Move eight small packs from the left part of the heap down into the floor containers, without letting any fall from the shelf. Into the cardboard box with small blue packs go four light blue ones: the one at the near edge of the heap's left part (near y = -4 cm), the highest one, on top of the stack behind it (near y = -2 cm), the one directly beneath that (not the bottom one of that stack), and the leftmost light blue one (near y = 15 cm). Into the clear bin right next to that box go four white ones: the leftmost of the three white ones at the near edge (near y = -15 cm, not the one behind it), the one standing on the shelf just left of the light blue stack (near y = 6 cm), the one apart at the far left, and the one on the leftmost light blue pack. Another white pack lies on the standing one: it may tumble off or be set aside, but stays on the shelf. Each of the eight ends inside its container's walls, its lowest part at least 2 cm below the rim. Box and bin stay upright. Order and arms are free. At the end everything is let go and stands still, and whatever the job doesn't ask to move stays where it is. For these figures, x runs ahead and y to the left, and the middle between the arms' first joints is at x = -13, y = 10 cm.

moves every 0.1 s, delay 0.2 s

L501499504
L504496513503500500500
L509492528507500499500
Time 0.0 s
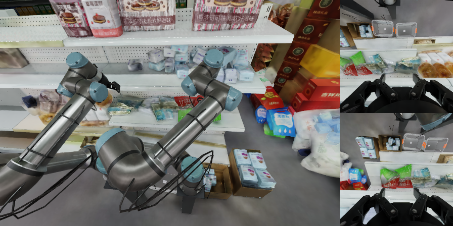C544 R543627422505588547400501508088 L402628436507588547401501513087

L514486546511500499500
L519482563515501498500
L523478578519501498500
L526475588522500498500
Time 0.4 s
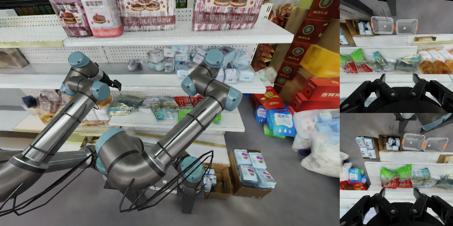C544 R543627422505588547400501508088 L404626444507585553401501513087

L526473594525500498500
L527472596526499498500
L526473594527499497500
L524475589526499497500
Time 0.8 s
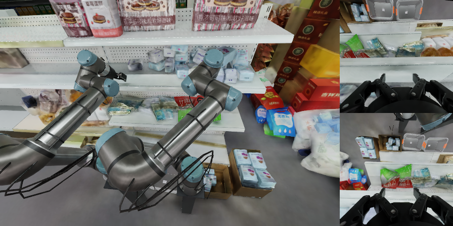C544 R543627422505588547400501508088 L410620465509573567401500513087

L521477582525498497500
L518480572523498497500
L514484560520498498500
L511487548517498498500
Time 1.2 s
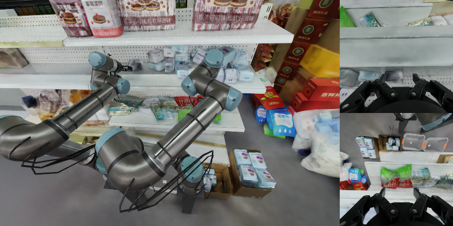C544 R543627422505588547400501508088 L416614486510557581401500512087

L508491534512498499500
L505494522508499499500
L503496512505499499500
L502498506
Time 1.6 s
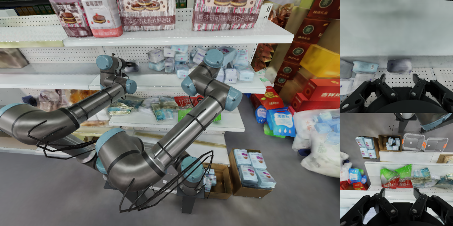C544 R543627422505588547400501508088 L419612497509546588401500511087

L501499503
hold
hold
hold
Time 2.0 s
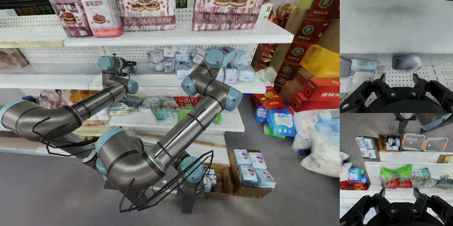C544 R543627422505588547400501508088 L419611499509544590401500510087

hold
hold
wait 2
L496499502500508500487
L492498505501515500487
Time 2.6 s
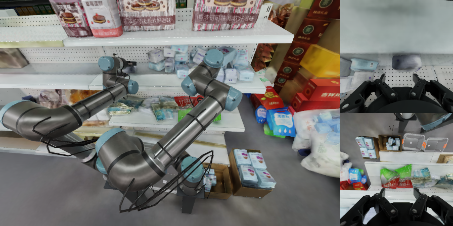C544 R543627422505588547400501508088 L419611499509544590400500510087

L488498508501522500487
L486496510502527499490
L485496511502529499494
L484495511503530499500
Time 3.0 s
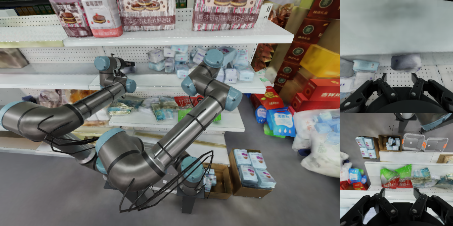C544 R543627422505588547400501508088 L418612500521544588403500523074

L483495511503530499500
L483495510503531499500
L483495511503531499500
L483496511503531499500
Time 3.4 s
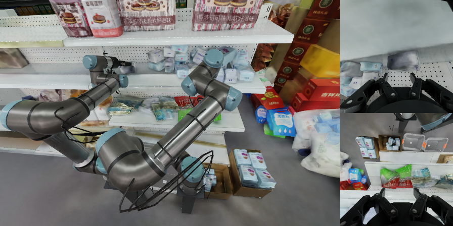C544 R543627422505588547400501508088 L414611503542542580411501546074

L488498514503529498500
L493500516502527498500
L496500514502520498500
L502502514501513499500
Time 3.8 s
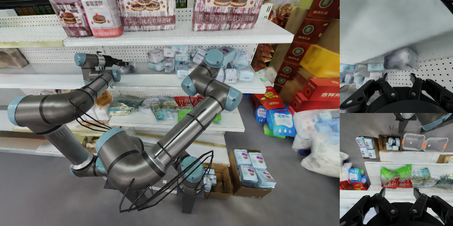C544 R543627422505588547400501508088 L411611506561541568426500567074

L507504514501508499500
L511506515501504500500
L510505512
L508505508
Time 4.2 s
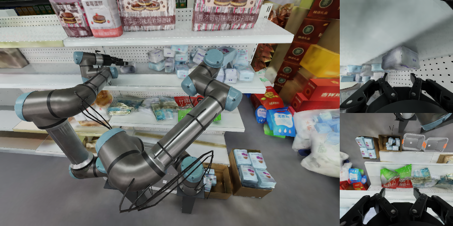C544 R543627422505588547400501508088 L412612509569539561434501575074

L505506505
L503507503
L501509502
L501510501
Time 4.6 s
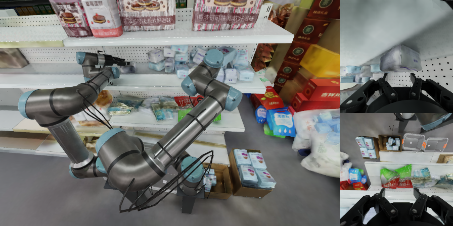C544 R543627422505588547400501508088 L414613511569539560434500575074

L500511501
L500508501500492500500
L499506501500484500500
L499504501500476500500
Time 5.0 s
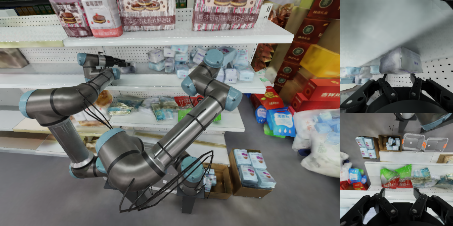C544 R543627422505588547400501508088 L414615511569539561434500575074

L498501501500471500500
L498500501500468500500
L497499501500467499500
L496499501500467499500
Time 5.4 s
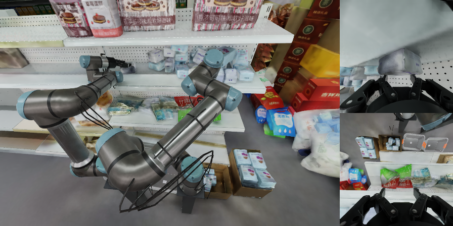C544 R543627422505588547400501508088 L414616512556540573421500561074

L496499500501466499500
L496499500501466500500
L496499499501466500500
L496499499501466500500
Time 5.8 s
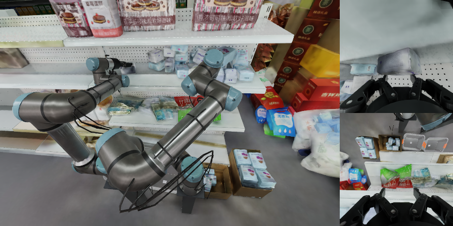C544 R543627422505588547400501508088 L413616513533540586407500536074

L496499499501467500500
L496499498500467500500
L496499498500467500500
L497499498500467500500
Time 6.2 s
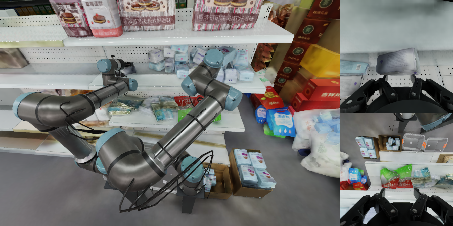C544 R543627422505588547400501508088 L412617513508539592400500509074

L497498497500466500500
L497498498501466500500
L497498498501466500500
L498498498501467501500
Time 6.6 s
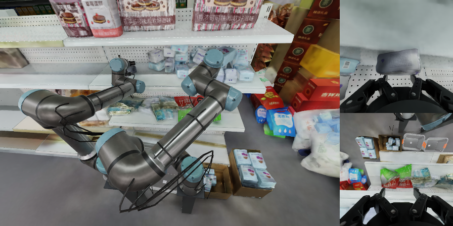C544 R543627422505588547400501508088 L411617512482540590402500481074

L498498498501467501500
L498498498501467501500
L499498497501467501500
L499497497501467501500
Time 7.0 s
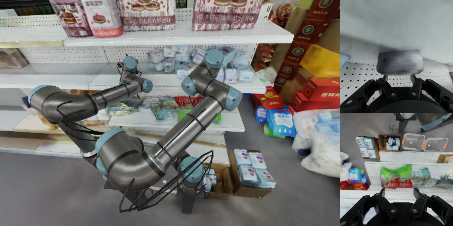C544 R543627422505588547400501508088 L411617512458540581411500454074

L499497497501467501500
L499497497501467501500
L499497497501467501500
L499493498501475501500
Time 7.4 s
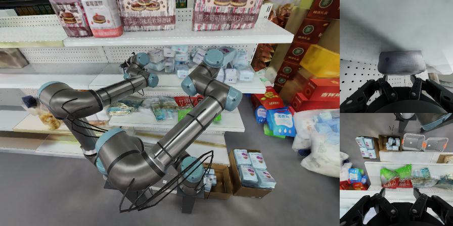C544 R543627422505588547400501508088 L410617511437540566428500431074

L499489498501482501500
L499485498501489501500
L499482499501494500500
L504484496500501500500
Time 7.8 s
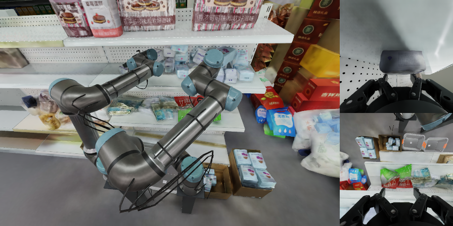C544 R543627422505588547400501508088 L410615511424539553443500418074

L510486494500506500500
L515489491500510500500
L514491491500510500500
L513493488499514500500
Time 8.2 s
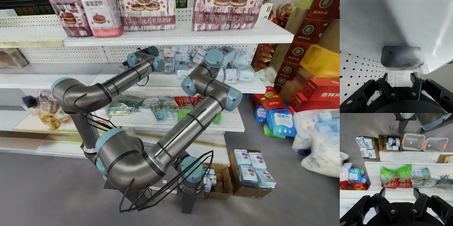C544 R543627422505588547400501508088 L411612510425539554441500419074

L511494485499518499500
L509495484499518499500
L505497482499521499500
L501498481499523499500
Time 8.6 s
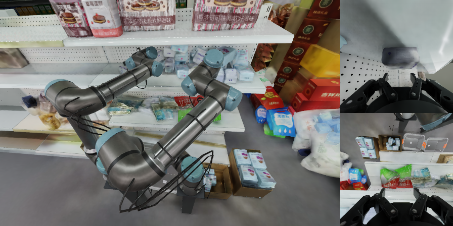C544 R543627422505588547400501508088 L415610507433540562432499427074

L498499482500521499500
L496499481500522500500
L494499480500523500500
L494499481500521500500
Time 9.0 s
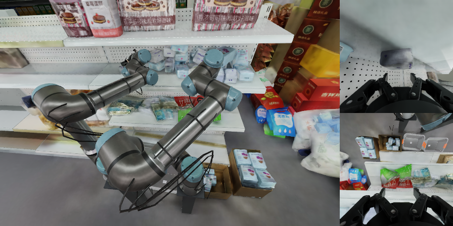C544 R543627422505588547400501508088 L415610502445541573420499440074

L493499480500523500500
L493499480500523499500
L493499481500522499500
L494499482500521499500
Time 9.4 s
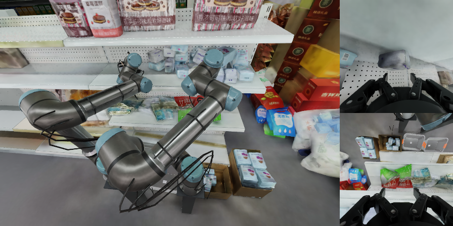C544 R543627422505588547400501508088 L414611498459542581410499456074

L494499483500520500500
L495499484499519500500
L495499485499517500500
L495499486500515500500
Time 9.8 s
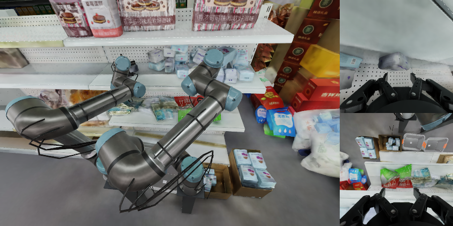C544 R543627422505588547400501508088 L412611494475542587404499472074

L496499487500514500500
L496499488500513500500
L496499490500512500500
L497499491500511499500
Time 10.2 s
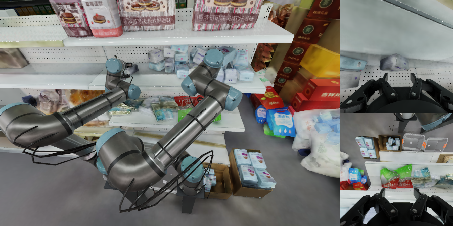C544 R543627422505588547400501508088 L411611490486543589401499485074

L497499491500510499500
L497498493500508499500
L497498493500507500500
L498498494500506500500
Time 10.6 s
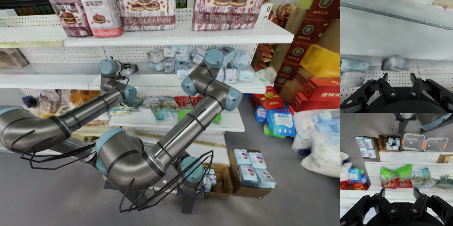C544 R543627422505588547400501508088 L410611488494543590400500494074

L498499494500506500500
L498499495500506500500
L498499495500505500500
L498499495500505500500
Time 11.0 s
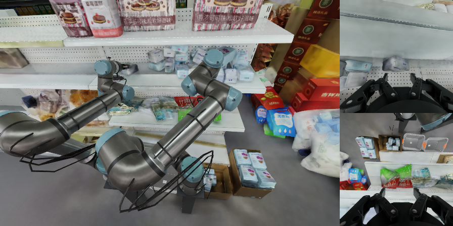C544 R543627422505588547400501508088 L410611487499544590400500499074

L498499496500504500500
L498499496500504500500
L498499496500504500500
L498499496500505500500
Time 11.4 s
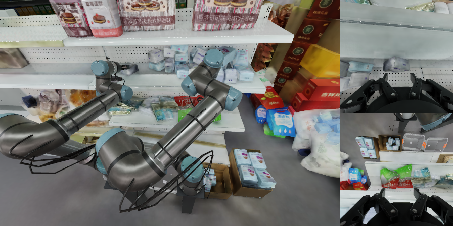C544 R543627422505588547400501508088 L410611486502544590400499503074

L498499496500505500500
L498499496500505500500
L498499496500504499500
L499499496500504499500
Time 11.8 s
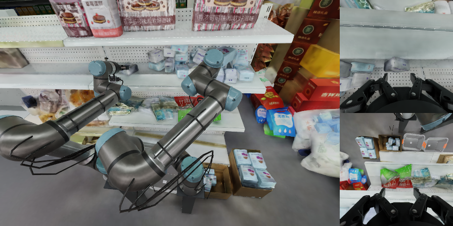C544 R543627422505588547400501508088 L409611485506544590400499507074

L499499496500503499500
L499498497
L499498498
hold
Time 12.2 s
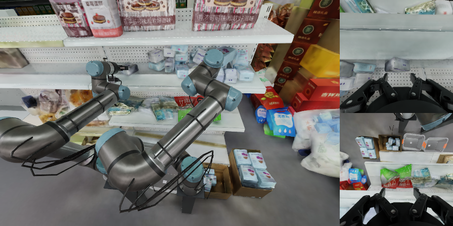C544 R543627422505588547400501508088 L409611484509544589400500510074

hold
hold
hold
hold
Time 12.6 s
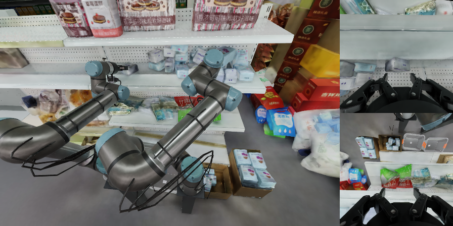C544 R543627422505588547400501508088 L409611484509544589401500510074

L500499506501507500500
L501499512502514500500
L501499518502521499500
L501499521503525499500
L501499523503528499500
L501499523503529499500
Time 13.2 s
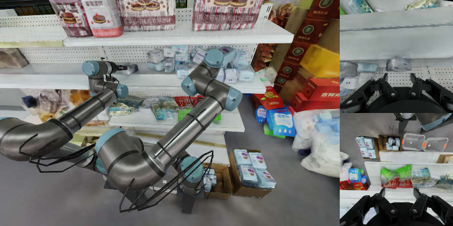C544 R543627422505588547400501508088 L409611487520543588403501522074

L501499523503529499500
L500499523503530499500
L500499523503530498500
L500499523502530498500
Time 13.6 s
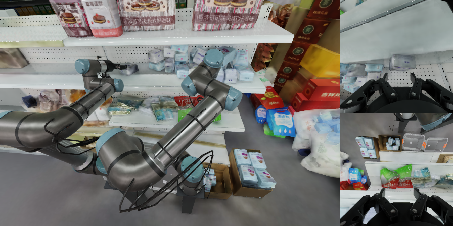C544 R543627422505588547400501508088 L410610492541541581411500545074

L500500523502529498500
L500500523502529498500
L500500518502522499500
L503502518502518499500
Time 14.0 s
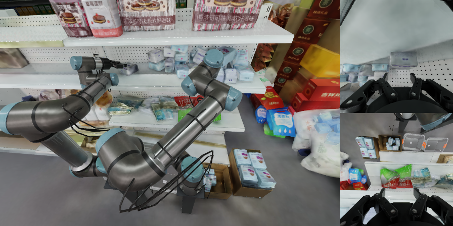C544 R543627422505588547400501508088 L410610498561539569425500566074

L507504517501514499500
L509505518501512499500
L513507518500509499500
L515508517500506500500
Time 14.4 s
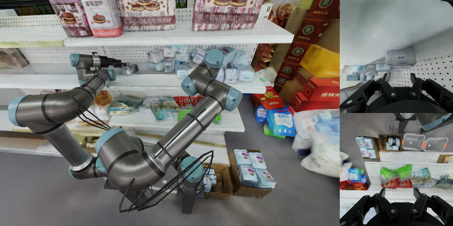C544 R543627422505588547400501508088 L411610502571538560436500576074

L517509516500504500500
L514510512
L510510508
L506511505
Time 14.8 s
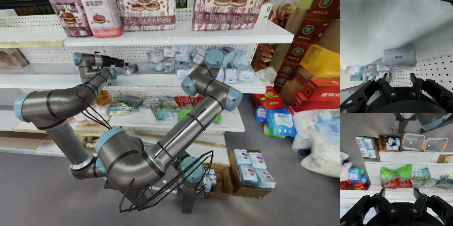C544 R543627422505588547400501508088 L414612505574538556440500580074

L503511503
L502513502
L501513502
L501511505500492500500
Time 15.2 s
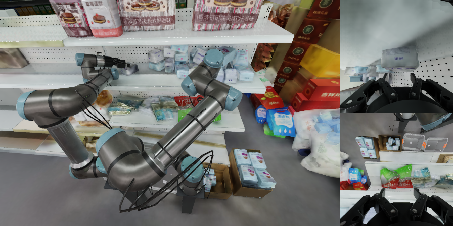C544 R543627422505588547400501508088 L415614506574537556440500580074

L500508508500484500500
L500506511500476500500
L499502512500471500500
L498501512500469499500
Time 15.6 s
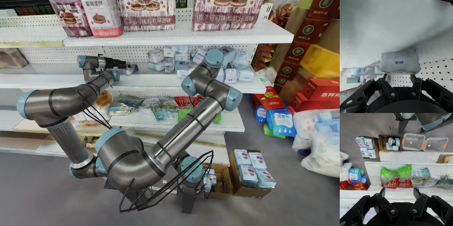C544 R543627422505588547400501508088 L415616508570538561434500575074

L498501511500468499500
L497500510500467499500
L497501509500467499500
L497501509500467499500
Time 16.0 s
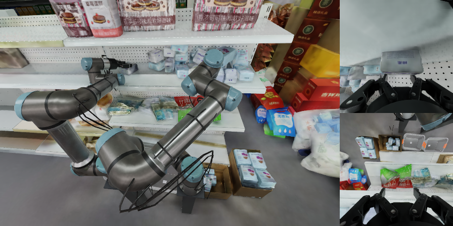C544 R543627422505588547400501508088 L415616511552538577417500556074

L497501508500467500500
L497501507500467500500
L497501506500467500500
L497501505500467500500
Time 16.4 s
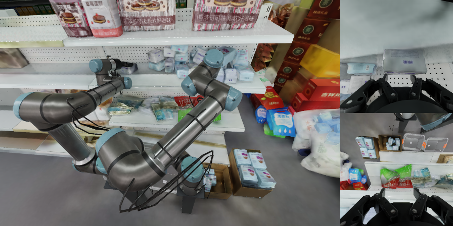C544 R543627422505588547400501508088 L414616513529538588405500531074

L497500505500467500500
L497501505500467500500
L497501504500467500500
L497500504500467500500
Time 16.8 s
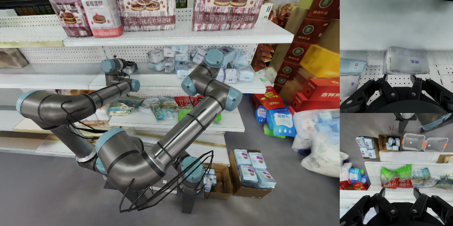C544 R543627422505588547400501508088 L413616515503538593400500504074

L498500504500467500500
L498501504500467500500
L499500504500467500500
L499500504501467501500
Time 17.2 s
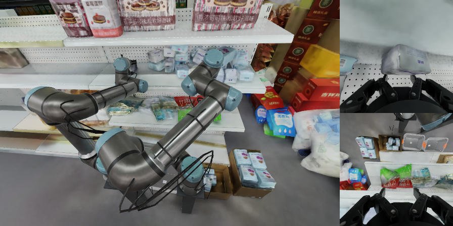C544 R543627422505588547400501508088 L412616516478538590403500476074

L499500503501467501500
L500500503501467501500
L500500503501467501500
L500500503501468501500
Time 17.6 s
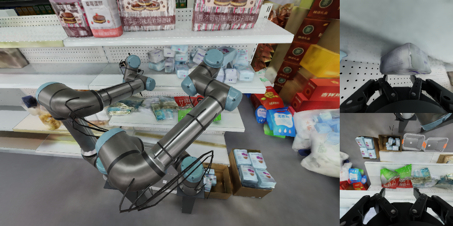C544 R543627422505588547400501508088 L411616517454538580413500450074

L500500503500468501500
L500500502500468501500
L500500502500468501500
L500495501501475501500
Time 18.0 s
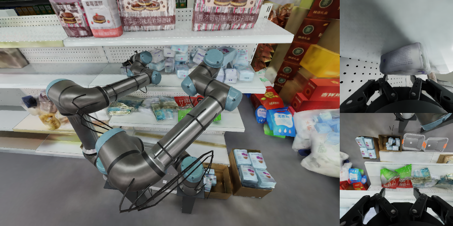C544 R543627422505588547400501508088 L411617518434539564430500428074

L500491500501482501500
L500486499501489501500
L500483499501494501500
L506485497501504501500
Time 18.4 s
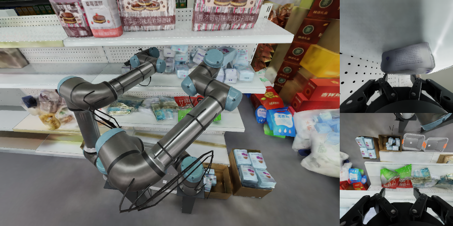C544 R543627422505588547400501508088 L411615518423538551445500416074

L512488495501511501500
L514491494500515501500
L516492492501520500500
L516494490501524500500
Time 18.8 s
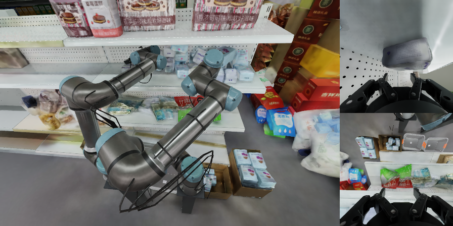C544 R543627422505588547400501508088 L412612517424538554442500418074

L512495490501528500500
L508496489501530500500
L501497489502531501500
L495497489502532501500
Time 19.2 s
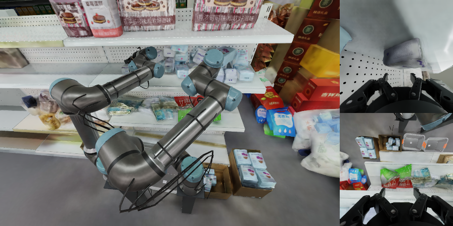C544 R543627422505588547400501508088 L416611515437538568427501432074

L490498490502532501500
L488498490502532501500
L487498490502533501500
L486498490502533501500
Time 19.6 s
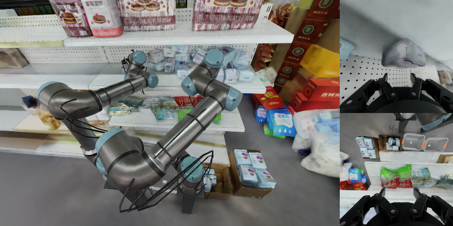C544 R543627422505588547400501508088 L414611513457538582412501453074

L486498490503533501500
L486499490503532501500
L486499490503532500500
L486499489502532500500
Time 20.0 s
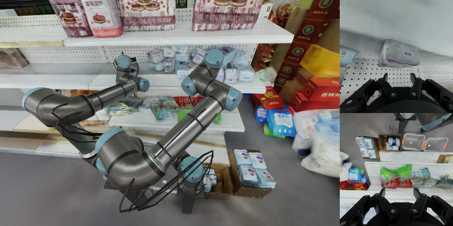C544 R543627422505588547400501508088 L411610511481536591402501479074

L486499489502532500500
L486499489502532500500
L489499491501525500500
L490500491501523500500
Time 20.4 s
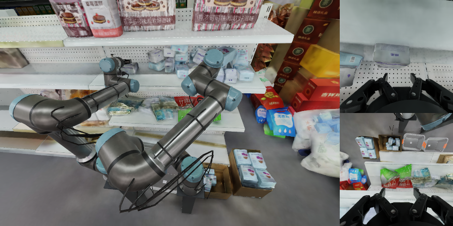C544 R543627422505588547400501508088 L407610509506535593400502505074

L491501492501521501500
L491500493501520500500
L491501494501519500500
L492501494501519500500
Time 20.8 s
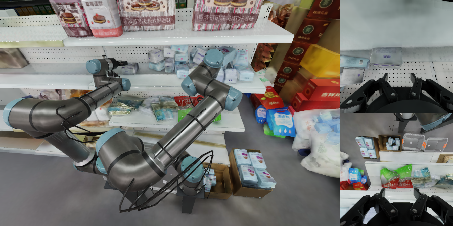C544 R543627422505588547400501508088 L405610506524534591403501525074

L492501495501518500500
L493501495501516500500
L493501496501515500500
L494501496500513500500
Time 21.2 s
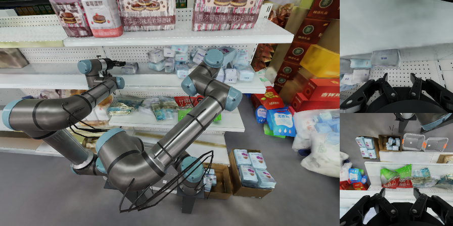C544 R543627422505588547400501508088 L403610505538534586408501540074

L494501496500512500500
L495501497500511500500
L495501497500510500500
L496501498500509500500
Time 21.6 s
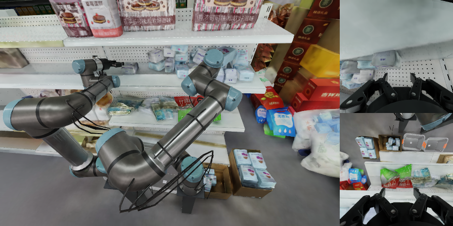C544 R543627422505588547400501508088 L401610504547533582413501549074

L496501498500508500500
L497501498500507500500
L497501499500507500500
L497502499500507500500
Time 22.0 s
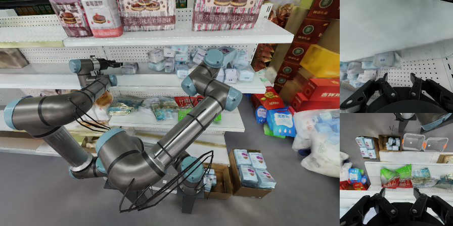C544 R543627422505588547400501508088 L400610503553533578417501556074

L497502499500507500500
L497502499500507500500
L497501498500507500500
L497501498500506500500
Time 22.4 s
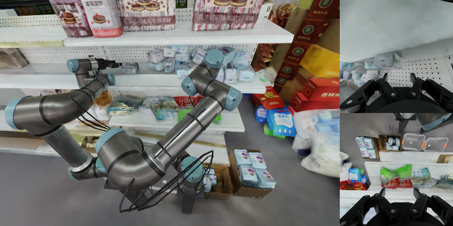C544 R543627422505588547400501508088 L399610503558533575421500561074

L497501498500506500500
L497501499500506500500
L497501499500506500500
L498501500500505500500
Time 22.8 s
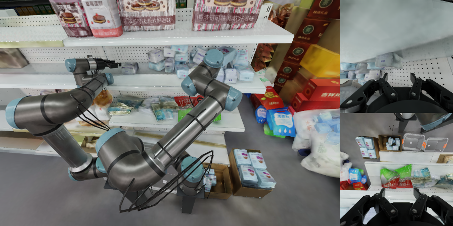C544 R543627422505588547400501508088 L399610502561533572424500565074

L499502500500503500500
hold
hold
hold
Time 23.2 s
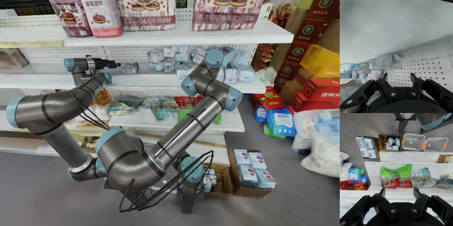C544 R543627422505588547400501508088 L398610502564533570426500567074

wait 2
L499500500500502500500
L498500499500503500500
L497499498500505500500
L497499498500505500500
L497500498500506500500
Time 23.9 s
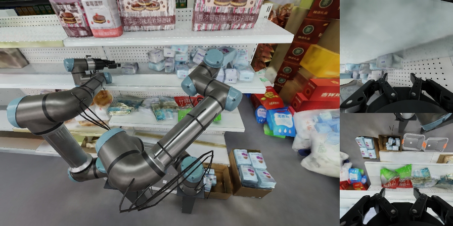C544 R543627422505588547400501508088 L398611502565533568428500569074

L497500498500506500500
L497500497500506500500
L497500497500507500500
L497500497500507500500
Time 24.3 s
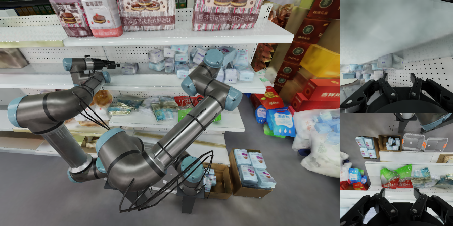C544 R543627422505588547400501508088 L397611501568533565431500572074

L497499498500506500500
L498499498500504500500
L498499499
hold
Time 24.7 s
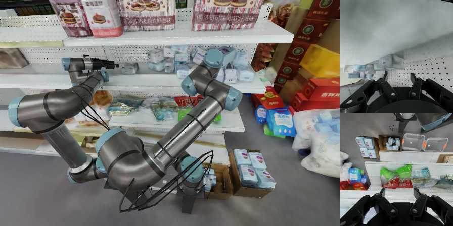C544 R543627422505588547400501508088 L397611501572533561435500576074

hold
hold
hold
hold
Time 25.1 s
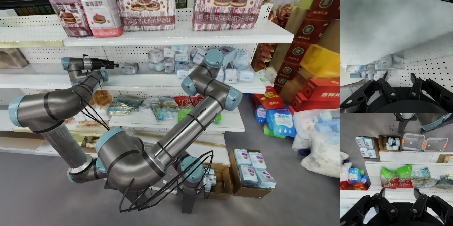C544 R543627422505588547400501508088 L396611501573533560436500577074

L505502497500497500460
L509505493499494501460
L513507490499491501460
L516508488498489501490
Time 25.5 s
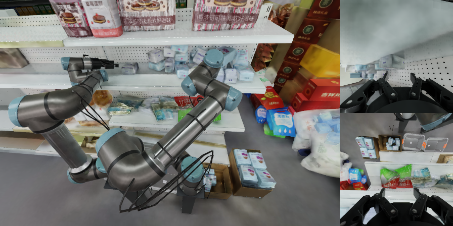C544 R543627422505588547400501508088 L397611500571533562434500575070

L517508487498488501460
L517508486498488501460
L517508486498487502462
L517508486498487502465
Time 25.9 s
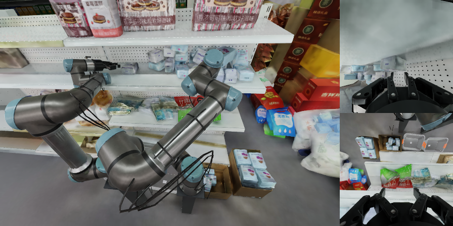C544 R543627422505588547400501508088 L400613498566535567428501570034

L517508486498487502470
L518509485498487501481
L518509485498487501494
L518509485498487501500
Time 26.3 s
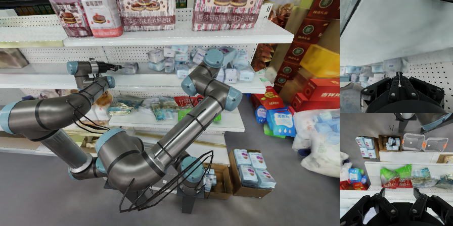C544 R543627422505588547400501508088 L404615494558537573421501562000

L517509485498487501500
L517509485498487502500
L517508486498487502500
L517508486498487502500
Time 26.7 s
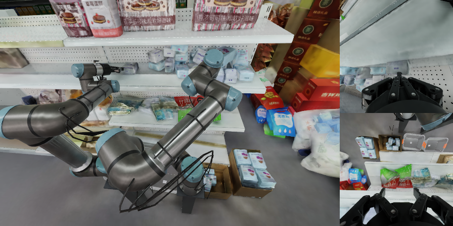C544 R543627422505588547400501508088 L409617491549539578415501553000

L517508486498487502500
L517509485498487501500
L517509485498487501500
L517509485498487501500
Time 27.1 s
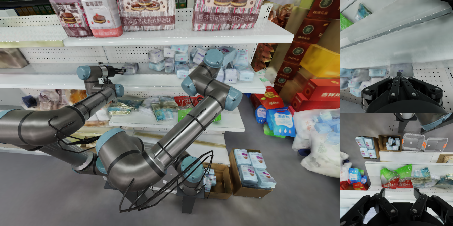C544 R543627422505588547400501508088 L413619488540542582410500543000

L517509485498488501500
L514509494498491501500
L511509502499494501500
L509508511499496501500
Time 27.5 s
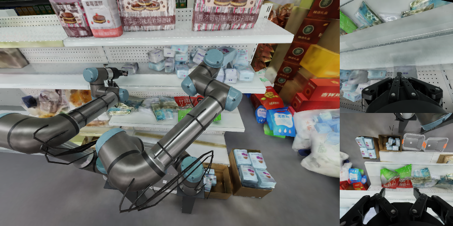C544 R543627422505588547400501508088 L417621485531543585406500534000

L508508516
L508507520
L508504521
L510502521501497500500
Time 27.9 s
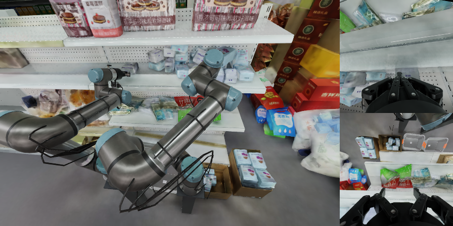C544 R543627422505588547400501508088 L419623487528544585405500531000

L512501520501495500500
L514500519501492499500
L515500518500491499500
L515500518500490499500
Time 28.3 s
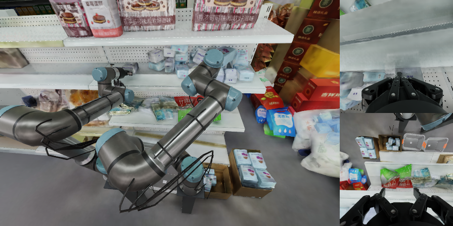C544 R543627422505588547400501508088 L421624492525544586404500528000

L515499518500490500500
L515500519500490500500
L514500519500490500500
L514500519500490500500
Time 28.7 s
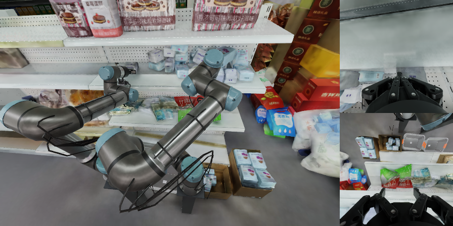C544 R543627422505588547400501508088 L425624496518544588402500520000

L513500520500490500500
L512500520500490500500
L512500521500490500500
L511500521500490500500
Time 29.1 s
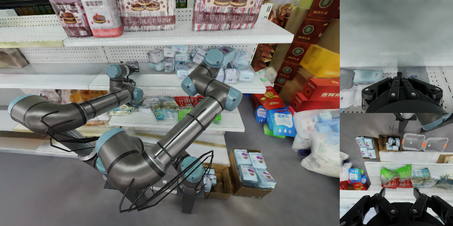C544 R543627422505588547400501508088 L428624501511544589401500512000

L510500522500490500500
L509500522500490500500
L507500522500490500500
L506500523500490500500
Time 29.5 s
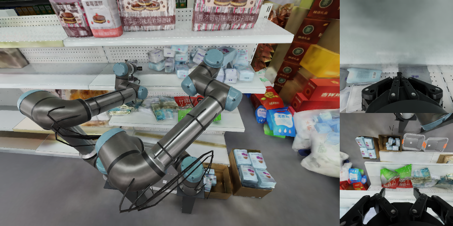C544 R543627422505588547400501508088 L430624506503544590400500504000

L505500523500490500500
L504500523500490500500
L503500524501490500500
L502500524501490500500
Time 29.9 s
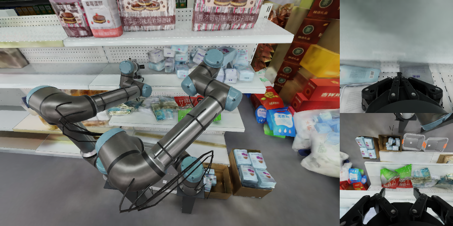C544 R543627422505588547400501508088 L432624512496544590400500495000

L501500524501490500500
L500499524500490500500
L499499523500490500500
L497500523500490500500
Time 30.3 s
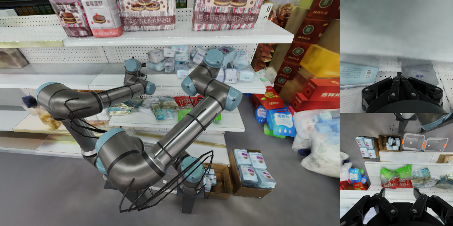C544 R543627422505588547400501508088 L432624518488544589401500487000

L496500523500490500500
L494500523500490500500
L493500523500490500500
L497497513500492500500
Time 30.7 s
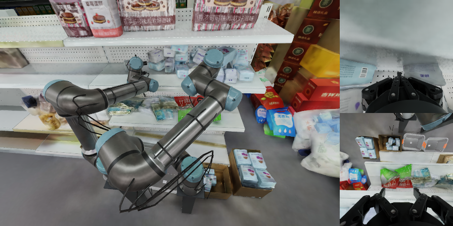C544 R543627422505588547400501508088 L431624523481544588402500479000

L502494503500495500500
L506491494500497500500
L508492492
L507488488500500500500
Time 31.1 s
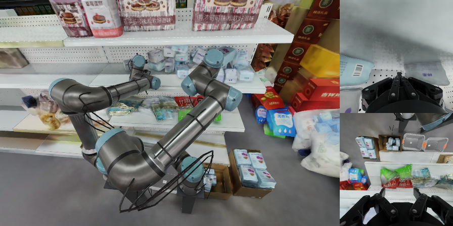C544 R543627422505588547400501508088 L431624526476544586404499473000

L506486486501502500500
L506484484501503500500
L505488486500503500500
L504487486500504500500
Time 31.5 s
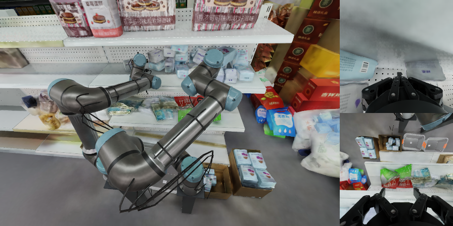C544 R543627422505588547400501508088 L432621523476544587404500473000

L503486486500505500500
L502484485500506500500
L502487487500505500500
L499487486500507500500
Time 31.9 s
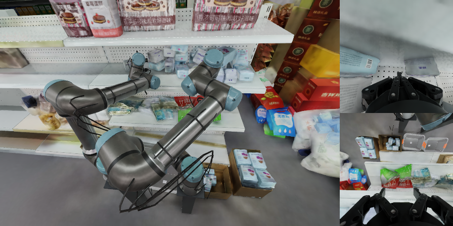C544 R543627422505588547400501508088 L433617520479544587403500477000

L496488485500508500500
L493487484500509500500
L488489485501510499500
L484492486501510499500
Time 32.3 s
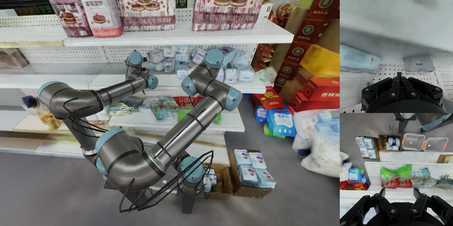C544 R543627422505588547400501508088 L433614517484544588402499483000

L481494488501511499500
L484496491501508500500
L483497491501509500500
L482498491501509500500
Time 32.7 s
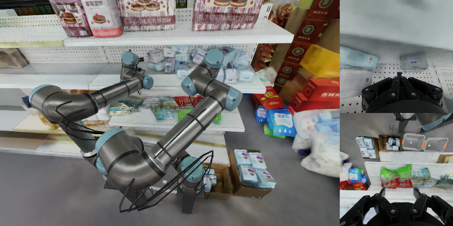C544 R543627422505588547400501508088 L429613514492544590400500491000

L480498491501509500500
L483498492501508500500
L482498492501508500500
L482498492501508500500
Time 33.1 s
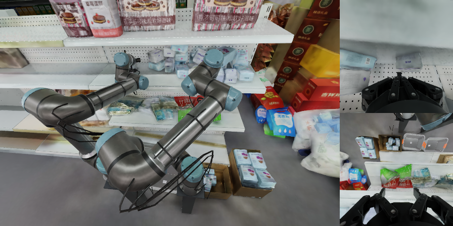C544 R543627422505588547400501508088 L425612512499543590400500498000

L480498491501509500500
L484499493501508500500
L483499492501508500500
L483499492501508500500
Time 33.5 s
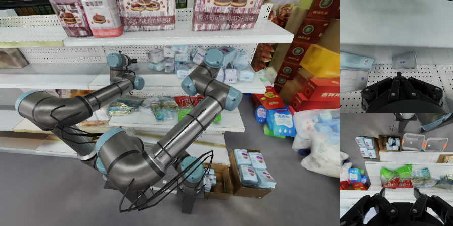C544 R543627422505588547400501508088 L420612510505543590400500505000

L483499492501508500500
L483498492501508500500
L484498493501508500500
L485498493501507500500
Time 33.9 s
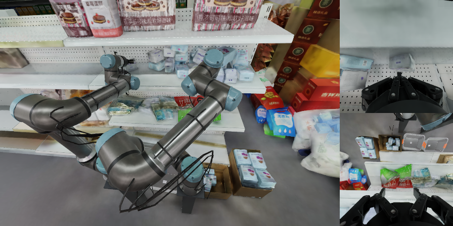C544 R543627422505588547400501508088 L417612509511542590401500512000

L486499493501507500500
L487499494500506500500
L489499494500505499500
L490499495500505499500
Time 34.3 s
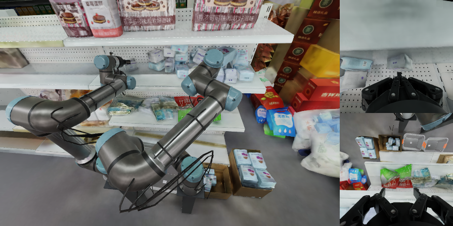C544 R543627422505588547400501508088 L413611507516542589402500518000

L492499496500504500500
L492499496501504500500
L493499496501503500500
L493499497501503500500
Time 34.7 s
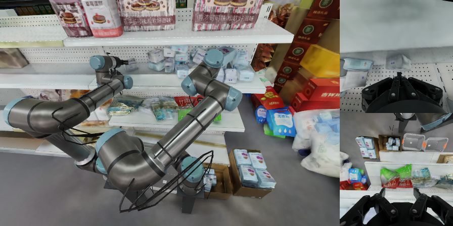C544 R543627422505588547400501508088 L411611506520542589402500522000

L494500497
L494500497500503500500
L495500497
L495500497
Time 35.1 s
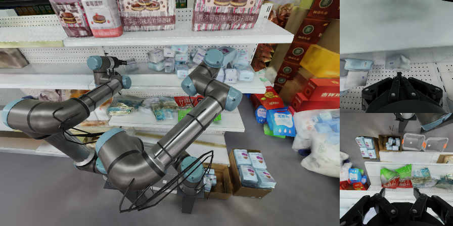C544 R543627422505588547400501508088 L409611506522541589403500524000

L496500498
L496499498500502500500
L496499498
L496499498
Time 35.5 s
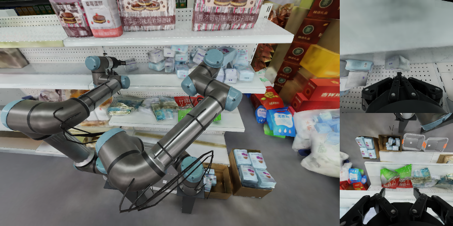C544 R543627422505588547400501508088 L408611505523541588403500526000

L496499498501502500500
L496499498
L496499498501502500500
L497500498
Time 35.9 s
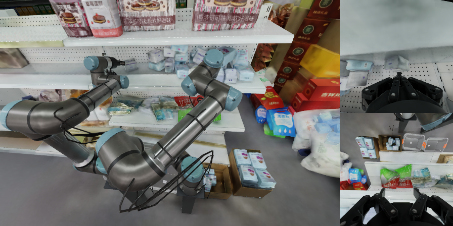C544 R543627422505588547400501508088 L407611505525541588404500527000

L497501498500502500500
L497501499
L498501499
hold
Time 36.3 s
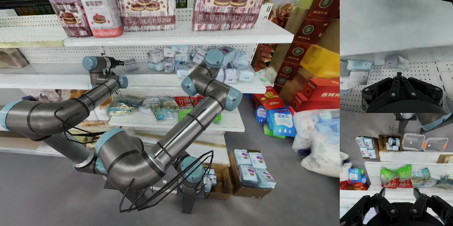C544 R543627422505588547400501508088 L406611504526541588404500529000

hold
hold
hold
hold
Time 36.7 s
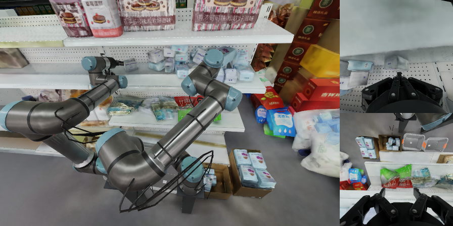C544 R543627422505588547400501508088 L406611504526541587404500529000

L497505499500498500500
L494510498499495500500
L491515497499493500500
L489518496498491500500
L488519495498490500500
L487520495498490500500
L487520496499490500500
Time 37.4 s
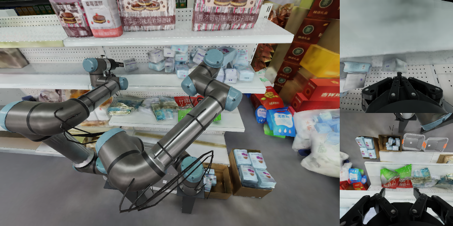C544 R543627422505588547400501508088 L403615504521542588403500523000

L488520497499490500500
L490519502499491500500
L492518507499492500500
L496515513499494500500
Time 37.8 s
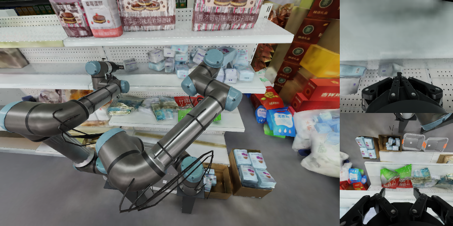C544 R543627422505588547400501508088 L400619503514543589401500515000

L499513517499496500500
L503510519
L507506520
L512504517
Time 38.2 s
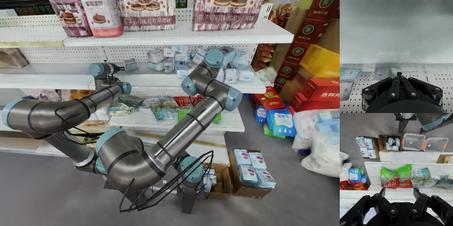C544 R543627422505588547400501508088 L399623506510544589401500510000

L516503514
L520501510
L522501507
L524500505
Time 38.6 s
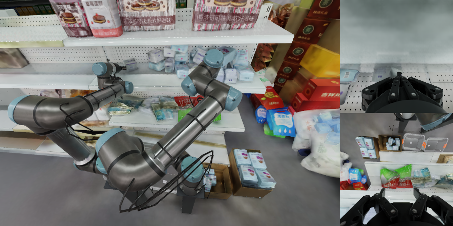C544 R543627422505588547400501508088 L402624510509544589401500510000

L524500504
L524500505
L524500506
L524500507
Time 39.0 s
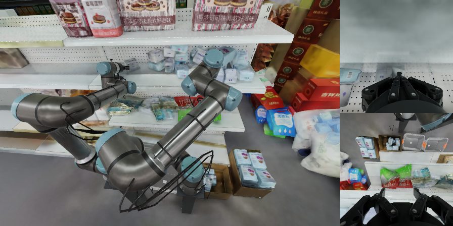C544 R543627422505588547400501508088 L408624511509544589401500510000

L524500508
L524500507
L524500506
L524500505
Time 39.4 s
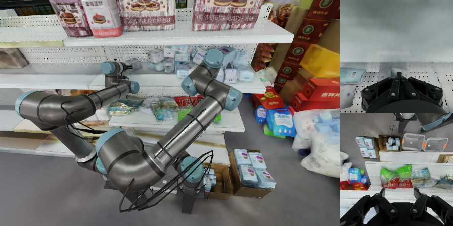C544 R543627422505588547400501508088 L413624513509544589401500510000

L524500505
L523499502
L522499500
L516497494
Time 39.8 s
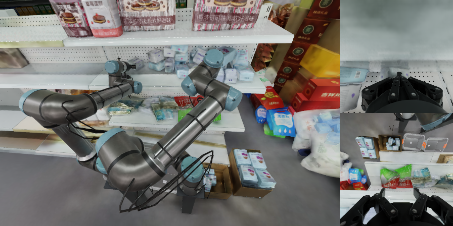C544 R543627422505588547400501508088 L419624514509544589401500510000

L510495488
L503492484500502500500
L498491480500503500500
L494489483501507500500
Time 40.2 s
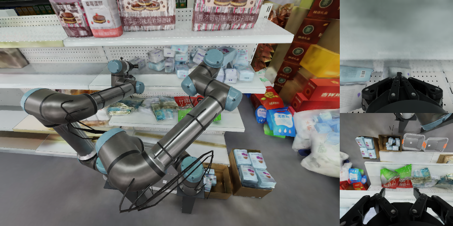C544 R543627422505588547400501508088 L423623513509544589401500510000

L490487486501511500500
L487486492501515500500
L486484496502519500500
L485483499502521500500
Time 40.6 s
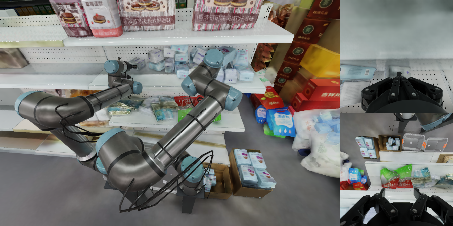C544 R543627422505588547400501508088 L421621509515544589401500517000

L485482501502522499500
L484483503502522499500
L484483503502523499500
L484483504502523499500
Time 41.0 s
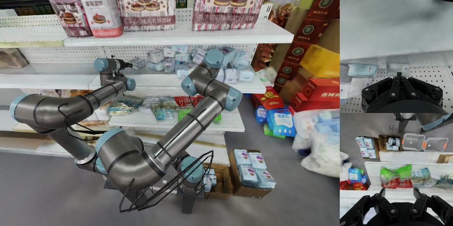C544 R543627422505588547400501508088 L418617509530543585406500534000

L484483503502523500500
L487487502501517500500
L491491501501512500500
L495495501500506500500
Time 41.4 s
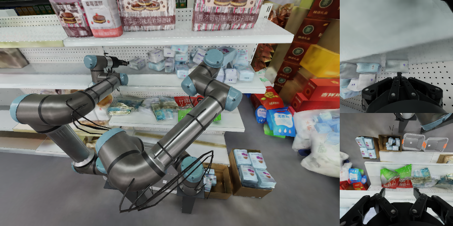C544 R543627422505588547400501508088 L414613510547541578415500552000

L497498501500503500500
hold
hold
hold
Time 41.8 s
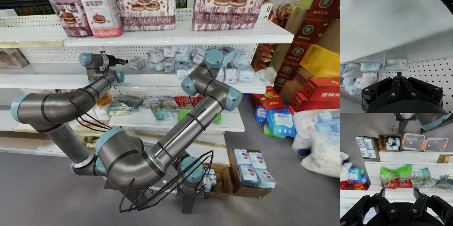C544 R543627422505588547400501508088 L413612510550541576417500555000

hold
hold
hold
L502505502500500500540
L504510504499499500540
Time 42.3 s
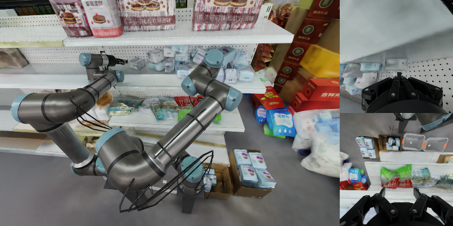C544 R543627422505588547400501508088 L412612510551541576417500556000

L506516506498499501540
L508520507498499501540
L506516506498499501540
L506517506498499501540
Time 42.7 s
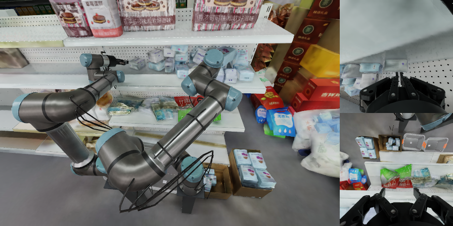C544 R543627422505588547400501508088 L413614511550542576416500555022

L506518507498499501528
L507520508498498501524
L508521508498498502520
L506517507498499501509
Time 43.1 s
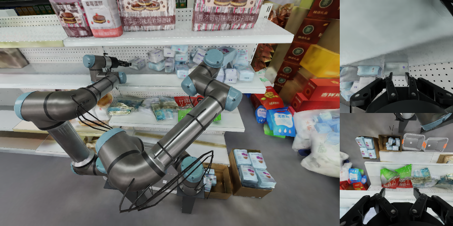C544 R543627422505588547400501508088 L415618513549543576416500554055

L508515509
L509513511498499501500
L511510514
L512506517
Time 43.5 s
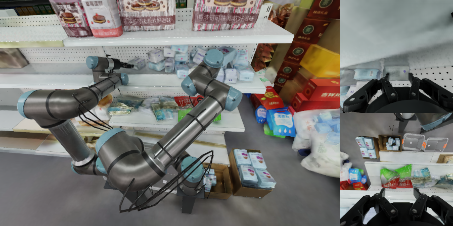C544 R543627422505588547400501508088 L416622515548545575415500553064

L510504514
L512502511500496500500
L515501508500491500500
L518500505500486500500
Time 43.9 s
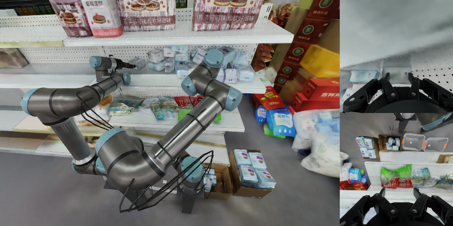C544 R543627422505588547400501508088 L419624519546546576415500552064

L521500503500483500500
L516500500500486500500
L517499500500484500500
L518499500500483500500
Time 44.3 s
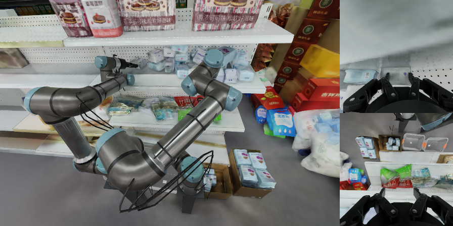C544 R543627422505588547400501508088 L423624520538546580410500543064

L520499501500481500500
L521499501501479500500
L517499501501484500500
L517499501501483500500
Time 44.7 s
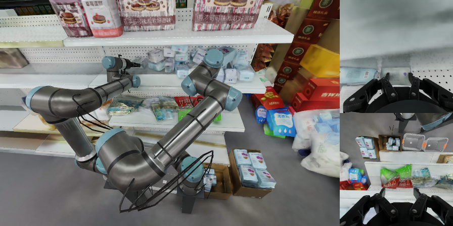C544 R543627422505588547400501508088 L427624521526547585404500529064

L518499501501483500500
L512499501500486500500
L506499500500490500500
L502494500501494500500
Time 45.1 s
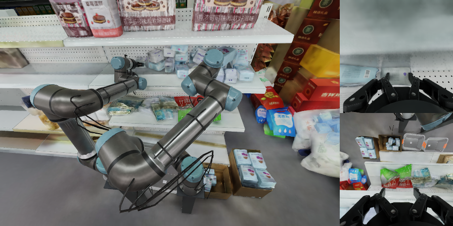C544 R543627422505588547400501508088 L432624521514546588401500515064

L500488501503497499500
L500483502504499499500
L500479503506500499500
L501477504506500499500
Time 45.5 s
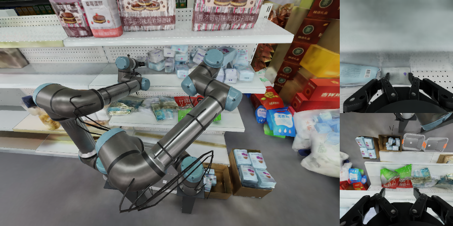C544 R543627422505588547400501508088 L432623521509545589401500510064

L501477505507500499500
L501477506506500499500
L501478507506500499500
L501479508506500500500
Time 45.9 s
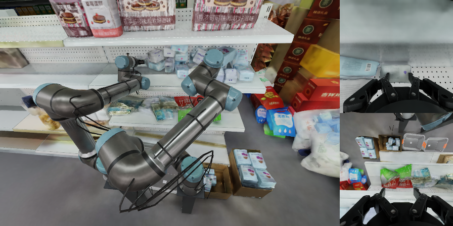C544 R543627422505588547400501508088 L432618522510541591401500510064

L501479509506500500500
L501479509506500500500
L501480510506500499500
L500481510506500499500
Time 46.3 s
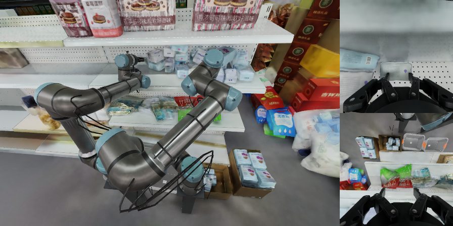C544 R543627422505588547400501508088 L433612524510536593401500511064

L500481511505500499500
L501483513504500500500
L501484514
L502486516
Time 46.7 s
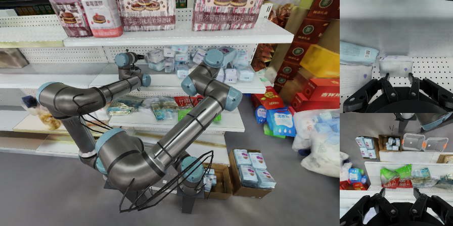C544 R543627422505588547400501508088 L433608527510532594401500511064

L502487517
L502490519
L502493520
L502496520501500500500
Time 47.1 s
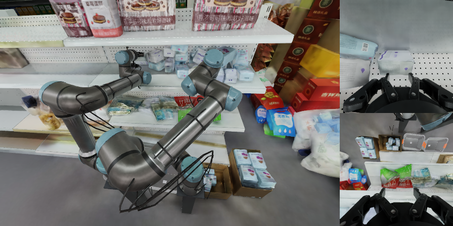C544 R543627422505588547400501508088 L433605530510531595401500511064

L502498521
L502501521
L502503521
L502504519
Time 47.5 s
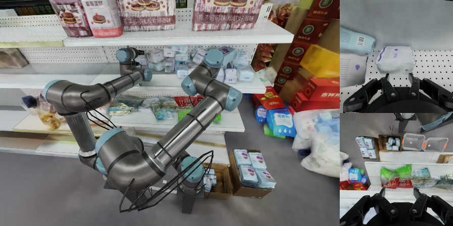C544 R543627422505588547400501508088 L434603535510530595401500510064

L502505516
L501506514498500500500
L501507513
L501507512497500500500
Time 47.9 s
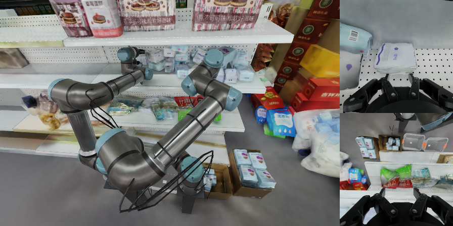C544 R543627422505588547400501508088 L434604540510529595401500510064

L501507512497500500500
L501508509
L501509507
L501508504
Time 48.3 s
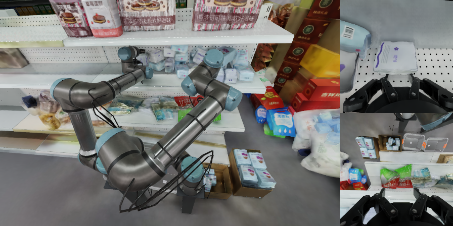C544 R543627422505588547400501508088 L434605542510531595401500510064

L501507502
L495507499499495500500
L490506496499490500500
L485506493498484500500
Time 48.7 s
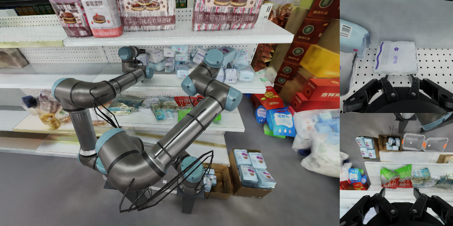C544 R543627422505588547400501508088 L434605543510531594401500510064

L482505490498480501500
L481505487499478501500
L480504486499476501500
L480503484499475500500
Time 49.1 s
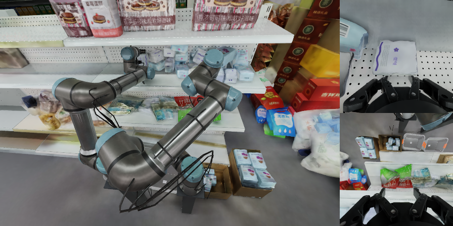C544 R543627422505588547400501508088 L431606542497532595400500497064

L480503483499474500500
L481503482499473500500
L482503482499473501500
L487503486500480501500
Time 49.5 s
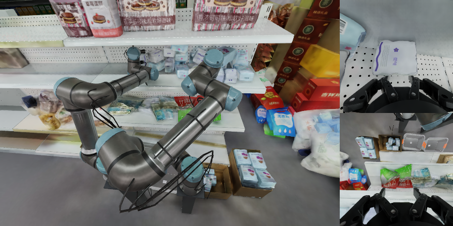C544 R543627422505588547400501508088 L426606538477532592403501476064

L489503486500480501500
L490503486500481501500
L492503487499483500500
L493503487499483500500
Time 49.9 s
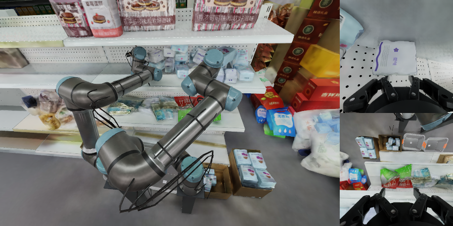C544 R543627422505588547400501508088 L422606534460532586409500458064

L494503487499483500500
L494503487499484501500
L495503489499486501500
L497499492500490501500
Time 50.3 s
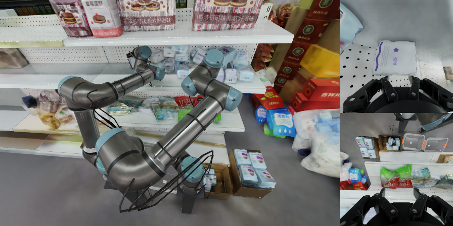C544 R543627422505588547400501508088 L420606531448533579416501445064

L498494495500494501500
L500490498
L500486499
L500483499
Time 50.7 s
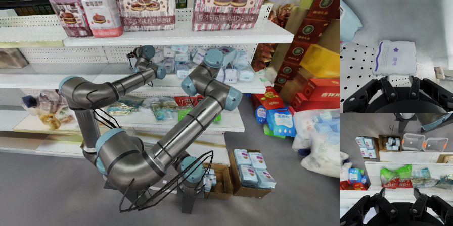C544 R543627422505588547400501508088 L419606529442532575421500439064

L500482500
L500485499
L500488499
L500492499
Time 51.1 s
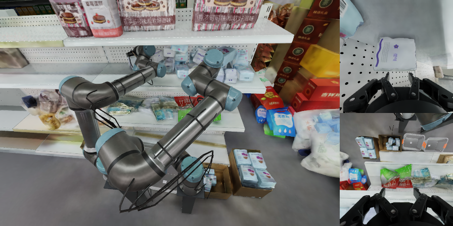C544 R543627422505588547400501508088 L419602529441532574421499438064

L500495499
L500497499
L500498499
L500498499
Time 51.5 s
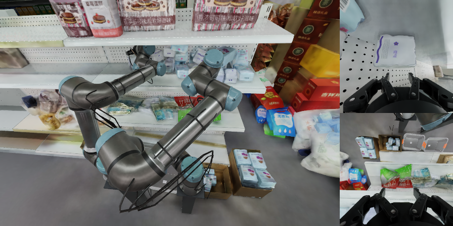C544 R543627422505588547400501508088 L419601529441532574421499438064

hold
hold
hold
hold
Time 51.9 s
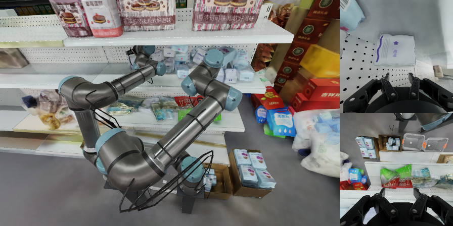C544 R543627422505588547400501508088 L419600529441532574421500438064

hold
L498502498500508499523
L496503496500516499523
L493505494501524499523
L491505493501529499523
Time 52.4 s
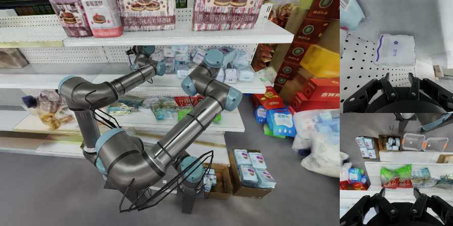C544 R543627422505588547400501508088 L419600529444532576420500441064

L490505492502532500515
L490504491502533500500
L490504490503533500500
L491503489503534500500
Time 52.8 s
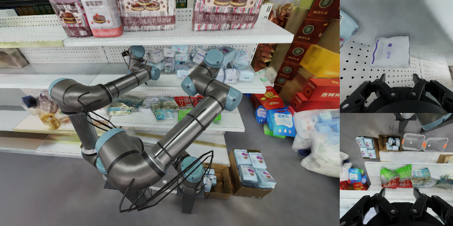C544 R543627422505588547400501508088 L417602527467533589406502465087

L491504489503534499500
L491504488503534499500
L491504488502534499500
L491504488502533500500
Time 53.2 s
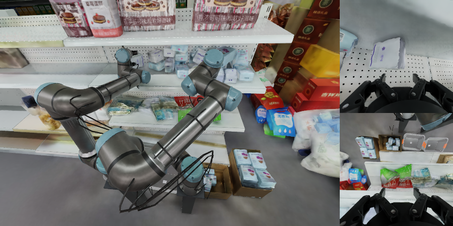C544 R543627422505588547400501508088 L415603525490531595401503489087

L490504487502533500500
L490505487502533500500
L491506488502534500500
L492509489501534500500
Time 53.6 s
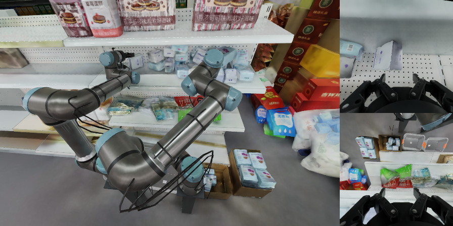C544 R543627422505588547400501508088 L413603523517529594401503517087

L494511491500534500500
L495513492499533501500
L497517494497533502500
L499520495496533503500
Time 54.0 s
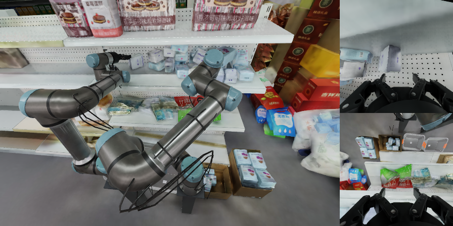C544 R543627422505588547400501508088 L411605520543529586410503544087

L501522496496533503500
L502523497495533503500
L501518498497525502500
L503516500497521502500
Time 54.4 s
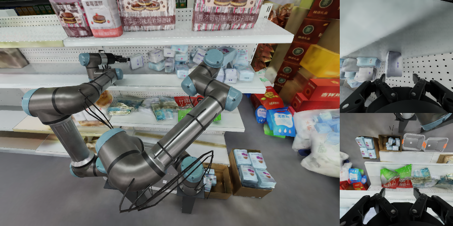C544 R543627422505588547400501508088 L411611519565534568428503569087

L505514502497518502500
L506513503497515502500
L507512504498512502500
L508510505498508502500
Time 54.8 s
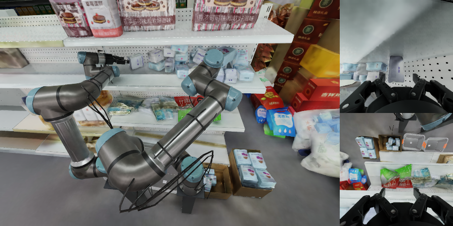C544 R543627422505588547400501508088 L412614519574537557438503579087

L509509506498506501500
L509507506499504501500
L509506506
L508505505
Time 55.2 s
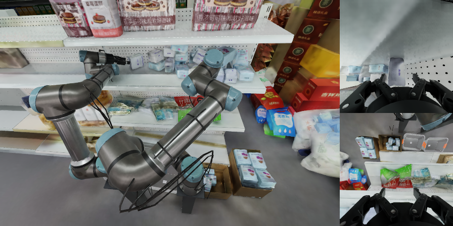C544 R543627422505588547400501508088 L414616520577538551444503583087

L508505505
L507505505499500501500
L506504505
L506504505
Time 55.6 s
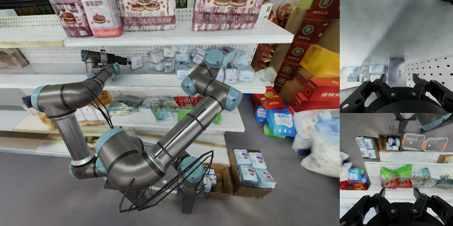C544 R543627422505588547400501508088 L416616521578539550445503583087

L505504504
L504504504
L504504503
L504503503
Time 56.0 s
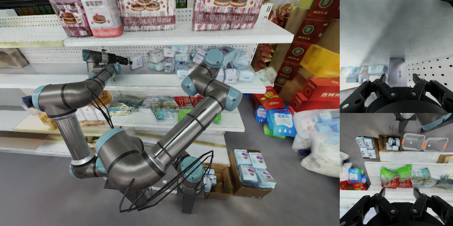C544 R543627422505588547400501508088 L417617522577540550445503583087

L504503503
L504503503
L503503503
L503503503
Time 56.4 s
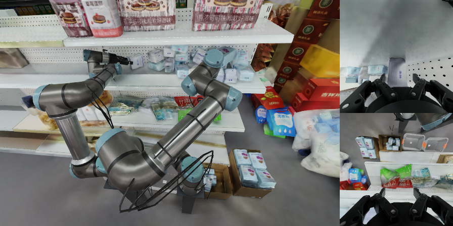C544 R543627422505588547400501508088 L418617523577540550445503583087

L503503503
L503503503
L503503503499500501500
L503503503
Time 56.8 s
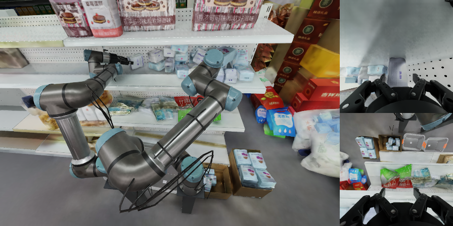C544 R543627422505588547400501508088 L419618523577540550445503583087

L503503503
L503503502
L502503502
L501503501
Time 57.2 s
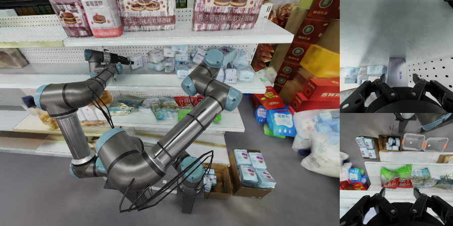C544 R543627422505588547400501508088 L420618524577541550444503583087

L500502501
L500502501
L500502501
hold
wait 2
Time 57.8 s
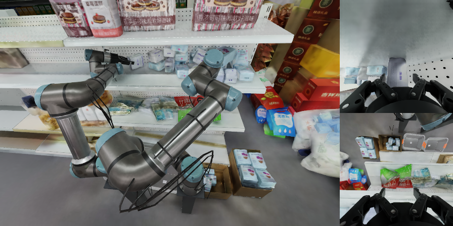C544 R543627422505588547400501508088 L420618524577541549445504583087

hold
hold
L500500500500500500460
L500500500500500500460
L500500500500500500460
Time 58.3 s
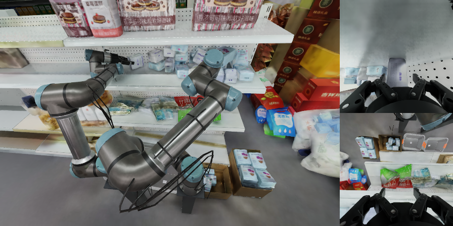C544 R543627422505588547400501508088 L420619524577541549445504583087

hold
L500500500500500500460
L500500500500500500460
L500500500500500500460
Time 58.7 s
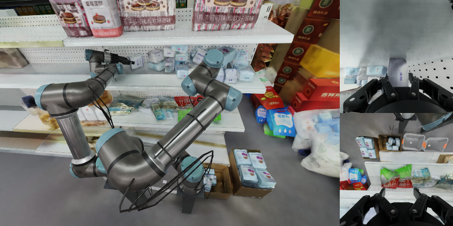C544 R543627422505588547400501508088 L420618524577541549445504583051

L500500500500500500460
L500500500500500500460
L500500500500500500460
hold
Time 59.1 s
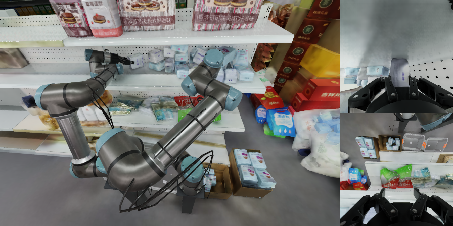C544 R543627422505588547400501508088 L420618524577541549445504583049

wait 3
L498495498501500499490
L496490497
L494485496502500497490
L492480495502500497490
L493482495502500497490
L495486496
L497491497
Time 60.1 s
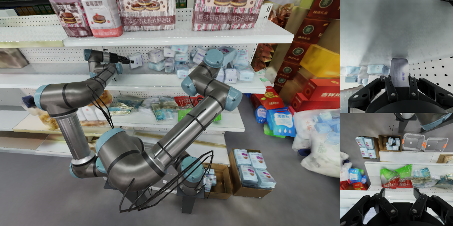C544 R543627422505588547400501508088 L419616523578539550445504583049

L498494498
L499495499
L499496499
L500498500
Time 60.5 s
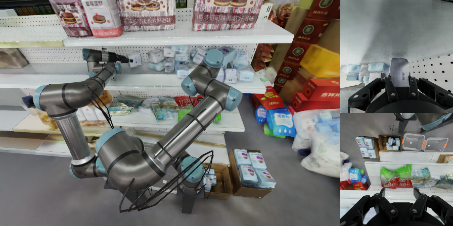C544 R543627422505588547400501508088 L418614523578538550445504583049

hold
hold
hold
hold
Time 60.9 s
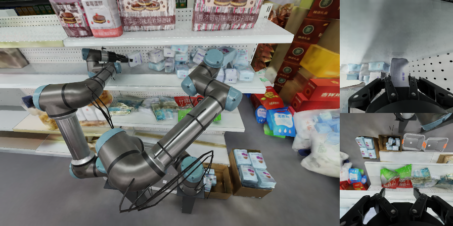C544 R543627422505588547400501508088 L418613523578537550445504583049

L504499495500501500490
L513495481501503501490
L526489458503506501490
L541484430505509501490
L554481400506513501490
L563482373508516501490
L551488394507513501490
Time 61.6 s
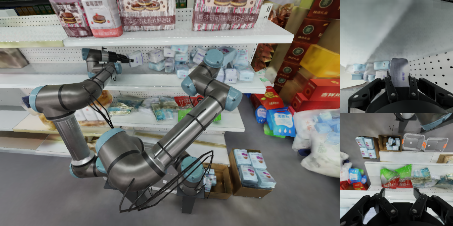C544 R543627422505588547400501508088 L425610511580537547449501586049

L552494377508515501490
L550503361509517501490
L539505387507514500490
L538514369508516500490
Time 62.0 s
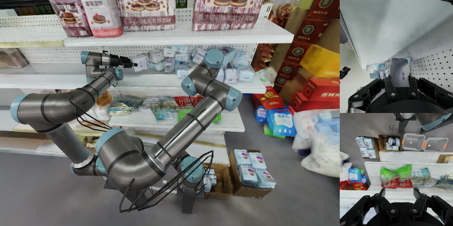C544 R543627422505588547400501508088 L438606483585534539460495592049

L534524359509517500490
L525523386507514500490
L522532376508515500490
L517541375508516499490
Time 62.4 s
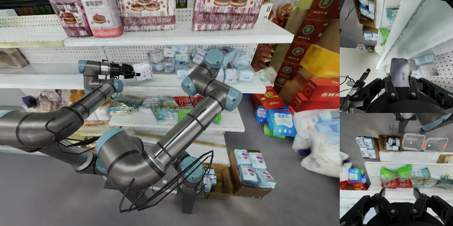C544 R543627422505588547400501508088 L448609451590532530473488595049

L512535402507512499490
L509541401507513499490
L506543409507512499490
L504543417506511499490
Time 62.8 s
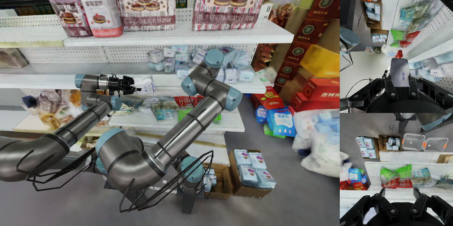C544 R543627422505588547400501508088 L451617424593530521484482597049

L502536434505509500490
L501526455503506500490
L500516473502504500490
L500510486
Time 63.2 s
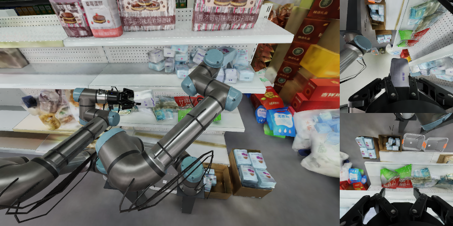C544 R543627422505588547400501508088 L452626405595528515492477597049

L500506493
L500504497
L500502499
hold
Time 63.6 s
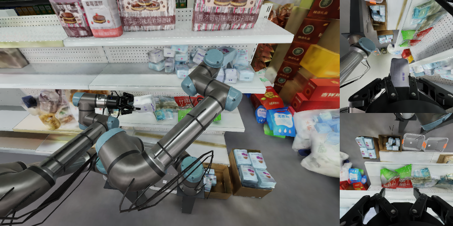C544 R543627422505588547400501508088 L452628402595528513494476597049

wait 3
L501503502498499500490
L505510508496499502490
L510522517491498503490
L517537527487498506490
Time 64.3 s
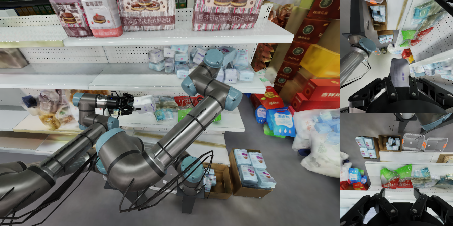C544 R543627422505588547400501508088 L452629402595528513494477597049

L525554536481497508490
L533573542476497511490
L540592545472496515490
L546611543469495518490
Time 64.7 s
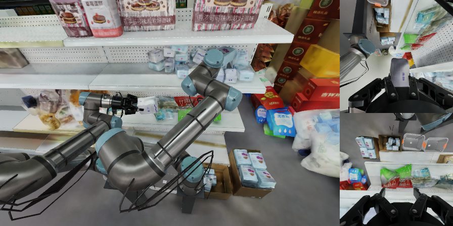C544 R543627422505588547400501508088 L457639409593535511493488599049

L536590532476496515490
L539603527475495518490
L540617520474494521490
L532596514479495517490
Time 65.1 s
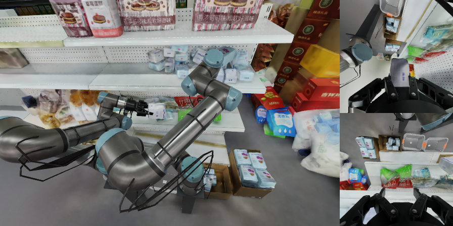C544 R543627422505588547400501508088 L467662419587549504489511599049

L533614507477494521490
L531628499477493524490
L524605497482494520490
L521620489481493524490
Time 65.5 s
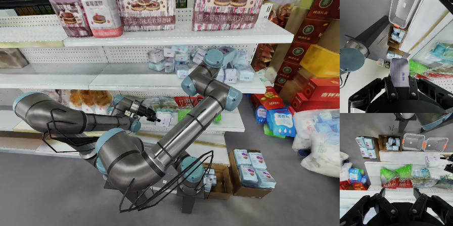C544 R543627422505588547400501508088 L475689422578562497482528594049

L516631480482493528490
L511606482486494523490
L505617474486494526490
L496623467487494528490
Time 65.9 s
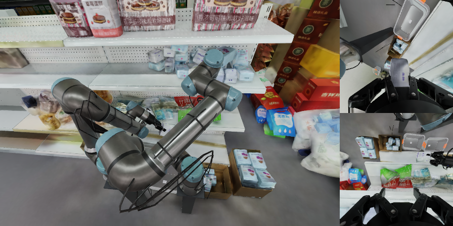C544 R543627422505588547400501508088 L480718419564576490470537588049

L495597472490495523490
L487604467491495526490
L480604464493495527490
L472607461495494529490
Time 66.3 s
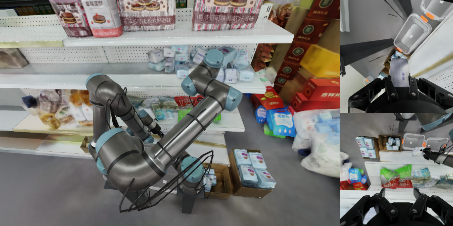C544 R543627422505588547400501508088 L480744412547587484458538582049

L465604460496495529490
L462594463498495527490
L462579468500496523490
L466562474501497519490
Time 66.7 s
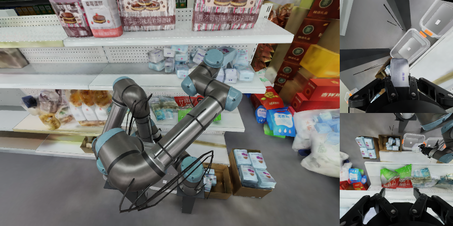C544 R543627422505588547400501508088 L473770403527595481446531578049

L474543481501498514490
L483527488501499509490
L490515494501499505490
L495508497
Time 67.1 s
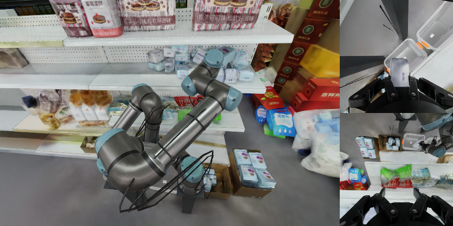C544 R543627422505588547400501508088 L466784397512598482440522577049

L498504499
hold
hold
hold
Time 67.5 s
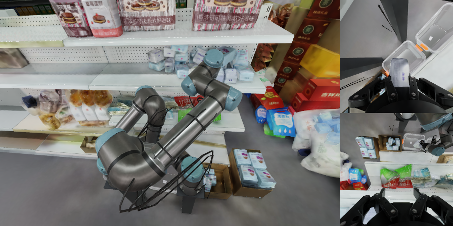C544 R543627422505588547400501508088 L464786396510598482439520577049

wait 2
L501504501
L504516504499500502490
L507535508499500504490
L510559512498500507490
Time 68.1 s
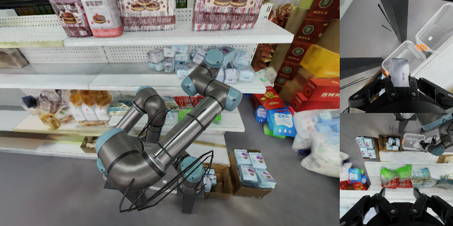C544 R543627422505588547400501508088 L464786396510598483439520577049

L510585514498500510490
L507609514497500513490
L501630512497500515490
L498605508498500512490
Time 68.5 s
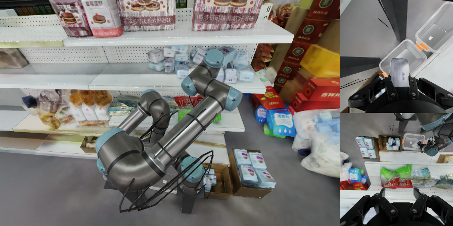C544 R543627422505588547400501508088 L467802399504598481438517577049

L490616504498500513490
L480626499498501513490
L481601498498501511490
L471614493498501512490
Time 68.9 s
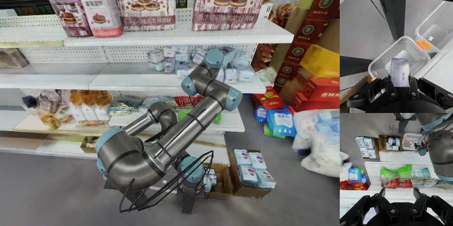C544 R543627422505588547400501508088 L466830401493598479436512576049

L462619488497501513490
L467595490498500510490
L459600486498501511490
L453597483498501511490
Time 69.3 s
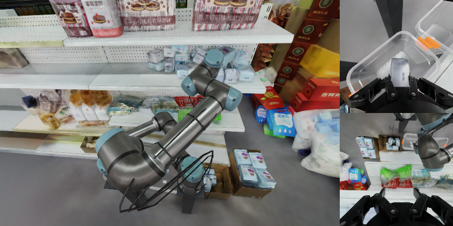C544 R543627422505588547400501508088 L459858400483596478436507577049

L449595480498501511490
L450585480498501510490
L459566483498500508490
L472543489499500505490
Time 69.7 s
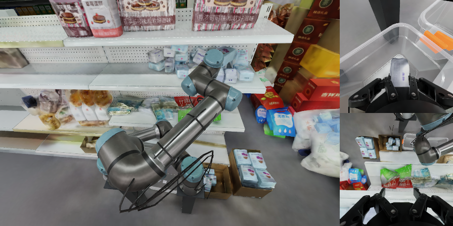C544 R543627422505588547400501508088 L448880396474594476436502577049

L483525493
L492513497
L496506498
L499503499
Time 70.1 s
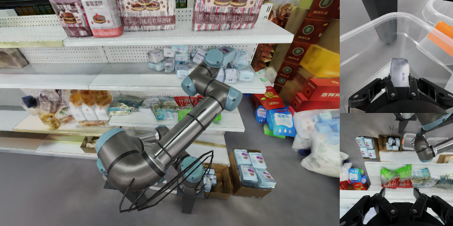C544 R543627422505588547400501508088 L442890393471592476436500577049

hold
hold
hold
hold
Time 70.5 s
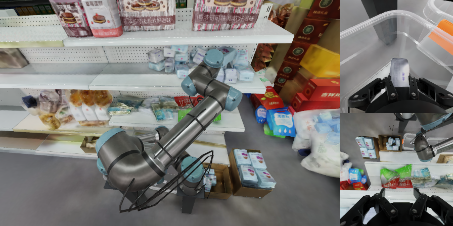C544 R543627422505588547400501508088 L441891393470592476436500577049

hold
L500499500500500500524
L500499500500500500524
L500499500500500500524
L500499500500500500524
L501500501500500500524
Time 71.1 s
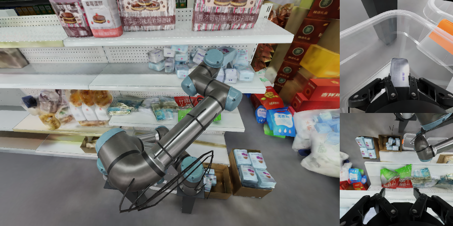C544 R543627422505588547400501508088 L441891393470592476436500577049

L501500501500500500510
hold
hold
hold
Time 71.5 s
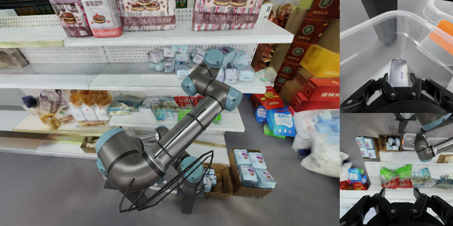C544 R543627422505588547400501508088 L441891393470592476436500577073

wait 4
L500495500
L500489500
L499484500
L499481500
L499479500
L499478500
L500478500
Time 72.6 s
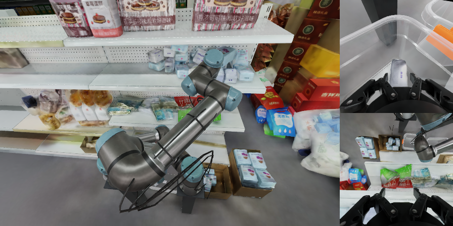C544 R543627422505588547400501508088 L441887393470592475436500577073

L500478499
L500483499
L500488499
L500493499
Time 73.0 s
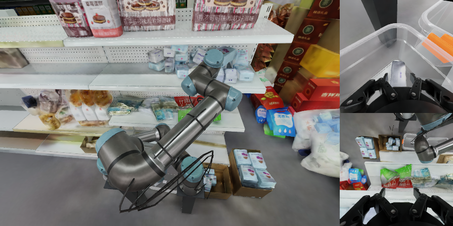C544 R543627422505588547400501508088 L441882393470592475436500577073

L500496500
hold
hold
hold
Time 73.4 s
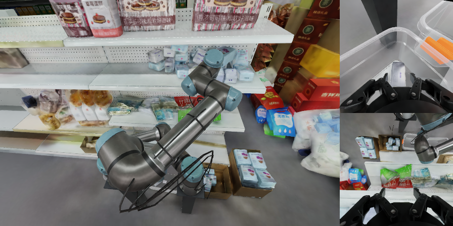C544 R543627422505588547400501508088 L441880393470592476436500577073

hold
hold
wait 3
L498501499
L498501499
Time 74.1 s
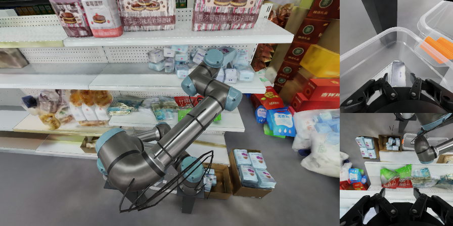C544 R543627422505588547400501508088 L442880393470592476436500577073

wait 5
L504496502
L513486505500500498500
L526469511500500497500
L541449518500500494500
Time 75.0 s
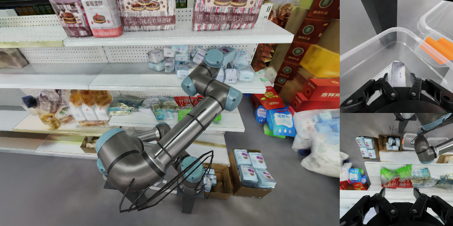C544 R543627422505588547400501508088 L441880393470592476436500577073

L554427523501500493500
L563405527501500491500
L568386528501500489500
L553406521501500491500
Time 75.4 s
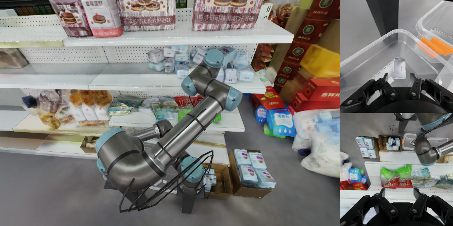C544 R543627422505588547400501508088 L451867397474594476436502577073

L550395519501500490500
L546384516501500489500
L535405511501500491500
L532391509501500490500
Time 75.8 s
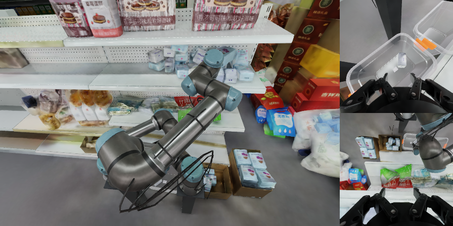C544 R543627422505588547400501508088 L465842403482596477437507577073

L526382504501500489500
L520370500501500488500
L513395498501500490500
L506395494501500490500
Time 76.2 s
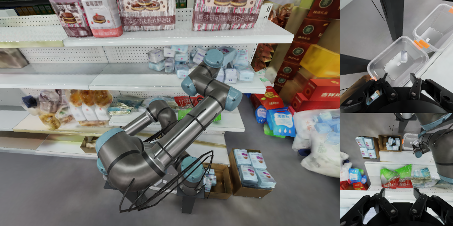C544 R543627422505588547400501508088 L473815405491597478437512577073

L498398490501500490500
L492399486501500489500
L487404483501500489500
L484415482501501490500
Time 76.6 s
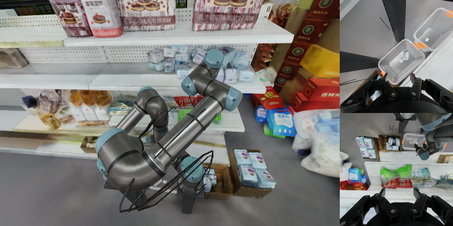C544 R543627422505588547400501508088 L474787403500598479439517577073

L484432483501501492500
L487451487500501494500
L491469491500500496500
L495482495
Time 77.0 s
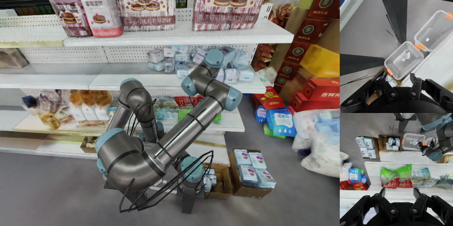C544 R543627422505588547400501508088 L471769399507598479441521578073

L497490497
L499495498
L499497499
hold
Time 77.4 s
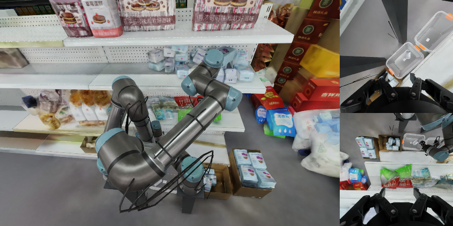C544 R543627422505588547400501508088 L470766399508597479441521578073

hold
hold
hold
L503497502501500499500
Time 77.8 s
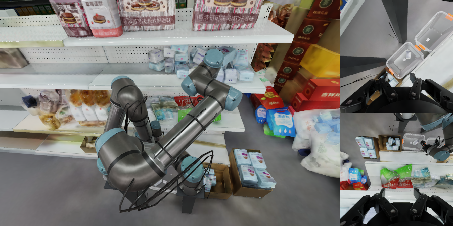C544 R543627422505588547400501508088 L469765398509597479441522578073

L510487508502500496500
L521470517504499491500
L532448528507498486500
L542423539510497480500
L546398548513496475500
L537414539510496479500
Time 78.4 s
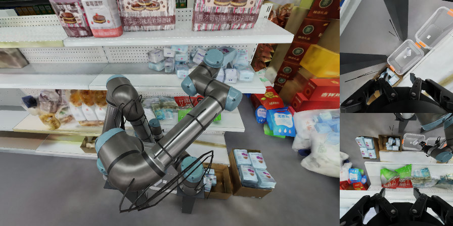C544 R543627422505588547400501508088 L475757403517597483442524578073

L535396542513496476500
L529377543515496473500
L522398535512496478500
L516377536515496475500
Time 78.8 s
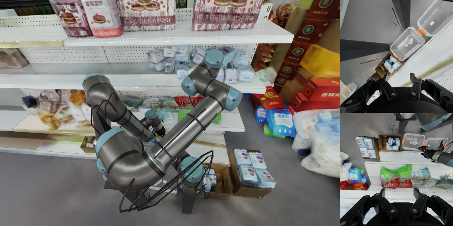C544 R543627422505588547400501508088 L484734413536593494444527578073

L507360534518496473500
L503385526515497478500
L494368522517497476500
L484358516519496474500
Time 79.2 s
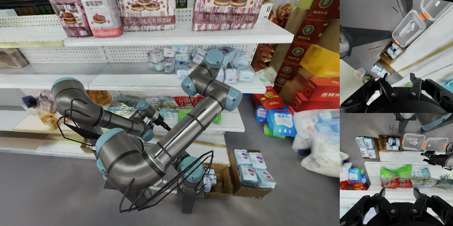C544 R543627422505588547400501508088 L488703422555583507447529580073

L485386510516497480500
L476377505518497478500
L469376498518497479500
L463374492519497478500
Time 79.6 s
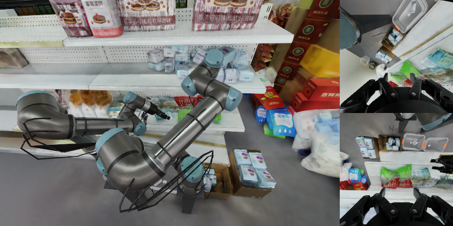C544 R543627422505588547400501508088 L485673426569569519450527582073

L469402492515498483500
L468412488514498485500
L471427487512498488500
L476443488510498490500
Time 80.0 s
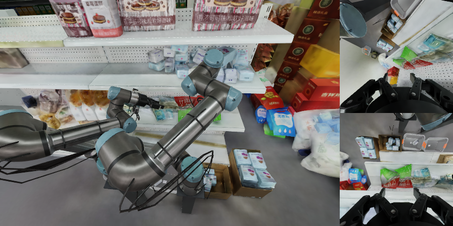C544 R543627422505588547400501508088 L477646424579554529453523585073

L483460492507499493500
L490476495504499496500
L495487498502500498500
L498493499
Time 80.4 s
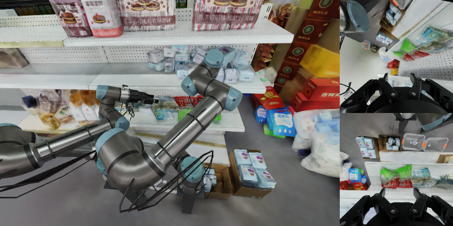C544 R543627422505588547400501508088 L472633421583545534453520586073

L500496500
L500498500
hold
hold
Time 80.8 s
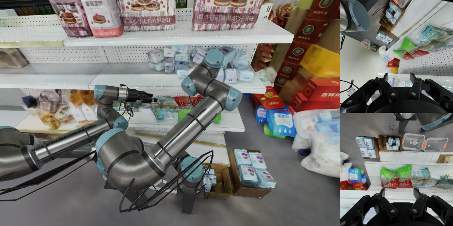C544 R543627422505588547400501508088 L471632421583544534453520586073

hold
L501494509502498499500
L502477532505494498500
L502455567509488496500
L499432607514482494500
L498441594512484495500
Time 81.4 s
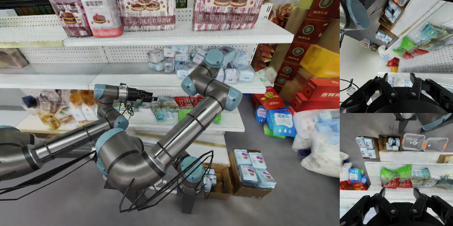C544 R543627422505588547400501508088 L472629425582542538451519585073

L491431622515480494500
L491450593512485496500
L480443618515480496500
L468442637517477495500
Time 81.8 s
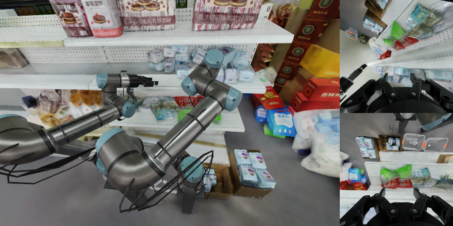C544 R543627422505588547400501508088 L471611454577532556439511578073

L471454613514481496500
L461457621515480496500
L457466611514481497500
L460474594512484498500
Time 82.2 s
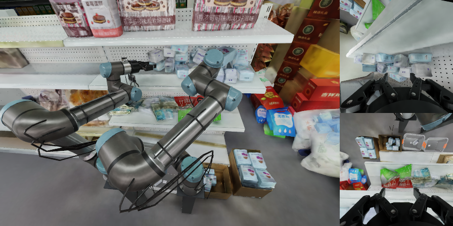C544 R543627422505588547400501508088 L465600480568523569428505569073

L470483567508488499500
L480490542505493499500
L489496522503496500500
L495498511
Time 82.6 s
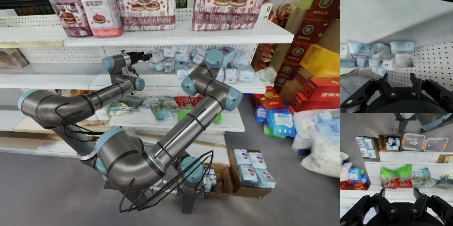C544 R543627422505588547400501508088 L457594500559515579420500560073

L497500505
L499500503
hold
hold
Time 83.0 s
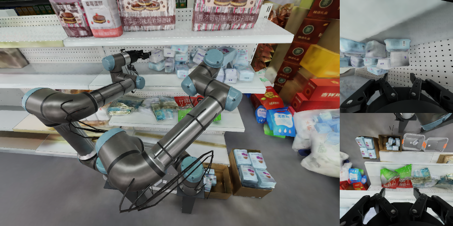C544 R543627422505588547400501508088 L455593503558514580419500559073

hold
hold
hold
L504501504499500500514
L507501509499501500514
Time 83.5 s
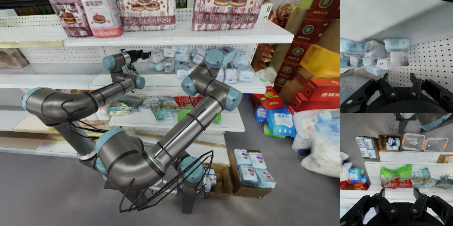C544 R543627422505588547400501508088 L455593503558514580419499558073

L510502514499501500514
L512502517499501500514
L513502519499501500507
L514502520
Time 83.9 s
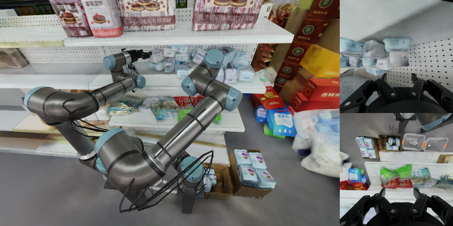C544 R543627422505588547400501508088 L457593506558514580419500559087

L514502520
L514502520
L514502520
L514502520499501500500
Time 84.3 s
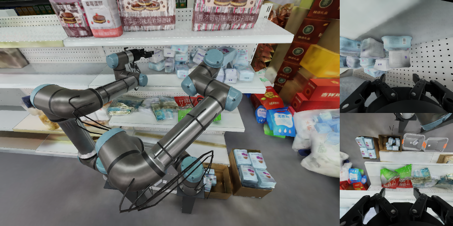C544 R543627422505588547400501508088 L460594510558515580419500559087

L511502516
L510504514499501501500
L509506512498501502500
L508507510
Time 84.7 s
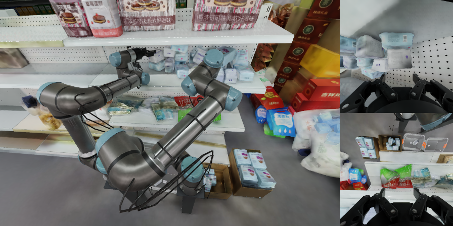C544 R543627422505588547400501508088 L463594515559515579420500559087

L507510508497501502500
L505511506497500502500
L504512504497500502500
L503512503497500502500
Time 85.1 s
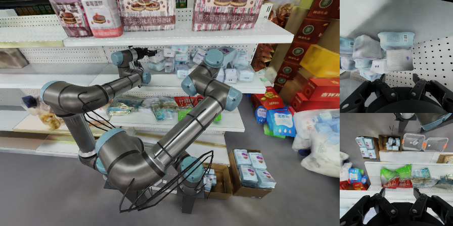C544 R543627422505588547400501508088 L464596517559518579420500560087

L502512502497500502500
L502511502497500502500
L501511501497500502500
L501511501497500502500
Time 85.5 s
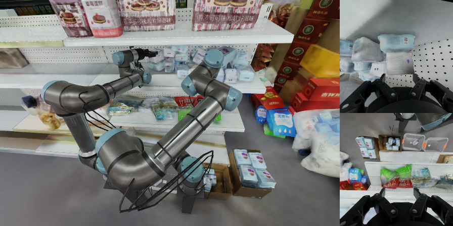C544 R543627422505588547400501508088 L465599518559520579420500560087

L501510501497500502500
L501509500
L501508500
L501507500
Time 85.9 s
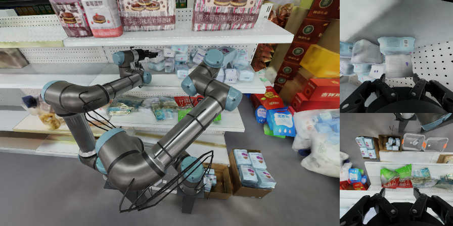C544 R543627422505588547400501508088 L465601518558523578420500560087

L501507500499500501500
L501507500498500501500
L501506500
L501506500
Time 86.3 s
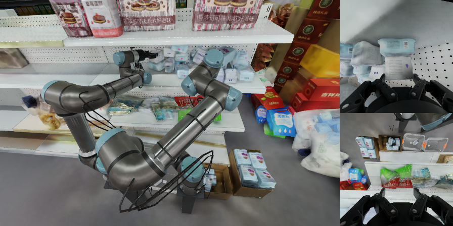C544 R543627422505588547400501508088 L465602518558524578420500560087

L501506500498501501500
L501506500
L501506500
L500506501499500502500
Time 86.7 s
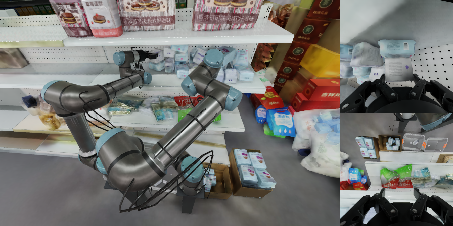C544 R543627422505588547400501508088 L465603518558525578420500560087

L500505501
L500506501
L500505500
L501504500
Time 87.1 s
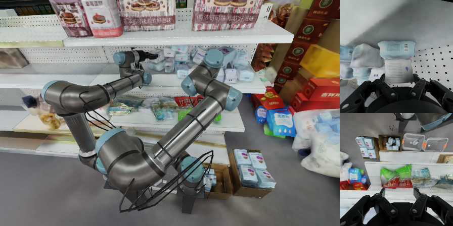C544 R543627422505588547400501508088 L465604518558526577420500560087

L501504500
L501503500
L501502500
hold
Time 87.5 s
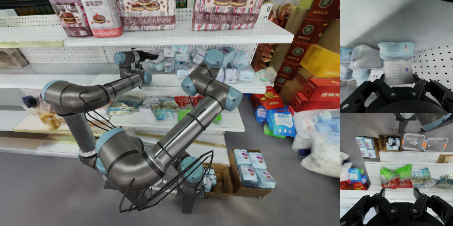C544 R543627422505588547400501508088 L466605518557527577420500560087

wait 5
L500500500499500500460
L500500500499500500460
L500500500499500500460
hold
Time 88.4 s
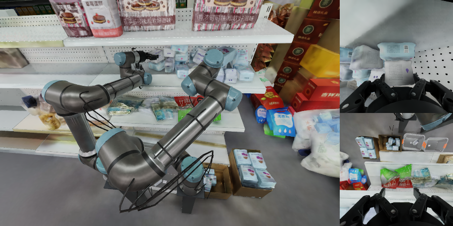C544 R543627422505588547400501508088 L466606518557527577420500560087

L499498500500500500460
L499498500500500500460
L499498500500500500460
L499498500500500500460
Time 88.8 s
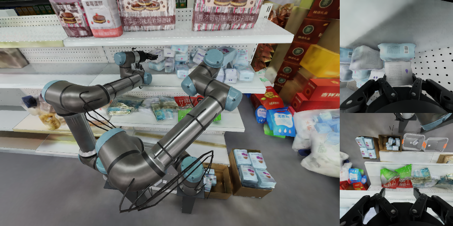C544 R543627422505588547400501508088 L466606518557528577420500560074

L499499499
hold
hold
hold
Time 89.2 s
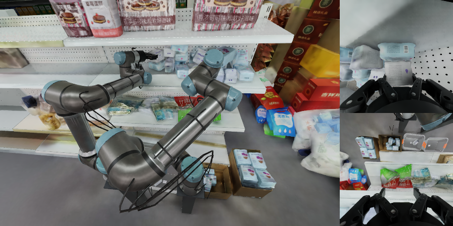C544 R543627422505588547400501508088 L465605518557528577420500560074

L499496498
L498491496501500499490
L496486494
L495483493
L496486495
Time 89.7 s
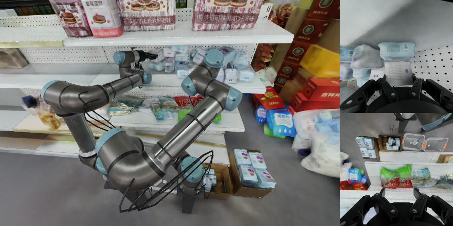C544 R543627422505588547400501508088 L465604518558527577420500560074

L497490497
L499493498
L499496499
L500498500
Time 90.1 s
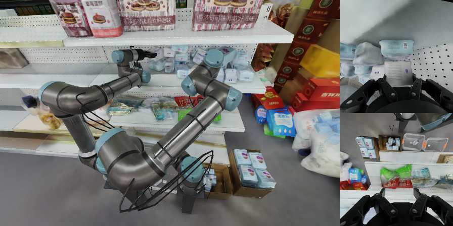C544 R543627422505588547400501508088 L464601516558527577420500560074

hold
hold
hold
hold
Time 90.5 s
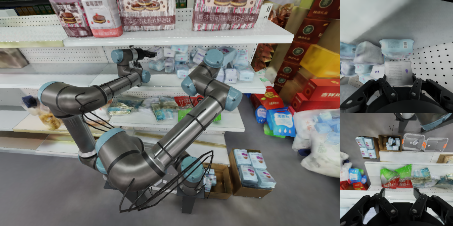C544 R543627422505588547400501508088 L464600516558527577420500560074

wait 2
L500501496500501499490
L500500482499502495490
L500499462498503490490
L499499436496505484490
L498499411494507479490
L496503387491510474490
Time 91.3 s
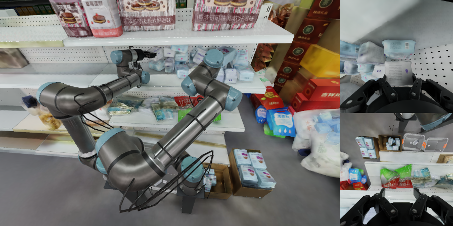C544 R543627422505588547400501508088 L464600511560524576421505561074

L493508368489512471490
L494508393491510477490
L490514383489511476490
L487521375488513476490
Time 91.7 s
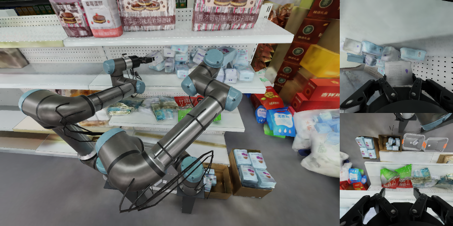C544 R543627422505588547400501508088 L463601481571515568431528566074

L489518399490511481490
L486524389489512480490
L483530385488513480490
L480535379487514480490
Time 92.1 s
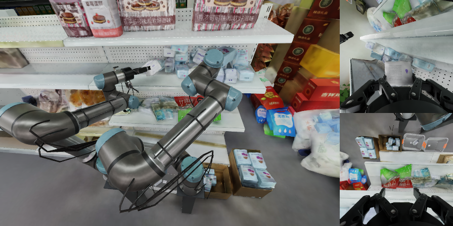C544 R543627422505588547400501508088 L460605458579508561442544569074

L484529405490512484490
L484530412490511486490
L486527425492510489490
L488522440493508491490
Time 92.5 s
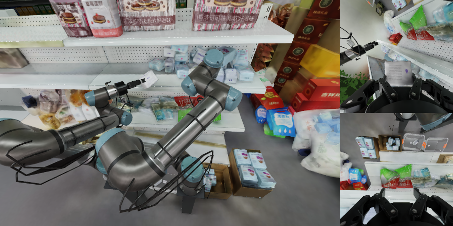C544 R543627422505588547400501508088 L456612433585501552457558569074

L492516458495506494490
L495510474497503496490
L497506486
L499503493
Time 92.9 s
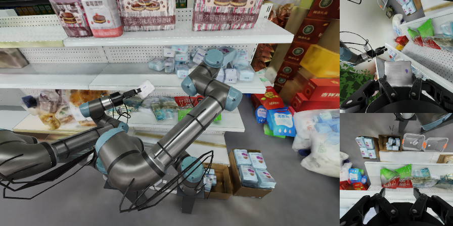C544 R543627422505588547400501508088 L453616419588497547466564568074

L499502497
hold
hold
hold
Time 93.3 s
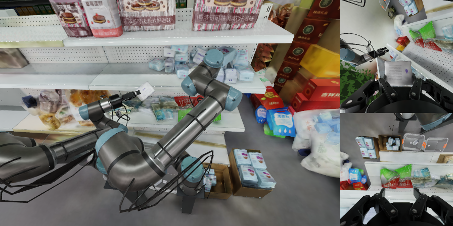C544 R543627422505588547400501508088 L453617418588497547467565568074

hold
L506508503497501501490
L521530508488504503490
L542564513476508506490
L564603512463512510490
L556592509467511509490
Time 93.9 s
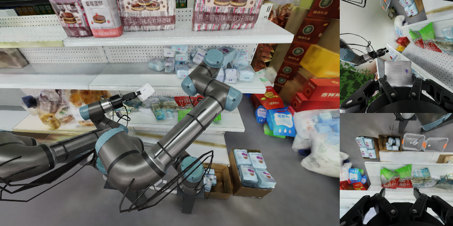C544 R543627422505588547400501508088 L456621419589500545467568565074

L566618499460512514490
L549590496470509511490
L556615484463510516490
L557633470458510520490
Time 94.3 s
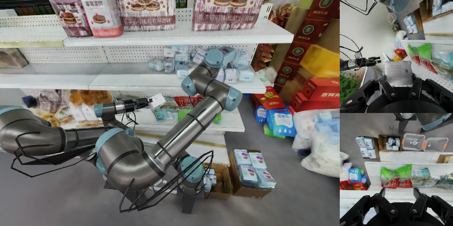C544 R543627422505588547400501508088 L471646421592520533466582545074

L545610472466508517490
L541618462465508520490
L531608458469507520490
L523591462474506518490
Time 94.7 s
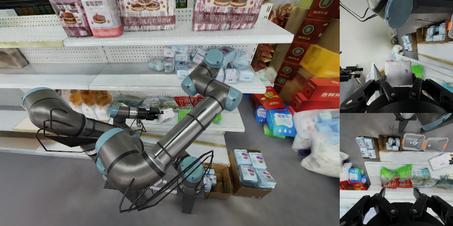C544 R543627422505588547400501508088 L483674415590541516456587522074

L515565471482504513490
L508540482489502509490
L504522490494501505490
L502511495497501503490
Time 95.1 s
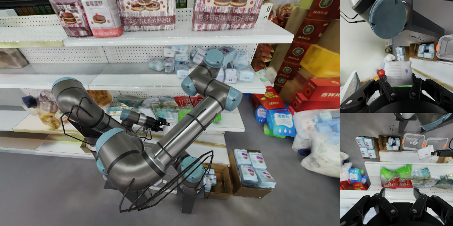C544 R543627422505588547400501508088 L488694406584555503445583507074

L501506498
L500503499
hold
hold
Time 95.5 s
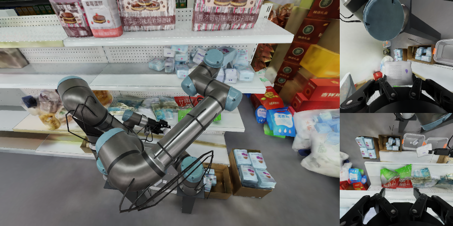C544 R543627422505588547400501508088 L489696405582557501443582506074

hold
hold
hold
L501502502499499500490
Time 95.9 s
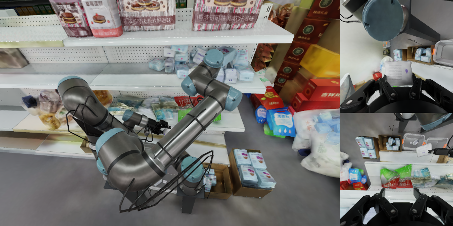C544 R543627422505588547400501508088 L489697405582557501443582506074

L503512503497498502490
L506527505494497505490
L508546508490495509490
L510567509487493513490
L510588509483492518490
L507607507481490521490
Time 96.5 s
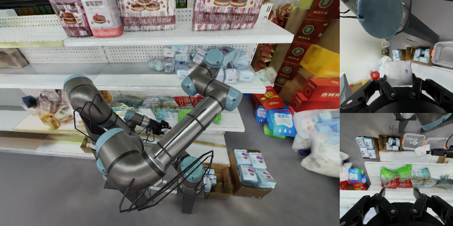C544 R543627422505588547400501508088 L490704407579561500439579499073

L502623503479488525490
L494637498478487527490
L492609496483490522490
L484615491483489523490
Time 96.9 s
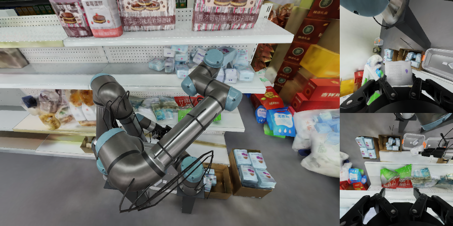C544 R543627422505588547400501508088 L492734408565576494425563479073

L475621485483489524490
L464632479483487527490
L469606481487490522490
L460608476487490523490
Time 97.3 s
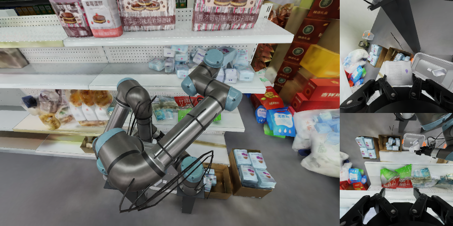C544 R543627422505588547400501508088 L488759406552585488418546466073

L453606472488490523490
L445608468488489524490
L439605466489490524490
L440593467491491523490
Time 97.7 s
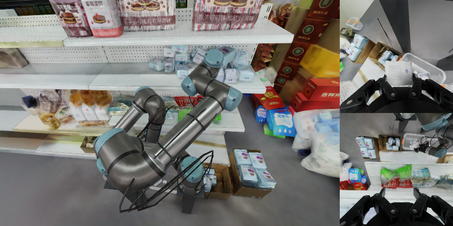C544 R543627422505588547400501508088 L478785401536592483415525454073

L446576471493493519490
L458555478495495514490
L472535485497496509490
L483520491499498505490
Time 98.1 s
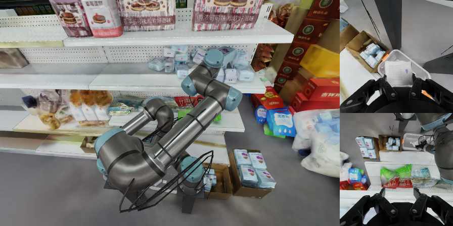C544 R543627422505588547400501508088 L465807393521595478415506447073

L491510495499499503490
L496505498
L498502499
L498501499
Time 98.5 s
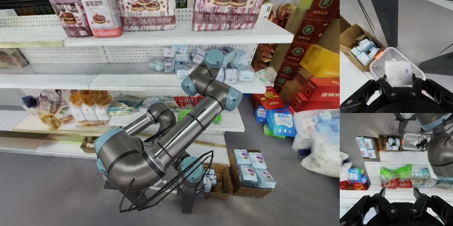C544 R543627422505588547400501508088 L461811391517596477416502446073

hold
hold
hold
hold
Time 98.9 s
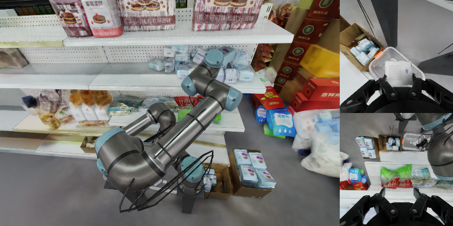C544 R543627422505588547400501508088 L460812391517596476416501446073

L502504501501499500490
L508516503501497501490
L518534506501494501490
L529555509501491502490
L538577511502488503490
L544596510502484504490
L548612508502482504490
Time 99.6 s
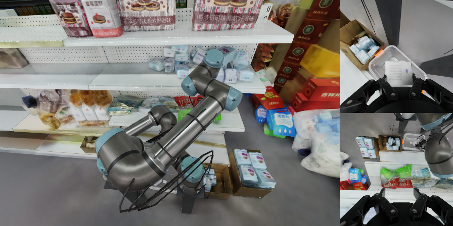C544 R543627422505588547400501508088 L465821392516596478419500441073

L549624505502479504490
L537597502502484502490
L535601499502483502490
L531602496502482502490
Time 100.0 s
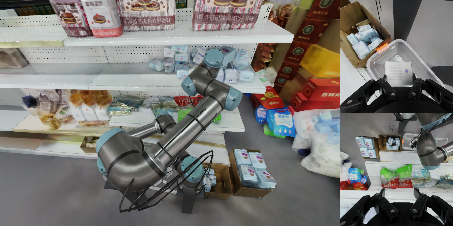C544 R543627422505588547400501508088 L476847394516597482429499430073

L529609493502480502490
L526610490502480501490
L521604488502480501490
L515592487501482500490
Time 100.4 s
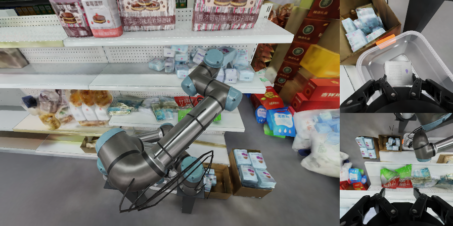C544 R543627422505588547400501508088 L483872393517598486441499420073

L510575488501485500490
L506555491501489500490
L504535494500493500490
L502520497500496500490
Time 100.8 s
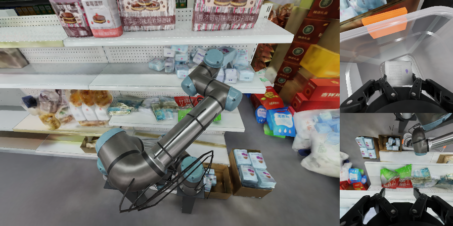C544 R543627422505588547400501508088 L487895390518598490453500412073

L502510498
L501505499
L500503499
hold
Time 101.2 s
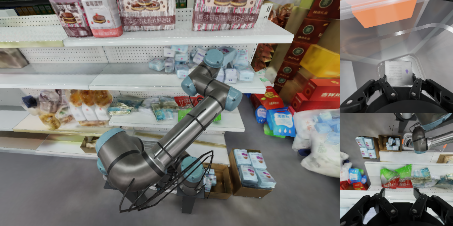C544 R543627422505588547400501508088 L487898390518598491456500410073

hold
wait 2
L500500500500500500514
L500500500500500500514
L500500500500500500514
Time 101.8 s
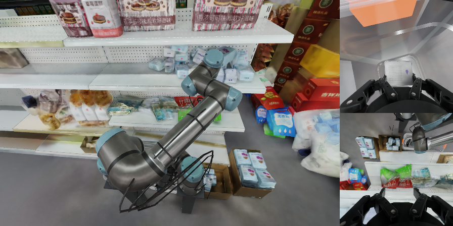C544 R543627422505588547400501508088 L487898390518598491456500410073

L501500500500500500514
L501500500500500500514
hold
hold
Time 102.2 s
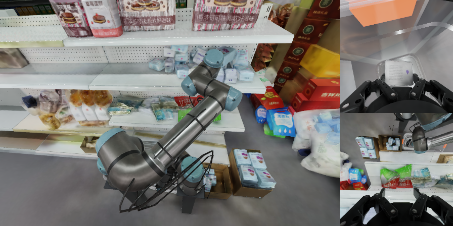C544 R543627422505588547400501508088 L487898389518598491456500410087

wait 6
L500495500
L500489500
L500484500
L500481500
L500479500
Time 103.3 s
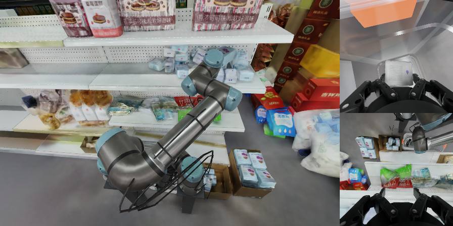C544 R543627422505588547400501508088 L487897389518598491456500410087

L500478500
L500478500
L500478500
L500483500
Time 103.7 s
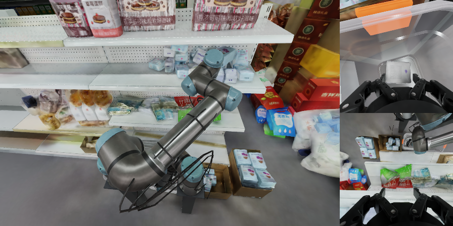C544 R543627422505588547400501508088 L487892389518598491456500410087

L500488500
L500493500
L500496500
hold
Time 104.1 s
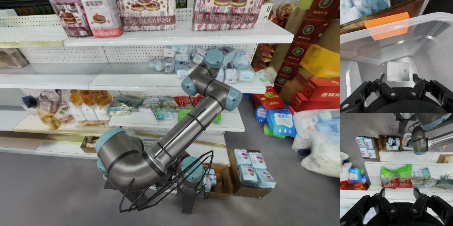C544 R543627422505588547400501508088 L487888389518598491456500410087

hold
hold
hold
hold
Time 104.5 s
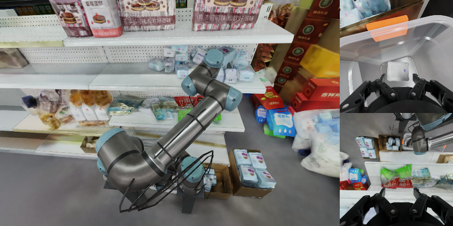C544 R543627422505588547400501508088 L487888390518598491456500410087

L499497501
L496485504501503499500
L490466509501506499500
L483442515502510498500
L475419519502513498500
L466399521502516497500
L457383520503518497500
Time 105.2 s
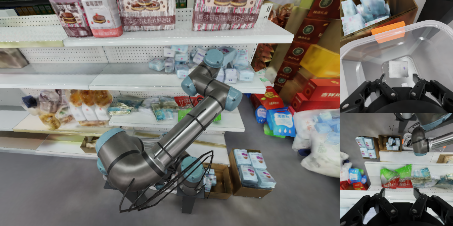C544 R543627422505588547400501508088 L485878392519598491451501413087

L465406515502514498500
L459400513503515497500
L456396509503515497500
L451390507503516497500
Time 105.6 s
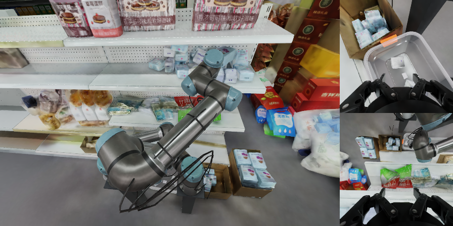C544 R543627422505588547400501508088 L476854397520598490440504420087

L450391504503516497500
L454403501503514497500
L463425499502511498500
L475450498501507499500
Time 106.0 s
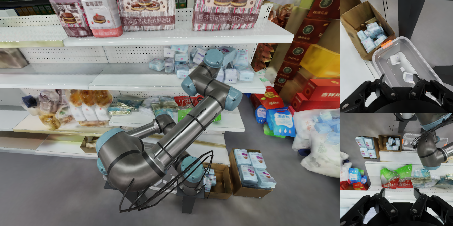C544 R543627422505588547400501508088 L465828398521597490430508429087

L485470498501504499500
L492484499
L496492499
L498496500
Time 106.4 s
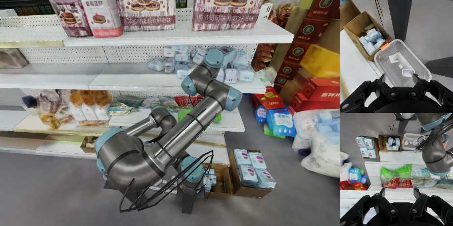C544 R543627422505588547400501508088 L459817398521597490426510433087

hold
hold
hold
hold
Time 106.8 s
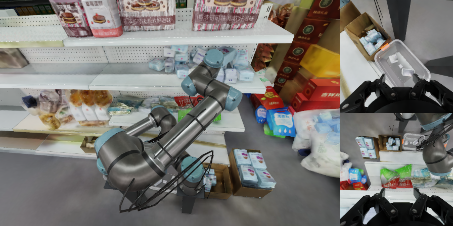C544 R543627422505588547400501508088 L458816398522597490426510434087

hold
L502499501
L505495504500501500500
L511488510502502500500
L518479517503504499500
L524468524505506499500
L530457530507507498500
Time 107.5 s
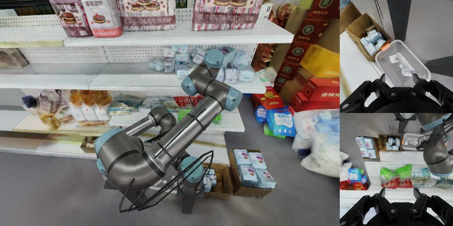C544 R543627422505588547400501508088 L460814399522597491425511434087

L534446535508509498500
L536435539509510498500
L536425541510511498500
L534415542512512498500
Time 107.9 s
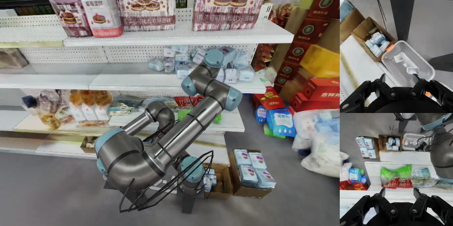C544 R543627422505588547400501508088 L468803407523597495421516440087

L530407541513512498500
L525400539514513498500
L518395536514513498500
L511391532514514499500
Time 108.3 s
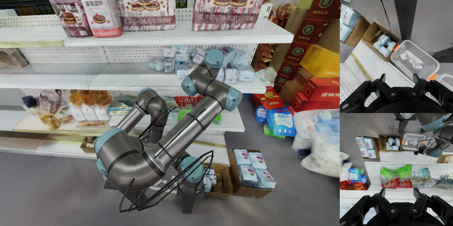C544 R543627422505588547400501508088 L476782417525597502416523450087

L503390527514514499500
L496391522515514499500
L488394517515514500500
L481399512515513500500
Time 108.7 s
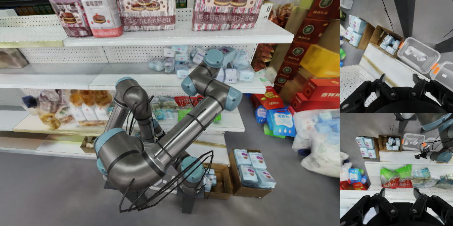C544 R543627422505588547400501508088 L479756425527596510412529463087

L476405507514512500500
L471413503513512501500
L469422500513511501500
L467431497512510501500
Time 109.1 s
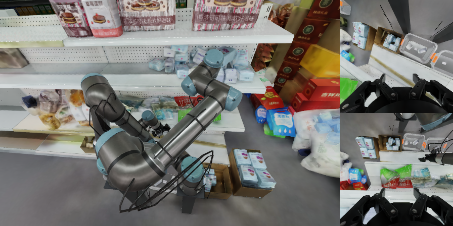C544 R543627422505588547400501508088 L474729428529594520408533478087

L468440496511509501500
L469450495510508501500
L473459495508506501500
L477469495506505501500
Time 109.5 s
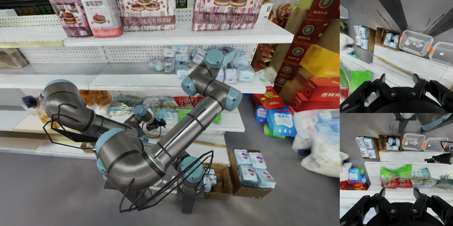C544 R543627422505588547400501508088 L467715427530592526407534488087

L483479496504503501500
L489487497503502501500
L494493499
L497497499
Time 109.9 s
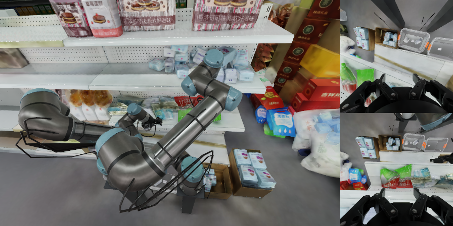C544 R543627422505588547400501508088 L462708426531591529406534493087

hold
hold
hold
L504491504501501499500
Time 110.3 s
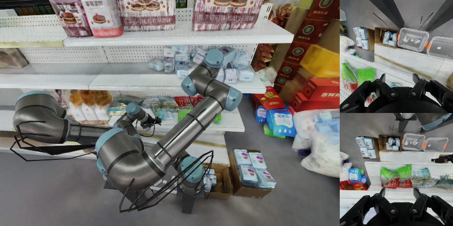C544 R543627422505588547400501508088 L462707426531590530406534494087

L514463513504504497500
L525422524510508495500
L532374531515512492500
L526387526514510493500
L519356524518512491500
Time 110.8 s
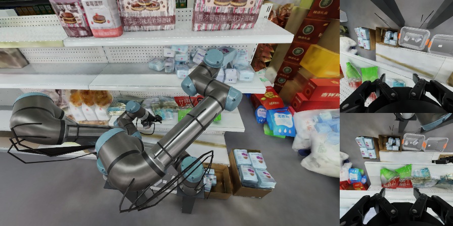C544 R543627422505588547400501508088 L466696429534588533407536500087

L510389516513509494500
L501362511517510493500
L498395506513508495500
L488375500515509494500
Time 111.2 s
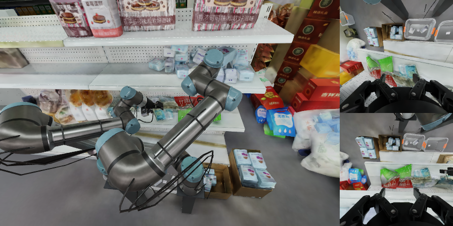C544 R543627422505588547400501508088 L470666435543581540410541513087

L480373494516508494500
L481398494513507495500
L482416492511505496500
L487446494507503497500
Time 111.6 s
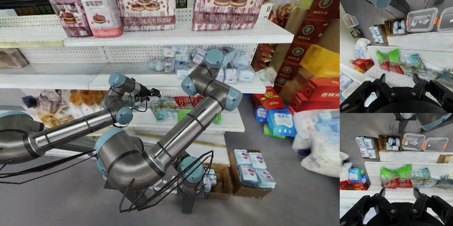C544 R543627422505588547400501508088 L468637435550573546413543525087

L491467496504502498500
L495482498
L498491500
L499495500
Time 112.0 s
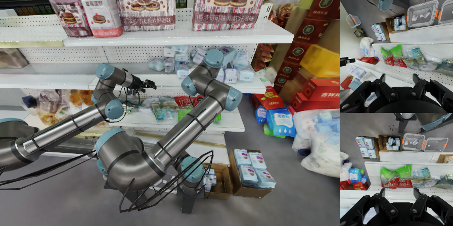C544 R543627422505588547400501508088 L465624433552570549415543530087

L500497500
hold
hold
hold
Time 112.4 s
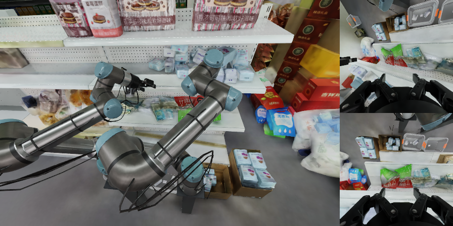C544 R543627422505588547400501508088 L464623433553569549415543530087

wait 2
L502499509502499501500
L507493530509498504500
L513485561518496508500
L518478593527493512500
L520474618533490517500
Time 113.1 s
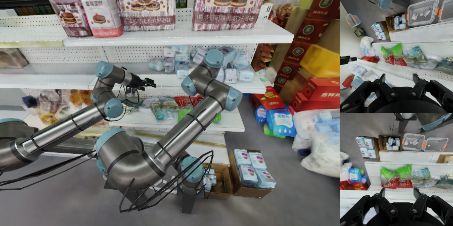C544 R543627422505588547400501508088 L466621439550567554414539532087

L518474631536487520500
L512481604529489516500
L507486598527488517500
L503491584523489516500
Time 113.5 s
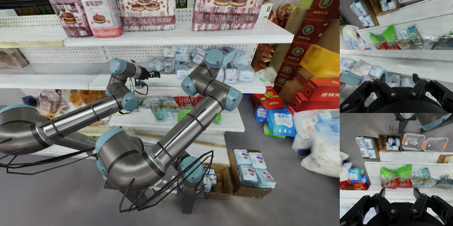C544 R543627422505588547400501508088 L470616465538557573408520532087

L501494568518490513500
L500497548513493510500
L499499529508495506500
L499500515504497503500
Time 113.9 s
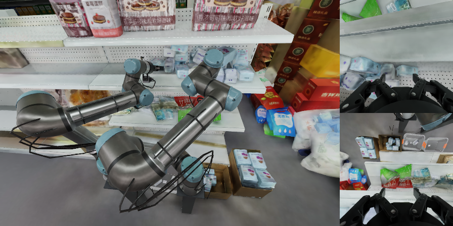C544 R543627422505588547400501508088 L471614483525546585404504526087

L499500507
L500500503
hold
hold
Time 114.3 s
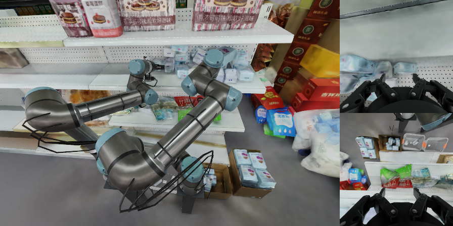C544 R543627422505588547400501508088 L471614487522544587403500524087

hold
hold
hold
L503505502500502500460
L506509505500504500460
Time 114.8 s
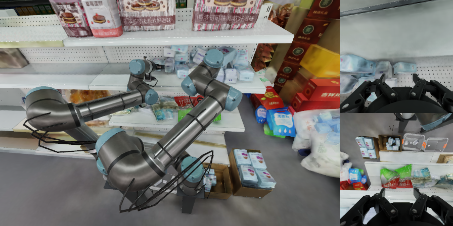C544 R543627422505588547400501508088 L471614487521544587403500524087

L509513507500506500460
L511517509500507500490
L512519510500507500460
L512519510500507500460
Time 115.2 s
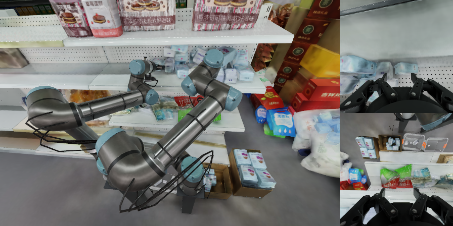C544 R543627422505588547400501508088 L473615488524544587404500527064

L512519512500507500460
L511518513500506500460
L510516515500505501460
L509514517500504501468
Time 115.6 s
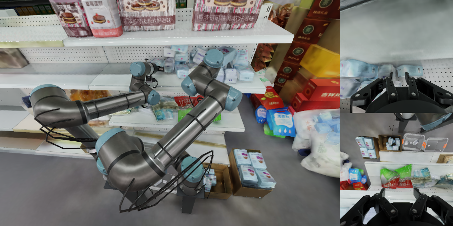C544 R543627422505588547400501508088 L476620491529543585405500533031

L508510520500502500482
L507508521500501500491
L502506522500501500495
L497505521
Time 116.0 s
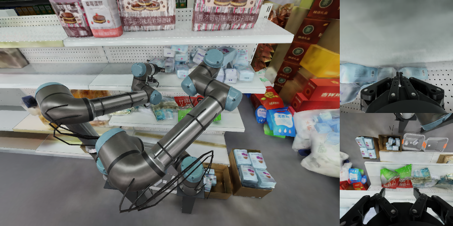C544 R543627422505588547400501508088 L478623495532544584406500535001

L490503518
L484502514
L480501511
L478501509
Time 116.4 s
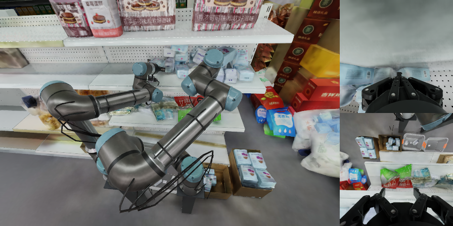C544 R543627422505588547400501508088 L477624500532544584407500536000

L477501509
L477501509
L477501509
L477501510
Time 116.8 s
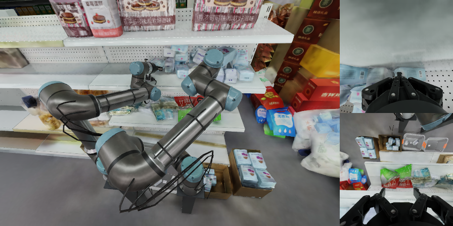C544 R543627422505588547400501508088 L472624502532544584407500536000

L477501510
L477501510
L477500508
L476500507
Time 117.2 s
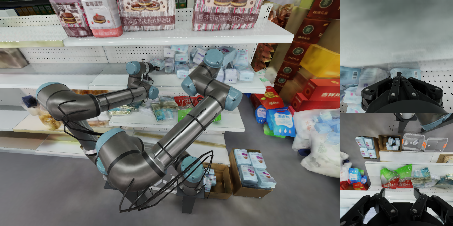C544 R543627422505588547400501508088 L467624505532544584407500536000

L476500506
L475500504
L475500504
L475501503
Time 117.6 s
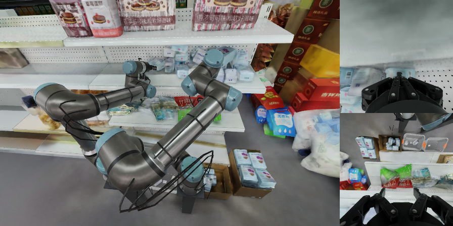C544 R543627422505588547400501508088 L461624506532544584407500536000

L475500503
L475500504
L475500505
L475500505
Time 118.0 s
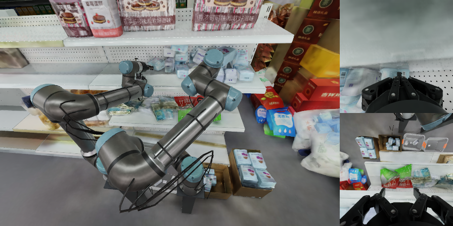C544 R543627422505588547400501508088 L455624507532544584407500536000

L475500506
L475500507
L476500508
L476500509
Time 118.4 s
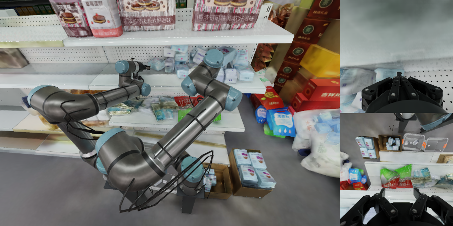C544 R543627422505588547400501508088 L450624509532544584407500536000

L478499507
L479499505
L483497498
L486496491
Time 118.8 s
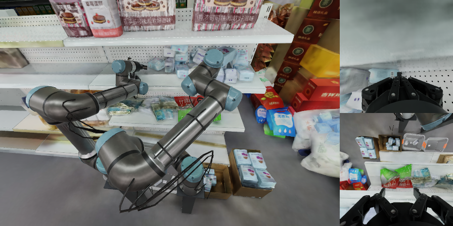C544 R543627422505588547400501508088 L444624511532544584407500536000

L490493485500499500500
L492492481
L495494484
L499492485499495500500
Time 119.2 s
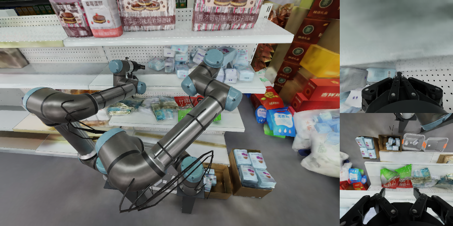C544 R543627422505588547400501508088 L441623509532544584407500536000

L503490486499493500500
L507487488500490500500
L510485489500488500500
L512485491500486500500
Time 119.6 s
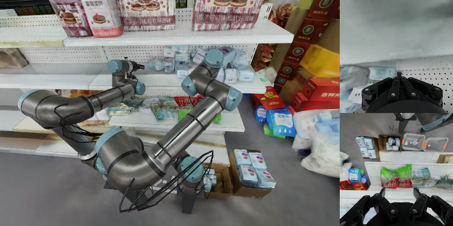C544 R543627422505588547400501508088 L441620505528544585405500532000

L513484492500485500500
L514483492500485500500
L515482492500484500500
L511486494500488500500
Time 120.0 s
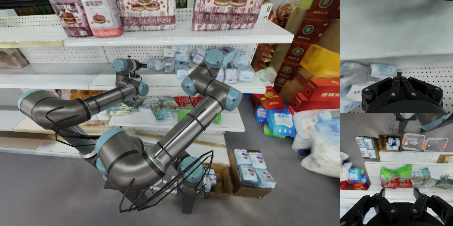C544 R543627422505588547400501508088 L444617503518544588402500521000

L508490496500492500500
L504494497500495500500
L502496498
L501498499
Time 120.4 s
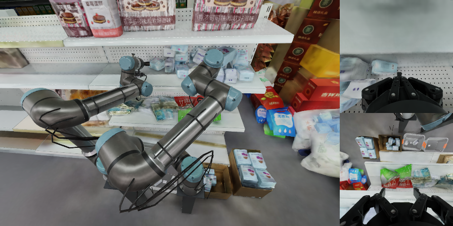C544 R543627422505588547400501508088 L447614502510544589401500511000

hold
hold
hold
hold
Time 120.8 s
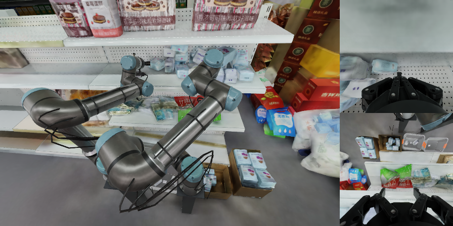C544 R543627422505588547400501508088 L447614502509544589400500510000

hold
L505502498500502500500
L511503496500504500500
L516505494500505500500
L520507493500506500500
L522507492500506500500
L522507492499506500500
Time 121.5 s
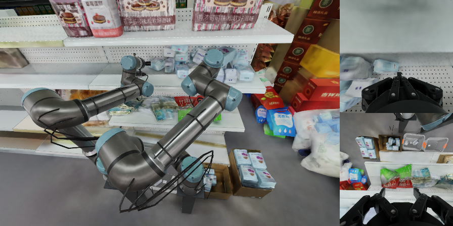C544 R543627422505588547400501508088 L450614501511544589401500513000

L523507491499507500500
L523508491499507500500
L523508491499507500500
L523508491499507500500
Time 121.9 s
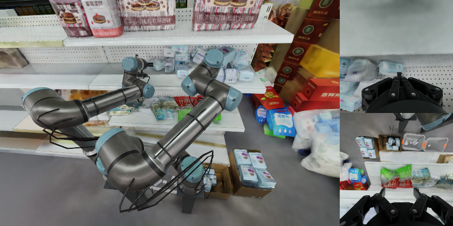C544 R543627422505588547400501508088 L455615499516545588402500518000

L523508491499506500500
L523508492500506500500
L523508492500506500500
L523508492500507501500
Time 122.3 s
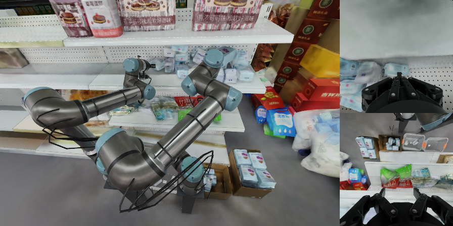C544 R543627422505588547400501508088 L460617497521545587403500523000

L523509492499507501500
L524509492499507501500
L524509491499507501500
L524509491499506500500
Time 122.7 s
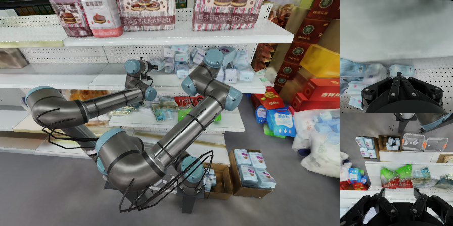C544 R543627422505588547400501508088 L466618495525545586404500528000

L524509493499506500500
L524510496499506500500
L523510498499506500500
L520509504499505501500
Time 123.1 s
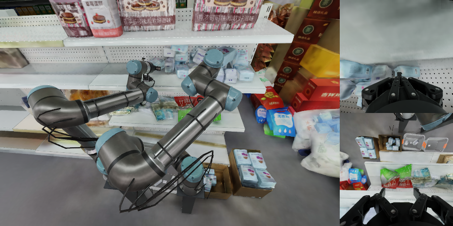C544 R543627422505588547400501508088 L472620493530546584406500534000

L518508510500504500500
L516507515
L513507518
L511507521
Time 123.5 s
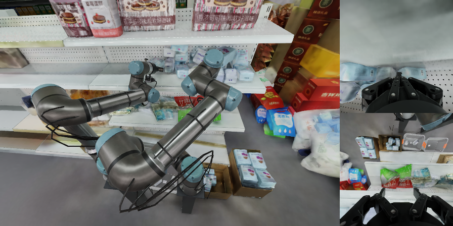C544 R543627422505588547400501508088 L476622494533546582407500537000

L510507522
L509506523
L508505524
L507504524
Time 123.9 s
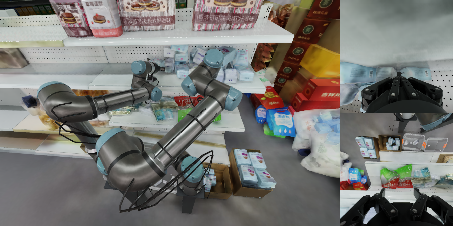C544 R543627422505588547400501508088 L479623499533546582407500538000

L506503524
L500502522
L494502520500499501500
L488502518
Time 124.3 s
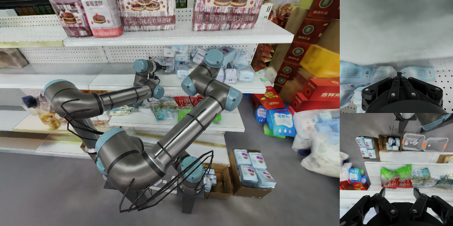C544 R543627422505588547400501508088 L480624504533546582407500538000

L483502515
L480502513499498500500
L478502511
L477502507499497500500
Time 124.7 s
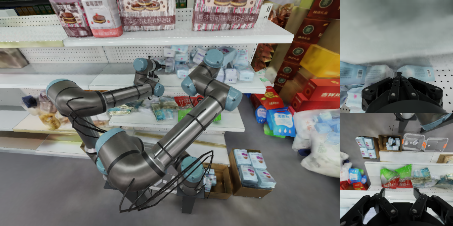C544 R543627422505588547400501508088 L477624508533546583407500537000

L476502504500497500500
L476502501500496500500
L475502498500496500500
L475501497500496500500
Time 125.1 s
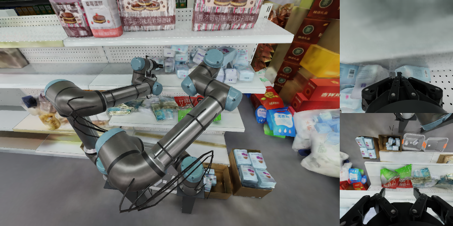C544 R543627422505588547400501508088 L472624510531546583406500535000

L474501496500496500500
L480501497500497500500
L480501498500497500500
L479501498500497500500
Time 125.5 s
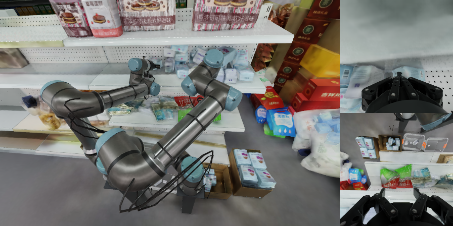C544 R543627422505588547400501508088 L466624509528546584405500532000

L478501499500497500500
L476501499500496500500
L475501500500496500500
L474501501500496500500
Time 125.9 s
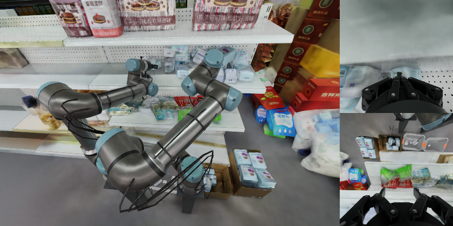C544 R543627422505588547400501508088 L462624509526546585404500529000

L480501501500497500500
L480501502500497500500
L480501502500497500500
L484501502
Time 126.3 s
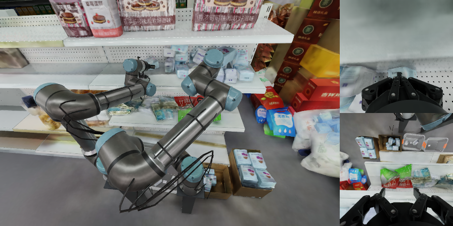C544 R543627422505588547400501508088 L456624509524546586404500527000

L482501503500497500500
L481501503500497500500
L478502504500497501500
L476502505500497501500
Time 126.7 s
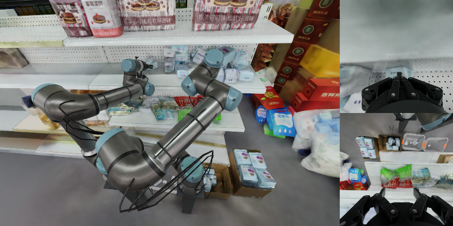C544 R543627422505588547400501508088 L452624510522546586403500524000

L476502506500497501500
L476501507500497500500
L476501507500497500500
L476501508500497500500
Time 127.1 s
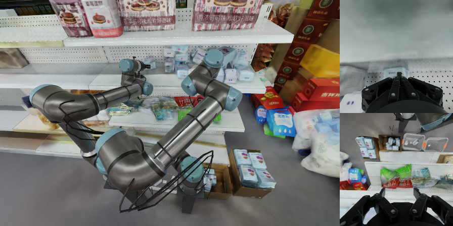C544 R543627422505588547400501508088 L447624511519546587402500522000

L481499501
L485497494
L490496487
L493496485
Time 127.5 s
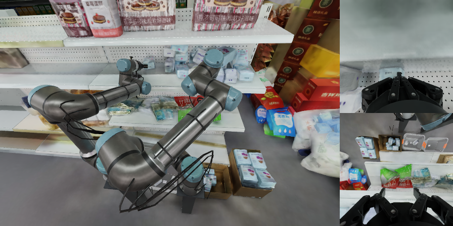C544 R543627422505588547400501508088 L441623512517546587402500520000

L498495484500498500500
L502494483
L505492482500497500500
L505494485
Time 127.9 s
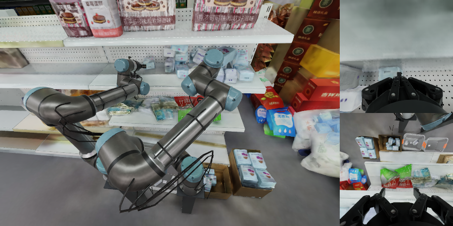C544 R543627422505588547400501508088 L440622508517546587402500519000

L508493487500496500500
L511493489500495500500
L513493491500495500500
L513493492500495500500
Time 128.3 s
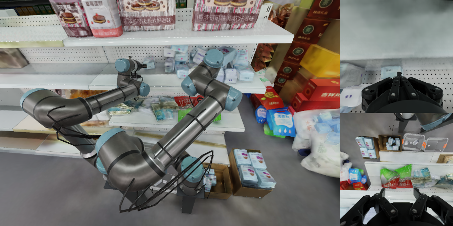C544 R543627422505588547400501508088 L442620505514546588401500516000

L513493493501495500500
L513493494501495500500
L512493494501495500500
L511494495501496500500
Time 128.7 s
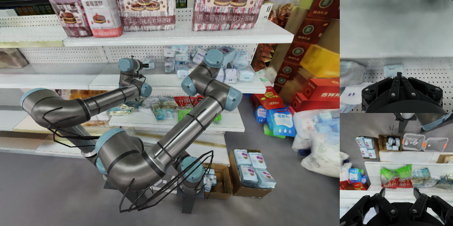C544 R543627422505588547400501508088 L445618503510545589401500512000

L510494495501496500500
L509495496500497500500
L508495497
L507496497500497500500
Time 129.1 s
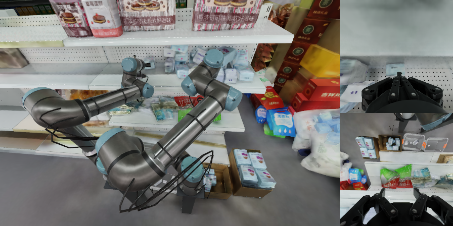C544 R543627422505588547400501508088 L448617502507545589400500508000

L507496497
L506497497
L506497498
L505497498501498500500
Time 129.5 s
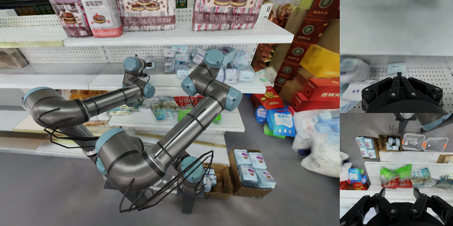C544 R543627422505588547400501508088 L449616501505545589400500506000

L505497498
L504498498
L504498498
L504498498500498500500
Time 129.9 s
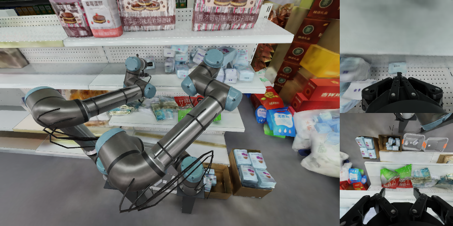C544 R543627422505588547400501508088 L450615500504544590400500505000

L504498499
L503498499
L503498499
L503499499
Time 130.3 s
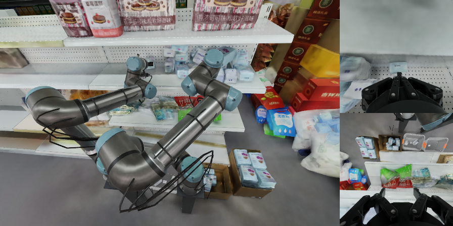C544 R543627422505588547400501508088 L451614500503544590400500504000

L503499499500499500500
L503498498
L504498498
L503498499
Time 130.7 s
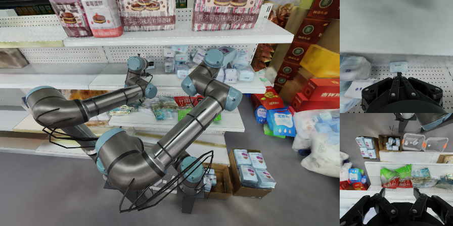C544 R543627422505588547400501508088 L452614500503544590400500503000

L502499499
hold
hold
hold
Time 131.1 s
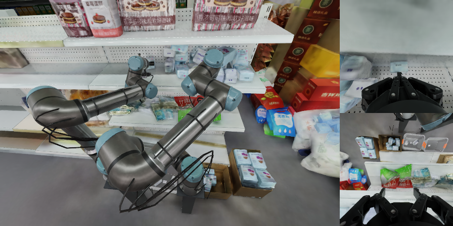C544 R543627422505588547400501508088 L453614499502544590400500502000

hold
L505503502500497500500
L511505503500496500500
L516507505500494500500
L514507504500495500500
L515508504500495500500
L516509505500495500500
L518510505500494500500
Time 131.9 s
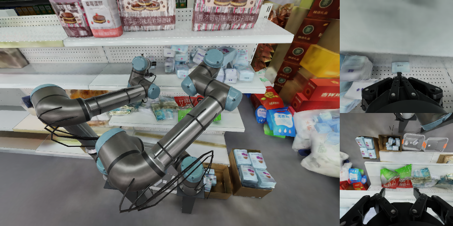C544 R543627422505588547400501508088 L456615500498544590400500497000

L520511506499494500500
L521511506499493500500
L522511506499493500500
L517509505500495500500
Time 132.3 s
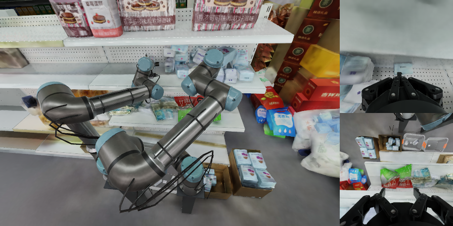C544 R543627422505588547400501508088 L460617501494544589400500493000

L516509506500495501500
L516509508500495501500
L516510510500495501500
L514510514500496500500
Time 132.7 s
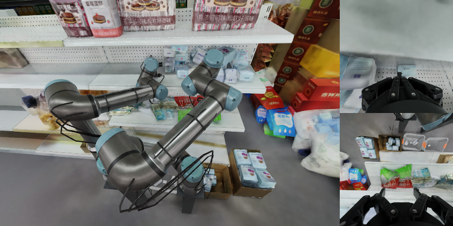C544 R543627422505588547400501508088 L465619503489544589401500488000

L511510517500497500500
L509510520
L506510522
L504509523
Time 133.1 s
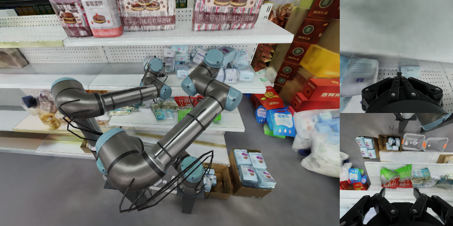C544 R543627422505588547400501508088 L468621506487544589401500485000

L503509524
L502507519
L500506519
L497504519
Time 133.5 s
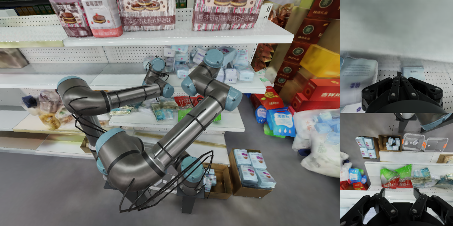C544 R543627422505588547400501508088 L469623511486544589401500485000

L495503520
L493503522
L489502517
L485502511499499500500
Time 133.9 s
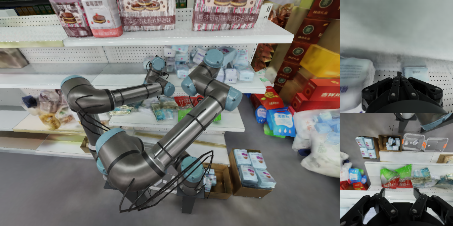C544 R543627422505588547400501508088 L468624515486544589401500485000

L481502504
L479502500
L477501496500498500500
L476501495
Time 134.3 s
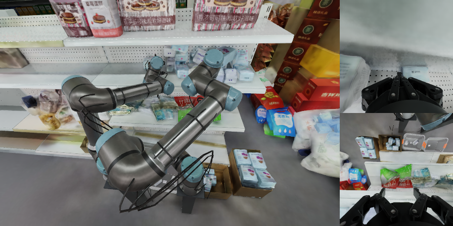C544 R543627422505588547400501508088 L465624518486545588401500484000

L475501494
L475501495500498500500
L475501495
L475501495500498500500
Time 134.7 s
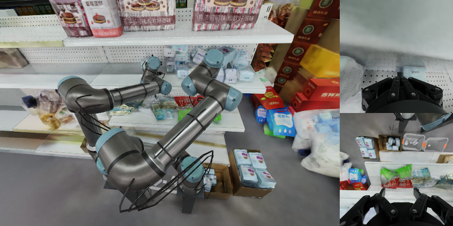C544 R543627422505588547400501508088 L459624517484544588402500483000

L475501495
L475501495500498500500
L475501494
L475501494500498500500
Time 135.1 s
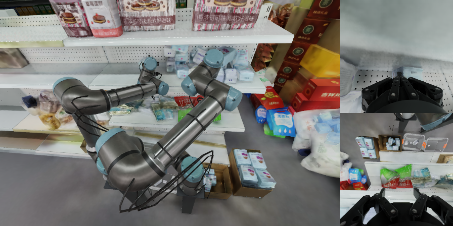C544 R543627422505588547400501508088 L453624515483544588402500481000

L475501495
L475501496500498500500
L475501497
L475501497500498500500
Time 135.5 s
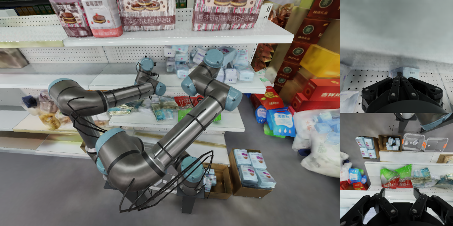C544 R543627422505588547400501508088 L448624514482544588402500480000

L475501498
L475501498499498500500
L475501499
L475501500
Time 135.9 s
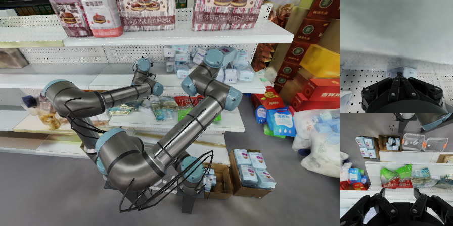C544 R543627422505588547400501508088 L442624513480544587402500478000

L475502501500498500500
L475502502
L475501503
L475501504500498500500
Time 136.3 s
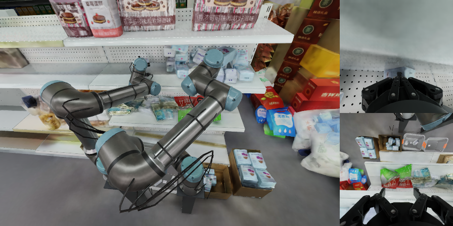C544 R543627422505588547400501508088 L436624514479545587403500477000

L475501504
L475501505
L475501505500498500500
L475501505
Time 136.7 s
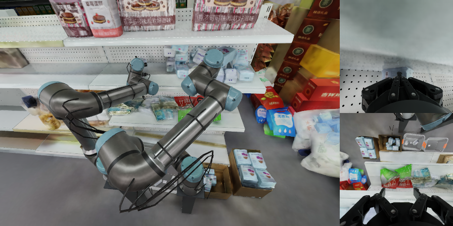C544 R543627422505588547400501508088 L429624515478545587403500475000

L475501505
L475502504
L475502504499499500500
L475502504499498501500
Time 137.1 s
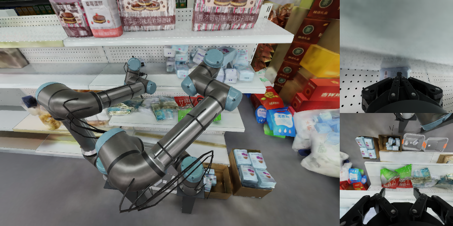C544 R543627422505588547400501508088 L424623516477544587403500474000

L475502504
L475501504
L483499498
L491497492
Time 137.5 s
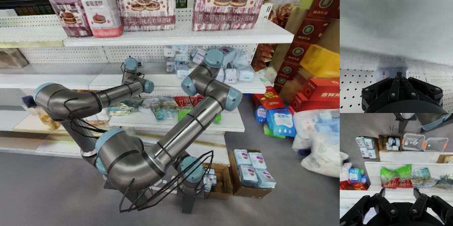C544 R543627422505588547400501508088 L418624516476545586404500473000

L497495486
L500496487
L505495486500499500500
L508494486
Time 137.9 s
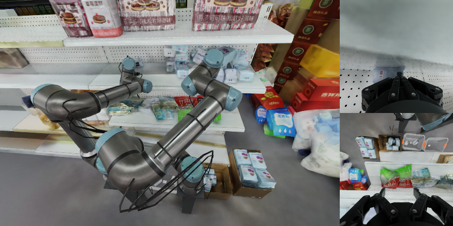C544 R543627422505588547400501508088 L416623515475545586404500472000

L511492486500498500500
L514491489500497500500
L516490492500496500500
L518489495500495500500
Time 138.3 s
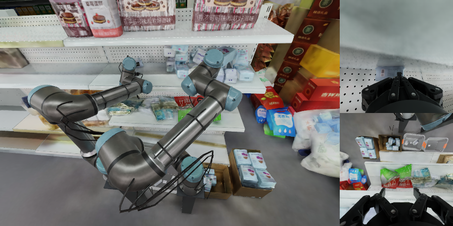C544 R543627422505588547400501508088 L418621511474545586404500471000

L515490498501496500500
L515490499501496500500
L516490500501496500500
L518490501500496500500
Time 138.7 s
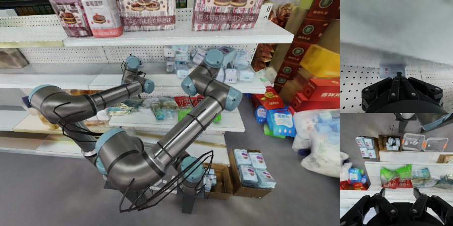C544 R543627422505588547400501508088 L422618510471544585405500468000

L515493501500497500500
L516492501500496500500
L516491501500496500500
L518490501500495500500
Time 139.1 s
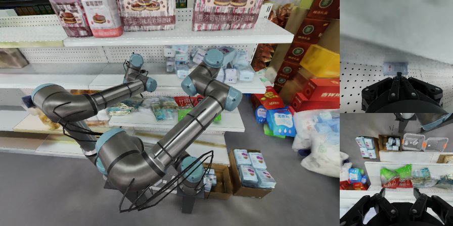C544 R543627422505588547400501508088 L426616510468544584406500465000

L515492501500496500500
L511495501
L506498501
L503500501
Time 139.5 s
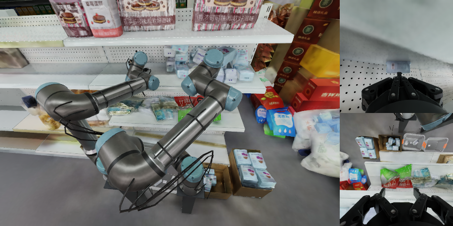C544 R543627422505588547400501508088 L430614510466544583408500461000

hold
hold
hold
hold
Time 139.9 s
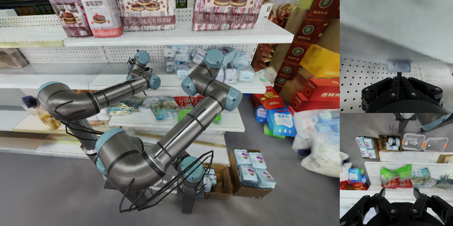C544 R543627422505588547400501508088 L431613511465544583408500461000

hold
L497505502500501500540
L495511504500501500540
L494515506500500500540
L494518508500500500540
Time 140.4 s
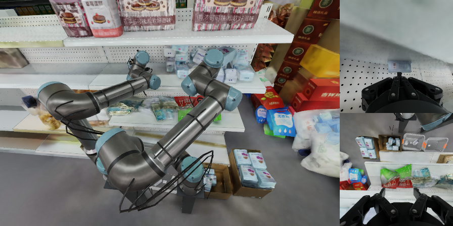C544 R543627422505588547400501508088 L430614511465544583408500461000

L493519508500500500540
L493520509500500500540
L492519510500500500528
L492518512500500500525
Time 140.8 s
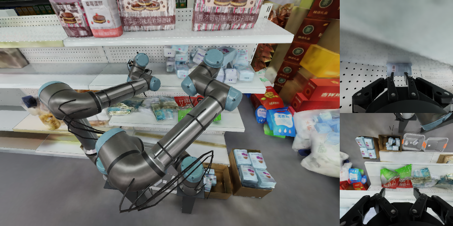C544 R543627422505588547400501508088 L429618513465544583408500461040

L491514514500500500521
L491511517500500500509
L490507517500502500500
L489503518500504500500
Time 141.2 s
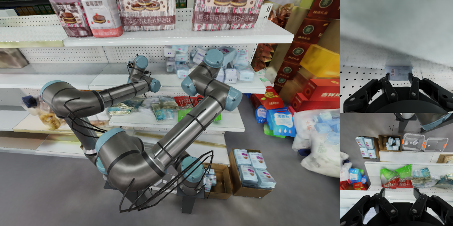C544 R543627422505588547400501508088 L427622516465544583408500461064

L486501514500509500500
L483500511500514500500
L481499509500518500500
L480500507500520500500
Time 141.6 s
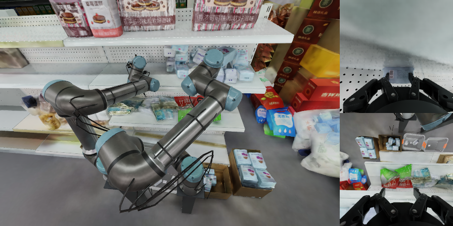C544 R543627422505588547400501508088 L424623520469544584406500466064

L479498506500521500500
L479498506501522500500
L479498506501522500500
L480498506501522500500
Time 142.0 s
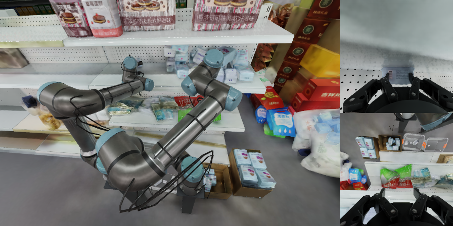C544 R543627422505588547400501508088 L419624522484545588402500482064

L480498507501522500500
L480498508500522500500
L486499507500517500500
L492498505500511500500
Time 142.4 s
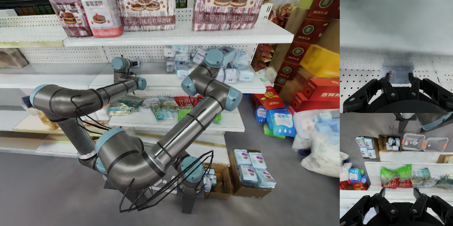C544 R543627422505588547400501508088 L414624523500544590400500500064

L497498503500506500500
L501499502500503500500
L502494502502501500500
L502489503503501500500
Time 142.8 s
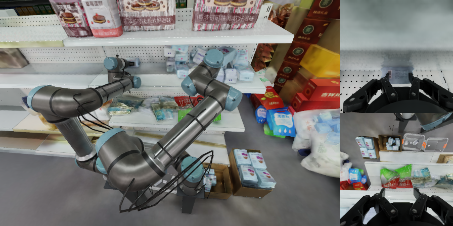C544 R543627422505588547400501508088 L412623524509544589400500510064

L502484504504500500500
L502480504505500500500
L502479506505500499500
L502478507506500499500
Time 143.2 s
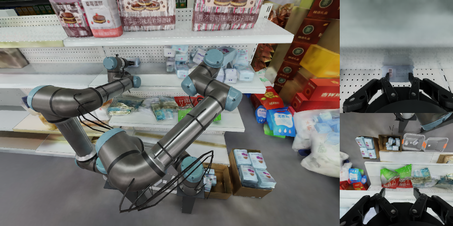C544 R543627422505588547400501508088 L412621525509542590401500510064

L501478508506500499500
L501478508506500499500
L501479509505500499500
L501479509505500499500
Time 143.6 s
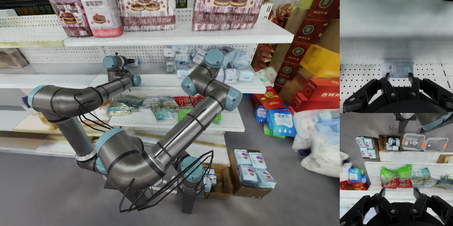C544 R543627422505588547400501508088 L413615527510537592401500510064

L501480510505500500500
L501480511505500500500
L501481512504500500500
L501482513503500500500
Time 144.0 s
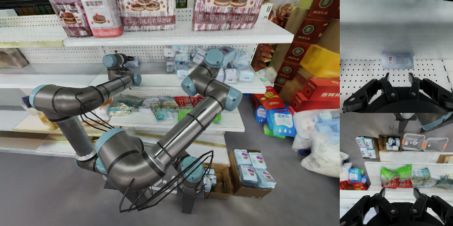C544 R543627422505588547400501508088 L413611529510534594401500511064

L502484515
L502485517
L502489518501500499500
L502491520
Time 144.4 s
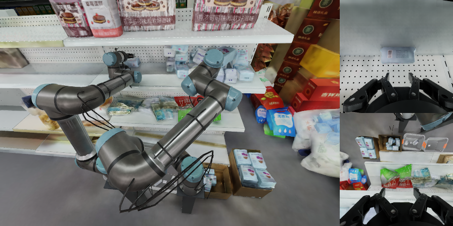C544 R543627422505588547400501508088 L413607532510531595401500511064

L502495520
L502498521501500500500
L502501521
L502503521
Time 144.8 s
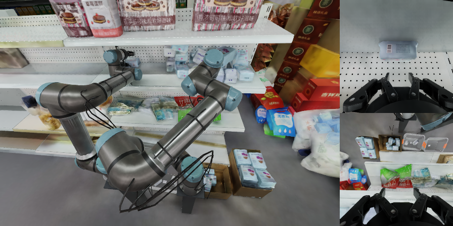C544 R543627422505588547400501508088 L414605537510530595401500511064

L502503518
L502504516
L502504513499500500500
L502504511498500500500
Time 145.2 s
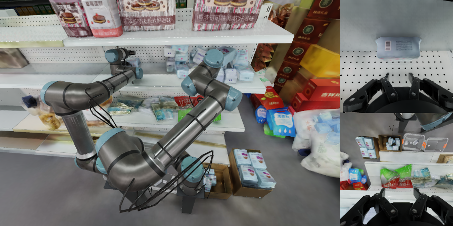C544 R543627422505588547400501508088 L414606541510530595401500511064

L501504510
L501504510497499500500
L501504508
L501504505
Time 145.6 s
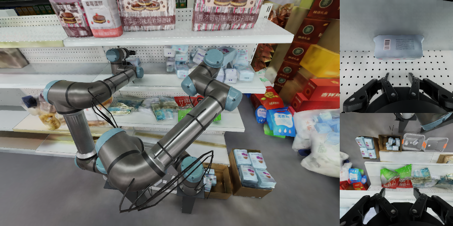C544 R543627422505588547400501508088 L415607544510531594401499511064

L500503503
L501502502
L506501497500505500500
L510500493500510500500
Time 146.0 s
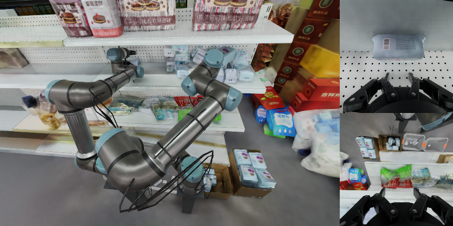C544 R543627422505588547400501508088 L415608545509532594401500510064

L515500489500516500500
L516500486500520500500
L517498483500523500500
L517498482500525500500
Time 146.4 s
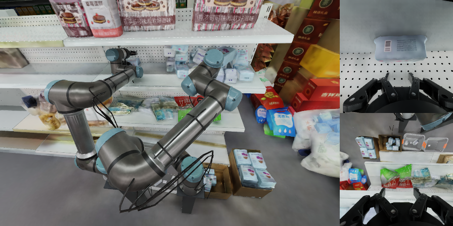C544 R543627422505588547400501508088 L417608544518533593402499519064

L516498480500526499500
L516499479500527499500
L515498479500527499500
L514500479500527500500
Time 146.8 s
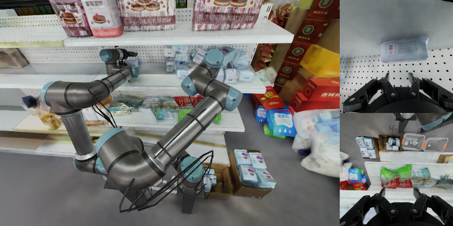C544 R543627422505588547400501508088 L421608539537532587408500539064

L510499483500521500500
L509499483500520500500
L507499484500520500500
L506499486500518500500
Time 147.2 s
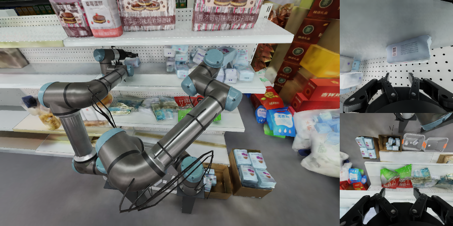C544 R543627422505588547400501508088 L424608535554532578418500557064

L506499486499518500500
L505499486499517500500
L505500486499517500500
L504500488500514500500
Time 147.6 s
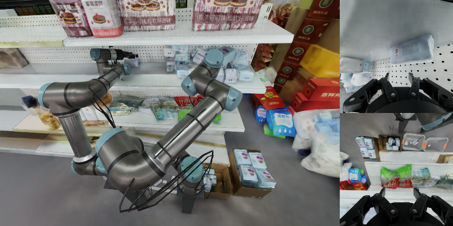C544 R543627422505588547400501508088 L426608531565533568428500569064

L502495491500510500500
L501491495500506500500
L501487497500503500500
L500484499
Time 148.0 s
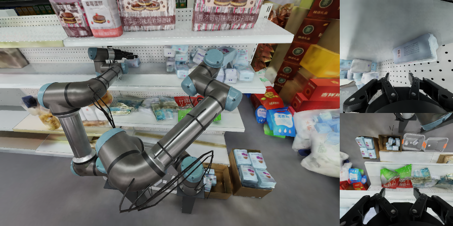C544 R543627422505588547400501508088 L427608528572533561436500577064

L500483500
L500481500
L500484499
L500488499
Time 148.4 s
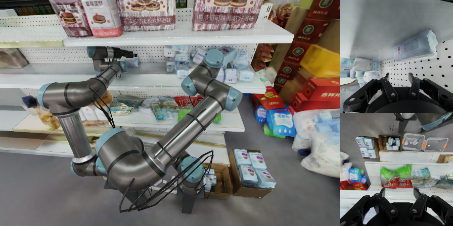C544 R543627422505588547400501508088 L427605528573533560437500578064

L500492499
L500495499
L500496499
L501497499
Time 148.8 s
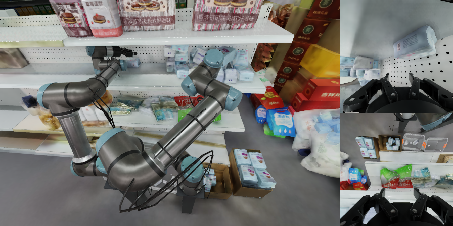C544 R543627422505588547400501508088 L427602528573533560437500578064

L501498500
hold
hold
hold
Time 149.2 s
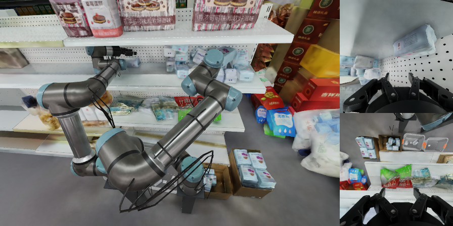C544 R543627422505588547400501508088 L427601528573533560437500578064

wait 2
L497506498499495500500
L493510496498491500500
L490514494498486501500
L488516492498484501500
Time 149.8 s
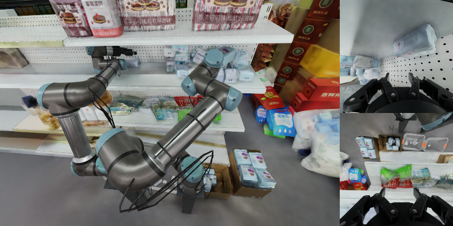C544 R543627422505588547400501508088 L426602528572533561435500576064

L487518491498482501500
L487519491497481501500
L487519490497481501500
L487519490497480501500
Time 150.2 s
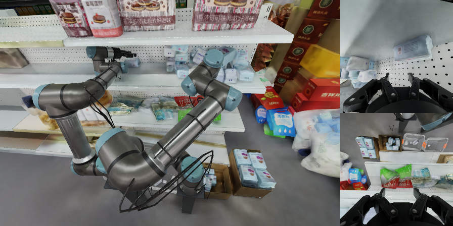C544 R543627422505588547400501508088 L424606527563535570426501567064

L486519490497480501500
L486519490497480501500
L486519490497481502500
L486519490498481502500
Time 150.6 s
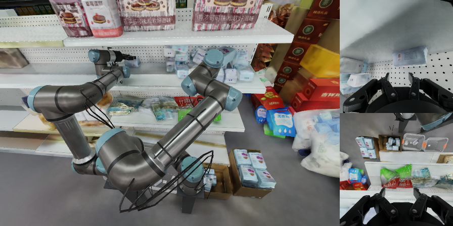C544 R543627422505588547400501508088 L421610524550537578416501553064

L486519490498481502500
L486519490498480502500
L486519490497480501500
L486519490497480501500
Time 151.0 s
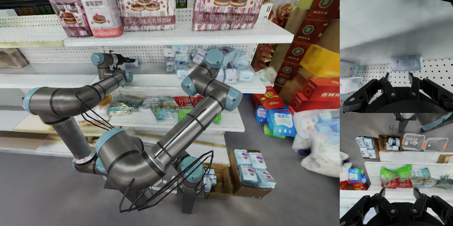C544 R543627422505588547400501508088 L417615522536540584408501539064

L486519490497480501500
L486519490497480501500
L488517496498482501500
L490516502498484501500
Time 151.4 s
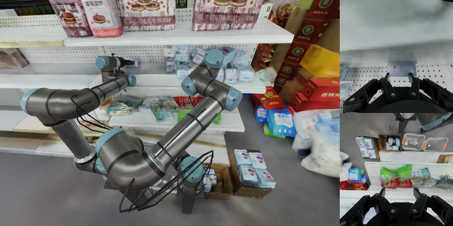C544 R543627422505588547400501508088 L414619520521542588403501523064

L493512509499489501500
L495508515499494501500
L498506516499497501500
L499503514
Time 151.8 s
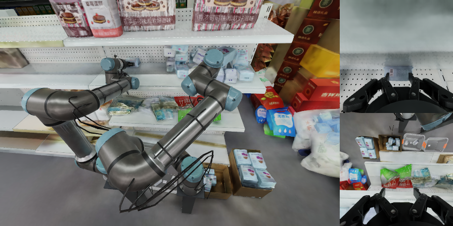C544 R543627422505588547400501508088 L412623521510543589401500511064

L500502512
L499502510
L499496508501500500500
L499491506502500500500
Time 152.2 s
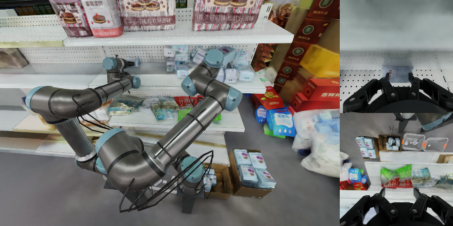C544 R543627422505588547400501508088 L412623524509544589401500510064

L500486506504500500500
L500483505505500499500
L500481506505500499500
L500481507505500499500
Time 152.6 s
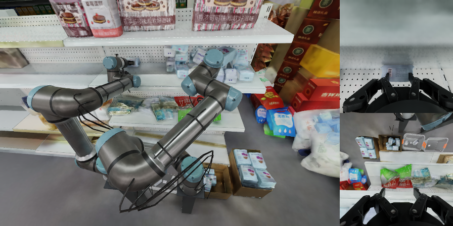C544 R543627422505588547400501508088 L412620526509541591401500510064

L500481508505500500500
L500481509505500500500
L500481509505500500500
L500481509506500500500
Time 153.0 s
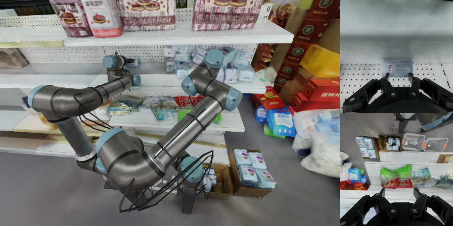C544 R543627422505588547400501508088 L412616527510538592401500510064

L500481510505500500500
L500482511505500499500
L500483512504500500500
L500484514503500500500
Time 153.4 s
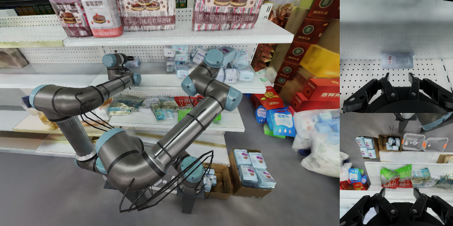C544 R543627422505588547400501508088 L413611529510534594401500511064

L500486515
L501488517502500500500
L501491519
L501494520
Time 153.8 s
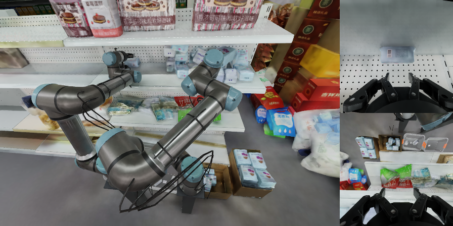C544 R543627422505588547400501508088 L413607532510531595401500510064

L501497521
L501500521
L501503521
L502505521501500500500
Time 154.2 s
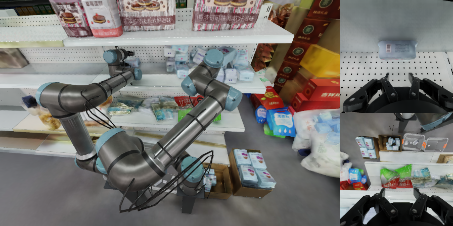C544 R543627422505588547400501508088 L413605537510530595401500510064

L501506518
L501506515499500500500
L501505513
L500505511
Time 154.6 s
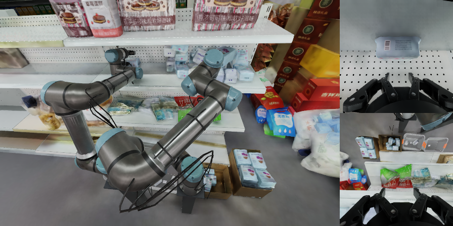C544 R543627422505588547400501508088 L414606542510530595401500510064

L500505511497500500500
L500505510497500500500
L500506508
L500506505
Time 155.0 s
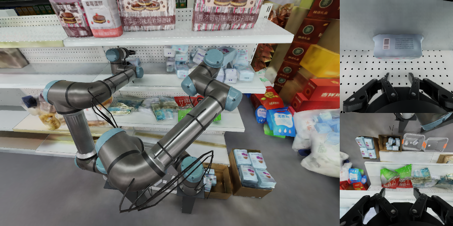C544 R543627422505588547400501508088 L414607544510531595401500510064

L500505503
L499504502
L504503498499505500500
L509503494500510500500
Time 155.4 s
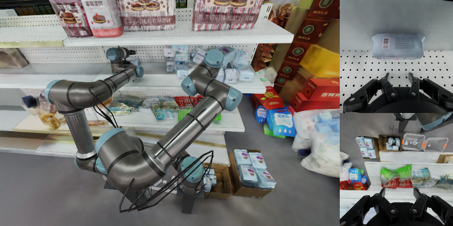C544 R543627422505588547400501508088 L414607545510532594401500510064

L513502489500516500500
L516502486500520500500
L516500483500523500500
L516499481500525500500
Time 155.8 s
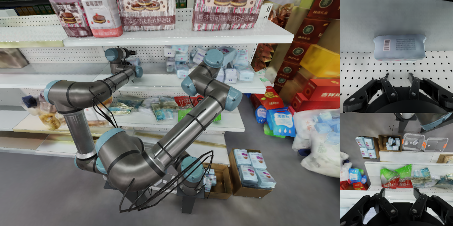C544 R543627422505588547400501508088 L417608544518533593402500519064

L516499480500526500500
L515500479500526500500
L514499479500527500500
L513500479500527500500
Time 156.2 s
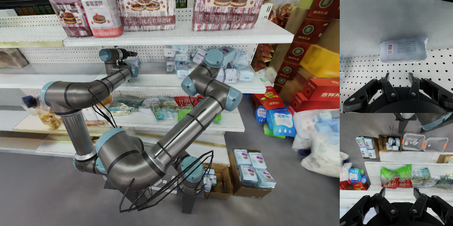C544 R543627422505588547400501508088 L421608539537533587408500539064

L509501483500521500500
L508500483500521500500
L507500484500520500500
L506500485500518500500
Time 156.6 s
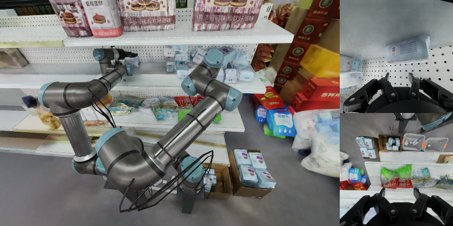C544 R543627422505588547400501508088 L424608535554533577418500557064

L505501485500518500500
L504501485500517500500
L504501486500517500500
L503500488500514500500
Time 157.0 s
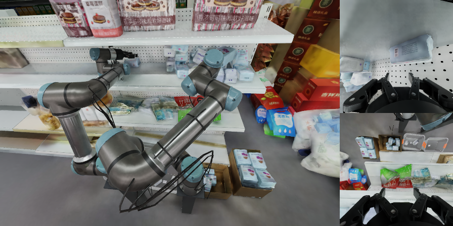C544 R543627422505588547400501508088 L425608531565533568428500569064

L502496492500510500500
L501492495500506500500
L500488497500504500500
L500485499
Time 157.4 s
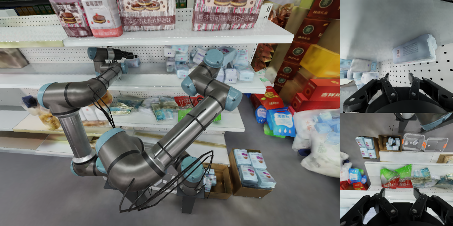C544 R543627422505588547400501508088 L426607529572533561436500577064

L500484500
L499483500
L499487500
L499491500
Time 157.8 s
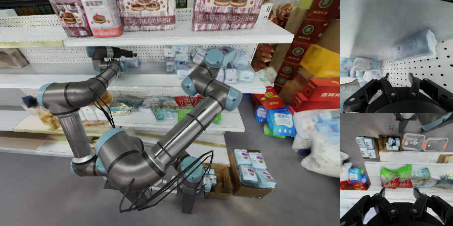C544 R543627422505588547400501508088 L426604528573533559437500578064

L499494499
L500496499
L500498499
hold
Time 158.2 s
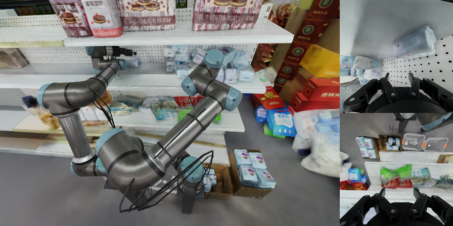C544 R543627422505588547400501508088 L426602529574533559437501578064

hold
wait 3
L497506498500494500500
L494511496499489501500
L493511496499489501500
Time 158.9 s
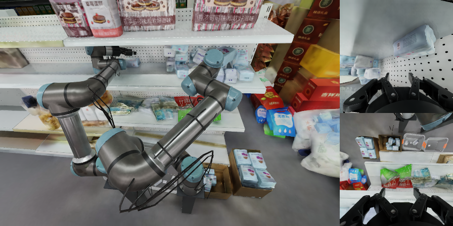C544 R543627422505588547400501508088 L426602528573533559437500578064

L492513495498486501500
L491515494498484501500
L492513495498486501500
L491515494498485501500
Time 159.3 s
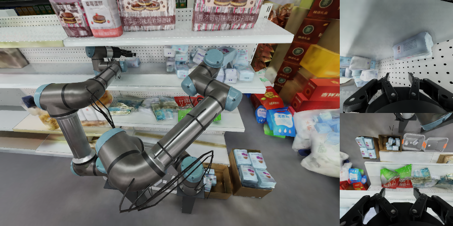C544 R543627422505588547400501508088 L424604527567534566429500571064

L490516494497483501500
L491514495498486501500
L491515494498484501500
L490516493498484501500
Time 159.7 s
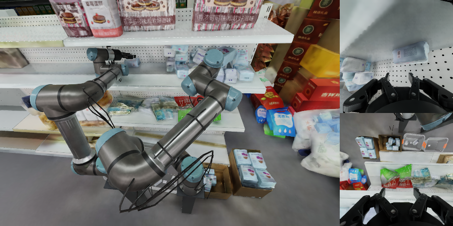C544 R543627422505588547400501508088 L422608526557536574421501561064

L492514494498486501500
L490515493498485501500
L490516493497483501500
L491513494498486501500
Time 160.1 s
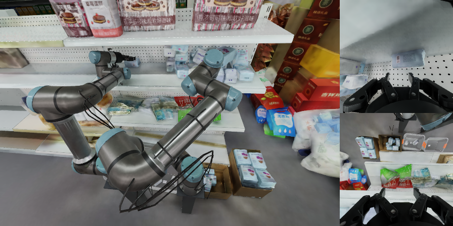C544 R543627422505588547400501508088 L420612524547538580414501550064

L491514494498485501500
L491515494498484501500
L491514494498486501500
L491514494498485501500
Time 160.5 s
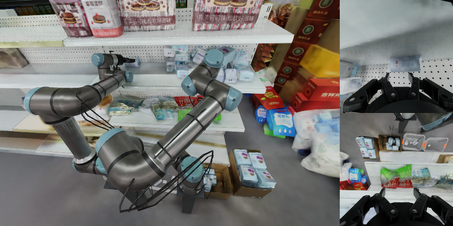C544 R543627422505588547400501508088 L417615523536540584408501539064

L491513494498486501500
L492513494498486501500
L493511495498489501500
L494510497498489501500
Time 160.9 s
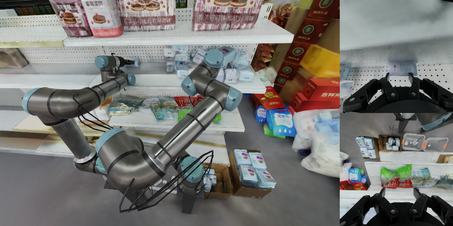C544 R543627422505588547400501508088 L415619521524541588403501526064

L494510498498490501500
L495510500498490501500
L495510500498490501500
L496509500499491501500
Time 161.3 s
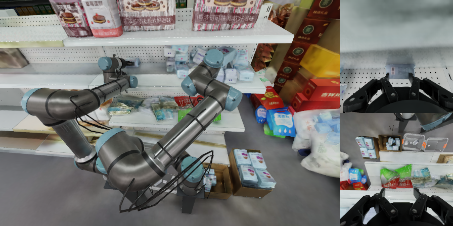C544 R543627422505588547400501508088 L413621521517543589402500519064

L497507502499494500500
L498504504499496500500
L499502505
L500502506
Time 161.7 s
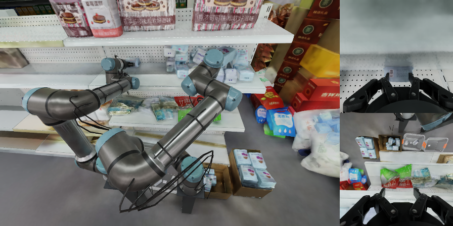C544 R543627422505588547400501508088 L412623521511544589401500512064

L501502507
L501502506
L501502506
L501501506
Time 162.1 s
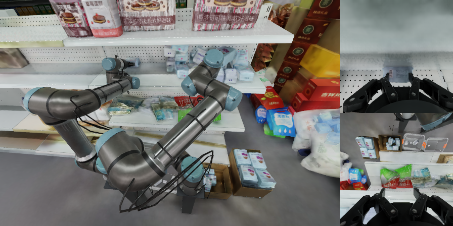C544 R543627422505588547400501508088 L412623522510544589401500511064

L500501506
L500501505500499500500
L500501505
L500501505
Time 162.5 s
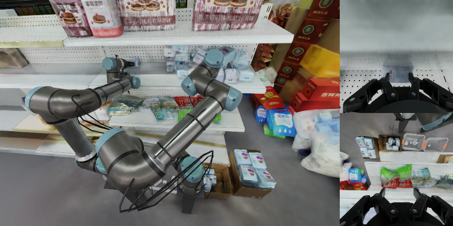C544 R543627422505588547400501508088 L412623523510544589401500511064

L500501505
L501501505
L501501505
L501500505
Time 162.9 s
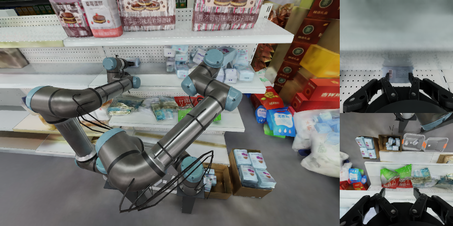C544 R543627422505588547400501508088 L412623524510544589401500511064

L501500504
L501500503
L500501503
L500501502
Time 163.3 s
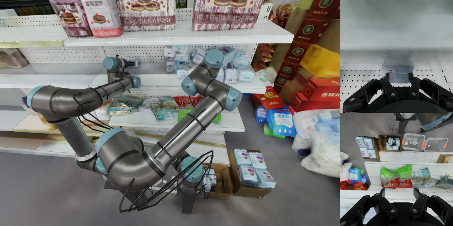C544 R543627422505588547400501508088 L412623525510544589401500511064

hold
hold
hold
hold
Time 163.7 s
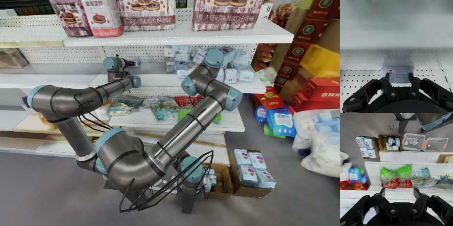C544 R543627422505588547400501508088 L412623525509544589401500510064

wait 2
L500499500
L500499501
L500498501
L500496501
L501494501502500500500
L501493501
L501491501
L501489502503500500500
L501489502503500500500
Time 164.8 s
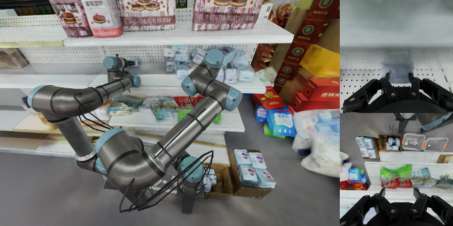C544 R543627422505588547400501508088 L412622526509543590401500510064

L501488502503500500500
L501489502503500500500
L502489503503500500500
L502492502
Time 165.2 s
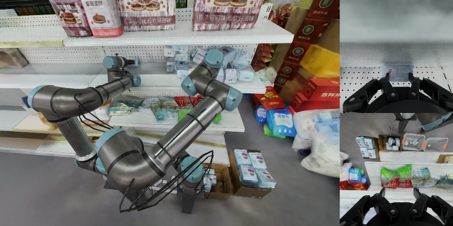C544 R543627422505588547400501508088 L412620526509541591401500510064

L502494502
L501497501
L501498501
hold
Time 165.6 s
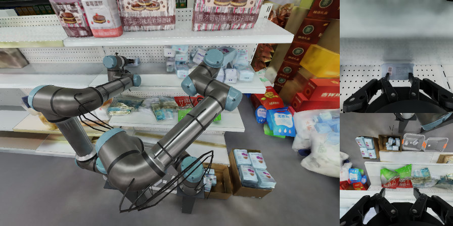C544 R543627422505588547400501508088 L412618526509540591400500510064

hold
L501498501
L501497501501500500500
L501495502502500500500
L501494503
L501492504503500499500
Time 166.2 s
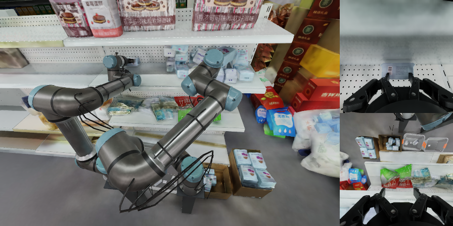C544 R543627422505588547400501508088 L413617527509539592401500510064

L501490505503500499500
L501490505503500499500
L500489504503500499500
L500489504503500500500
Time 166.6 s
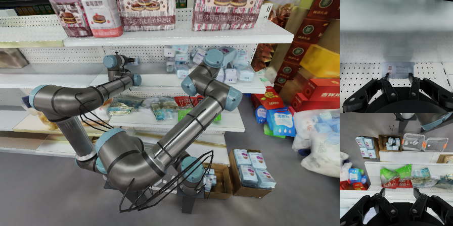C544 R543627422505588547400501508088 L413615528509537593401500510064

L500489504503500500500
L500490504503500500500
L500490505503500500500
L499490505503500500500
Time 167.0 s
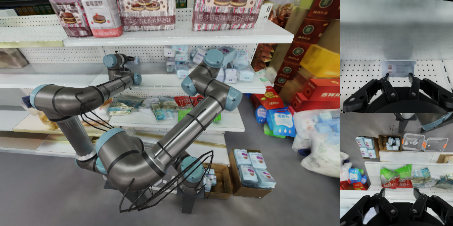C544 R543627422505588547400501508088 L413612529510534593401500510064

L499490506503500500500
L499493504
L499495503
L500498502
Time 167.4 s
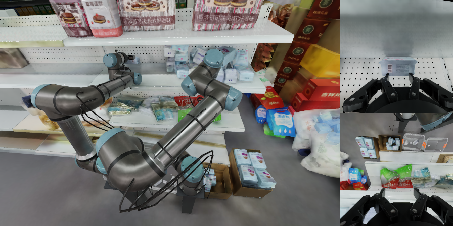C544 R543627422505588547400501508088 L413610530510532594401500510064

hold
hold
hold
hold
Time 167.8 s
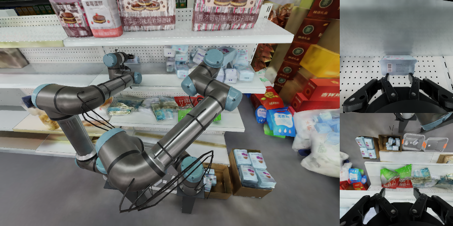C544 R543627422505588547400501508088 L413609531510531595401500510064

L500499501
L500497502
L500496504
L500495505
L500494506
L500494507
L500494508
L501494509
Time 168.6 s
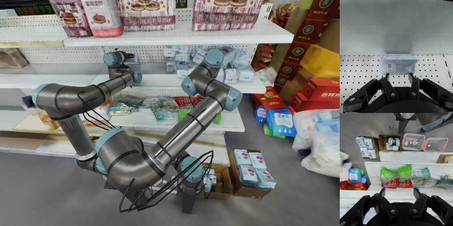C544 R543627422505588547400501508088 L413607532510531595401500510064

L501494509501500500500
L501495510
L501496510
L501497511
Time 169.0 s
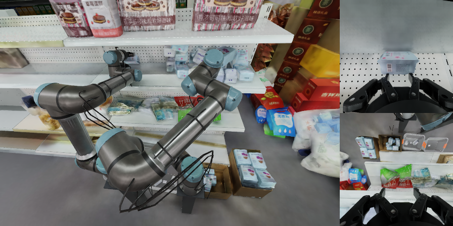C544 R543627422505588547400501508088 L414606534510531595401500510064

L501499512
L501500513
L501501510
L501503510
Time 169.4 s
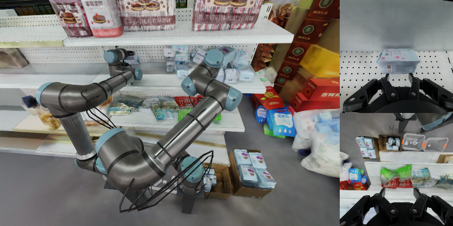C544 R543627422505588547400501508088 L414604537510530595401500510064

L501504510
L501505509
L501505509
L501505509
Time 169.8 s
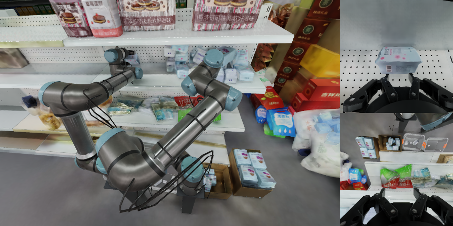C544 R543627422505588547400501508088 L414604539510529595401500510064

L501505508
L501505508
L500504506
L500505505
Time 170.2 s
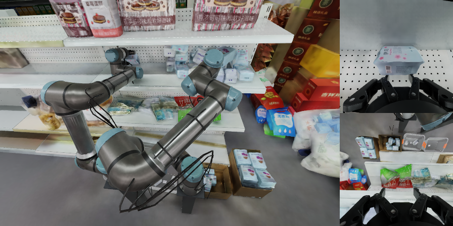C544 R543627422505588547400501508088 L414605541510529595401500510064

L500505505
L500505505
L500504505
L501504504
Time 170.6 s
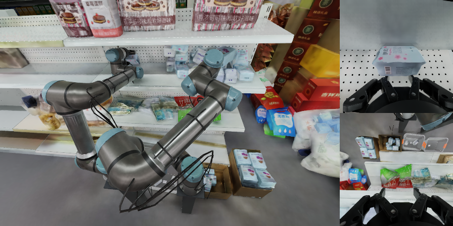C544 R543627422505588547400501508088 L414605543510530595401500510064

L501504504498500500500
L501504504
L500504504
L500505504
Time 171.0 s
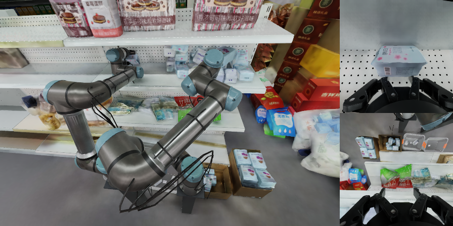C544 R543627422505588547400501508088 L414606543510530595401500510064

L500504504
L500504504
L500504504498500500500
L500504504
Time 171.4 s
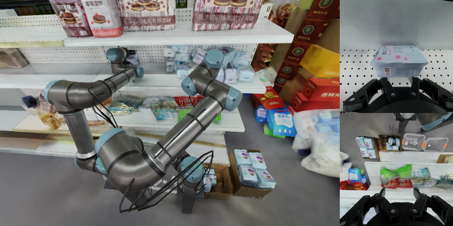C544 R543627422505588547400501508088 L415606544510531595401500510064

L501505504
L501504503
L500504502
L500504501
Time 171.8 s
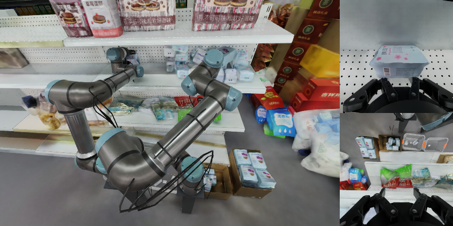C544 R543627422505588547400501508088 L415606545510531594401500510064

L500504501
L500503501
L500503501
L500503500
L500503500
L500503500
L500503500
L500503500
L500503500
L500503500
L500497499
L500491498
L500488498
L499485492501500500500
L499484487
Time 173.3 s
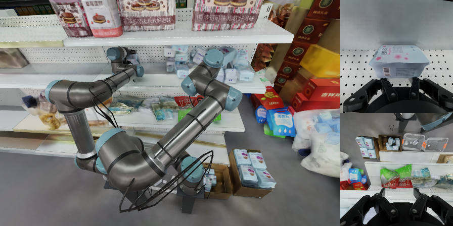C544 R543627422505588547400501508088 L415606546510532594401500510064

L499486486
L499491483
L498494480
L498497480
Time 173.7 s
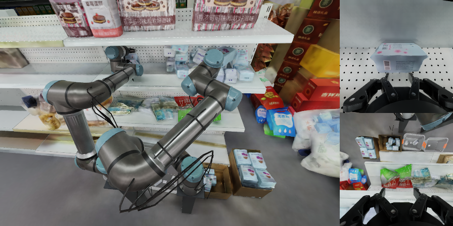C544 R543627422505588547400501508088 L414603543510531594401500510064

L498498478
L498499477
L498499479
L498499478
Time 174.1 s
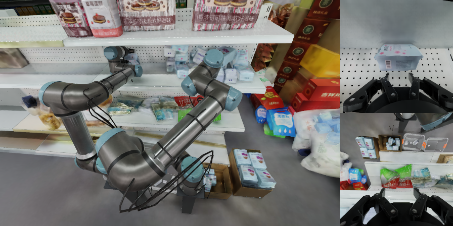C544 R543627422505588547400501508088 L414602538510531595401500510064

L498499477499500500500
L498499478
L498499477
L498500477
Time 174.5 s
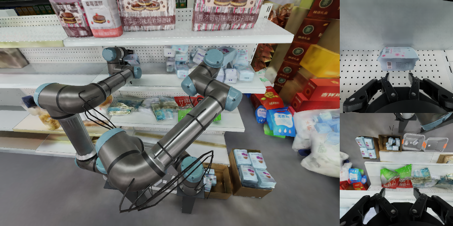C544 R543627422505588547400501508088 L413602533510531594401500510064

L498500479
L498501478
L498502477499500500500
L498503479
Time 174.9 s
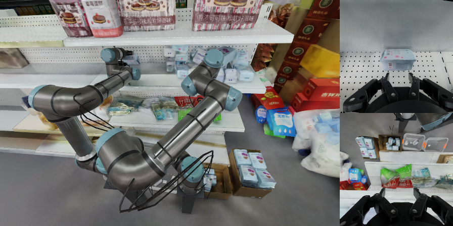C544 R543627422505588547400501508088 L413602528510532594401500510064

L498505478498500500500
L498507478
L498508480497500500500
L498510480497500500500
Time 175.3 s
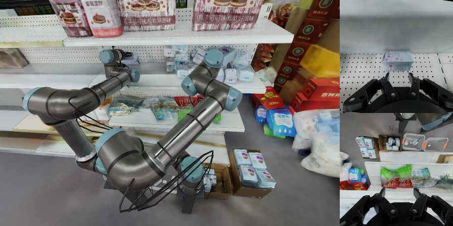C544 R543627422505588547400501508088 L412603523510533594401500510064

L498511480497500500500
L498511482497500500500
L498511482497500500500
L499511484497500500500
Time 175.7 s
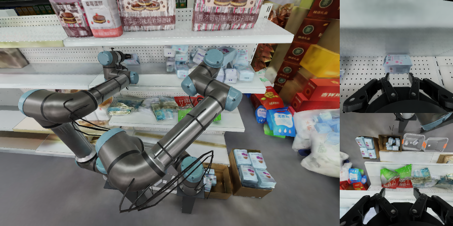C544 R543627422505588547400501508088 L412605519510535593401500510064

L499511485
L499510486497500500500
L499509487
L499509488
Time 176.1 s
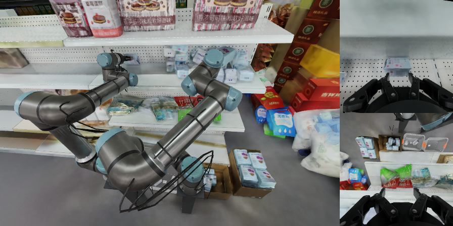C544 R543627422505588547400501508088 L411608515510537592401500510064

L499508489498500500500
L499507490
L499507491
L499506492498500501500
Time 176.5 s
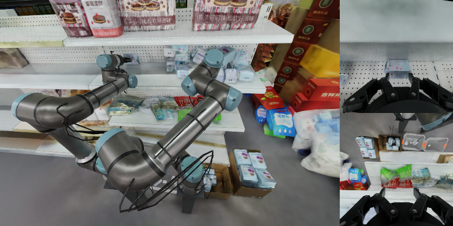C544 R543627422505588547400501508088 L411610513510539592401500510064

L499505493
L500504493
L500504494
L500504494
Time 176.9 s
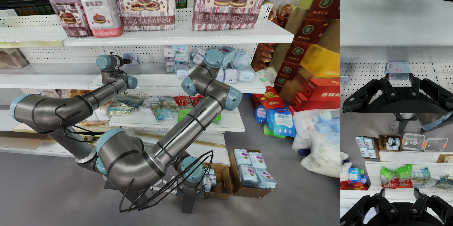C544 R543627422505588547400501508088 L411611511509540591401500510064

L500504494
L499503495499500500500
L499502495
L499502495
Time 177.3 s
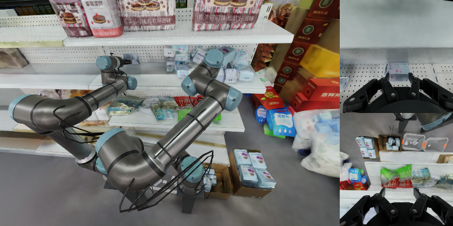C544 R543627422505588547400501508088 L411612510509541591401500510064

L500503495
L500503496
L500503496
L500503496499500500500
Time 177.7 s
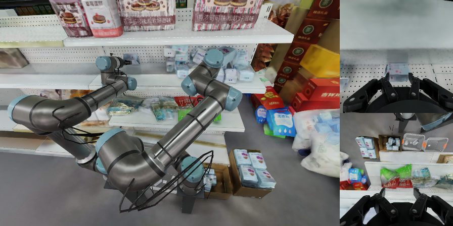C544 R543627422505588547400501508088 L411613509509541591401500510064

L500502496
L500502495
L500503495
L500502496
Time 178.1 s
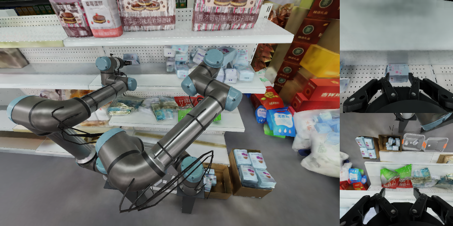C544 R543627422505588547400501508088 L411613508509542590401500510064

L500502497
L500501498
hold
hold
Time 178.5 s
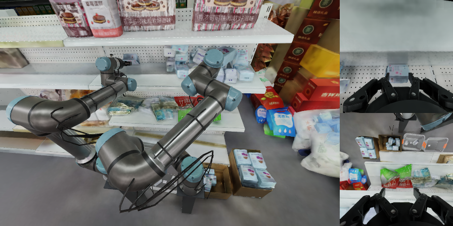C544 R543627422505588547400501508088 L411614507509542590401500510064

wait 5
L500502506
L501505511
L501507515
L501508519
L502509520
L502509520
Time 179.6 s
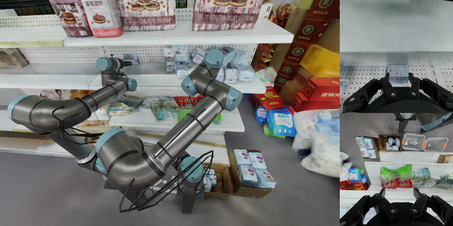C544 R543627422505588547400501508088 L411615510509542590401500510064

L502509521
L502510522
L502509521
L502509522
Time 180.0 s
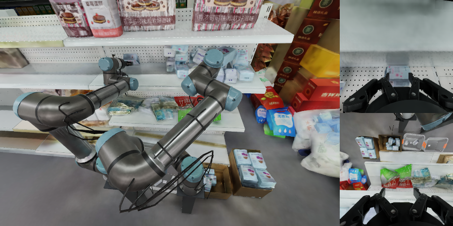C544 R543627422505588547400501508088 L412617514509542590401500510064

L502509522
L501508521
L501506522
L502504523501500500500
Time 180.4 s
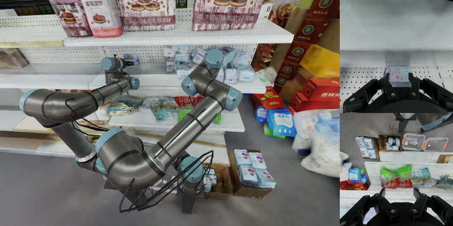C544 R543627422505588547400501508088 L412620519509542590401500510064

L502502522
L502500519502500500500
L501498516
L501496514503500500500
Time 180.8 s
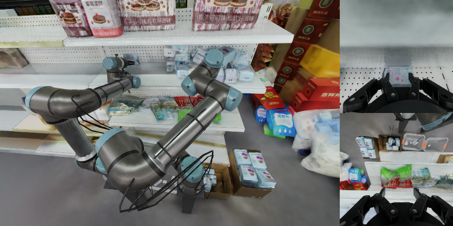C544 R543627422505588547400501508088 L413620524509541591401500510064

L501495512
L501494511503500499500
L500494511
L500494510503500499500
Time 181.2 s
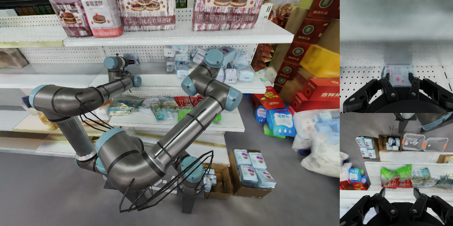C544 R543627422505588547400501508088 L413619527509539591401500510064

L500494510
L501495510
L501496511502500500500
L500491505
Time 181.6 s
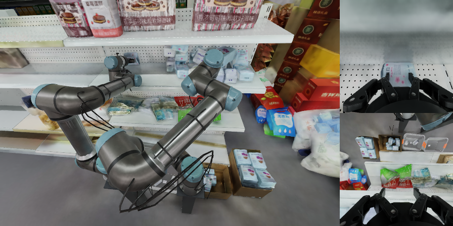C544 R543627422505588547400501508088 L413618530509537592401500510064

L499487500503500500500
L499483497
L499479496
L499476496503500500500
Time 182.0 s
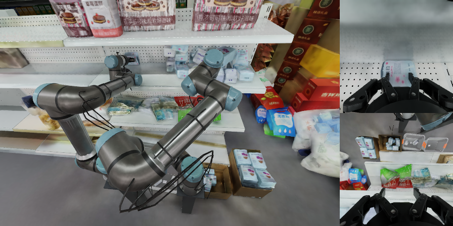C544 R543627422505588547400501508088 L413616531510536593401500510064

L500475498
L500475501
L500476503
L500481505
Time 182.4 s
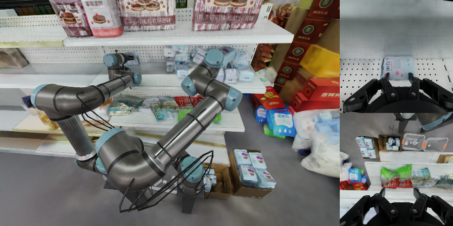C544 R543627422505588547400501508088 L413610530509534594401500510064

L500486505
L500491505
L500494505
L500497505
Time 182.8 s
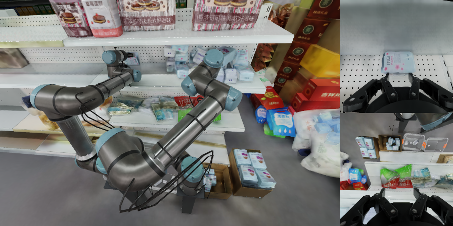C544 R543627422505588547400501508088 L413606531509533594401500510064

L500498505
L500499505
L500499505
L500499504
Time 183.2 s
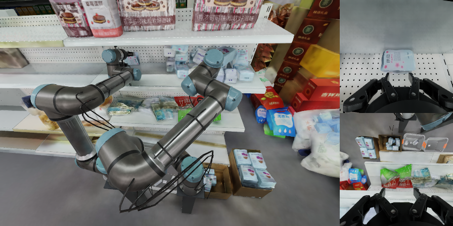C544 R543627422505588547400501508088 L413605532509533594401500510064

L500499504
L500499504
L500499504
L500499504
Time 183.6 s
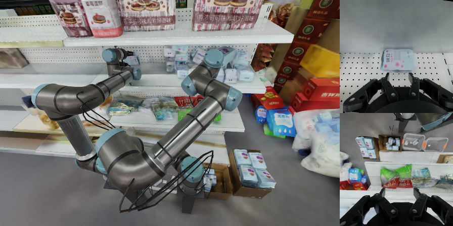C544 R543627422505588547400501508088 L413604532509533594401500510064

L500500503
L500500502
hold
hold
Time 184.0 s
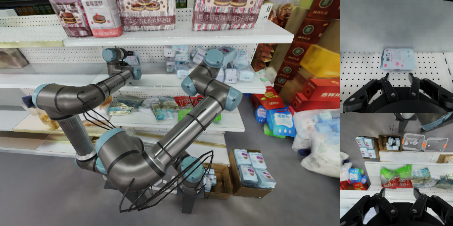C544 R543627422505588547400501508088 L413604533509533594401500510064

hold
L501502505501500500500
L503503509
L503502509
L503502511502500500500
L502503512
L502502511
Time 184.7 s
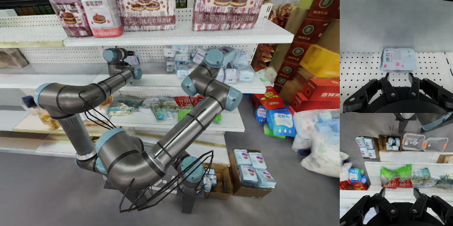C544 R543627422505588547400501508088 L414605535510533594401500510064

L501503511
L501502511
L501502510
L501502510
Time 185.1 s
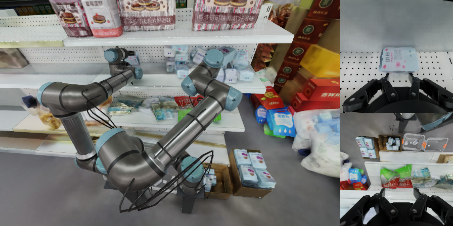C544 R543627422505588547400501508088 L414606538509532594401500510064

L501502509
L501502509
L501502508
L501502507
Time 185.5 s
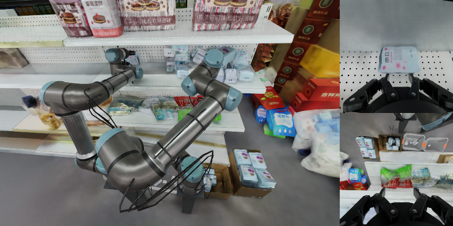C544 R543627422505588547400501508088 L415606540510532594401500510064

L501502507
L501502506
L501502505
L500501505
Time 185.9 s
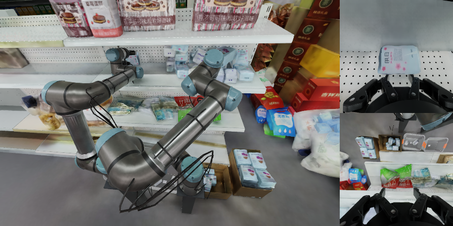C544 R543627422505588547400501508088 L415606542510532594401500510064

L500501504
L500501504
L500501504
L501502504
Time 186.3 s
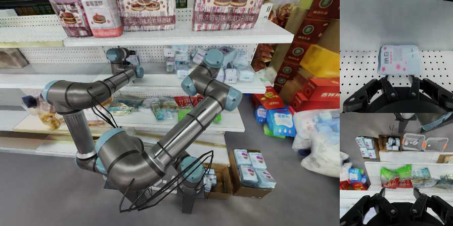C544 R543627422505588547400501508088 L415607543510531594401500510064

L501502504
L501502504
L501502504499500500500
L500502504
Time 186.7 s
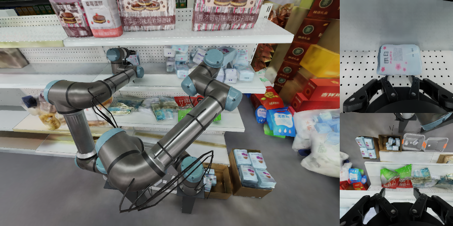C544 R543627422505588547400501508088 L415607544510531594401500510064

L500502504
L500502504
L500502503
L500502502
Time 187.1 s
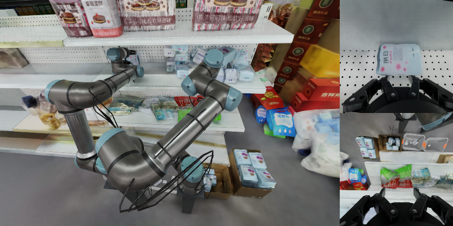C544 R543627422505588547400501508088 L415607545510532594401500510064

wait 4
L500502499
L500504499
L500503499
L500503499
L505503496499506500500
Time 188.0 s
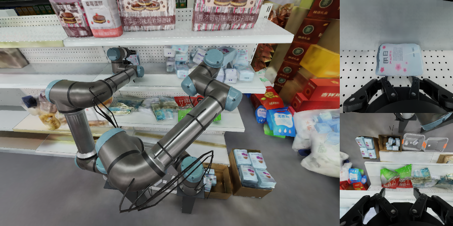C544 R543627422505588547400501508088 L415607545510532594401500510064

L510503492499511500500
L515502488499517500500
L517502485499521500500
L518502483500525500500
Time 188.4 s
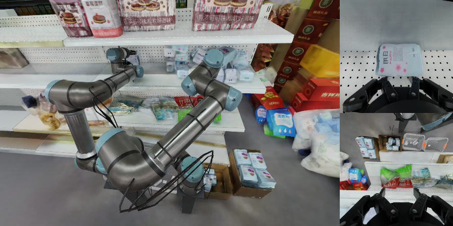C544 R543627422505588547400501508088 L416608544515532594401500515064

L518501481500526500500
L517501480500528500500
L516501479500528500500
L515501478500529500500
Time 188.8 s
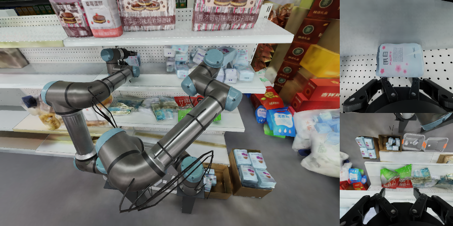C544 R543627422505588547400501508088 L421608540533532589406500535064

L514500478500529500500
L510500483500523500500
L508500483500522500500
L507500483500521500500
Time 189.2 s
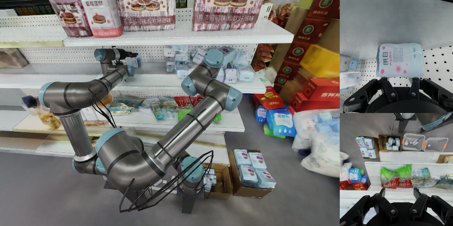C544 R543627422505588547400501508088 L424608536553533578417500556064

L506500485500519500500
L505500484500519500500
L504499485500519500500
L504499485500518500500
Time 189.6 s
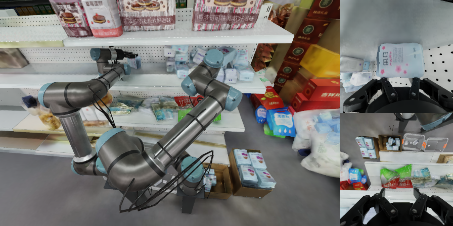C544 R543627422505588547400501508088 L426608532566533568428500569064

L503499488500516500500
L502495491501511500500
L501490495501507500500
L500486497501504500500
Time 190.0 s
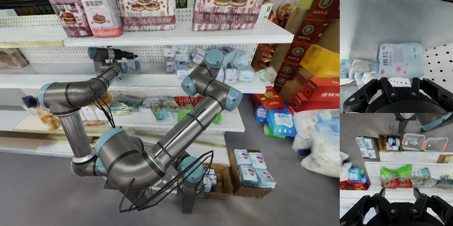C544 R543627422505588547400501508088 L427608528575533557439501579064

L500483499
L500481499
L500480499
L500484499
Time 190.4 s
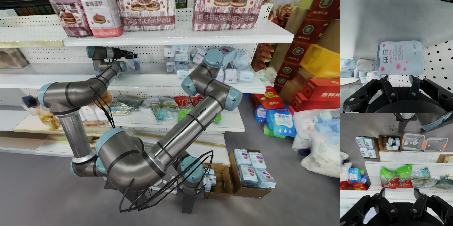C544 R543627422505588547400501508088 L427606528576533555441501581064

L500487499
L500490499
L500493499
L500494499
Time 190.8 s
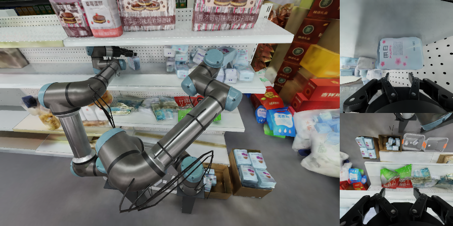C544 R543627422505588547400501508088 L427603528577533555441501581064

L500495499
L500496499
L500497499
L500498499
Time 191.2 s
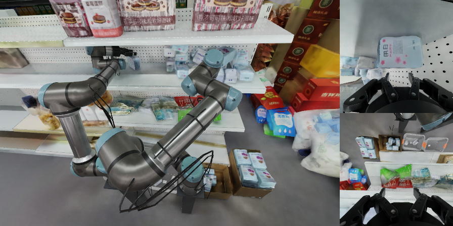C544 R543627422505588547400501508088 L427602528577533555441500581064

hold
hold
hold
hold
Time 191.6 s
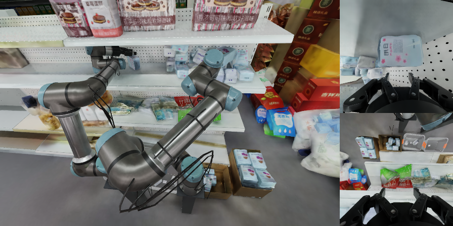C544 R543627422505588547400501508088 L427601528577532555441500581064

hold
L505503499499499501500
L518506496499497502500
L536511491499495503500
L557515483500492504500
L573518473501490505500
L583520462502487504500
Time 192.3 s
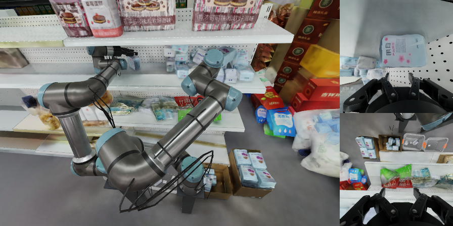C544 R543627422505588547400501508088 L432603527574534557439499579064

L586519451503485503500
L582518441504483501500
L572516434504482499500
L559513432505483497500
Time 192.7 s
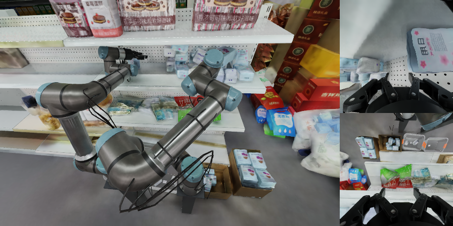C544 R543627422505588547400501508088 L452608517566536566431495572064

L545511434505484495500
L531509442504487494500
L520507455503490495500
L511505470502493496500
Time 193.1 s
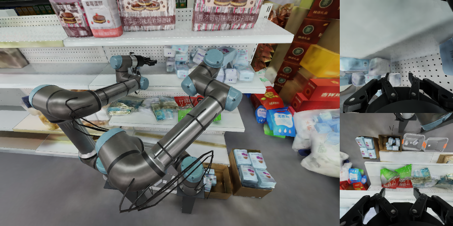C544 R543627422505588547400501508088 L466610501557531576421494562064

L506503483501496498500
L503502491
L502501496
L501501498
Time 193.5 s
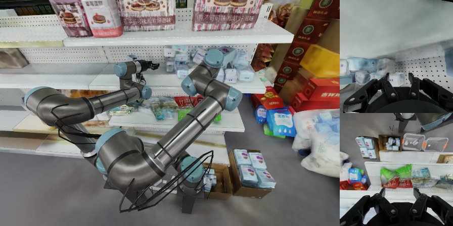C544 R543627422505588547400501508088 L469611494554528579418496557064

hold
hold
hold
L502501500499499500500
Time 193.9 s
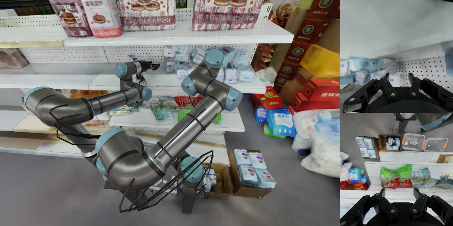C544 R543627422505588547400501508088 L469612494554528580418496557064

L507503501497497499500
L514506501493493499500
L523509499489489499500
L530509496487484500500
L535509491485480501500
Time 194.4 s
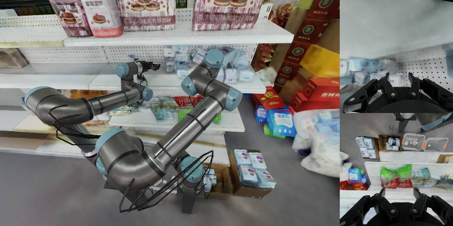C544 R543627422505588547400501508088 L471613494551531580416498554064

L537506485486478502500
L537500479489476503500
L535494474492476503500
L531487471496477504500
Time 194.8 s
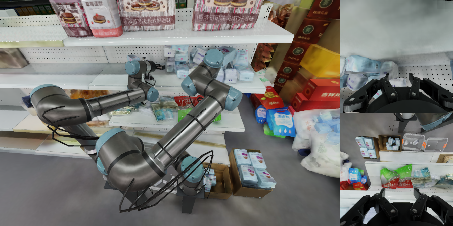C544 R543627422505588547400501508088 L480615492537542583408504539064

L527483471499480504500
L521481473502483503500
L516483479503488503500
L510487486502492502500
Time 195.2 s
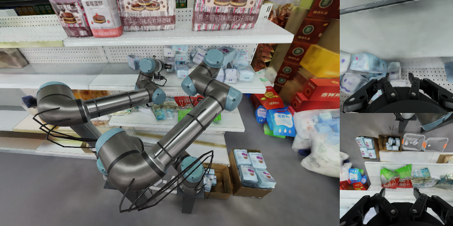C544 R543627422505588547400501508088 L487613485520546587402502521064

L506491492502496501500
L503495496
L501497498
L500498499
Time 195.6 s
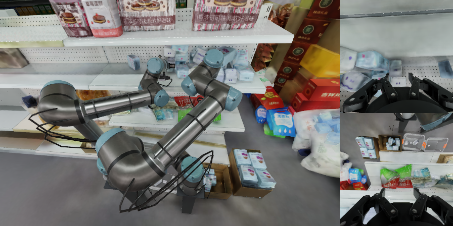C544 R543627422505588547400501508088 L489610482513544589401500515064

hold
hold
hold
hold
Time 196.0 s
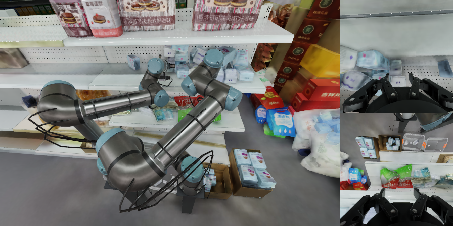C544 R543627422505588547400501508088 L489610481513544589401500515064

L503503505500499500516
L505505509500499500516
L507507514501499500516
L509509517501499500516
L509510519502499500508
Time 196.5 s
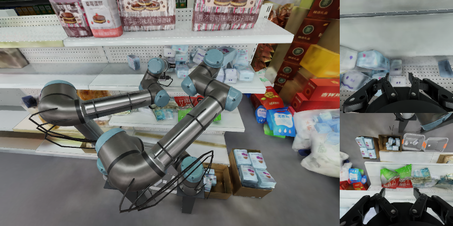C544 R543627422505588547400501508088 L490610482513544589401500514071

L510510519
L510510520502499500500
L510509520
L509508521502499499500
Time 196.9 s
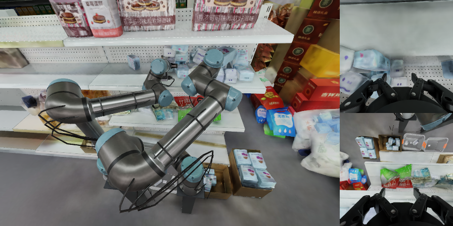C544 R543627422505588547400501508088 L492612487512542590401500514080

L507507521
L505505517
L504504517
L503503516
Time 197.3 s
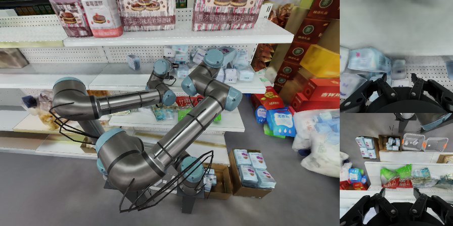C544 R543627422505588547400501508088 L494614491512541591401500513080

L502502515
L502501515
L502501515
L501501514
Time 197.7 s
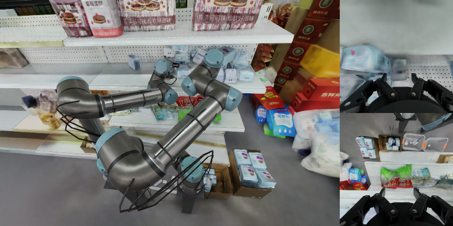C544 R543627422505588547400501508088 L495615495512540591401500513080

L501501513
L501501512
L501501511
L501501510
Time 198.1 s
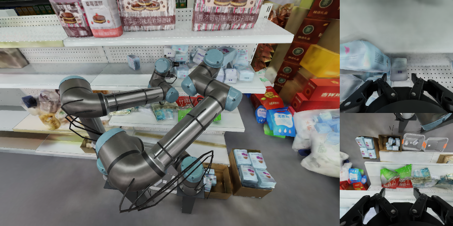C544 R543627422505588547400501508088 L495615498512540591401500513080

L501500509
L501500508
L501500507
L501501506
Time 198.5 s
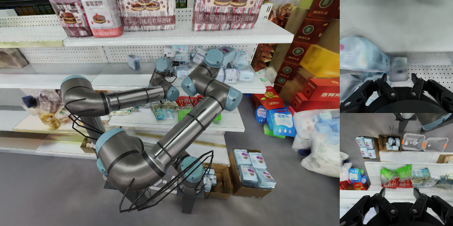C544 R543627422505588547400501508088 L495615500512540591401500513080

L501501506
L501501506
L501501505
L501501505
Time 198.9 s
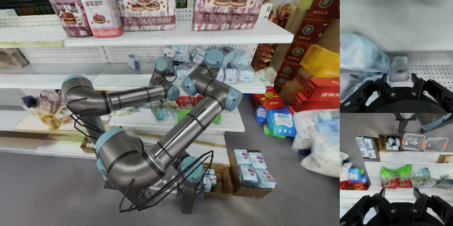C544 R543627422505588547400501508088 L495615501512540591401500513080

L501501505
L500501505
L500501505
L500500505
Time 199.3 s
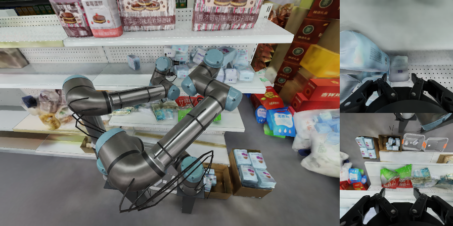C544 R543627422505588547400501508088 L495615503512540591401500513080

L501500505
L501500505
L501501505
L501501504
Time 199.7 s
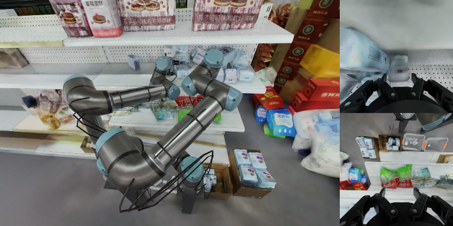C544 R543627422505588547400501508088 L495615504512540591401500513080

L500501503
L500501502
hold
hold
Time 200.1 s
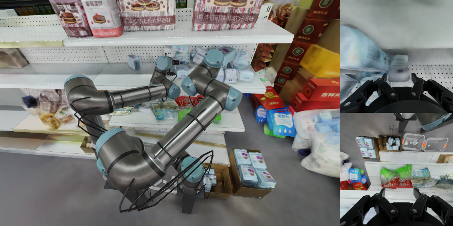C544 R543627422505588547400501508088 L496615504512540591401500513080

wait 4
L500500500500499500460
L500500500500499500460
L500500500500499500460
hold
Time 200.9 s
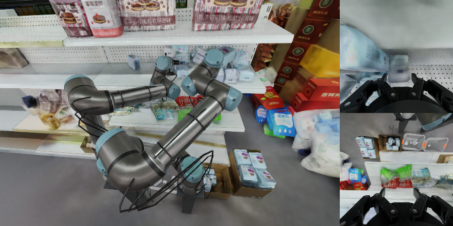C544 R543627422505588547400501508088 L495615505512541591401500513080

L501500500500500501460
L501500500500500501460
L501500500500500500460
L500500500500501500460
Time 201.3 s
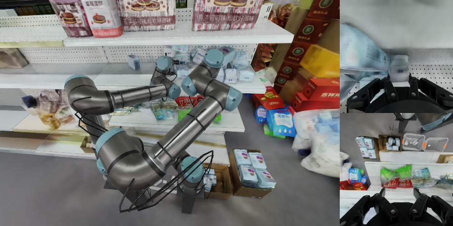C544 R543627422505588547400501508088 L495615505511540591401500512054

L500500500500501500460
hold
hold
hold
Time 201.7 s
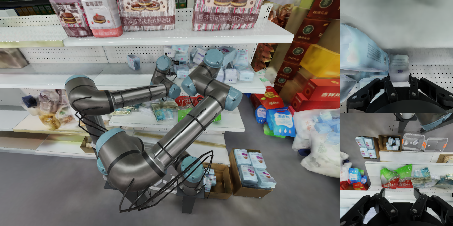C544 R543627422505588547400501508088 L496615505511541591401500512054

hold
L498500494
L498500488
L497499483
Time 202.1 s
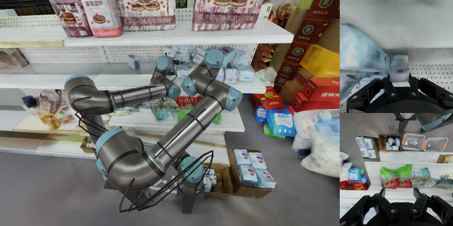C544 R543627422505588547400501508088 L496615505512540591401500513054

L498499479
L498499477
L498499476
L498499476
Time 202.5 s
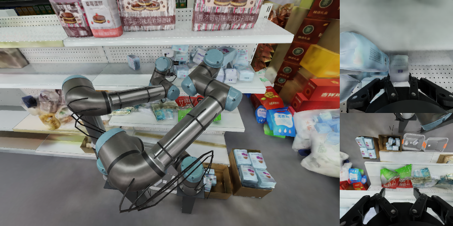C544 R543627422505588547400501508088 L495615501512541591401500513054

L498498476
L498498481
L498498482
L498498484
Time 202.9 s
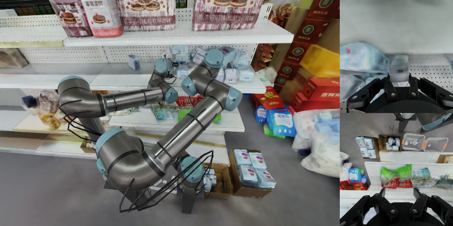C544 R543627422505588547400501508088 L494615495512541591401500513054

L499499485
L499498485
L499497486
L499496487
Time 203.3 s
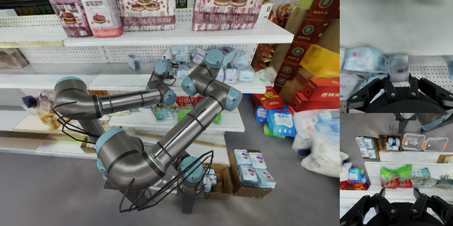C544 R543627422505588547400501508088 L494615491512541591401500513054

L499495488
L499491489
L499487490
L499482491
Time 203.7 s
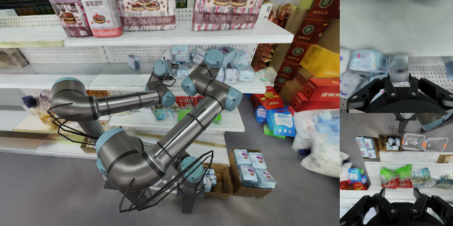C544 R543627422505588547400501508088 L493613488512541591401500513054

L499479492
L500481494
L500486496
L501491498
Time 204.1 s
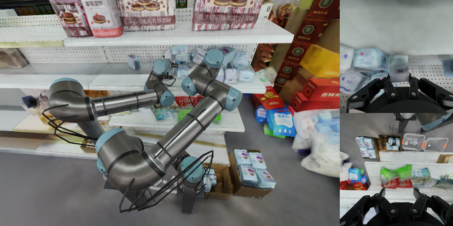C544 R543627422505588547400501508088 L493610486512541591401500513054

L501494499
L501496499
L500497500
hold
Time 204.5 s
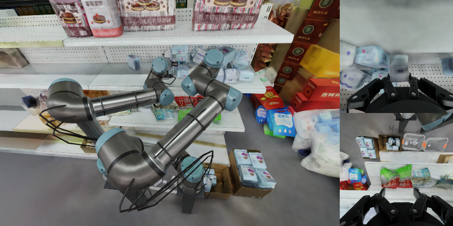C544 R543627422505588547400501508088 L493608486512541591401500513054

hold
hold
hold
hold
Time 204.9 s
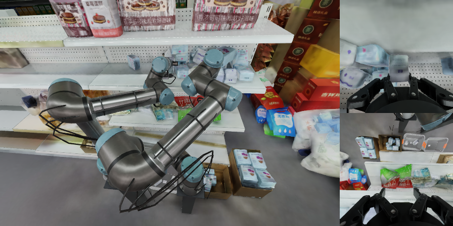C544 R543627422505588547400501508088 L493608486512540591401500513054

L499499496499501499490
L494495485496504498490
L487491468491509496490
L477487446486514493490
L465486422481519491490
L453488399476523489490
L443494378473525487490
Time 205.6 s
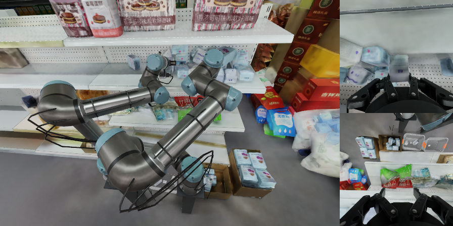C544 R543627422505588547400501508088 L490605477521547586402505521054

L453498400478520490490
L447505389476521489490
L443511382475521490490
L454511406480516492490
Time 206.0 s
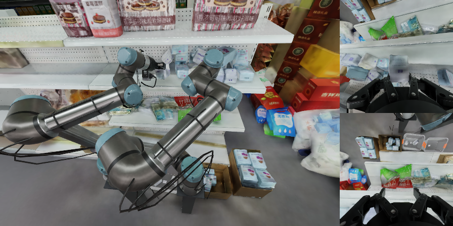C544 R543627422505588547400501508088 L478602451541559569409520536054

L450515399479517492490
L451518401479516492490
L453519405480515493490
L461517422484512494490
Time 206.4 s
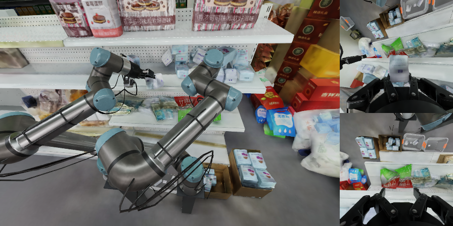C544 R543627422505588547400501508088 L466605427555567551417534544054

L473513446489508496490
L484509468493504498490
L492506483496502499490
L496504492
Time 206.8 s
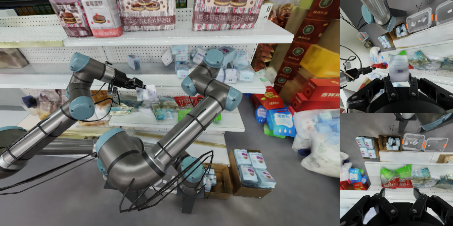C544 R543627422505588547400501508088 L456608409562569537423544547054

L498503496
L499502498
hold
hold
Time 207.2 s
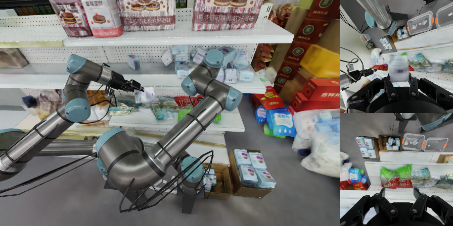C544 R543627422505588547400501508088 L456609408563569535424545547054

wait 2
L503503502
L511512506499500502490
L523526512497500505490
L538546519495500508490
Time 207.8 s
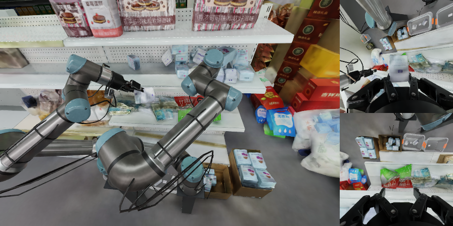C544 R543627422505588547400501508088 L456610407562570535424545547054

L550568525492500511490
L560591530489500514490
L564615532487500517490
L550595524489500514490
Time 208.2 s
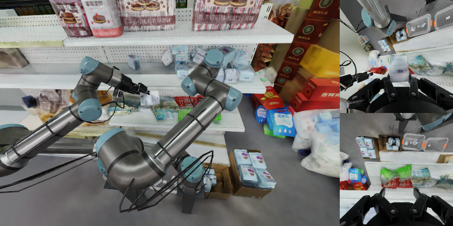C544 R543627422505588547400501508088 L465621412557576531421541544054

L547613523488499516490
L541631519487499518490
L530608514489499515490
L525629510487499517490
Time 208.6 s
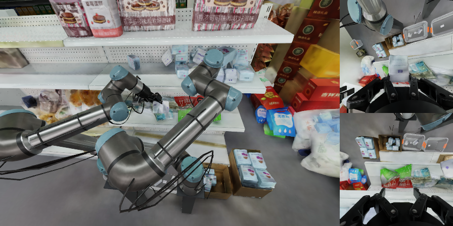C544 R543627422505588547400501508088 L480652419545587522415534540054

L515647504485499519490
L509621501488499516490
L498639494486498518490
L495602493490498514490
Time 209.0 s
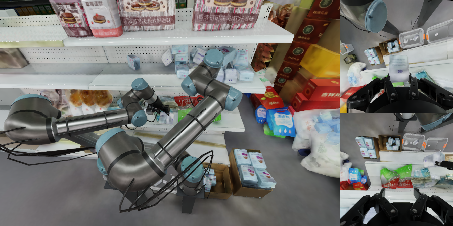C544 R543627422505588547400501508088 L484680421533594513411526536054

L483621486488498516490
L468636477486498519490
L471611479489498516490
L456622470487498518490
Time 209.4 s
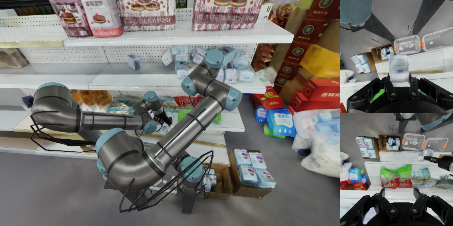C544 R543627422505588547400501508088 L482708419520598504407517533054

L443623461486498520490
L451596467488498516490
L439598459487498517490
L430592454487498518490
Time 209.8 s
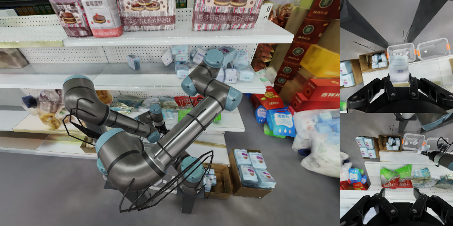C544 R543627422505588547400501508088 L472738412504600494405506530054

L420590448486497519490
L435568458489498515490
L434559457490498515490
L436549458491498514490
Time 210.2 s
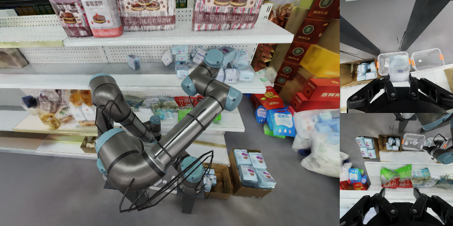C544 R543627422505588547400501508088 L455760401490598483404495528054

L438542459491498513490
L445534463492498512490
L458524472494499509490
L472515482496499506490
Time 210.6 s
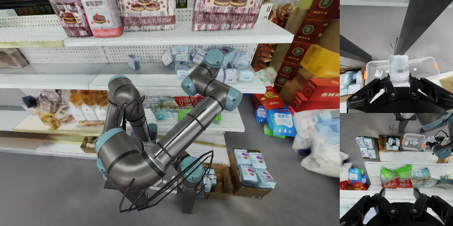C544 R543627422505588547400501508088 L440771391479595475405486527054

L484508489498500503490
L492504495
L496502497
L498501499
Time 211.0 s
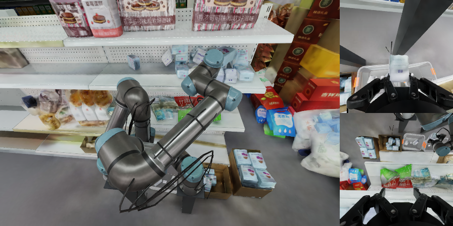C544 R543627422505588547400501508088 L434775387475593472405483527054

hold
hold
hold
hold
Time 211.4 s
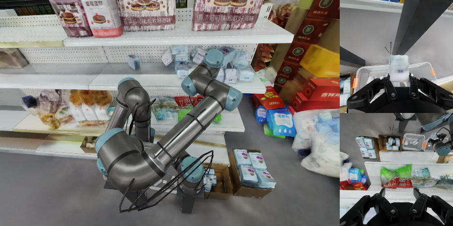C544 R543627422505588547400501508088 L433775387475593472405483527054

L504503502
L513510506500499500490
L526523513501499499490
L542539521501498498490
L557558528502497496490
L568577533502497495490
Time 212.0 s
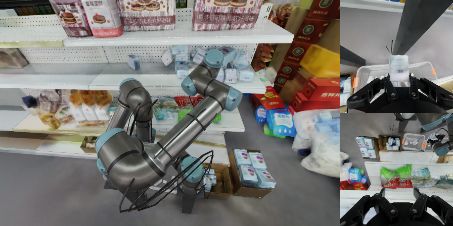C544 R543627422505588547400501508088 L437778388475593472405483527054

L575597535502496495490
L559580527502497496490
L558594526502497495490
L556608523502496495490
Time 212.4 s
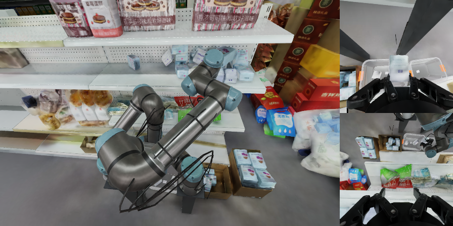C544 R543627422505588547400501508088 L453797396480594473404486524054

L543589518501497496490
L542606516501497495490
L537619512501497495490
L528597508501497495490
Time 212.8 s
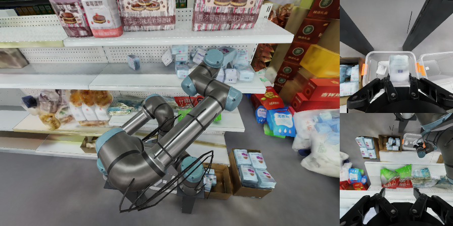C544 R543627422505588547400501508088 L465819402484595474403489521054

L523611504502497495490
L515618499502496495490
L507628494502496494490
L503601494501497495490
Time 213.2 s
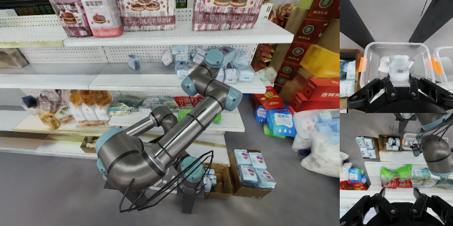C544 R543627422505588547400501508088 L472846403488596475402493519054

L496599490501497495490
L491592487501498496490
L487588485501498496490
L485577485501498497490
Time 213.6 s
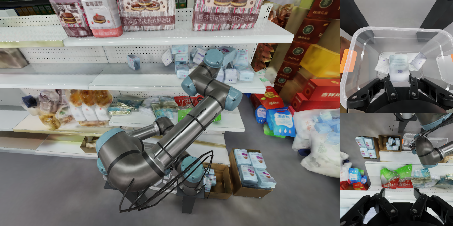C544 R543627422505588547400501508088 L472872402493597475401497516054

L487559488501498497490
L491538492
L495522495
L498511497
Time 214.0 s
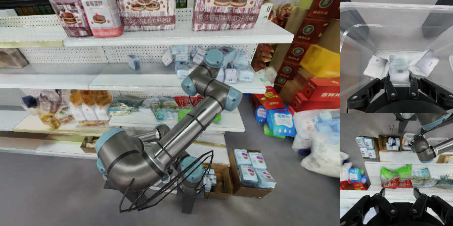C544 R543627422505588547400501508088 L469889398496597476401499515054

L500505499
hold
hold
hold
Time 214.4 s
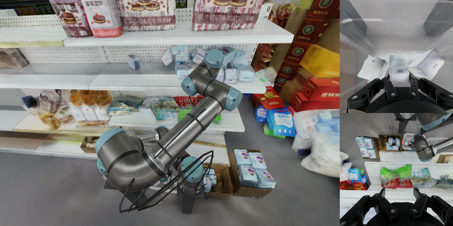C544 R543627422505588547400501508088 L468892398497597476401500514054

L500498501
L500498501
L500498500
L501498501
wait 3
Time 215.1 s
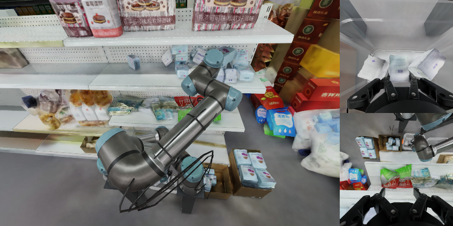C544 R543627422505588547400501508088 L468892398497597476401500514054

L500501500500500500524
L499501500500500500524
L499501500500500500524
L499501500500500500524
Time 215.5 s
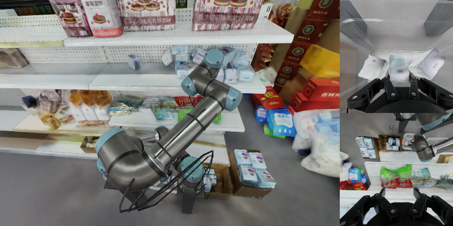C544 R543627422505588547400501508088 L468892398497597476401500514054

L499501499500500500524
L499501499500500500510
hold
hold
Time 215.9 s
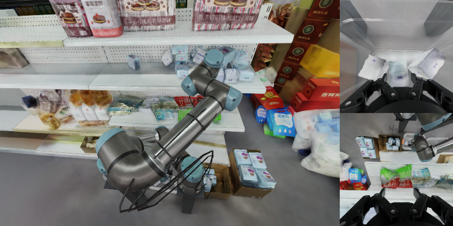C544 R543627422505588547400501508088 L468892398497597476401500514077

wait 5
L501494500
L500489500
L500484500
L502480501
L502478501
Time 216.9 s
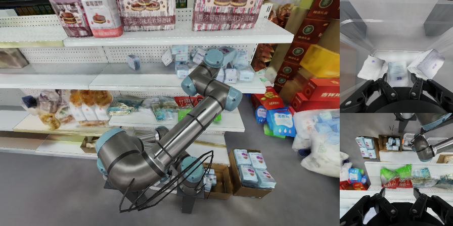C544 R543627422505588547400501508088 L468891397497597476401500514077

L502478501
L501477501
L501477501
L501483501
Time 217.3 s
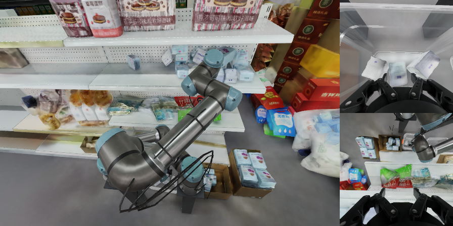C544 R543627422505588547400501508088 L468886398497597476401500514077

L501488501
L501493501
L501496501
L501498501
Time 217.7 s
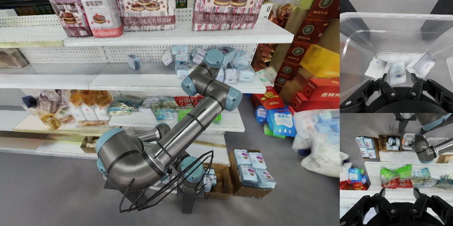C544 R543627422505588547400501508088 L468882398497597476401500514077

L501498501
hold
hold
hold
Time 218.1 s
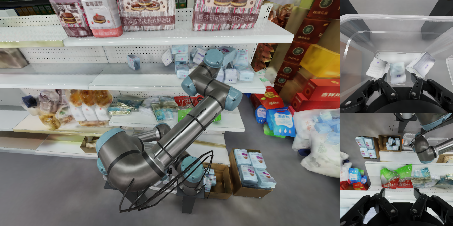C544 R543627422505588547400501508088 L468881398497597476401500514077

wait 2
L499496500
L495482499500501500500
L488460498501503500500
L481436497502504500500
L473413495503505500500
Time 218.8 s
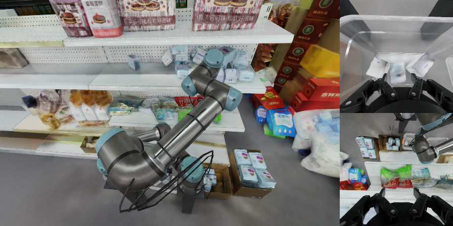C544 R543627422505588547400501508088 L467879398497597476401500514077

L466397493503506500500
L461388490503507500500
L459388489503507499500
L461399489503506499500
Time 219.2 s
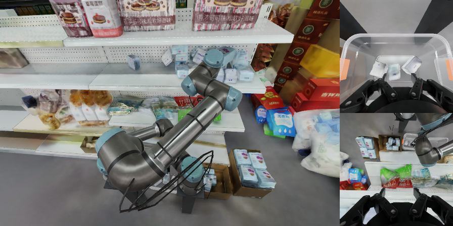C544 R543627422505588547400501508088 L461858397496598479402500519077

L468421491502504499500
L478447493502503500500
L487468496
L493483498
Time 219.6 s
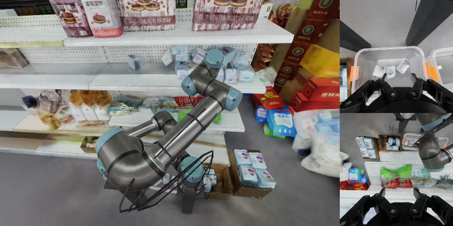C544 R543627422505588547400501508088 L452836394496598481403500523077

L497492499
L499496499
hold
hold
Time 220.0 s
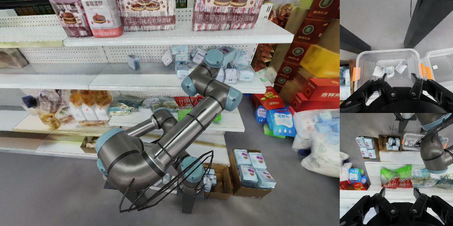C544 R543627422505588547400501508088 L451832394495598482403500524077

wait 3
R500499503500498498500
R500496512501492492500
R500491525503484484500
R496484541505476475500
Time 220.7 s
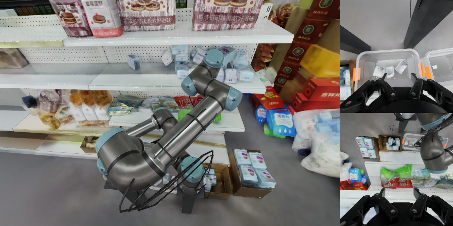C544 R543627422505588547400502507088 L451831394495598482403500524077

R490478555507469468500
R481471565510465463500
R471466570512464461500
R463464568513466462500
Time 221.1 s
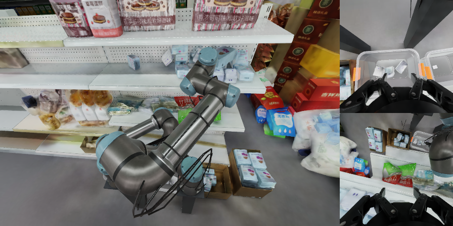C544 R542623432514584553404524487088 L451831394495598482403500524077

R460466560513470467500
R465473546511477475500
R475482530507485484500
R484489517505491491500
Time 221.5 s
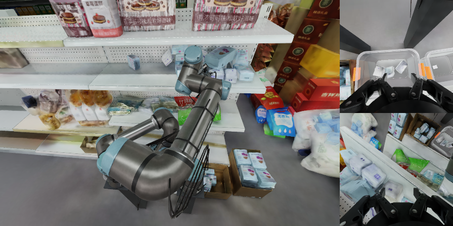C544 R534615448521572566422553467088 L451831394495598482403500524077

R492495509502496495500
R496498504501498497500
R498500502
hold
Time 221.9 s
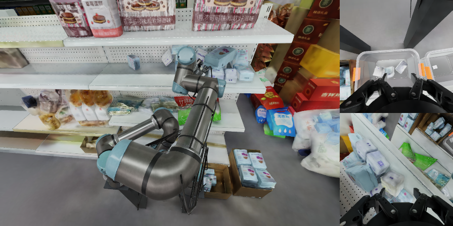C544 R530612452521568570429560464088 L451831394495598482403500524077

hold
hold
R500499503500499499500
R499496511502497496500
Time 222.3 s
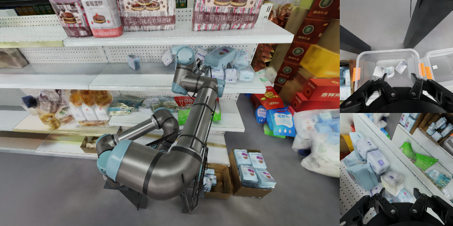C544 R530612452522568570430561463088 L451831394495598482403500524077

R497490524504493490500
R493484539507489484500
R487478554509486477500
R480474565512483472500
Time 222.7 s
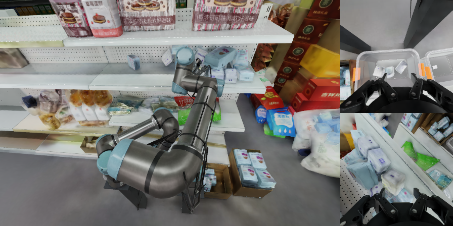C544 R529611456523565572434565462088 L451831394495598482403500524077

R471472572514481468500
R461471575516481466500
R452472574517481465500
R444475569518483465500
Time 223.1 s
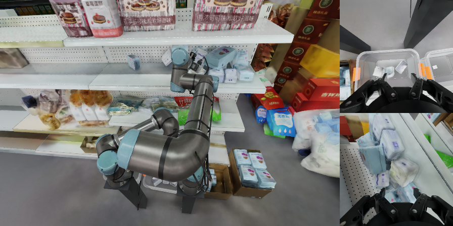C544 R524605472525552582457582461088 L451831394495598482403500524077

R439479560518485467500
R438483550517487470500
R442487539516490474500
R450491529514492479500
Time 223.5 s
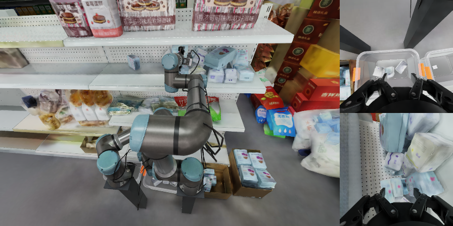C544 R511599488525532591488595470088 L451831394495598482403500524077

R462494519510495485500
R475496512507497491500
R486498506504498495500
R493498503502499498500
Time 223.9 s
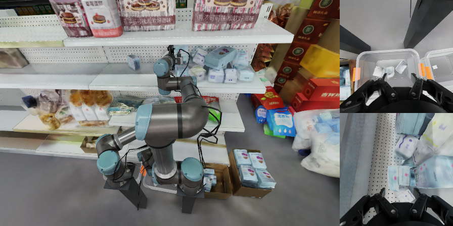C544 R500598495523518596506598480088 L451831394495598482403500524077

R497499502
R499499501
hold
hold
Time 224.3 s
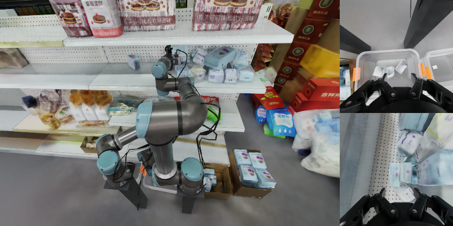C544 R498598495523516596508598482088 L451831394495598482403500524077

hold
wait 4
R501500505499501501484
R502500511498502503484
R503500516498503505484
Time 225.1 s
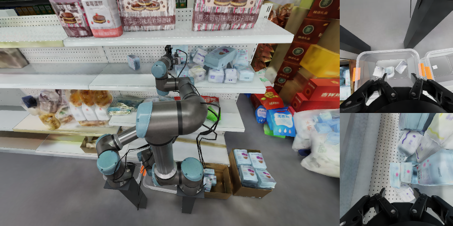C544 R498597496523516596508598482088 L451831394495598482403500524077

R504501520497504506490
R504501521497504506500
R503501522497504506500
R503501522498503505500
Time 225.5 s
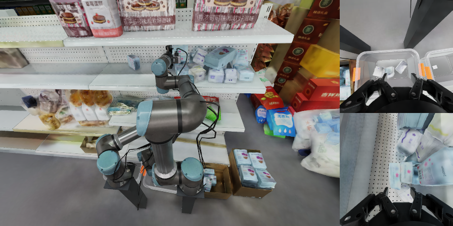C544 R499597499524519595504598480072 L451831394495598482403500524077

R503501522498503505500
R502501517499502504500
R502500516499502503500
R503500515
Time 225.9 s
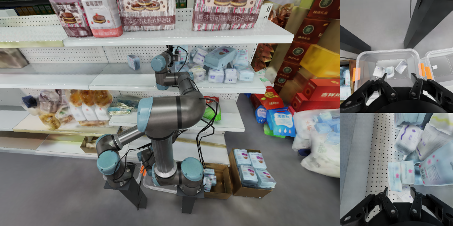C544 R500597505526521594499598478072 L451831394495598482403500524077

R503500514
R503501514
R503501514
R502501513
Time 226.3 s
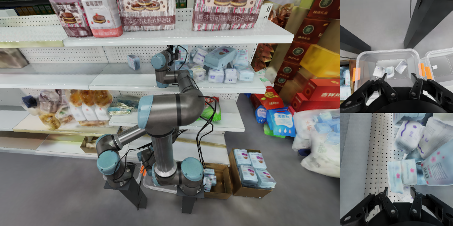C544 R500597508527522594497597478072 L451831394495598482403500524077

R502501512
R502501511
R502500510
R501500509
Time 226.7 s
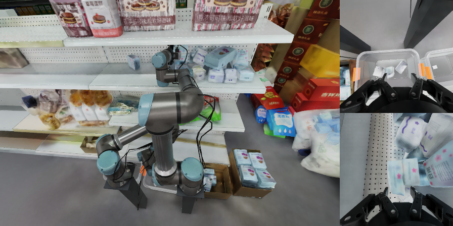C544 R501597511527522594497597478072 L451831394495598482403500524077

R501500508
R501501507
R501501507
R501501506
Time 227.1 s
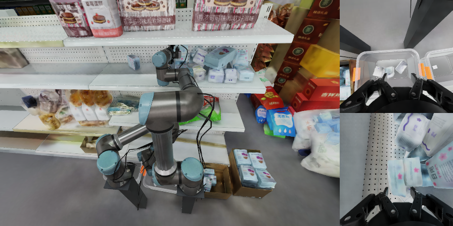C544 R501597513527522594497597478072 L451831394495598482403500524077

R501501505
R501501505
R501501504
R500501504
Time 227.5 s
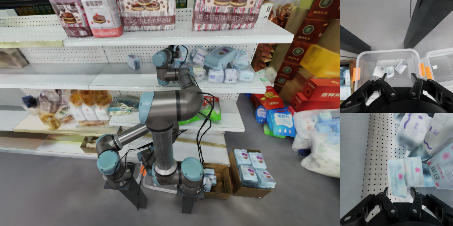C544 R502597514527522594497597478072 L451831394495598482403500524077

R500500504
R500500504
R500500505
R501501505
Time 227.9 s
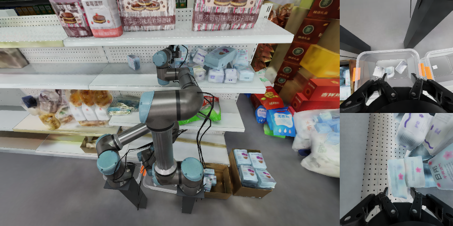C544 R502597515527522594497597478072 L451831394495598482403500524077

R501501505
R501501505
R501501504
R500501503
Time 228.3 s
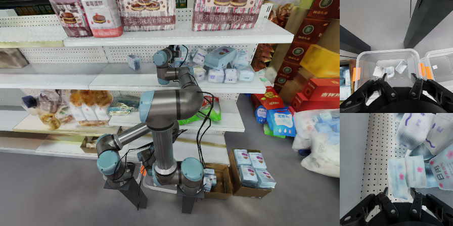C544 R502597516527522594497597478072 L451831394495598482403500524077

R500501502
hold
hold
hold
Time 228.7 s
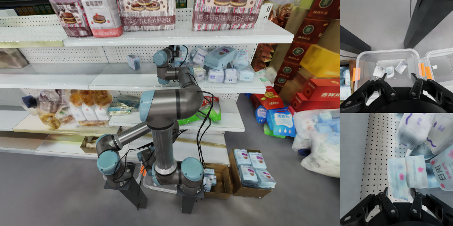C544 R502598517527523594497597477072 L451831394495598482403500524077

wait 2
R500499500500500500460
R500499500500500500460
R500499500500500500460
hold
R500500500500500500460
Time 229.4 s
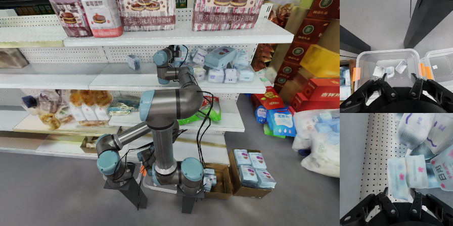C544 R502597517527522594497597478059 L451831394495598482403500524077

R500501500500500500460
R500500500500500500460
R500500500500500500460
R500500500500500500460
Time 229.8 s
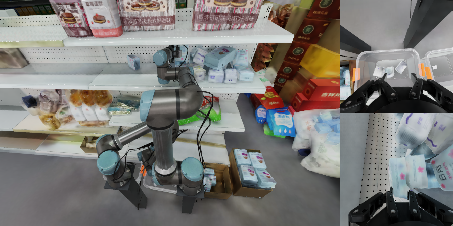C544 R502597517527522594497597478042 L451831394495598482403500524077

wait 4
R499495497502500499490
R499490495505500499490
R498485493507500498490
R497481491509500498490
R497484492507500498490
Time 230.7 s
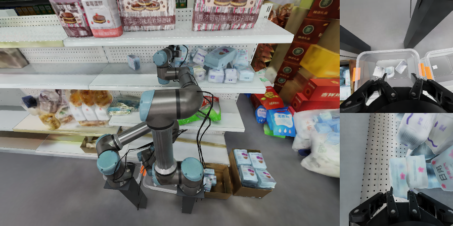C544 R502596517527520594498598480039 L451831394495598482403500524077

R498488494505500498462
R499492496503500499462
R499495497502500499463
R500497498
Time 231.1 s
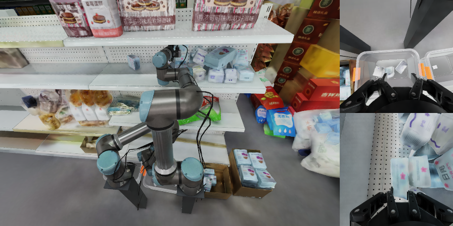C544 R501593515527515595499599485038 L451831394495598482403500524077

R500498499
hold
hold
hold
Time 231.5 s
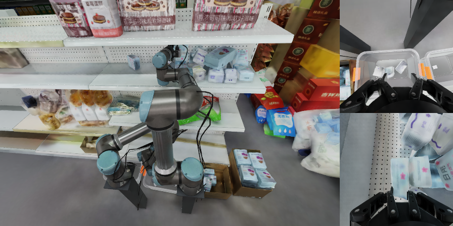C544 R501592515527514595500599486038 L451831394495598482403500524077

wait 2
R499500495
R498499483499501500490
R496499463
R495500440498503500490
R495503415497504500490
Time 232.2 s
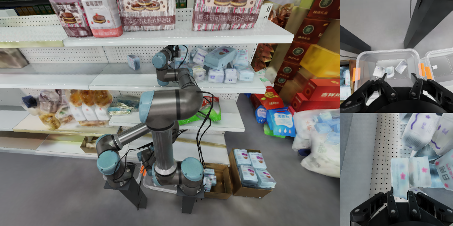C544 R501592511528514595500599486038 L451831394495598482403500524077

R497508391497506500490
R500515371496507499490
R501515395497505499490
R505523385497506499490
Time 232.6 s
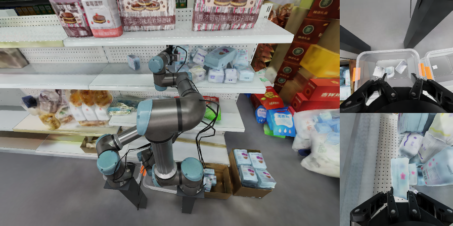C544 R500592491531516594499599484038 L451831394495598482403500524077

R510533375497506498490
R509529400497505499490
R514540387497506498490
R519551381497506498490
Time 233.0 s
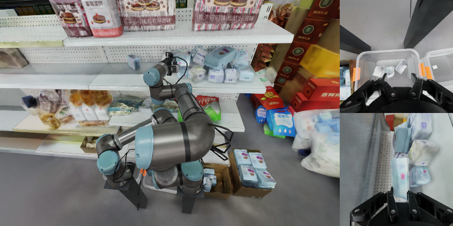C544 R501598463536517592500598481038 L451831394495598482403500524077

R516544405497505498490
R520554397497506498490
R523562397497506498490
R527571393497506497490
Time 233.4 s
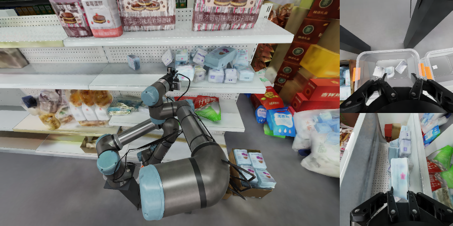C544 R505608437540519589500598479037 L451831394495598482403500524077

R522558417498505498490
R523559424498505498490
R521556434499504498490
R519552443499504498490
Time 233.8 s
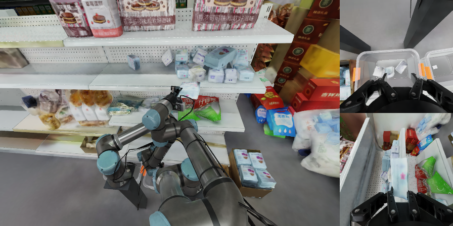C544 R510623414545520587501597477037 L451831394495598482403500524077

R516542456499503498490
R511529471
R506517483
R503509491
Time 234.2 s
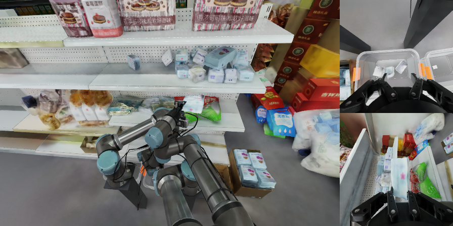C544 R515634401548520586502597476037 L451831394495598482403500524077

R501505496
R501503498
hold
hold
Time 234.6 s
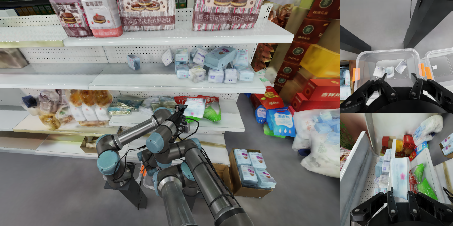C544 R515636399548520585502597476037 L451831394495598482403500524077

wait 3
R500501502500501501490
R503506506499502503490
R508515512497505505490
R514526520495509508490
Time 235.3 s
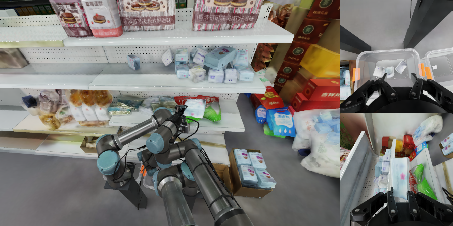C544 R516637399549520585502597476037 L451831394495598482403500524077

R522539527493514512490
R532553532491518517490
R543566534490524521490
R554580533489529526490
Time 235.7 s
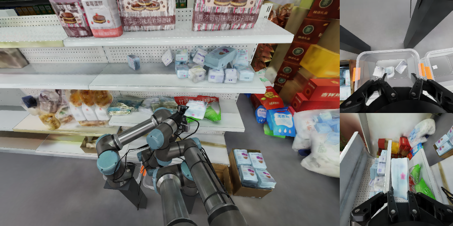C544 R519644404554528580492596472037 L451831394495598482403500524077

R565592527489535530490
R574604519490540534490
R559582510493533527490
R563589500494537530490
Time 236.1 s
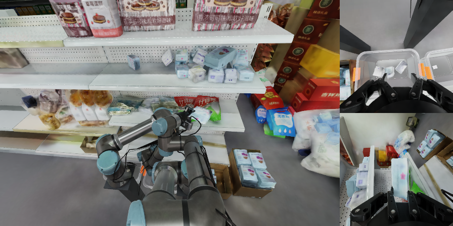C544 R533664412563547562465588469037 L451831394495598482403500524077

R566597488495543533490
R571610475495552538490
R556589475496543530490
R554594464498549532490
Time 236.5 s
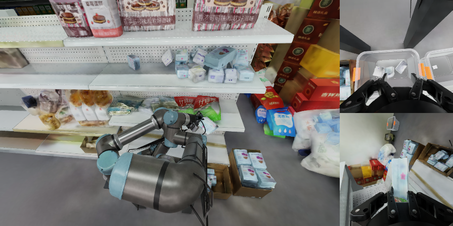C544 R549686412564567537434573481037 L451831394495598482403500524077

R549596453499554534490
R545603442500563537490
R537607432501571540490
R524582445501556531490
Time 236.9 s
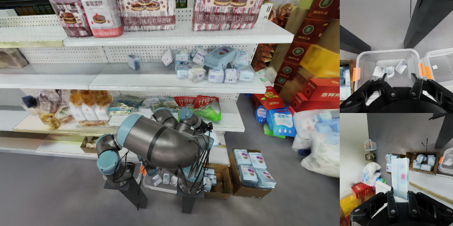C544 R562710402552585510415551513037 L451831394495598482403500524077

R514577443501559530490
R504572444502560529490
R496571443501565530490
R488568445501568531490
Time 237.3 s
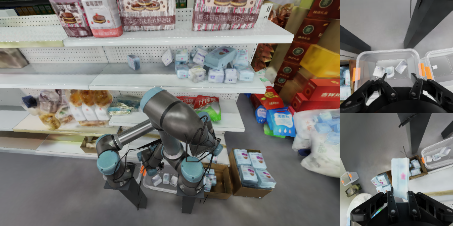C544 R568731388526596490422527556037 L451831394495598482403500524077

R482561450501567530490
R478552459501564528490
R477542467500557525490
R478533476500549522490
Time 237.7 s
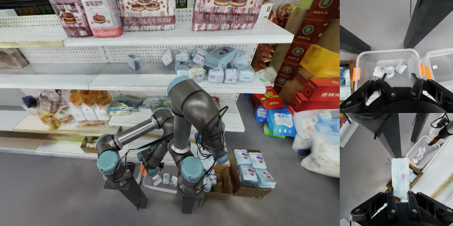C544 R565749373490599486465510593037 L451831394495598482403500524077

R481524483500539518490
R486516489500528513490
R492510494500518508490
R496505497500510504490
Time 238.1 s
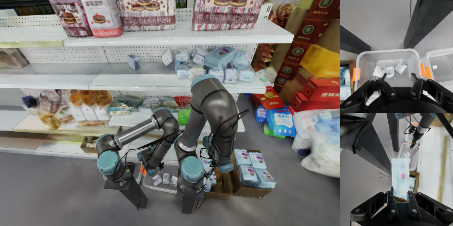C544 R560755369472596493496507600037 L451831394495598482403500524077

R498503498499505502490
hold
hold
hold
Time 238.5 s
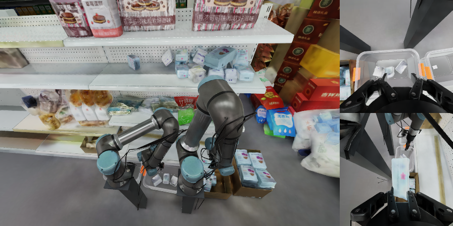C544 R559756368468595495505507600036 L451831394495598482403500524077

hold
R503501501
R508504505500501499490
R517510510
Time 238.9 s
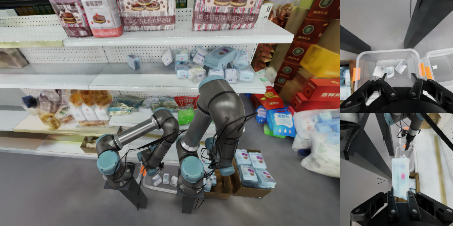C544 R559756368468594495505508600036 L451831394495598482403500524077

R527519516501503498490
R537529523501504497490
R545541530501505497490
R550554537501506496490
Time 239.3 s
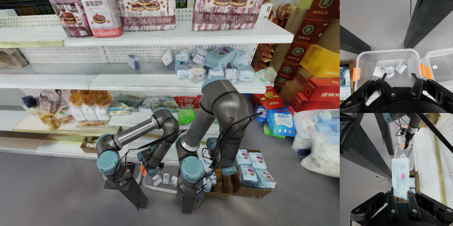C544 R564759370468595495507508599036 L451831394495598482403500524077

R552568544501506496490
R550582550501507496490
R544596554501508496490
R535608557502508496490
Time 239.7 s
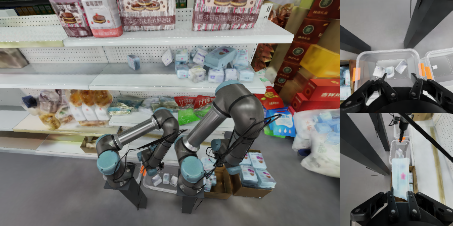C544 R576773379471596497512507599036 L451831394495598482403500524077

R524619557502508496490
R514594544502506497490
R503600542502506497490
R492605539502507498490
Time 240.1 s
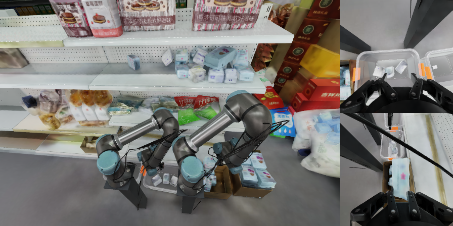C544 R585798392474597500519505598036 L451831394495598482403500524077

R481615538502507498490
R470621535502508498490
R473593526502506498490
R466590521502505498490
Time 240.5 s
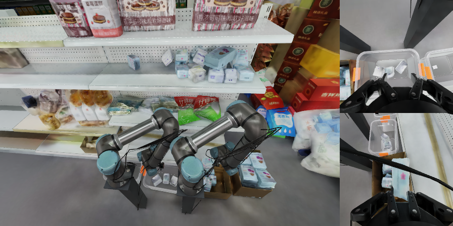C544 R583824401476597503525504597036 L451831394495598482403500524077

R462584516502505499490
R458583512502505499490
R457577509502504499490
R461565506502504500490
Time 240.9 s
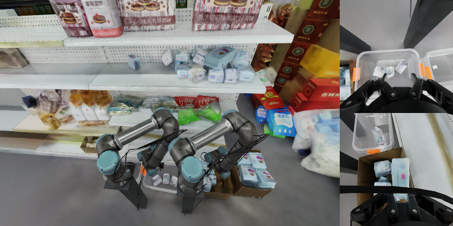C544 R575846406477597505530502595036 L451831394495598482403500524077

R469548503502503500490
R479530502
R488517501
R494508501
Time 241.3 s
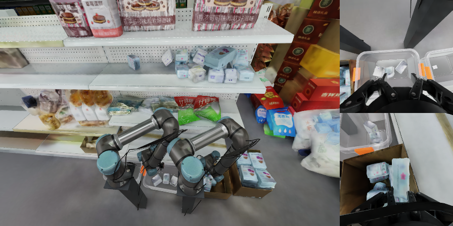C544 R566861407478597507533501594036 L451831394495598482403500524077

R497503501
hold
hold
hold
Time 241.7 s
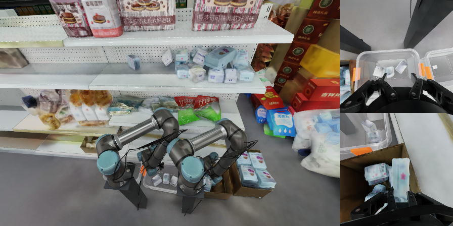C544 R564863407478597507533500594036 L451831394495598482403500524077

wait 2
R500500500500499500524
R500500500500499500524
R500500500500499500524
R501500500500500500524
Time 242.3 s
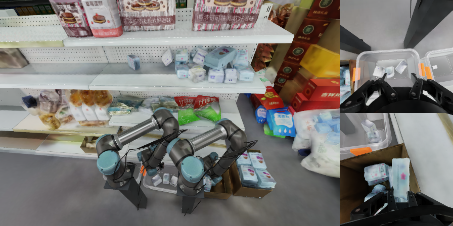C544 R564863408478597508533500594036 L451831394495598482403500524077

R501500500500500500521
R501500500500500500506
hold
hold
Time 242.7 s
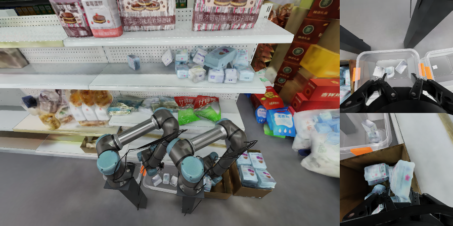C544 R564863408478597508532500595059 L451831394495598482403500524077

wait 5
R500495500
R500489500
R499484500
R499481499
R499479499
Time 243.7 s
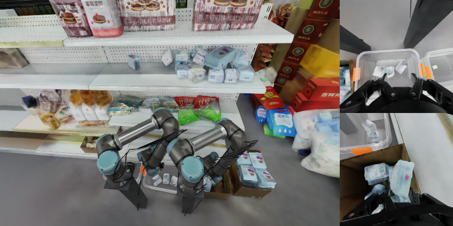C544 R564861408478597508533500595060 L451831394495598482403500524077

R499479500
R499478500
R499478500
R499483500
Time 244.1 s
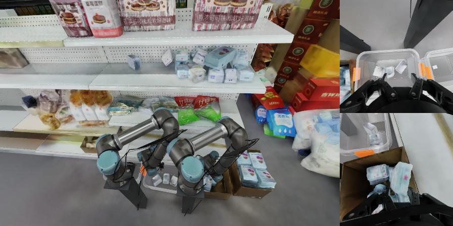C544 R564856408478597508533500595060 L451831394495598482403500524077

R499489500
R499494500
R499497500
hold
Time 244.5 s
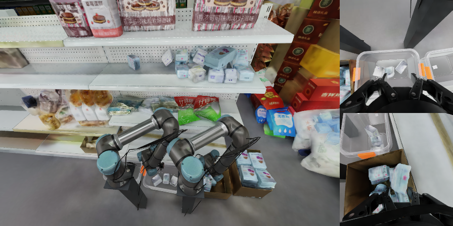C544 R564853408478597508533500595060 L451831394495598482403500524077

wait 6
R500500499
R501499499500498499500
R503498498501495499500
R505496497501491498500
R507495496502487497500
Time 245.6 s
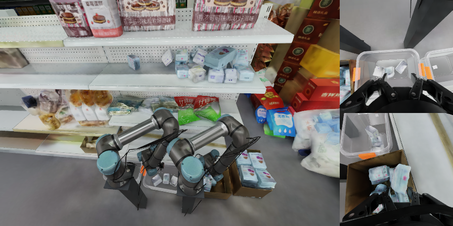C544 R564852408478597508532500595060 L451831394495598482403500524077

R509493494503484496500
R511491493503480496500
R513490492504477495500
R514488491504473495500
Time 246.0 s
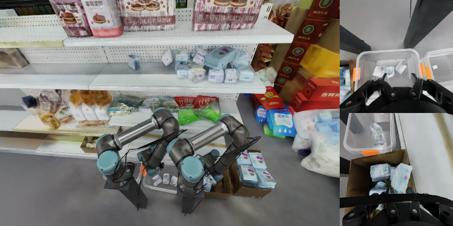C544 R566851407479598507521497598060 L451831394495598482403500524077

R515487490504470495500
R516486489505468494500
R517485488505465494500
R518484487504464494500
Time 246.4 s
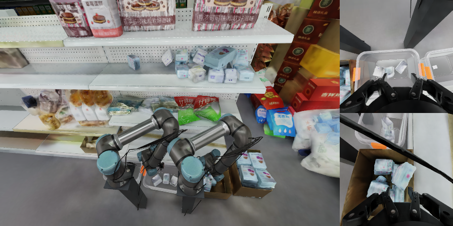C544 R569848405482598506498493600060 L451831394495598482403500524077

R519483486504462493500
R519482485504460493500
R520482484503459493500
R520481484503458493500
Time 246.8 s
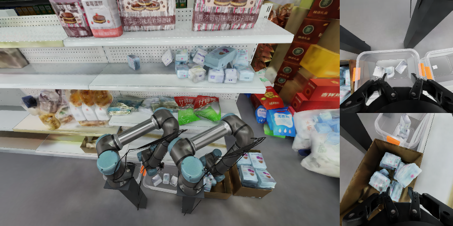C544 R573844401486599505468491594060 L451831394495598482403500524077

R519481483502458494500
R519480483502458494500
R518480483501458494500
R518480483501459495500
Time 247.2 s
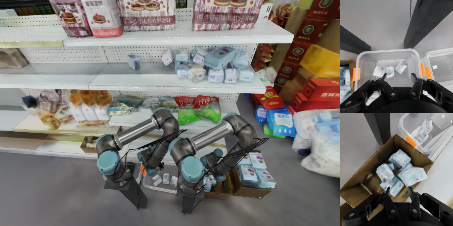C544 R578840398490599503437491577060 L451831394495598482403500524077

R517481483500459495500
R516481484500461495500
R516482484500462496500
R515483484499464496500
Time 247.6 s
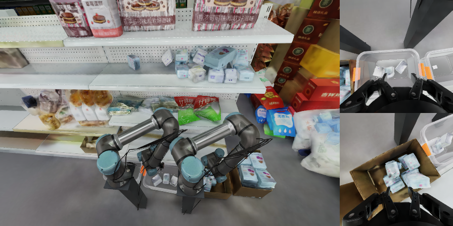C544 R582835394494600501414494551060 L451831394495598482403500524077

R514484485499466497500
R512485486499468497500
R511486487499471497500
R510487488499474498500
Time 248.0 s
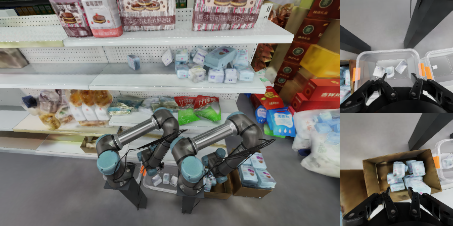C544 R585831390497600499403497523060 L451831394495598482403500524077

R509488490498477498500
R507490491498481498500
R506492493499485499500
R504495495499489499500
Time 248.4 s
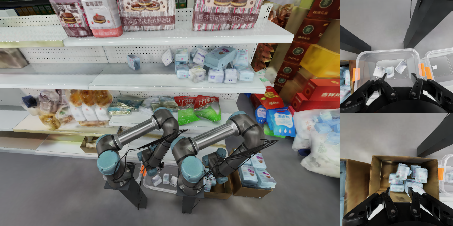C544 R587828387499600497400499502060 L451831394495598482403500524077

R503497496500493499500
R502498498500496500500
R501499498
hold
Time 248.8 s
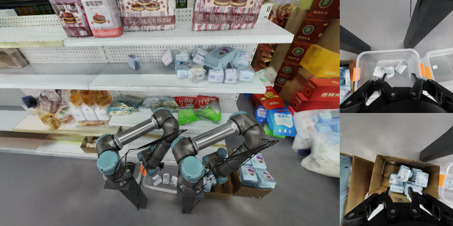C544 R588827386500600497400500493060 L451831394495598482403500524077

hold
hold
hold
hold
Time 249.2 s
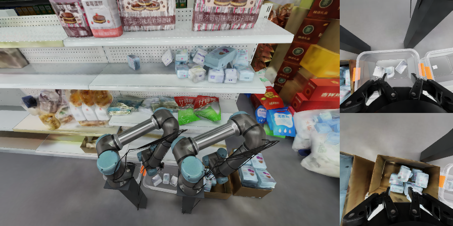C544 R588826386500600497400500493060 L451831394495598482403500524077

hold
L501499501
L505495503
L512488507
L520479511502500499500
L528469515
L536459518504500499500
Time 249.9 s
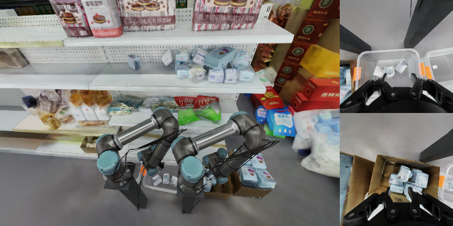C544 R588826386500600497400500493060 L452830395495598482403500524077

L542449520505500499500
L547439522506500499500
L550428522506500499500
L551419521507500499500
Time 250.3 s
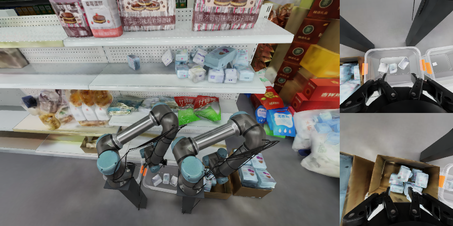C544 R588826386500600497400500493060 L461820399496599485403500524077

L551410519507500498500
L548402515507499498500
L544395512508499497500
L538390507508499497500
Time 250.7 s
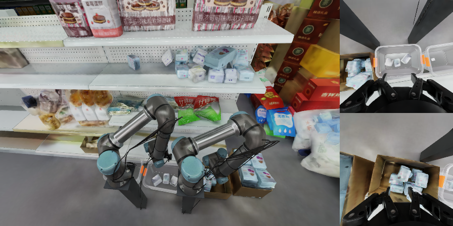C544 R588826386500600497400500493060 L474800404497600491403500524077

L531386503509499496500
L522385499509499496500
L514385495509499496500
L504387492508499496500
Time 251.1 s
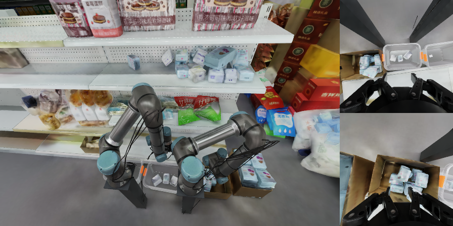C544 R588826386500600497400500493060 L483773406500600498403501523077

L496391489508499495500
L487396486508499495500
L479403484508499495500
L473411484508499495500
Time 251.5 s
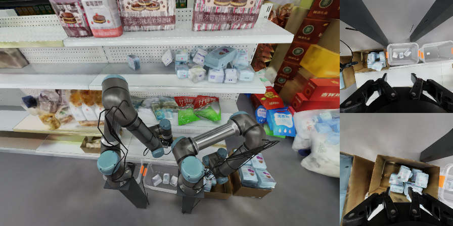C544 R588826386500600497400500493060 L485746404504600505403503523077

L467420484508499494500
L463429484507499494500
L461439485507499494500
L460448486506498494500
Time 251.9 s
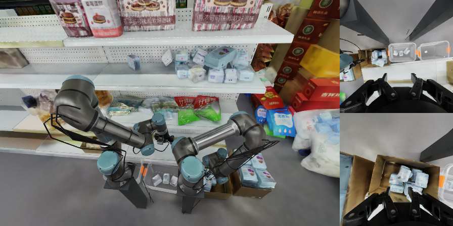C544 R588826386500600497400500493060 L478725400508599511403506522077

L460456488505498495500
L461464489505498495500
L463471491504499495500
L467478493504499496500
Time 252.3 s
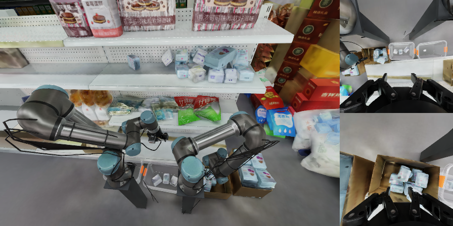C544 R588826386500600497400500493060 L469712397513598516403509521077

L471483494504499496500
L476488496503499497500
L481491497502499498500
L486494498
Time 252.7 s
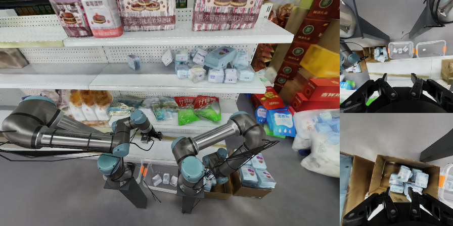C544 R588826386500600497400500493060 L461706395516597520403512521077

L491497498
L494499499
L497500499
hold
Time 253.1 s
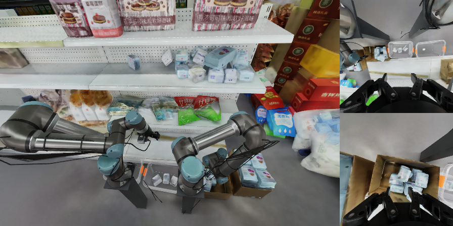C544 R588826386500600497400500493060 L458705395517596521403513520077

hold
hold
hold
L501498501
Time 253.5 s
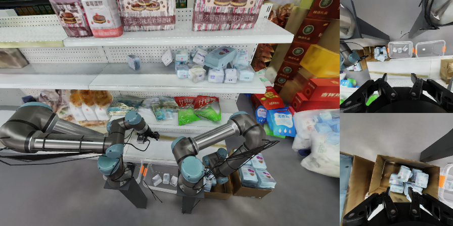C544 R588826386500600497400500493060 L458705395517596521403513520077

L504493504501499500500
L508484507502498501500
L515473512503496502500
L521462517504494503500
L528451522506492504500
L535441526507490505500
L541432530508488506500
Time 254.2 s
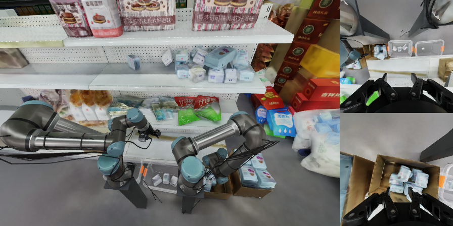C544 R588826386500600497400500493060 L461698398515596524402511517077

L547425534509487507500
L552418537511486507500
L557414541512486507500
L562410543513485507500
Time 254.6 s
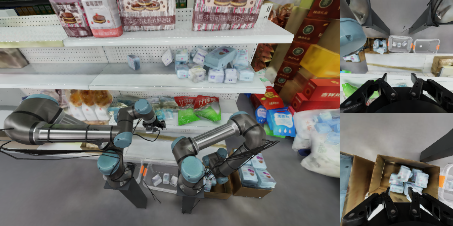C544 R588826386500600497400500493060 L471682405507595532400505507077

L566408545514485507500
L569407546515485507500
L572408547516485507500
L573410547517486506500
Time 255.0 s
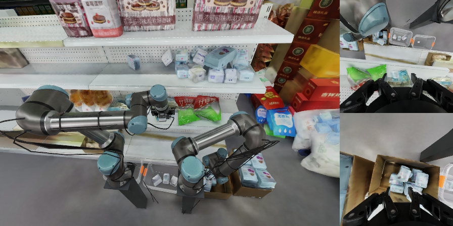C544 R588826386500600497400500493060 L486660415496591542400498495077

L574413547518486506500
L574417546518487505500
L573422544518488505500
L572428542518489504500
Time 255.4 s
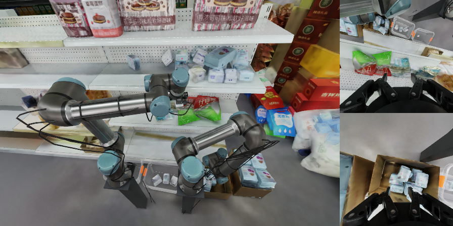C544 R588826386500600497400500493060 L506636428485582555402494481077

L569434540518490504500
L566441538518491503500
L562448536517492503500
L558454533517494503500
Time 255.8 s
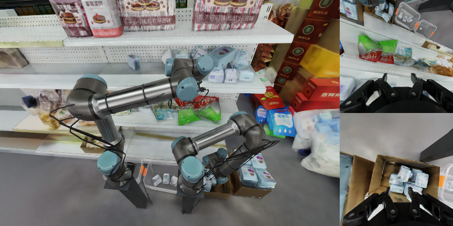C544 R588826386500600497400500493060 L522619438477572565404495472077

L553461530515495502500
L547467527514496502500
L542473523513496501500
L536478520511497501500
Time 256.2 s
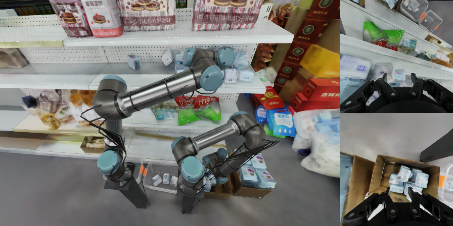C544 R588826386500600497400500493060 L534610444473564572406497467077

L529483516510498501500
L523487513508498501500
L517492509505499500500
L511495506503499500500
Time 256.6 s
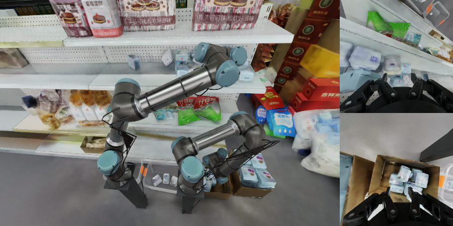C544 R588826386500600497400500493060 L542605449470557577406499465077

L507498503
L504499502
L502500501
hold
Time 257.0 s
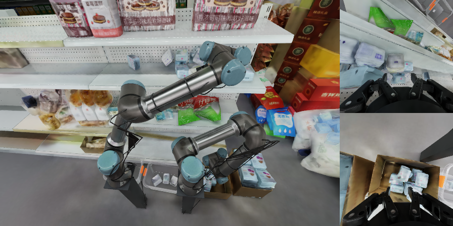C544 R588826386500600497400500493060 L544603450470555578407500464077

hold
hold
hold
hold
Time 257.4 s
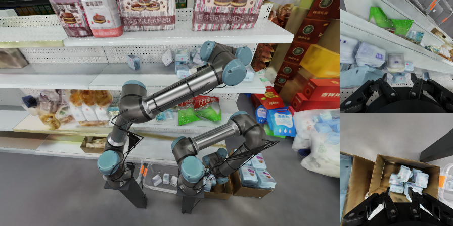C544 R588826386500600497400500493060 L545603450470555578407500464077

hold
L498502506500500500509
L497503511500499500509
L496505515500498500509
L495505518500498500509
L495506520500498500505
L495507520500498500500
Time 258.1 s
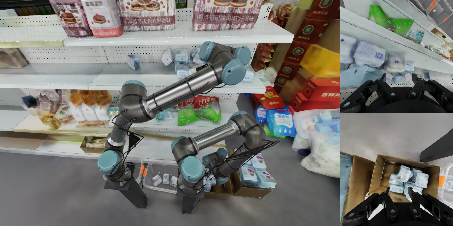C544 R588826386500600497400500493060 L544604453469555578407500463087

L494507521500497500500
L494507521
L494507521
L495506520500497500500
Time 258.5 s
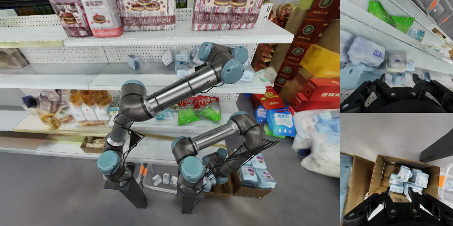C544 R588826386500600497400500493060 L543606458467555577408500461086

L496505516
L496507514
L497508512499498500500
L497508511
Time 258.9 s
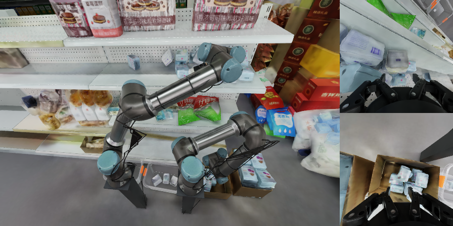C544 R588826386500600497400500493060 L541607462466555576409500459086

L498511509498499499500
L498512506497500499500
L499512504497500498500
L498510503497500498500
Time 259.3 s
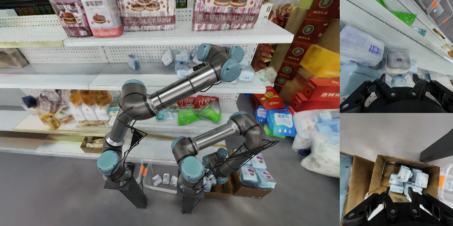C544 R588826386500600497400500493060 L541609465465556575409500458086

L498508502497500498500
L498508501497500499500
L499508501
L499507500498500499500
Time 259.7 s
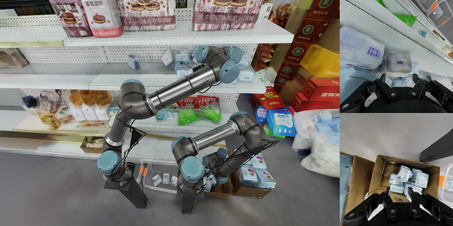C544 R588826386500600497400500493060 L541612466466558574409500458086

L499506500
L499506500498500499500
L499505500
L499504500
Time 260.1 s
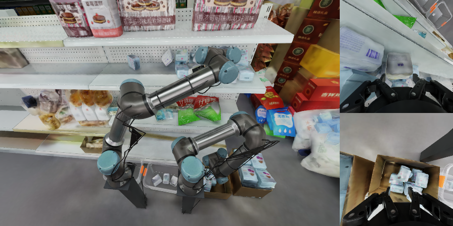C544 R588826386500600497400500493060 L541614466466559573409500458086

L499503500498500499500
L499503500
L499503500
L499503500
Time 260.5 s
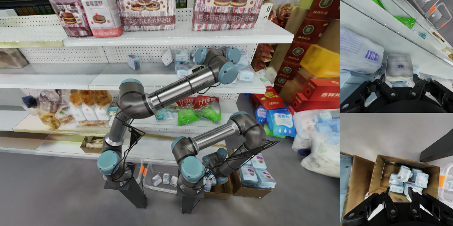C544 R588826386500600497400500493060 L541615466466560572409500458086

L499503500499500499500
L499503500
L499503500498500499500
L499503500
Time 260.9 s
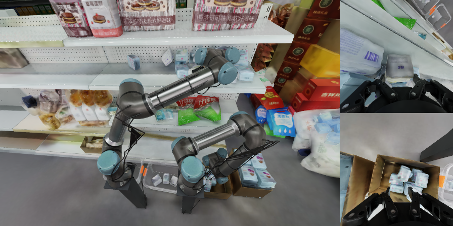C544 R588826386500600497400500493060 L541616466467561572409500458086

L499503500
L499503500
L499502499
hold
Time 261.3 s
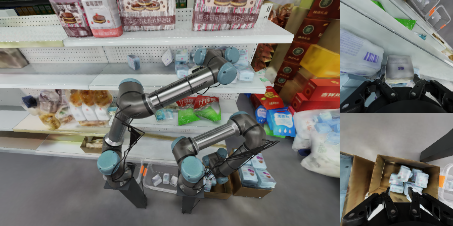C544 R588826386500600497400500493060 L541617466467562571409499458086

hold
hold
hold
L499499499499500499460
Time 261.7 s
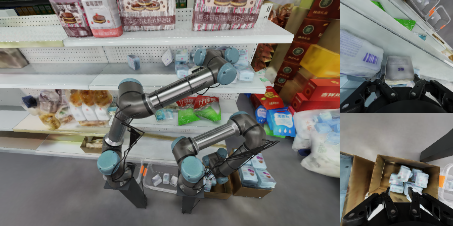C544 R588826386500600497400500493060 L540618466467562571409499458086

L500499500499500499460
L500500500499500499460
hold
L500500501500500500460
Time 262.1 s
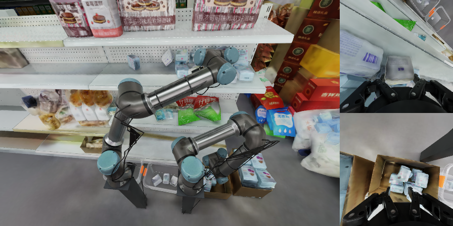C544 R588826386500600497400500493060 L540618466467563571409500458079

L500500500500500500460
L500500500500500500460
L500500500500500500460
hold
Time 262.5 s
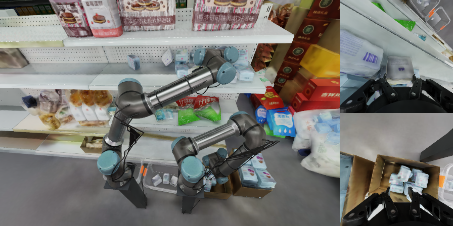C544 R588826386500600497400500493060 L540618466468563570409500458074

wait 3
L501495498
L502490496
L503486493
L505484491
L504487493
L503491495
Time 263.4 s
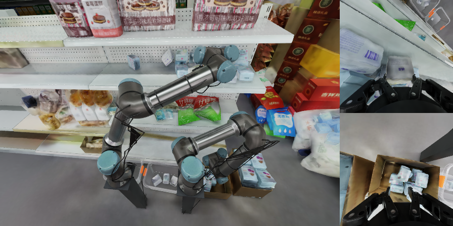C544 R588826386500600497400500493060 L540615465468563570409500458074

L502495497
L502498498
L501500499
hold
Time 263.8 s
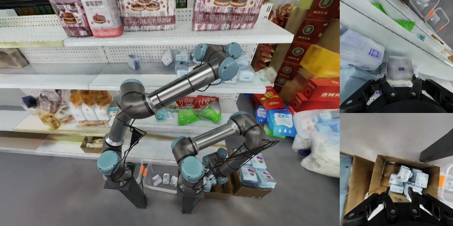C544 R588826386500600497400500493060 L541612464468563570409500458074

hold
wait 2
L498495490501502501490
L492479464503506502490
L480459431506512503490
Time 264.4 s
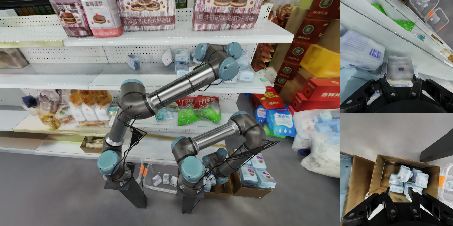C544 R588826386500600497400500493060 L541613464467563570409500458074

L463442404508518504490
L466451417507516503490
L455451413508518503490
L451459421508518503490
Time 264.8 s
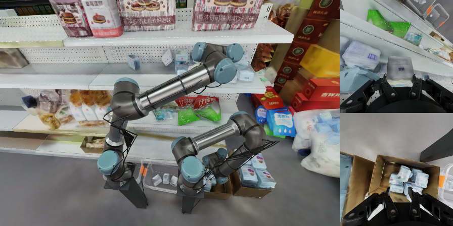C544 R588826386500600497400500493060 L537603447473559576405499468074

L454468435507516502490
L465478454506512502490
L477487473504507501490
L487493486502504500490
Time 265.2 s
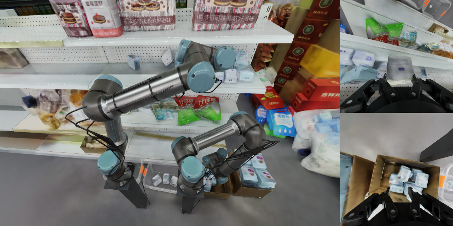C544 R588826386500600497400500493060 L526594429483554583402498481074

L493496494
L496497498
L497498499
L498498500
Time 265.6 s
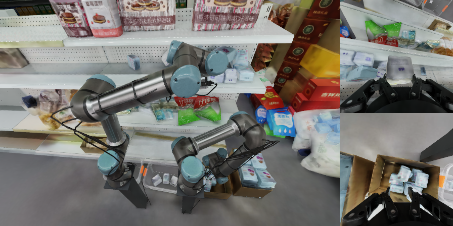C544 R588826386500600497400500493060 L523593426485552584401498484074

hold
hold
hold
hold
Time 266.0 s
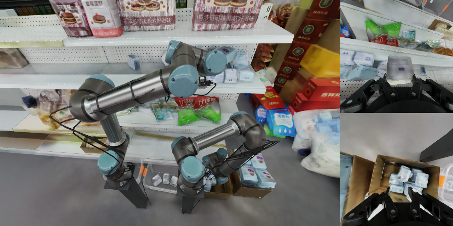C544 R588826386500600497400500493060 L523592426486552584401499485074

L500503500500500502490
L496511497501501507490
L491522494502502514490
L483537490503504523490
L475549486504506533490
L465558483506507542490
L455563481508509550490
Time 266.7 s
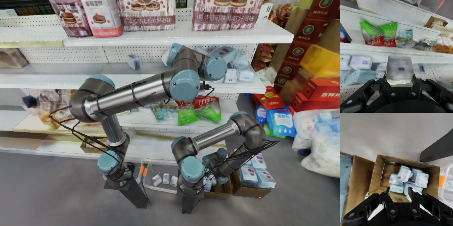C544 R588826386500600497400500493060 L519600424480547586403482487074

L447564481510511558490
L441561481512513564490
L436554483514514569490
L435545485516515573490
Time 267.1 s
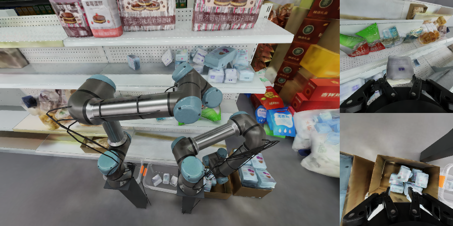C544 R588826386500600497400500493060 L509614420470532590416447491074

L437535488518516576490
L441525490520517578490
L449516491522517579490
L458509492523517578490
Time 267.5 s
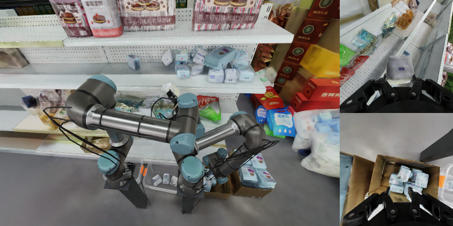C544 R588826386500600497400500493060 L493625416472501596461409489074

L467504492524516576490
L477502492524515574490
L485501491524514570490
L492502491523513565490
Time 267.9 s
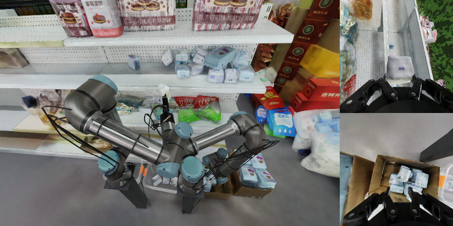C544 R588826386500600497400500493060 L483627414496471596521406472074

L497503490522512559490
L500505490520510552490
L502506491518508544490
L503506493515506535490
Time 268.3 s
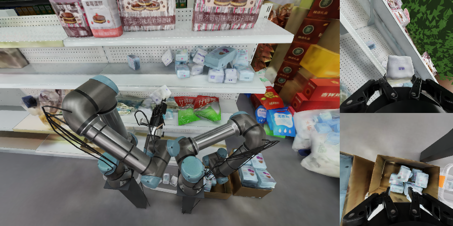C544 R588826386500600497400500493060 L481628412525459588560436453074

L502505494511505526490
L502503496507503516490
L501502498504502509490
L501501499502501505490
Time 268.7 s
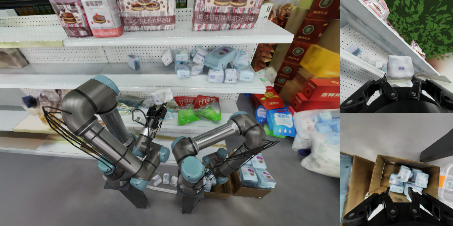C544 R588826386500600497400500493060 L481629410541458581572460443074

hold
hold
hold
hold
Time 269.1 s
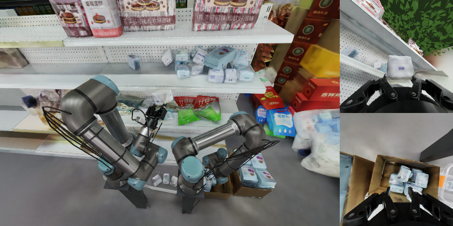C544 R588826386500600497400500493060 L481629410544459580573464442074

L500498500502500500490
L500493499505498503490
L501487499511497506490
L504480497517495511490
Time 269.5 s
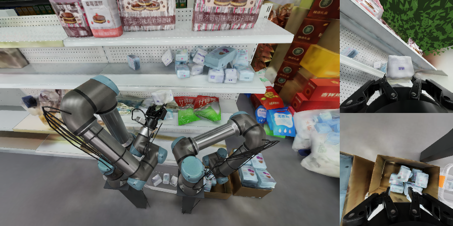C544 R588826386500600497400500493060 L482629410544458580573465441074

L510475495524494517490
L519474491529494524490
L533479488533495530490
L549492487535497538490
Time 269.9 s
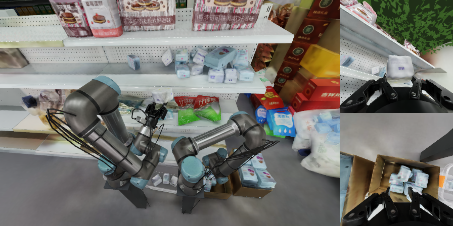C544 R588826386500600497400500493060 L483624409545451575578482441074

L565514488535500545490
L579543493531504552490
L587578501525507558490
L586617511517510564490
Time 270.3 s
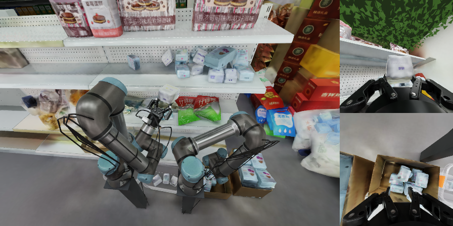C544 R588826386500600497400500493060 L494622406560448560579526444074

L565604513509508550490
L552633521501509553490
L532603517498506538490
L520633523491507544490
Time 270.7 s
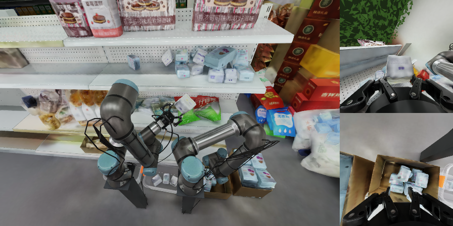C544 R588826386500600497400500493060 L514645408583475549552566446074

L510604518491505533490
L497637521484505541490
L493607516487503531490
L475639516479503538490
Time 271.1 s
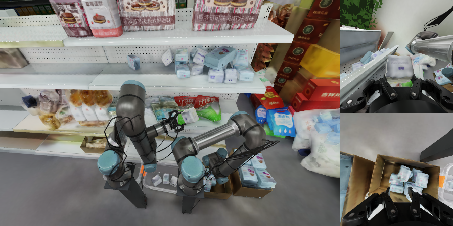C544 R588826386500600497400500493060 L519673413589506545525576440074

L476607511483501529490
L456634508475500535490
L462602504480499527490
L442624498472498532490
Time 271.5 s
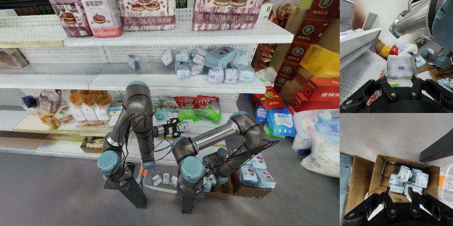C544 R588826386500600497400500493060 L515703416583538540503570429074

L453593497477498524490
L434610488470495528490
L418615478465493530490
L431592480471493525490
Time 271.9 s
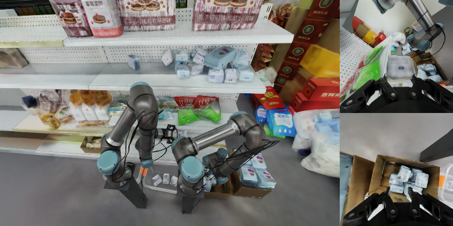C544 R588826386500600497400500493060 L503729416570564531489553416074

L422591471467492525490
L421582465467490523490
L421574461467490522490
L429561461470490519490
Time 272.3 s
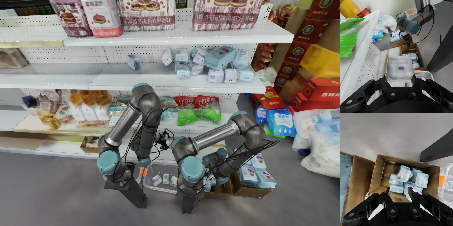C544 R588826386500600497400500493060 L484753411552584515485526404074

L446544468477492514490
L464527478485494509490
L480515487491496505490
L490508493495498503490
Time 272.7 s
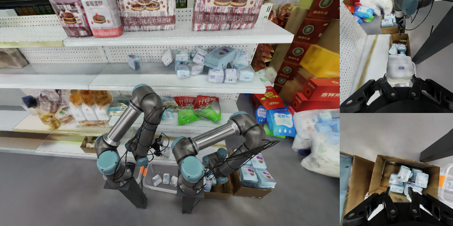C544 R588826386500600497400500493060 L468767402538592497491501400074

L495504497
L498502498
hold
hold
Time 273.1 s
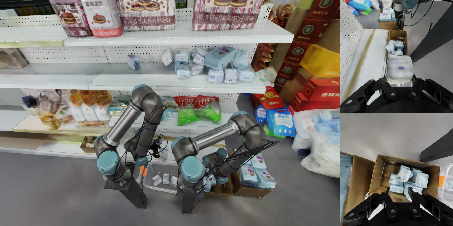C544 R588826386500600497400500493060 L466769400536593494493496400074

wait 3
L504503502
L512511505501500498490
L524525510501501497490
L537544514500501496490
L550564517500502494490
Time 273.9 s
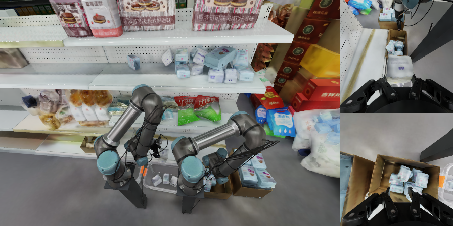C544 R588826386500600497400500493060 L467771401536593494493497400074

L559584518500503493490
L564603517500503492490
L563620513500504491490
L547597508500503493490
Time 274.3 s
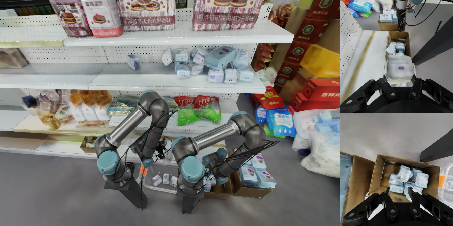C544 R588826386500600497400500493060 L480787405541591494491497400074

L541607502500503492490
L533616495500504491490
L526630487500504490490
L517605487500504492490
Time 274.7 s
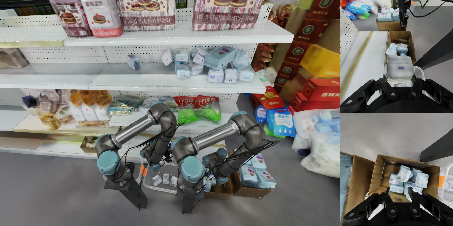C544 R588826386500600497400500493060 L493813408547588493488498401074

L507609480499504492490
L497610474499504492490
L488614468499504491490
L479613463499504491490
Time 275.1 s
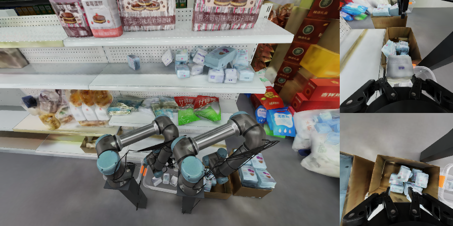C544 R588826386500600497400500493060 L497840404553584491485499401074

L471604460500504492490
L468589461500504493490
L468571466500503494490
L474551474500502495490
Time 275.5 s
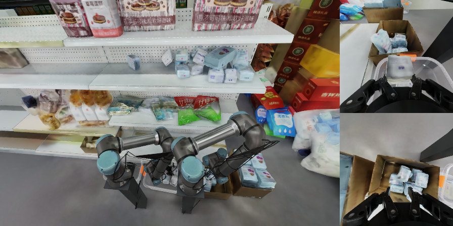C544 R588826386500600497400500493060 L492867396559580489482500402074

L482532482500502497490
L489519489
L494510494
L496505497
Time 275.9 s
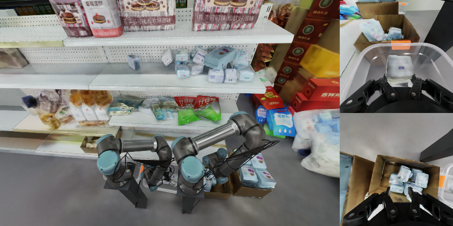C544 R588826386500600497400500493060 L487878390562578488480500402074

L498502498
L498501498
L498501499
hold
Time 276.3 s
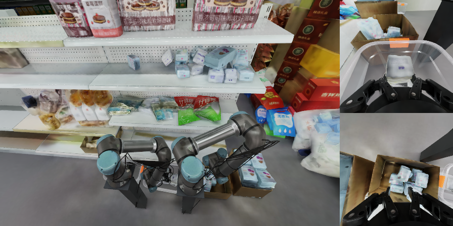C544 R588826386500600497400500493060 L486879389562578487479500402074

hold
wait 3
L500500500500500500514
L500500500500500500514
L500500500500500500514
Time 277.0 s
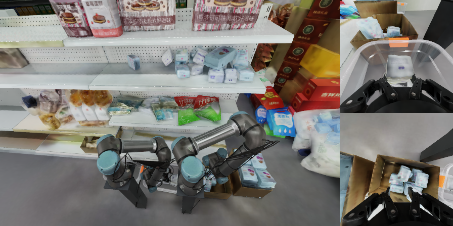C544 R588826386500600497400500493060 L486879389562578487479500402074

L500500500500500500514
L500500500500500500514
hold
hold
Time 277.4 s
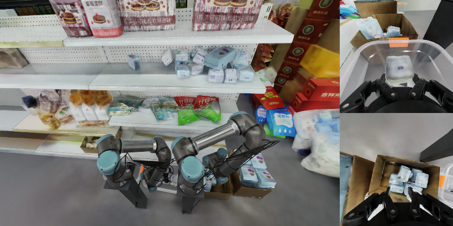C544 R588826386500600497400500493060 L486879389562578487479500402087

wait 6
L501494500
L501489500
L501484500
L502480501
L502479501
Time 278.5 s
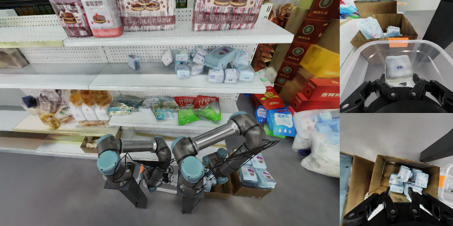C544 R588826386500600497400500493060 L485878389562578487479500402087

L502478501
L502477501
L501477501
L501482501
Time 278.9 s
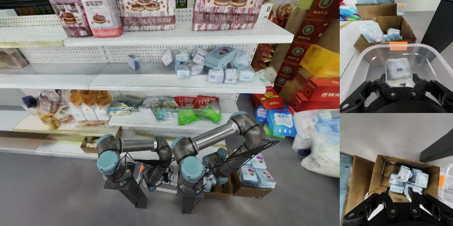C544 R588826386500600497400500493060 L486873389562578487479500402087

L501488501
L502493501
L502496501
L502497501
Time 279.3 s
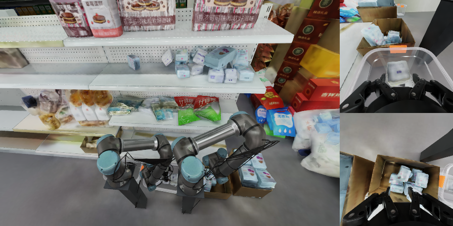C544 R588826386500600497400500493060 L485869389562578487479500402087

L502498501
hold
hold
hold
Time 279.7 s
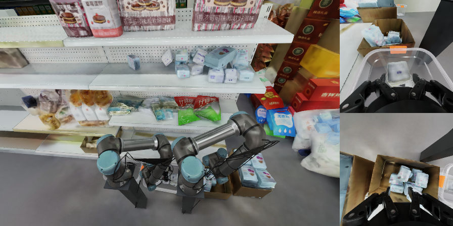C544 R588826386500600497400500493060 L486869389562578487479500402087

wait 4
L499500501501502501500
L499498502503504502500
L498496504506508504500
L497494506509511505500
L496492508511515506500
L494490509513519507500
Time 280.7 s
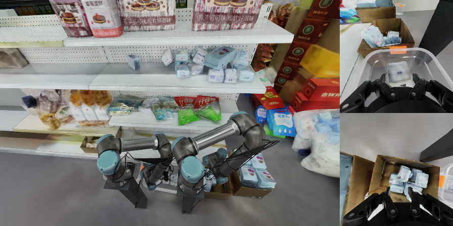C544 R588826386500600497400500493060 L486868390560579487475503403087

L492487510514523509500
L490484511516526510500
L487481511516529511500
L483478510516532511500
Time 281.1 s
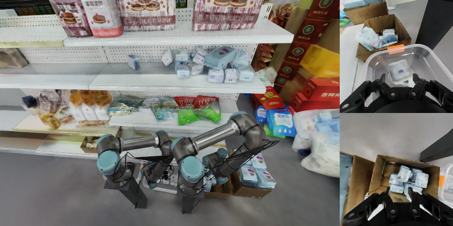C544 R588826386500600497400500493060 L484866392552584487459512410087

L479476509516534512500
L476473508515537512500
L472470506514539512500
L469467505513540513500
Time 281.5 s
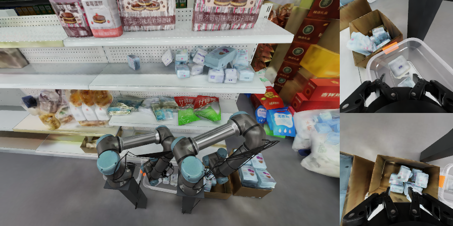C544 R588826386500600497400500493060 L481860395540590486435518426087

L465465503511541512500
L463463501509541512500
L460462500508541512500
L459461498506541511500
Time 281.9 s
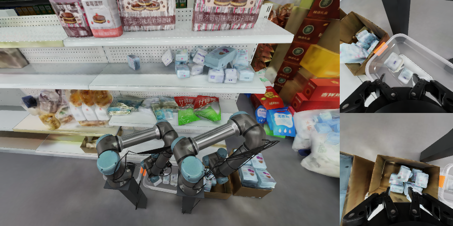C544 R588826386500600497400500493060 L473853396526595485413517454087

L459461497504539511500
L459462496502537510500
L460464495501535509500
L463466495500532508500
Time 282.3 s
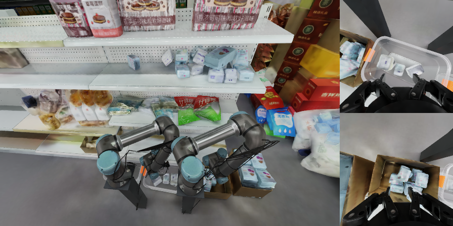C544 R588826386500600497400500493060 L464843395511598484401509486087

L466469495499528507500
L470473496499524506500
L476478496499519505500
L482484497499514503500
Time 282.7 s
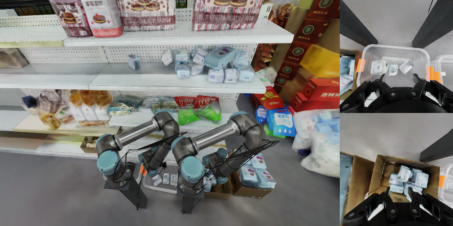C544 R588826386500600497400500493060 L455835394500598482401503512087

L488490498499509502500
L493494499500505501500
L496497500
L498499500
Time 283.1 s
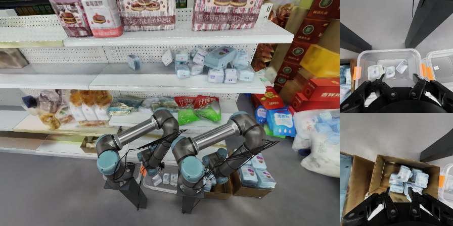C544 R588826386500600497400500493060 L451832394496598481403500524087

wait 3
R502496502
R505487505
R509472510
R513453516500501499500
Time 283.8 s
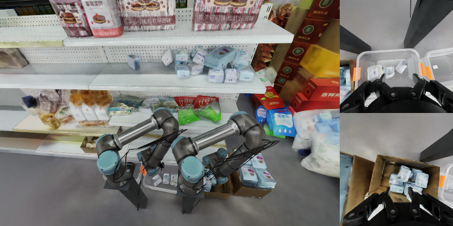C544 R589825386500600497400500493060 L451831394496598482403500524087

R515434522
R513417525501501499500
R508403527
R500394527502501499500
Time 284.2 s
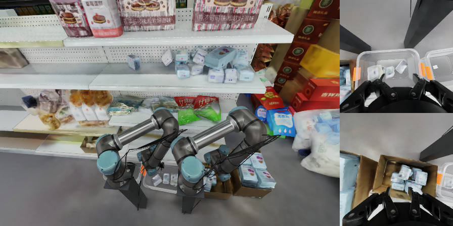C544 R592814390500600497400500493060 L451831394496598482403500524087

R490389525
R481388522
R472393517502501500500
R465401512
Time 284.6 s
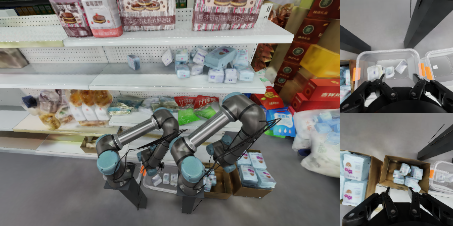C544 R592789397501600498400501494060 L451831394496598482403500524087

R461412507
R461426503502501500500
R464441500
R472458499
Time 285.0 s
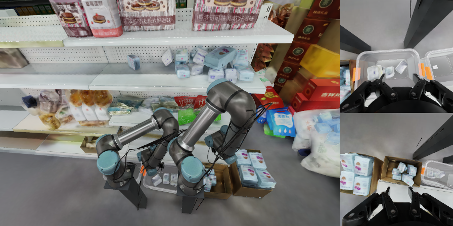C544 R584765399501600499400501495060 L451831394495598482403500524087

R481474499
R488485499
R494492500
R497496500
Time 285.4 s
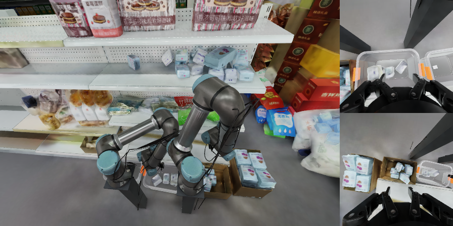C544 R578756399501600501400501495060 L451831394495598482403500524087

R498498500
hold
hold
R501497502
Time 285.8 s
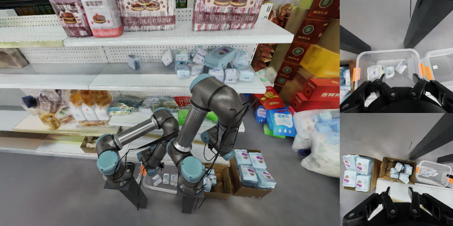C544 R577755399501600501400501495060 L451831394495598482403500524087

R505488508502501499500
R510475517505501498500
R516456528508502497500
R519436538512503495500
R519415546515504494500
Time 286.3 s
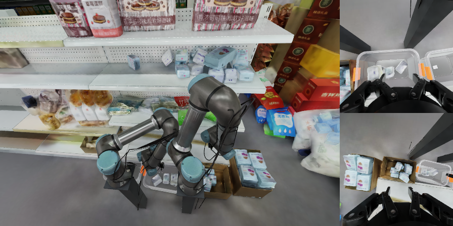C544 R578751402502600503400502496060 L451831394495598482403500524087

R516394550518504494500
R508375552520504493500
R504398539516503495500
R494387537517502495500
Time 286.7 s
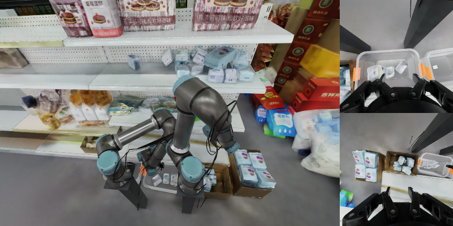C544 R583730413507599515400507500060 L451831394495598482403500524087

R483376532519502495500
R483400524515501496500
R471386521517501496500
R459378515518501496500
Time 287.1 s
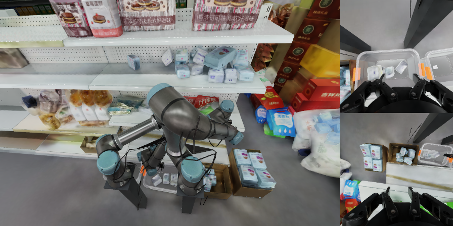C544 R581702422512595530401511503060 L451831394495598482403500524087

R464402511515501496500
R452393506516500496500
R442392500517500496500
R432389494518499497500
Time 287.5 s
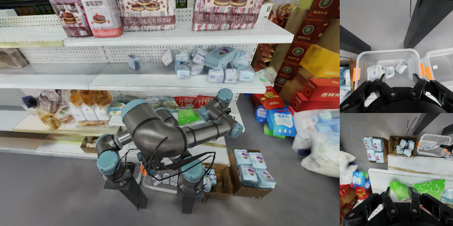C544 R573677425515590542401514506060 L451831394495598482403500524087

R444414493514499498500
R441421489513499498500
R443432487512499498500
R446441486511499498500
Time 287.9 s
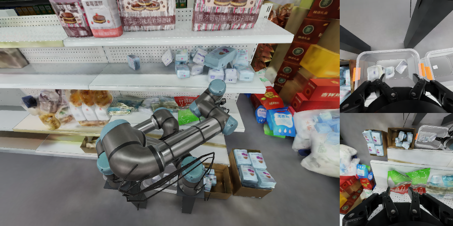C544 R557651424517582555401516507060 L451831394496598482403500524087

R456454488508499499500
R470469492506499499500
R483481495503500500500
R491490498
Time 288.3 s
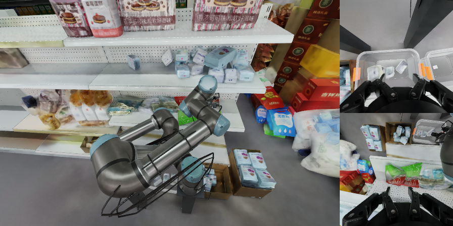C544 R546640421517578560402516507060 L451831394496598482403500524087

R497495499
R499497500
hold
hold
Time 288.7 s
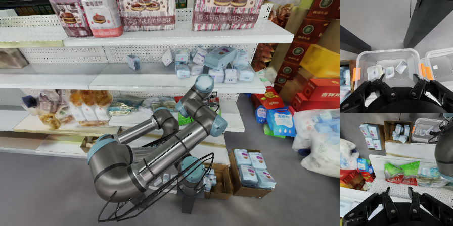C544 R544637421517577561402516508060 L451831394496598482403500524087

hold
R500495506502499500500
R496484523506496501500
R488467547511493503500
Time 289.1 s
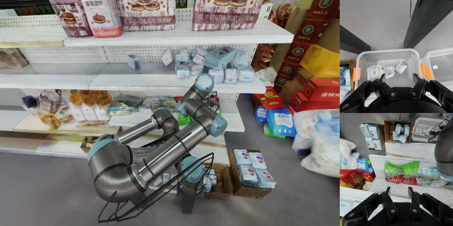C544 R544637421517577561402516508060 L451831394496598482403500524087

R476450573517488505500
R461437594522484508500
R446432606524480511500
R453447585519484510500
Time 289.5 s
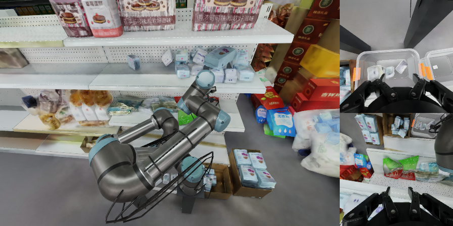C544 R541628433511571570401513503060 L451831394496598482403500524087

R445451581517483511500
R444459570515484511500
R450467557512486509500
R463478540508490507500
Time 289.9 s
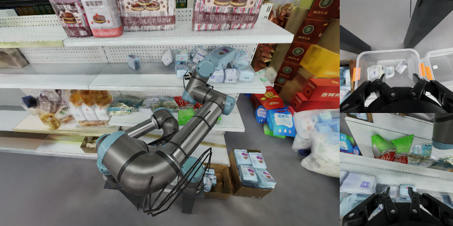C544 R529614454495558581401505490060 L451831394496598482403500524087

R476487524505494504500
R487494513503497502500
R494497506
R497499503
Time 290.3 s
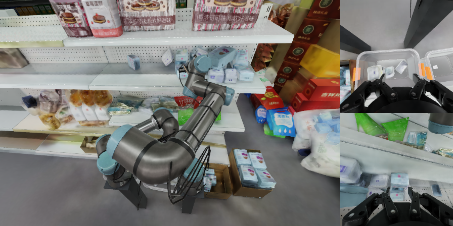C544 R520609464485552584402500482060 L451831394496598482403500524087

hold
hold
hold
hold
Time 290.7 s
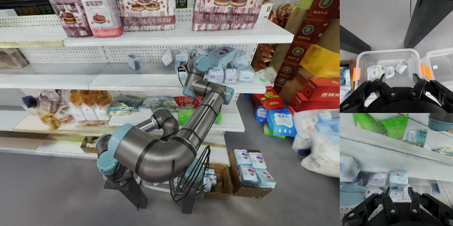C544 R519609465484551584402500482060 L451831394496598482403500524087

hold
R500503505500500500528
R498504510500500500528
R497505515501500500528
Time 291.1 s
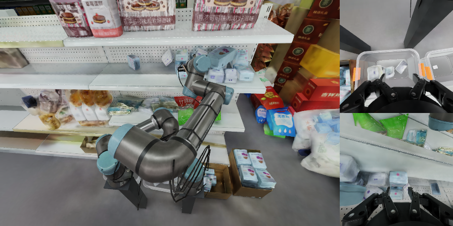C544 R519609465484551585402500482060 L451831394496598482403500524087

R497506518501500501528
R496505520502501501516
R496505521
R496505522
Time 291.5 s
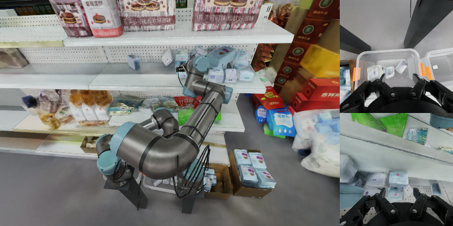C544 R518610468484551585402500481088 L451831394496598482403500524087

R496505522502501500500
R496506522
R496505521502501500500
R497504517
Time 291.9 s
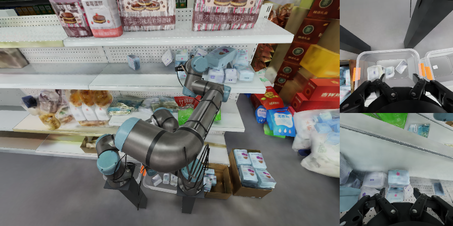C544 R517612473484549586402500482088 L451831394496598482403500524087

R497504515
R497505514502500500500
R497505513
R498507511
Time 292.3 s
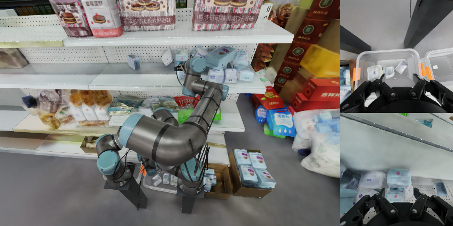C544 R517613478485548586402500483088 L451831394496598482403500524087

R498509509
R499510507
R499510505501500500500
R500509504
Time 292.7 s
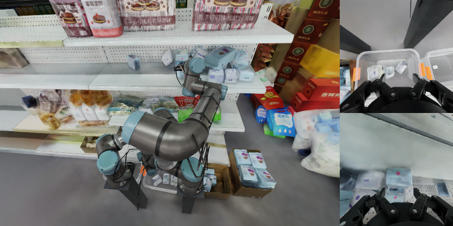C544 R516615480485547587402500482088 L451831394496598482403500524087

R500509503
R500508502
R500508502
R500507501
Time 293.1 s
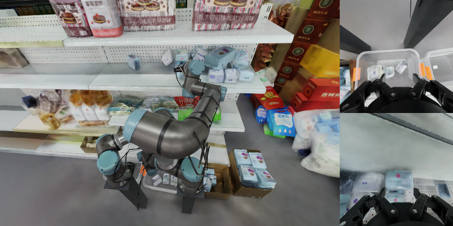C544 R516617481484547587402500482088 L451831394496598482403500524087

R500507501
R500505501
R500505501
R500504501501501500500
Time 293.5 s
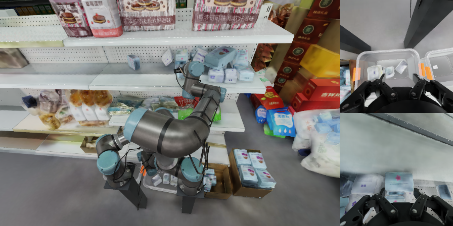C544 R516619481484546587402500482088 L451831394496598482403500524087

R500504501
R500504501
R501504501
R501504501
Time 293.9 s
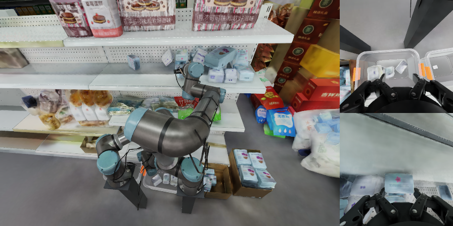C544 R516620482485546588401500483088 L451831394496598482403500524087

R501504500
R500504500
R500504500
R500504501
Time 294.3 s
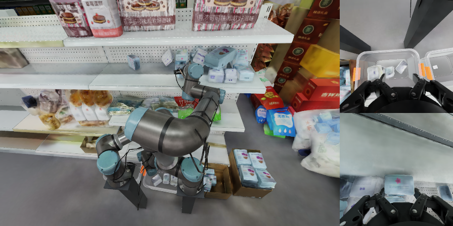C544 R516621482485546588401500483088 L451831394496598482403500524087

R500504501
R501504501
R501503501
hold
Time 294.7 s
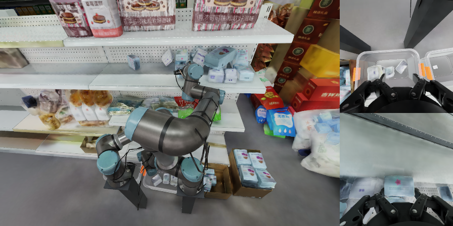C544 R516622482485546588401500483088 L451831394496598482403500524087

hold
hold
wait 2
R500499500500500500460
R500499500500500500460
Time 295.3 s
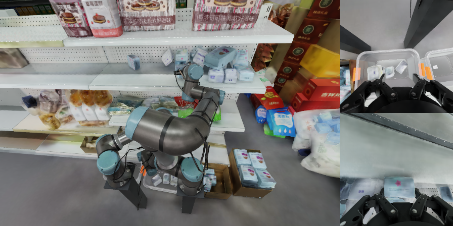C544 R516623482485546588401500483088 L451831394496598482403500524087

R500499500500500500460
hold
R500500499500500500460
R500500499500500500460
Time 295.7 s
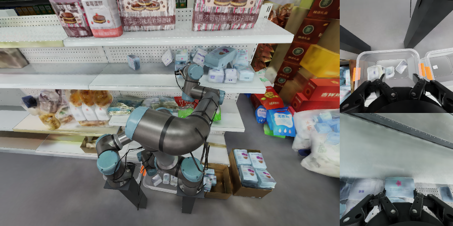C544 R516623482485546588401500483074 L451831394496598482403500524087

R500500499500500500460
R500500500500500500460
hold
hold
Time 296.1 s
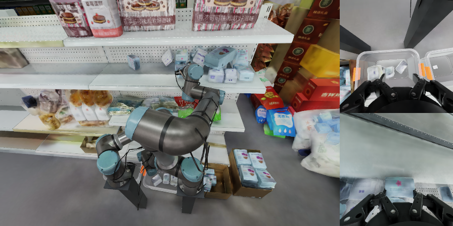C544 R516622482485546588401500483074 L451831394496598482403500524087

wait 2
R500495497
R501490495
R501485493
R502481491
R501484493
R501488495
R501492497
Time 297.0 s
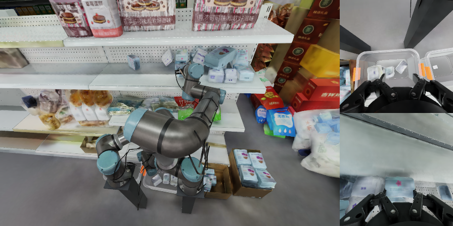C544 R516619480485546588401500483074 L451831394496598482403500524087

R500495498
R500497499
hold
hold
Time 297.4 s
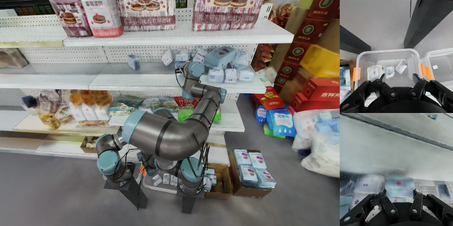C544 R516618479485546588401500483074 L451831394496598482403500524087

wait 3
R499500497
R497496488498502498490
R493492474495504496490
R490488455491506492490
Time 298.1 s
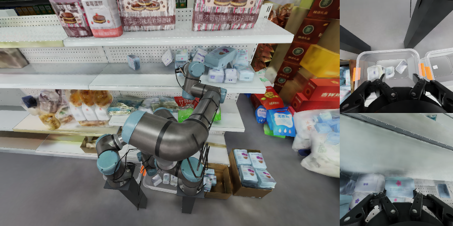C544 R516617478486546588401501484074 L451831394496598482403500524087

R486485434488508489490
R485483412485510486490
R485483393483511483490
R488486377482511481490
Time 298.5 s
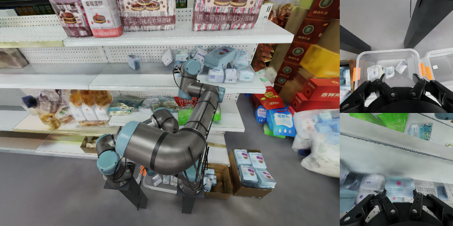C544 R513614468493553585401506488074 L451831394496598482403500524087

R491489367481511480490
R495493395486508484490
R499497396486507484490
R502499402488506485490
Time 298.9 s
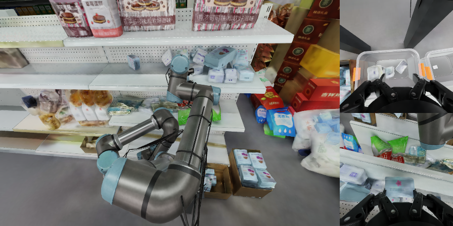C544 R510610439510565576402520496074 L451831394496598482403500524087

R503501409489505486490
R504501425491504489490
R503501448494503492490
R502501469496502495490
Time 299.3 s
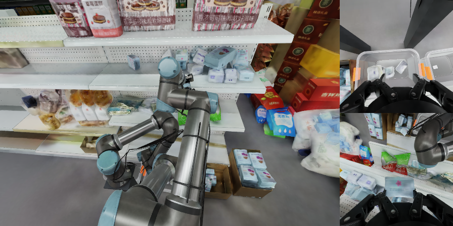C544 R511610417521570568405531498074 L451831394496598482403500524087

R501501483498501498490
R500500492
R500500496
hold
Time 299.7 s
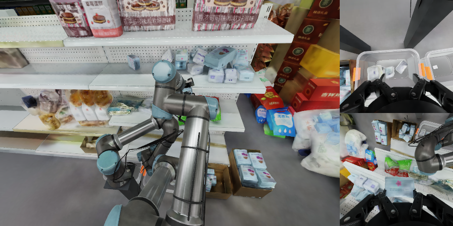C544 R511610409525571566406535498074 L451831394496598482403500524087

hold
hold
R505509503498500498490
R519533508491500495490
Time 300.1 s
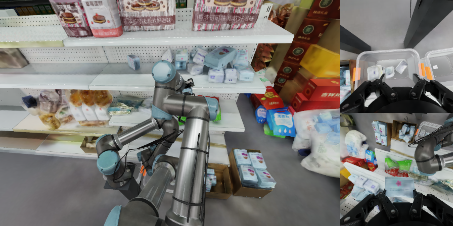C544 R511610409525571566406534498074 L451831394496598482403500524087

R539568512481500490490
R560608511470499486490
R553595508474499488490
R564619498466497487490
R547590495474497491490
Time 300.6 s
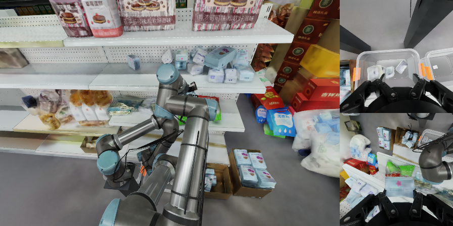C544 R522630412532580551410542491074 L451831394496598482403500524087

R555612482467495491490
R557626468462493493490
R546604470469494495490
R544608459467493497490
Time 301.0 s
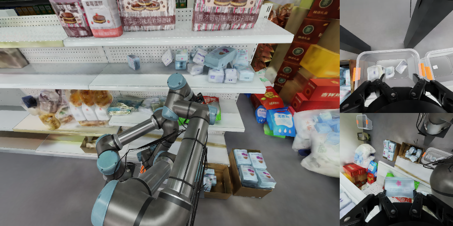C544 R534652409537587533414545478074 L451831394496598482403500524087

R535598455469493499490
R527582459474494501490
R518558469481496501490
R510536480488497501490
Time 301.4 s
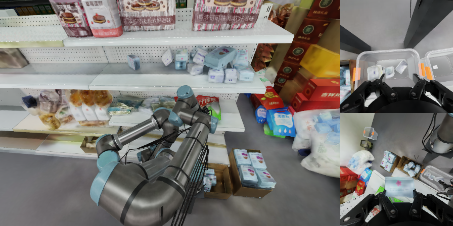C544 R544677400538592511416539462074 L451831394496598482403500524087

R505519489493499501490
R503510495497499500490
R501505498
R501503499
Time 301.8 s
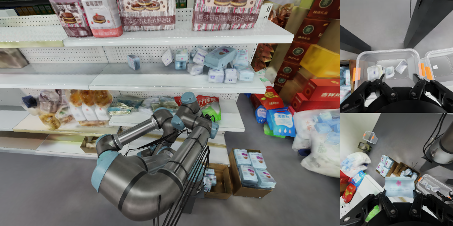C544 R547685395537593503417534456074 L451831394496598482403500524087

hold
hold
hold
hold
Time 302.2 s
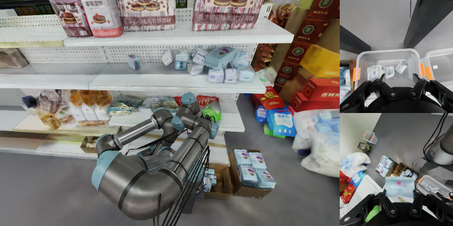C544 R547686395537593502417534456074 L451831394496598482403500524087

hold
R501501501
R505504504499499501490
R511509509498498501490
R519516515496497502490
R527524520495495502490
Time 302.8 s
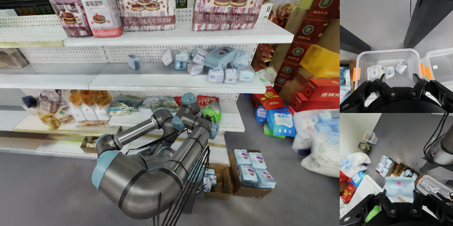C544 R548687395537593502417534455074 L451831394496598482403500524087

R536533524493494503490
R544542527492492503490
R550552527491491504490
R556563526491489505490
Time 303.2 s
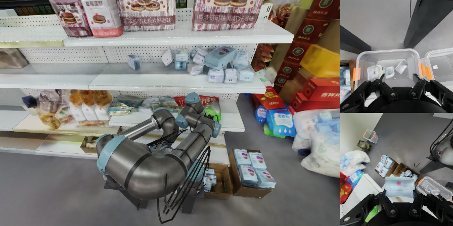C544 R554693400535594499419530450074 L451831394496598482403500524087

R560574522490488506490
R562584516490487506490
R562594508490486507490
R560603500490486508490
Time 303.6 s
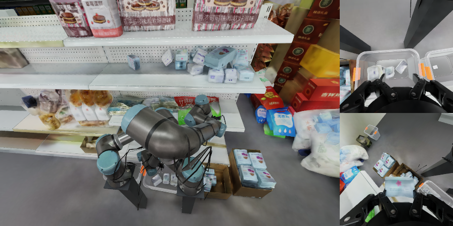C544 R568709407532595495423523441074 L451831394496598482403500524087

R555609491490486509490
R549614482490485509490
R541617473491485510490
R532618465492485510490
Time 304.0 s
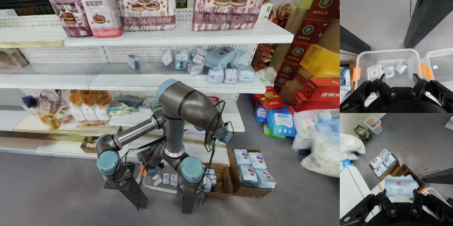C544 R583733407526596490429512431074 L451831394496598482403500524087

R522617459492485511490
R512613454493485511490
R501607451494486510490
R493600451495486510490
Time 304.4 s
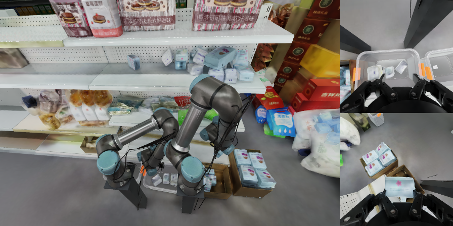C544 R591762398520597486438501422074 L451831394496598482403500524087

R485591451496487509490
R479581454497488509490
R476571457498489508490
R474560462498491507490
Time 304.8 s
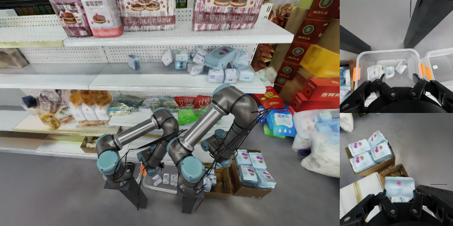C544 R589785387514598483447493415074 L451831394496598482403500524087

R475549468499492506490
R478538475499494505490
R483526482500495504490
R489516489500497503490
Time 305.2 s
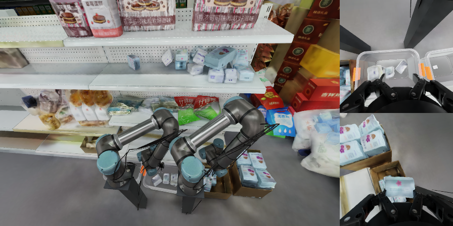C544 R583799378509598483454489412074 L451831394496598482403500524087

R493509494
R497505497
R498503499
hold
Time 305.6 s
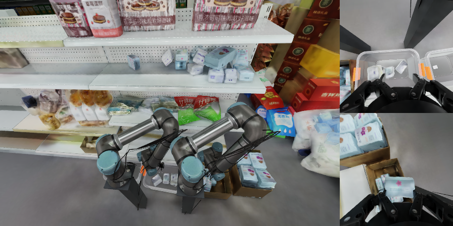C544 R581803375507598483457488411074 L451831394496598482403500524087

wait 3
R503503501
R511513505500498498490
R522528509501496497490
R535546515501494495490
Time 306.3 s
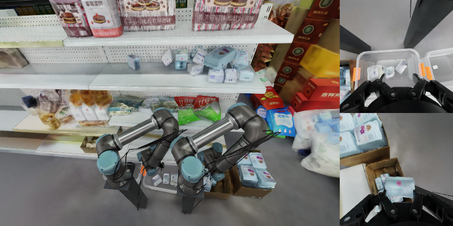C544 R581804375507598483457488411074 L451831394496598482403500524087

R547565521502492493490
R555583525502489491490
R560598528502487490490
R561610530502486489490
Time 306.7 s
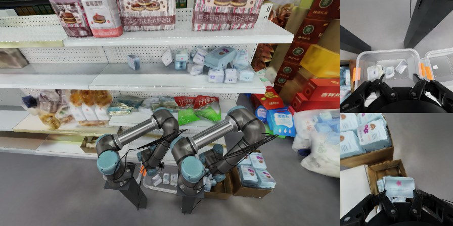C544 R590816379512598485461491408074 L451831394496598482403500524087

R546587523501489491490
R543592522501488490490
R539596521501488489490
R536604521501486488490
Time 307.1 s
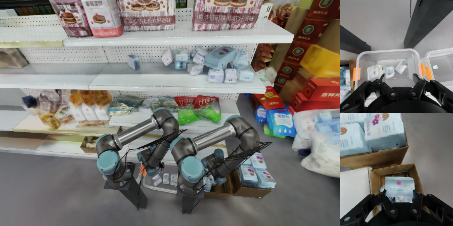C544 R605842386523597489472496404074 L451831394496598482403500524087

R531609520501485487490
R524607517501485487490
R516599513500486487490
R509588510500487488490
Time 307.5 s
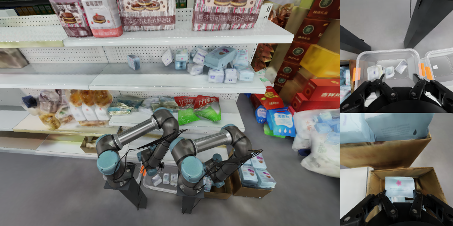C544 R612865390533594492481499402074 L451831394496598482403500524087

R504574507500489490490
R500559504500491492490
R498542502500494494490
R498526501500496496490
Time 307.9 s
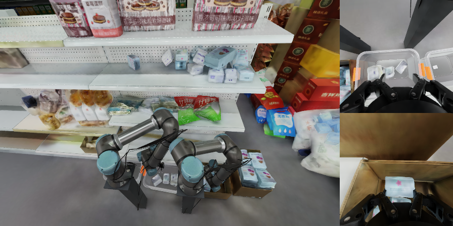C544 R615885393542591496492500400074 L451831394496598482403500524087

R499514501500498497490
R499507501
R500503501
hold
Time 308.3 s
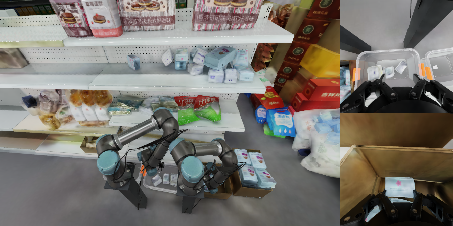C544 R614892393545589498495500400074 L451831394496598482403500524087

hold
hold
hold
hold
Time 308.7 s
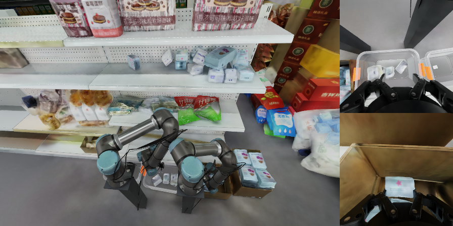C544 R614892393546589498495500400074 L451831394496598482403500524087

R500500500500500501514
R500500500500500501514
R500500500500500501514
R500500500500500500514
R501499500500500500513
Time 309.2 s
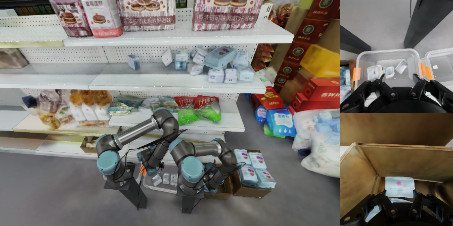C544 R614892393545589498495500400075 L451831394496598482403500524087

hold
hold
hold
hold
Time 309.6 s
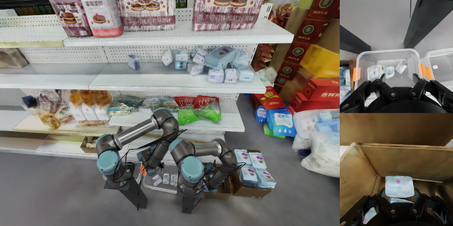C544 R614892393545589498495500400087 L451831394496598482403500524087

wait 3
R500495500
R500490500
R500485500
R500481500
R500479500
R500479500
R500478500
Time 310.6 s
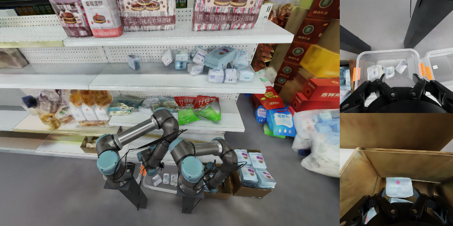C544 R614888393545589498495500400087 L451831394496598482403500524087

R500478500
R500483500
R500489500
R500494500
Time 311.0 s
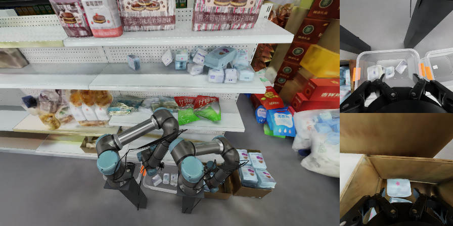C544 R614883393545589498495500400087 L451831394496598482403500524087

R500497500
hold
hold
hold
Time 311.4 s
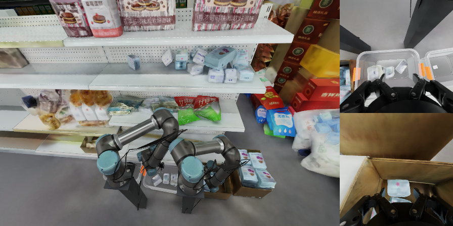C544 R614882393545589498495500400087 L451831394496598482403500524087

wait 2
R502497500
R507487501501501500500
R514471502502503501500
R522450502503505502500
R528428502505507503500
R530407499506509504500
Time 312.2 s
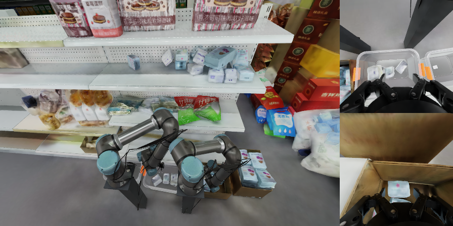C544 R616877393545589498494501400087 L451831394496598482403500524087

R529388495507510504500
R524371491508512505500
R516397491506509504500
R508388487506510504500
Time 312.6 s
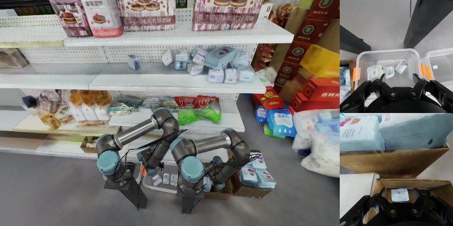C544 R624854393542591499486506401087 L451831394496598482403500524087

R498380483507511504500
R488365478508512504500
R487392481507510503500
R477387479507511504500
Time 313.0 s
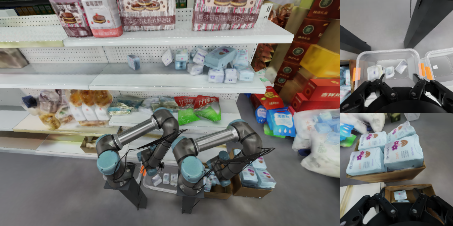C544 R626826390539592501478510403087 L451831394496598482403500524087

R467387477507511504500
R456383475507512504500
R461409480506509503500
R455413480506509503500
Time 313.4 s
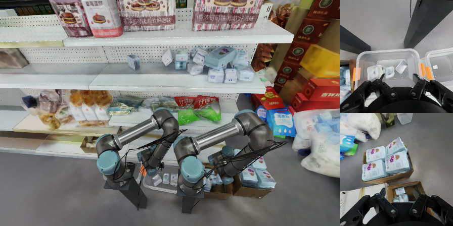C544 R620798385537593503468515406087 L451831394496598482403500524087

R453421482506508503500
R452426483506508503500
R454436485505507502500
R463452489504506502500
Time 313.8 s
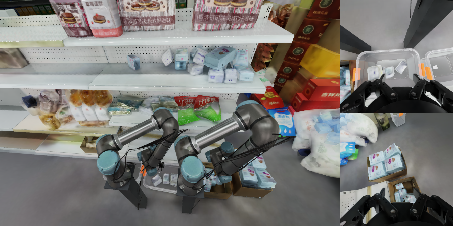C544 R610777380535594505461519410087 L451831394496598482403500524087

R474469492502504501500
R485482496
R492491498
R496496499
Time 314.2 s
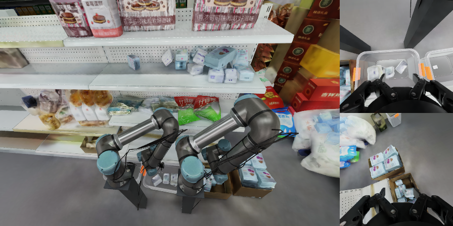C544 R601766377534594506457521412087 L451831394496598482403500524087

R498498500
R499499500
hold
hold
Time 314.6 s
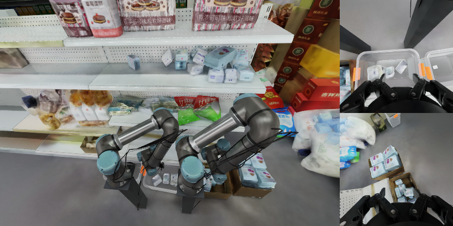C544 R600765377534594506456521412087 L451831394496598482403500524087

hold
R501499501
R505494504502502499500
R509487509503504498500
R514477516505506496500
R519465525508509494500
R522453532510511492500
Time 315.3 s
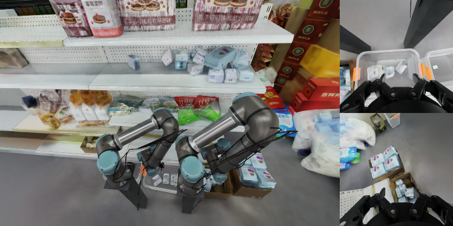C544 R601762378535594507455523414087 L451831394496598482403500524087

R524440540513514490500
R523428547516516489500
R520416553520517489500
R514404559523518489500
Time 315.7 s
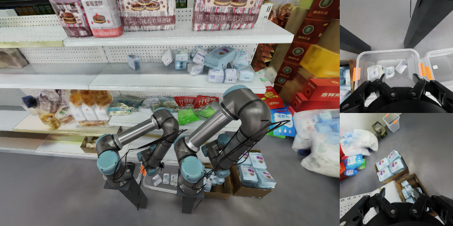C544 R607751386542590511449534421087 L451831394496598482403500524087

R507393562526518489500
R497384564529518490500
R494408549523514493500
R485403548526514494500
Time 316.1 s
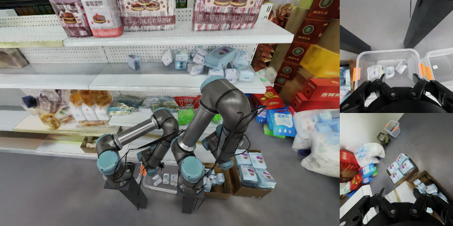C544 R610727400553582520442553438087 L451831394496598482403500524087

R475396547528513495500
R464384548533514496500
R468406537527511497500
R459401534529510498500
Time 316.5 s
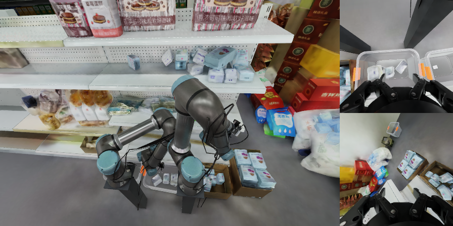C544 R606703412560573531439568458087 L451831394496598482403500524087

R450397529531510500500
R438389525534509502500
R449412518527507502500
R442411512529506503500
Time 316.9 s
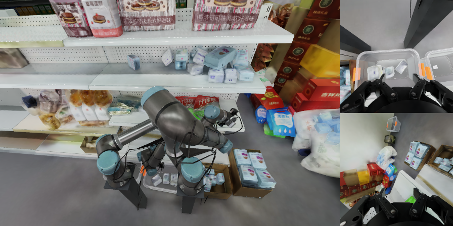C544 R596678421565563543438576482087 L451831394496598482403500524087

R438413506529506504500
R431411501531505506500
R428412495532504507500
R429418490530503508500
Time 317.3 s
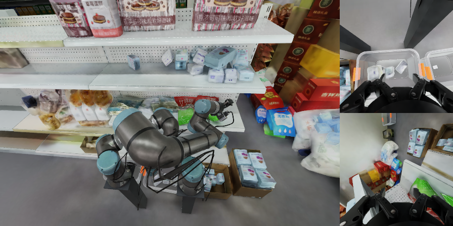C544 R582656424566553554435576505087 L451831394496598482403500524087

R434428486528502508500
R442440485524501507500
R453453486519501506500
R465467489514500504500
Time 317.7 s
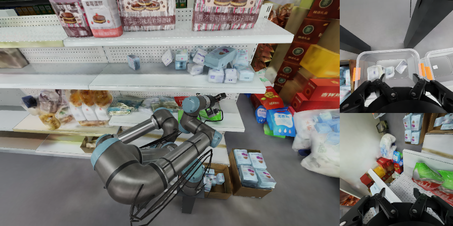C544 R565637421564542564431568525087 L451831394496598482403500524087

R478479492509500503500
R488488495505500502500
R494494498
R497497499
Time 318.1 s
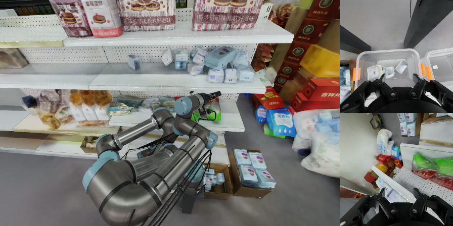C544 R557630419563537568429563532087 L451831394496598482403500524087

R499498500
hold
hold
hold
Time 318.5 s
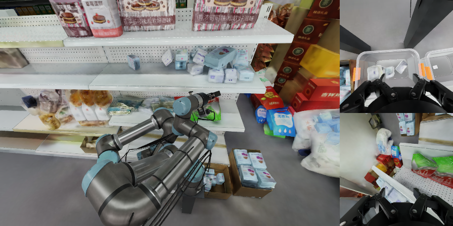C544 R556629419563537568429562533087 L451831394496598482403500524087

R499495505501499501500
R495483519505497503500
R488466541510494507500
R478448568516490512500
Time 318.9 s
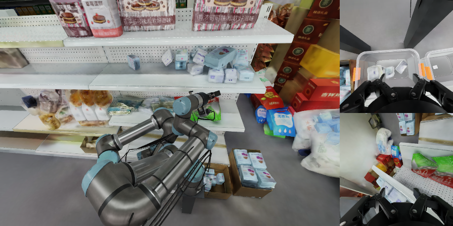C544 R556628419563536569428561533087 L451831394496598482403500524087

R466433596520486518500
R470445582517488516500
R458442599519486520500
R444444613520484523500
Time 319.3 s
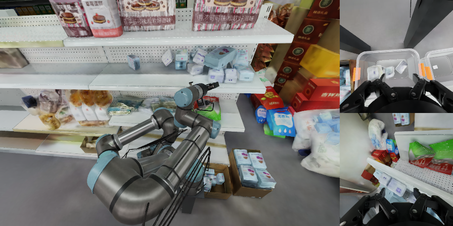C544 R551615436553533578420549534087 L451831394496598482403500524087

R451457593516486519500
R436460606516484522500
R424466610515483524500
R437475588512487519500
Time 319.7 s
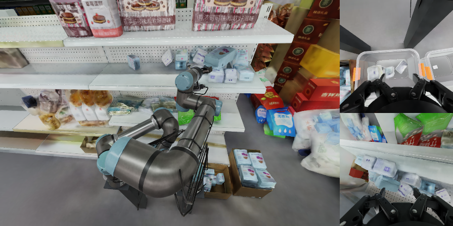C544 R540603459538528588409529529087 L451831394496598482403500524087

R430480588511486520500
R431487577509487519500
R440492563507489516500
R456496544505492511500
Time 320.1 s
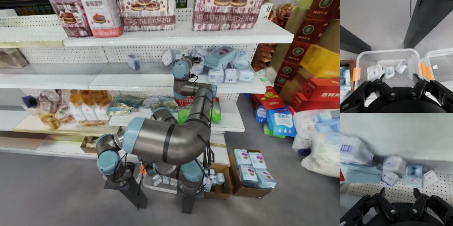C544 R524596482522523595403510520087 L451831394496598482403500524087

R472498527503495507500
R485500515502498503500
R492500507
R496501504
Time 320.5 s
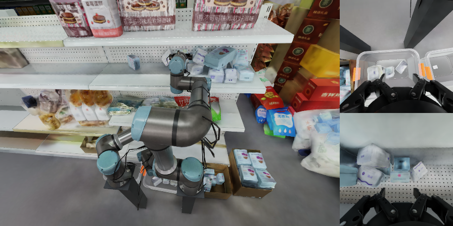C544 R514595492514521597401501514087 L451831394496598482403500524087

R498501502
hold
hold
hold
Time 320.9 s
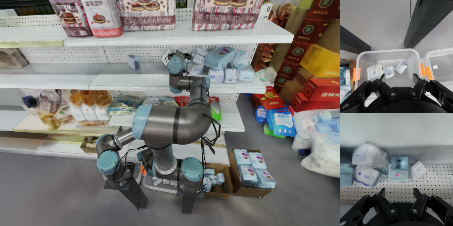C544 R513595493514520597401500514088 L451831394496598482403500524087

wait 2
R501500505
R502501510500499500500
R502501515
R503500519501498500500
R503500521
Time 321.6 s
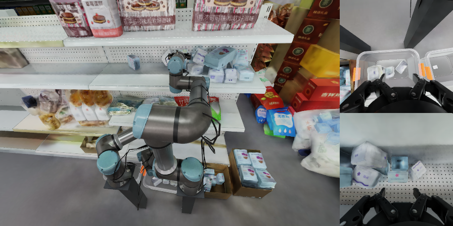C544 R513595495514520597401500514088 L451831394496598482403500524087

R503500522501497500500
R503500522
R503500522
R503500523501498500500
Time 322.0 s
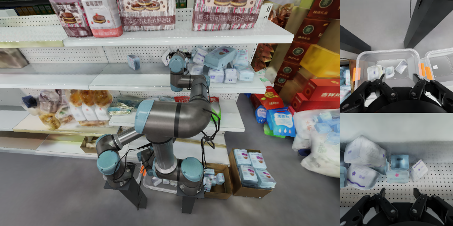C544 R513595500512520597401500512088 L451831394496598482403500524087

R503500523
R503500523502498500500
R503500522
R503500517
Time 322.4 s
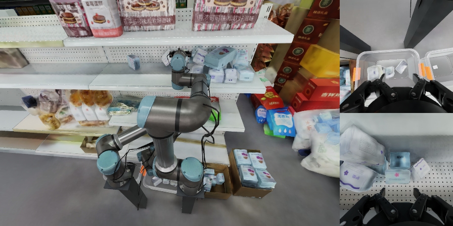C544 R514596505510519598401500511088 L451831394496598482403500524087

R502502516500498500500
R502503514
R502503513
R502506511499499500500
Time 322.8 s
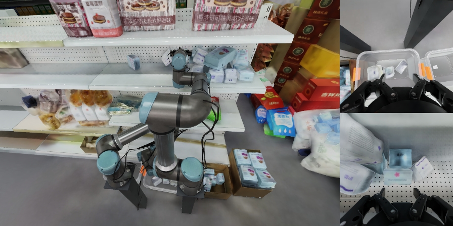C544 R514596509509518598400500509088 L451831394496598482403500524087

R502508509498499500500
R501509508
R501509506497499500500
R501509505497499500500
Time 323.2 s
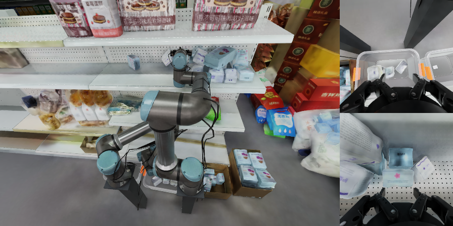C544 R515597512508519598400500508088 L451831394496598482403500524087

R501509503497500500500
R501509502497500500500
R501509502497500500500
R501508502497500500500
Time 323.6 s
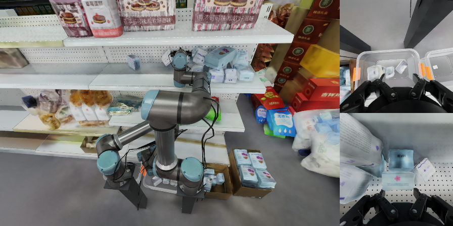C544 R515599513508521597400500508088 L451831394496598482403500524087

R500508501
R500506501
R500506501498500500500
R500506501
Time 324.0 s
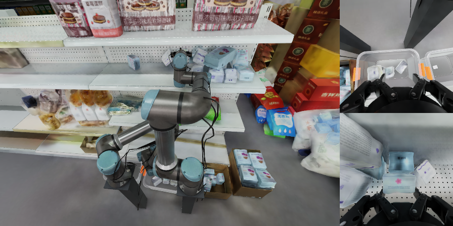C544 R515601513508523597400500508088 L451831394496598482403500524087

R500506501498500500500
R500506501
R500506501498500501500
R500506500
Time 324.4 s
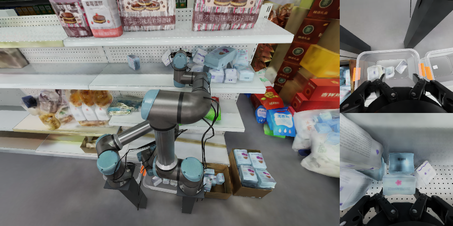C544 R515602513508524597400500508088 L451831394496598482403500524087

R500506500498500501500
R500506500
R500505501498500500500
R500505501
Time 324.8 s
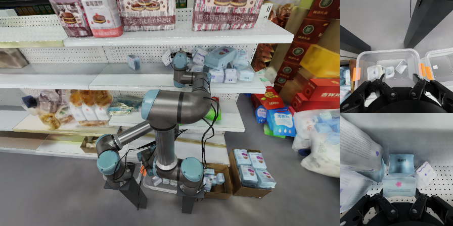C544 R515603513508525596400500508088 L451831394496598482403500524087

R500505501498500500500
R500504501
R500503500
hold
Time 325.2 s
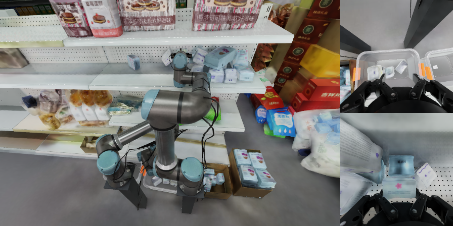C544 R515604514508527596400500508088 L451831394496598482403500524087

hold
hold
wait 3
R500499500500500500460
R500499500500500500460
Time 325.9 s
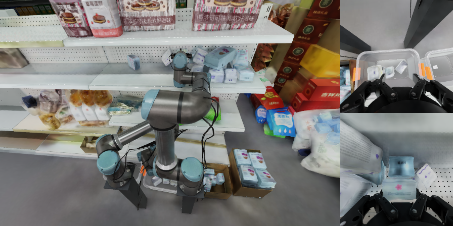C544 R515605514508527596400500508088 L451831394496598482403500524087

R500499500500500500460
hold
R500500500500500500460
R500499500500500500460
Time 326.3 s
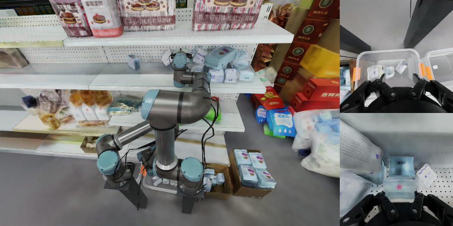C544 R515605514508528596400500508076 L451831394496598482403500524087

R500499500500500500460
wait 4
R500495498502500500490
R499490495503500500490
R499485493504500500490
R499483491505500500490
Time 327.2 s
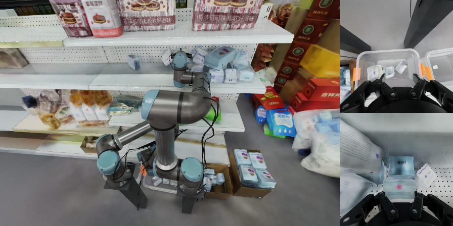C544 R515603513508527596400500508076 L451831394496598482403500524087

R500487493504500500490
R500491495503500500490
R501495497
R501498498
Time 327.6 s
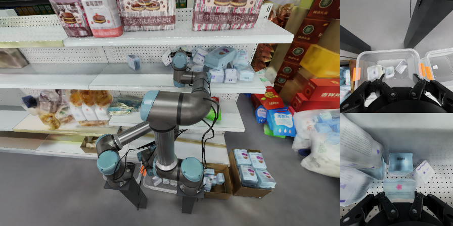C544 R515600512508523597400500508076 L451831394496598482403500524087

hold
hold
hold
hold
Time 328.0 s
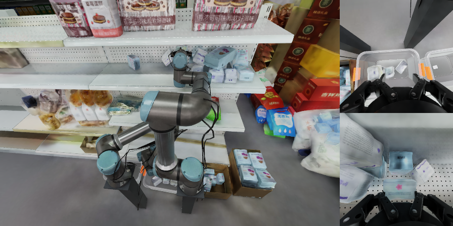C544 R515599511508523597400500508076 L451831394496598482403500524087

hold
R498500496
R494499481499503500490
R488497459498506501490
R483498431497511502490
R481500401496515503490
R482506373496519504490
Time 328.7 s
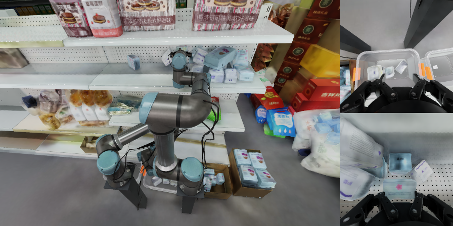C544 R513599505511523597401499511076 L451831394496598482403500524087

R487507394497515503490
R492514377497518503490
R500524362497519502490
R502521388498516501490
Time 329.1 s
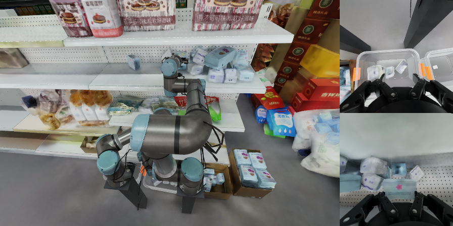C544 R509600478523527594403497525076 L451831394496598482403500524087

R510530372498518501490
R518540362499520500490
R517534389499516500490
R524542381500517499490
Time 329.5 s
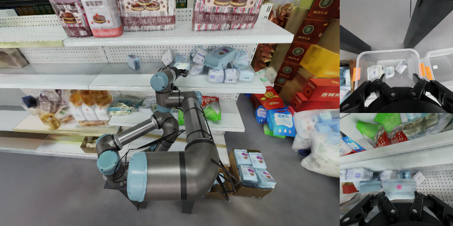C544 R510605448536529589408496539076 L451831394496598482403500524087

R530547381501518498490
R525539407501514498490
R529543407502514498490
R529542415502513498490
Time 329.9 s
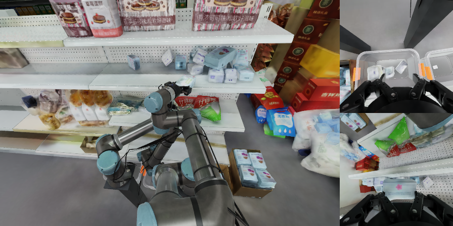C544 R516615419549528582415497552076 L451831394496598482403500524087

R528540424503512498490
R523533440502510498490
R516523460502507498490
R510514477501504499490
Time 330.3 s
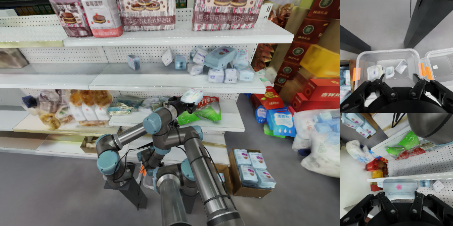C544 R522625399558526577421497561076 L451831394496598482403500524087

R505508488
R502504494
R501502497
hold
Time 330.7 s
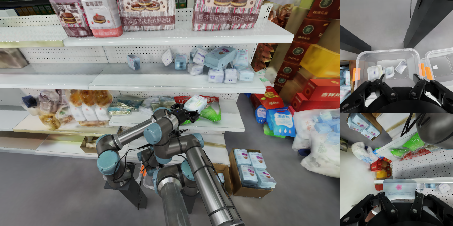C544 R525628394561524576423497563076 L451831394496598482403500524087

hold
hold
hold
R501502502499500499490
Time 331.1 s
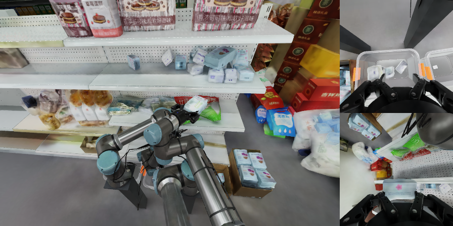C544 R525628393561524575423497563076 L451831394496598482403500524087

R504507507495502498490
R509517515490504496490
R517530523484506494490
R527544531477508492490
R539559536470510491490
R552574537463512492490
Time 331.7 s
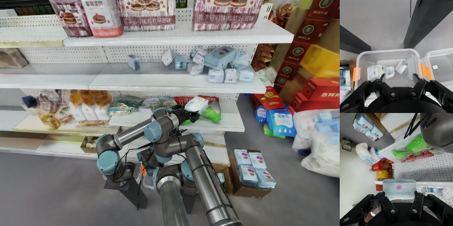C544 R528635398566530569426508567076 L451831394496598482403500524087

R566589534458514495490
R579603526453515498490
R565584516463512500490
R572593505461512505490
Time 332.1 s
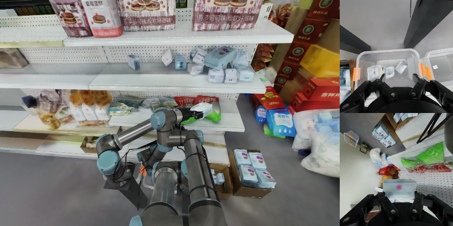C544 R542654407574546549435535567076 L451831394496598482403500524087

R577603491459512510490
R562583489468509509490
R568597476465510514490
R570607460464511520490
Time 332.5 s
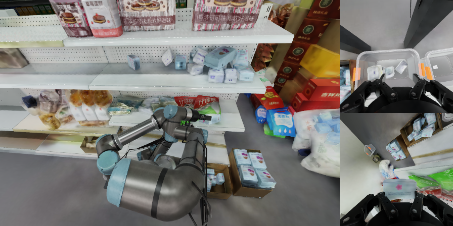C544 R558674407575560527438551560076 L451831394496598482403500524087

R555587464471509517490
R555598450470511523490
R549605436471511528490
R537584446478509524490
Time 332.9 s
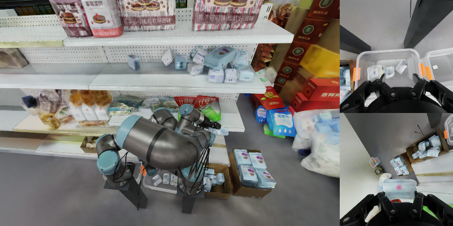C544 R573697399567574502435557550076 L451831394496598482403500524087

R530592435479510529490
R520594427482511533490
R510599419485512538490
R504578435489510530490
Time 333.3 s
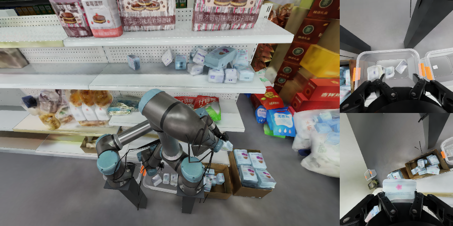C544 R582719385549585481427552545076 L451831394496598482403500524087

R495576436493510532490
R486570440496510531490
R479568442499511532490
R474563447502511531490
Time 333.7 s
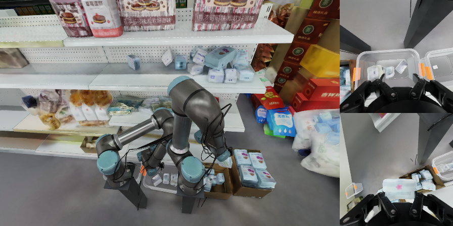C544 R583739368521593469419535548076 L451831394496598482403500524087

R472554455503510527490
R474543466504508522490
R480530477504506516490
R486519486503504510490
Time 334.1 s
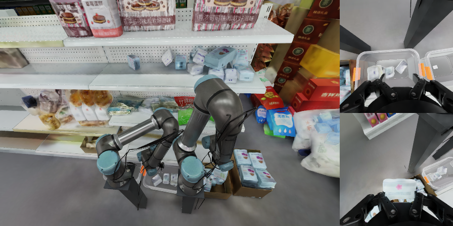C544 R577754355495595469418514555076 L451831394496598482403500524087

R492511492502503506490
R496506496501501503490
R498503498
R499502499
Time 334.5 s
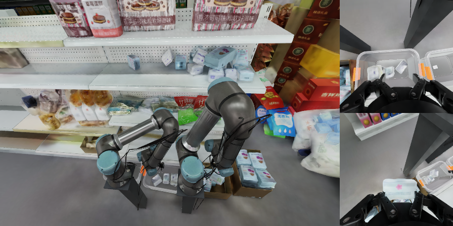C544 R574758352486595471419506558076 L451831394496598482403500524087

hold
hold
R504502502
R512507506501499500490
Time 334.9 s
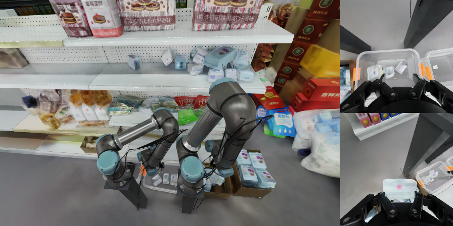C544 R573759352486595471418505558076 L451831394496598482403500524087

R524515514501497500490
R537527524501495500490
R549540535501493500490
R558556546501491500490
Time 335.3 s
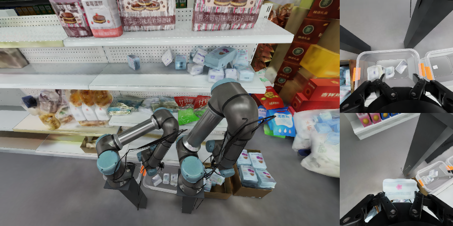C544 R577761353486595472418504557076 L451831394496598482403500524087

R563573557502489500490
R562591568502488500490
R546575555502490500490
R539588561501489500490
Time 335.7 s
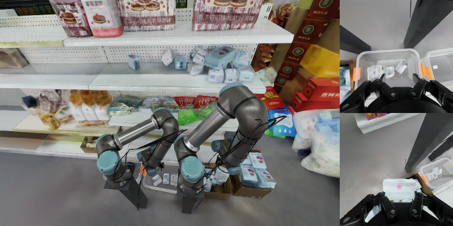C544 R591775365488595472414504550076 L451831394496598482403500524087

R531601565501489501490
R522583553501491500490
R515599559501490501490
R504611561502489501490
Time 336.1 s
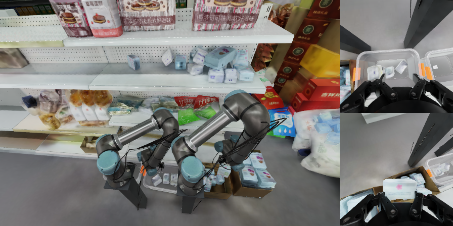C544 R601797379490595472409503542076 L451831394496598482403500524087

R500590549501491501490
R491602550501490501490
R482608548501490500490
R473616547502489500490
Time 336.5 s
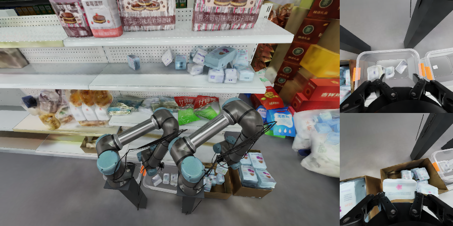C544 R602820392491596472406501535076 L451831394496598482403500524087

R476592536501492500490
R471589531501492500490
R470580524501493501490
R471572520501494501490
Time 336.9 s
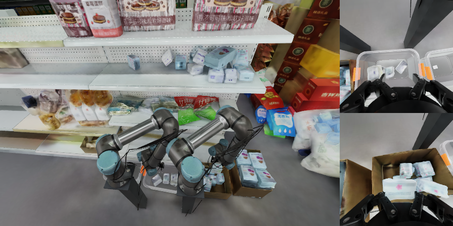C544 R597845402493596473404501527076 L451831394496598482403500524087

R475557515501495501490
R483538510501497500490
R490522506
R495511504
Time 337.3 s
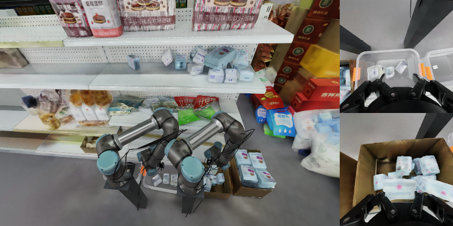C544 R590861406494596473403500522076 L451831394496598482403500524087

R498505502
R499502502
hold
hold
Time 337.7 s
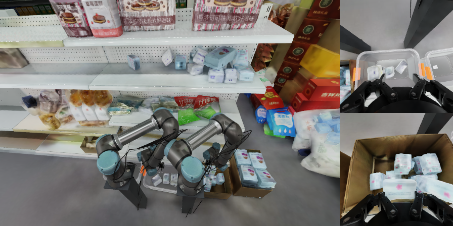C544 R589864407494596474402500522076 L451831394496598482403500524087

hold
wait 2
R500499500499500500514
R501499500499500500512
R501499500499500500512
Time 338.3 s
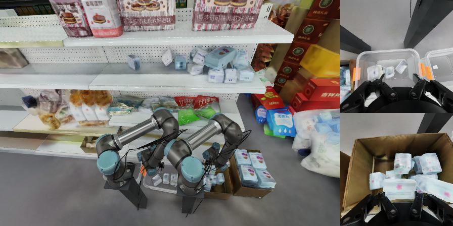C544 R589864407494596474402500522076 L451831394496598482403500524087

R501499500500500500512
R501500500500500500511
hold
hold
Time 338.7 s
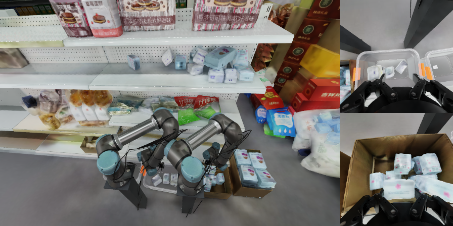C544 R589864407494596473402500522088 L451831394496598482403500524087

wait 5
R499495500
R499490500
R499484500
R501480501
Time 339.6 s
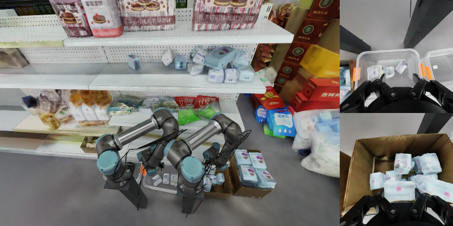C544 R589864407494596473402500522088 L451831394496598482403500524087

R501478501
R501477501
R501477501
R501477501
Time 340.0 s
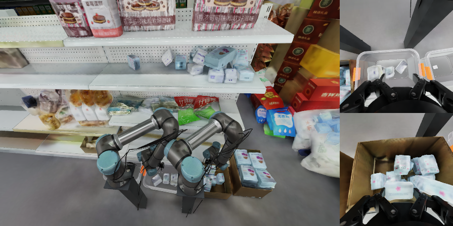C544 R589859407494596473402500522088 L451831394496598482403500524087

R501482501
R500488500
R500493500
R500496500
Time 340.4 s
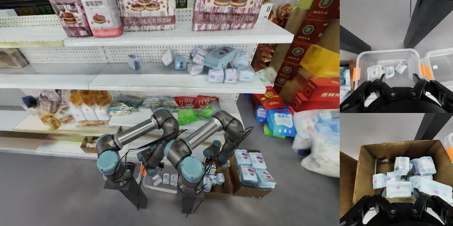C544 R589855407494596473402500522088 L451831394496598482403500524087

R500497500
R501498501
hold
hold
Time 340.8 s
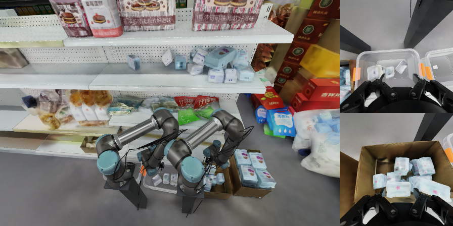C544 R589854407494596473402500522088 L451831394496598482403500524087

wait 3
R501496498
R505483495501501501500
R510462490501503503500
R515438482502505505500
R516414472503508507500
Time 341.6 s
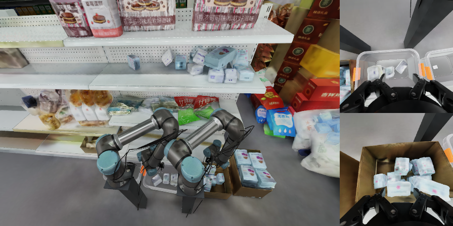C544 R590851407494596473402500522088 L451831394496598482403500524087

R514393462505510508500
R507377452506512509500
R502402460505509507500
R492396454506510507500
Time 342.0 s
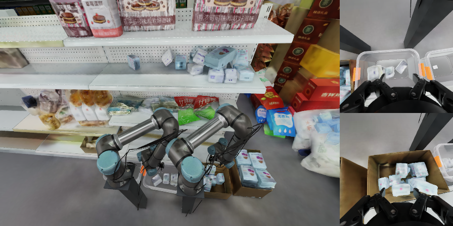C544 R594830400486596477404493529088 L451831394496598482403500524087

R480393450506511507500
R467386444507512508500
R470410455506510506500
R460412455507510506500
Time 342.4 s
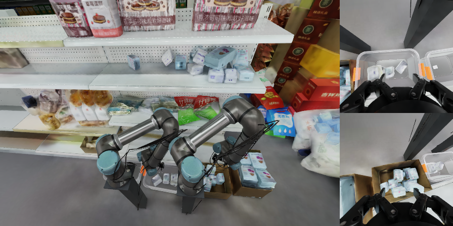C544 R592804389479596483408486536088 L451831394496598482403500524087

R452419459507510506500
R445422461507510506500
R441430465507510505500
R445443472506509504500
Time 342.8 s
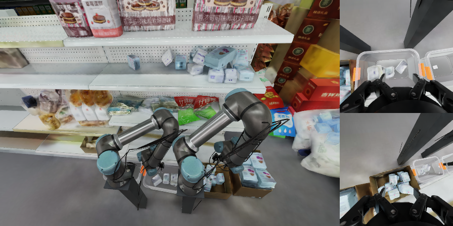C544 R582782378473596490412479543088 L451831394496598482403500524087

R456459480505507503500
R470474488504505502500
R482486493502503501500
R491493497
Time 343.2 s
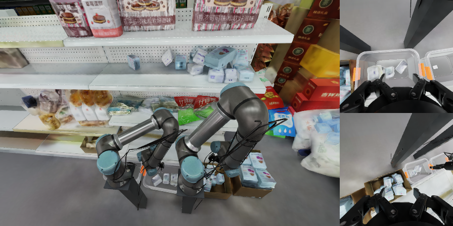C544 R570769371469595497416474548088 L451831394496598482403500524087

R496497499
R498499500
hold
hold
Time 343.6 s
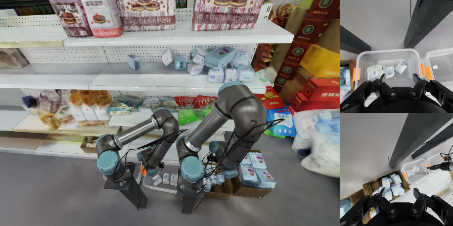C544 R568767371469595498417474549088 L451831394496598482403500524087

hold
R502498501500499499500
R506493506500497496500
R512485513499495491500
R517475524498492484500
R522462537498489477500
R523447552500487471500
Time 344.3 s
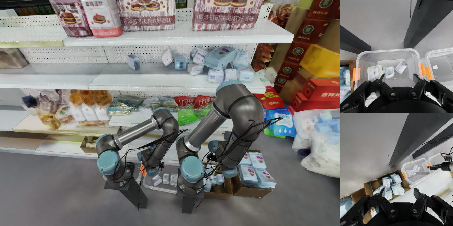C544 R569765372473596497415477547088 L451831394496598482403500524087

R520431567503485465500
R511415582508483461500
R497398594514482458500
R492417576513486468500
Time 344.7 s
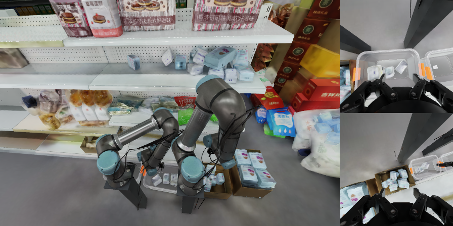C544 R575752385498600495407500537088 L451831394496598482403500524087

R476405580518486467500
R457392581524485468500
R461412564520488475500
R443396566527486475500
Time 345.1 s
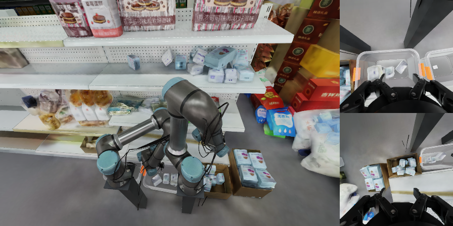C544 R572730405528596509407524527088 L451831394496598482403500524087

R425384561533485477500
R436406546528488483500
R420393540533486484500
R438421525525490490500
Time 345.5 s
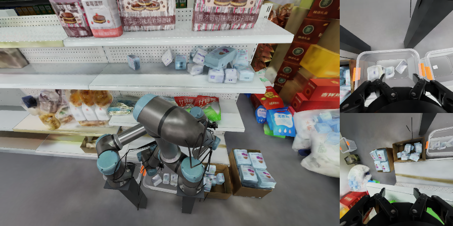C544 R556701423545581537411539523088 L451831394496598482403500524087

R424407518530488491500
R412397508535486493500
R427416503529488495500
R420409493532487498500
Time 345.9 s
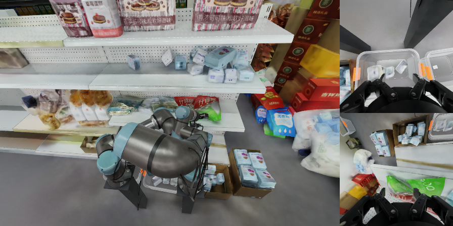C544 R541683428547568557412541524088 L451831394496598482403500524087

R420409482533486501500
R420409474534486503500
R426415468532486505500
R439428467527488506500
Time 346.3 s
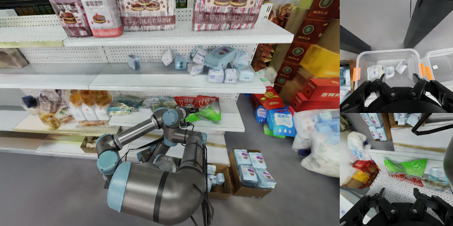C544 R519658426539545580409535524088 L451831394496598482403500524087

R456447472520490505500
R472466480513494504500
R484480488508496502500
R492490494504498501500
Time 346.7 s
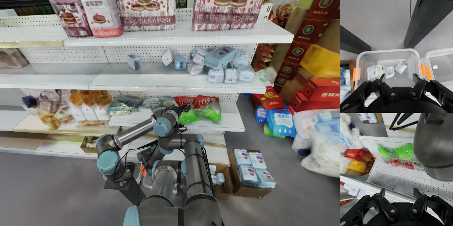C544 R508644419531532590406527522088 L451831394496598482403500524087

R496495497
R498497499
hold
hold
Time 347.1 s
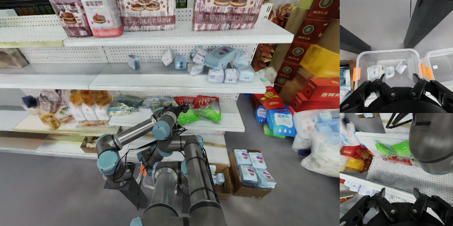C544 R506642418529529591406525522088 L451831394496598482403500524087

hold
R498496504
R492488514500497501500
R481477530500493503500
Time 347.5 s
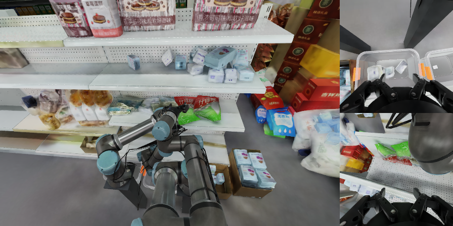C544 R506641418529529591406525522088 L451831394496598482403500524087

R468462549500488504500
R454449569500483506500
R441438589500479507500
R451450574500483506500
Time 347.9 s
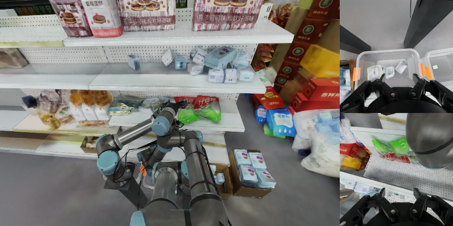C544 R501635426522529593404523515088 L451831394496598482403500524087

R441447586500480507500
R432445598499477508500
R443457580499481507500
R432455594499478508500
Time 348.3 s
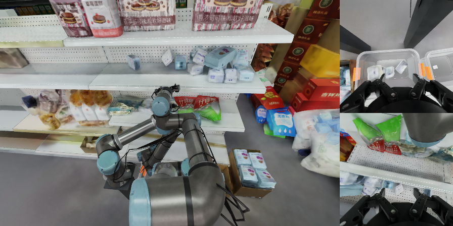C544 R487621446505529596402517500088 L451831394496598482403500524087

R423456603499475509500
R437467584499480507500
R428468594499477508500
R421474598499475508500
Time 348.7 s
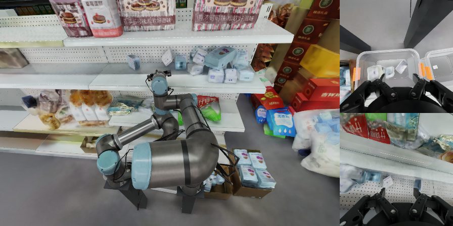C544 R470609469485529594402511481088 L451831394496598482403500524087

R436481578499479507500
R430486583499477507500
R428492582499477508500
R424498584499475508500
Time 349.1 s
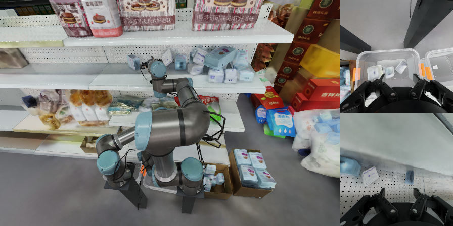C544 R454603490466528590407505463088 L451831394496598482403500524087

R425503580499476508500
R432508570499478507500
R444511556499481506500
R459511540499486504500
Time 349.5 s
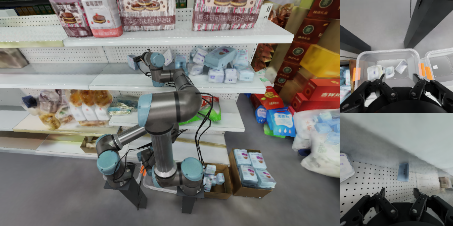C544 R436601509447526581416499445088 L451831394496598482403500524087

R474509525499491503500
R485506514499495502500
R492504507
R496503504
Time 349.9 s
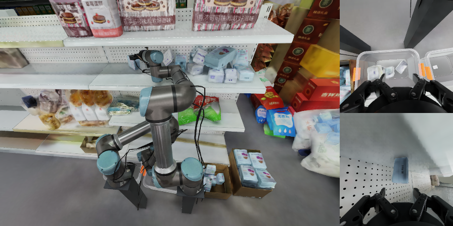C544 R426603518437524574423496436088 L451831394496598482403500524087

R499503502
R500503502
R500502501
R501502501
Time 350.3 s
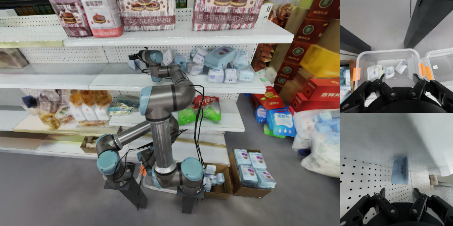C544 R425604519437524574424495436088 L451831394496598482403500524087

hold
hold
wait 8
R501504497499499498500
R502508495498499497500
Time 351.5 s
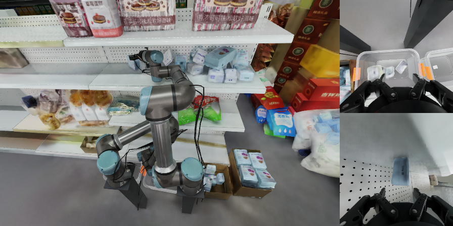C544 R426604519436524573424495436088 L451831394496598482403500524087

R504513493496499495500
R505516491495499495500
R506518491495499494500
R506519490495499494500
R506520491495499494500
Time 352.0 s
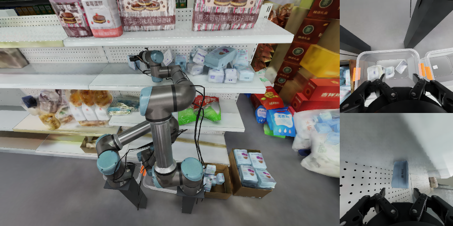C544 R426608518437529572424496435088 L451831394496598482403500524087

R505519491495499494500
R504515493496499496500
R501514497496499496500
R499513500496499497500
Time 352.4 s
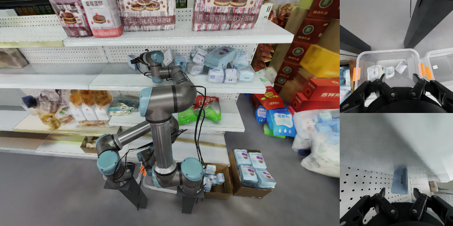C544 R428612516438535570424497435088 L451831394496598482403500524087

R498512502496499497500
R495509504497499497500
R493508506498500498500
R492507507
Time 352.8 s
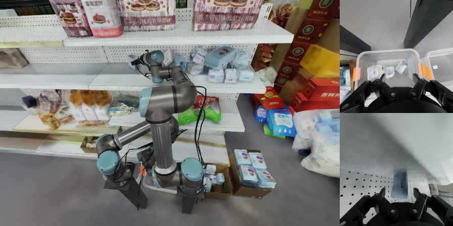C544 R428615515438539569425497434088 L451831394496598482403500524087

R492505507
R493504507499500499500
R493504507
R494503507
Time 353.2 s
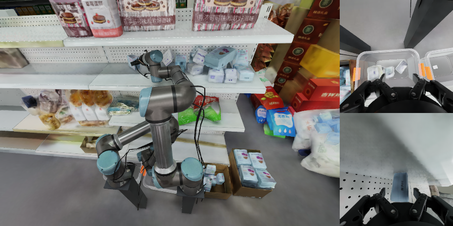C544 R426617517439540568425497434088 L451831394496598482403500524087

R494503506
R494503506
R495503505
R495503504
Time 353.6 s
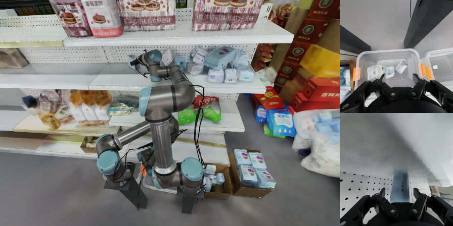C544 R425617518439541568425497434088 L451831394496598482403500524087

R496502504
R496502504499500500500
R496502504
R496502503
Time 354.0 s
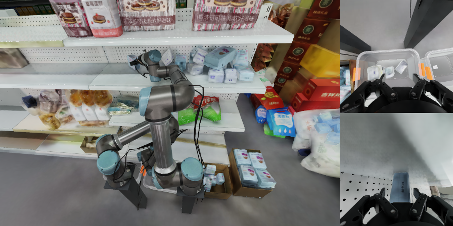C544 R424618519439541568425497434088 L451831394496598482403500524087

R496502503
R496502503
R496502503
R496502503499500499500
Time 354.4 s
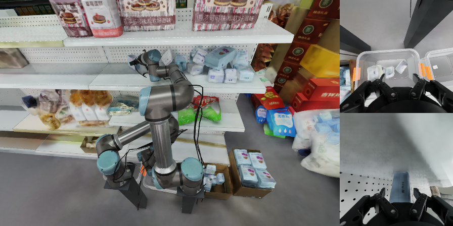C544 R423618520439541568425497434088 L451831394496598482403500524087

R497502504
R497502504
R497502503
R497502503
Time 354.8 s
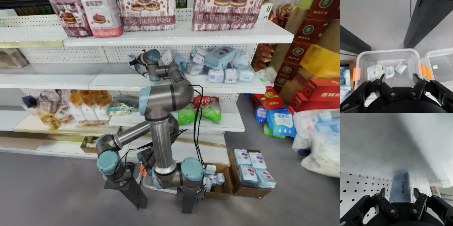C544 R423618521439542568425497434088 L451831394496598482403500524087

R498501502
R498501501
hold
hold
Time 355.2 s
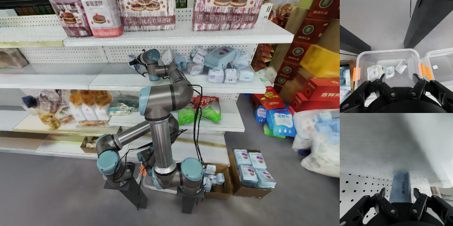C544 R422618521440542568425497434088 L451831394496598482403500524087

R499501500500500500460
R499501500500500500460
R500500500500500500460
hold
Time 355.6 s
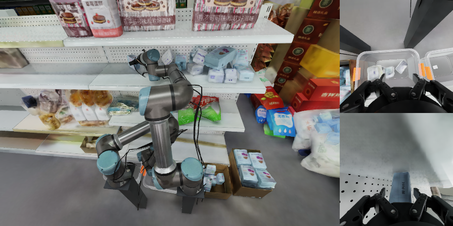C544 R422619521440542568425497434088 L451831394496598482403500524087

R500500500500500500460
R500500500500500500460
R500500500500500500460
R500500500500500500460
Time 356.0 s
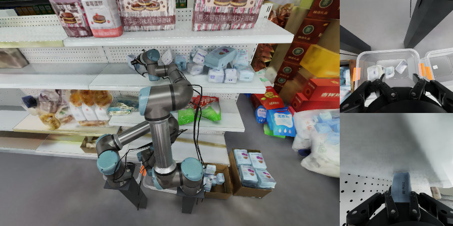C544 R422618521440542568425497434048 L451831394496598482403500524087

R500500500500500500460
R500500500500500500460
R500500500500500500460
hold
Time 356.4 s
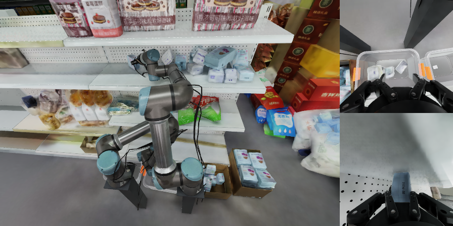C544 R422618521440542568425497434047 L451831394496598482403500524087

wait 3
R502495498
R504490496
R505485495
R507480493
R506483494
R504487496
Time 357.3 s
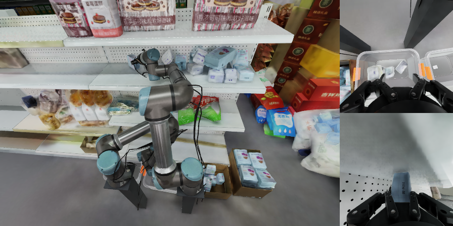C544 R423617521440543567425497434047 L451831394496598482403500524087

R503491497
R502494499
R501495499
R501496499
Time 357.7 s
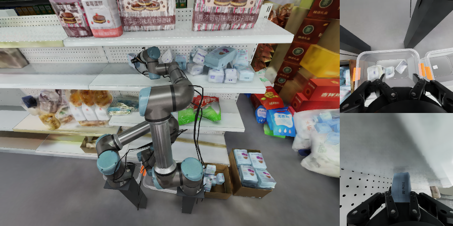C544 R424615520440543567425497434047 L451831394496598482403500524087

R501496499
R500497500
R500499500
hold
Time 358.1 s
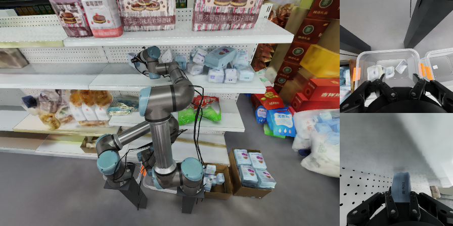C544 R424614520440542567425497434047 L451831394496598482403500524087

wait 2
R502500500
R507499499502501497490
R516498497505502494490
R528496494509504490490
R540494491513505485490
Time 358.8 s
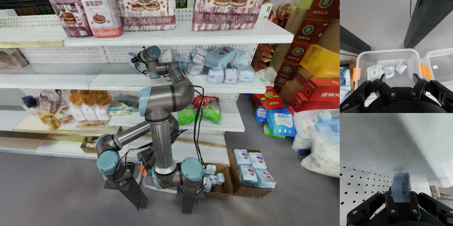C544 R425613519440542568424499434047 L451831394496598482403500524087

R553491487517507480490
R564489482520509475490
R576487476522511470490
R586486469523513466490
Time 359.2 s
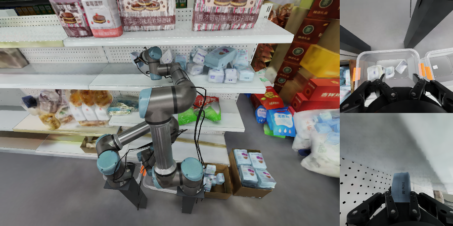C544 R435611517449541575423516439047 L451831394496598482403500524087

R595485460523515462490
R603485451523517458490
R609486441521519455490
R613487430519521452490
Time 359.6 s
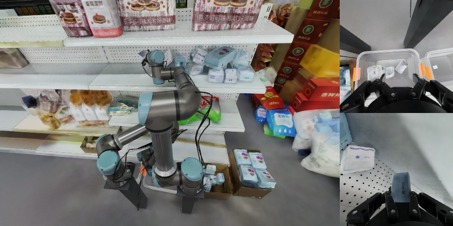C544 R455608509469537588426549454047 L451831394496598482403500524087

R587491443514516463490
R589493434512518462490
R591496425509520461490
R599498410508523457490
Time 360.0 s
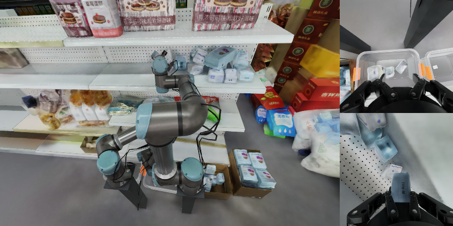C544 R482604493499528596446581476047 L451831394496598482403500524087

R579500425505519465490
R581502415503521464490
R581506405501524463490
R585510391498527461490
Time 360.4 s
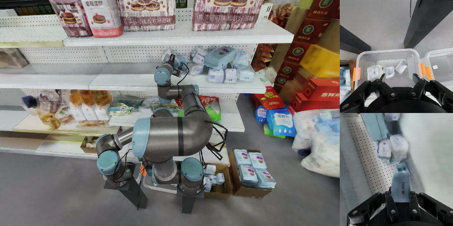C544 R501604476520520596469594487047 L451831394496598482403500524087

R567509411498522469490
R566513404496524469490
R563517398494525470490
R564522388491527469490
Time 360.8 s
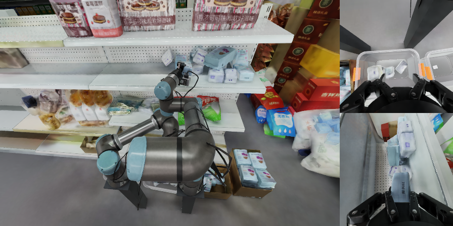C544 R520605453544511589495599490047 L451831394496598482403500524087

R550519410493522476490
R547522407491522478490
R542524407490522479490
R540527403489523480490
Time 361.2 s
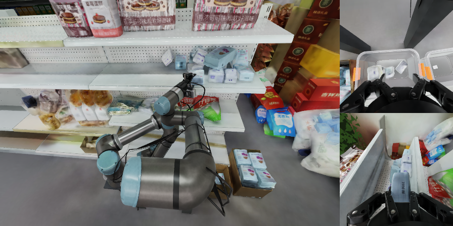C544 R533609429562504578516597483047 L451831394496598482403500524087

R537529403489524481490
R532530409489522484490
R526528420490520487490
R520524435491516490490
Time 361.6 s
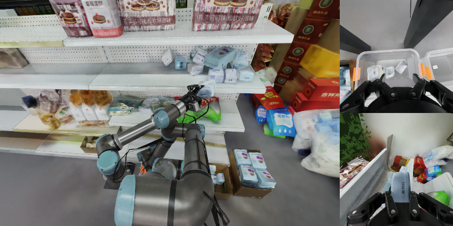C544 R543615406576498565527592471047 L451831394496598482403500524087

R514518453493512493490
R509512470496507495490
R505507483497504497490
R502504491
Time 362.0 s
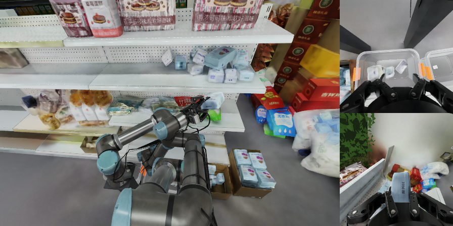C544 R547620392583496555530587461047 L451831394496598482403500524087

R501502496
R501502498
hold
hold
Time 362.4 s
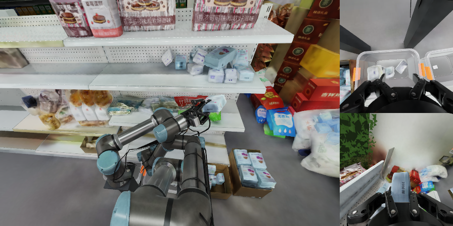C544 R548621389584495554531586459047 L451831394496598482403500524087

hold
R501502503499500500490
R505508510495501500490
R511517520488502499490
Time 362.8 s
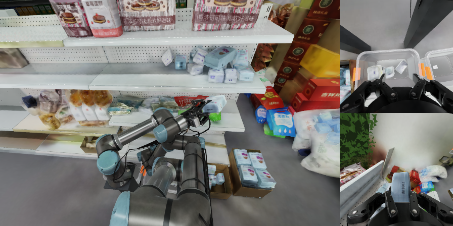C544 R548621389584495554531586459047 L451831394496598482403500524087

R520531532480503499490
R531547543471505499490
R544565551463505501490
R558585553456506503490
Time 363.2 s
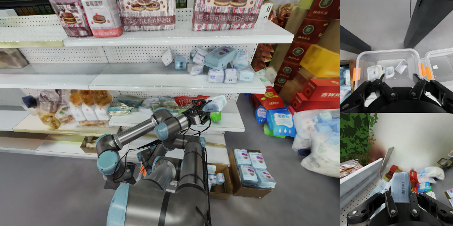C544 R551626394585501552531581449047 L451831394496598482403500524087

R571607550450505508490
R559588536460504507490
R567605527458503512490
R573624513456503518490
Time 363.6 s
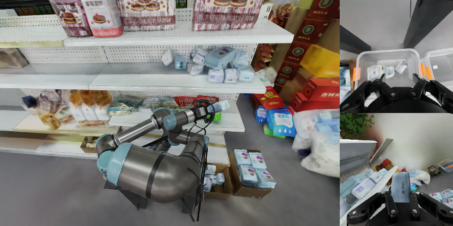C544 R565647407587521544525557422047 L451831394496598482403500524087

R559602507465502516490
R565624494463502522490
R547593491474501518490
R551617478471501525490
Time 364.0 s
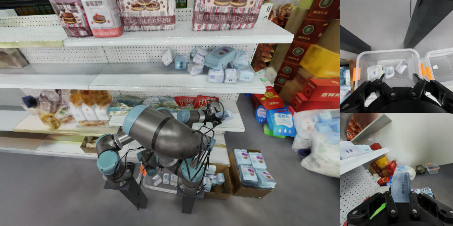C544 R581673411584545531518531407047 L451831394496598482403500524087

R549639462470501533490
R538616465476501528490
R531635451476501536490
R519599461484501527490
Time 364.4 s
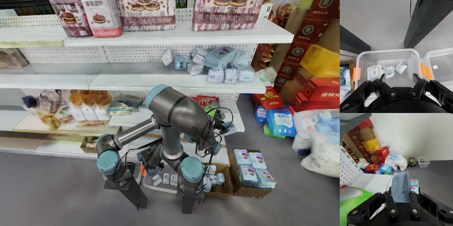C544 R593702405572568516512510401047 L451831394496598482403500524087

R510616449486501535490
R497628440489502542490
R494604450493502535490
R480612445497503540490
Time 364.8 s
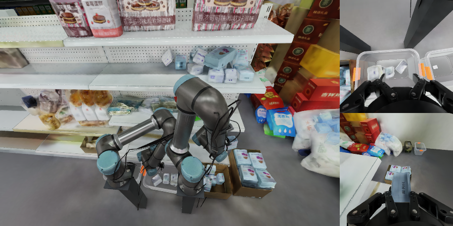C544 R598729394551586504511499401047 L451831394496598482403500524087

R465611447503504543490
R451611449510506546490
R457585462510505537490
R449577471515507536490
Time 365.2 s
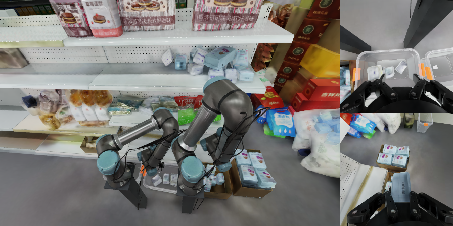C544 R592757380519598501508499400047 L451831394496598482403500524087

R445566481519509534490
R442559489522511533490
R443550497525513530490
R448539505525514526490
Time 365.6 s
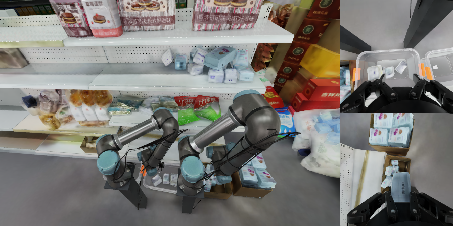C544 R578778372485598516498516401047 L451831394496598482403500524087

R457528510523513521490
R467519512520511516490
R477512510515509511490
R486507507510506507490
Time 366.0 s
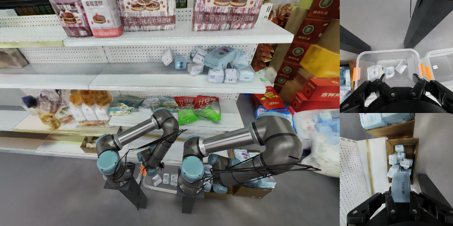C544 R568785374471589535485532406047 L451831394496598482403500524087

R492504504506503504490
R496503502503502502490
R498502501
R499502501
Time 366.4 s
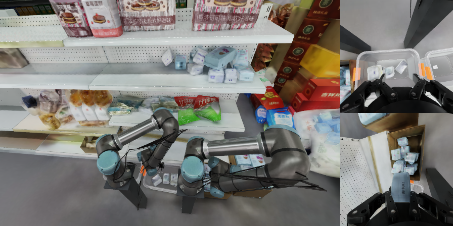C544 R564786375468584543478538410047 L451831394496598482403500524087

hold
hold
R503505499499499499490
R512516495497499498490
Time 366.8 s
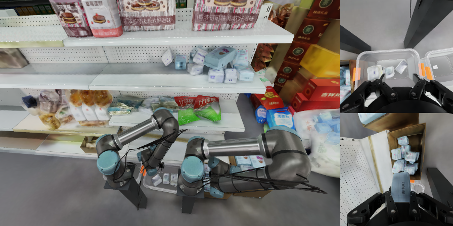C544 R564787375468584544478539411047 L451831394496598482403500524087

R525534489494498496490
R540556483490497493490
R554579479487496490490
R567600477483496486490
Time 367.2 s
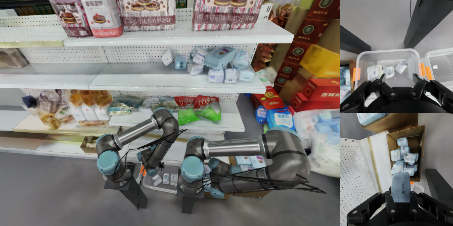C544 R568792374470586541479536409047 L451831394496598482403500524087

R575617478481496483490
R559594484485497486490
R561603487484497483490
R561610490483498481490
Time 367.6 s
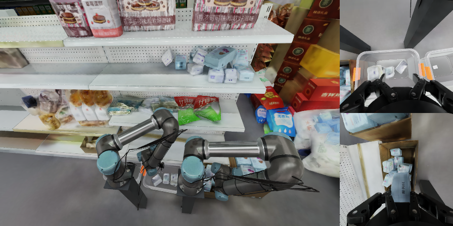C544 R584816368479594528486525404047 L451831394496598482403500524087

R562623494482498477490
R548599496486499481490
R544602500486500479490
R536601503487501477490
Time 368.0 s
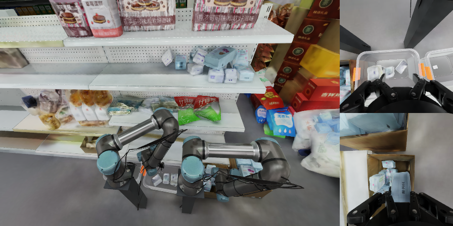C544 R598843366494599514491514401047 L451831394496598482403500524087

R530603506487501474490
R522601508488502472490
R512592509490503472490
R503579509493503474490
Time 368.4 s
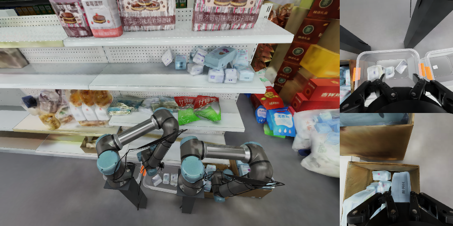C544 R607867367513599504492505400047 L451831394496598482403500524087

R496564507495503477490
R492548506497503481490
R492533504498502486490
R494520502499501491490
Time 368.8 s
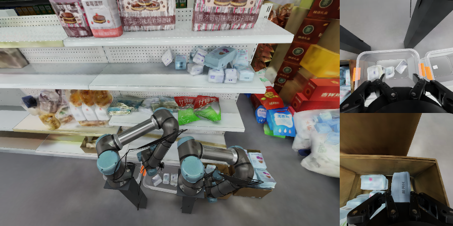C544 R608886369533594497490500400047 L451831394496598482403500524087

R496511501499501494490
R498505501499500497490
hold
hold
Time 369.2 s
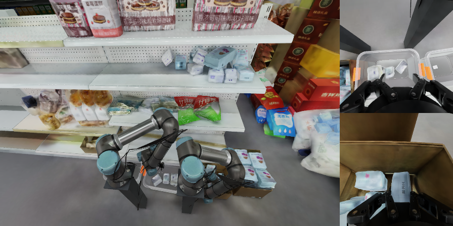C544 R606891369540592496489500401047 L451831394496598482403500524087

hold
hold
hold
hold
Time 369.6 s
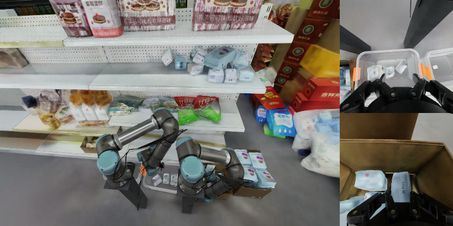C544 R606891369541591495489500401047 L451831394496598482403500524087

R501500500500500500524
R501500500500500500524
R501500500500500500524
R501500500500500500524
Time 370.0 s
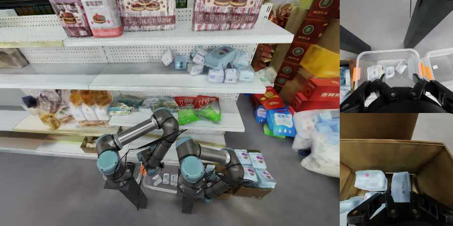C544 R606891369541591495489500401047 L451831394496598482403500524087

R501500500500500500521
R501500500500500500506
hold
hold
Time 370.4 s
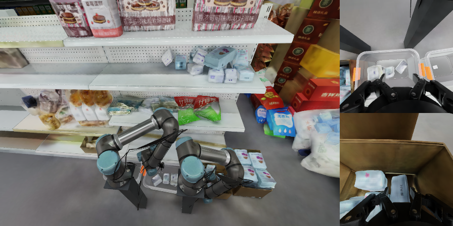C544 R606891369541591495489500401071 L451831394496598482403500524087

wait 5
R500494500
R500489500
R500484500
R500481500
R500479500
R500478500
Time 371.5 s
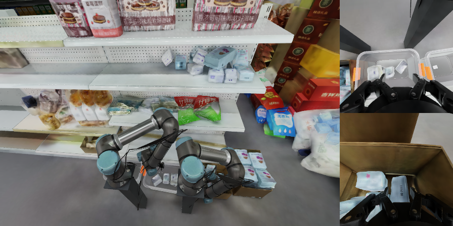C544 R606888369541591495489500401071 L451831394496598482403500524087

R500478500
R499478500
R499483500
R499488500
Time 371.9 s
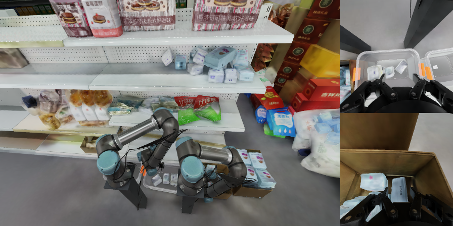C544 R606883369541591495489500401071 L451831394496598482403500524087

R500493500
R500496500
hold
hold
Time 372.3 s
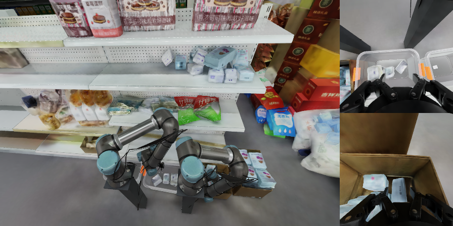C544 R606880369541591495489500401071 L451831394496598482403500524087

hold
hold
hold
hold
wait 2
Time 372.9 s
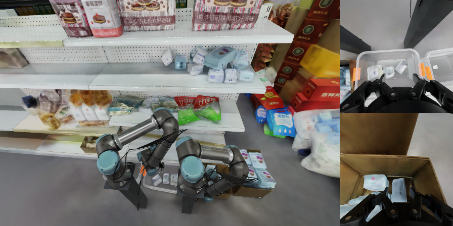C544 R606880369541591495489500401071 L451831394496598482403500524087

R498502500
R498501500
hold
hold
hold
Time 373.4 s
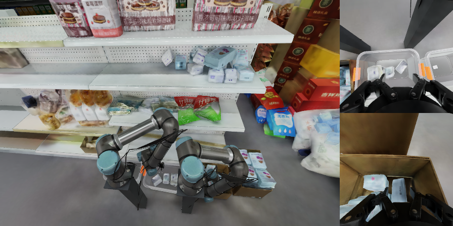C544 R606880369541591495489500401071 L451831394496598482403500524087

hold
R500499500501501500500
R501496502502503501500
R503493504503507502500
R505487507505511503500
R506482510507515504500
R506476512509519505500
R505471515510523506500
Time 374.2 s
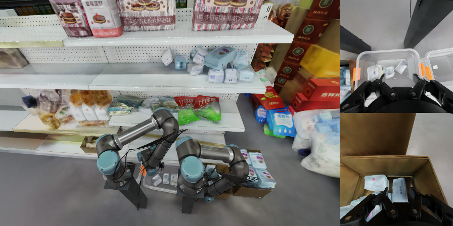C544 R606879370538592496483502401071 L451831394496598482403500524087

R504465517511527507500
R502460519512530508500
R499455520512533509500
R496451520512536510500
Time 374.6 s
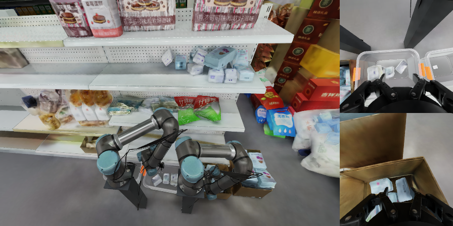C544 R607872374533594497464509407071 L451831394496598482403500524087

R492448520511537511500
R488445520510539511500
R484443519509540511500
R480442518508540511500
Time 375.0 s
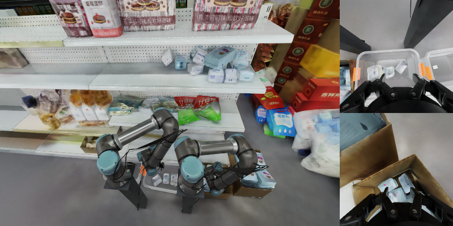C544 R606860378523597498437513424071 L451831394496598482403500524087

R476442516506539511500
R474443514505538510500
R472445512504536510500
R472448511502534509500
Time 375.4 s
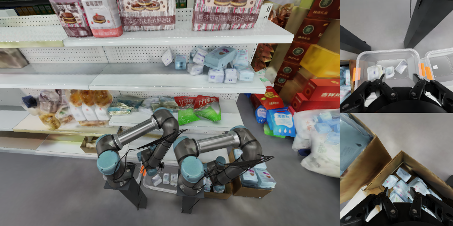C544 R600846383513599498414510449071 L451831394496598482403500524087

R472452509501532508500
R474457507501528507500
R476463505500524506500
R481470504500519505500
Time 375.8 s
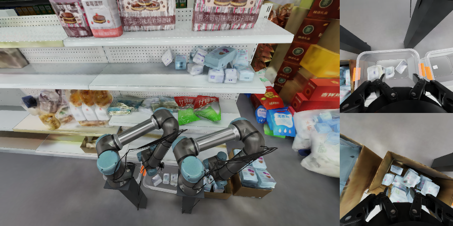C544 R593833385504600497402503478071 L451831394496598482403500524087

R486478503500514503500
R491486502500509502500
R496491501500505501500
R498495501
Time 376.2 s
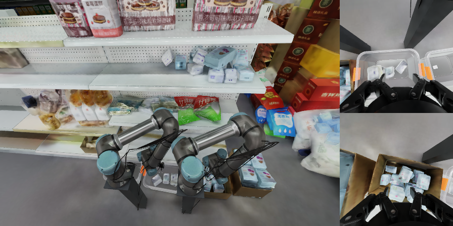C544 R589828386501600496400500491071 L451831394496598482403500524087

R500497501
R501498501
hold
hold
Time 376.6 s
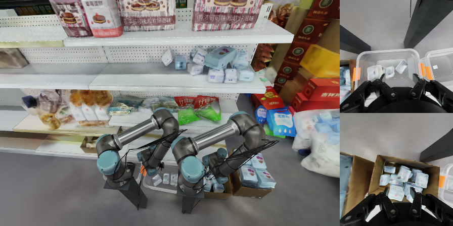C544 R588827386500600496400500493071 L451831394496598482403500524087

hold
hold
hold
hold
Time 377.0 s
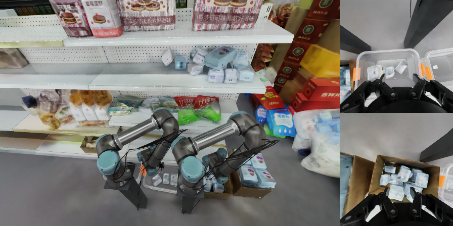C544 R588826386500600497400500493071 L451831394496598482403500524087

hold
hold
hold
hold
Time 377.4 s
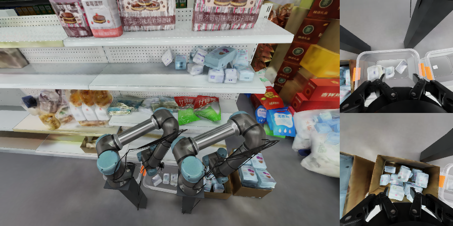C544 R588826386500600497400500493071 L451831394496598482403500524087

hold
hold
hold
hold
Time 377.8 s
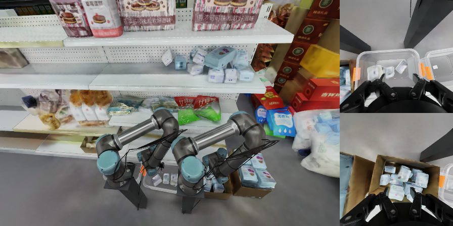C544 R588826386500600497400500493071 L451831394496598482403500524087

done
